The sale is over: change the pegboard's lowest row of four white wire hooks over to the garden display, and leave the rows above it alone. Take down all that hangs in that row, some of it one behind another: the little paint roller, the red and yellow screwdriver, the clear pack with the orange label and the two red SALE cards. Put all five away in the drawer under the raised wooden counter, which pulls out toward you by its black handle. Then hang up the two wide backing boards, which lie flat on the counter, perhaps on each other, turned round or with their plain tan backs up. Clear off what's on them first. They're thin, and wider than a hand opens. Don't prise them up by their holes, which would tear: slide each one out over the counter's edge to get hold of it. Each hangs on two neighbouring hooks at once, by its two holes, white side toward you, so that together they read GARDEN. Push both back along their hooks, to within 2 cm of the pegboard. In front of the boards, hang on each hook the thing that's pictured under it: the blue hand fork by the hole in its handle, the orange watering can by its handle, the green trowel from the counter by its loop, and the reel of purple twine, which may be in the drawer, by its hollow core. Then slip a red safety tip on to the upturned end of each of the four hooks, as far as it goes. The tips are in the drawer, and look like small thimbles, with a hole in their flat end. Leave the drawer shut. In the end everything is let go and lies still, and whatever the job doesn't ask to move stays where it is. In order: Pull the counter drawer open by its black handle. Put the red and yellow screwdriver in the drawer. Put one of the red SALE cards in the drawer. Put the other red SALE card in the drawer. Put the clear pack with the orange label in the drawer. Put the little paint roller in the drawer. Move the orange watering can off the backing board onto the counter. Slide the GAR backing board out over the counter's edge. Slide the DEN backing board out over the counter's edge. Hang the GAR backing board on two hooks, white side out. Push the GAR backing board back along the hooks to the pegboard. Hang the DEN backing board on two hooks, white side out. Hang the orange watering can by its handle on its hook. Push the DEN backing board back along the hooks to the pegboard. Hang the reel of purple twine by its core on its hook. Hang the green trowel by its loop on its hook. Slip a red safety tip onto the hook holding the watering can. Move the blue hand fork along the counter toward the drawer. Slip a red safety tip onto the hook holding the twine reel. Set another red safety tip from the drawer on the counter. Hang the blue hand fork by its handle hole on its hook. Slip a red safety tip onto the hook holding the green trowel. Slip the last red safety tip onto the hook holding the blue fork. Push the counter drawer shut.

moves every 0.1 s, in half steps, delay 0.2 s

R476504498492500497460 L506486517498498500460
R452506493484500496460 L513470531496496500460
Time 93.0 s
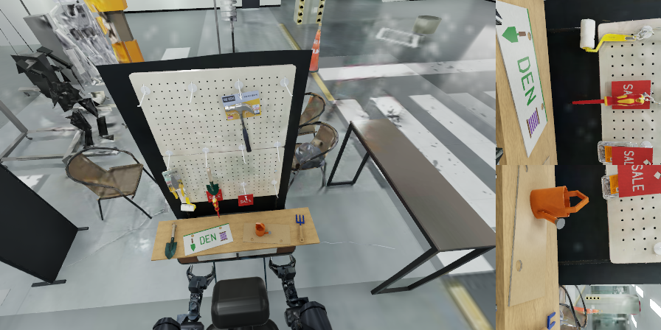C546 R535815378484507598599506516107e556771251 L431807364504503600600503496107e433770233

R411506485474500495460e508494485 L526438559494494497460e482506518
R387512481464502494469e505498492 L535422578492494497480e474512536
R365506479461498492482 L546404589494496499493
R363502483462498494491 L544404589492494497500
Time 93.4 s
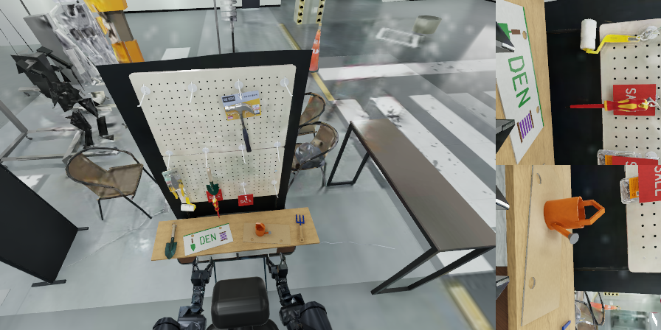C546 R522819376487527596599504512057e554771250 L434800374500511599600502500062e433772237

R362498488464500494500e450514543 L541402590492494495500e499518588
R364500489462502494500e451516568 L539400592494492497500e492516606
R364496493465498492500 L541402590494494499500
R366494497466498495500 L544404589494494497500
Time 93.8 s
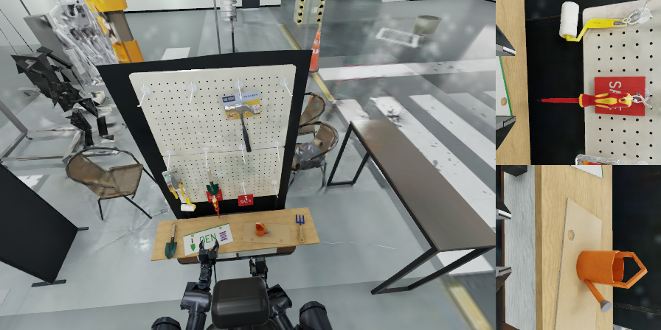C546 R497824371491556583600501510049e547773257 L442784390494519598600501506061e433774252

R402506514476498496500e482502619 L533418576496496498500e499494610
R436514534488498495500e492496606 L524432567498498500500e488488597
R475528546 L509464549
R489534551 L504480541
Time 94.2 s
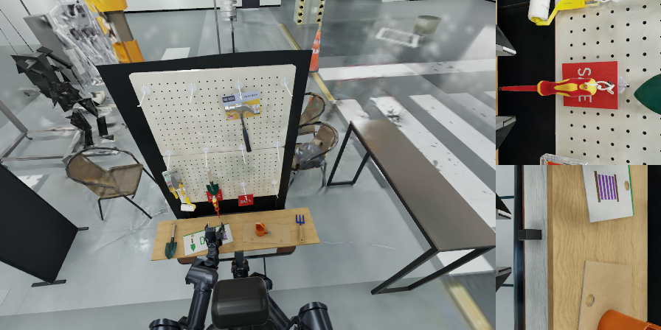C546 R477827371493571570600500509049e542774275 L448770405491525596600500510061e434774271

R496532540 L500498520e471494525
R495524530e507492547 L499496508e460494516
R494510518e509494531 L496496502
R503500512 L502496502
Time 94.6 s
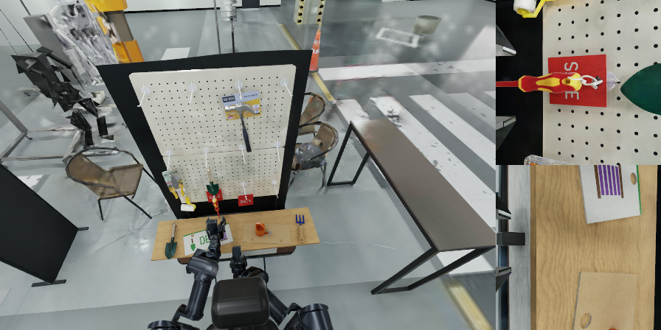C546 R475833377493571570600501509049e541773284 L448768409490525596600500510061e431773279

R500498504
hold
hold
hold
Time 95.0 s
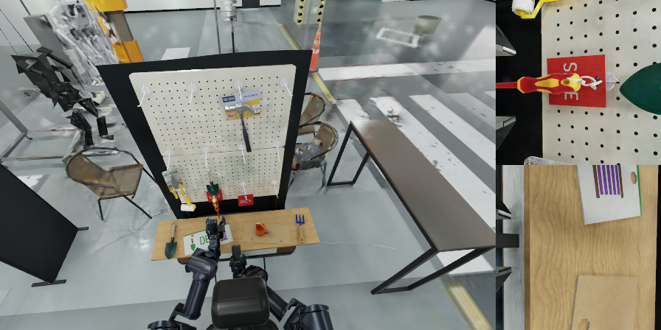C546 R475834379494571570600499510049e541772287 L449768410491524597600500510061e429772280

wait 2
R500498500500500500460 L497502530
R500498500500500500460 L494502560
R500498500500500500463 L490498579
R500498500500500500483e524494526 L488494585e476466580
R504500502500500500487e529492531 L489494571e467466567
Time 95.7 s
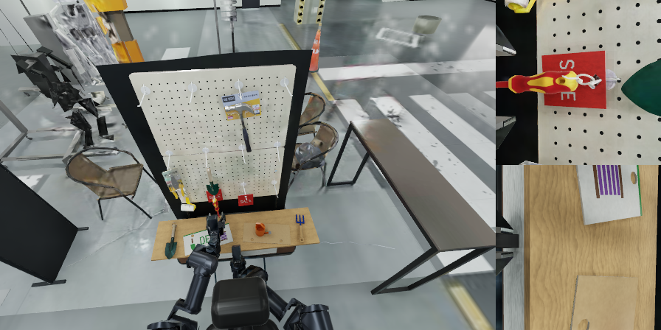C546 R475833379493571570599500510014e542772288 L448769419491525597600500509061e428770287

R503498506502498498487 L489494553
R506498482502500498487 L497496526
R508500459 L501498508
R511500433e543506474 Le467488511
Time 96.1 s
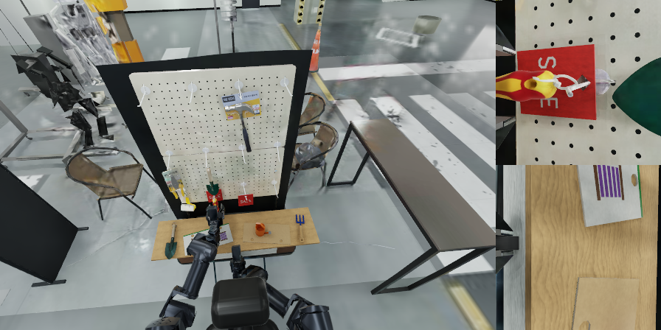C546 R475833378493571570599500510014e546772290 L446768430490524597600500510061e424765297

R512500419e549504471 Le459486512
R510500415 L496498502
R511500413
R511500411
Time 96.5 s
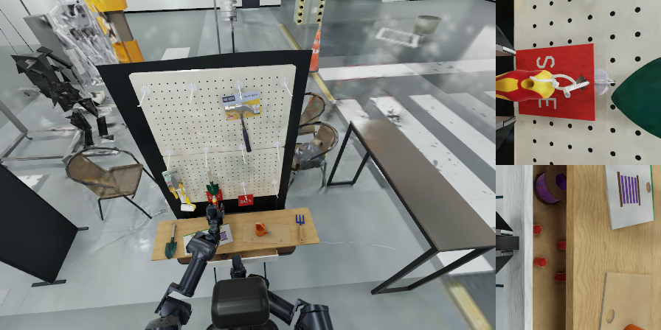C546 R476833363493571570600499510014e552773284 L446768430491524597600500510061e421763299

R511500411 Le475490508
R510500417 Le471486511
R508500422e529498467
R506500440e524496480
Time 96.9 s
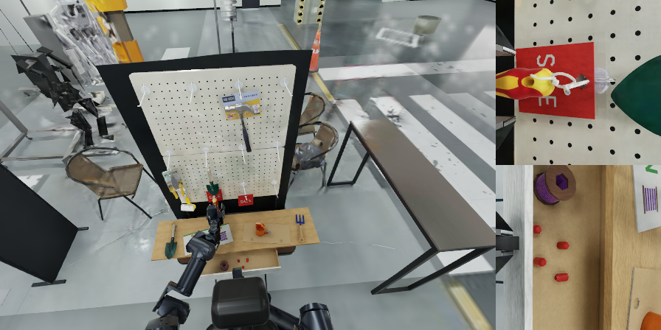C546 R478833346494571571599499510014e558773275 L446768430490524597600500510061e418763299

R504500458
R502500478 Le487492505
R501500490 Le487492505
hold
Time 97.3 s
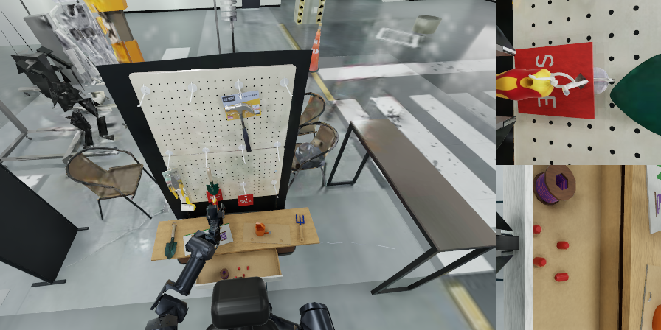C546 R479833338494571571600499510014e561773272 L447768430491524597600499510061e416762300

hold
hold
hold
R500500498500500500540 L500500500500500500460
R500500498500500500540 L500500500500500500460
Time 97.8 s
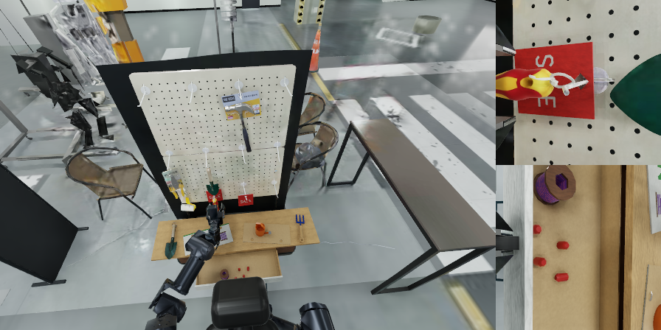C546 R479833338494571571600499510014e561773271 L447768430491524597600500510061e415761300

R500500498500500500540 L500500500500500500460
R500500500500500502540 L500500500500500500469
R500500500500500502540 L500500500500500500470
R500502500498500500540 L500500500500500500470
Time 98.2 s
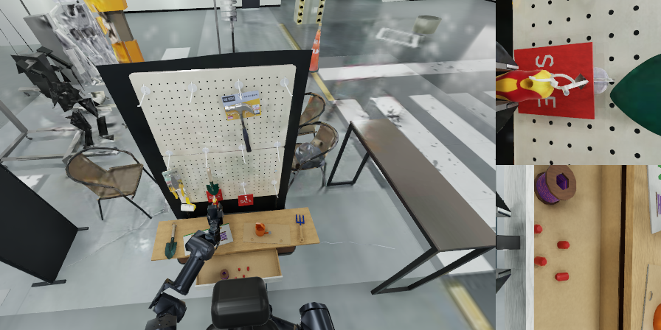C546 R479833338494570571600499510064e561773271 L447768430491524597600500510031e415761300

R500500500498500500527 L500500500500500500470
R498500502500500500514
R500498504
hold
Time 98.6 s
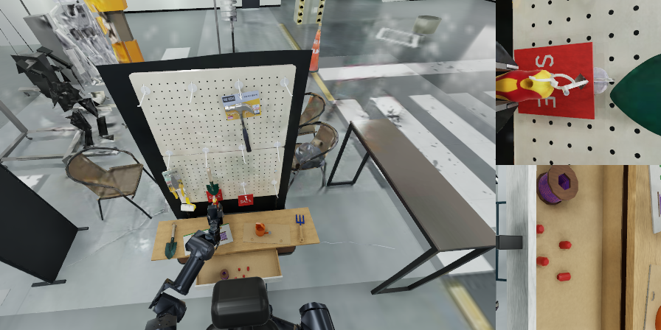C546 R479833337494571570600499510106e562773271 L447768430491524597600500510031e415761300

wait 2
R500474500
R501448494
R502420516510500503500
R506406539516498502500
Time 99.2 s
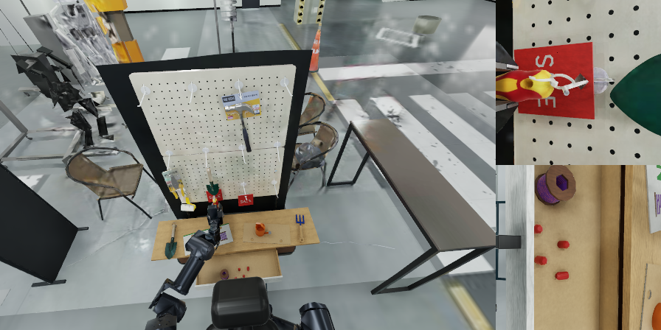C546 R479828337494571570600499510107e563772272 L447768430491524597600500510031e415761300

R512408580528500503500 L502494500e485490509
R514414608536500506500e511496533 L504486500e485486513
R518422618538500504500e509494535 L507482489
R519420616538502504500 L511482475
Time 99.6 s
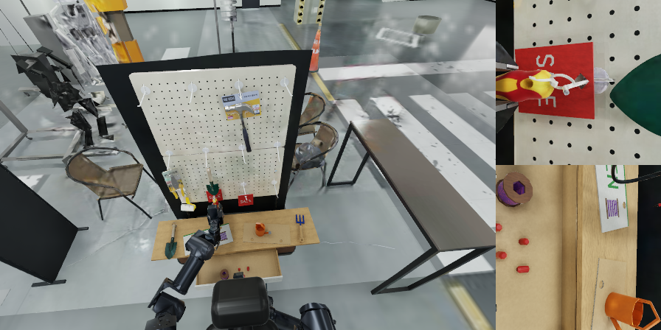C546 R481811350492558581599500510107e566771276 L447768430490525596600500510031e414760301

R518420618540502504500 L511484467
R518422618540500502500 L511486467
R520422619538500502500 L510482459
R520422619538502502500 L509484449e476506476
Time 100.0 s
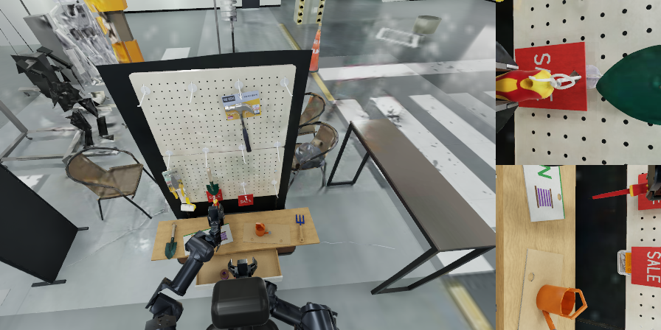C546 R484796372490533594599500510107e567770284 L449764424490524597600500510031e411761299

R521420617538502504500 L507490452e476506476
R517422616538502504500 L506494462
R517420614538502504500 L504498478
R515422612538500504500 L501502492
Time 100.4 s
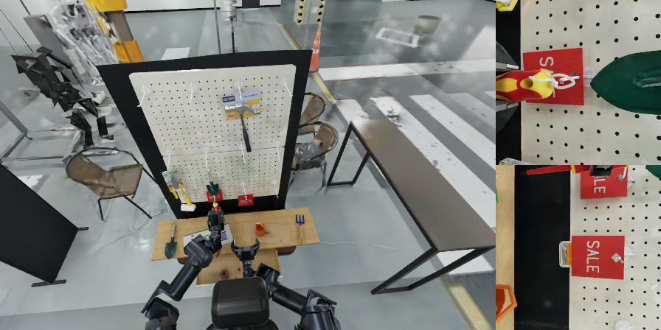C546 R487780394490507599599500510107e565768294 L450761416490524597600500510031e408762295

R514434598532502501500
R514448586524502500500
R504468563514500501500
R501484548
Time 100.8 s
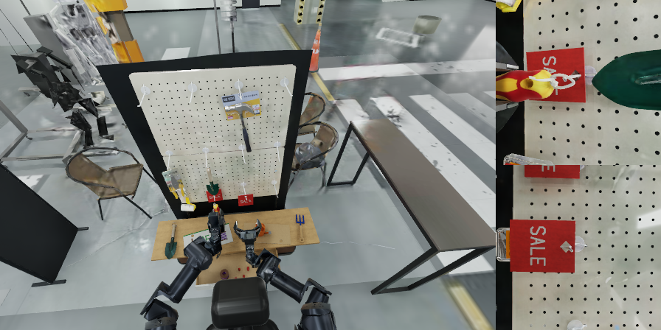C546 R490768413490485598599500510107e561765303 L450761415491524597600500509031e408762294

R498494524
R499496510
hold
hold
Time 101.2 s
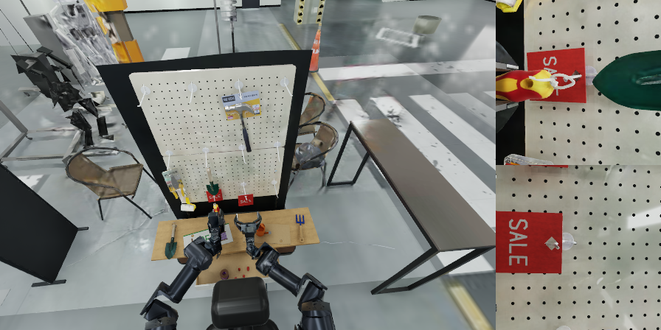C546 R490766419490483598600499510107e557763307 L450761415491524597600500510031e408762294

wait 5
R495498528 L505514486495492485490
R493498556 L511530475489484471490
R493494574 L522550460482480456490
R492494578 L521558452479474448490
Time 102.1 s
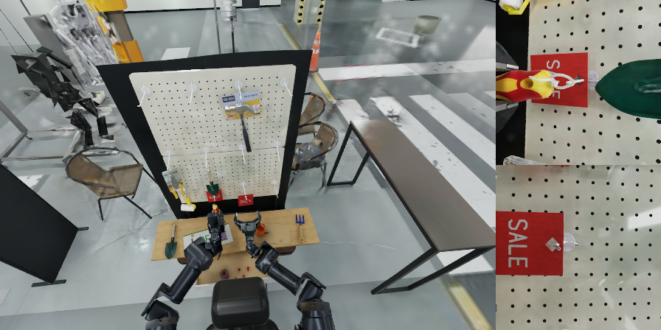C546 R489766424490483598599500510107e554762310 L451764413488529595598491515031e412765291

R494494564 L523564446475472443490
R495494548e470468539 L525564446475472443490e540522462
R498496524e489476527 L523562448477472444490e528516465
R495494508 L523564448477474447490
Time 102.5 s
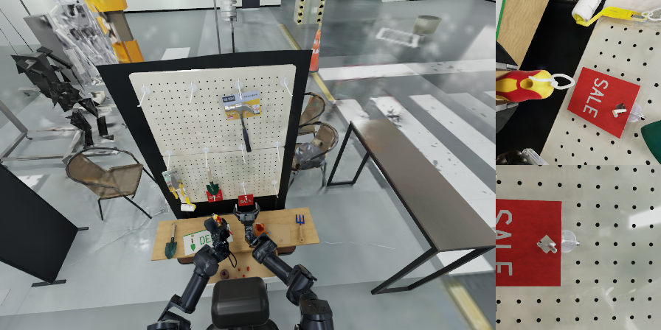C546 R488766436491483598600501510107e546758317 L455775402485549586583459538031e424771283

L527566446475474445490
L525564446475472443490
L523562446477470444490e528508461
Re509490511 L523562446477470446490e514506463
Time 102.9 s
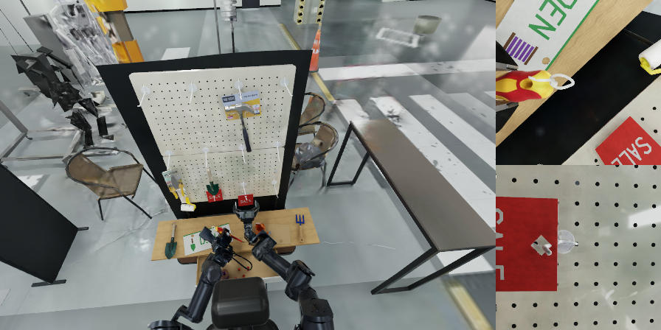C546 R487765437490482598600500510107e545755320 L459787392492567574554440560031e431774276

Re511488513 L525564446477474447490
L530564445475474445490
L529564451477474449490e499502472
L537564455480478456490e494502475
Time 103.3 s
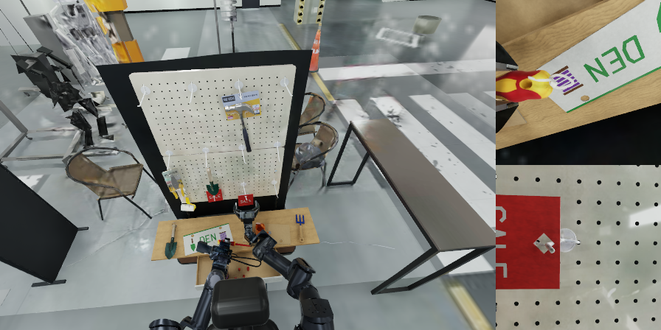C546 R488765437490482598600500510107e546754321 L464800382507578562514438577031e436775268

L557578469489488473490
L572590481493494487490
Re505490511 L586596488495498493490e506498525
Re507490511 L585590496e502496544
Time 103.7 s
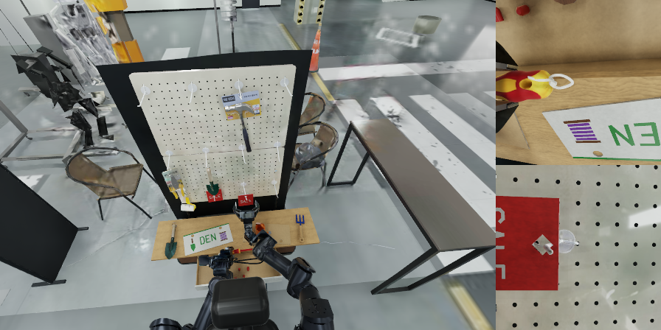C546 R488765437490482598600500510107e546754322 L474815376518581556491444583031e437775266

L556582502
L528578501
L508558501
L506540501e486498525
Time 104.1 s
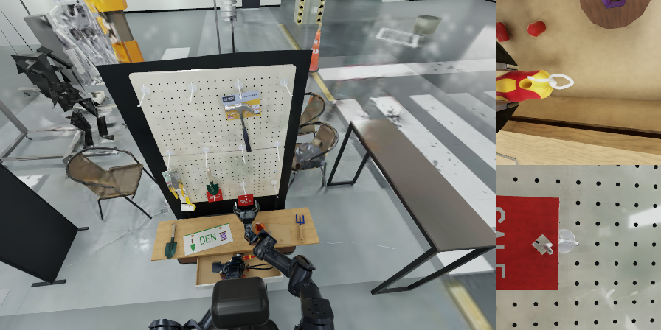C546 R488765437490482598600500510107e547753323 L485832375519581556490445583031e437774271

L506516505e484498521
L499504506
L502498504
hold
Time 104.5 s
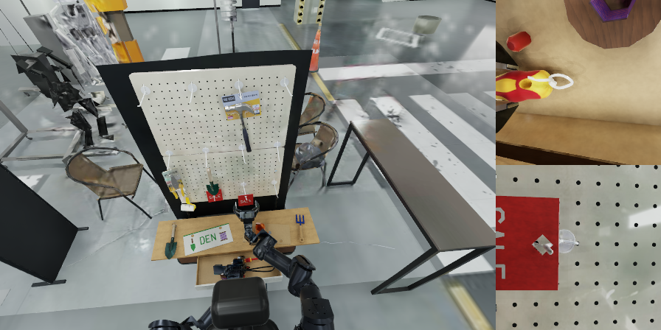C546 R488765437490482598600500510107e547753323 L485837375519581555490445583031e436774273

hold
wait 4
R500500500500500500460 L500498500500500500514
R500500500500500500460 L500500500500500500514
R500500500500500500460 L500500500500500500513
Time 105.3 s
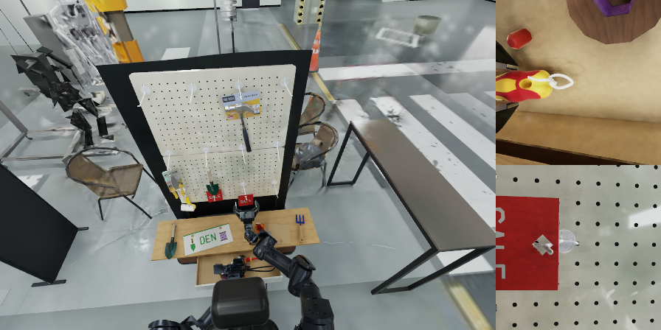C546 R488765437490482598600500510100e547753323 L485837375519581555491445583031e436774273

R500500500500500500460
R500500500500500500460
R500500500500500500460
hold
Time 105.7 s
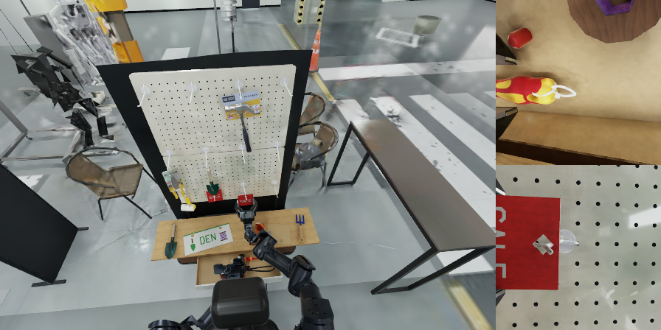C546 R488765437490482598600500510085e547753323 L486837376519581556491445583044e436774273

L500476500
L500452500
L476420498
L450406493e425496505
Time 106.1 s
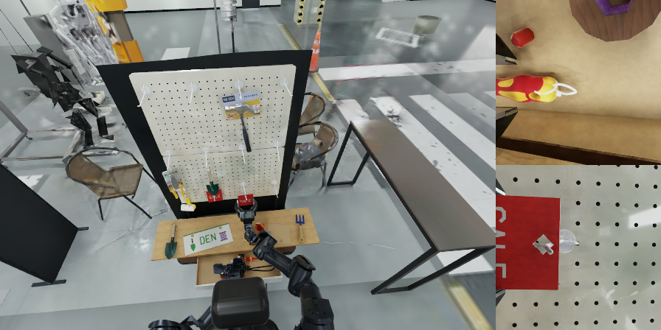C546 R488765437490482598600500510085e547753323 L485833376518581555491446583044e433774273

R500496500 L426406497504500502500e409492509
R500490500 L421406502505504507500
R504492480e532496501 L432416513512506519500
R506498458e547502495 L443424529519508532500
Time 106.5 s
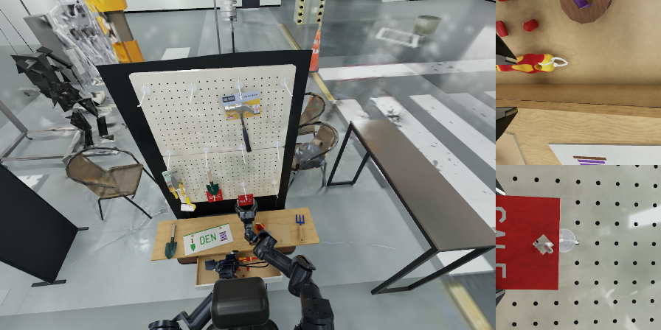C546 R488765437490483598600500510085e549753322 L473815374518582555493445583044e422773275

R508496455 L466436537524514545500
R510492457 L473440548529516551500
R513488453 L479448548531516555500
R509488445 L477448548531516555500
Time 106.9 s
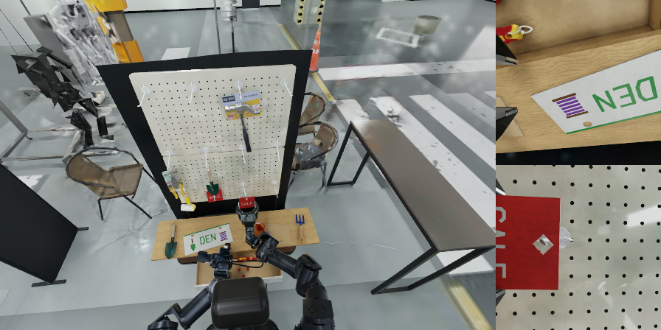C546 R490763430491482598600500509085e557753321 L464801381499574568517433573044e414770280

R505492446 L479448548529518555500
R503496454 L475448550529516557500
R501500474 L475446550529514557500
R497504490 L475448548529516557500
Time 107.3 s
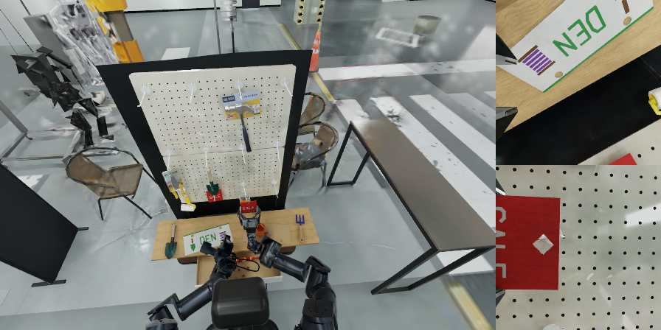C546 R492760421491482598600500509085e564753319 L459790391482553583552433554044e409766288

R498504496 L475446548529516555500
R498504496 L473446550531514555500
R496502498 L475446550531514555500
R496502498 L475448548529514557500
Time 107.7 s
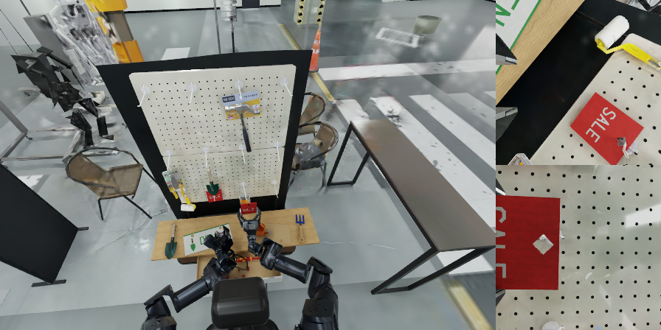C546 R492760420490482598600500510085e566754318 L454779401476525594580450533044e404760294

R496502498 L475446548529516557500
R496502498 L475446550529516557500e476476516
R496502498 L473452548525512551500e485480515
R496502498 L474460544522508542500
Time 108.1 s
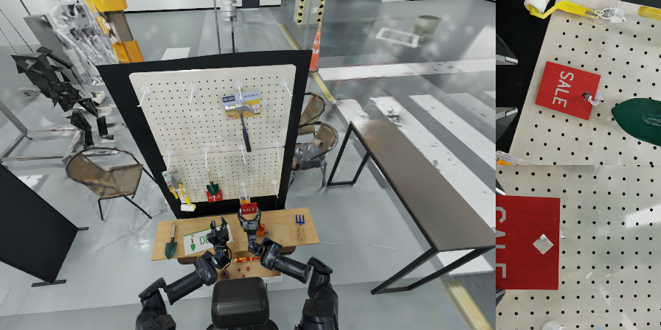C546 R492760420490482598600500510085e566754318 L450768410484495599597482515044e400755299

L482474538514504523500
L491492533505500509500
L500498518
L499498508
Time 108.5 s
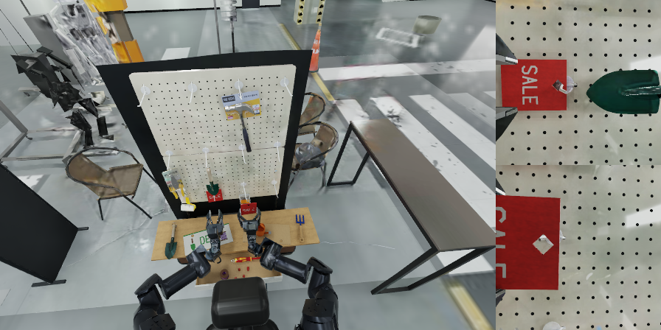C546 R492761419490482598600500510085e566754318 L447763418490483598599500510044e399752302

hold
hold
L502496500
hold
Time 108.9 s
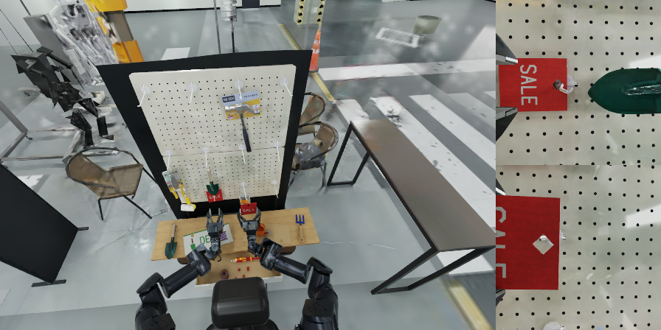C546 R492761419490482598600500510085e566754318 L447763419490482598599500511044e400752303

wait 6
R510516481484504500490 L500500500500500500540
R518534462468506503490 L500500500500500500540
R530550437449508505490 L498500520500500500540
R542564424439510506490 L496500538500500500534
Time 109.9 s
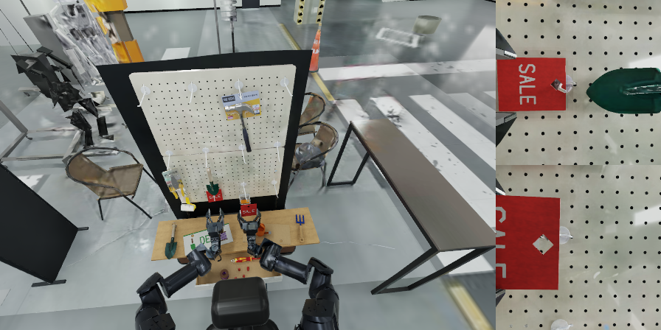C546 R493765416493494600600501508085e570753316 L447763419490482598599500511073e401752303

R542562416437510506490 L491496553500500498522
R544564418435512504490 L490496561500500500512
R542562420435512504490e525504474 L490496565
R542562420437512506490e519508474 L492496565
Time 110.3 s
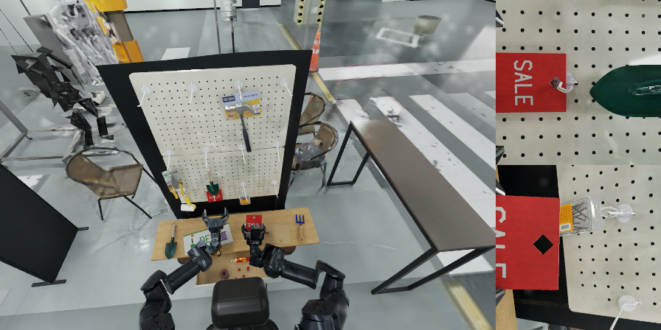C546 R501780399500541591600506497085e578753312 L446763428491482598600500510107e406752307

R542566420435514506490 L492498560
R546566420435512504490 L491498555
R544562424437512504490 L490500543
R548566424435514504490 L491498533
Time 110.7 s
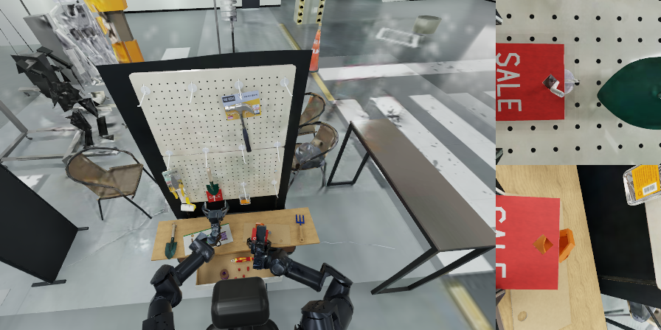C546 R508794381503579561599506487085e582753308 L445762440491482598600500509107e415750314

R543572432441514502490 L494500518
R542576442450512501490 L497498506
R528588463470508501490e510492503
R519596486486506499490e503494506
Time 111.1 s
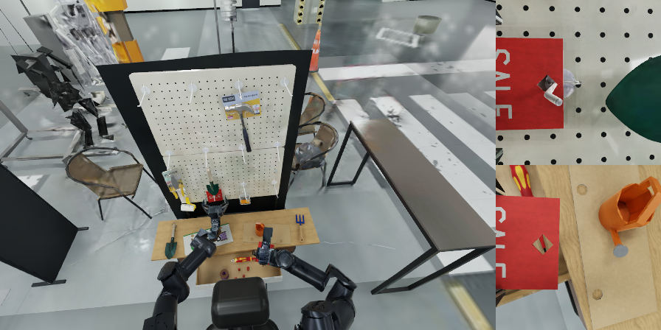C546 R515808365504597523598501478085e584753307 L444762444490482598599500510107e420748317

R515600495494502495490
R508600501
R502596498
R503594494
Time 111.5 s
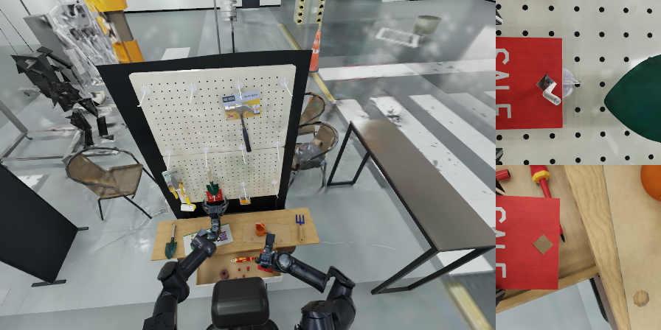C546 R517827364504598518597500476085e582754307 L444762444490482598599500510107e420748317

R504570496
R504548496
R502522500
R502508500
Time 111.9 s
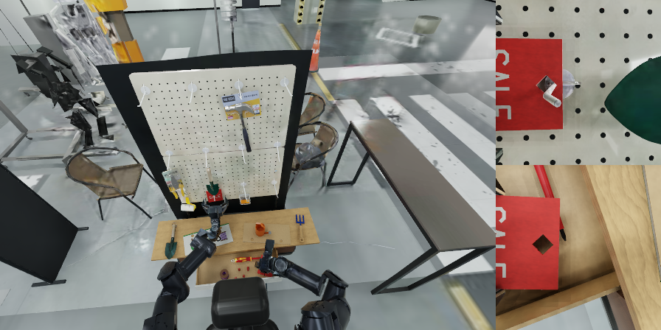C546 R517842364505598517597500476085e578757306 L444762444490482598599500510107e420748317

hold
R504502500
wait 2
R502500500500500500514 L500500500500500500460
R502500500500500500510 L500500500500500500460
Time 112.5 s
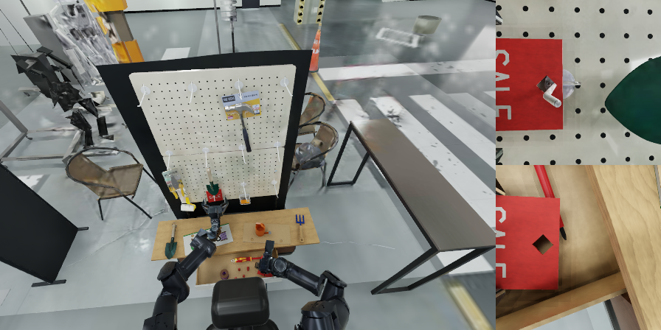C546 R517843363505598517597499476085e577757307 L444762444490482598599500510107e420748317

R502500500500500500508 L500500500500500500460
L500500500500500500460
L500500500500500500460
L500500500500500500460
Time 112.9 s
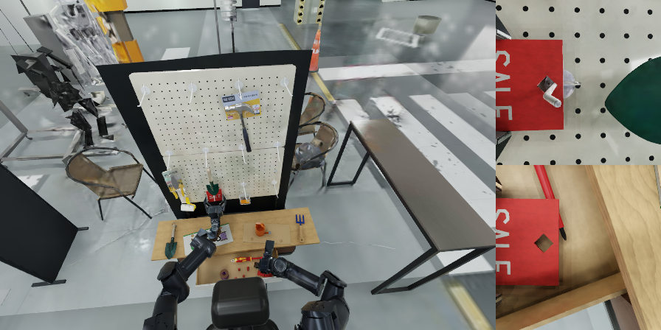C546 R517843363505598517597499476095e577757307 L444762444490482598599500510085e420748317

hold
R500474500
R500446500
R499404506
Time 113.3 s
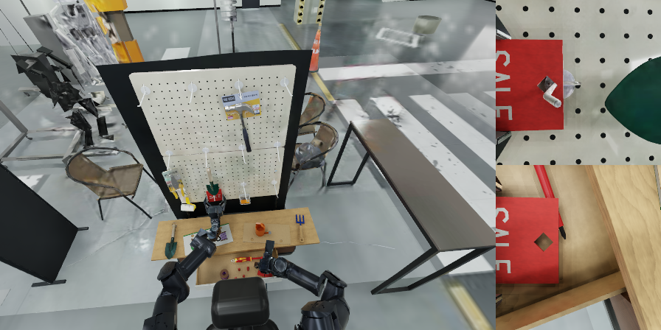C546 R517841363505599516597499476095e579756307 L444762444490482598599500510085e420748317

R499376506
R494366520510498501500 L500496500
R491368527514498501500 L500492500
R477390550532494501500 L504494480
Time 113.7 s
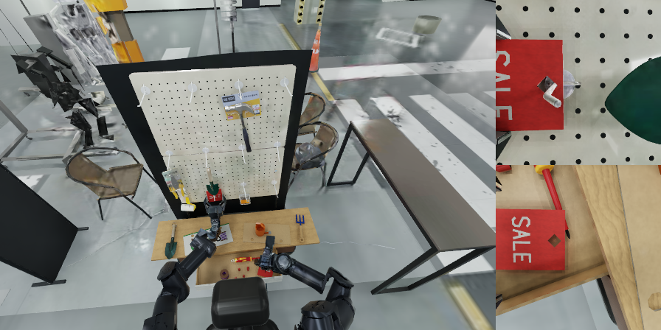C546 R517820363506598517597498476095e583753307 L444762444490482598599500510085e419748316

R466408575548492499500e503474530 L508498461
R454426584559488498500e493480531 L512506443
R451430594567484495500 L514510437
R445436589565484496500 L516504441
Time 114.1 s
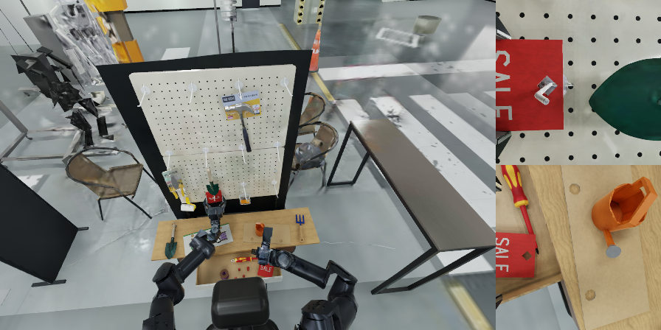C546 R512802376505588547598503482095e584749311 L445760438489482598599500511085e413749313

R441438587565486496500 L515500449
R445440589565486496500 L514490459
R445442587563486496500 L514486463
R449442589563486496500 L512484457
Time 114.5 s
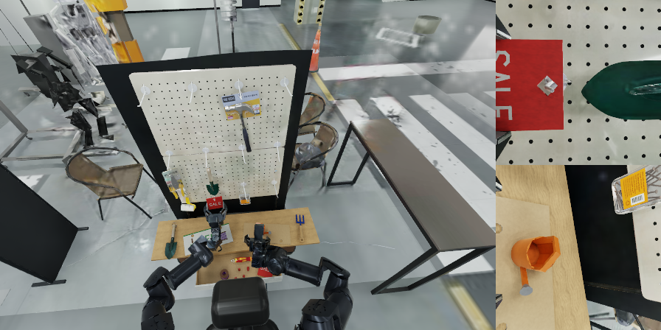C546 R501788396501556583600505496095e579750315 L447759428489482598599500511085e405751308

R447442589565486496500 L511488449
R456452582557490496500e441520510 L511494453
R461460573547492495500e435518510 L510496461
R479480554524496498500 L504500478
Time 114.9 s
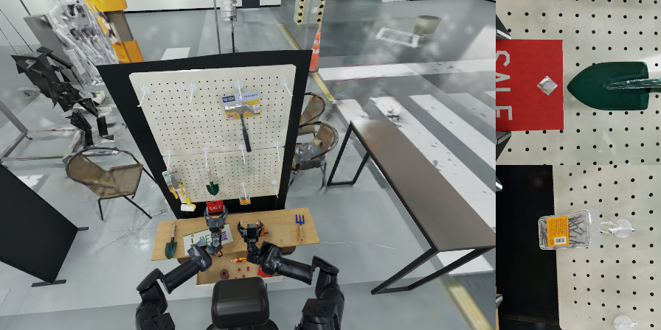C546 R491776413492513599600501508095e570752317 L449756420489482598599500511085e399750305

R492496541508500501500 L501502492
R497492526 L500504498
R497490510 L502504498
R498492504 L502504498
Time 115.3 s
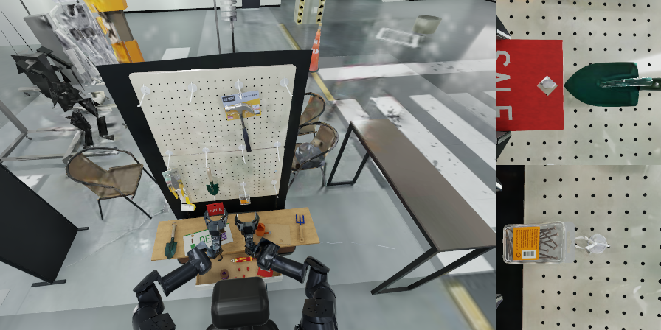C546 R489774422491502600600499510095e563754319 L449756417490482598599500510085e397750303

R500492502 L502504498
R500492502 L502504498
R500494502
R500494502
R500494502
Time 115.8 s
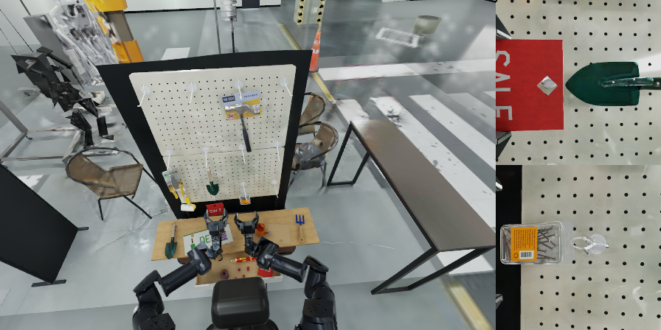C546 R488774422490502600600499510095e563754319 L449756417490482598599500510085e397750303

R500494502
R500494502
R500494502
R500496502
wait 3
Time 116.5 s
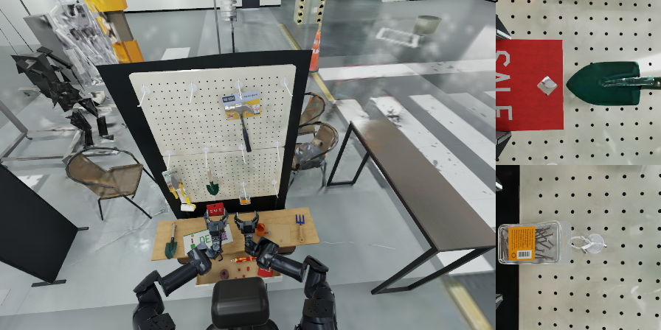C546 R488773422491502600600500509095e562753320 L449756417490482598599500510085e396750302

R498500520 L495512485489510507490
R496500542 L493526471478518516490
R495498568 L483540452469526525490
R494498582 L486546442465536531490
R495496576 L478548440462538534490
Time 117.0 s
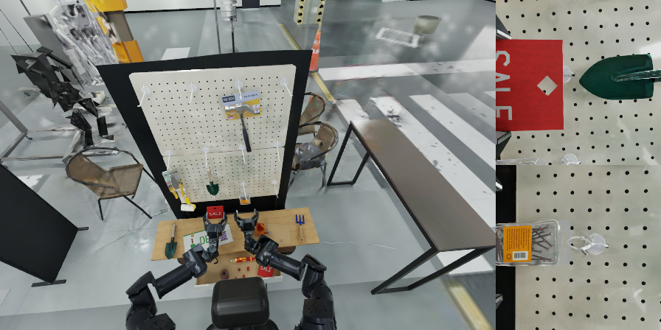C546 R487774429490502599599500510095e557752322 L449762412503496600599510497085e387745299

R494496562 L478544440462536534490
R496496544 L478542440463536532490
R497498534 L480544440463536532490
R498498518 L476544441462534534490
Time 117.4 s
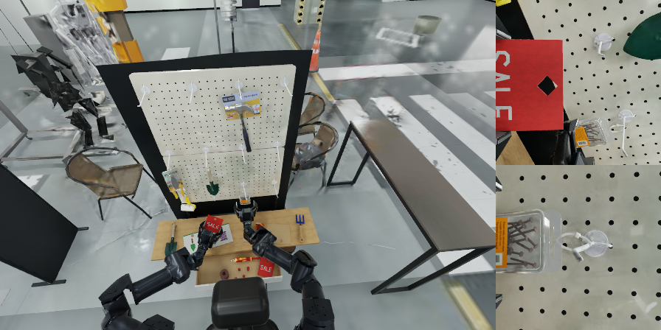C546 R486773442490502600600500510095e548750326 L446774398528528592589527464085e373732292

R499500506 L478542442462536534490
L477542444463536532490
L477542446463536532490
L477544446462536534490
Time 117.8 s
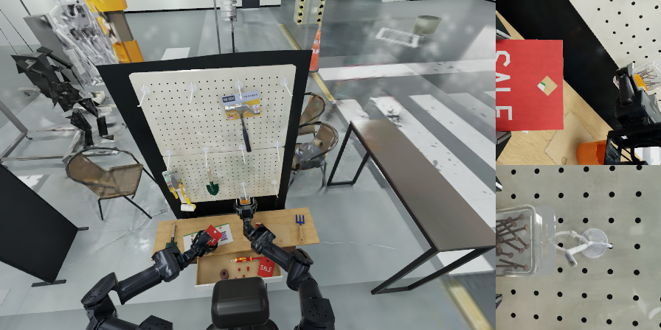C546 R486773444491502600600499509095e545748327 L442786385539561569568531434085e368722290

L479542446464536535490e508490523
Re505490509 L483544444465536533490e515496530
Re505490509 L484546442463534531490
L481550444463534532490
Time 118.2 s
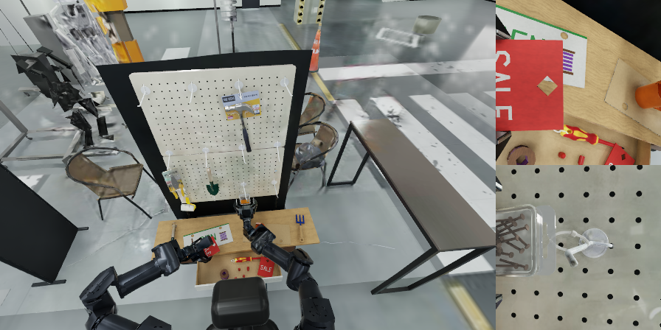C546 R486774444491502600600501509095e545748327 L438797372536585538540522411085e369719295

L481550446463534532490
R504502500 L486560458471526525490
L487568473480520518490
L492582483489510509490
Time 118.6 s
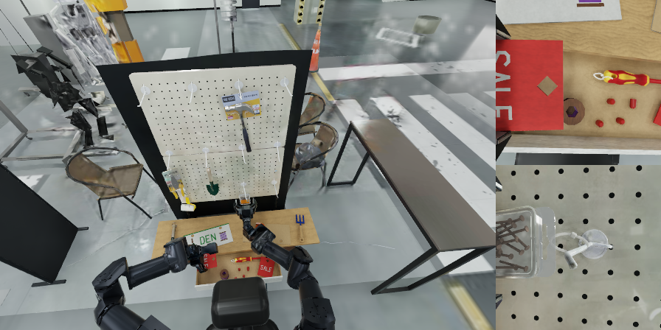C546 R486773444491502600600500509095e545747328 L435808361522597508515504401085e374719302

L497590494496502504490
L497598494
L499598494
L499590494e528554497
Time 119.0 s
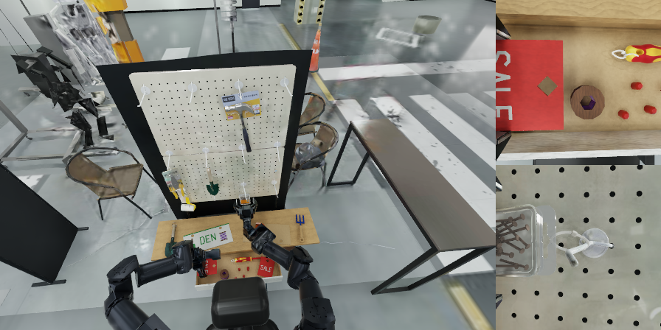C546 R486773444491502600600500509095e545747328 L434825360518598502510500401085e379725306

L499584494e529552495
L501562494
Re503490508 L500544496
Re503490508 L500520500
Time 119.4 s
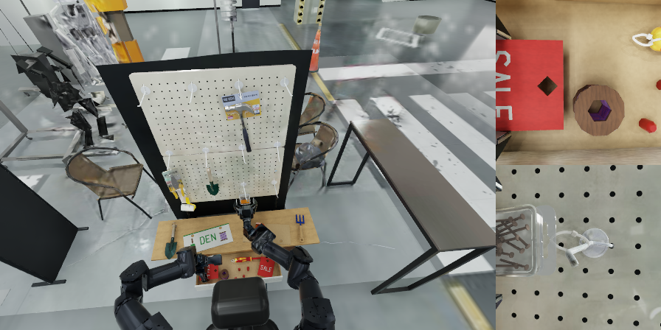C546 R486773444491502600600500509095e545747328 L434841359518598501511499401085e384733307

R498496502 L500506500
hold
hold
hold
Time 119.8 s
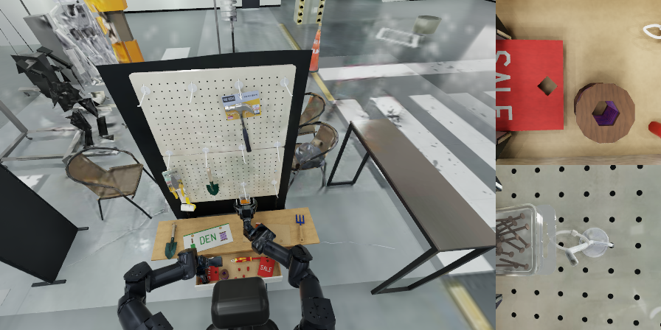C546 R486773444491502600600500509095e545746329 L434844359518598501511499401085e386736307

hold
R498500500500500500460 L500500502502500500514
R498500500500500500460 L500500502502500500510
R498498498500500500460 L500500500500500500509
R498498498500498500460
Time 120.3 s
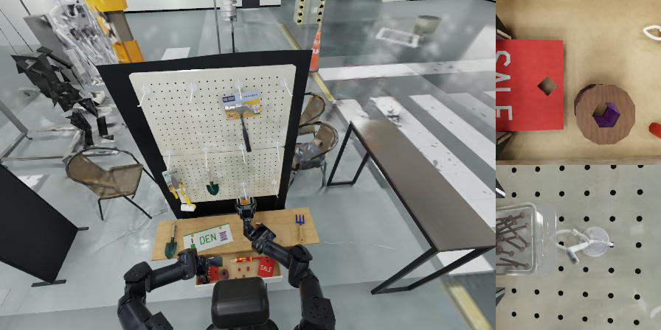C546 R486773444491502600600499509065e545746329 L434844359518598502511500401092e386736307

R498500500500498500460
R500500500500500500460
R500500500500500500460
L500474500
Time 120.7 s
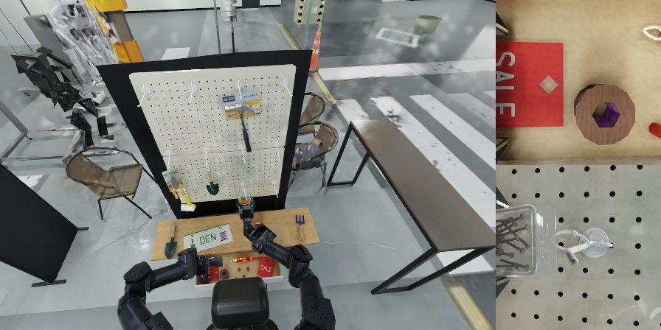C546 R487773444490502600600499510064e546746329 L434844359518598502511500401094e385735307

L500450500
L499408506
L499380506
R498492500 L499368512506500499500
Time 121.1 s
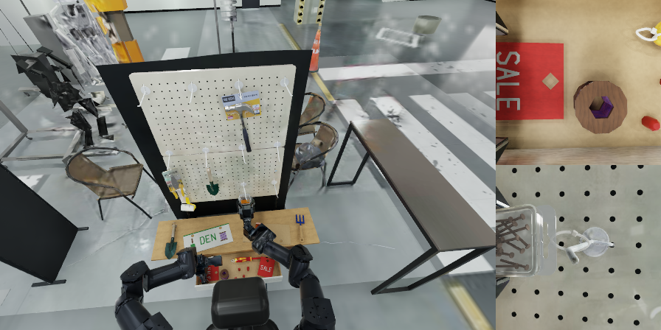C546 R487773444490502600600499510064e546746329 L433835358517598500511498401094e382731306

R500484500 L499372514508498497500
R502480500 L489394527517488488500
R504478502 L484412543528480481500
R504490482 L471436551537470475500e455498427
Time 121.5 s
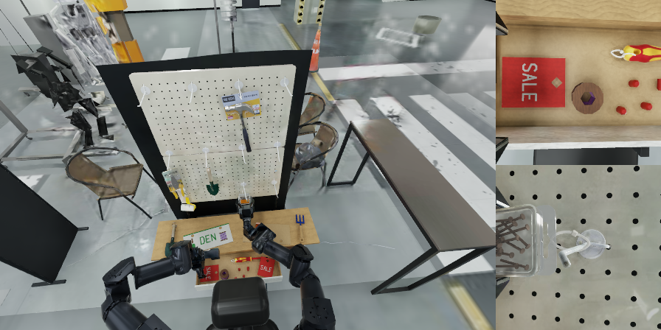C546 R486771444490502599600500510064e548745329 L433811361521597507514504401094e374722301

R508498465 L470452555541466472500e460506420
R507510446 L465464551541462470500
R510516441 L465464551543462470500
R511510447 L463464551543464470500
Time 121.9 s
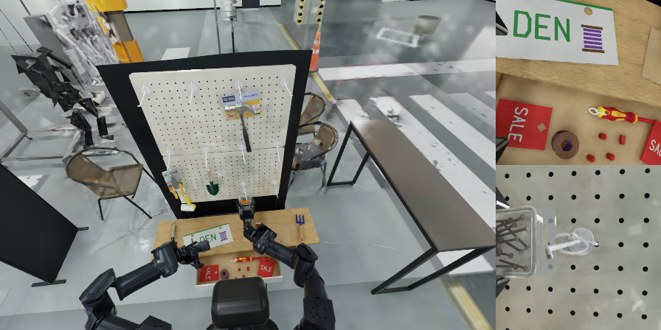C546 R487770438491501600600500509063e553746328 L428799373534585541539527412094e366720288

R513504453 L461466550541464470500
R516494461 L459468550541464470500
R515492465 L461468550541464470500
R514490459 L461470548539464470500
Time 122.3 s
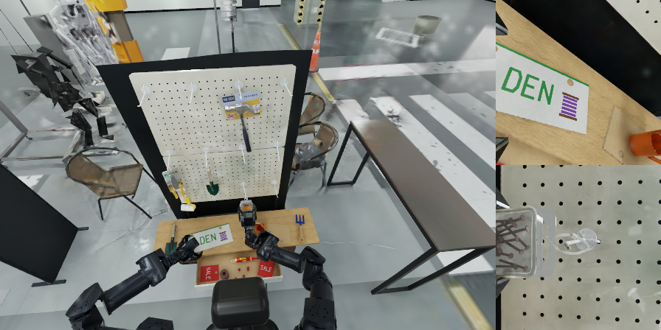C546 R490770429490502600600500510063e562747326 L421789386535557575567540438094e363721280

R511490449 L465470549541464470500
R507494452 L467470551541464470500
R504498462 L467472551541464468500
R502500480 L467468553543464468500
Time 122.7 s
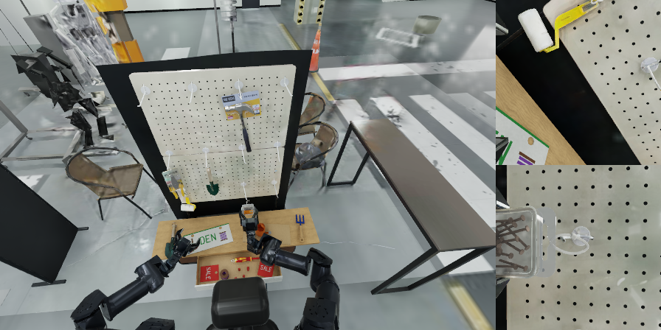C546 R492767420490501600600500510063e568747324 L414780397521523595588537471094e366728279

R501502492 L467470553541464470500
L469472551537468473500
L473474550535472475500e571574533
L482488540519482486500e554550525
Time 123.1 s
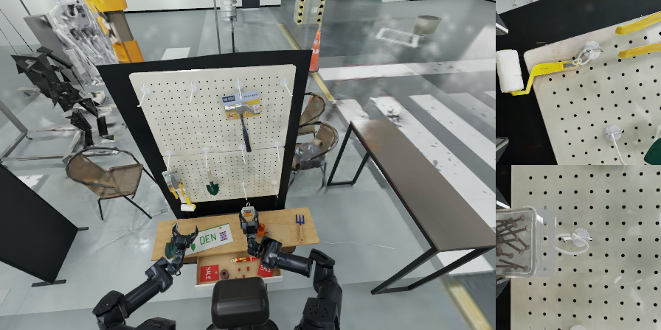C546 R492767418490502599600500510063e570747323 L407773408499491600598521503094e375741285

L489502533505492494500
L492500519
L497494510
L500496502
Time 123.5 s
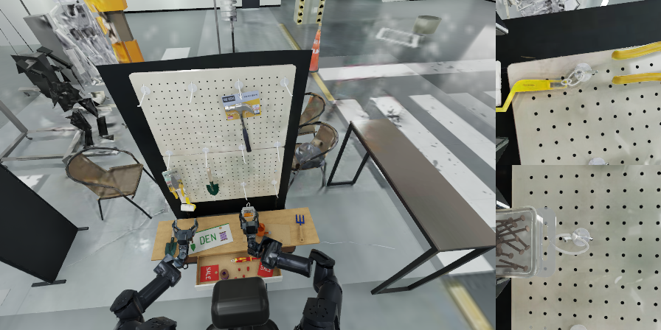C546 R492767418490502600600500510063e571747323 L405771414490483598598514512094e383748289

L500498502
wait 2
R508514485489494493490 L495498526500500500461
R515526471475486484490 L493498550500500500461
R526534456464478474490 L488494579502498500469
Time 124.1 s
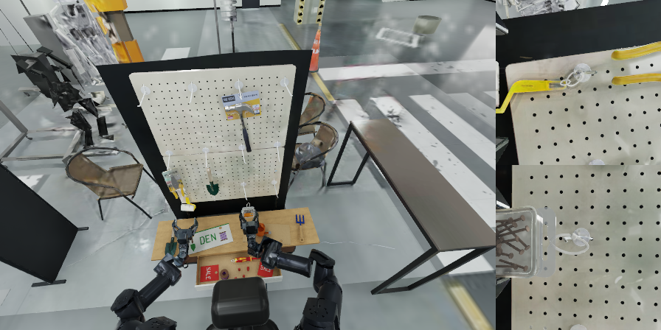C546 R492769416489506599599498511063e574745323 L405772416491483598598514512086e386749292

R531534449459474470490 L486492597502498500489
R534536445457472468490 L487490589
R533534447457472468490 L489490575
R535532447459472468490 L491494555
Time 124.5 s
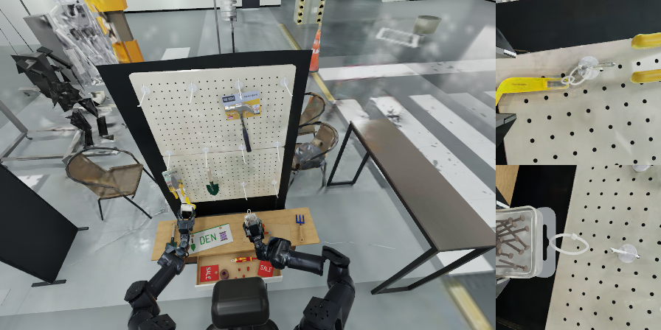C546 R497780405476540589594485532063e585736322 L403772432491483598598515511056e396750302

R535532449459472468490 L492492541
R533534449457472468490 L492494521
R533534451457472468490e490466523 L495494508
R535534455457474468490e477472530
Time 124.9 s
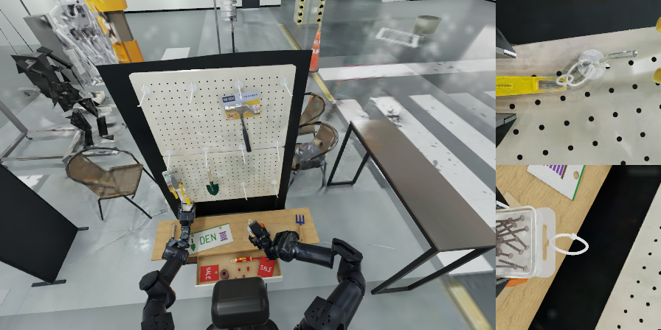C546 R504791391473572564580479557063e590726325 L402771440490482598598514512056e406749311

R529536453457474470490
R527538452457472470490
R529540451455472467490
R527544454459474470490
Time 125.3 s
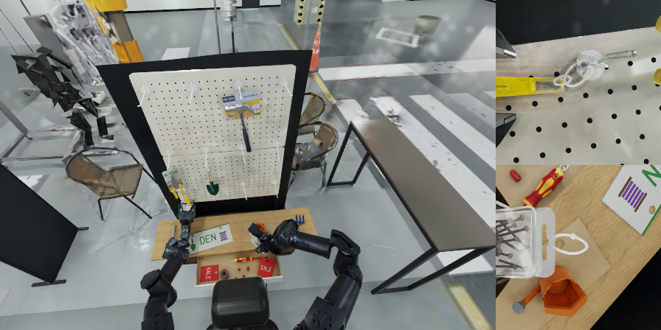C546 R512800379483594531561485578063e584721331 L402771440490482598598514512056e407749312

R522546458463476472490
R517562468472484479490
R510572481483490486490
R505586488493496493490e459518508
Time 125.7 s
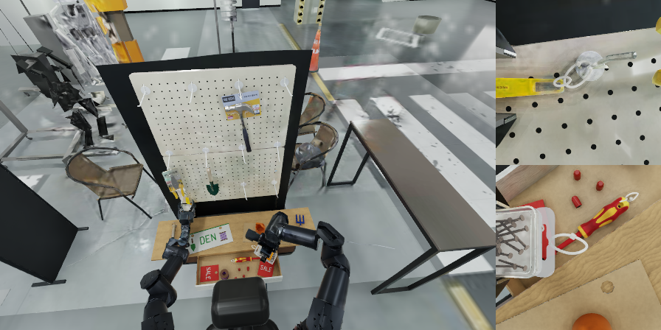C546 R517811370499600503546498589063e573719337 L402771440490482598598514513056e407749312

R499594492e464530502
R502588498
R498584496
R499564492
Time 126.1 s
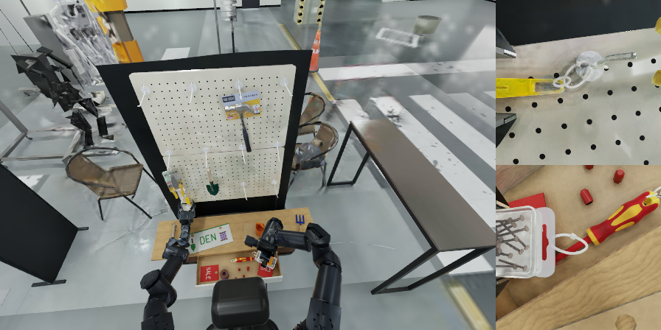C546 R518828369501600501544499590063e566724338 L402771440490482598598514513056e407748312

R501546492
R498522498
R496508498
R496500502
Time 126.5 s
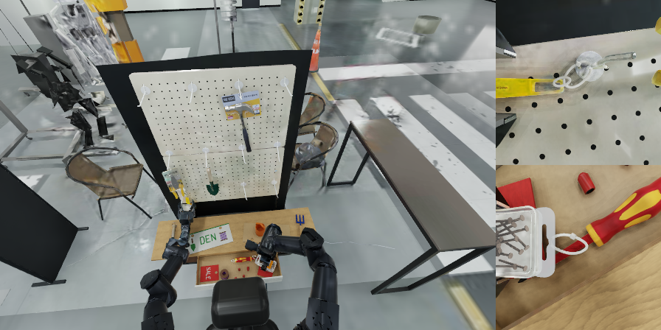C546 R518837368502600500544499590063e563728337 L402771440490482598598514513056e407748312

hold
hold
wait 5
R500500500500500500516 L500500500500500500460
R500500500500500500516 L500500500500500500460
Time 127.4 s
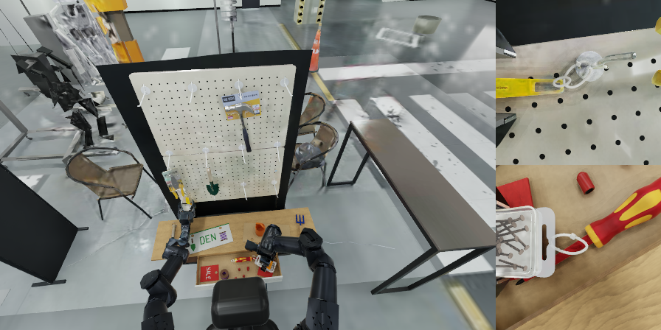C546 R517837368502600500544499590063e562729337 L402771440490482598598514513056e407748312

R500500500500500500514 L500500500500500500460
R500500500500500500505 L500500500500500500474
L500500500500500500481
L500500500500500500481
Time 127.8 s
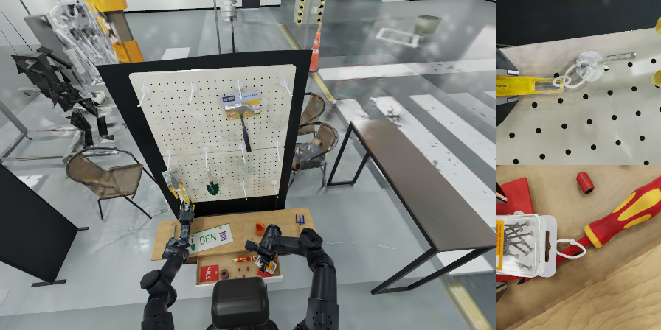C546 R517837368502600500544499590078e562729337 L402771440490482598598514513020e407748312

L500500500500500500481
R500474500
R500448500
R499406506
R499380508
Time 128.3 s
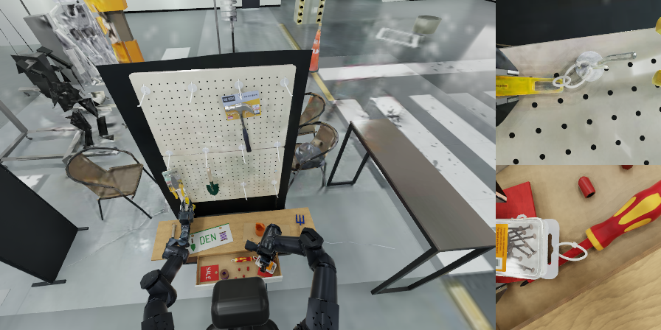C546 R517833367502600499544500590078e564726338 L402771440490482598598514513020e407748312

R496382518510506503500 L498494500
R494396523518514506500 L496488500
R489430525527526511500 L500490484
R487454533537536514500 L505498468
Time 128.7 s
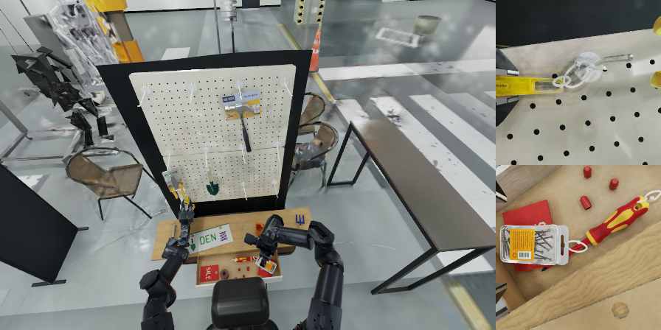C546 R517812369501600504548496587078e572720338 L401769441490482598598514513020e405748310

R487478527539542516500 L508508457
R486486523541544516500 L510510455
R486488521542544518500 L510508455
R484488519540544518500 L510508455
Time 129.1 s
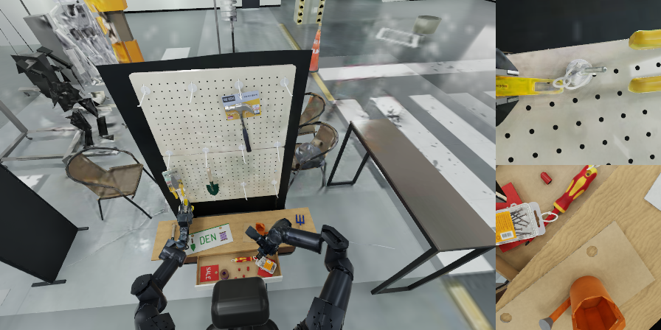C546 R513804378497593535572478565078e581723332 L402768434489482598598514513020e396749304

R484488519541544516500 L510508455
R482488518541544516500 L510508455
R480490516540542518500 L510502459
R476492516540542518500 L512498461
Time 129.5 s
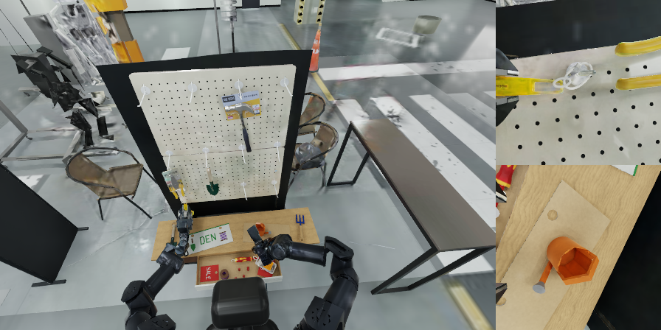C546 R510799386503576564591471529078e584732326 L403768425489482598598514513020e389748297

R476492516540544518500 L512492463
R478494518540544518500 L511490465
R478494520540544518500 L512488457
R478494520539544516500 L511488447
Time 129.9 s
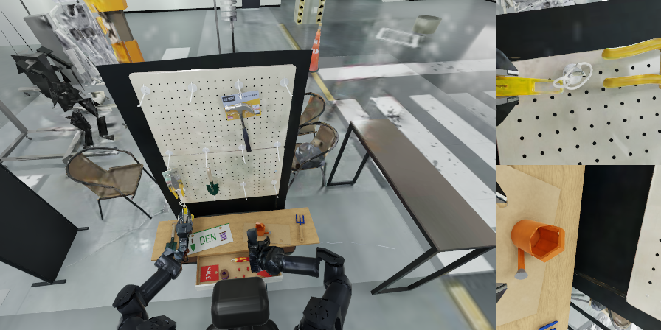C546 R507794392519553583598481490078e575745320 L404766419489482598598514513020e383747291

R480500518535540515500 L511496453e476496461
R495524508522540518500 L508500463e483500466
R501530510511522507500 L502502478
R505530513502508502500 L499502492
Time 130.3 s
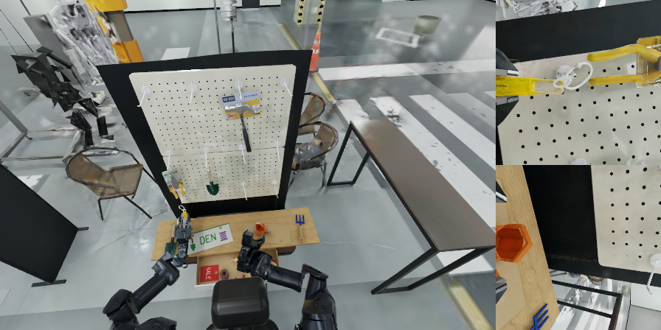C546 R504791398538531587592498460078e561760312 L406764410490482598598514513020e378745286

R509520509e488514481 L500504498
R506508503e492512481
R503508494
R502504496
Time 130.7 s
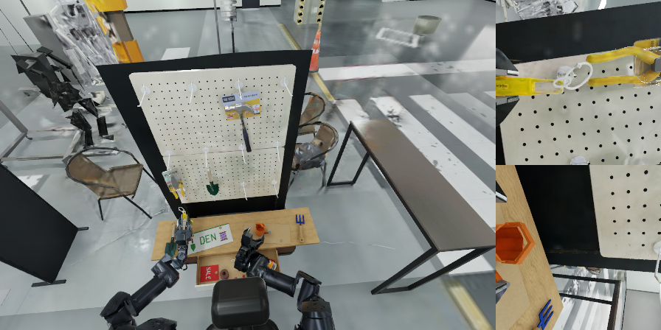C546 R504795400541531586590499457078e555763309 L406764409490482598598514513020e378745285

hold
hold
hold
hold
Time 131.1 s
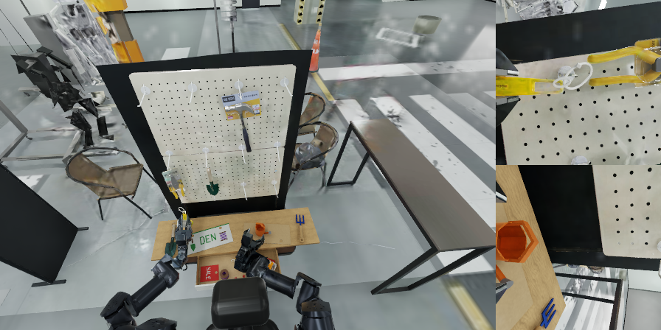C546 R504795399541531586590499457078e554764308 L406764409490482598598514513020e376743284

hold
R510510525500498500506 L513512489489510507490
R521518550500496500506 L524524478479518514490
R534520564 L534536463467526525490
R534518566502500500500 L545544456459534530490
R527514555e485496511 L545540454457536530490
R520510542e485496509 L545538454459536530490
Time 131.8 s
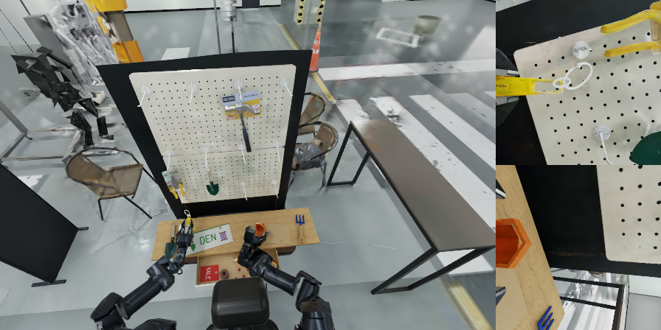C546 R508800410538531587592499460084e553763310 L413772403509505599595530490020e371736280

R510506521 L545538454461536532490
R505502509 L545538454459534532490
R502496504 L545536456459534530490
L546534458461536530490
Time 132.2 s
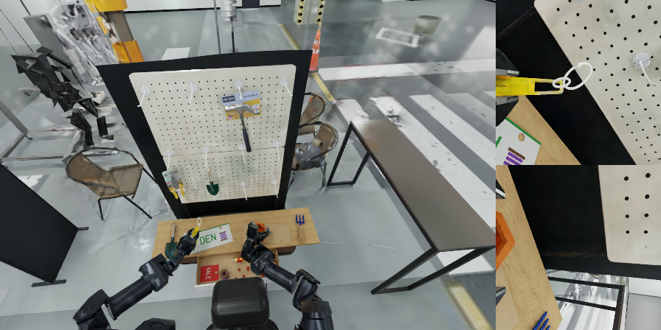C546 R511801415539531587591499460084e552762311 L423783392529540587580541455020e365727279

L544536458461534530490
L548536459461534530490
L548536459461536530490
L548536461461536530490
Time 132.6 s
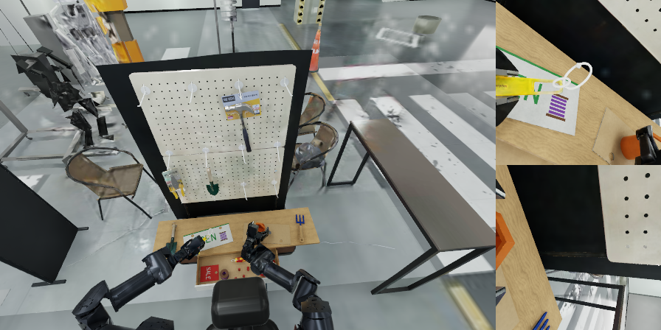C546 R511801415539531587591499460084e551762311 L431793382535571561555537425020e367724286

L548536461461536530490
L548538461459536530490
L542542462461532528490e559506578
L538546466465530529490e563504575
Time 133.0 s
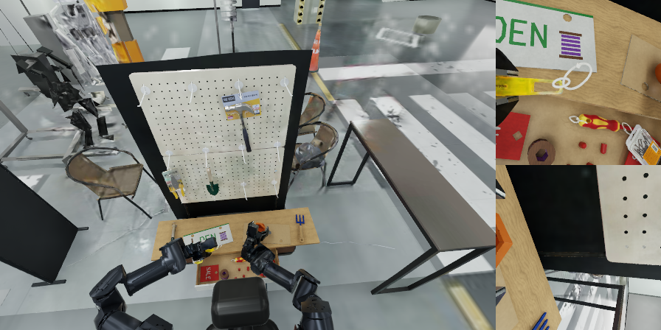C546 R511801415539531587591500459084e551762311 L441802372530592526526519405020e375725300

L527564472476522520490
L517574486485514513490
L501588490491506507490
L501594494
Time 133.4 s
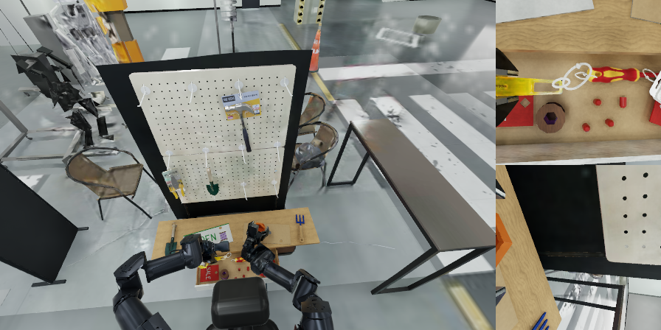C546 R511801415539531587591500459084e551762311 L447814367519598505509504400020e385728311

L495594491
L497586492
L499564494
Re505494509 L499544494
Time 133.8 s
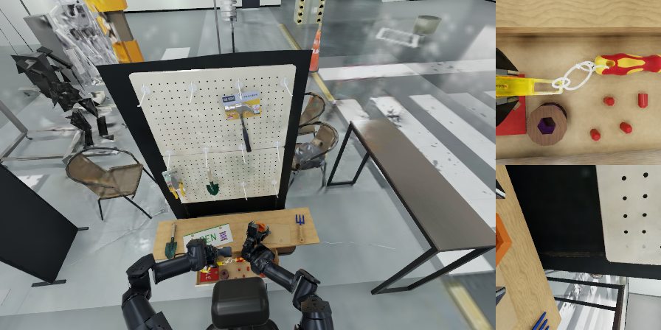C546 R511801415539531587591500459084e552762312 L447831367518598504507503400020e390734312

Re505494509 L498522498
L498508498
hold
hold
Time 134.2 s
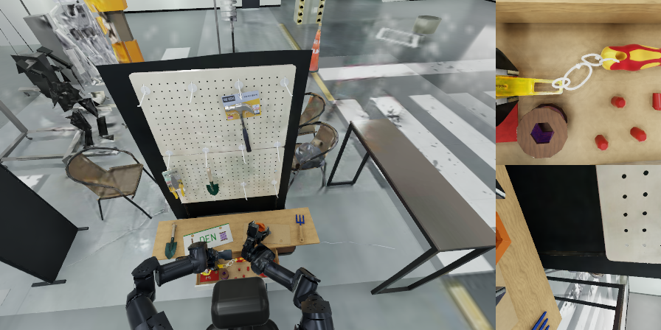C546 R511801415539531587591500459084e552761312 L447836367518598504508502400020e393737312

hold
hold
R500500500500500500460 L500502498500500500517
R500500500500500500460 L500502498500500500517
R500500500500500500460 L500500498500500500515
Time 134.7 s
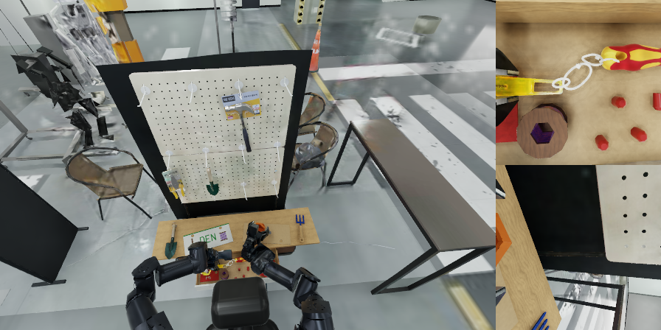C546 R511801415539531587591500459074e552761312 L447836367518598504508503400021e393737312

R500500500500500500460 L500500498500500500505
R500500500500500500460 L498500500
R500500500500500500460
hold
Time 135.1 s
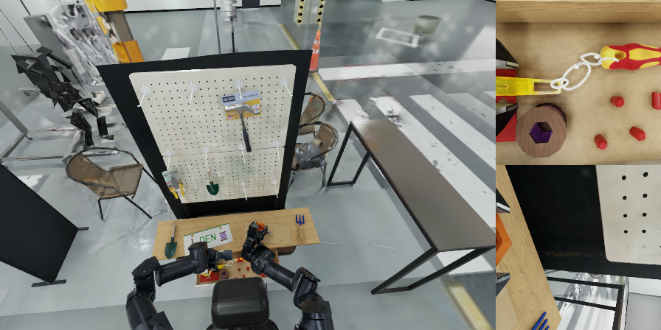C546 R511801415539531587591500459060e552761312 L447836367518598504507503400036e392737312

L498478500
L496452500
L500410504
L499382508
R498482500 L498386522504490498500
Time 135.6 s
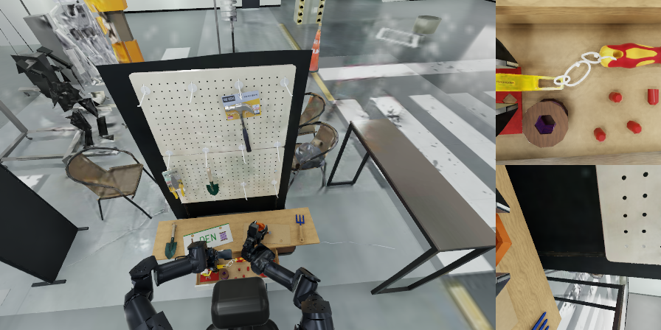C546 R511801415539531587591500459060e552761312 L446828365517599502508501400036e390734312

R496462502500498500490 L493406531508480497500
R452464521502474500490 L485446549511464493500
R416478538502454502490 L480476562513450489500
R393492542500444500490 L473500566513440487500
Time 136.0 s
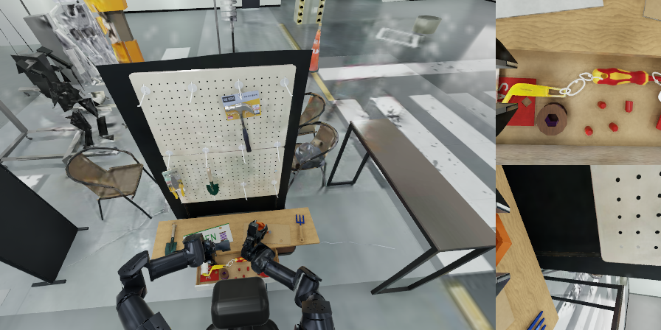C546 R507797416533531589594500466060e554760314 L445810371518598510522506403036e386729311

R389494547500442498490 L475508566513438487500
R387496549500442498490 L475512568511438487500
R387492547502442500490 L475512566512438485500
R399492542502448500490 L475512566514438485500
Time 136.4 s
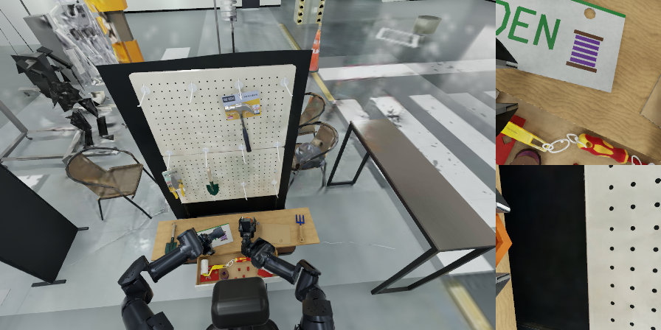C546 R485797425493532595600500507060e552755320 L439810386517594529561513422036e391738309

R414494538502456498490 L474514564512436485500
R445504525502474498490 L476514564512436483500
R475514514502490500490 L476514564512436483500
R490526503 L476514564512438483500
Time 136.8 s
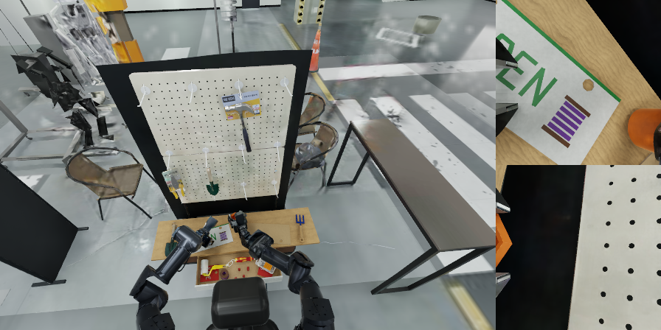C546 R468797432465531588593500537060e545751325 L433811401508589545589514457036e402749308

R494528499 L477514566514438483500
R494518495 L475512566514436485500
R495510493 L478514564512436485500
R494502495 L482518557511450487500
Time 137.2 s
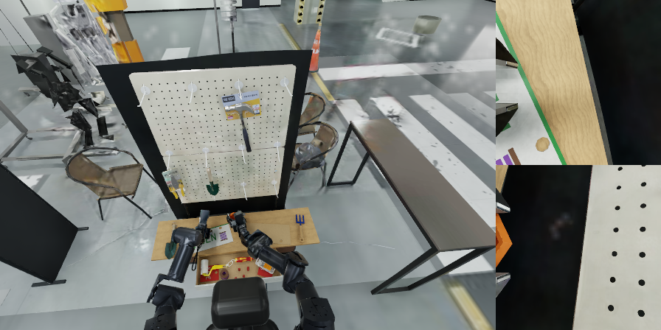C546 R467801433464531588592500538060e540750325 L427813415493583555600507502036e416753310

R494500497 L487520551509462489500e523468534
R494500497e501492506 L491528527503480494500e501472526
R496502498e503492508 L493528511
L496518504
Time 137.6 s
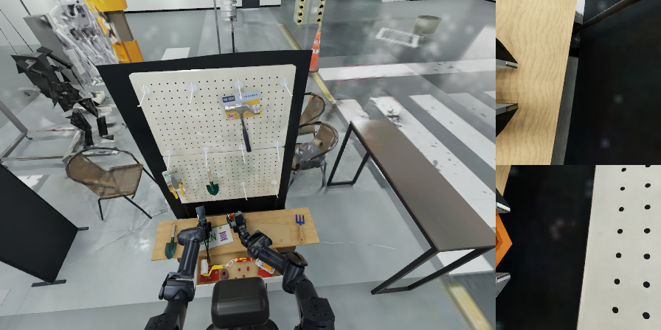C546 R467801432463531588592501538060e540750325 L424818424483581556595499530036e425751315

L498520496
R504500502 L499522490
R500500500 L500500500500500500500
L500500500
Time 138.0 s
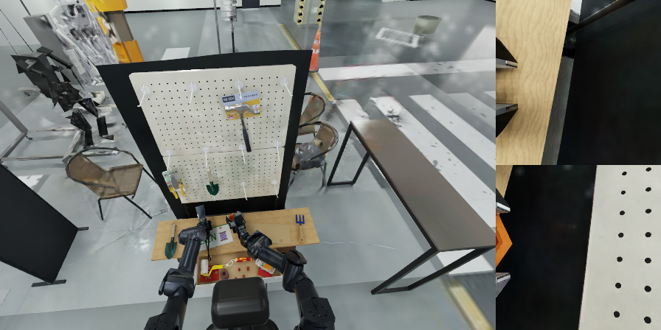C546 R466801432463531588592500539060e539749326 L424818426483580558596499530037e425749317

L500492496
L500492498
L498494500
hold
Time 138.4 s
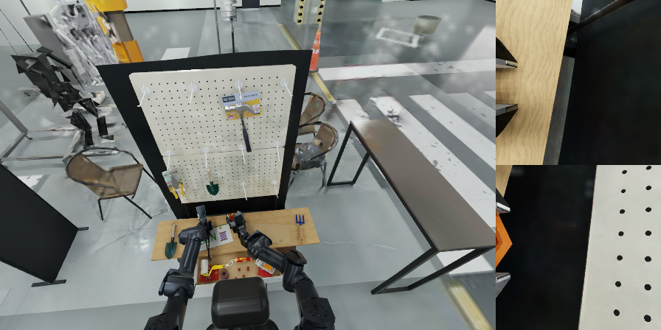C546 R467801432463531588592500539060e540749326 L424817426483580558596499530037e425749317

hold
hold
hold
hold
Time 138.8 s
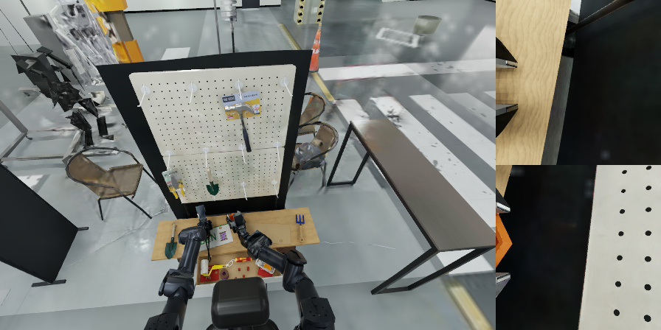C546 R466801432463531588592500539060e539749326 L424817426483580558595499530037e425749317

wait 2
R500500500500500500527 L500500500500500500540
R500500500500500500527 L500500500500500500540
R500500500500500500524 L500500500500500500539
R500500500500500500507 L500500500500500500520
L500500500500500500509
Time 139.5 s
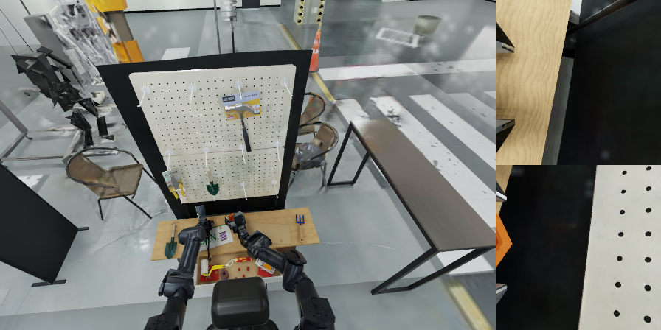C546 R466801432463531588592500539086e539749326 L424817426483580558595499530078e424749316

hold
hold
hold
hold
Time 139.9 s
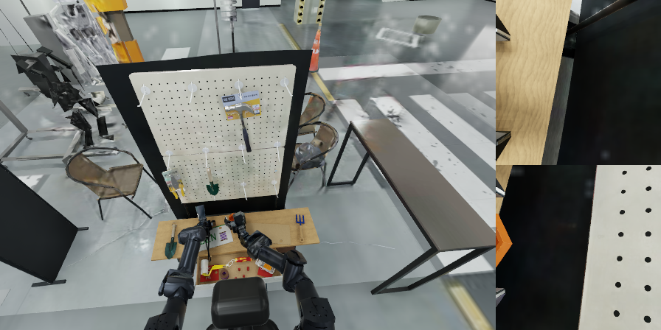C546 R466801432463531588592500539086e542750326 L424817426483580558595499530086e424749316

R510492477
R521484454
R554494445490504499500
R578504447482510496500
R606520484470520495500 L496508496498500500500e484494502
R621536516460528494500 L493518489e480494502
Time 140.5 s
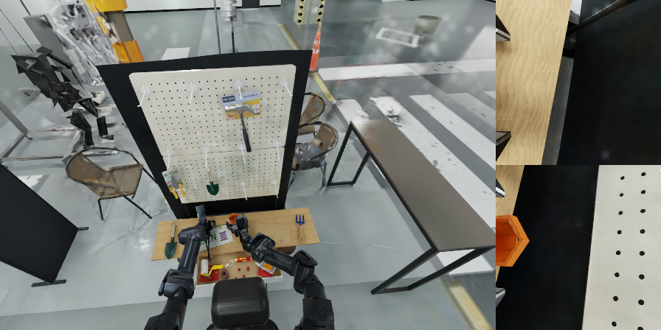C546 R475800423467537587594501535086e554750325 L424817426483580558595499530086e424749316

R633538537459532492500 L486514495
R630532543459532492500 L498510500
R630532543461534490500 L502508500
R629530541461534490500 L504504502
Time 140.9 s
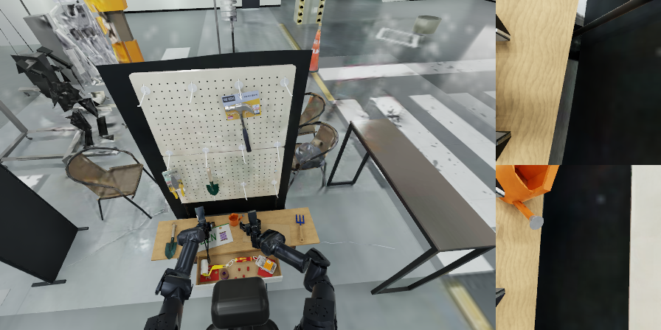C546 R498810425486564576599504515086e562746326 L423821424483581556595499530086e422749316

R597530536468526495500 L502502502
R573526535478520496500 L504500502e491490507
R534528519488510499500 L504498502e489488507
R511528511 L496500502
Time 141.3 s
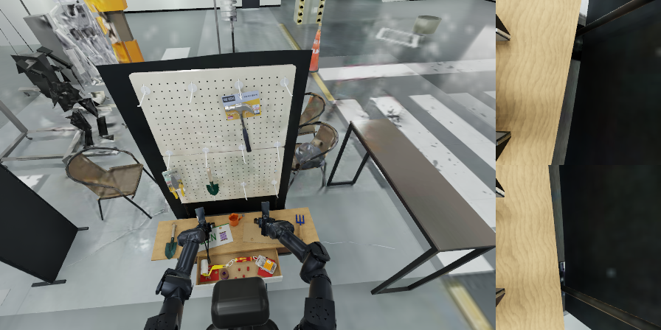C546 R519818431503580560600500496086e558741332 L423821424484581557595498530087e421749316

R500522504
R502514502
R502506504
R502506502
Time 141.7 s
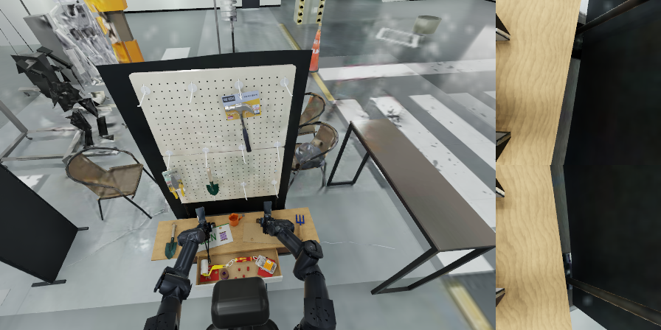C546 R520822433503581558600500495086e552739334 L423821424483581557595499530087e420748317

R502504500
R502504500 Le495492506
R502504498 Le495492506
R502504498
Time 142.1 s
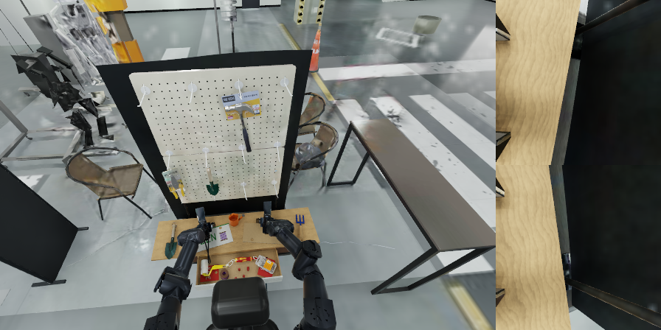C546 R520822433503581558600500495087e551739334 L423821424483581557595499530087e420748317

R504504498
R504504498
R504504498
R504504498
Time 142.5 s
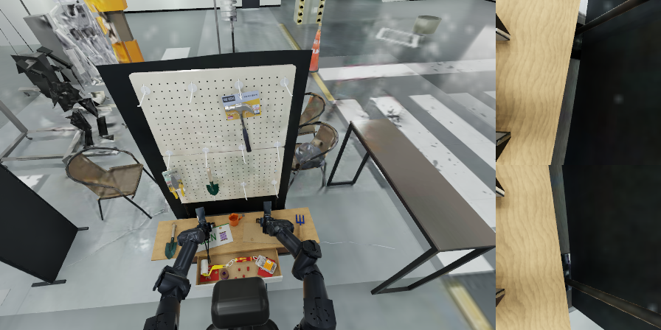C546 R520822433503581559600500495087e551739334 L423821424483581557595499530087e419748317

R502504498
R502504498
R504504498
R504504498
R502504498
R503506494 L502500498
R505508492 L503502494
R504508484 L503504486
R504508478 L504508480
R505508474 L506506477
R505508470500504500500 L507506475498500500500
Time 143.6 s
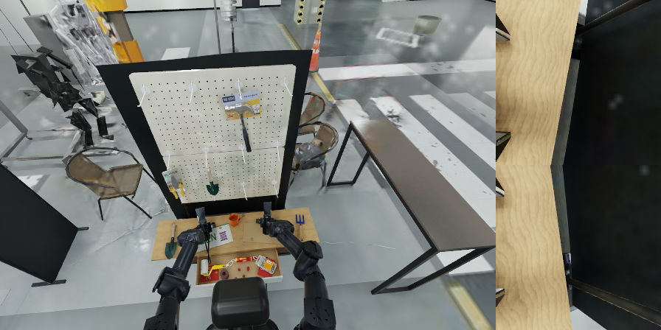C546 R520822432503581559600500495087e554741332 L423821423483580557595499530087e418749315

R506508462498510500500 L508508465496498500500e476520474
R504508456498514500500 L510508457498496500500e475524465
R505508452498516500500 L510508455
R505510450498516502500 L515508453498498500500
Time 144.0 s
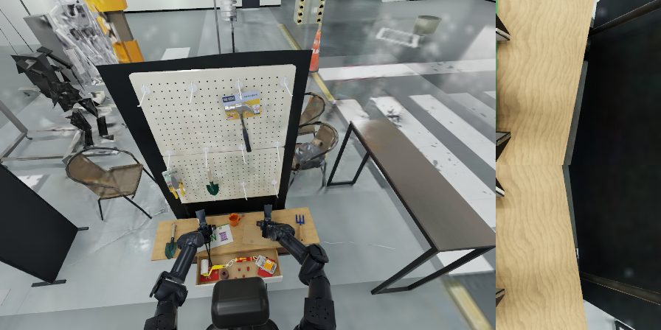C546 R521822426508580559599499488087e559744329 L425820417481581556595500532087e415753310

R505510452498516502500 L510508455498496498500
R505508452498518500500 L510508455498496498500
R502508456498516500500 L510508459
R500510460498512502500 L509506465500498500500
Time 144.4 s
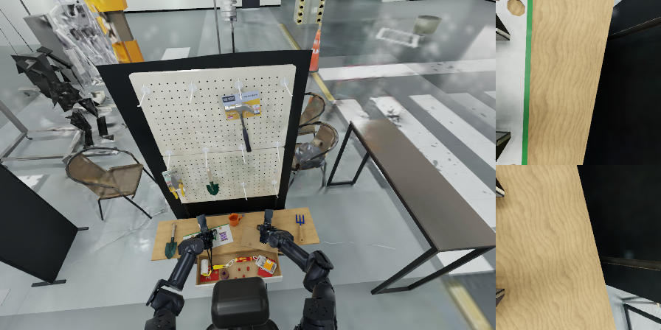C546 R522822418515580557597499476087e564749324 L427821409480581556594499534087e413758303

R502488476498506502500 L504486480
R501466490 L501464492
R502456504 L498456504
R501456510 L499462506e483488508
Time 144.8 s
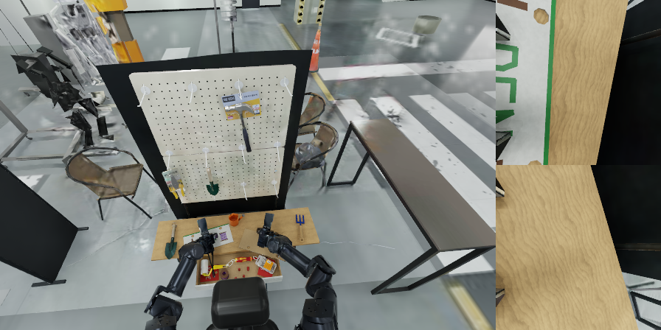C546 R522820412518582555596499471087e566751321 L428818405480581555594500535087e411760299

R501472508 L500478504e485490507
R501486506 L498490504
R502494504
R502494502
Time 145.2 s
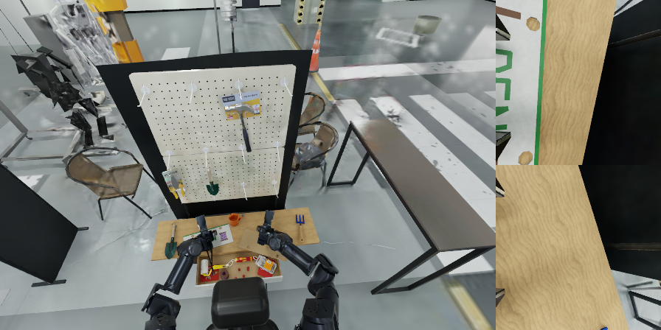C546 R522816413517581556596499471087e568750321 L428813406480581555594499535087e409759300

R502494502
R502494504
R502496504
R502496504
R502496504
R500496504
R500494504
R500496502
R500496502
R500496502
R500496502
R500496502
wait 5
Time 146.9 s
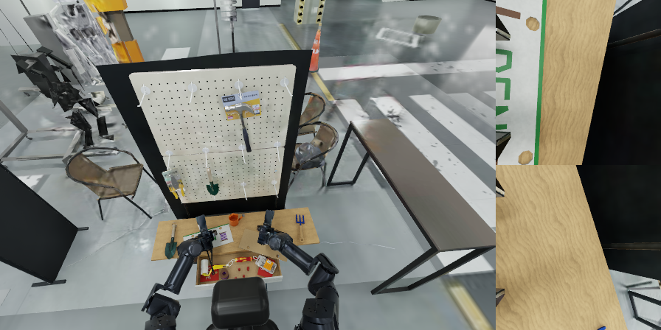C546 R522815414517581556596500471087e569750321 L428813406480581555594499535087e409759301

R519486496500500500460 L494504518
R537474492500500500460 L488506537500502500500
R570458485502502502460 L481506566500504500500
R589448477502502504480 L478506584500506500500
R601458470510506519491 L481510574
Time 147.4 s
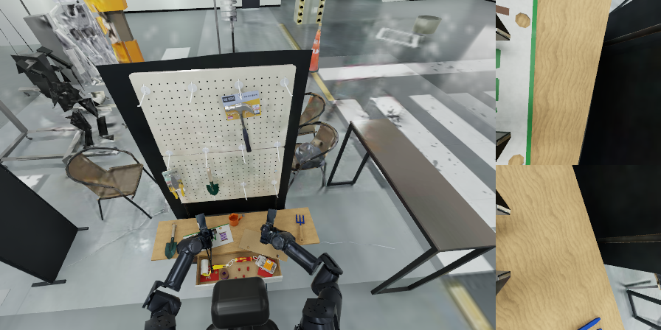C546 R528809412516581556596501471046e576748318 L426815412481581555594499533087e411755306

R600472464519508532500 L486516557500502502500
R606496448522512542500 L495524528
R604504444523512549500 L499524510
R607510438521514550500 L502518500
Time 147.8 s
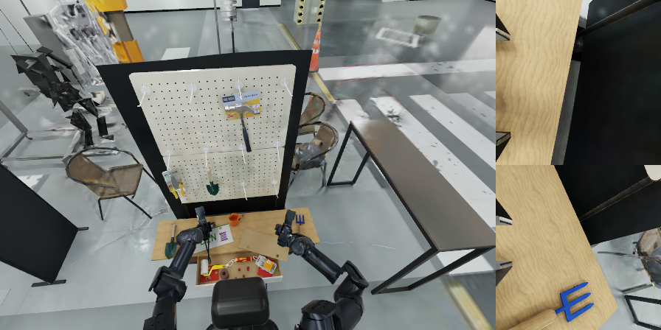C546 R546800408501575566591527469037e595743304 L423819423482581556595500531087e416747316

R607510438521514550500e567458388 L502514498
R594512443518512542500e547462408 L500508502
R584518448515510536500 L502510500
R558514462510508525500 L502508500
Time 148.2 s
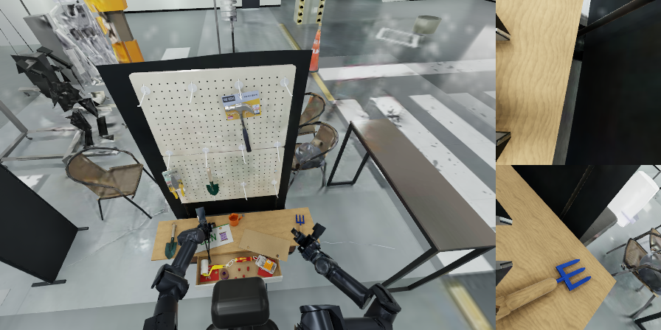C546 R564798399481558579571564471037e610736285 L423821424482581556595500531087e417746318

R547514470505506515500 L502506498e492494503
R524510484501502508500 L500506496e490496501
R515510491 L496506496
R504506496 L498506496
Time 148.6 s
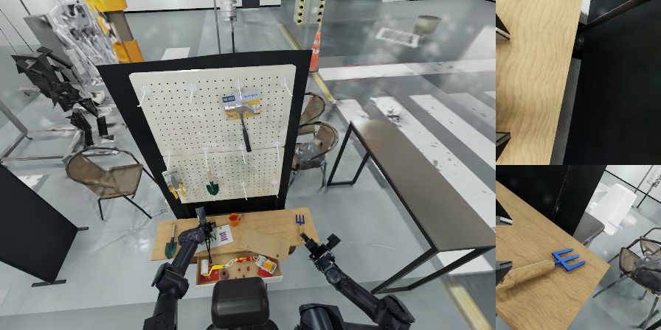C546 R572799394476550583560575472037e613732277 L424821424482581556595499531087e417745318

R504504498 L498506496
R502504498 L498506496
R502504498 L498506496
R504504498 L498506496
R504504498 L498506496
R502504498 L498506496
R502502498 L498506496
R502502498 L498504496
R502504498 L498504496
R502504498 L498504496
R502504498 L498504496
R502504498 L499506494
R502504498 L501508490
R502504498 L502508484
R502504498 L504508480
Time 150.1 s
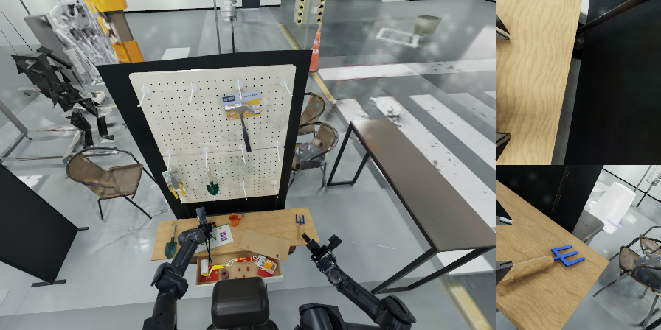C546 R572799394476550583560575472037e614732277 L424821424482580557595500531088e416746317

L506508477
L509508473
L511508465
L514508457498498498500
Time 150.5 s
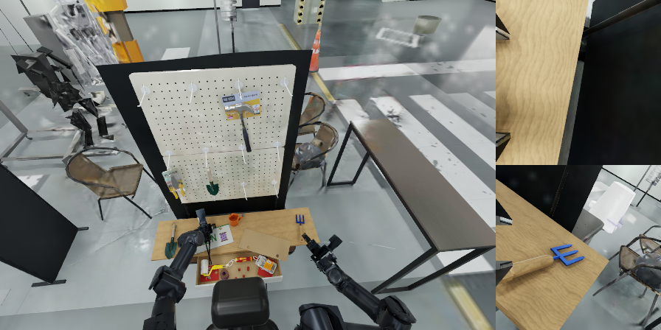C546 R573799394476550583560575472037e614732277 L424821421481580557595500531088e414749314

L516508455
L516508455498498498500
L516508455498496500500
L516506455
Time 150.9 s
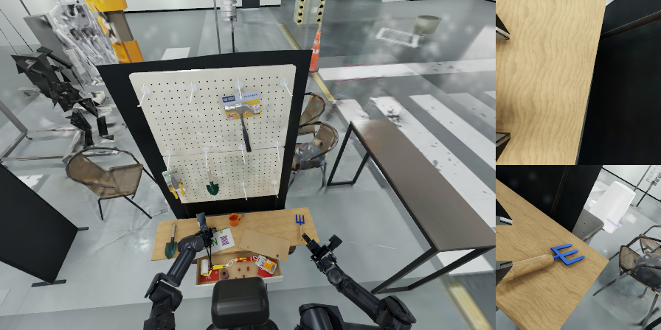C546 R573799394476550583560575472037e614732277 L426821413480580556594500534088e410754307

L516508461498498498500e483514472
L513508465
L510486481
L507464493
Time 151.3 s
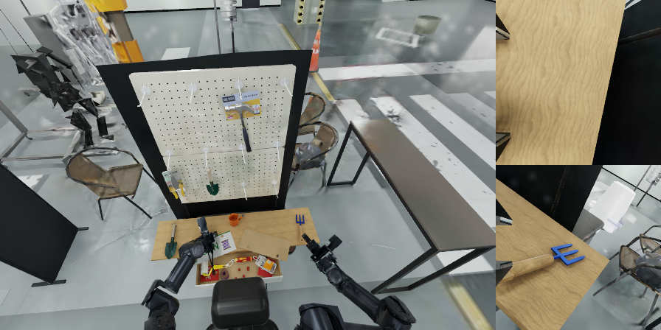C546 R573799394476550583560575472037e614732277 L428821406479581555593499536088e408757302

L503454506
L501450514
L503464514
L503476514
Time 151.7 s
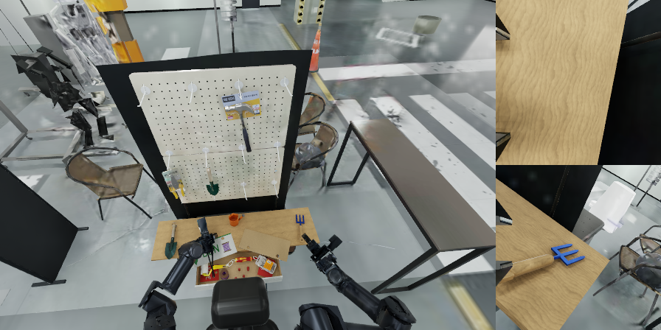C546 R573799394476550583560575472037e614732277 L428817404479582553594501535088e406757301

L503486510
L503486510
L503486510
L503486510
L503486510
L503488508
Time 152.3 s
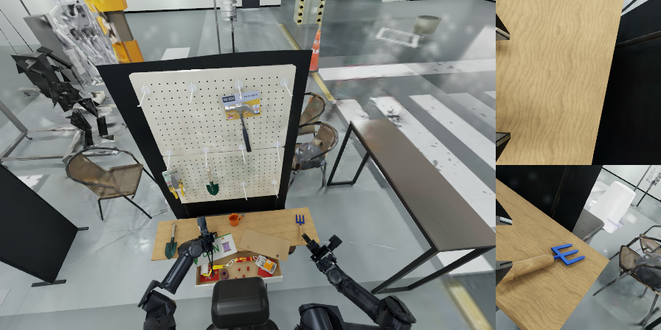C546 R573799394476550583560575472037e614732277 L428816404479582554594501535088e405757301

L501494506
L502496504
hold
hold
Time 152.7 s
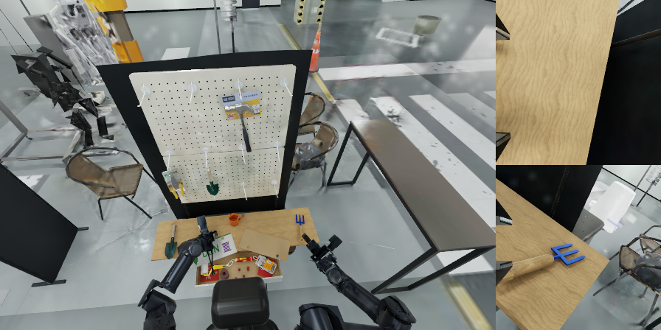C546 R573799394476550583560575472037e614732277 L428814405479581555594500535088e405757301

hold
L523496492507512511460
L546494480512524523460
L576500463513540533460
L589502456514548542478
L597500453516550544489
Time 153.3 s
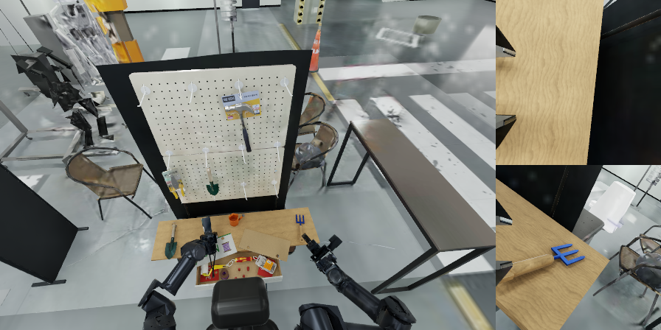C546 R573799394476550583560575472037e614732277 L436812403477573564597512522047e405757300

L599500451518552544500
L595498451518552544500
L595498453518552544500
L597496455518550544500
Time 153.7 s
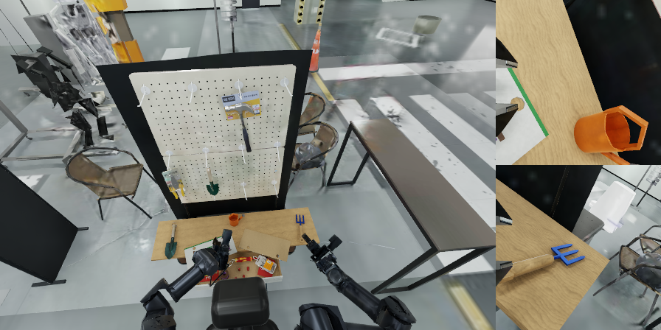C546 R573799394476550583560575472037e614732277 L454811395481557580590542492037e405758299

L597496455518550546500
L599492455518552544500
L597494457518552544500e526494525
L597494457518550546500e531492527
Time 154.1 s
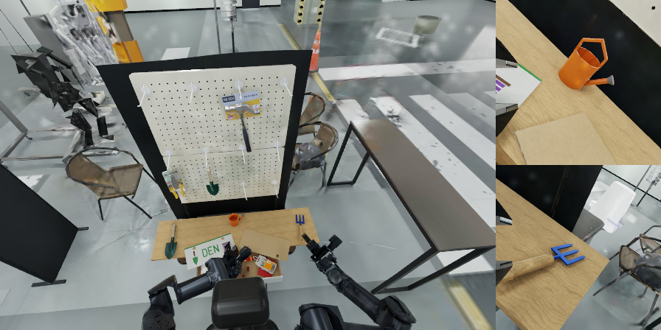C546 R573799394476550583560575472037e614732277 L473810386496541591566570471037e408757302

L597496453518550544500
L597492455518552544500
L593494457520552546500
L594492459520550544500
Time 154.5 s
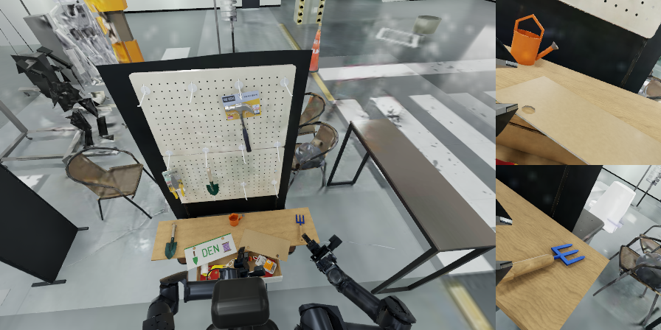C546 R573799394476550583560575472037e614732277 L492809378517532593528589465037e415754309

L592496459520550544500
L562520484513534529500
L531546507508518517500e534506499
L504552517503504508500e518522484
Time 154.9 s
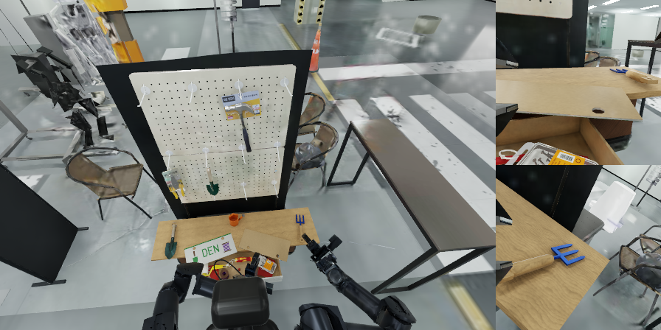C546 R573799394476550583560575472037e614732277 L509809371538528588493596473037e424749316

L499548506
L500528502
L498512500
L500504496
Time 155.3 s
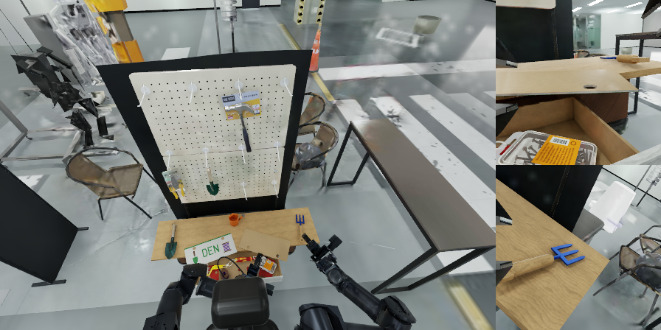C546 R573799393476550583560575472037e614732277 L510817374539528588489596474037e428751316

L500502496
L500504496
L500504496
L500504496
L500504496
L500502496
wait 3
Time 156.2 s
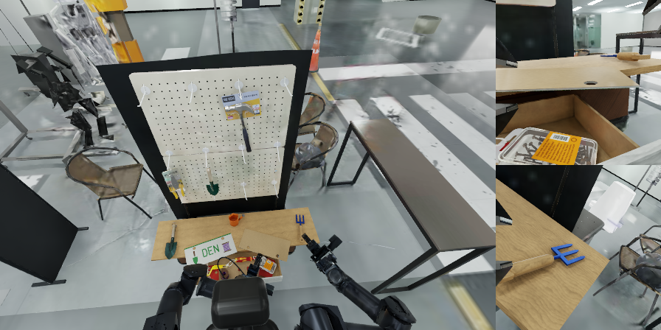C546 R573799393476550583560575472037e614732277 L510817374539528588489596474037e429751316

hold
L507506515
L513512529
L518512542
L518512546
L516508540e521510492
L513506533e515512487
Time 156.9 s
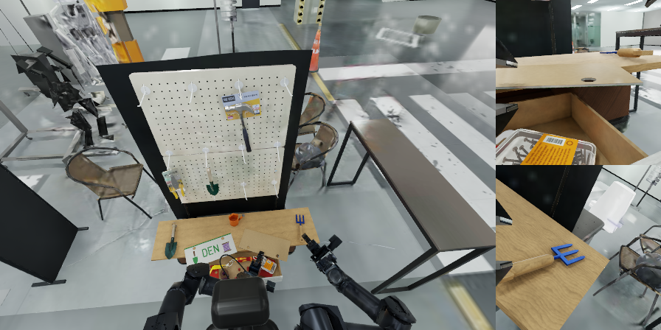C546 R573799393476550583560575472037e614732277 L513820380539529587489596473037e433751315

L505508515
L502502504
hold
hold
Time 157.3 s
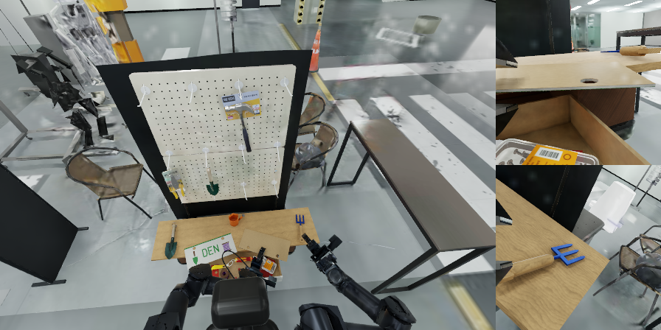C546 R573799393476550583560575472037e614732277 L515821384539528588489596474037e435752314

L502484502500502500464
L502470502500502500464
L497458508502500500475
L497460508500500500493
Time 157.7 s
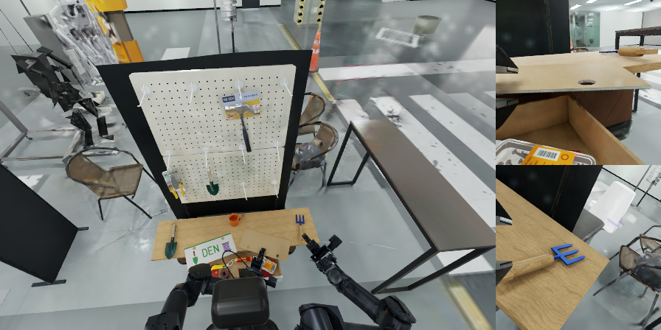C546 R573799393476550583560575472037e614732277 L515818384540528587489596474008e434751315

L498464504500500500495e478496504
L495462506e478498502
L484460498494496499500
L478444500492496497500
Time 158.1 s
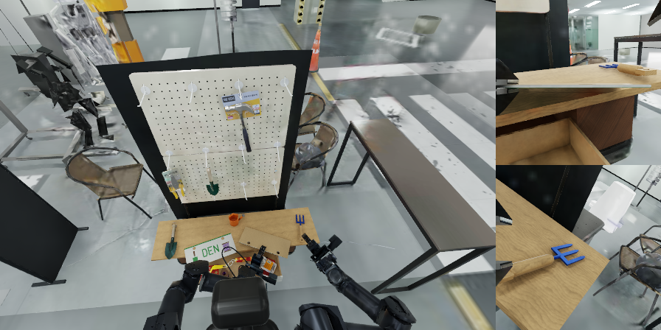C546 R573799393476550583560575472037e614732277 L515811385540528587488596474003e429748318

L452416501482492494500
L426400499473488493498
L415386504473486493498
L415386506473488493498
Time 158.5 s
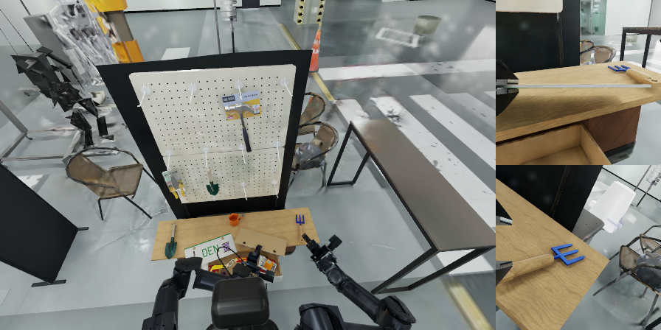C546 R573799393476550583560575472037e614732277 L505799382535541584492591459003e419742320

L412394513470488495498
L407400525472486497498e422428500
L404406541472488499498e428420497
L399416546470488501498
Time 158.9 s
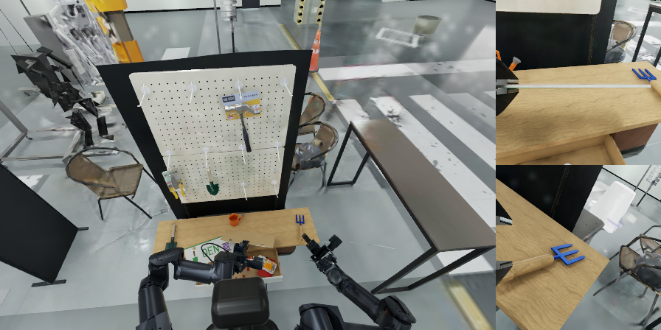C546 R573799393476550583560575472037e614732277 L487782383528560575498578438003e402728322

L394418560472486503498
L393422562469488505498
L389424565469488507498
L387424567471488507498
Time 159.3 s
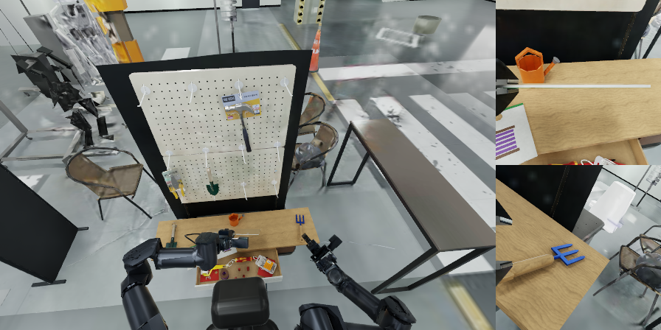C546 R573799393476550583560575472037e614732277 L467770390522579557501558419003e391711321

L387426563469488507498
L385428563469486509498
L387430563469486509498
L394434560469488507498
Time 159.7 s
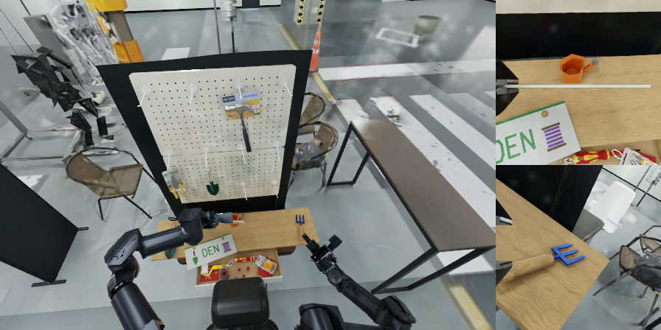C546 R573799393476550583560575472037e614732277 L445758400514592535505535406003e388696320

L416448558477490506498
L438462558487492505498
L471480547494496501498
L486490541
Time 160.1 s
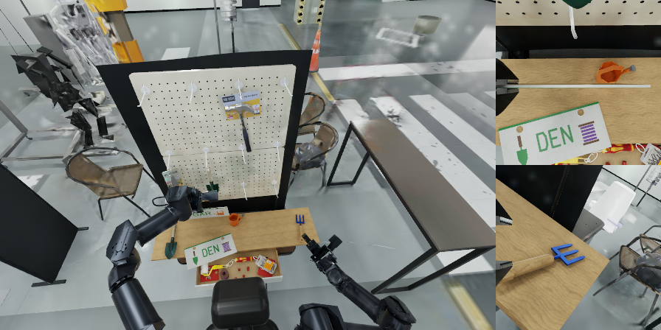C546 R573799393476550583560575472037e614732277 L429749411509598518509517402003e393688323

L498498522
L499502508
hold
hold
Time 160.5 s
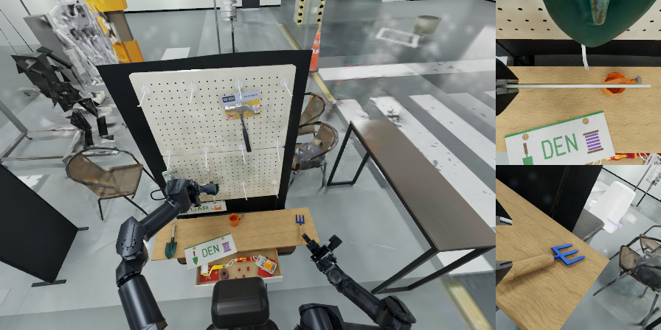C546 R573799393476550583560575472037e614732277 L427748416509598518511517402003e398688326

hold
R475502493500500502500 L501492506502500502498
R449502487499498506500 L505486513501500506498
R406506477501494512500 L502490516
R382506472500494516500 L500496518
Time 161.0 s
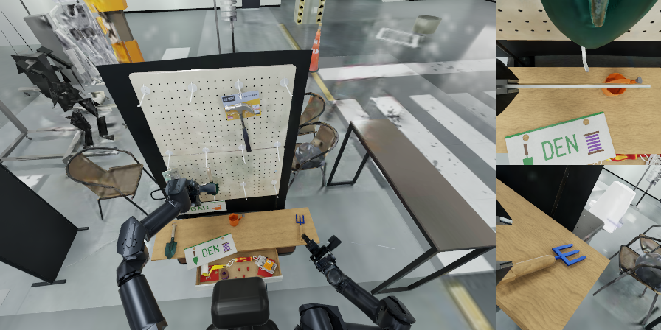C546 R568800392475550583559575472037e612734276 L428747417507598518510517402003e399688326

R364508469498492518500 L494504518
R364504471500492518500 L495510514502500500498
R364502473500494518500 L495510514506500501498
R364504471500494518500 L495508514510500501498
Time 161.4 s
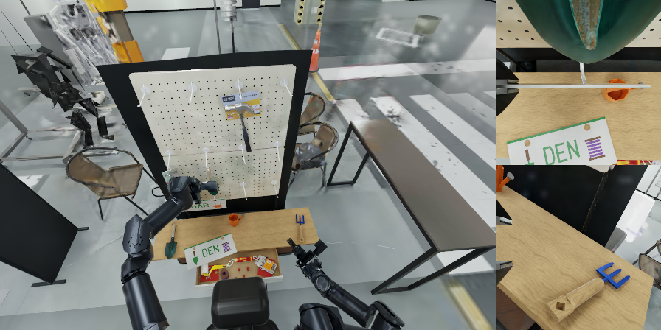C546 R545802386466548581553581474037e606744275 L427747420506598519510518402003e402688328

R362502470500492520500e435568488 L495508514514500501498
R364502471500492520500e429566489 L495508514516500502498
R366504471498494518500 L497506514514502501498
R366508469498494518500 L497504514512502501498
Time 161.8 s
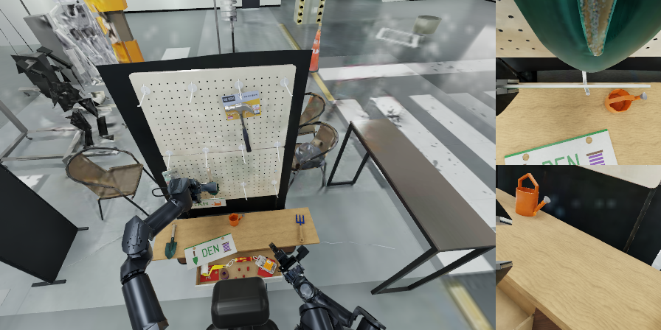C546 R518803380457543579544587477037e595756273 L426749423505596528509527404003e400690327

R366504471500492518500 L497502508508500499498
R366506471500492518500
R366506473498494516500
R364506471498494516500
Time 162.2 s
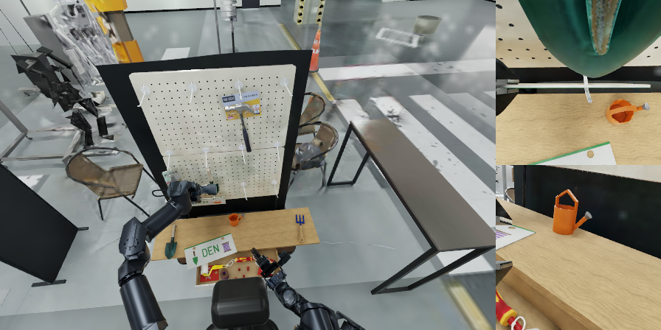C546 R492805374448538577535591478037e580766272 L426750425505594533509533406003e398691326

R364504471498492518500
R368504471498492518500
R374508476500494516500e411518505
R380512476501494514500
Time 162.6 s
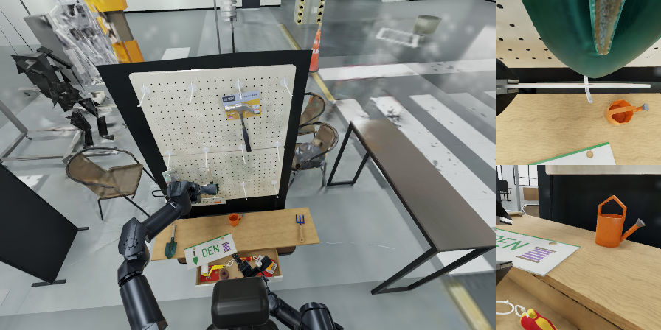C546 R466807367440533573525594479037e563772273 L426749425505594533509533406003e398691326

R418534494499496510500
R455550512
R486552519
R492538515e490496537
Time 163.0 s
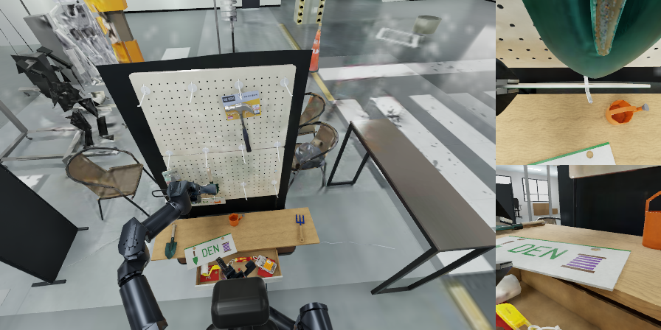C546 R449813365436528572519596479037e550774275 L426749425505594533509533406003e398691326

R497518512e503496530
R499502508
R502496504
R504500502
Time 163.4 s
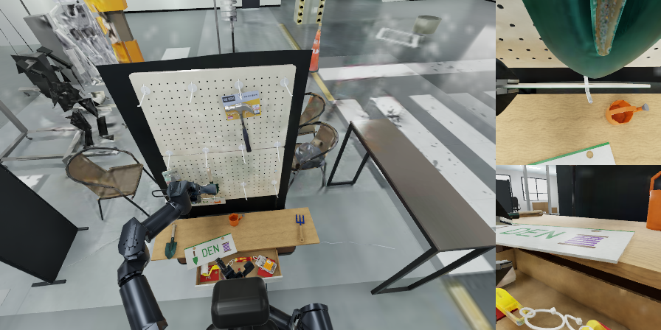C546 R448818367436528572519596479037e548774279 L426749425505594533509533406003e398691326

hold
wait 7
R487504513 L500502500500500500540
R474508524 L500504500500500500540
R465510533 L500506500500500500540
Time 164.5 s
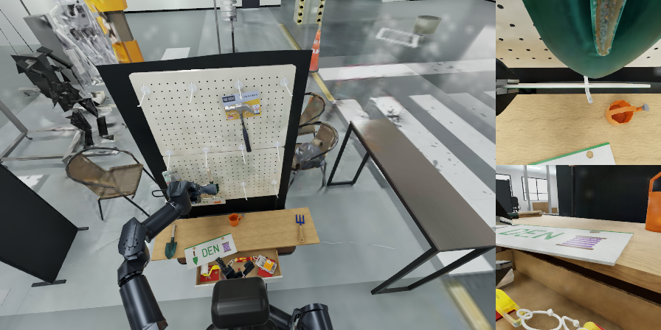C546 R448819368437528572519596479037e546773281 L426749425505594534509533406010e398691326

R462510534e463488551 L500508498498500500540
R469510533e469486549 L499486492498500500540
R471504529 L499464486500500502540
R482502516 L498444484502500502531
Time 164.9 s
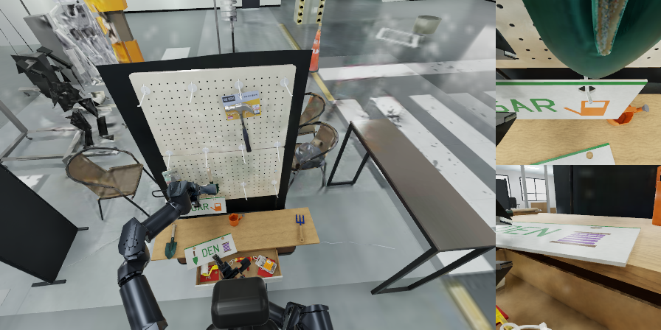C546 R442821374437528572519596479037e541772287 L426750424505594533509532406069e397690326

R492500503 L498438482500500500518
R498502498e506496517 L501456446500500500507
R498502498e510496519 L511474411
L518494395506502501500
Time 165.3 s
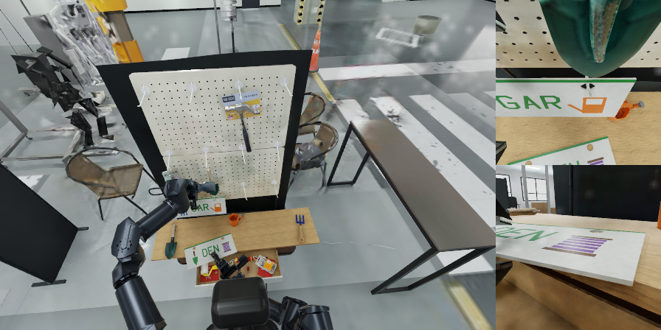C546 R440822376437528572518596478037e538771291 L425739418505594533510533406100e392686322

L518500399512502501500
L509522453532502505500
L503536508551500509500e464566478
Re506496517 L499558526558498508500e475590489
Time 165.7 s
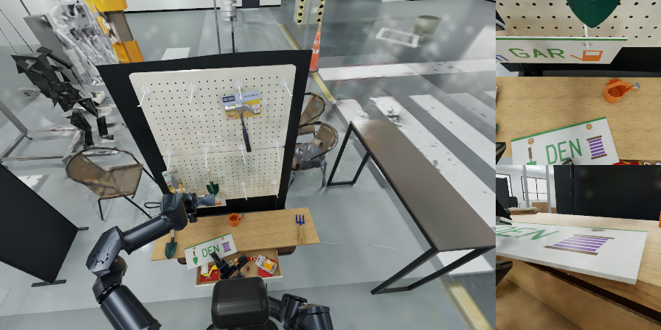C546 R440821376436528572519596479037e539770293 L428739403503589546510546412100e381688313

Re508494519 L503570528558498506500
L497572530558498508500
L499572530555498509500
L497574528556496507500
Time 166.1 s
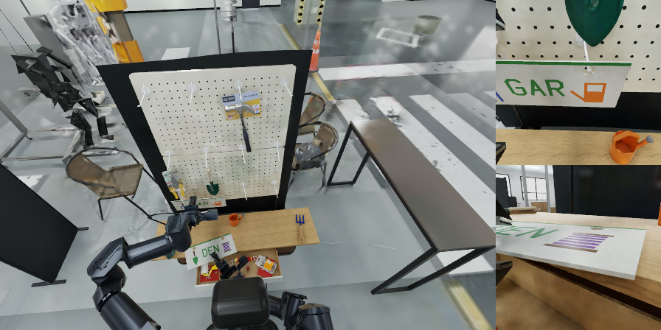C546 R440821376436528572519596479037e540770295 L427746412496557582507582443100e378703311

L499574530558496508500
Re505496515 L497576532554496507500
Re506494517 L497578534552496507500
L494556540530496505500
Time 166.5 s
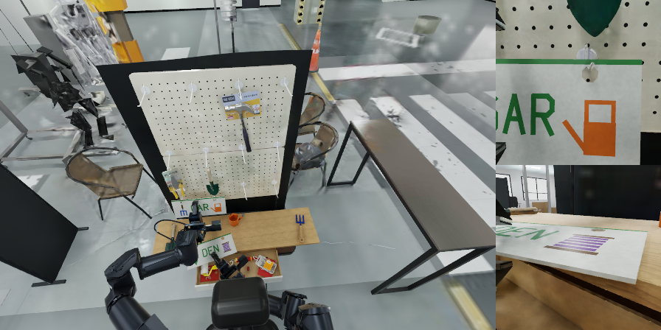C546 R440822376437528572518596478037e540770296 L426755420492515599502599485100e381722310

L494542544508498501500
L495504556e530514517
L492502560
L490504559
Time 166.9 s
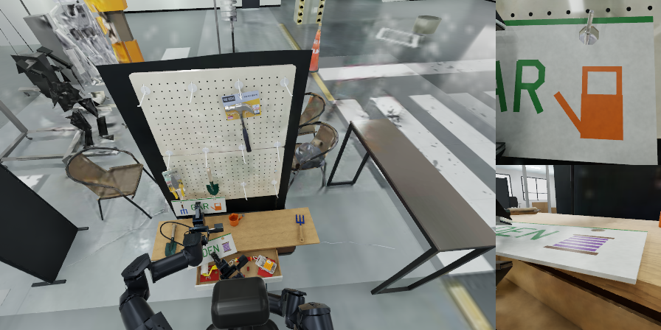C546 R440821376436528572519596479037e540769297 L425762429490500600500600500100e389732312

L490502563
Re505494515 L490496559
Re504494517 L493496552
L494496538
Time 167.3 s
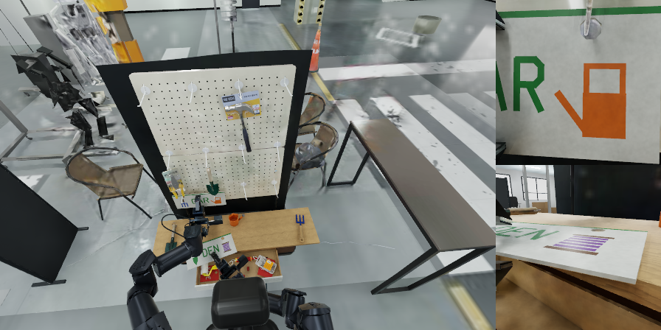C546 R440822376437528572518596478037e540769298 L423763441490500600501600500100e395732317

L497498526
L499500512
L502500504
hold
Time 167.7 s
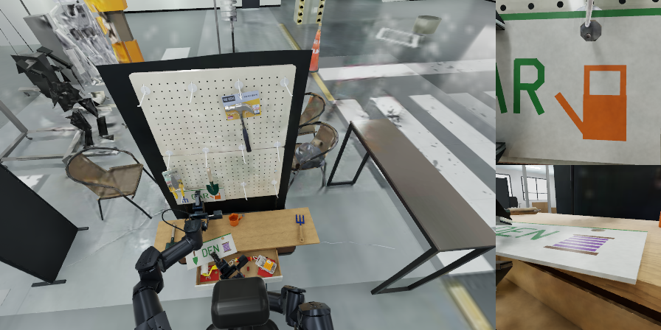C546 R440821376436528572519596479037e541768299 L422762447490500599501600500100e399732319

hold
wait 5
R500484500500500500464 L500500500500500500480
R500468502500500500464 L500500500500500500480
R498458502500498500476 L500500500500500500484
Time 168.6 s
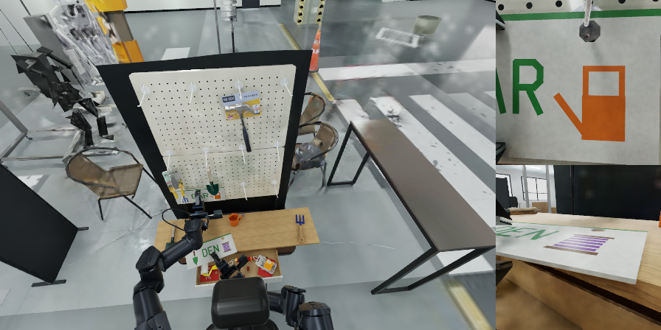C546 R440820376437528572519596479025e542768300 L422762447490500600501600500097e399732320

R500462502498498500491 L500506500498500500492
R504466500498500498494 L500506500496500500493
R504466500 L500506500496500500492
R542470504506504499500 L499506488498500500492
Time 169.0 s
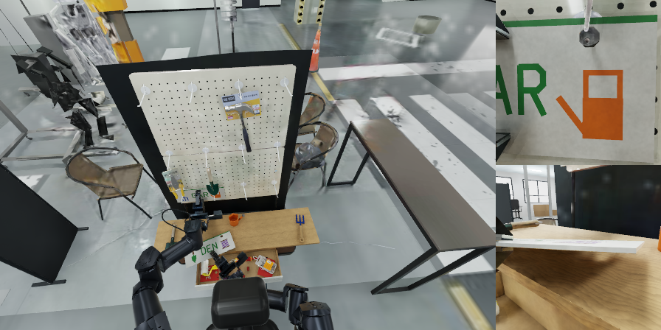C546 R439811377436527572518596480003e546768301 L422761446490499600500600501088e398732319

R575466509516506502500 L501504474
R613476511522510500500 L504504438500500500495
R630478509526510501498 L509504408
R638480512528510501498 L515510389496500496500
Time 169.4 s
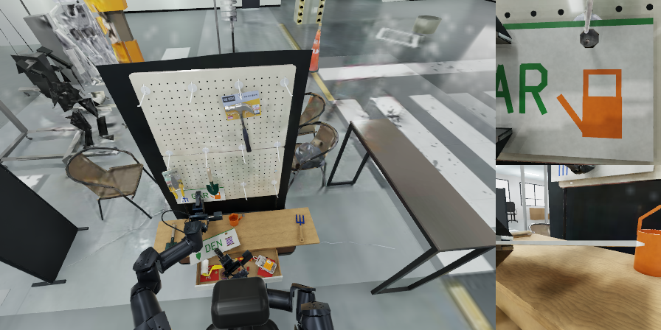C546 R452804378439520576518598489003e556767299 L423761440490499599500600501081e394732316

R637478514528512501498 L520512383497502492500
R629466521532512505498 L533528413492504475500
R620456526533510507498 L542546444488504461500
R613444537537508512498 L551552471485502446500e511554467
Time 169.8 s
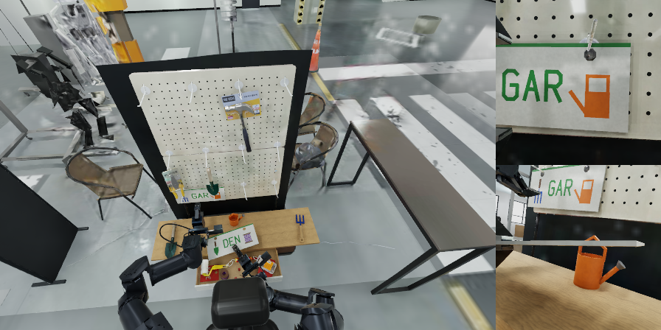C546 R478797381444501583515598509003e572765295 L426764420491503600508600498081e386735307

R606434545543506514498e530492483 L554560485482502438500e519558468
R597426552547506517498e511496495 L555564489480502434500
R597424558548506519498 L549564491482502436500
R588418561550504519498 L549562491482502438500
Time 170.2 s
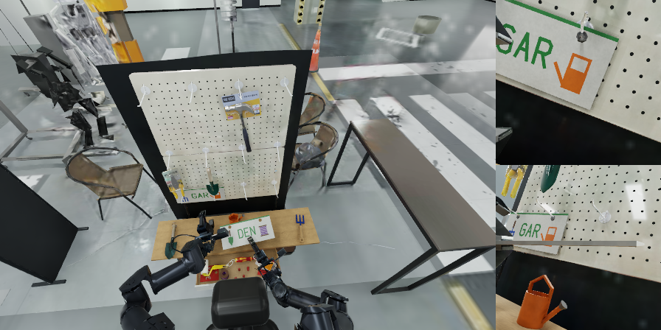C546 R498783389449469580505592539003e579763293 L438775416498518598548587485081e388744302

R586410567550506521498 L549564491482502438500
R564426565539504516498 L551564493482502438500
R544446563529504511498 L549568491480502438500
R519470554516502506498 L549566491480502438500
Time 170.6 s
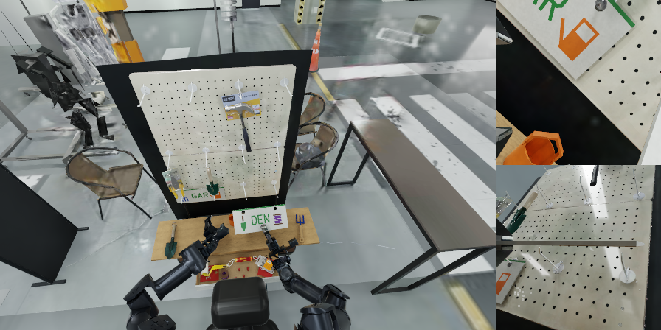C546 R515768400457438566494575566003e576761299 L450786415512527595580554474081e393752297

R501486546 L549566491482502438500
R495494526 L545564494483502446500e553542477
R497496510 L539562496484500454500e556538483
L522548504491498473500
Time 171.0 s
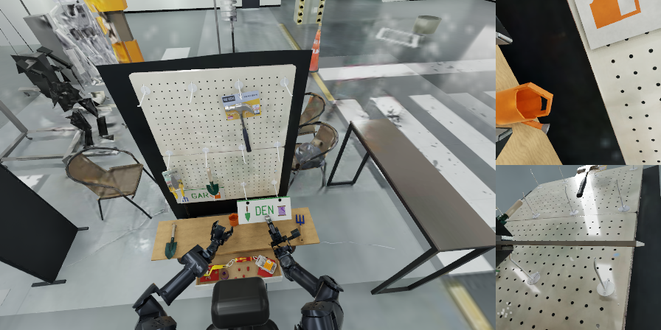C546 R517764408459433562493570571003e571760306 L461798414528531591593512467081e401759294

L507538511495498491500
L499520510
L499502506
hold
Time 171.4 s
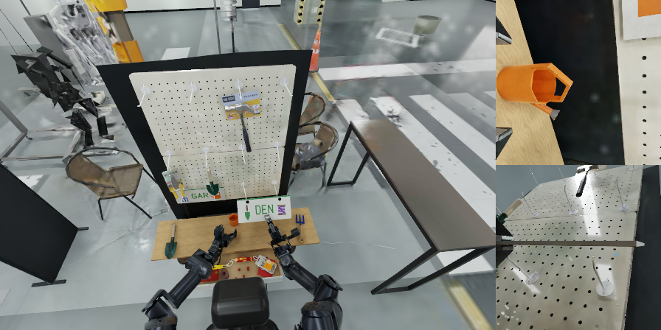C546 R517764408459433562493570571003e571760307 L465806415532531590594499467081e408763293

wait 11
R497502508500502502498 L506506517
R492506517500502504498 L511510535
R490506521502502504498 L521512554
R490506521 L526514567
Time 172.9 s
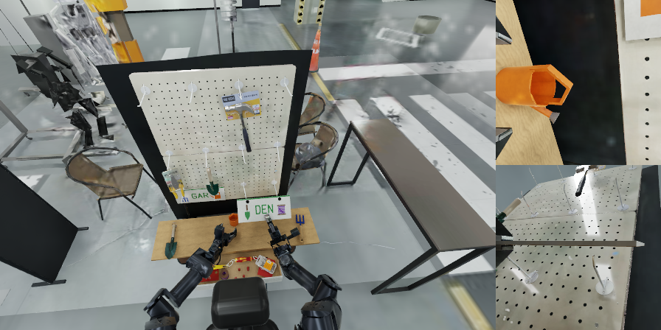C546 R516765409460432562493570571003e568760308 L465806419531531590594500467081e412762297

R492508523502500502498 L524514561
R492510523 L519512552
R492510523504500500498 L512512537
R492508521 L511508529
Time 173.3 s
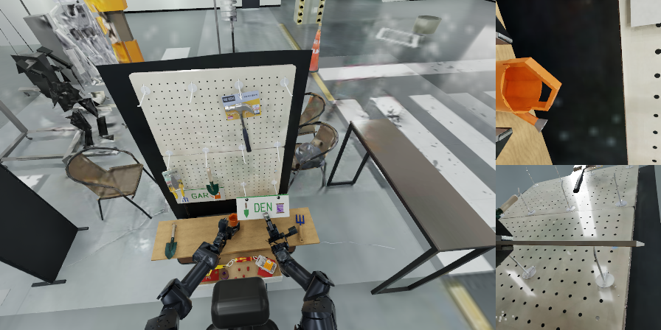C546 R515766414462431561492569572003e561759312 L469810430532531590594499467081e423759306

R492504523 L505504515
R494500522 L501500506
R495498514
R495498506
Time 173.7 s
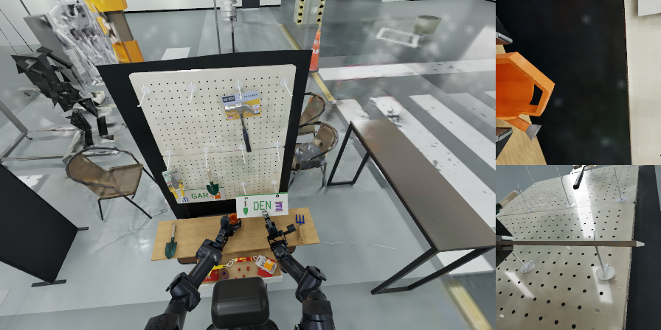C546 R514768418462430560492567573003e555757317 L470811434531531590594500467081e430755311

L504498498
hold
Le495494506
L498504498e495494506
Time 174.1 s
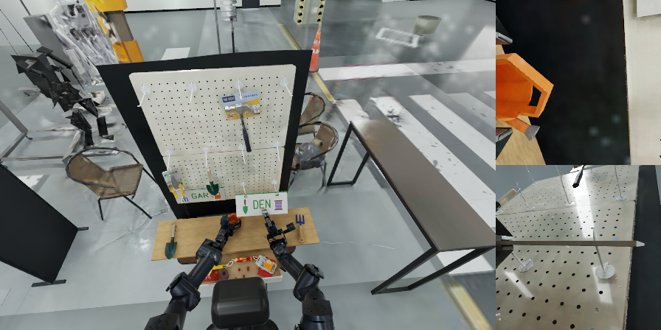C546 R514767418462430560492567574003e553756318 L471810434532531590594500467081e430755311

hold
hold
hold
hold
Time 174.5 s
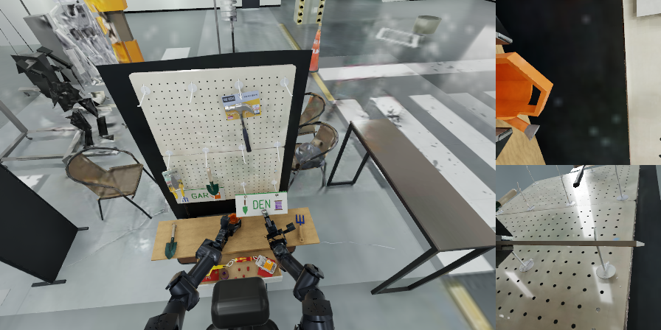C546 R513767418462430560492567574003e553757318 L471810434531531590594499467081e429755312

R500498500499506506540 L500502500502500500460
R500496502497512512540 L500500500502500500460
R494496499494516516540 L502502498500500500460
R496498498494516516540 L502500498500500500460
R496500496494516518540 L500502498498500500460
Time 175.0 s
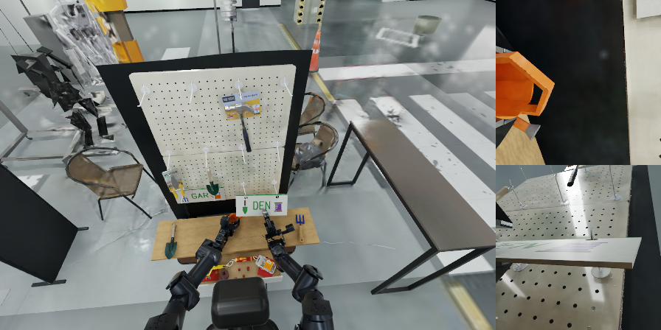C546 R513766419471429564493568573043e551758317 L471810434531530590594500467058e429755312

R496500498494516518540 L500504498498500500460
R494498499494514516530 L501480494
R496498502493514513517 L499458490
R497498510489510509506 L473444467502504500490e398504470
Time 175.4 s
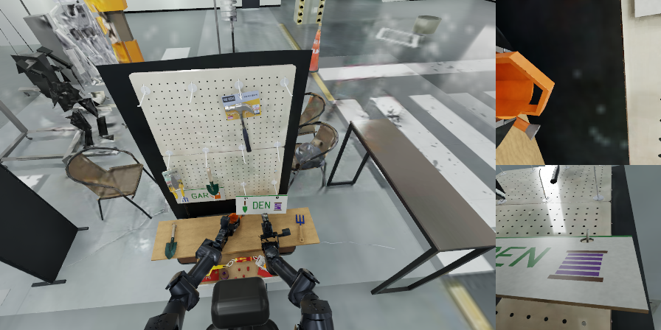C546 R513766419486429569493570571094e547760314 L470809433531531590595500468058e425755310

R496500518487506505500e506496505 L445448444e376502454
R500500524488502503500e513492511 L419460428500506502490
R493494527488498497500 L419460420
R497494528486500497500 L425450428500504500490
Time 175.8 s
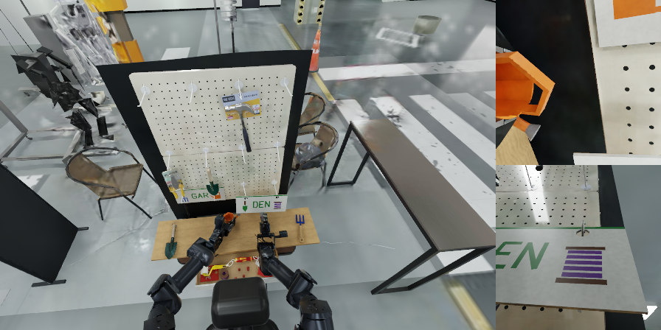C546 R512766423493435576494576565101e546760314 L461798425533530589594500466058e406755303

R499496528486500499500 L440438436
R497496528486500499500 L466414454500506500490
R497496528486500499500 L483402466500506500490
R498510516492500499500 L504382482502506500490
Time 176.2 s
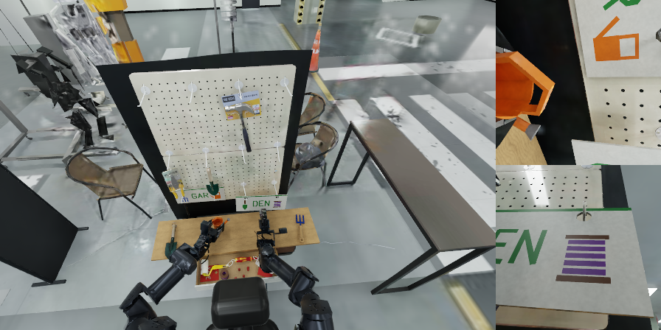C546 R512766429492444583495583556101e548759316 L448786412535532588593499463058e388750293

R501528506 L513374491502506500490
R502522480484500496500 L516392506504506498490e490480515
R502504460470500495500e591520457 L509416515e502490518
R503490466456498498500e608506466 L504458522
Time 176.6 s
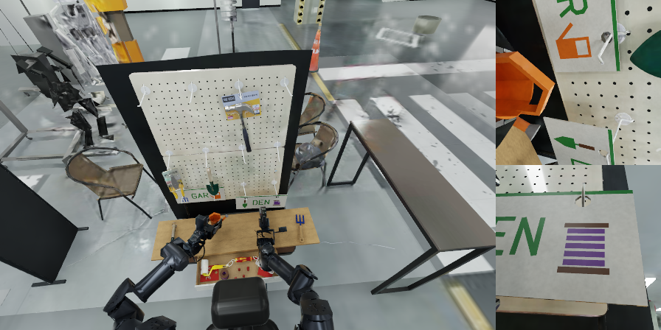C546 R511769431492451587496587549101e551758316 L450764410539531587591500459058e381743293

R497492494440496494500 L501480530
R493474511444498495500 L498496520
R494468520452498495500 L499500506
R492472535476498498500
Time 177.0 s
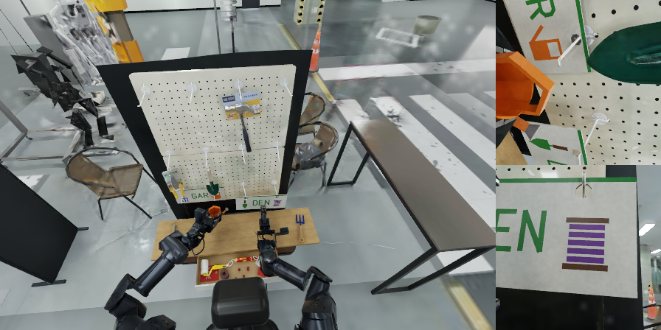C546 R512770429491489599499599511101e565758313 L450759414539530587591500459058e382742295

R495478550
R494490558e466492523
R494486562e459490524
R494484566
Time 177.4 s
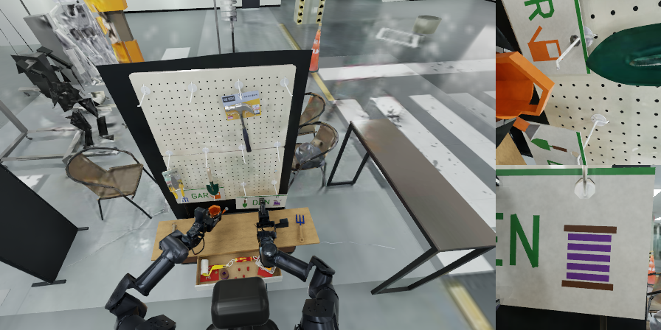C546 R510767437489500599501600500101e565752319 L450759414539530587591500459058e382742296

R494484566
R492482560
R495484552
R496486538
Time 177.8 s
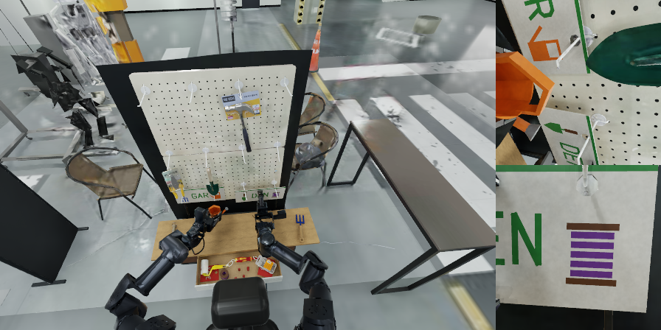C546 R508765449490500599501600500101e557749325 L450759414539530587591500459058e382742296

R499490526
R501494514
R501496506
hold
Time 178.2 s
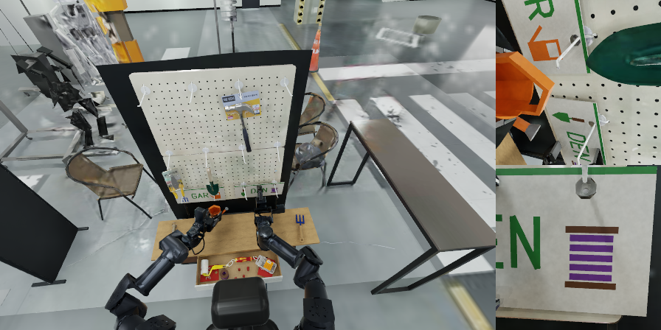C546 R507763455490500599501600500101e553746328 L450759414539530587591499459058e382742296

hold
hold
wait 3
R501500486500500500479 L501500514
R503500474500500500479 L499500526
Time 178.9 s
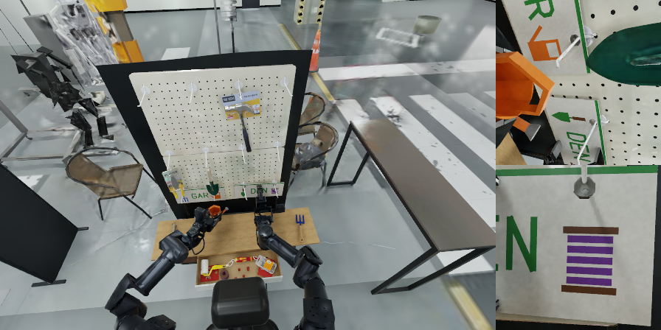C546 R507763455490500599500600500101e554747328 L450759414539530587591499459058e383742297

R506504438498500500484 L498496536
R511512411496500500494 L498494538
R505518384496496498500 L498494536
R503524372494494495500 L496494536
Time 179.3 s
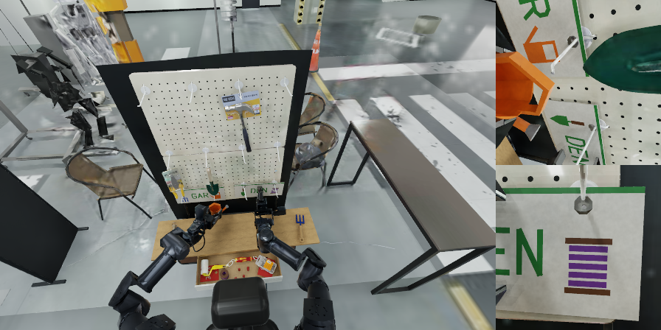C546 R509761445491499600500600501081e560749323 L450760420539531587591499459058e385742300

R482542376488486483500 L495500534
R463558384481478470500e558506460 L493506533
R448566394476472459500e550490479 L493506533
R438576399470468455500 L493504533
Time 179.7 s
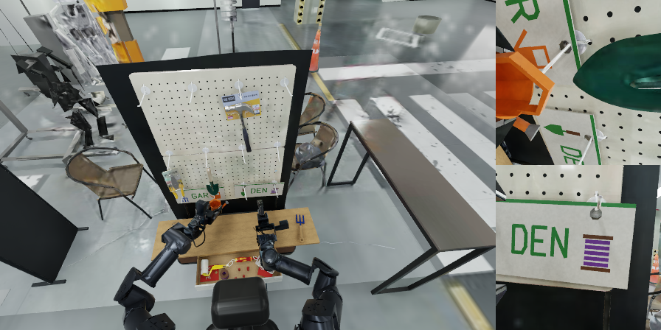C546 R506766422483508598513599494081e573752316 L449761426539531587591499459058e388742304

R433572405470464453500 L492500535
R435562407472464453500 L492498535
R437562407475464451500 L495498530
R433562407474464453500 L498502524
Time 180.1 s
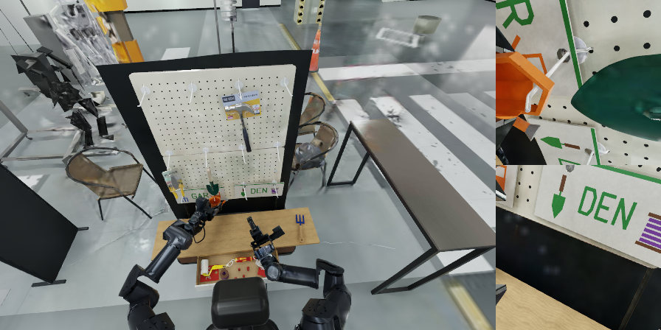C546 R493781403469537588547586480081e579748316 L448762433539531587591499459058e392741307

R435562409472466453500e482488524 L499502512
R431560409472464453500e467494527 L500498504
R431560407472464455500 L500494502
R433560407472466453500 L500494502
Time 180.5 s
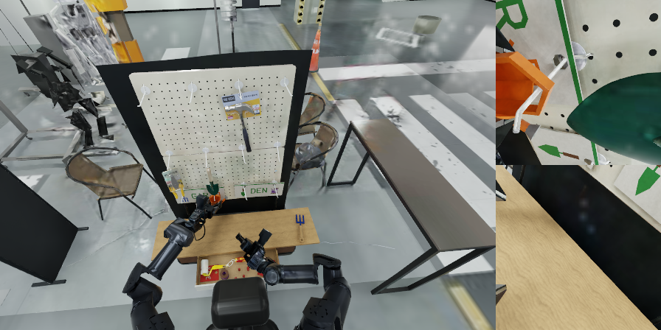C546 R481795384468565569578560480081e576744322 L448763436539531587591499459058e394741309

R433560409474466453500 L500494502
R430560411474464455500 L500494502
R434560411474466455500 L500494502
R434558415474466455500 L500496502
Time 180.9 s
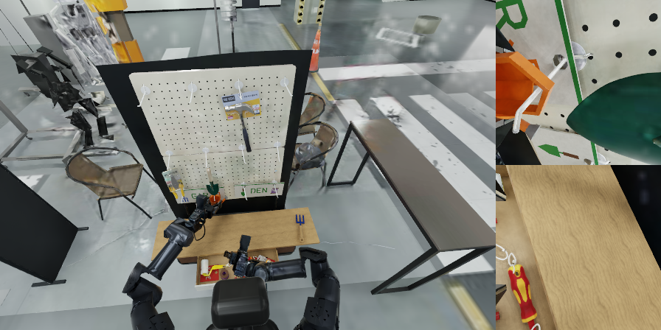C546 R468808366480586546596527492081e563743328 L448763436539531587591499459058e394741310

R444552432479472464500
R459546452487480473500
R482544476493490485500
R493538493498496496500
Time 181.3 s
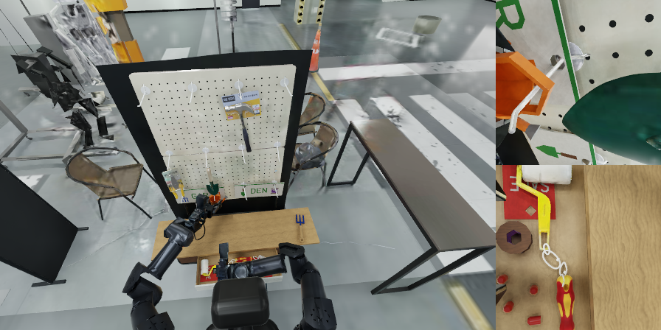C546 R458819352496595530600501509081e545742332 L448763436539530587591499459058e394741310

R502526498
R503514492
R501506492
R501506492
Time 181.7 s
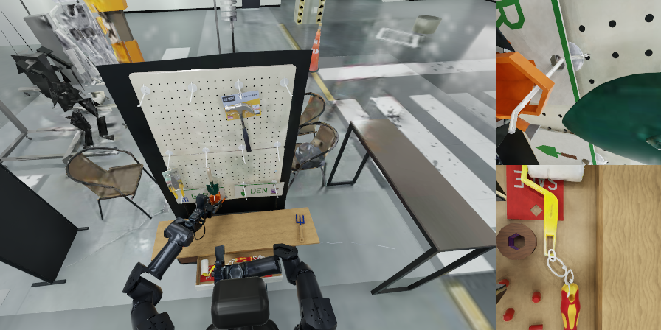C546 R457823352497595530600500510081e540743331 L448763436539530587591499459058e394741310

R501506492
R501506492
R503506494
R503506494
R500504496
R502504496
R500504496
R501502494
R501502494
R501504494
R502504496
R502502496
R500502496
R500502496
R500526500498500500484 L500500500500500500527
R497550506498500500484 L500500500500500500527
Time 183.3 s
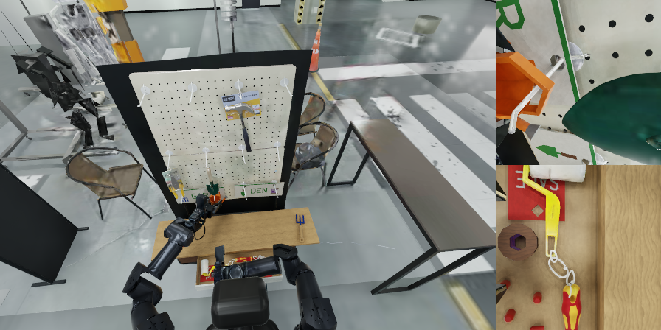C546 R457823352497595530599500510081e540744330 L448763436539530587591499459058e394741310

R501566510500500498488 L500500500500500500525
R499566510 L500502500500500500509
R501556506 L488502475
R502546504 L477502449
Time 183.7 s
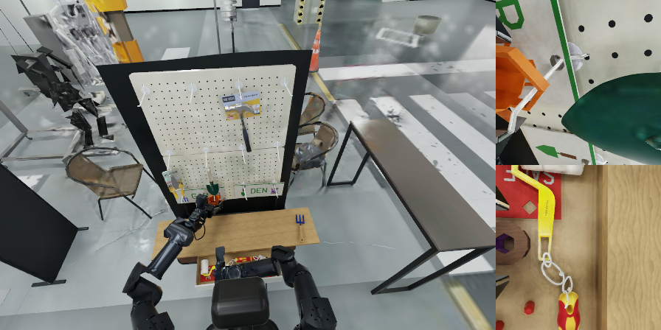C546 R456834355497595530599500510065e536745329 L448762436539530587591499459084e392741308

R502526500e492518483 L456508415
R502510496e499516486 L445510390496500502500
R501504494 L417526405483496506500
R502504498 L396536430475490512500
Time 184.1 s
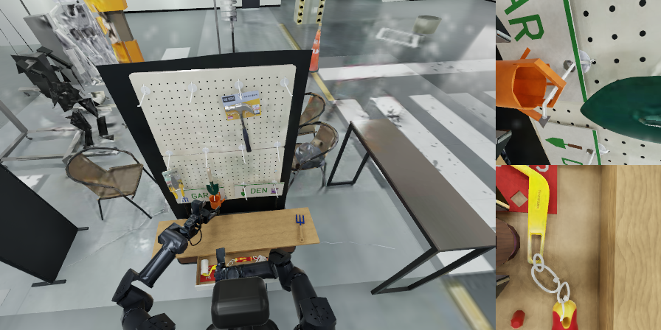C546 R456839355497595530599499511065e534748326 L441762421539530587591499459084e383740299

R502504498 L378540454469484513500
R502502496 L375546462465484513500
L372552469461480512500e484476494
L374552474459476512500e495484508
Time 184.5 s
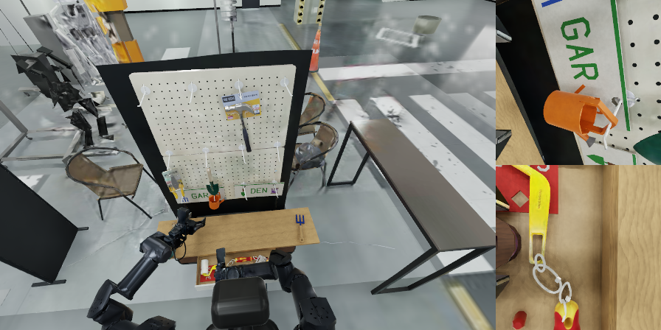C546 R456839356498595530599499510065e534748326 L419771410529552580595498467084e373734290

L384560475455470508500
Re503512490 L388568477453466505500
Re503512490 L395572480453464503500
R500504496 L397574480453462503500
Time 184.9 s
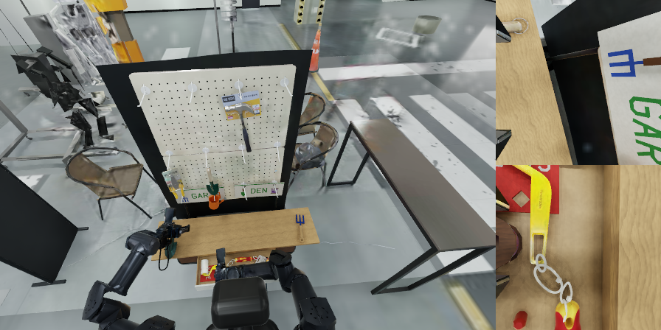C546 R456839356498595530599499511065e534749325 L394785404509577563599498488084e373731294

L419566484462470502500
L439558490470476501500
L468546499484488500500
L491536505496496500500
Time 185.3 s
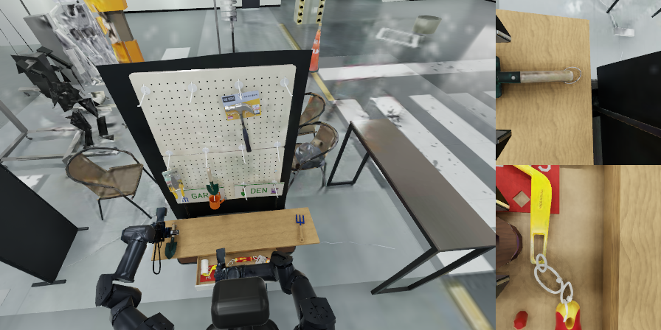C546 R456839355498595530599499510065e534750324 L376799400496592540599500511084e379729304

L500518504
L500510498
L500504496
L500504496
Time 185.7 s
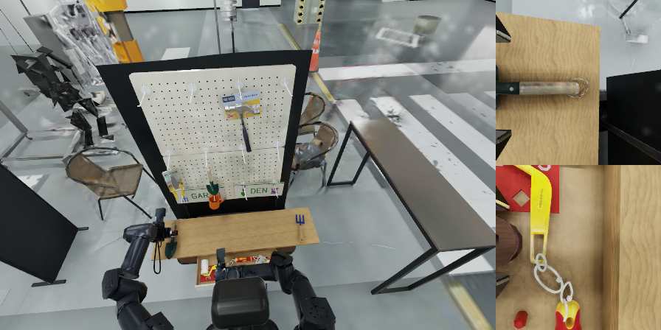C546 R456839355498596530599499510065e534750324 L375803401495592538599500512084e383729308

L500504496
L500504498
L500504498
L500504498
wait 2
R498500500498500500460 L503522506498500500464
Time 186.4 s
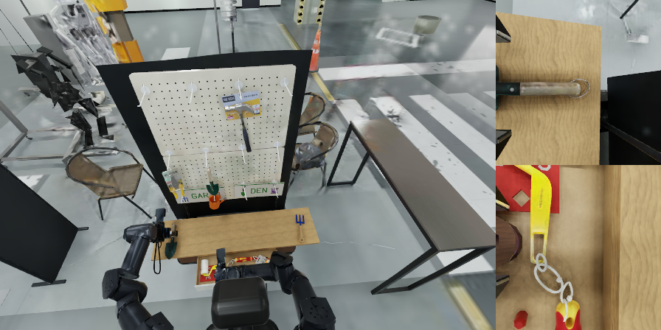C546 R456839355498596529599499510065e534750324 L375804401495592538599500512084e383729309

R500500500498500500460 L506544517498502500464
R500498500500500500460 L508558521498502500473
R500498500502500500460 L502558522500500500491
R500498502502500500460 L498546518
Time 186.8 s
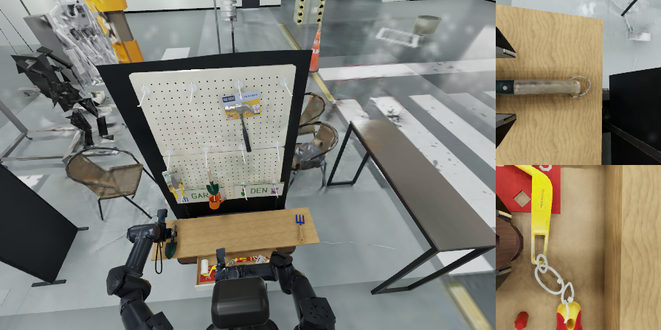C546 R456840355498596529599499510048e534750324 L376811404496593538599500511050e388730312

R502500500500500500460 L499534514
R504478500 L497516508
R504454498 L500504502
R500426504
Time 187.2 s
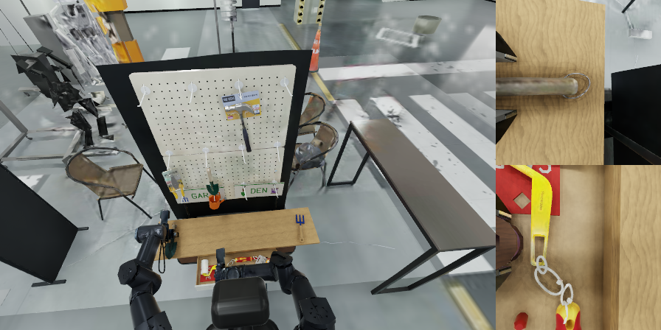C546 R456838354498596529599499510048e535749325 L376819406496593537599500511049e394730317

R500414504e529488515
R497410506e527486515
R498412502
R513414513508500503490
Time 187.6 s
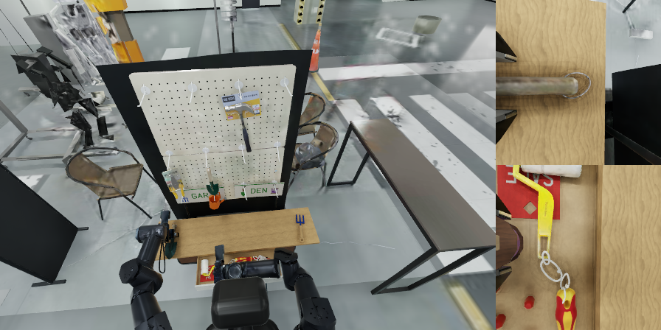C546 R456823354498596529599499510048e540747328 L376819406496593538599500511049e395730318

R527416529514500503490
R557424552526500503490
R577428572538500506490e588454525
R593434577540500504490e599450520
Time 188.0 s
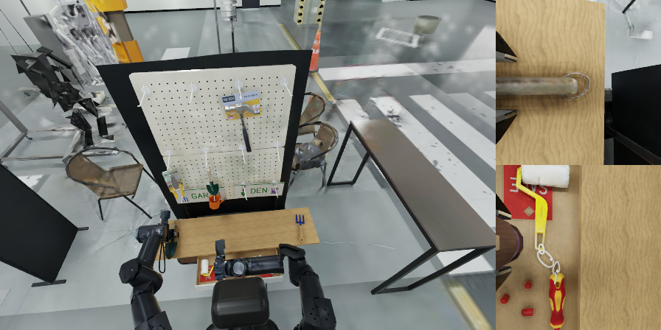C546 R461807359496593538599500511048e549742331 L376818407496593538599500512049e395730318

R597434578540498502490
R593434575540500504490
R593434573540500506490
R593436571542500506490
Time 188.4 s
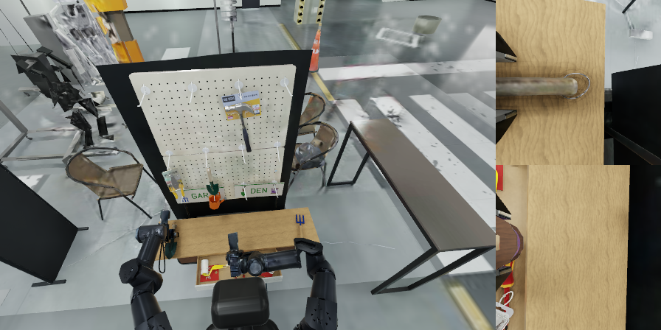C546 R479794374492578563599500512048e567735332 L376818406496593538599500512049e395730318

R595436572546502505490
R598436566548502505490
R596438564550500505490
R600438562552500505490
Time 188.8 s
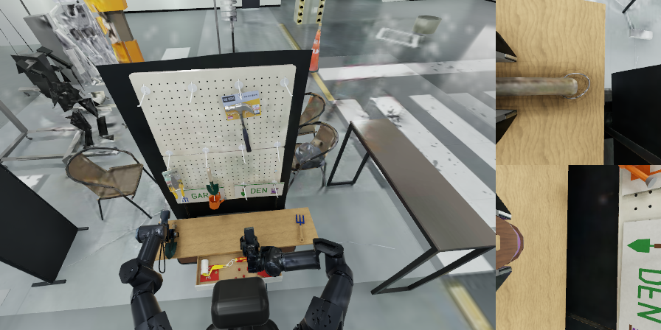C546 R496780389488552585599501513048e584730327 L376818406496593538599500512049e395730318

R601442558554500505490
R605446561556502505490e547512448
R605448561556502507490e531520455
R603450558556502507490
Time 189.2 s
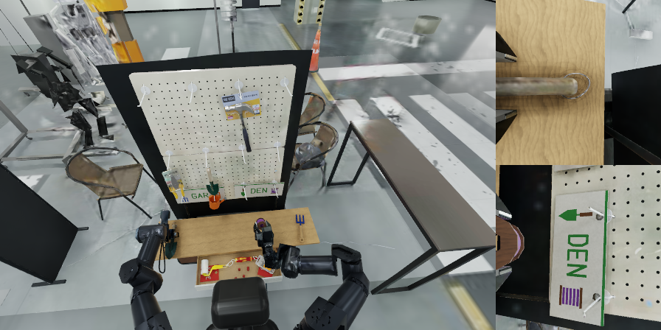C546 R513765402485513598599500516048e595728319 L376818406496593538599500512049e395730318

R599450556554502505490
R577462554542504504490
R555470550532502505490
R522484540518500504490
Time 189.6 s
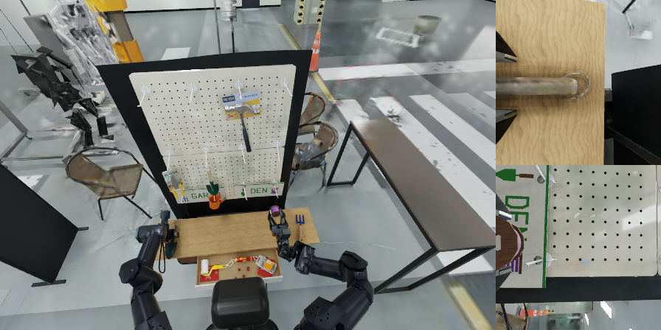C546 R532754414486475596599499515048e596732315 L376818406496593538599500512049e395730318

R509498535
R496500520
R499496506
R500494502
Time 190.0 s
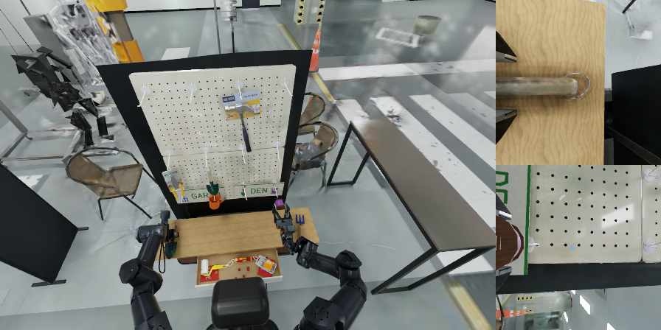C546 R534753420486468594599499515048e593735317 L376818406496593538599500512049e395730318

R502494500
R502494500
R500494500
R500494500
R502494500
R502494500
R502494500
R500494500
R500494500
R500494500
R500496500
R502496500
R502496500
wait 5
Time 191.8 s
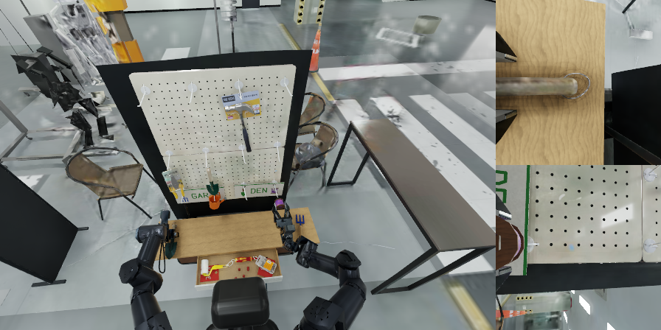C546 R534752420486468594599500515048e592735317 L376818406496593538599500512049e395730318

hold
hold
R499502512 L500500500500500500460
R496504522 L500500500500500500460
R493504527 L500500500500500500463
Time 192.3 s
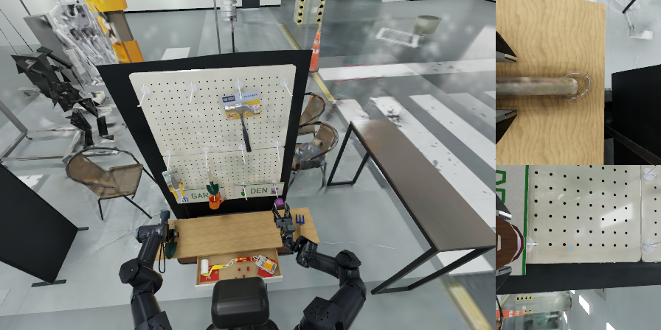C546 R535752421486468594599500515048e591735318 L376818406496593538599500512038e395730318

R493502527 L500500500500500500482
R495500528 L500500500500500500482
R495498528 L500500500500500500482
R495498528 L502474496
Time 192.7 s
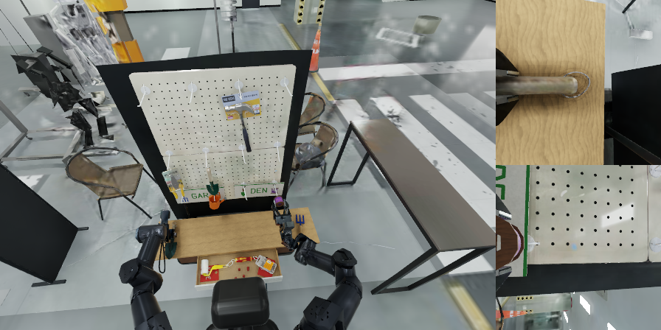C546 R534753426486468594599500515048e588736320 L376818406496593538599500512019e394730317

R495498528 L505450492
R495500528 L541436490512504499490
R493500527 L580438482522506498490
R493500527 L609444471528508497490
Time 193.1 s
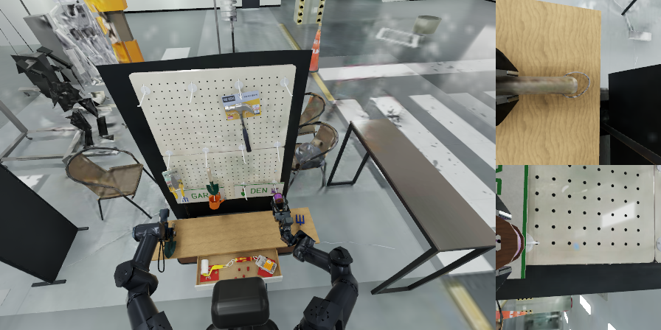C546 R533752432486468594599500515048e585737322 L379809406495591540599500512019e389732311

R493500527 L616450467529508495490
R495500530 L622452466529510495490
R493498527504500500490 L620450466530508497490
R493496527510500501490 L624450468530508497490e508550440
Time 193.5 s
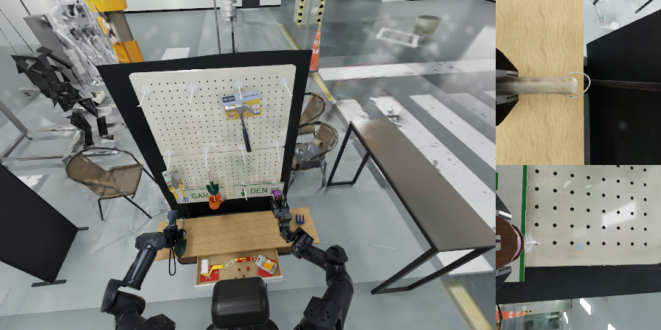C546 R533753437486468594599500515048e579739324 L401796402499581559600496507019e381741295

R493498527514500501490 L626452470531510495490e519552452
R494506522512502501490 L629454480535510493490
R494512516508502501490 L630458489535510495490
R497512508 L635466497537510496490
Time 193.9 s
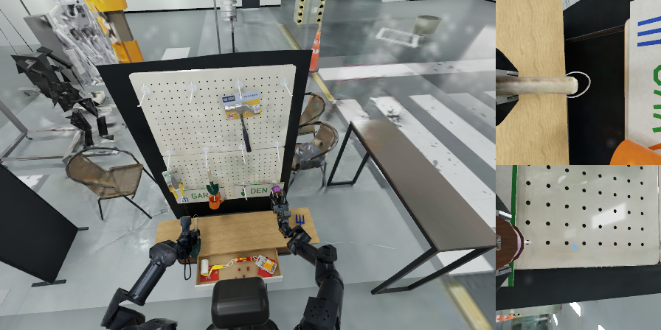C546 R532751442486459590599499515048e570742327 L424785398504564577600494500019e383749286

R500510502 L636470505539510494490
R500506500 L641478514541512492490
R498504500 L643482520543514492490
R498504500 L642488524543514494490
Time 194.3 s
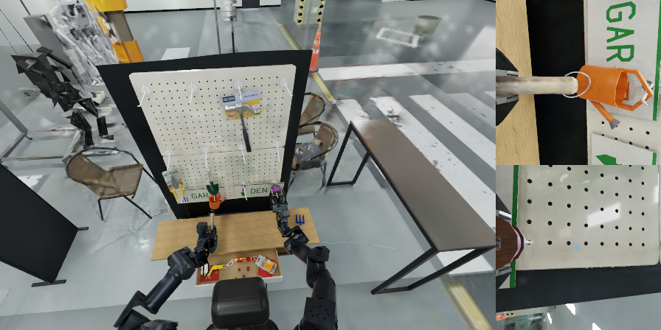C546 R532751443487458590599499515048e563744328 L450776401510538592599493492019e393758284

R498504500 L640490526543512494490
R498504500 L636486527543512494490e606534523
R498504500 L634484529545512496490e613524533
R498504500 L608490531535508495490
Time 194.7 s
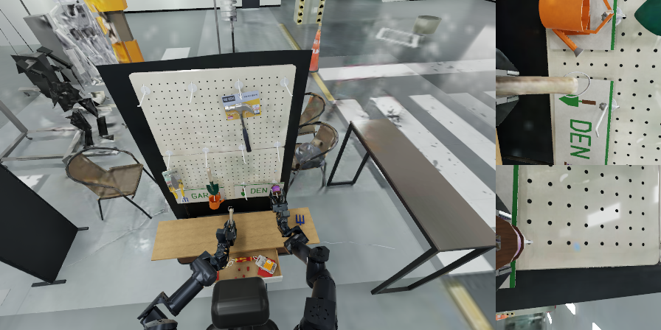C546 R532751443487458590599499515048e563744328 L477771406519505598598494481019e410765288

R498504500 L585494533524506496490
R500504500 L543494534514502499490
L515498536e518480542
L500498522e497484528
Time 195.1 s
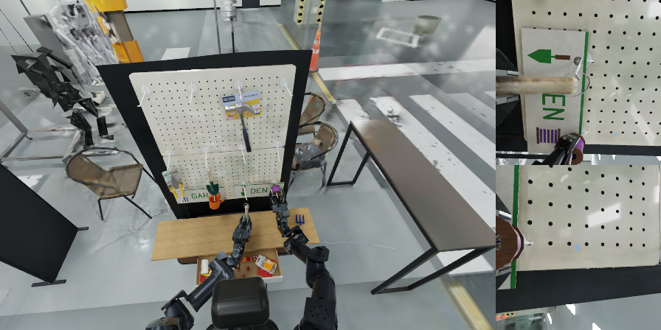C546 R531752443486458590599499515048e563745328 L493770413523486596597496476019e425767294

L503494508
L504498498
hold
hold
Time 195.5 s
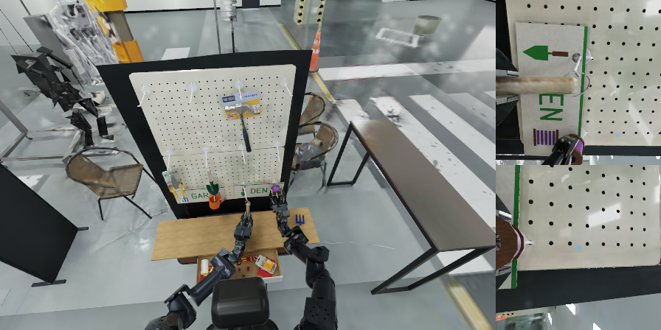C546 R531752443486458590599499515048e563745328 L493770416523486596597497477019e427765298

hold
R500500500500500500518 L503500508500498500490
R500500500500500500518 L502502518500494500490
R500500500500500500516 L500502522
R500500500500500500505 L496502522e504484524
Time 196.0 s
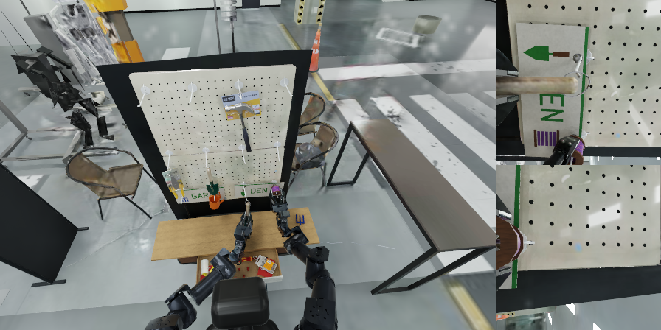C546 R531752443486458590599499515060e563745327 L493770417521486597598497478019e428764299

R502510476 L492504519e497482526
R507522452 L494504518
R512528415 L494506518
R517526389 L494506518
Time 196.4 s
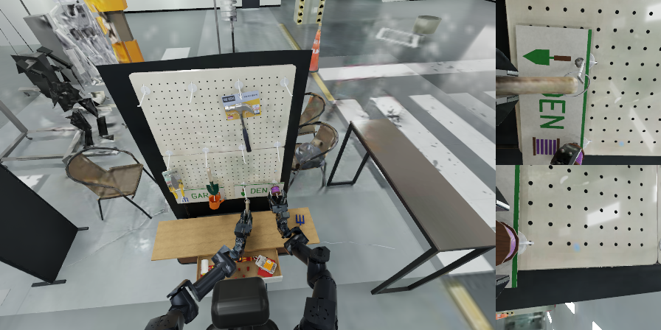C546 R532753439487458590599500514064e569744325 L492771421520486597598497479019e429762303

R529534406476500498500 L494502522
R540544436454502497500 L493498527502500498490e511480527
R548540457444504498500 L495494530e515476532
R551540469438506498500e595430449 L499492530
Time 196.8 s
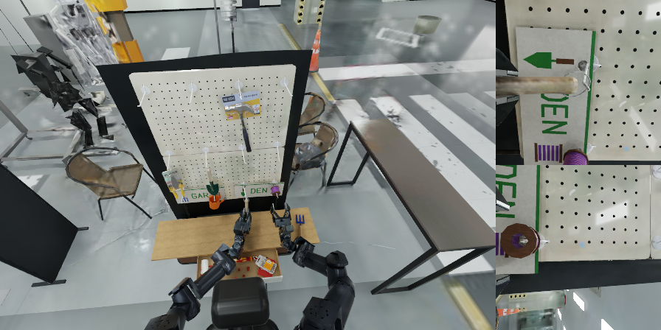C546 R537761422488473596599501512064e588738318 L490772425520486597598495479019e431760306

R549542473436504498500e579432452 L502496522504500500490
R551536473438506500500 L500504518
R551536475438506498500 L501506510
R548530479440504498500 L500500504
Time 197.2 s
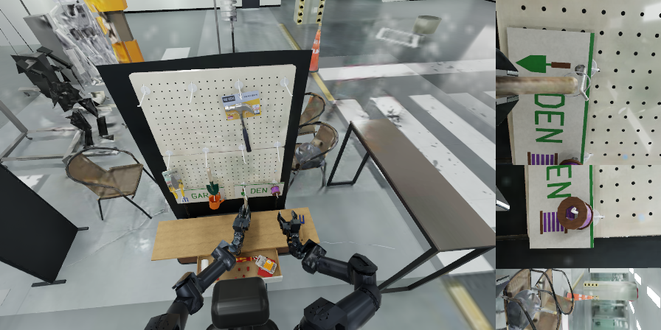C546 R547774416493521598600505506064e604725310 L490772430520484597598496479019e434757310

R550528483440506498500 Le491490511
R552528485440506498500 Le491490511
R552526487440506496500 L504500498
R555528489440508496500 L502500500
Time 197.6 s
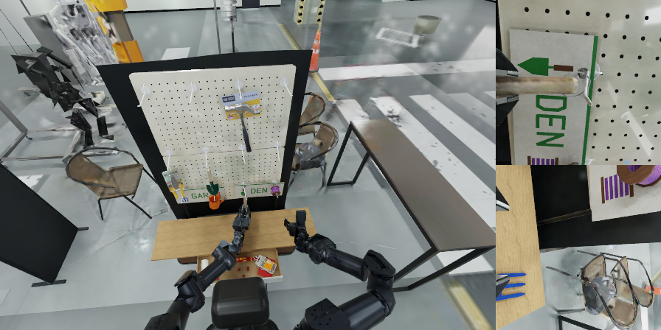C546 R556785410497564577600506500064e609715309 L490772430520484597598496480019e436756311

R551530491440508498500
R551534491438508498500
R547536495448506497500e439510570
R536538498458506496500e429514567
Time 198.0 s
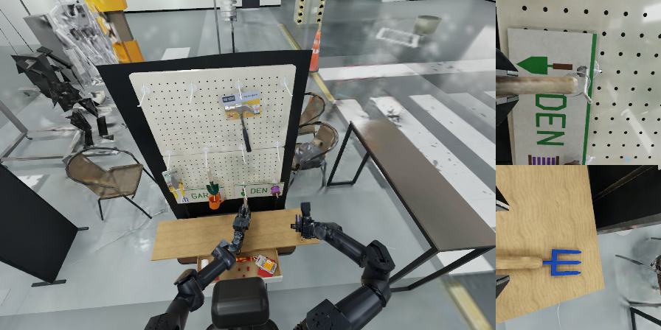C546 R567794404500592539600503493064e603712317 L490772430520484597598496479019e435755312

R518540498476504500500 Le493492509
R506534505492502499500 Le493490509
R502518502
R500510498
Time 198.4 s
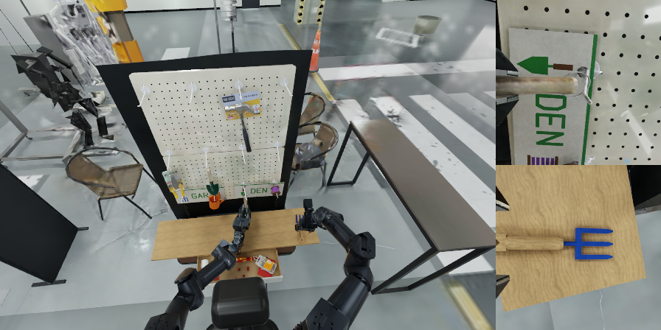C546 R572801404502598521599500490064e594714326 L490772430520484597598496479019e435754312

R502504498
R502502498
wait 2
R503516510500500498484 L500502500500500500530
R504532522500500498484 L500502500500500500530
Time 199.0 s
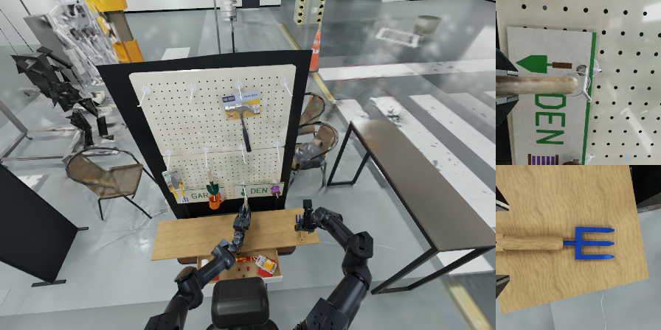C546 R572802404502598521599500490064e592715328 L490772430520484597598496479019e435754313

R501550532500500500488 L502500498500500500526
R500560538 L504498498500500500508
R500558524 L499500474
R499552512 L491500449
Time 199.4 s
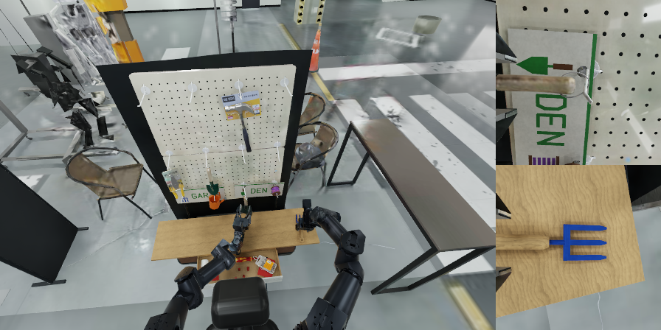C546 R573811411502598522599500490049e584718332 L490772430520484597598496480048e432754312

R501542506 L485508412494502501500
R502532504 L481512390490502501500
R500516502 L480528394470502503500
R502506500 L481544410449498503500
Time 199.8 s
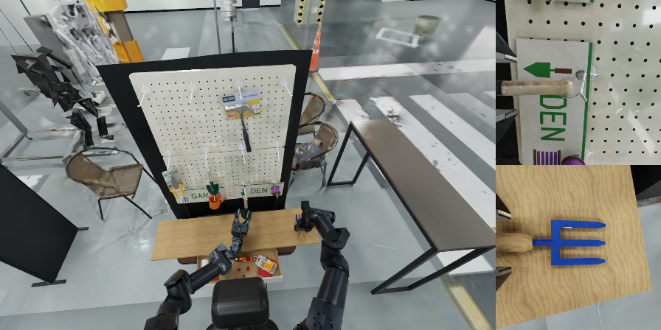C546 R572819413502598521599500490048e574721336 L486772416518487597598497481048e418756307

L480538420441498504500
L479538424437498506500
L475536429439496506500
L476530435441496506500
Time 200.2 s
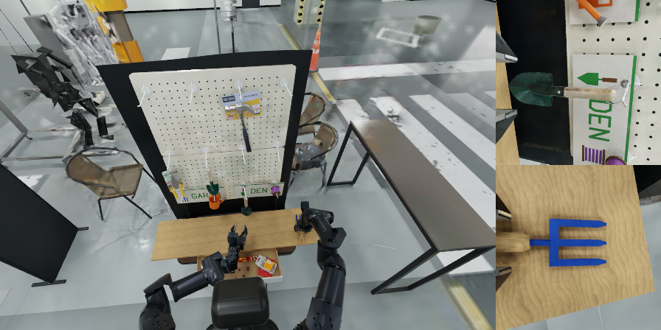C546 R573820413503598521599500490048e572722337 L481784399515531594599494486048e402754302

L474534435439496506500
L474532437439496506500
L472534439439496506500
L472536441439494508500
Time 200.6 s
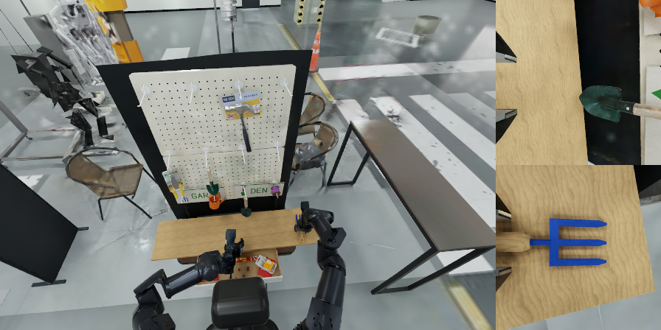C546 R573820413503598521599500490048e572722337 L475794383510570570600493493048e397750303

L472538441439494508500
L474540439437494506500
L481550448445494507500
L492558457453496505500
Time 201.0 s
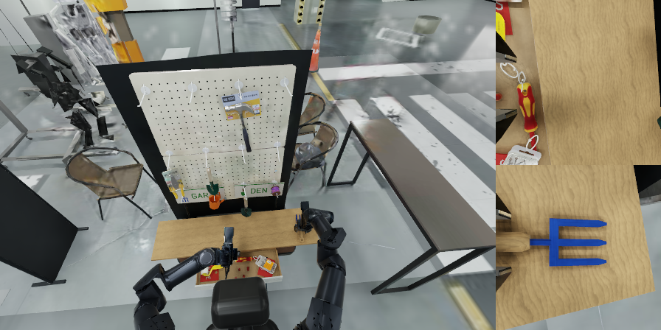C546 R573820413503598521599499490048e572722337 L469803369503595531600497499048e400748307

L515580471470498503500
L531596489484498502500e548504525
L541592492492500501500e550504523
L534580501
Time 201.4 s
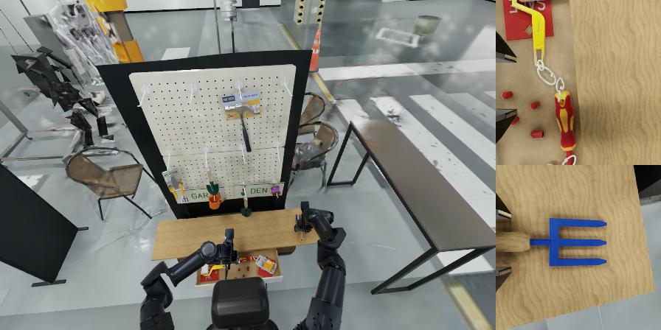C546 R573820413503598521599499490048e572722337 L472818363502600508600498502048e406748311

L528556503
L520540500
L510520499
L504508496
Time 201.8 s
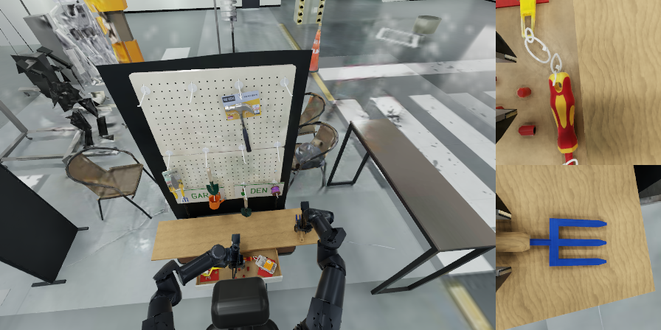C546 R573820413503598521599499490048e572722337 L477830364500600507600500502048e414749314

L502502496
L502502498
L502502498
hold
L504500498
L504500498
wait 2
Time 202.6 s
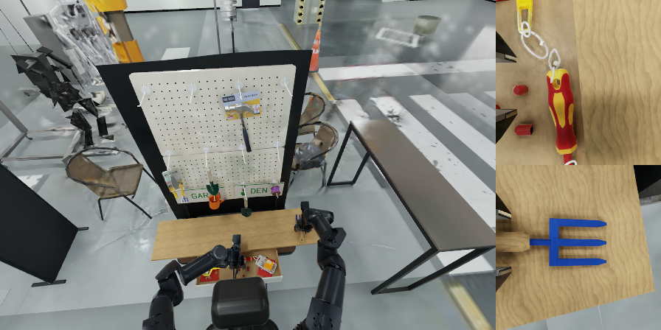C546 R573820413503598521599499490048e572722337 L477831364500600507600500502048e416750314

hold
L506524501500500500480
L510546503500500500480
L504550498500500502485
L500542498
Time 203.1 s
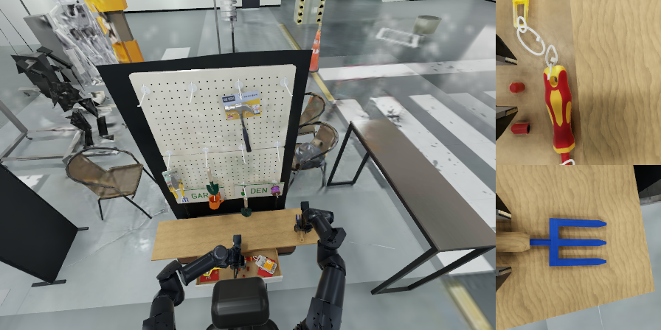C546 R573820413503598521599499490048e572722337 L479835364501600507600499502032e417750314

L498524498
L500510498
hold
hold
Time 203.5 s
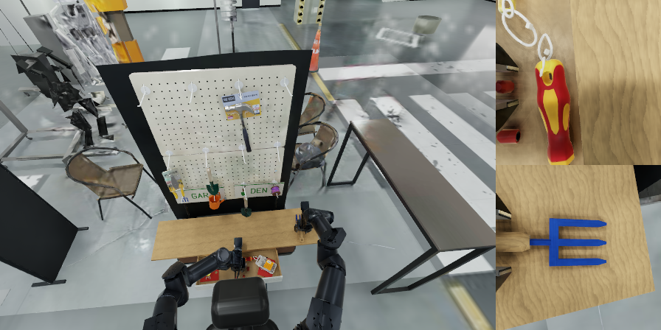C546 R573820413503598521599499490048e572722337 L478841364500600507600500502028e421751314

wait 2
R500500500500498500494 L500500500500500500494
R500500500500498500494 L500500500500500500494
R500500498498500500488 L500500500500500500488
R498500498498500500488 L500500500500500500488
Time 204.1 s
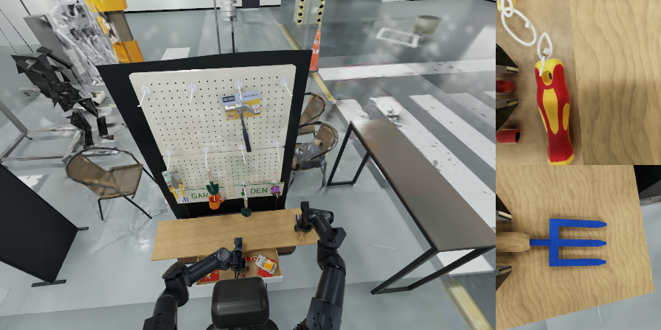C546 R573820413502598521600499491044e572722337 L479841364500600507600500502024e421751314

R500500502500500500488 L500500500500500500489
R500500502500500500488 L500500500500500500491
R500500500500500500488 L500500500500500500493
R500500500500500500488e508500497 L500500500500500500495
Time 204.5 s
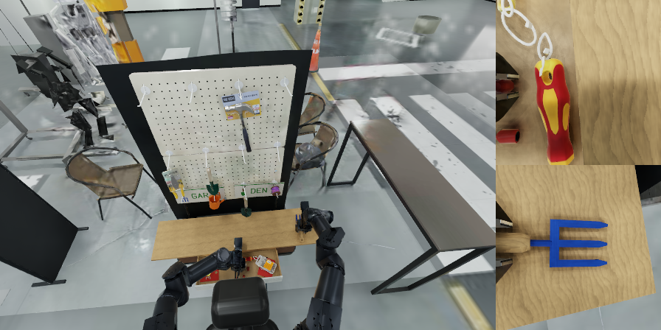C546 R573820413502598520600500490028e571722337 L479841364500600507600500502013e421751314

R500500500500500500488 L500500500500500500495
R500500500500502500489 L500500500500500500504
R498502498500500500494
R498502498500500500494
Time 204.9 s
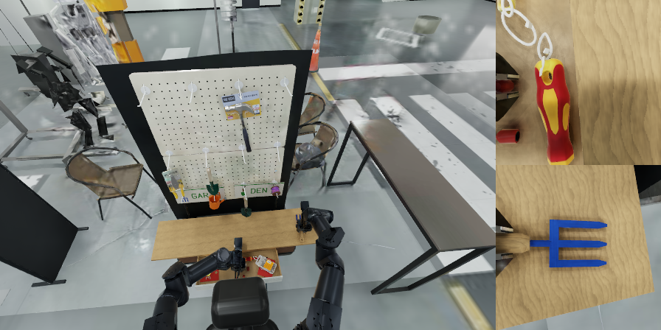C546 R573819413503598520600499490020e570722337 L479841364500600507600500502012e421751314

R500502498500500500494
R500502500502500500504
L500472500
L500446500
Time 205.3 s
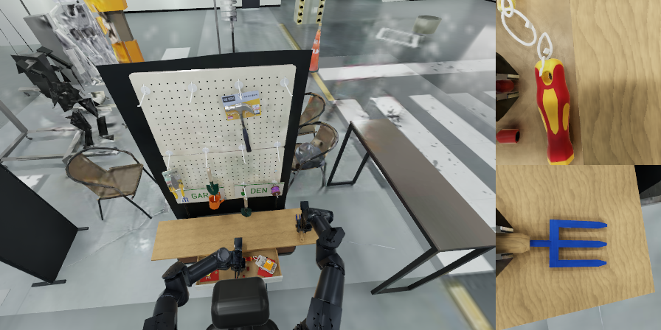C546 R573819413503598521600499491020e571722337 L479841364500600507600500502013e420751314

R500478498 L486408503
R500452500 L470384503
R480440500500488502500 L453372511506500499500
R456440500502474502500 L448374513508500499500
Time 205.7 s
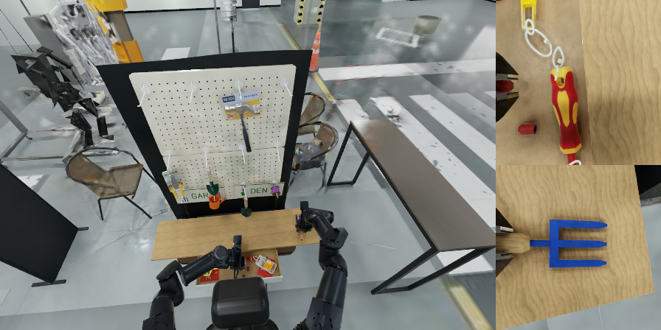C546 R573816412504598520600498491020e575720336 L476825362499600506600501502013e413749313

R411464489502450502500 L450378533520496502500
R383486482500434500500 L459380550530492503500e437444508
R364500475498426500500 L467382567542490504500e448438513
R362498476500424500500 L468382579549490509500
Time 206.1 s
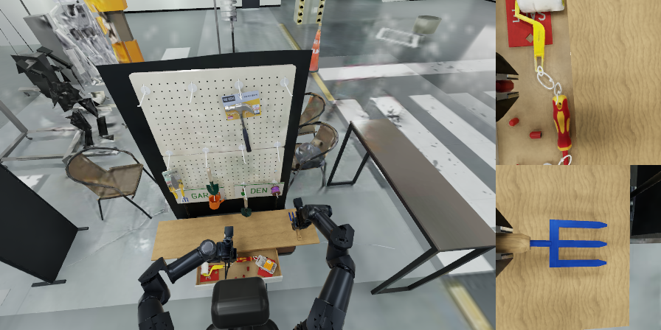C546 R558809410496598520598499522020e578715336 L466802367498598517600501505013e400742313

R364498477500424500500 L474382580549488509500
R363498479500424500500 L476382580548488507500
R364498477500426500500e446498519 L474382580550488507500e482452516
R364498477502426500500e442500516 L472382580550488507500e484450517
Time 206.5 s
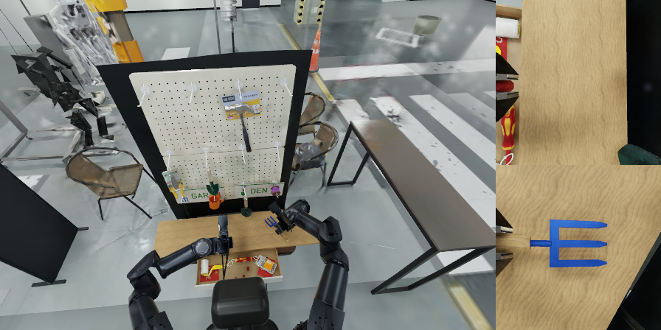C546 R531810405486598515573500569020e570713340 L460779384489587549599504515013e394733315

R360502472500426502500 L472382580549488509500
R362504470500424500500 L474384578549488509500
R368502475500424500500 L474390576547488509500
R370502475500426500500 L477394574546488506500
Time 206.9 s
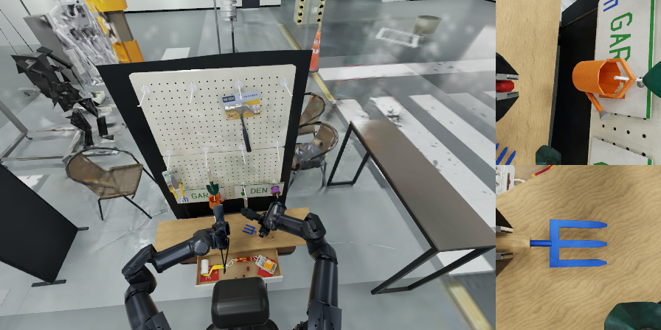C546 R505810401480598506528500596020e557712343 L454756400479563574597503525013e392727318

R382504478502434498500 L479438570530492505500
R387504481502438498500 L481482566514496503500
R425518489500462498500e437540486 L483508553506498503500
R461532492500486500500e459548484 L488512537
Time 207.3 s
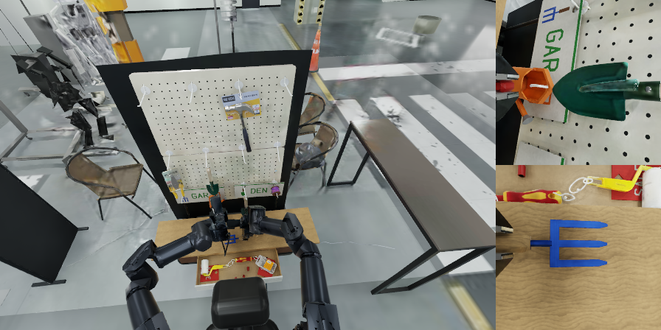C546 R480809396479598496478500598020e542714344 L450743414472545585595500531013e394724320

R477544488 L494508518
R479540492 L497500506
R481536492 L500496502
R479536488 L500496502
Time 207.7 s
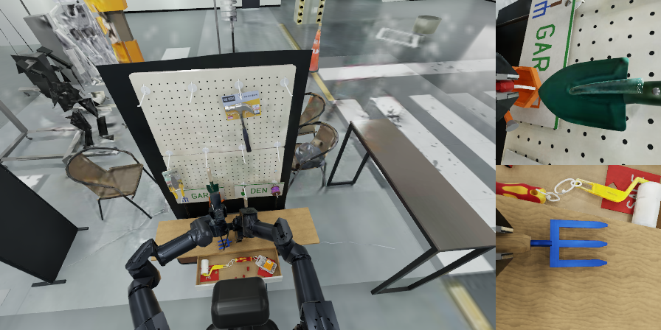C546 R475815397481598496472498596020e533722341 L449745419472544585595500531013e396724321

R483526484494504503500 L500496502
R487514485494504503500 L500496500e498488504
R496504496 L500496500e498488504
R494504495 L498496502
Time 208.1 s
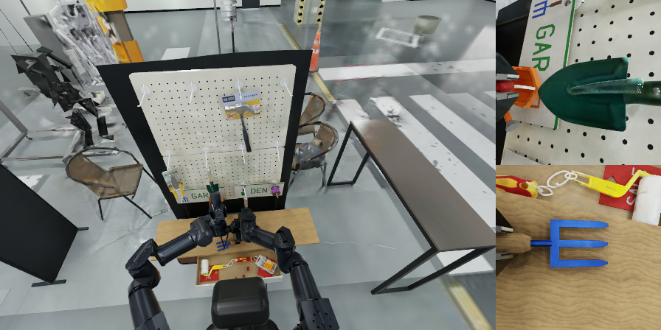C546 R473819396480598496472498596020e532730337 L449745419472544585595500531013e396723321

R494504495
R496504496
R496504496
R498504498
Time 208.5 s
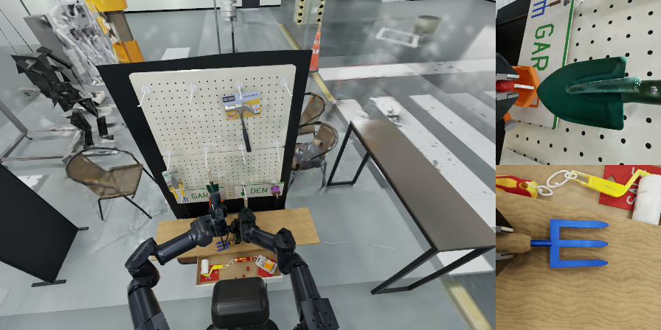C546 R472819395479598496473498596020e532731337 L449745419472543586595500531013e395722322

R498504498
R498504498
R498504498
R498504498
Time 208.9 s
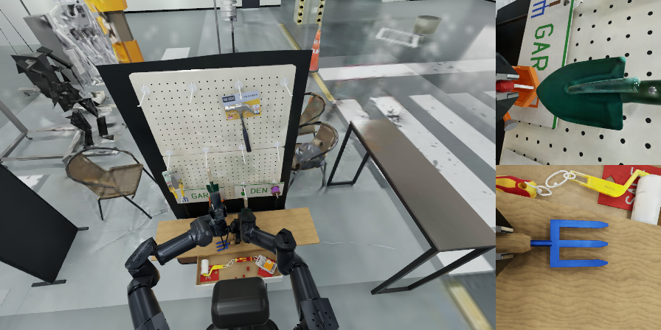C546 R472819395479598496473498596020e532731337 L449745419472543586595500531013e395722322

R498504498
R498504498
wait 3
R500502498500500500523 L500504502
R500502498500500500523 L499508506
R508474503500500500518 L497510510
R517448508 L499512512
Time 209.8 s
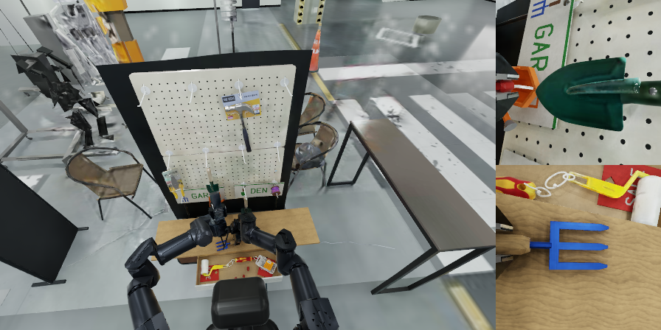C546 R472820394479598495472499596038e534731337 L448745420472543586595500531013e396722322

R530434501502516498500 L497512512
R537436490502532498500 L497512512
R537458468500546498500 L497508508
R539478454500558496500 L499506506
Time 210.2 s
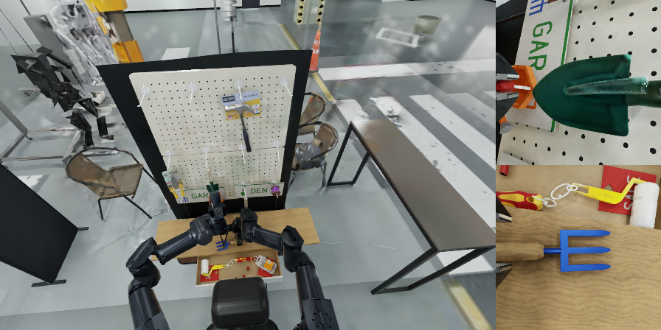C546 R477811392480598496484500599042e541730338 L448747422472543586595500531013e396723322

R536494439496564496500 L500506504
R534496437494564497500 L500506504
R523496454496546500500 L500506504
R509498467496528502500 L500506504
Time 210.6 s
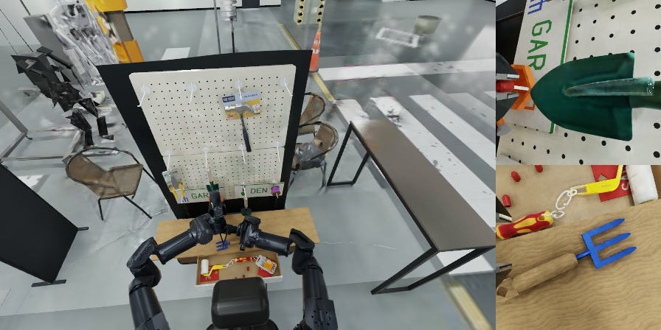C546 R486809382485599504529500596042e549734337 L447748423472543586595500531013e397723322

R506498478498522500500 L500504502
R521488494502526496500 L500504502
R526484499502528496500e521476512 L500504502
R524488496500526498500 L500504502
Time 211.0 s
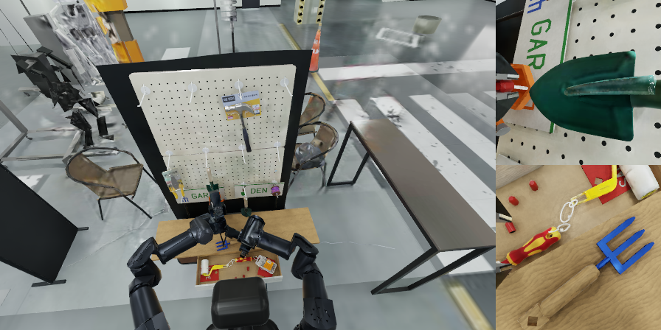C546 R487810375486599504544503590042e551738335 L448748424472543586595500531013e397723322

R527492495502528498500 L498504500
R524496480500532498500 L498504500
R527502472496534496500 L498504500
R527504472496534498500 L498504500e498490502
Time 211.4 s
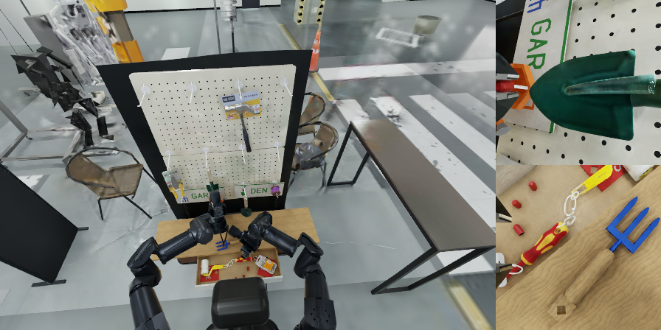C546 R491808372489599508561501579042e555739333 L448748424472543586595500531013e397722322

R532506459496548498500e567520472 L498504502e498490502
R543506448497560494500e592516463 L498504500
R539528448497550490500 L498504500
R513542449497540494500 L498506500
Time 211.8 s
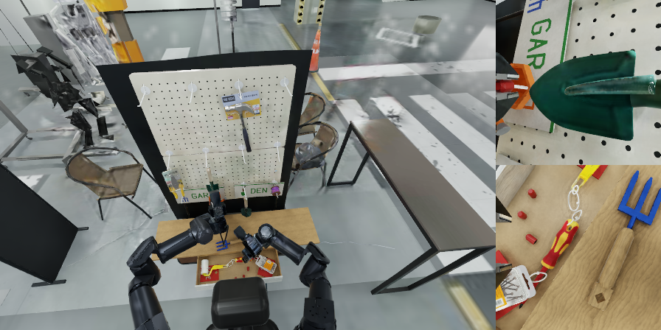C546 R496808364493599508584501554042e562745327 L448748424472543586595500531013e397721323

R476566457496524498500e498524478 L498504500
R453584469498510500500e470516495 L498504500
R451580483 L498504500
R453568487 L498504500
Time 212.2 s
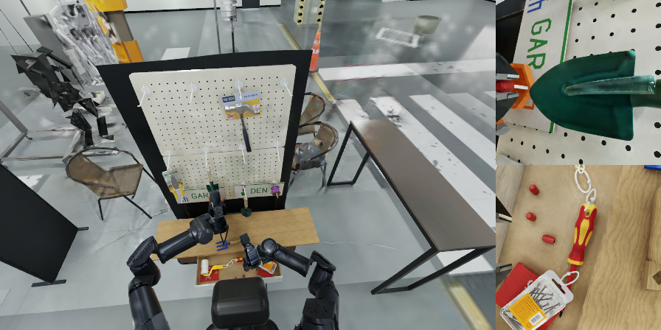C546 R493821356497600507593500536042e565751321 L448748424472543586595500531013e397721323

R467548491 L498504500
R475534491 L498504500
R488514501 L498506500
R498504502e497494508 L498504500
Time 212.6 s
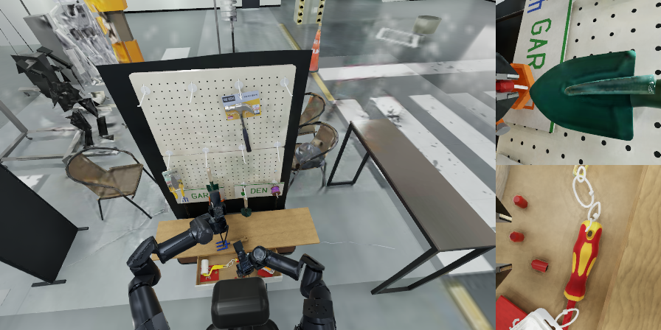C546 R485831354497600507593500536042e558753321 L448748424472543586595500531013e397721323

R501498506 L498504500
R505496511 L498504500
R503494510 L498504500
R503496508 L498504500
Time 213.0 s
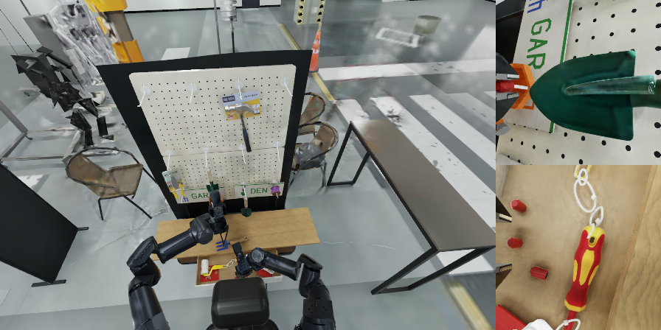C546 R484832353497600506593500536042e557753321 L448748424472543586595500531013e397721323

R503496508 L498504500
R501496506 L498504500
R502498504 L498504500
R502498504 L498504500
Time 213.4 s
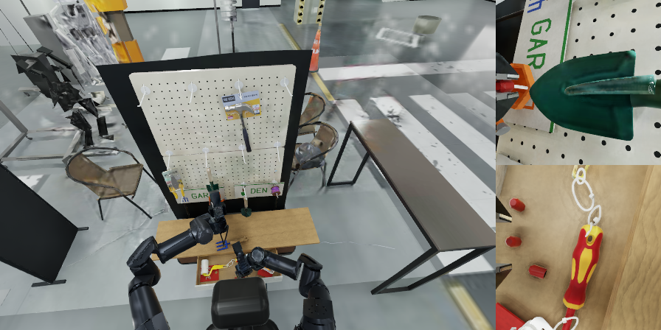C546 R485832354497600507593500536042e557753322 L448748424472543586595500531013e397721323

R502498504 L498504500
R502498504 L498504500
R500498504 L498504500
R500498504 L498504500
L498504500
L498504500
L498504500
L498504500
L498504500
L498504500
R496520500500500500485 L498504500500500500522
R494542499500500498485 L498504500500500500522
R498548496498500498489 L506490478500498500517
R499544494 L516476457500500500505
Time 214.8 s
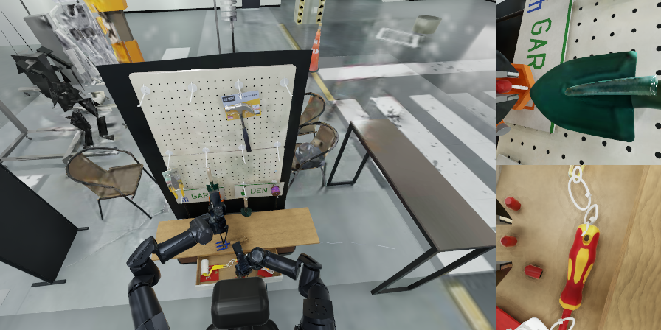C546 R484836354498600508593499536030e556753322 L447748424472543586595500531030e396721322

R502526496 L525490448492516503500
R501510494 L523510448483530506500
R500502496 L516538461477544512500
R500502496 L515558473472554515500
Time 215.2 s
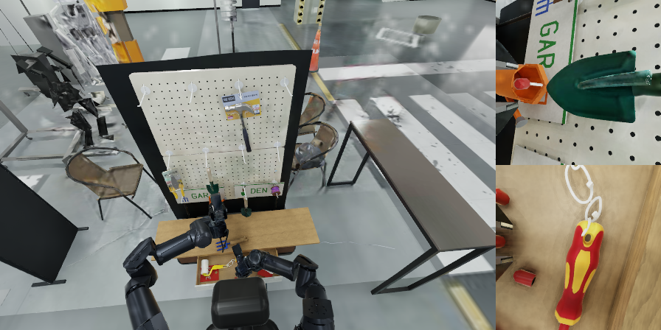C546 R484841354498600507593499536028e553754321 L451748414479549585598504521034e392719320

R500502496 L506568478470554519500
R500502496 L506566480472554519500
R500502496 L506566480472554517500
L504568480470554517500
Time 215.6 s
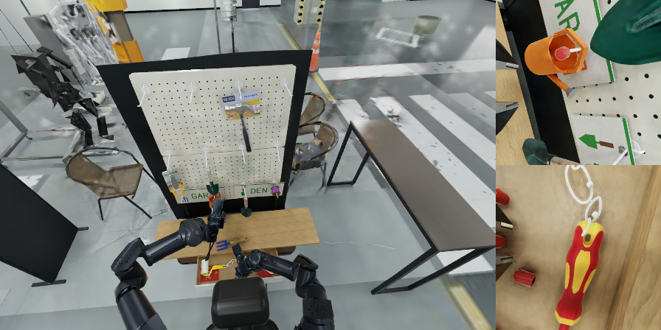C546 R484841354498600507593499536028e553754321 L455762409507565575596515478034e387714318

Re503492508 L506568482470554519500
Re503492508 L510568483472554519500
R503500506 L510568481470556519500e541486530
R503498506 L508570479470556519500
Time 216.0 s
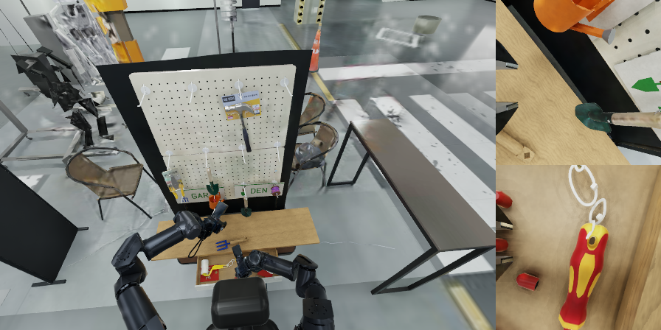C546 R484841353498600506593500536028e553753322 L457777404525581552577516438034e391709322

R502500504 L512570479470554517500
R502500504 L510572479470556519500
R502500504 L508568483476548518500
R502498504 L508566485481538514500
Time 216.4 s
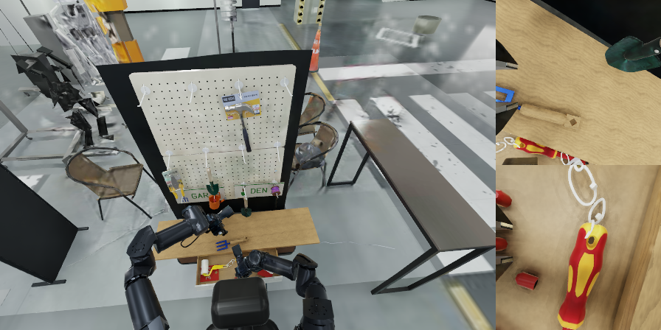C546 R484841353498600507593500536028e553753322 L460791399530593520543505410034e400707328

L507554489489520507500
L509544491498506504500
L505526494
L506510497
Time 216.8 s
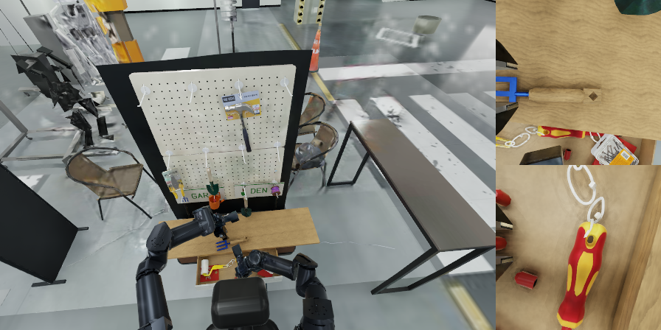C546 R484841353498600507593500536028e553753322 L461801397526596508528500404034e409708331

hold
L504502498
L504502498
L504502498
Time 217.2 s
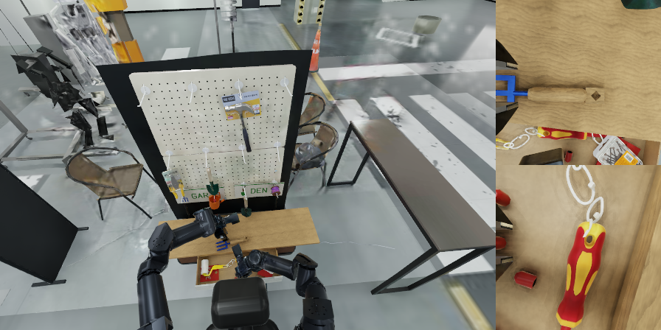C546 R484841354498600507593499536028e553753322 L461803397526596508528500404034e409709331

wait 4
R500500498500500500494 L500500500500500500514
R500500500500500500494 L500500500500500500514
R500500500500500500488 L500500500500500500510
R500502500500500500488
R500502500500500500489
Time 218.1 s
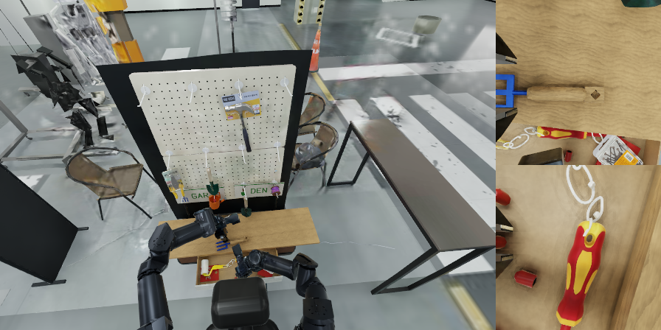C546 R484841354498600507593499536020e553753322 L462803397526596508527500404047e410709331

R500502498500500500492
R500500498500500500493
R500502498500500500495
R500502500500500500495
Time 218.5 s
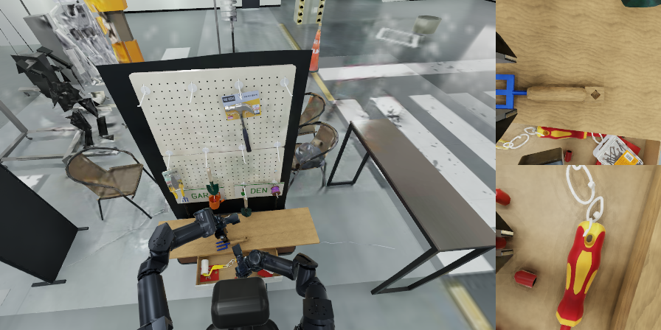C546 R484841354498600507593499536013e553753322 L462803397526596508527500404047e410709331

R500502500500502500504
hold
R502478496
R505454494
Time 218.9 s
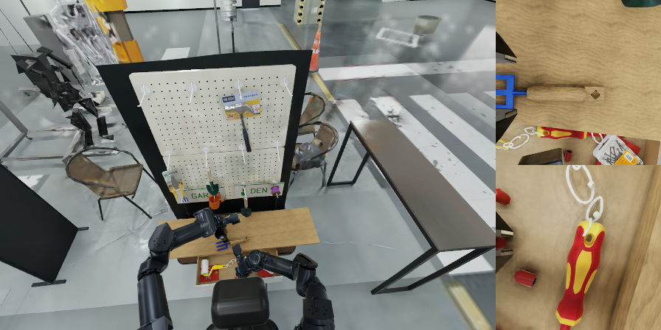C546 R484841354498600508593499536013e555753322 L462803397526596508527500404047e410709331

R524424498
R546408501
R576410505
R594418507
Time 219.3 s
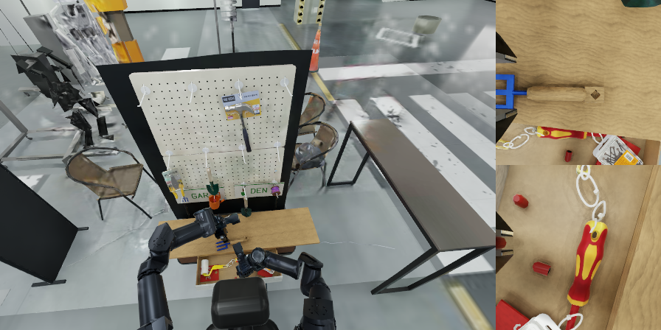C546 R489828352499600506593499536013e563750322 L462803397526596508527500404047e410709331

R601420514506500501500
R594418523510502503500e599436496
R576414544520504506500e589430495
R568412565530506505500
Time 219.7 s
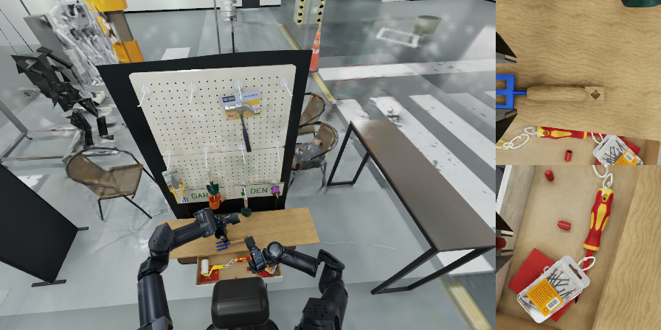C546 R507811354496600509593500536013e580743320 L462803397526596508527500404047e410709331

R548408579539506510500
R540406588545508512500
R535406590545508512500
R536408588545508512500
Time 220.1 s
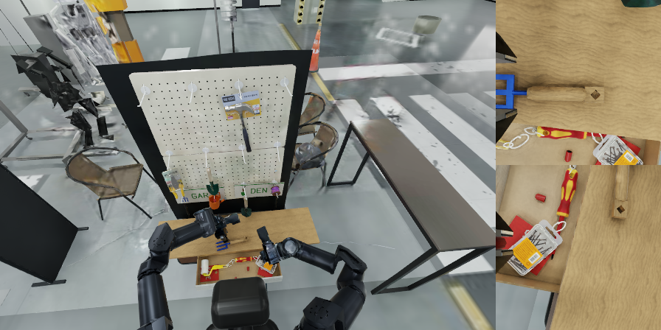C546 R517794369492594534595497532013e594732317 L462803397526596508527500404047e410709331

R538408588545508512500
R538408586545508512500
R538410584545508512500
R536412584543508512500
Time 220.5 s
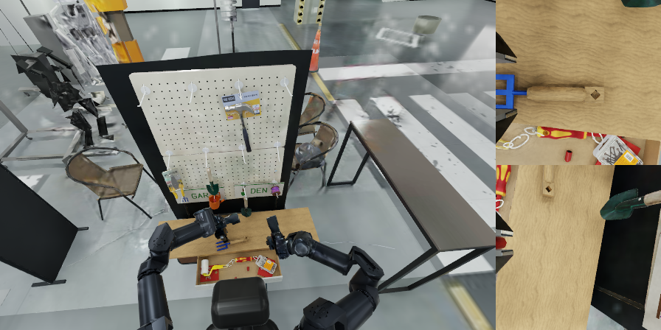C546 R524775388486576563597496526013e602726312 L462803397526596508527500404047e410709331

R538412584543508512500 L516512500500502500500
R538412584543508512500 L534524499500504500500
R536420580541508512500 L555540497498506500500
R534428580537508512500 L560550498500506500500
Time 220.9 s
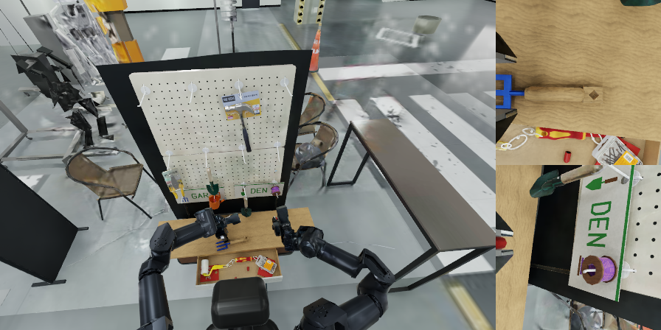C546 R531756405484551585598497520013e606723308 L465805397526596507526500403047e413711332

R519468572523506508500 L545556496e546550499
R503500569512502505500 L522556498e535550493
R491516551 L512546497
R492514537 L510534497
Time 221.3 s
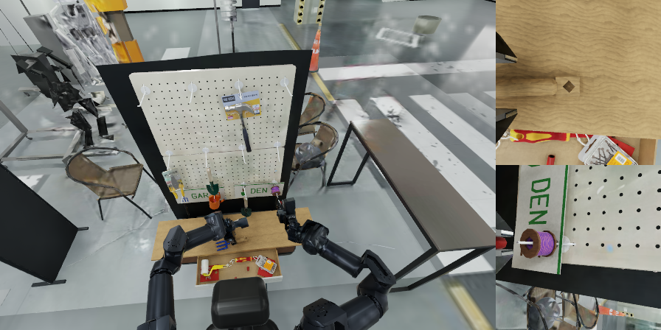C546 R535747420485533593599499517013e605724309 L473814397526596507523501403047e421718332

R492508519 L504518498
R495504508e492512503 L500506500
hold
hold
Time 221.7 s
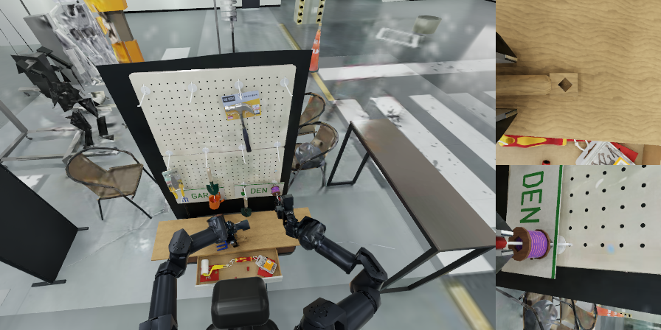C546 R534749425485532593599499516013e602727312 L475819397527596507524500403047e424722332

R500504500
hold
hold
hold
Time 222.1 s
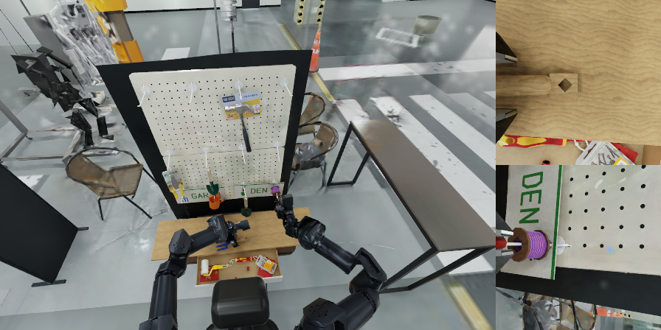C546 R534749425485532593599500516013e602728312 L475819397527596507524500403047e424722332

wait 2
R500504502 L500500500500500500494
R501506506 L500500500500500500494
R501508506 L500500500500500500488
R499510506 L500500500500500500488
R497508506 L500500500500500500488
R497508506 L500500500500500500488
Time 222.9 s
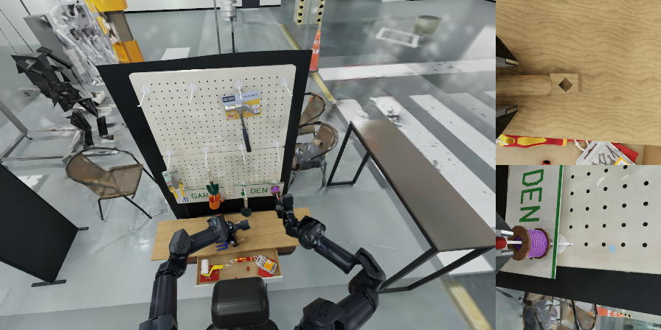C546 R534750426485532593599500516013e601728312 L475819397527596507524500403035e424722332

R497504508 L498474498500500500488
R497504508 L497448494500498498488
R497502508 L460424502515482489488e393476481
R499502508 L425416507528468483489e346490455
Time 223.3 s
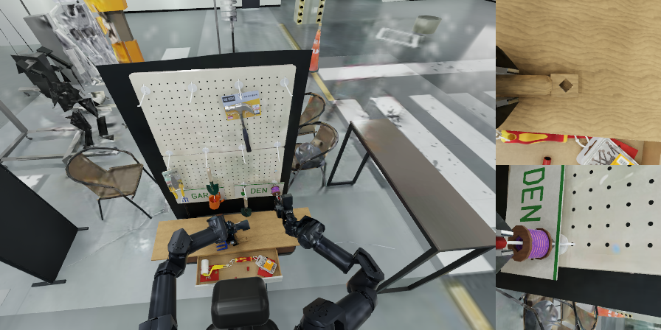C546 R534751427485532593599500516013e600729313 L474815395527596506524499403020e417721330

R499502508 L395418504535458475491
R499502508 L398420498537456471493
R497502508 L392426497539454472495
R497502508 L396428500539454472500
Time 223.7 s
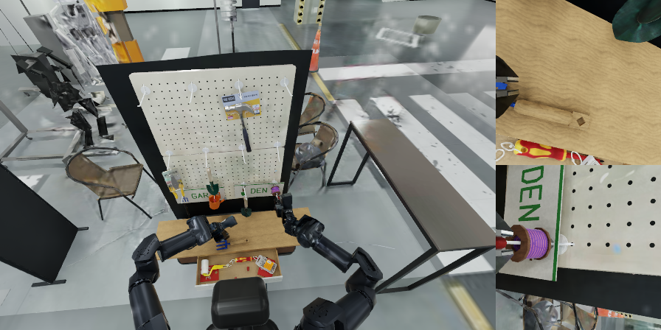C546 R534752429485532593599500516013e599729314 L456798398534586538551517416003e392719319

R497502508 L401434500537452471500
R499502508 L405438503537452473500
R500500504 L415444504539452474500
R500500504 L419450504539452474500e465520422
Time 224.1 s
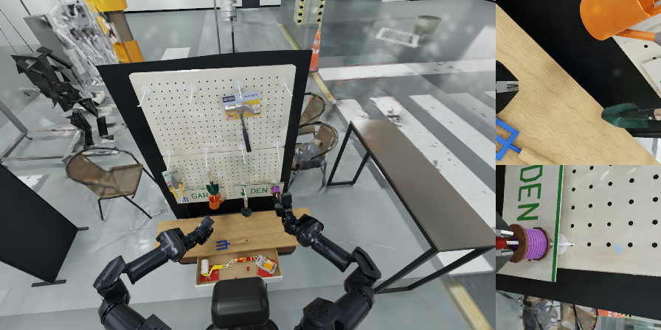C546 R533753430485532593599500516014e598730315 L436782401530563572580525445000e373721299

L423456503537454473500
L425456505537452473500
L425456507537452473500
L429454507539454472500
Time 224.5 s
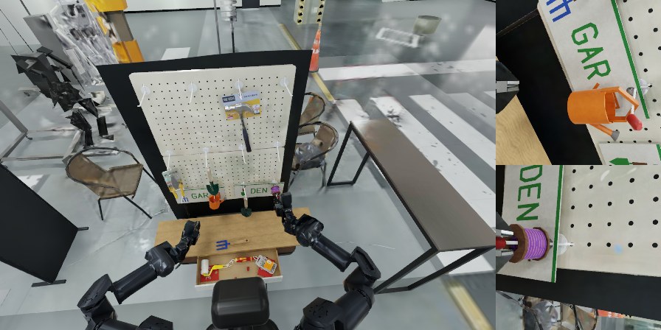C546 R533753430485532593599500516013e598730315 L420769403509533594597519484000e367725287

L434462514534458477500
L446470517528464481500
L469484527515482487500
L487498533502494496500
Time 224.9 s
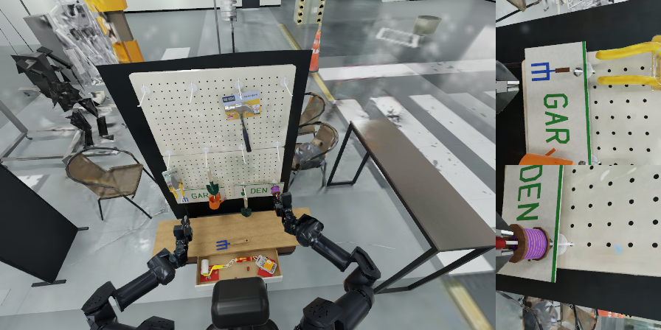C546 R533753430485532593599500516013e598730315 L407760406483508598599502517000e369730286

L494500522
L499494508
hold
hold
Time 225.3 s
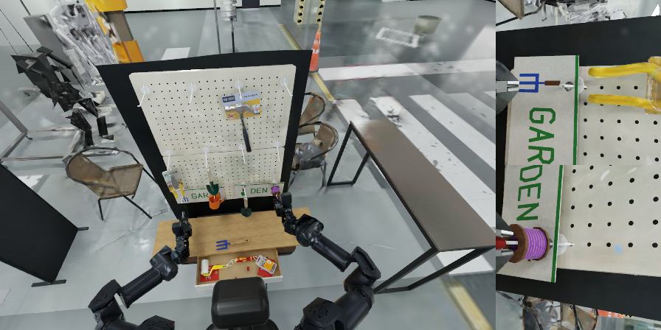C546 R533753430485532593599500516013e598730315 L405760410481507598598500519000e371732288

hold
R500500502500500498514 L514510497491512507540
R500500502500500498514 L533522493483524512540
R502490478500500500511 L547530489472536519539
R506480454 L560536486465544525520
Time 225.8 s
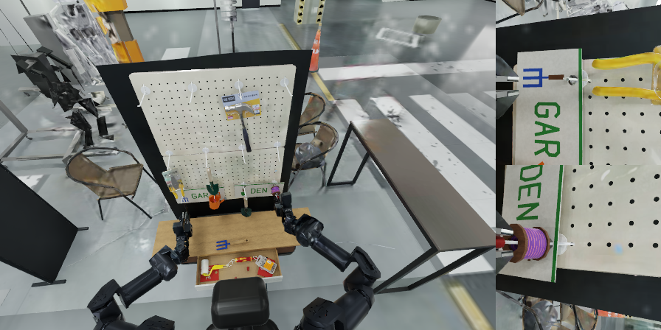C546 R533753430485533593599499516024e599729314 L409763410489513599599505510028e370730288

R497498429490502499500 L562534486467546527508
R486522414480504498500 L564534486467546527500
R463556410466502497500 L564536486465546527500
R452578415458502496500 L565530490465546527500
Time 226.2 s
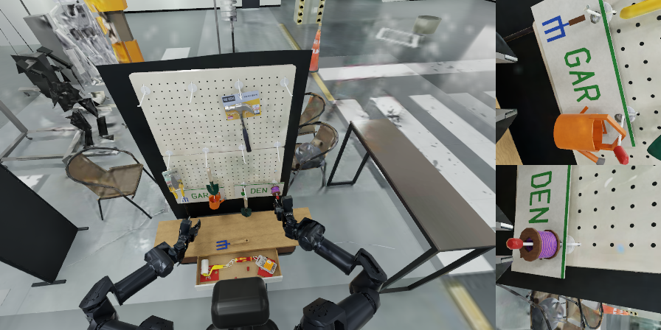C546 R533753418487540591599500514027e601728312 L422773406516539591594521474047e368724290

R442586418456502496500 L565530490467546527500
R440586418456502496500 L563530490467546525500
R440586420456502496500 L563536490465546525500
R441588422456502496500e450544519 L563536492467546527500
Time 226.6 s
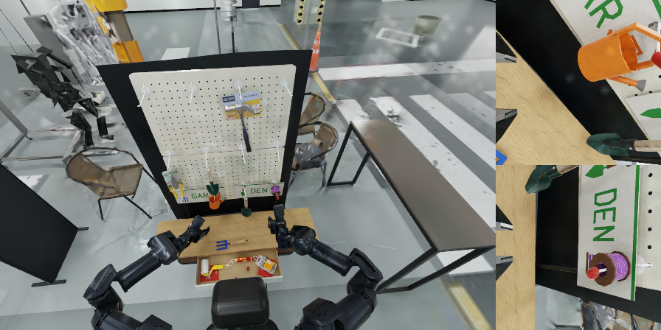C546 R523771401491567574599501511027e598732313 L436781402535565567574525438047e373720300

R442588420456504496500e446546517 L565536490467546527500e566488581
R444592416454504497500 L565536488465546527500e576486582
R444594416454504497500 L565538488465546527500
R446594416454504495500 L563540488465546529500
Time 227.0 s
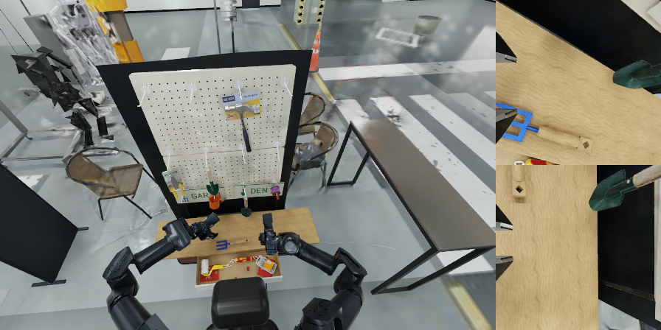C546 R513788384496587550600501507027e588740317 L449790398538586534544516411047e385717315

R443598424458504496500 L553540491472538523500
R444600434464504496500e444522519 L547540493478530520500
R444604454476502498500e446518517 L525540494489516511500
R448604477490500497500 L516534498498506504500
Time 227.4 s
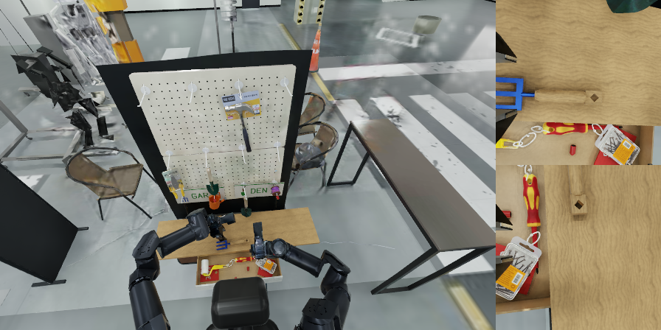C546 R502808369498598522600501504027e576747319 L460798395529596505515500401047e401715327

R455592488 L500522498
R461582486 L503510494
R473558491
R481540492
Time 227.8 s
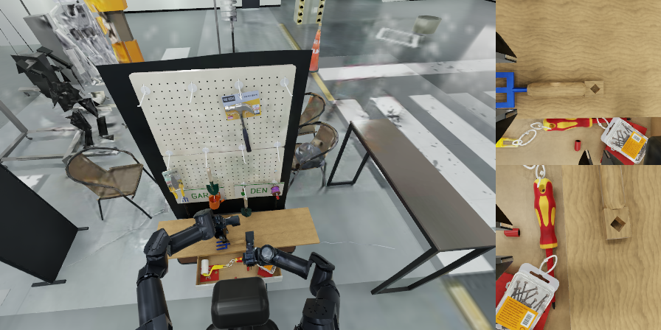C546 R493826366499598518600500504027e567751321 L462802395527596503513500401047e407716329

R492520497
R498508498
hold
hold
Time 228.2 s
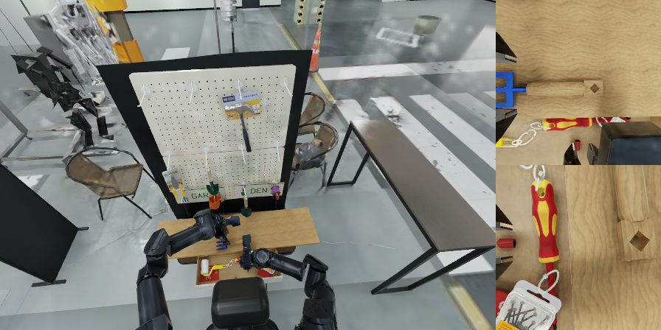C546 R490831366500598518600500504027e562753320 L462802395527596503513500401047e407716329

hold
R500520498
R500536496
R503542492 L514514499
R503538494498502498500 L528528499
R500532498 L547544497
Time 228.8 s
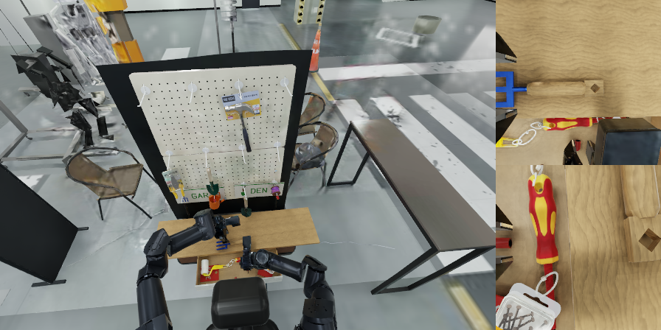C546 R490836365499598518600500504027e561754320 L463803395527596503513500401047e409718329

R498528498 L553554497500498500500
R500516498 L540556498
R502506498 L524552498
L512540501
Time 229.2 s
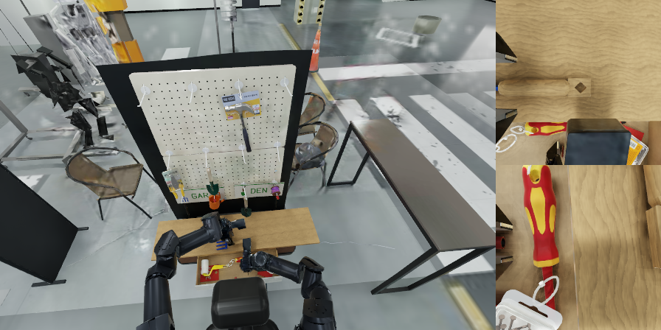C546 R490842365501598517600499503027e559754319 L472813395527596503514500401047e416722330

L510532499
L506516501
L502506500
hold
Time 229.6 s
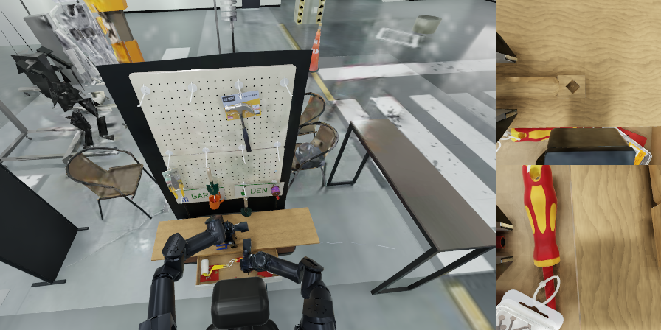C546 R490842365501598517600499503027e559755319 L473819395527596503514499401047e420726330

hold
R500500500500500500474 L502500502500502500460
R500500500500500500474 L502500502500502500460
R500500500500500500484 L500500500500500500464
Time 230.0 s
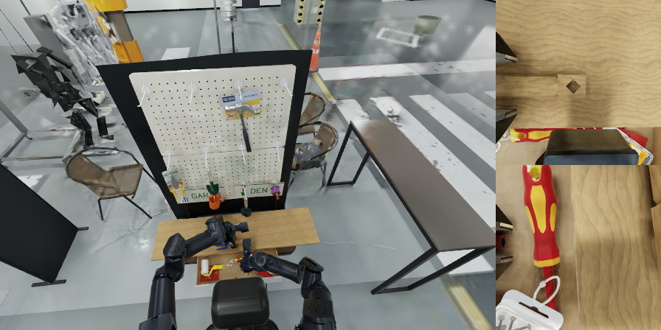C546 R490842365500598517600499503017e559755319 L473819395527596503514500401037e421727330

R502500500500500500489 L500500500500500500481
R500500500500500500489 L500500500500500500481
R500500500500500500489 L500500500500500500481
hold
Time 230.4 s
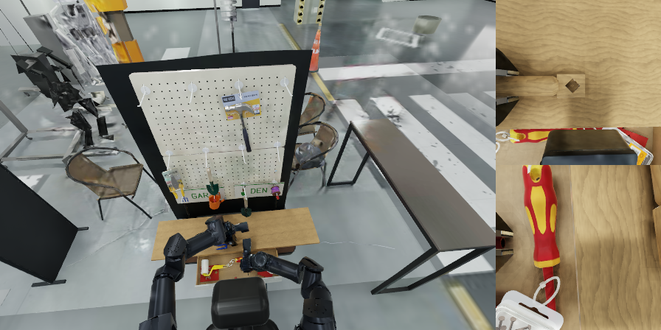C546 R490842365500598517600499503012e559755319 L473819395527596503514500401020e420726330

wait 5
L494480503
L489462507
L473442513507492495490
L462434514513486491490
L430426513524470484490
L415422510535458475490
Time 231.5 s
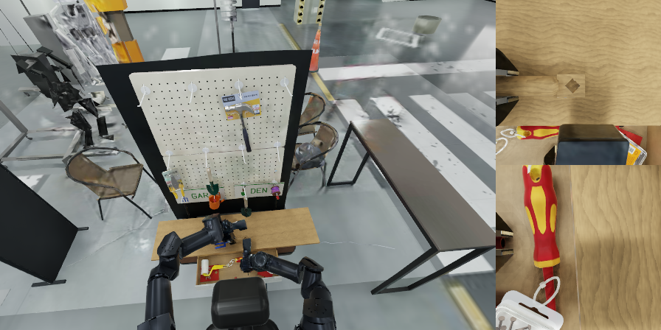C546 R490842365500598517600499503012e559755319 L468811396529595508519503402020e410723327

L399424504537452471490
L404430499535454471490
R500472500 L409432501535454471490e402530392
R500444500 L411436503537452471490e420528392
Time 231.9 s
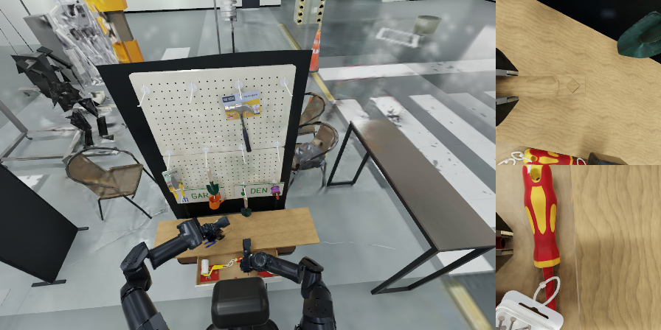C546 R490842365500598517600499503012e560754319 L450795399537582543551521416020e386723313

R498400504 L418444500535452469490
R497372506 L419448502535454471490
R513382531504494502490 L425450505535452473490
R531408549504490502490 L431454505535452473490
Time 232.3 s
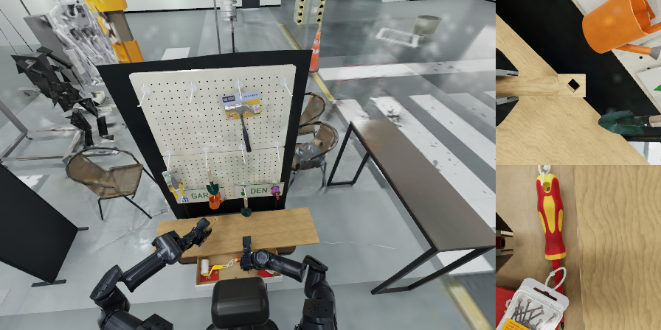C546 R491825364502599516600498502012e564751321 L433781401531558575580526446020e372727294

R566448583504486500490e538432544 L435458504535454471490
R582476605504480502490e528426547 L433460505535454471490
R603490619504482496490 L433462505535454473490
R595490612502484496490 L433460507535452473490
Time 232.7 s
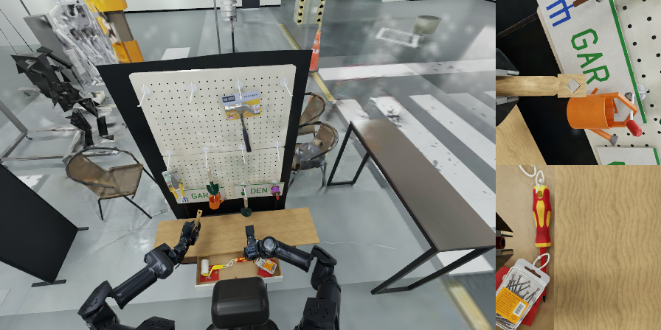C546 R501815376496599516599501515012e569742327 L419770404510530595597518484020e368730284

R565496579502488498490 L444466513528460477490
R539500552502494498490 L454472518524468480490e528548501
R510514519 L471482527515482489490e525538509
R501520508 L487498531505494494490
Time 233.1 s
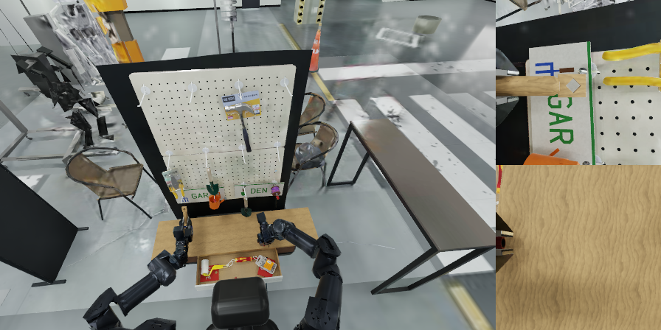C546 R515815392496598517597500523012e570733333 L407762406485509598599502515020e371736282

R496522500 L496498522
R496524500 L497492510
R498516498 L500494504
R496506498 L500496502
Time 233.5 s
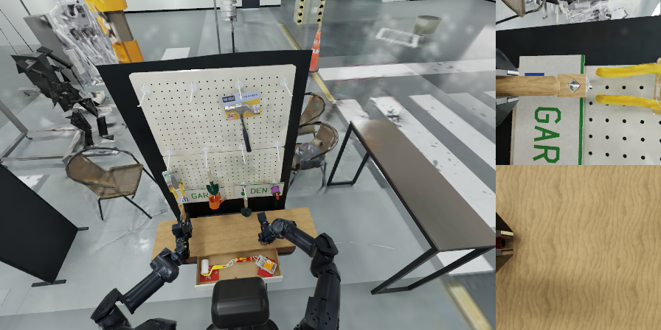C546 R516819393496598517597499524012e568733333 L405762410482508598598499518020e374740283

L500496502
L500496502
L500496502
L500496502
L500496502
hold
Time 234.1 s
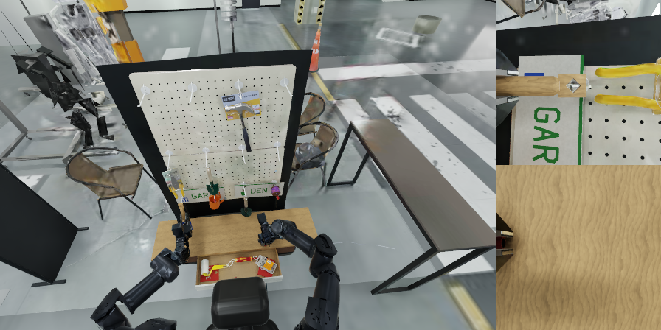C546 R515820393496598517597499524012e567734333 L405762410482507598598499518020e374740283

hold
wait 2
R500500500500500500519 L499504508
R500500500500500500519 L498506516
R500492502516500504516 L498508520
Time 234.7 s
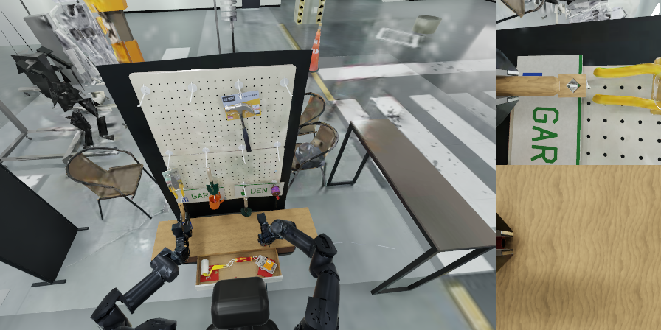C546 R515820393496598517597499524014e569734333 L405762411482507598598499518020e374740284

R500482502531500507500 L498508518
R503486492545498512500 L496510518
R503494490555498515500 L496512518
R504502480555498515500 L496512518
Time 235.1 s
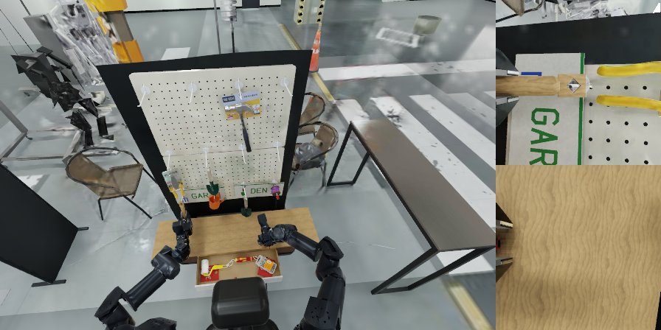C546 R514817396492592538597499524030e577737327 L405763414482507598598499518020e376742286

R504506476555500515500 L496510516
R503510474555500515500 L496508522506500501490
R503516472555498513500 L495506528510500501490
R503518474553498513500 L494508536516498504490
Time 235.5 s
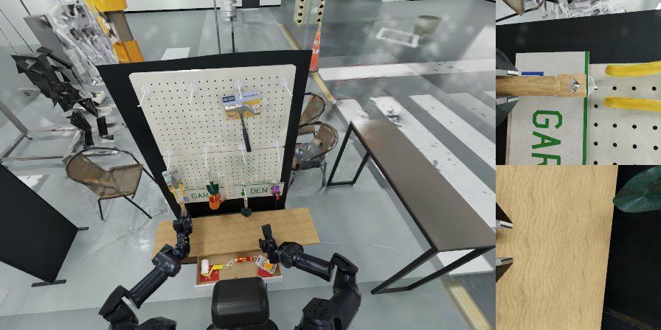C546 R515814397483564574597499523030e588744313 L404765418482505598598499518020e379744289

R506520478551500513500e478562436 L492504539522498504490
R504522480543500512500e465560446 L494506542522500504490
R504528482533502509500 L492506543522500504490
R505522490518502504500 L492508535518498504490
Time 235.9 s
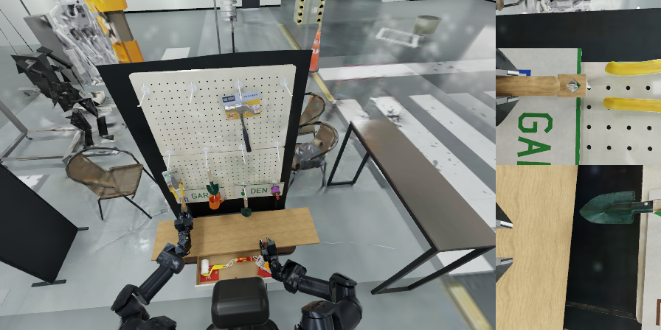C546 R514814394477529593597499525030e587753302 L403765426483491598598499517020e388749294

R502518496 L493512525514498503490
R502506502 L495506512508498501490
R502506502 L496504504
hold
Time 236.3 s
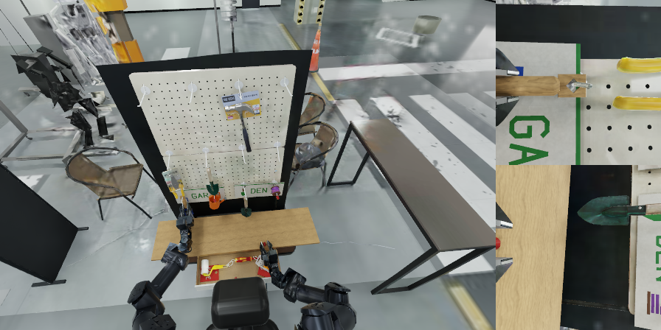C546 R515817393477521595597499524030e583758298 L402767431482481597598499518020e397752300

hold
hold
hold
R500500500500500500494 L500498500500500500529
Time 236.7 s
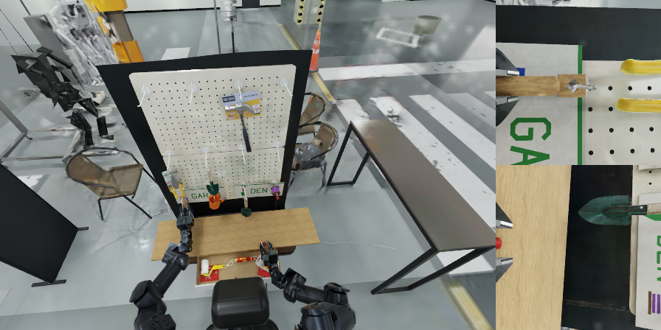C546 R515818393477521595597499524030e582759298 L402767431482481597598499518020e398752301

R500500500500500500494 L500498500500500500529
R500500500500500500488 L500500500500500500526
R500500500500500500488 L498502500500500500508
R500500500500500500488
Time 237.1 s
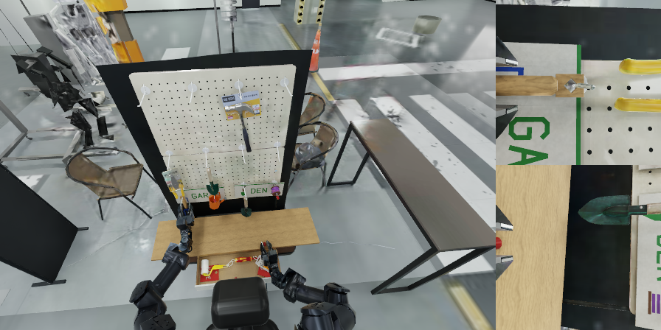C546 R515818393477521595597499524022e582759298 L402767431482481596598499518046e398752301

R500500500500500500491
R500500500500500500492
R500500500500500500493
R500500500500500500495
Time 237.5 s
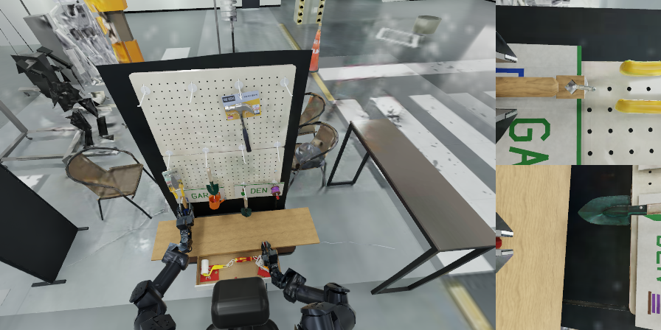C546 R515818393477521595597499524012e582759298 L401767431482481596598499518047e398752301

R500500500500500500495
R500500500500500500504
hold
L505500472
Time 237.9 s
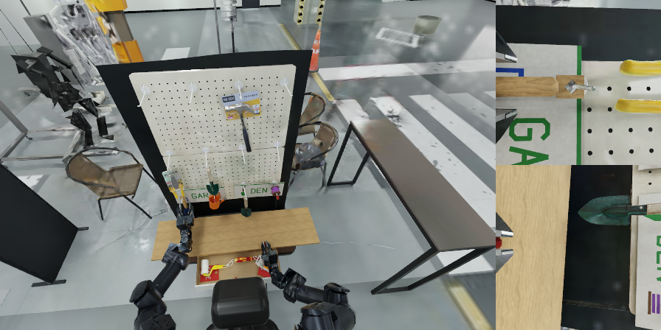C546 R515818393477521595597499524012e582759298 L402767431482481596598499518047e397752300

L511500447
R500476500 L523514408492502501500
R500452500 L535520385486504501500
R495410510 L557538387464508500500
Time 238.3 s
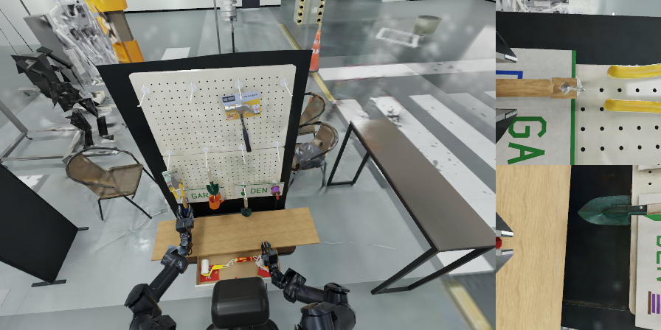C546 R515817393477522595597499524012e584757299 L403766422481482596598498519047e390751293

R490384517 L576556399442510498500
R481364528 L588550404436512496500e448458459
R477364532 L589548408434512496500e468468479
R472364535502498500500e520464526 L585548410434510498500
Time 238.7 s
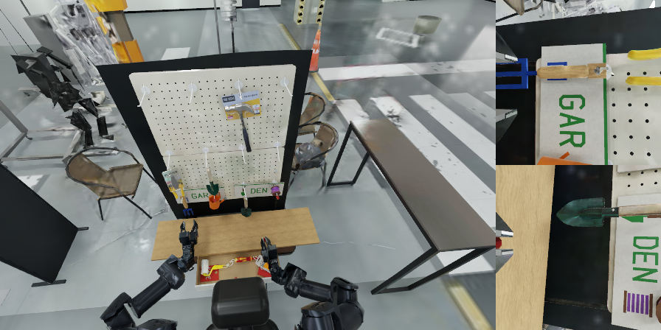C546 R513799395477523595597499523012e591751301 L415776402485517597599503515048e377745282

R470364537498496500500e513464529 L583542414436510498500
R466364541492494497500 L582538418438510498500
R463364545486490495500 L582538422438510496500
R459360552481486492500 L582540422436510496500
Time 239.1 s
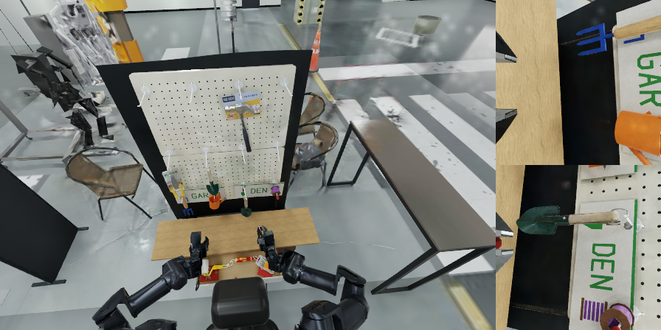C546 R507777400476529592597499526012e593742309 L432789382491563577600506507048e376742284

R458360558477484492500 L578542423436508498500
R456364560479482492500 L580546423436508498500
R458374562481484492500 L580548421436510496500
R461420565488492495500 L577556427440508496500
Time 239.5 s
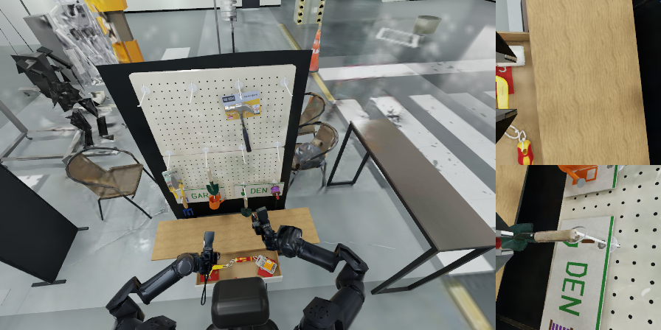C546 R499756409468550581593500537012e589731322 L448799364497592539600504499048e385745295

R463458569498496498500 L573564435446506499500
R473500548 L569584457464506500500e558504548
R481508532e466504515 L560600480482504500500e554502542
R490506515e481508506 L543596496494502503500
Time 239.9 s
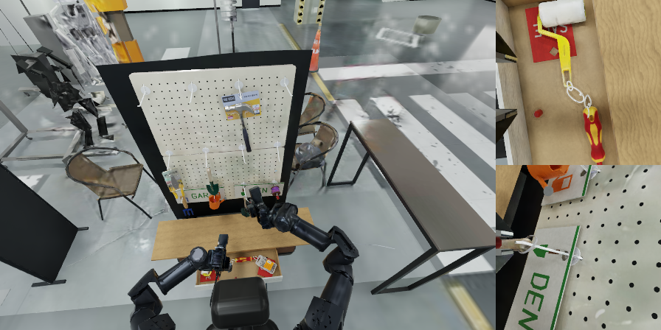C546 R493747420466555576591500541012e580723333 L464812351502600503600498494048e397749304

R494502503 L536586498
L526562499
L519546494e527502513
L508524497e513496511
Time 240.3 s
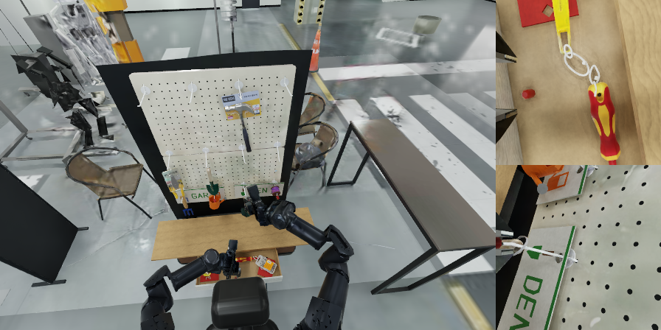C546 R491748422466555576591499541012e577723334 L472828351501600501600499493048e406751308

L500508500
hold
hold
hold
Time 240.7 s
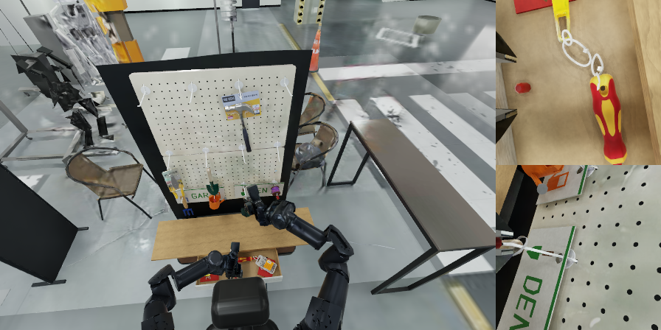C546 R491748422466555576591499541012e577723334 L473831351501600500600499493048e408751310

R500502504 L498500500500500502494
R499506506 L498500500500500502494
R499506506 L504518502500500500488
R497506506 L508536505500500500488
R495506506 L504538500498502500488
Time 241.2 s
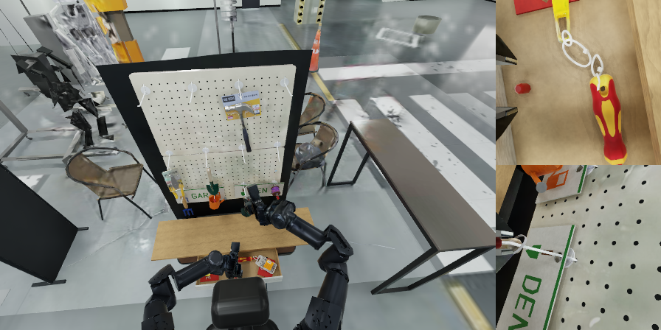C546 R491748423466555576591499541012e577723334 L474832352500600501600500493040e409751310

R495504508 L500530498498502500492
R495502508 L496526500
R495504508 L498524498
R495502508 L498514496
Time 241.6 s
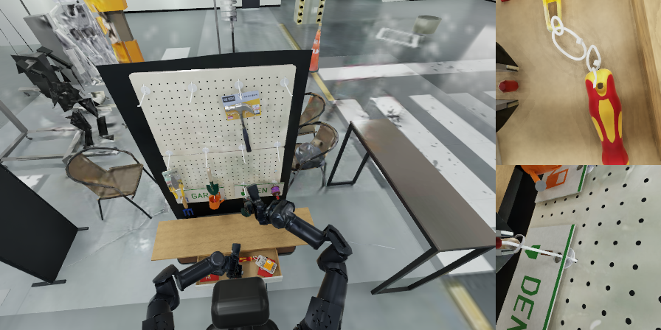C546 R491749424466555576591499541013e576724335 L474839352501600500600499493028e412752310

R495502508 L501506494
R497502506 L501502494
R498502504 L500502496
R498502504 L500502496
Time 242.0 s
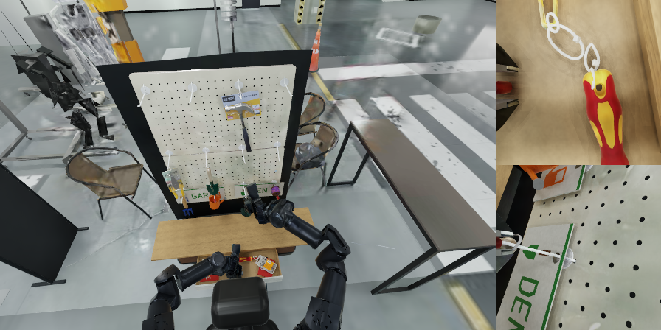C546 R490750426466555576591499541013e574724335 L474840352501600500600499493028e413752310

R495502506 L500502496
R495502506 L500502496
R497502506 L498502496
R498502504 L498502496
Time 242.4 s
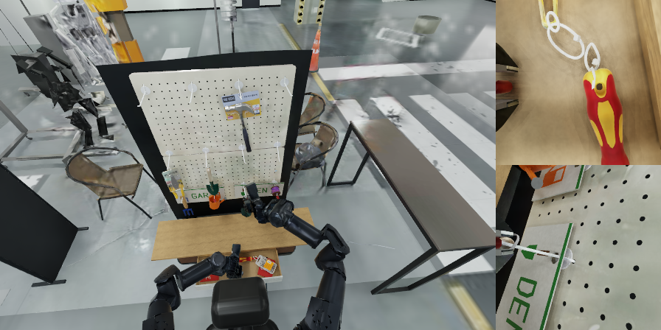C546 R490750427466555576591499541013e574723336 L474840352501600500600499493028e413752310

hold
hold
hold
hold
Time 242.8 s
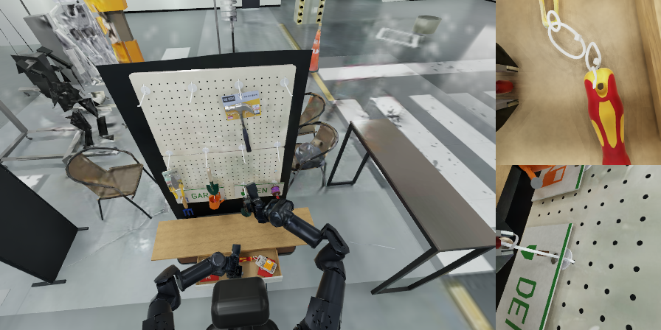C546 R490750427466555576591499541013e573723336 L474841352501600500600499493028e413752310

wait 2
R498500502500500500515 L500500500500500500494
R498500502500500500515 L500500500500500500494
R498500500500500500512 L500500500500500500488
R500498500 L500500500500500500488
L500500500500500500489
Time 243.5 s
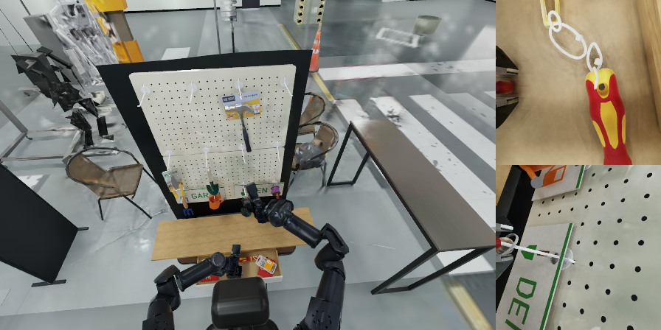C546 R489751427466556576591499541026e573723336 L474841352501600500600499493021e413752310

L500500500500500500491
L500500500500500500493
L500500500500500500495
L500500500500500500495
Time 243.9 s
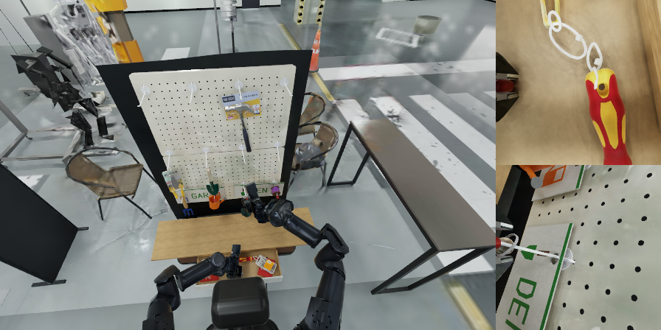C546 R489751427466556576591499541027e573723336 L474841352501600500600499493013e413752310

R510488479 L500500500500500500504
R520480458
R525500426
R527526406498502498500
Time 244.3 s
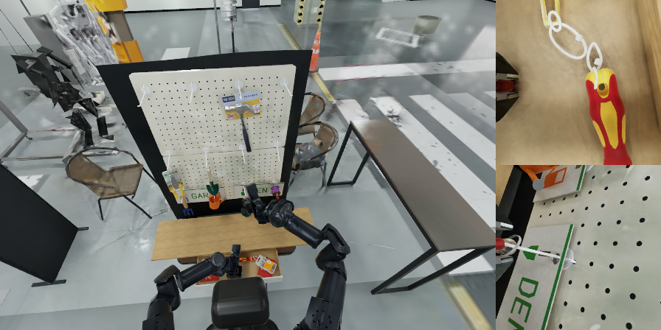C546 R491748423466555576591500541027e577724334 L474841352501600500600499493013e413752310

R519566393492502497500 L500474500
R512584395492500497500 L500450500
R509596390490500497500 L486416503
R511600389490502497500e530556439 L467394505
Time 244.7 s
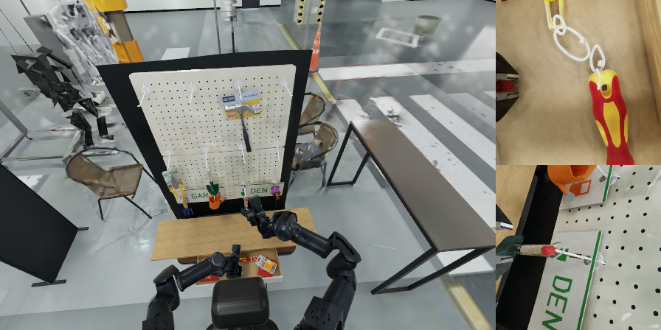C546 R495756405468557576592499540027e586730326 L474836351500600499600500492013e410751310

R509598388490500497500e526554436 L445386509
R509598388490500499500 L433388507504498498500
R511596389490502497500 L426392521512496501500e414432496
R509600384488502497500 L428396535520494502500e418422498
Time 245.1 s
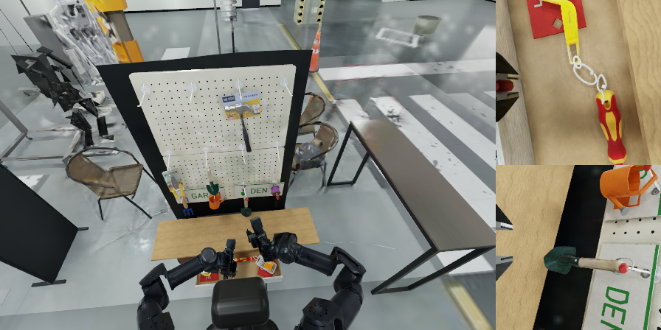C546 R497773385470561574592499538027e591739315 L464816350500600499600500493013e398745308

R507598384488500497500 L428400555530494503500
R509598384488500497500 L431404568536490504500
R509596384490502497500 L432404576540488504500
R510596382490502497500 L432404578542488504500e450440481
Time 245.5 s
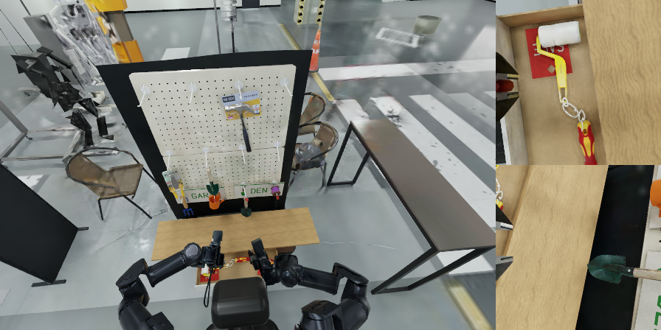C546 R499791364472565571593499537027e595745303 L450797359498599517600503498013e383733306

R508598382488500497500 L434406578540488502500e454440479
R509598384488502497500 L430404578540488504500
R509608412490502497500e492532435 L432404578540488504500
R504616436490500499500e483534444 L432404576540488502500
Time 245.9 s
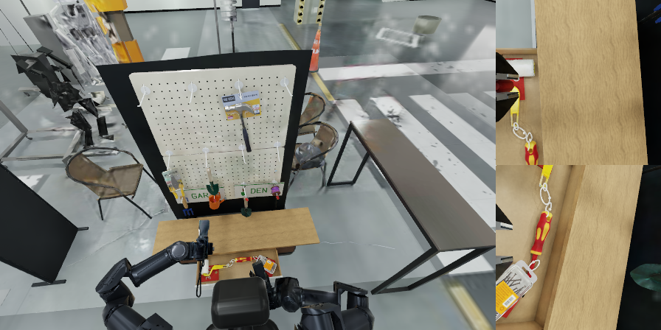C546 R501808344475568569593498536027e596751292 L436779374493590543600505507013e374724301

R505608466492502499500 L432404576540488502500
R504596484 L432404576540488504500
R499570494 L432404574540488504500
R498550496 L432404574540488502500
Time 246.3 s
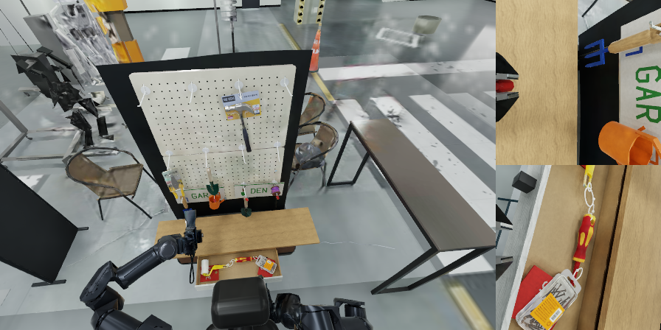C546 R501828337475570567594499535027e593756284 L422761389486575565599504516013e369718296

R498524498 L433410572538488502500
R500508496 L437416570536488504500
R498502496 L453454568524492502500
R498502496 L469488565512496499500
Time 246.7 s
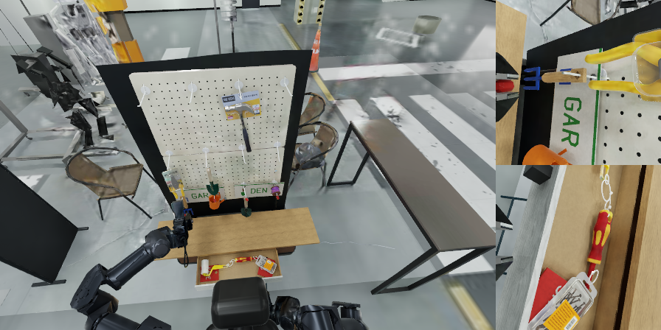C546 R502835337476571566594499535027e591758283 L409744403479554581597501524013e368715295

L485508551
L492512537
L498506520
L499500508
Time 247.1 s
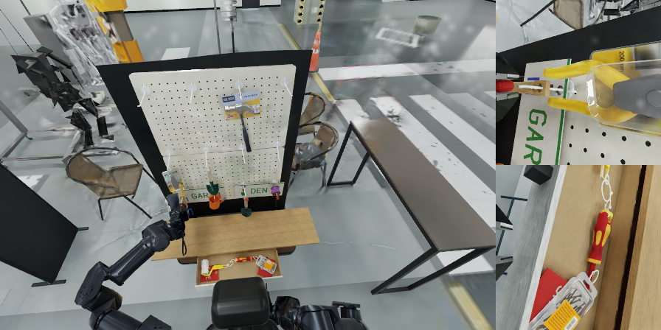C546 R502835337476571566594499535027e591758283 L405744414478550584597500526013e369716297

L500494504
L502496502
L502496502
L502496502
L502496502
L502496502
L502496502
L502496502
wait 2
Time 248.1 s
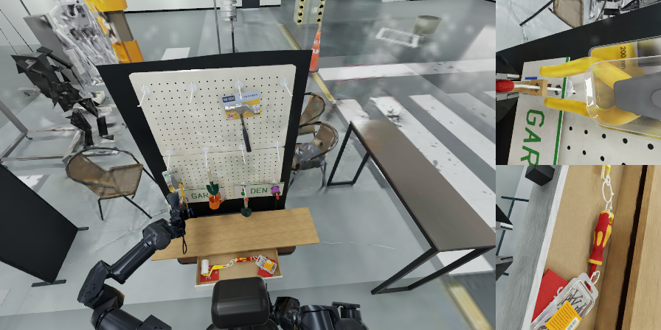C546 R501835336476571566594499535027e591758283 L405744414478550584597500526013e370716299

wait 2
R498500516 L498502502
R497498532 L498504504
R497496552 L500506504
R496494562 L500508504
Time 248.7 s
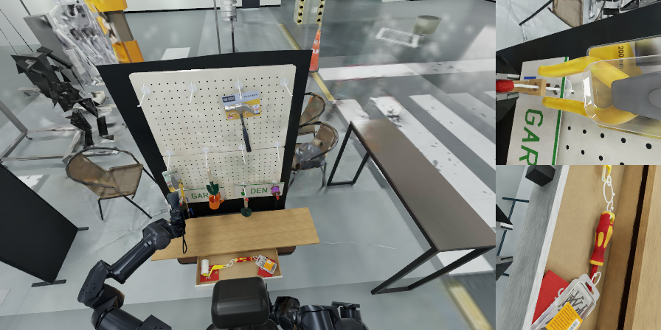C546 R501835338475572565594500535027e590759284 L405744415478550584597500526013e370716299

R494494578 L500508504
R493492592 L497508506
R492490600 L499508506
R492490602 L497508506
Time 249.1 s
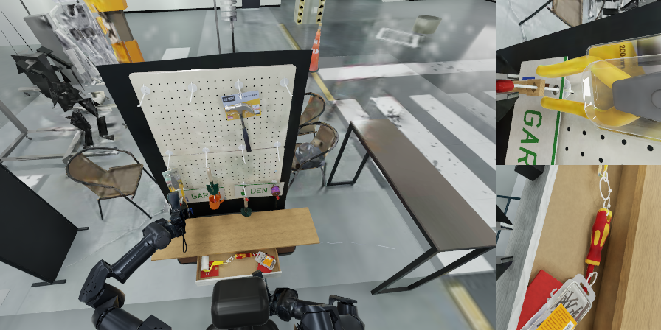C546 R500836350475572565593500536027e587759289 L405745416478550584597500526013e371717299

R494490602 L499508506
R494490600 L497508506
R495490594e467504533 L499506506
R495490590e467504531 L497506506
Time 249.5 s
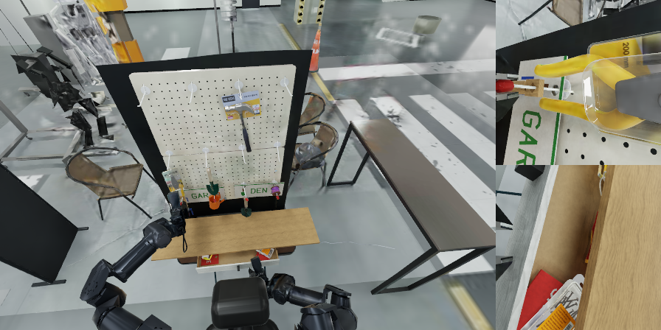C546 R498836367475572565593500536027e582760297 L404746417478550584597499526013e371717300

R496490564 L500504504
R498490540 L498504504
R500494522 L500504504
R500494518 L500504504
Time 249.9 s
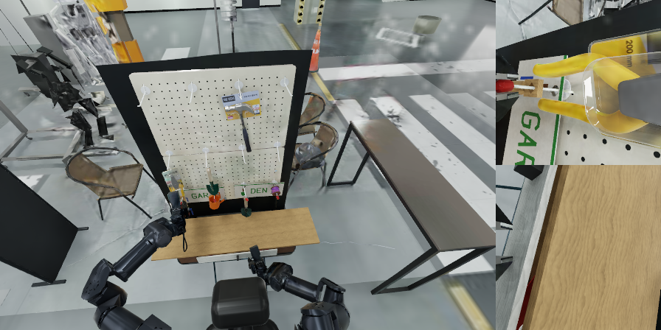C546 R497835378475571566594500535027e577760301 L404746418478550584597499526013e372717301

R500494520 L500504504
R500494520 L498504504
R500494516 L500504504
R501494510 L500504502
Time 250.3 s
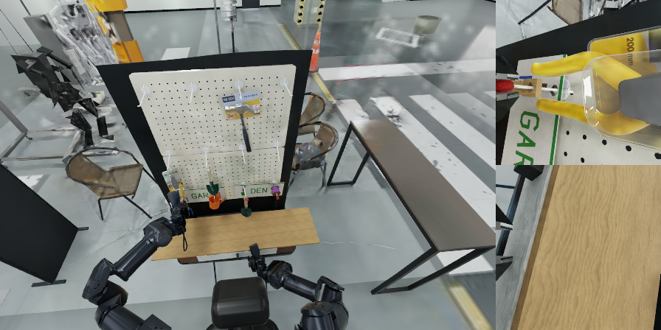C546 R496835381475571566594500535027e576760303 L404747419478550584597499526013e372717301

R501494508 L498504502
R501494508
R501494508
R501494508
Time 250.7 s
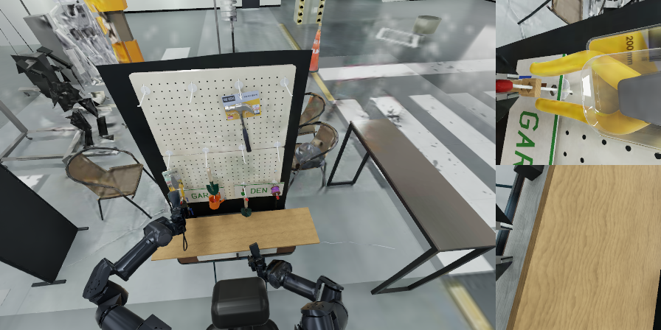C546 R496835381475571566594500535027e576760303 L404747420478550584597499526013e372717301

R501494508
R501494508
R501494508
R501494508
R501494508
R501494508
R501494508
R509484491502500500540 L498504500500500500540
R514474475502500500540 L500504500500500500540
R528458459514504503540 L507488475500500500540
R533448449525508507540 L513476451500500500539
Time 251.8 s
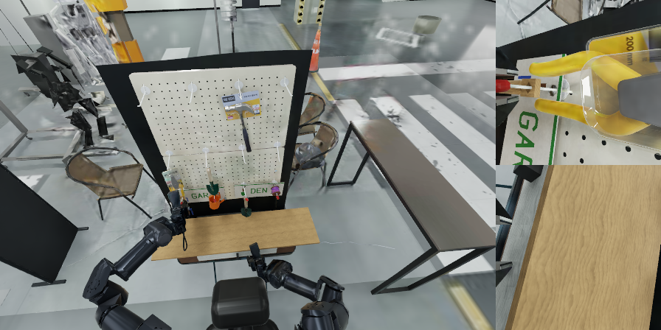C546 R498832380475570567594499535058e579759301 L404747420478550584597499526041e371717300

R539444448537512512538 L500482416500500500528
R541444452545516514525 L487498388500500500516
R539456454539514512510 L475518389
R532466457533512511500 L474526401
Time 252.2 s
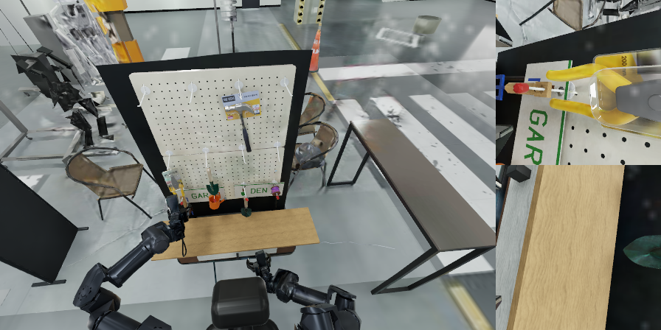C546 R505817375478545586597498526105e587759291 L404743405477549584596499527080e366714291

R523474470525510509500 L479524428
R518492476514506503500 L485520448
R508498485506502503500 L494514475
R503504492e497504486 L497508490
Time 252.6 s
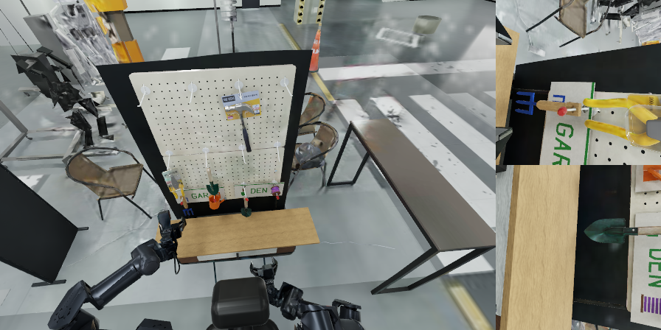C546 R510810370482526595598499519107e589760283 L400746390478549584596499526080e360710278

R501506494 L500504498
R502506496 L500504498
R500504496 L500504498
R500504496 L500504498
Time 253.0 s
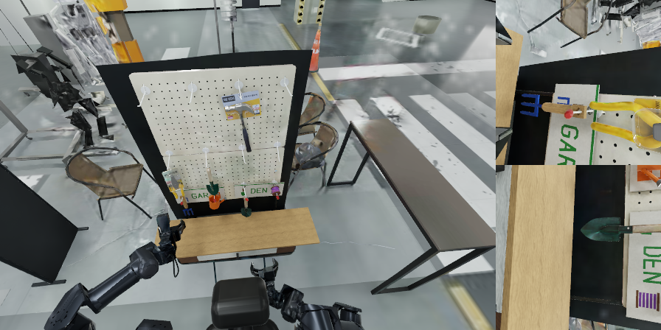C546 R510810369482525595598500519107e589760281 L399747389477549584596499526080e360709276

R500504496 L500504498
R500504496 L500504498
R500502496
R500502496
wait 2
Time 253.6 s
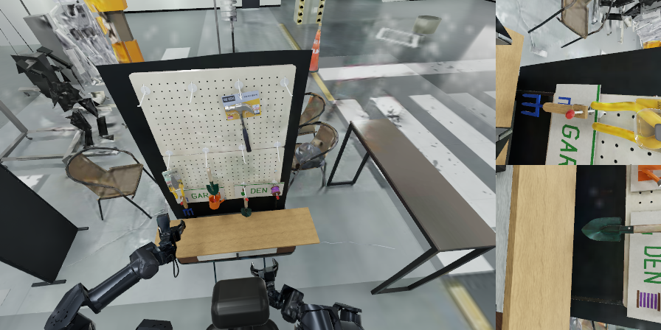C546 R510810369482525595598500519107e589760281 L399747389477549584596499526080e360709276

hold
hold
hold
hold
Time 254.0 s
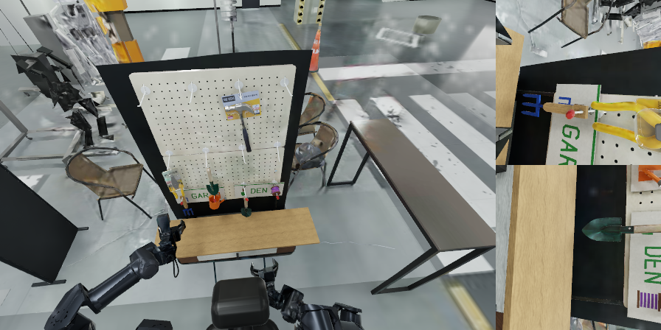C546 R510810368482526595598500519107e589760281 L399747389477550584596499526080e360709276

hold
hold
hold
hold
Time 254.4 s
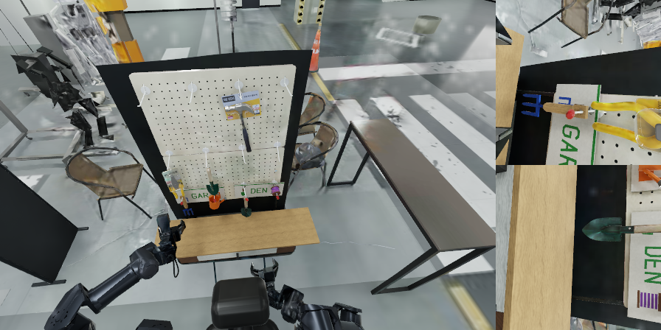C546 R510810368482526595598500519107e589760281 L399747389477550584596499526080e360709276

hold
hold
hold
hold
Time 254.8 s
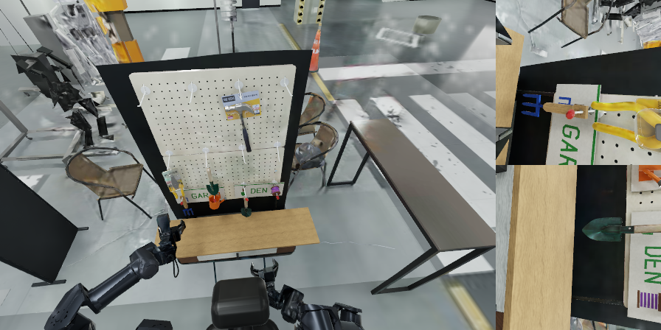C546 R510810368482526595598500519107e589760281 L399747389477550584596499526080e360709276

done
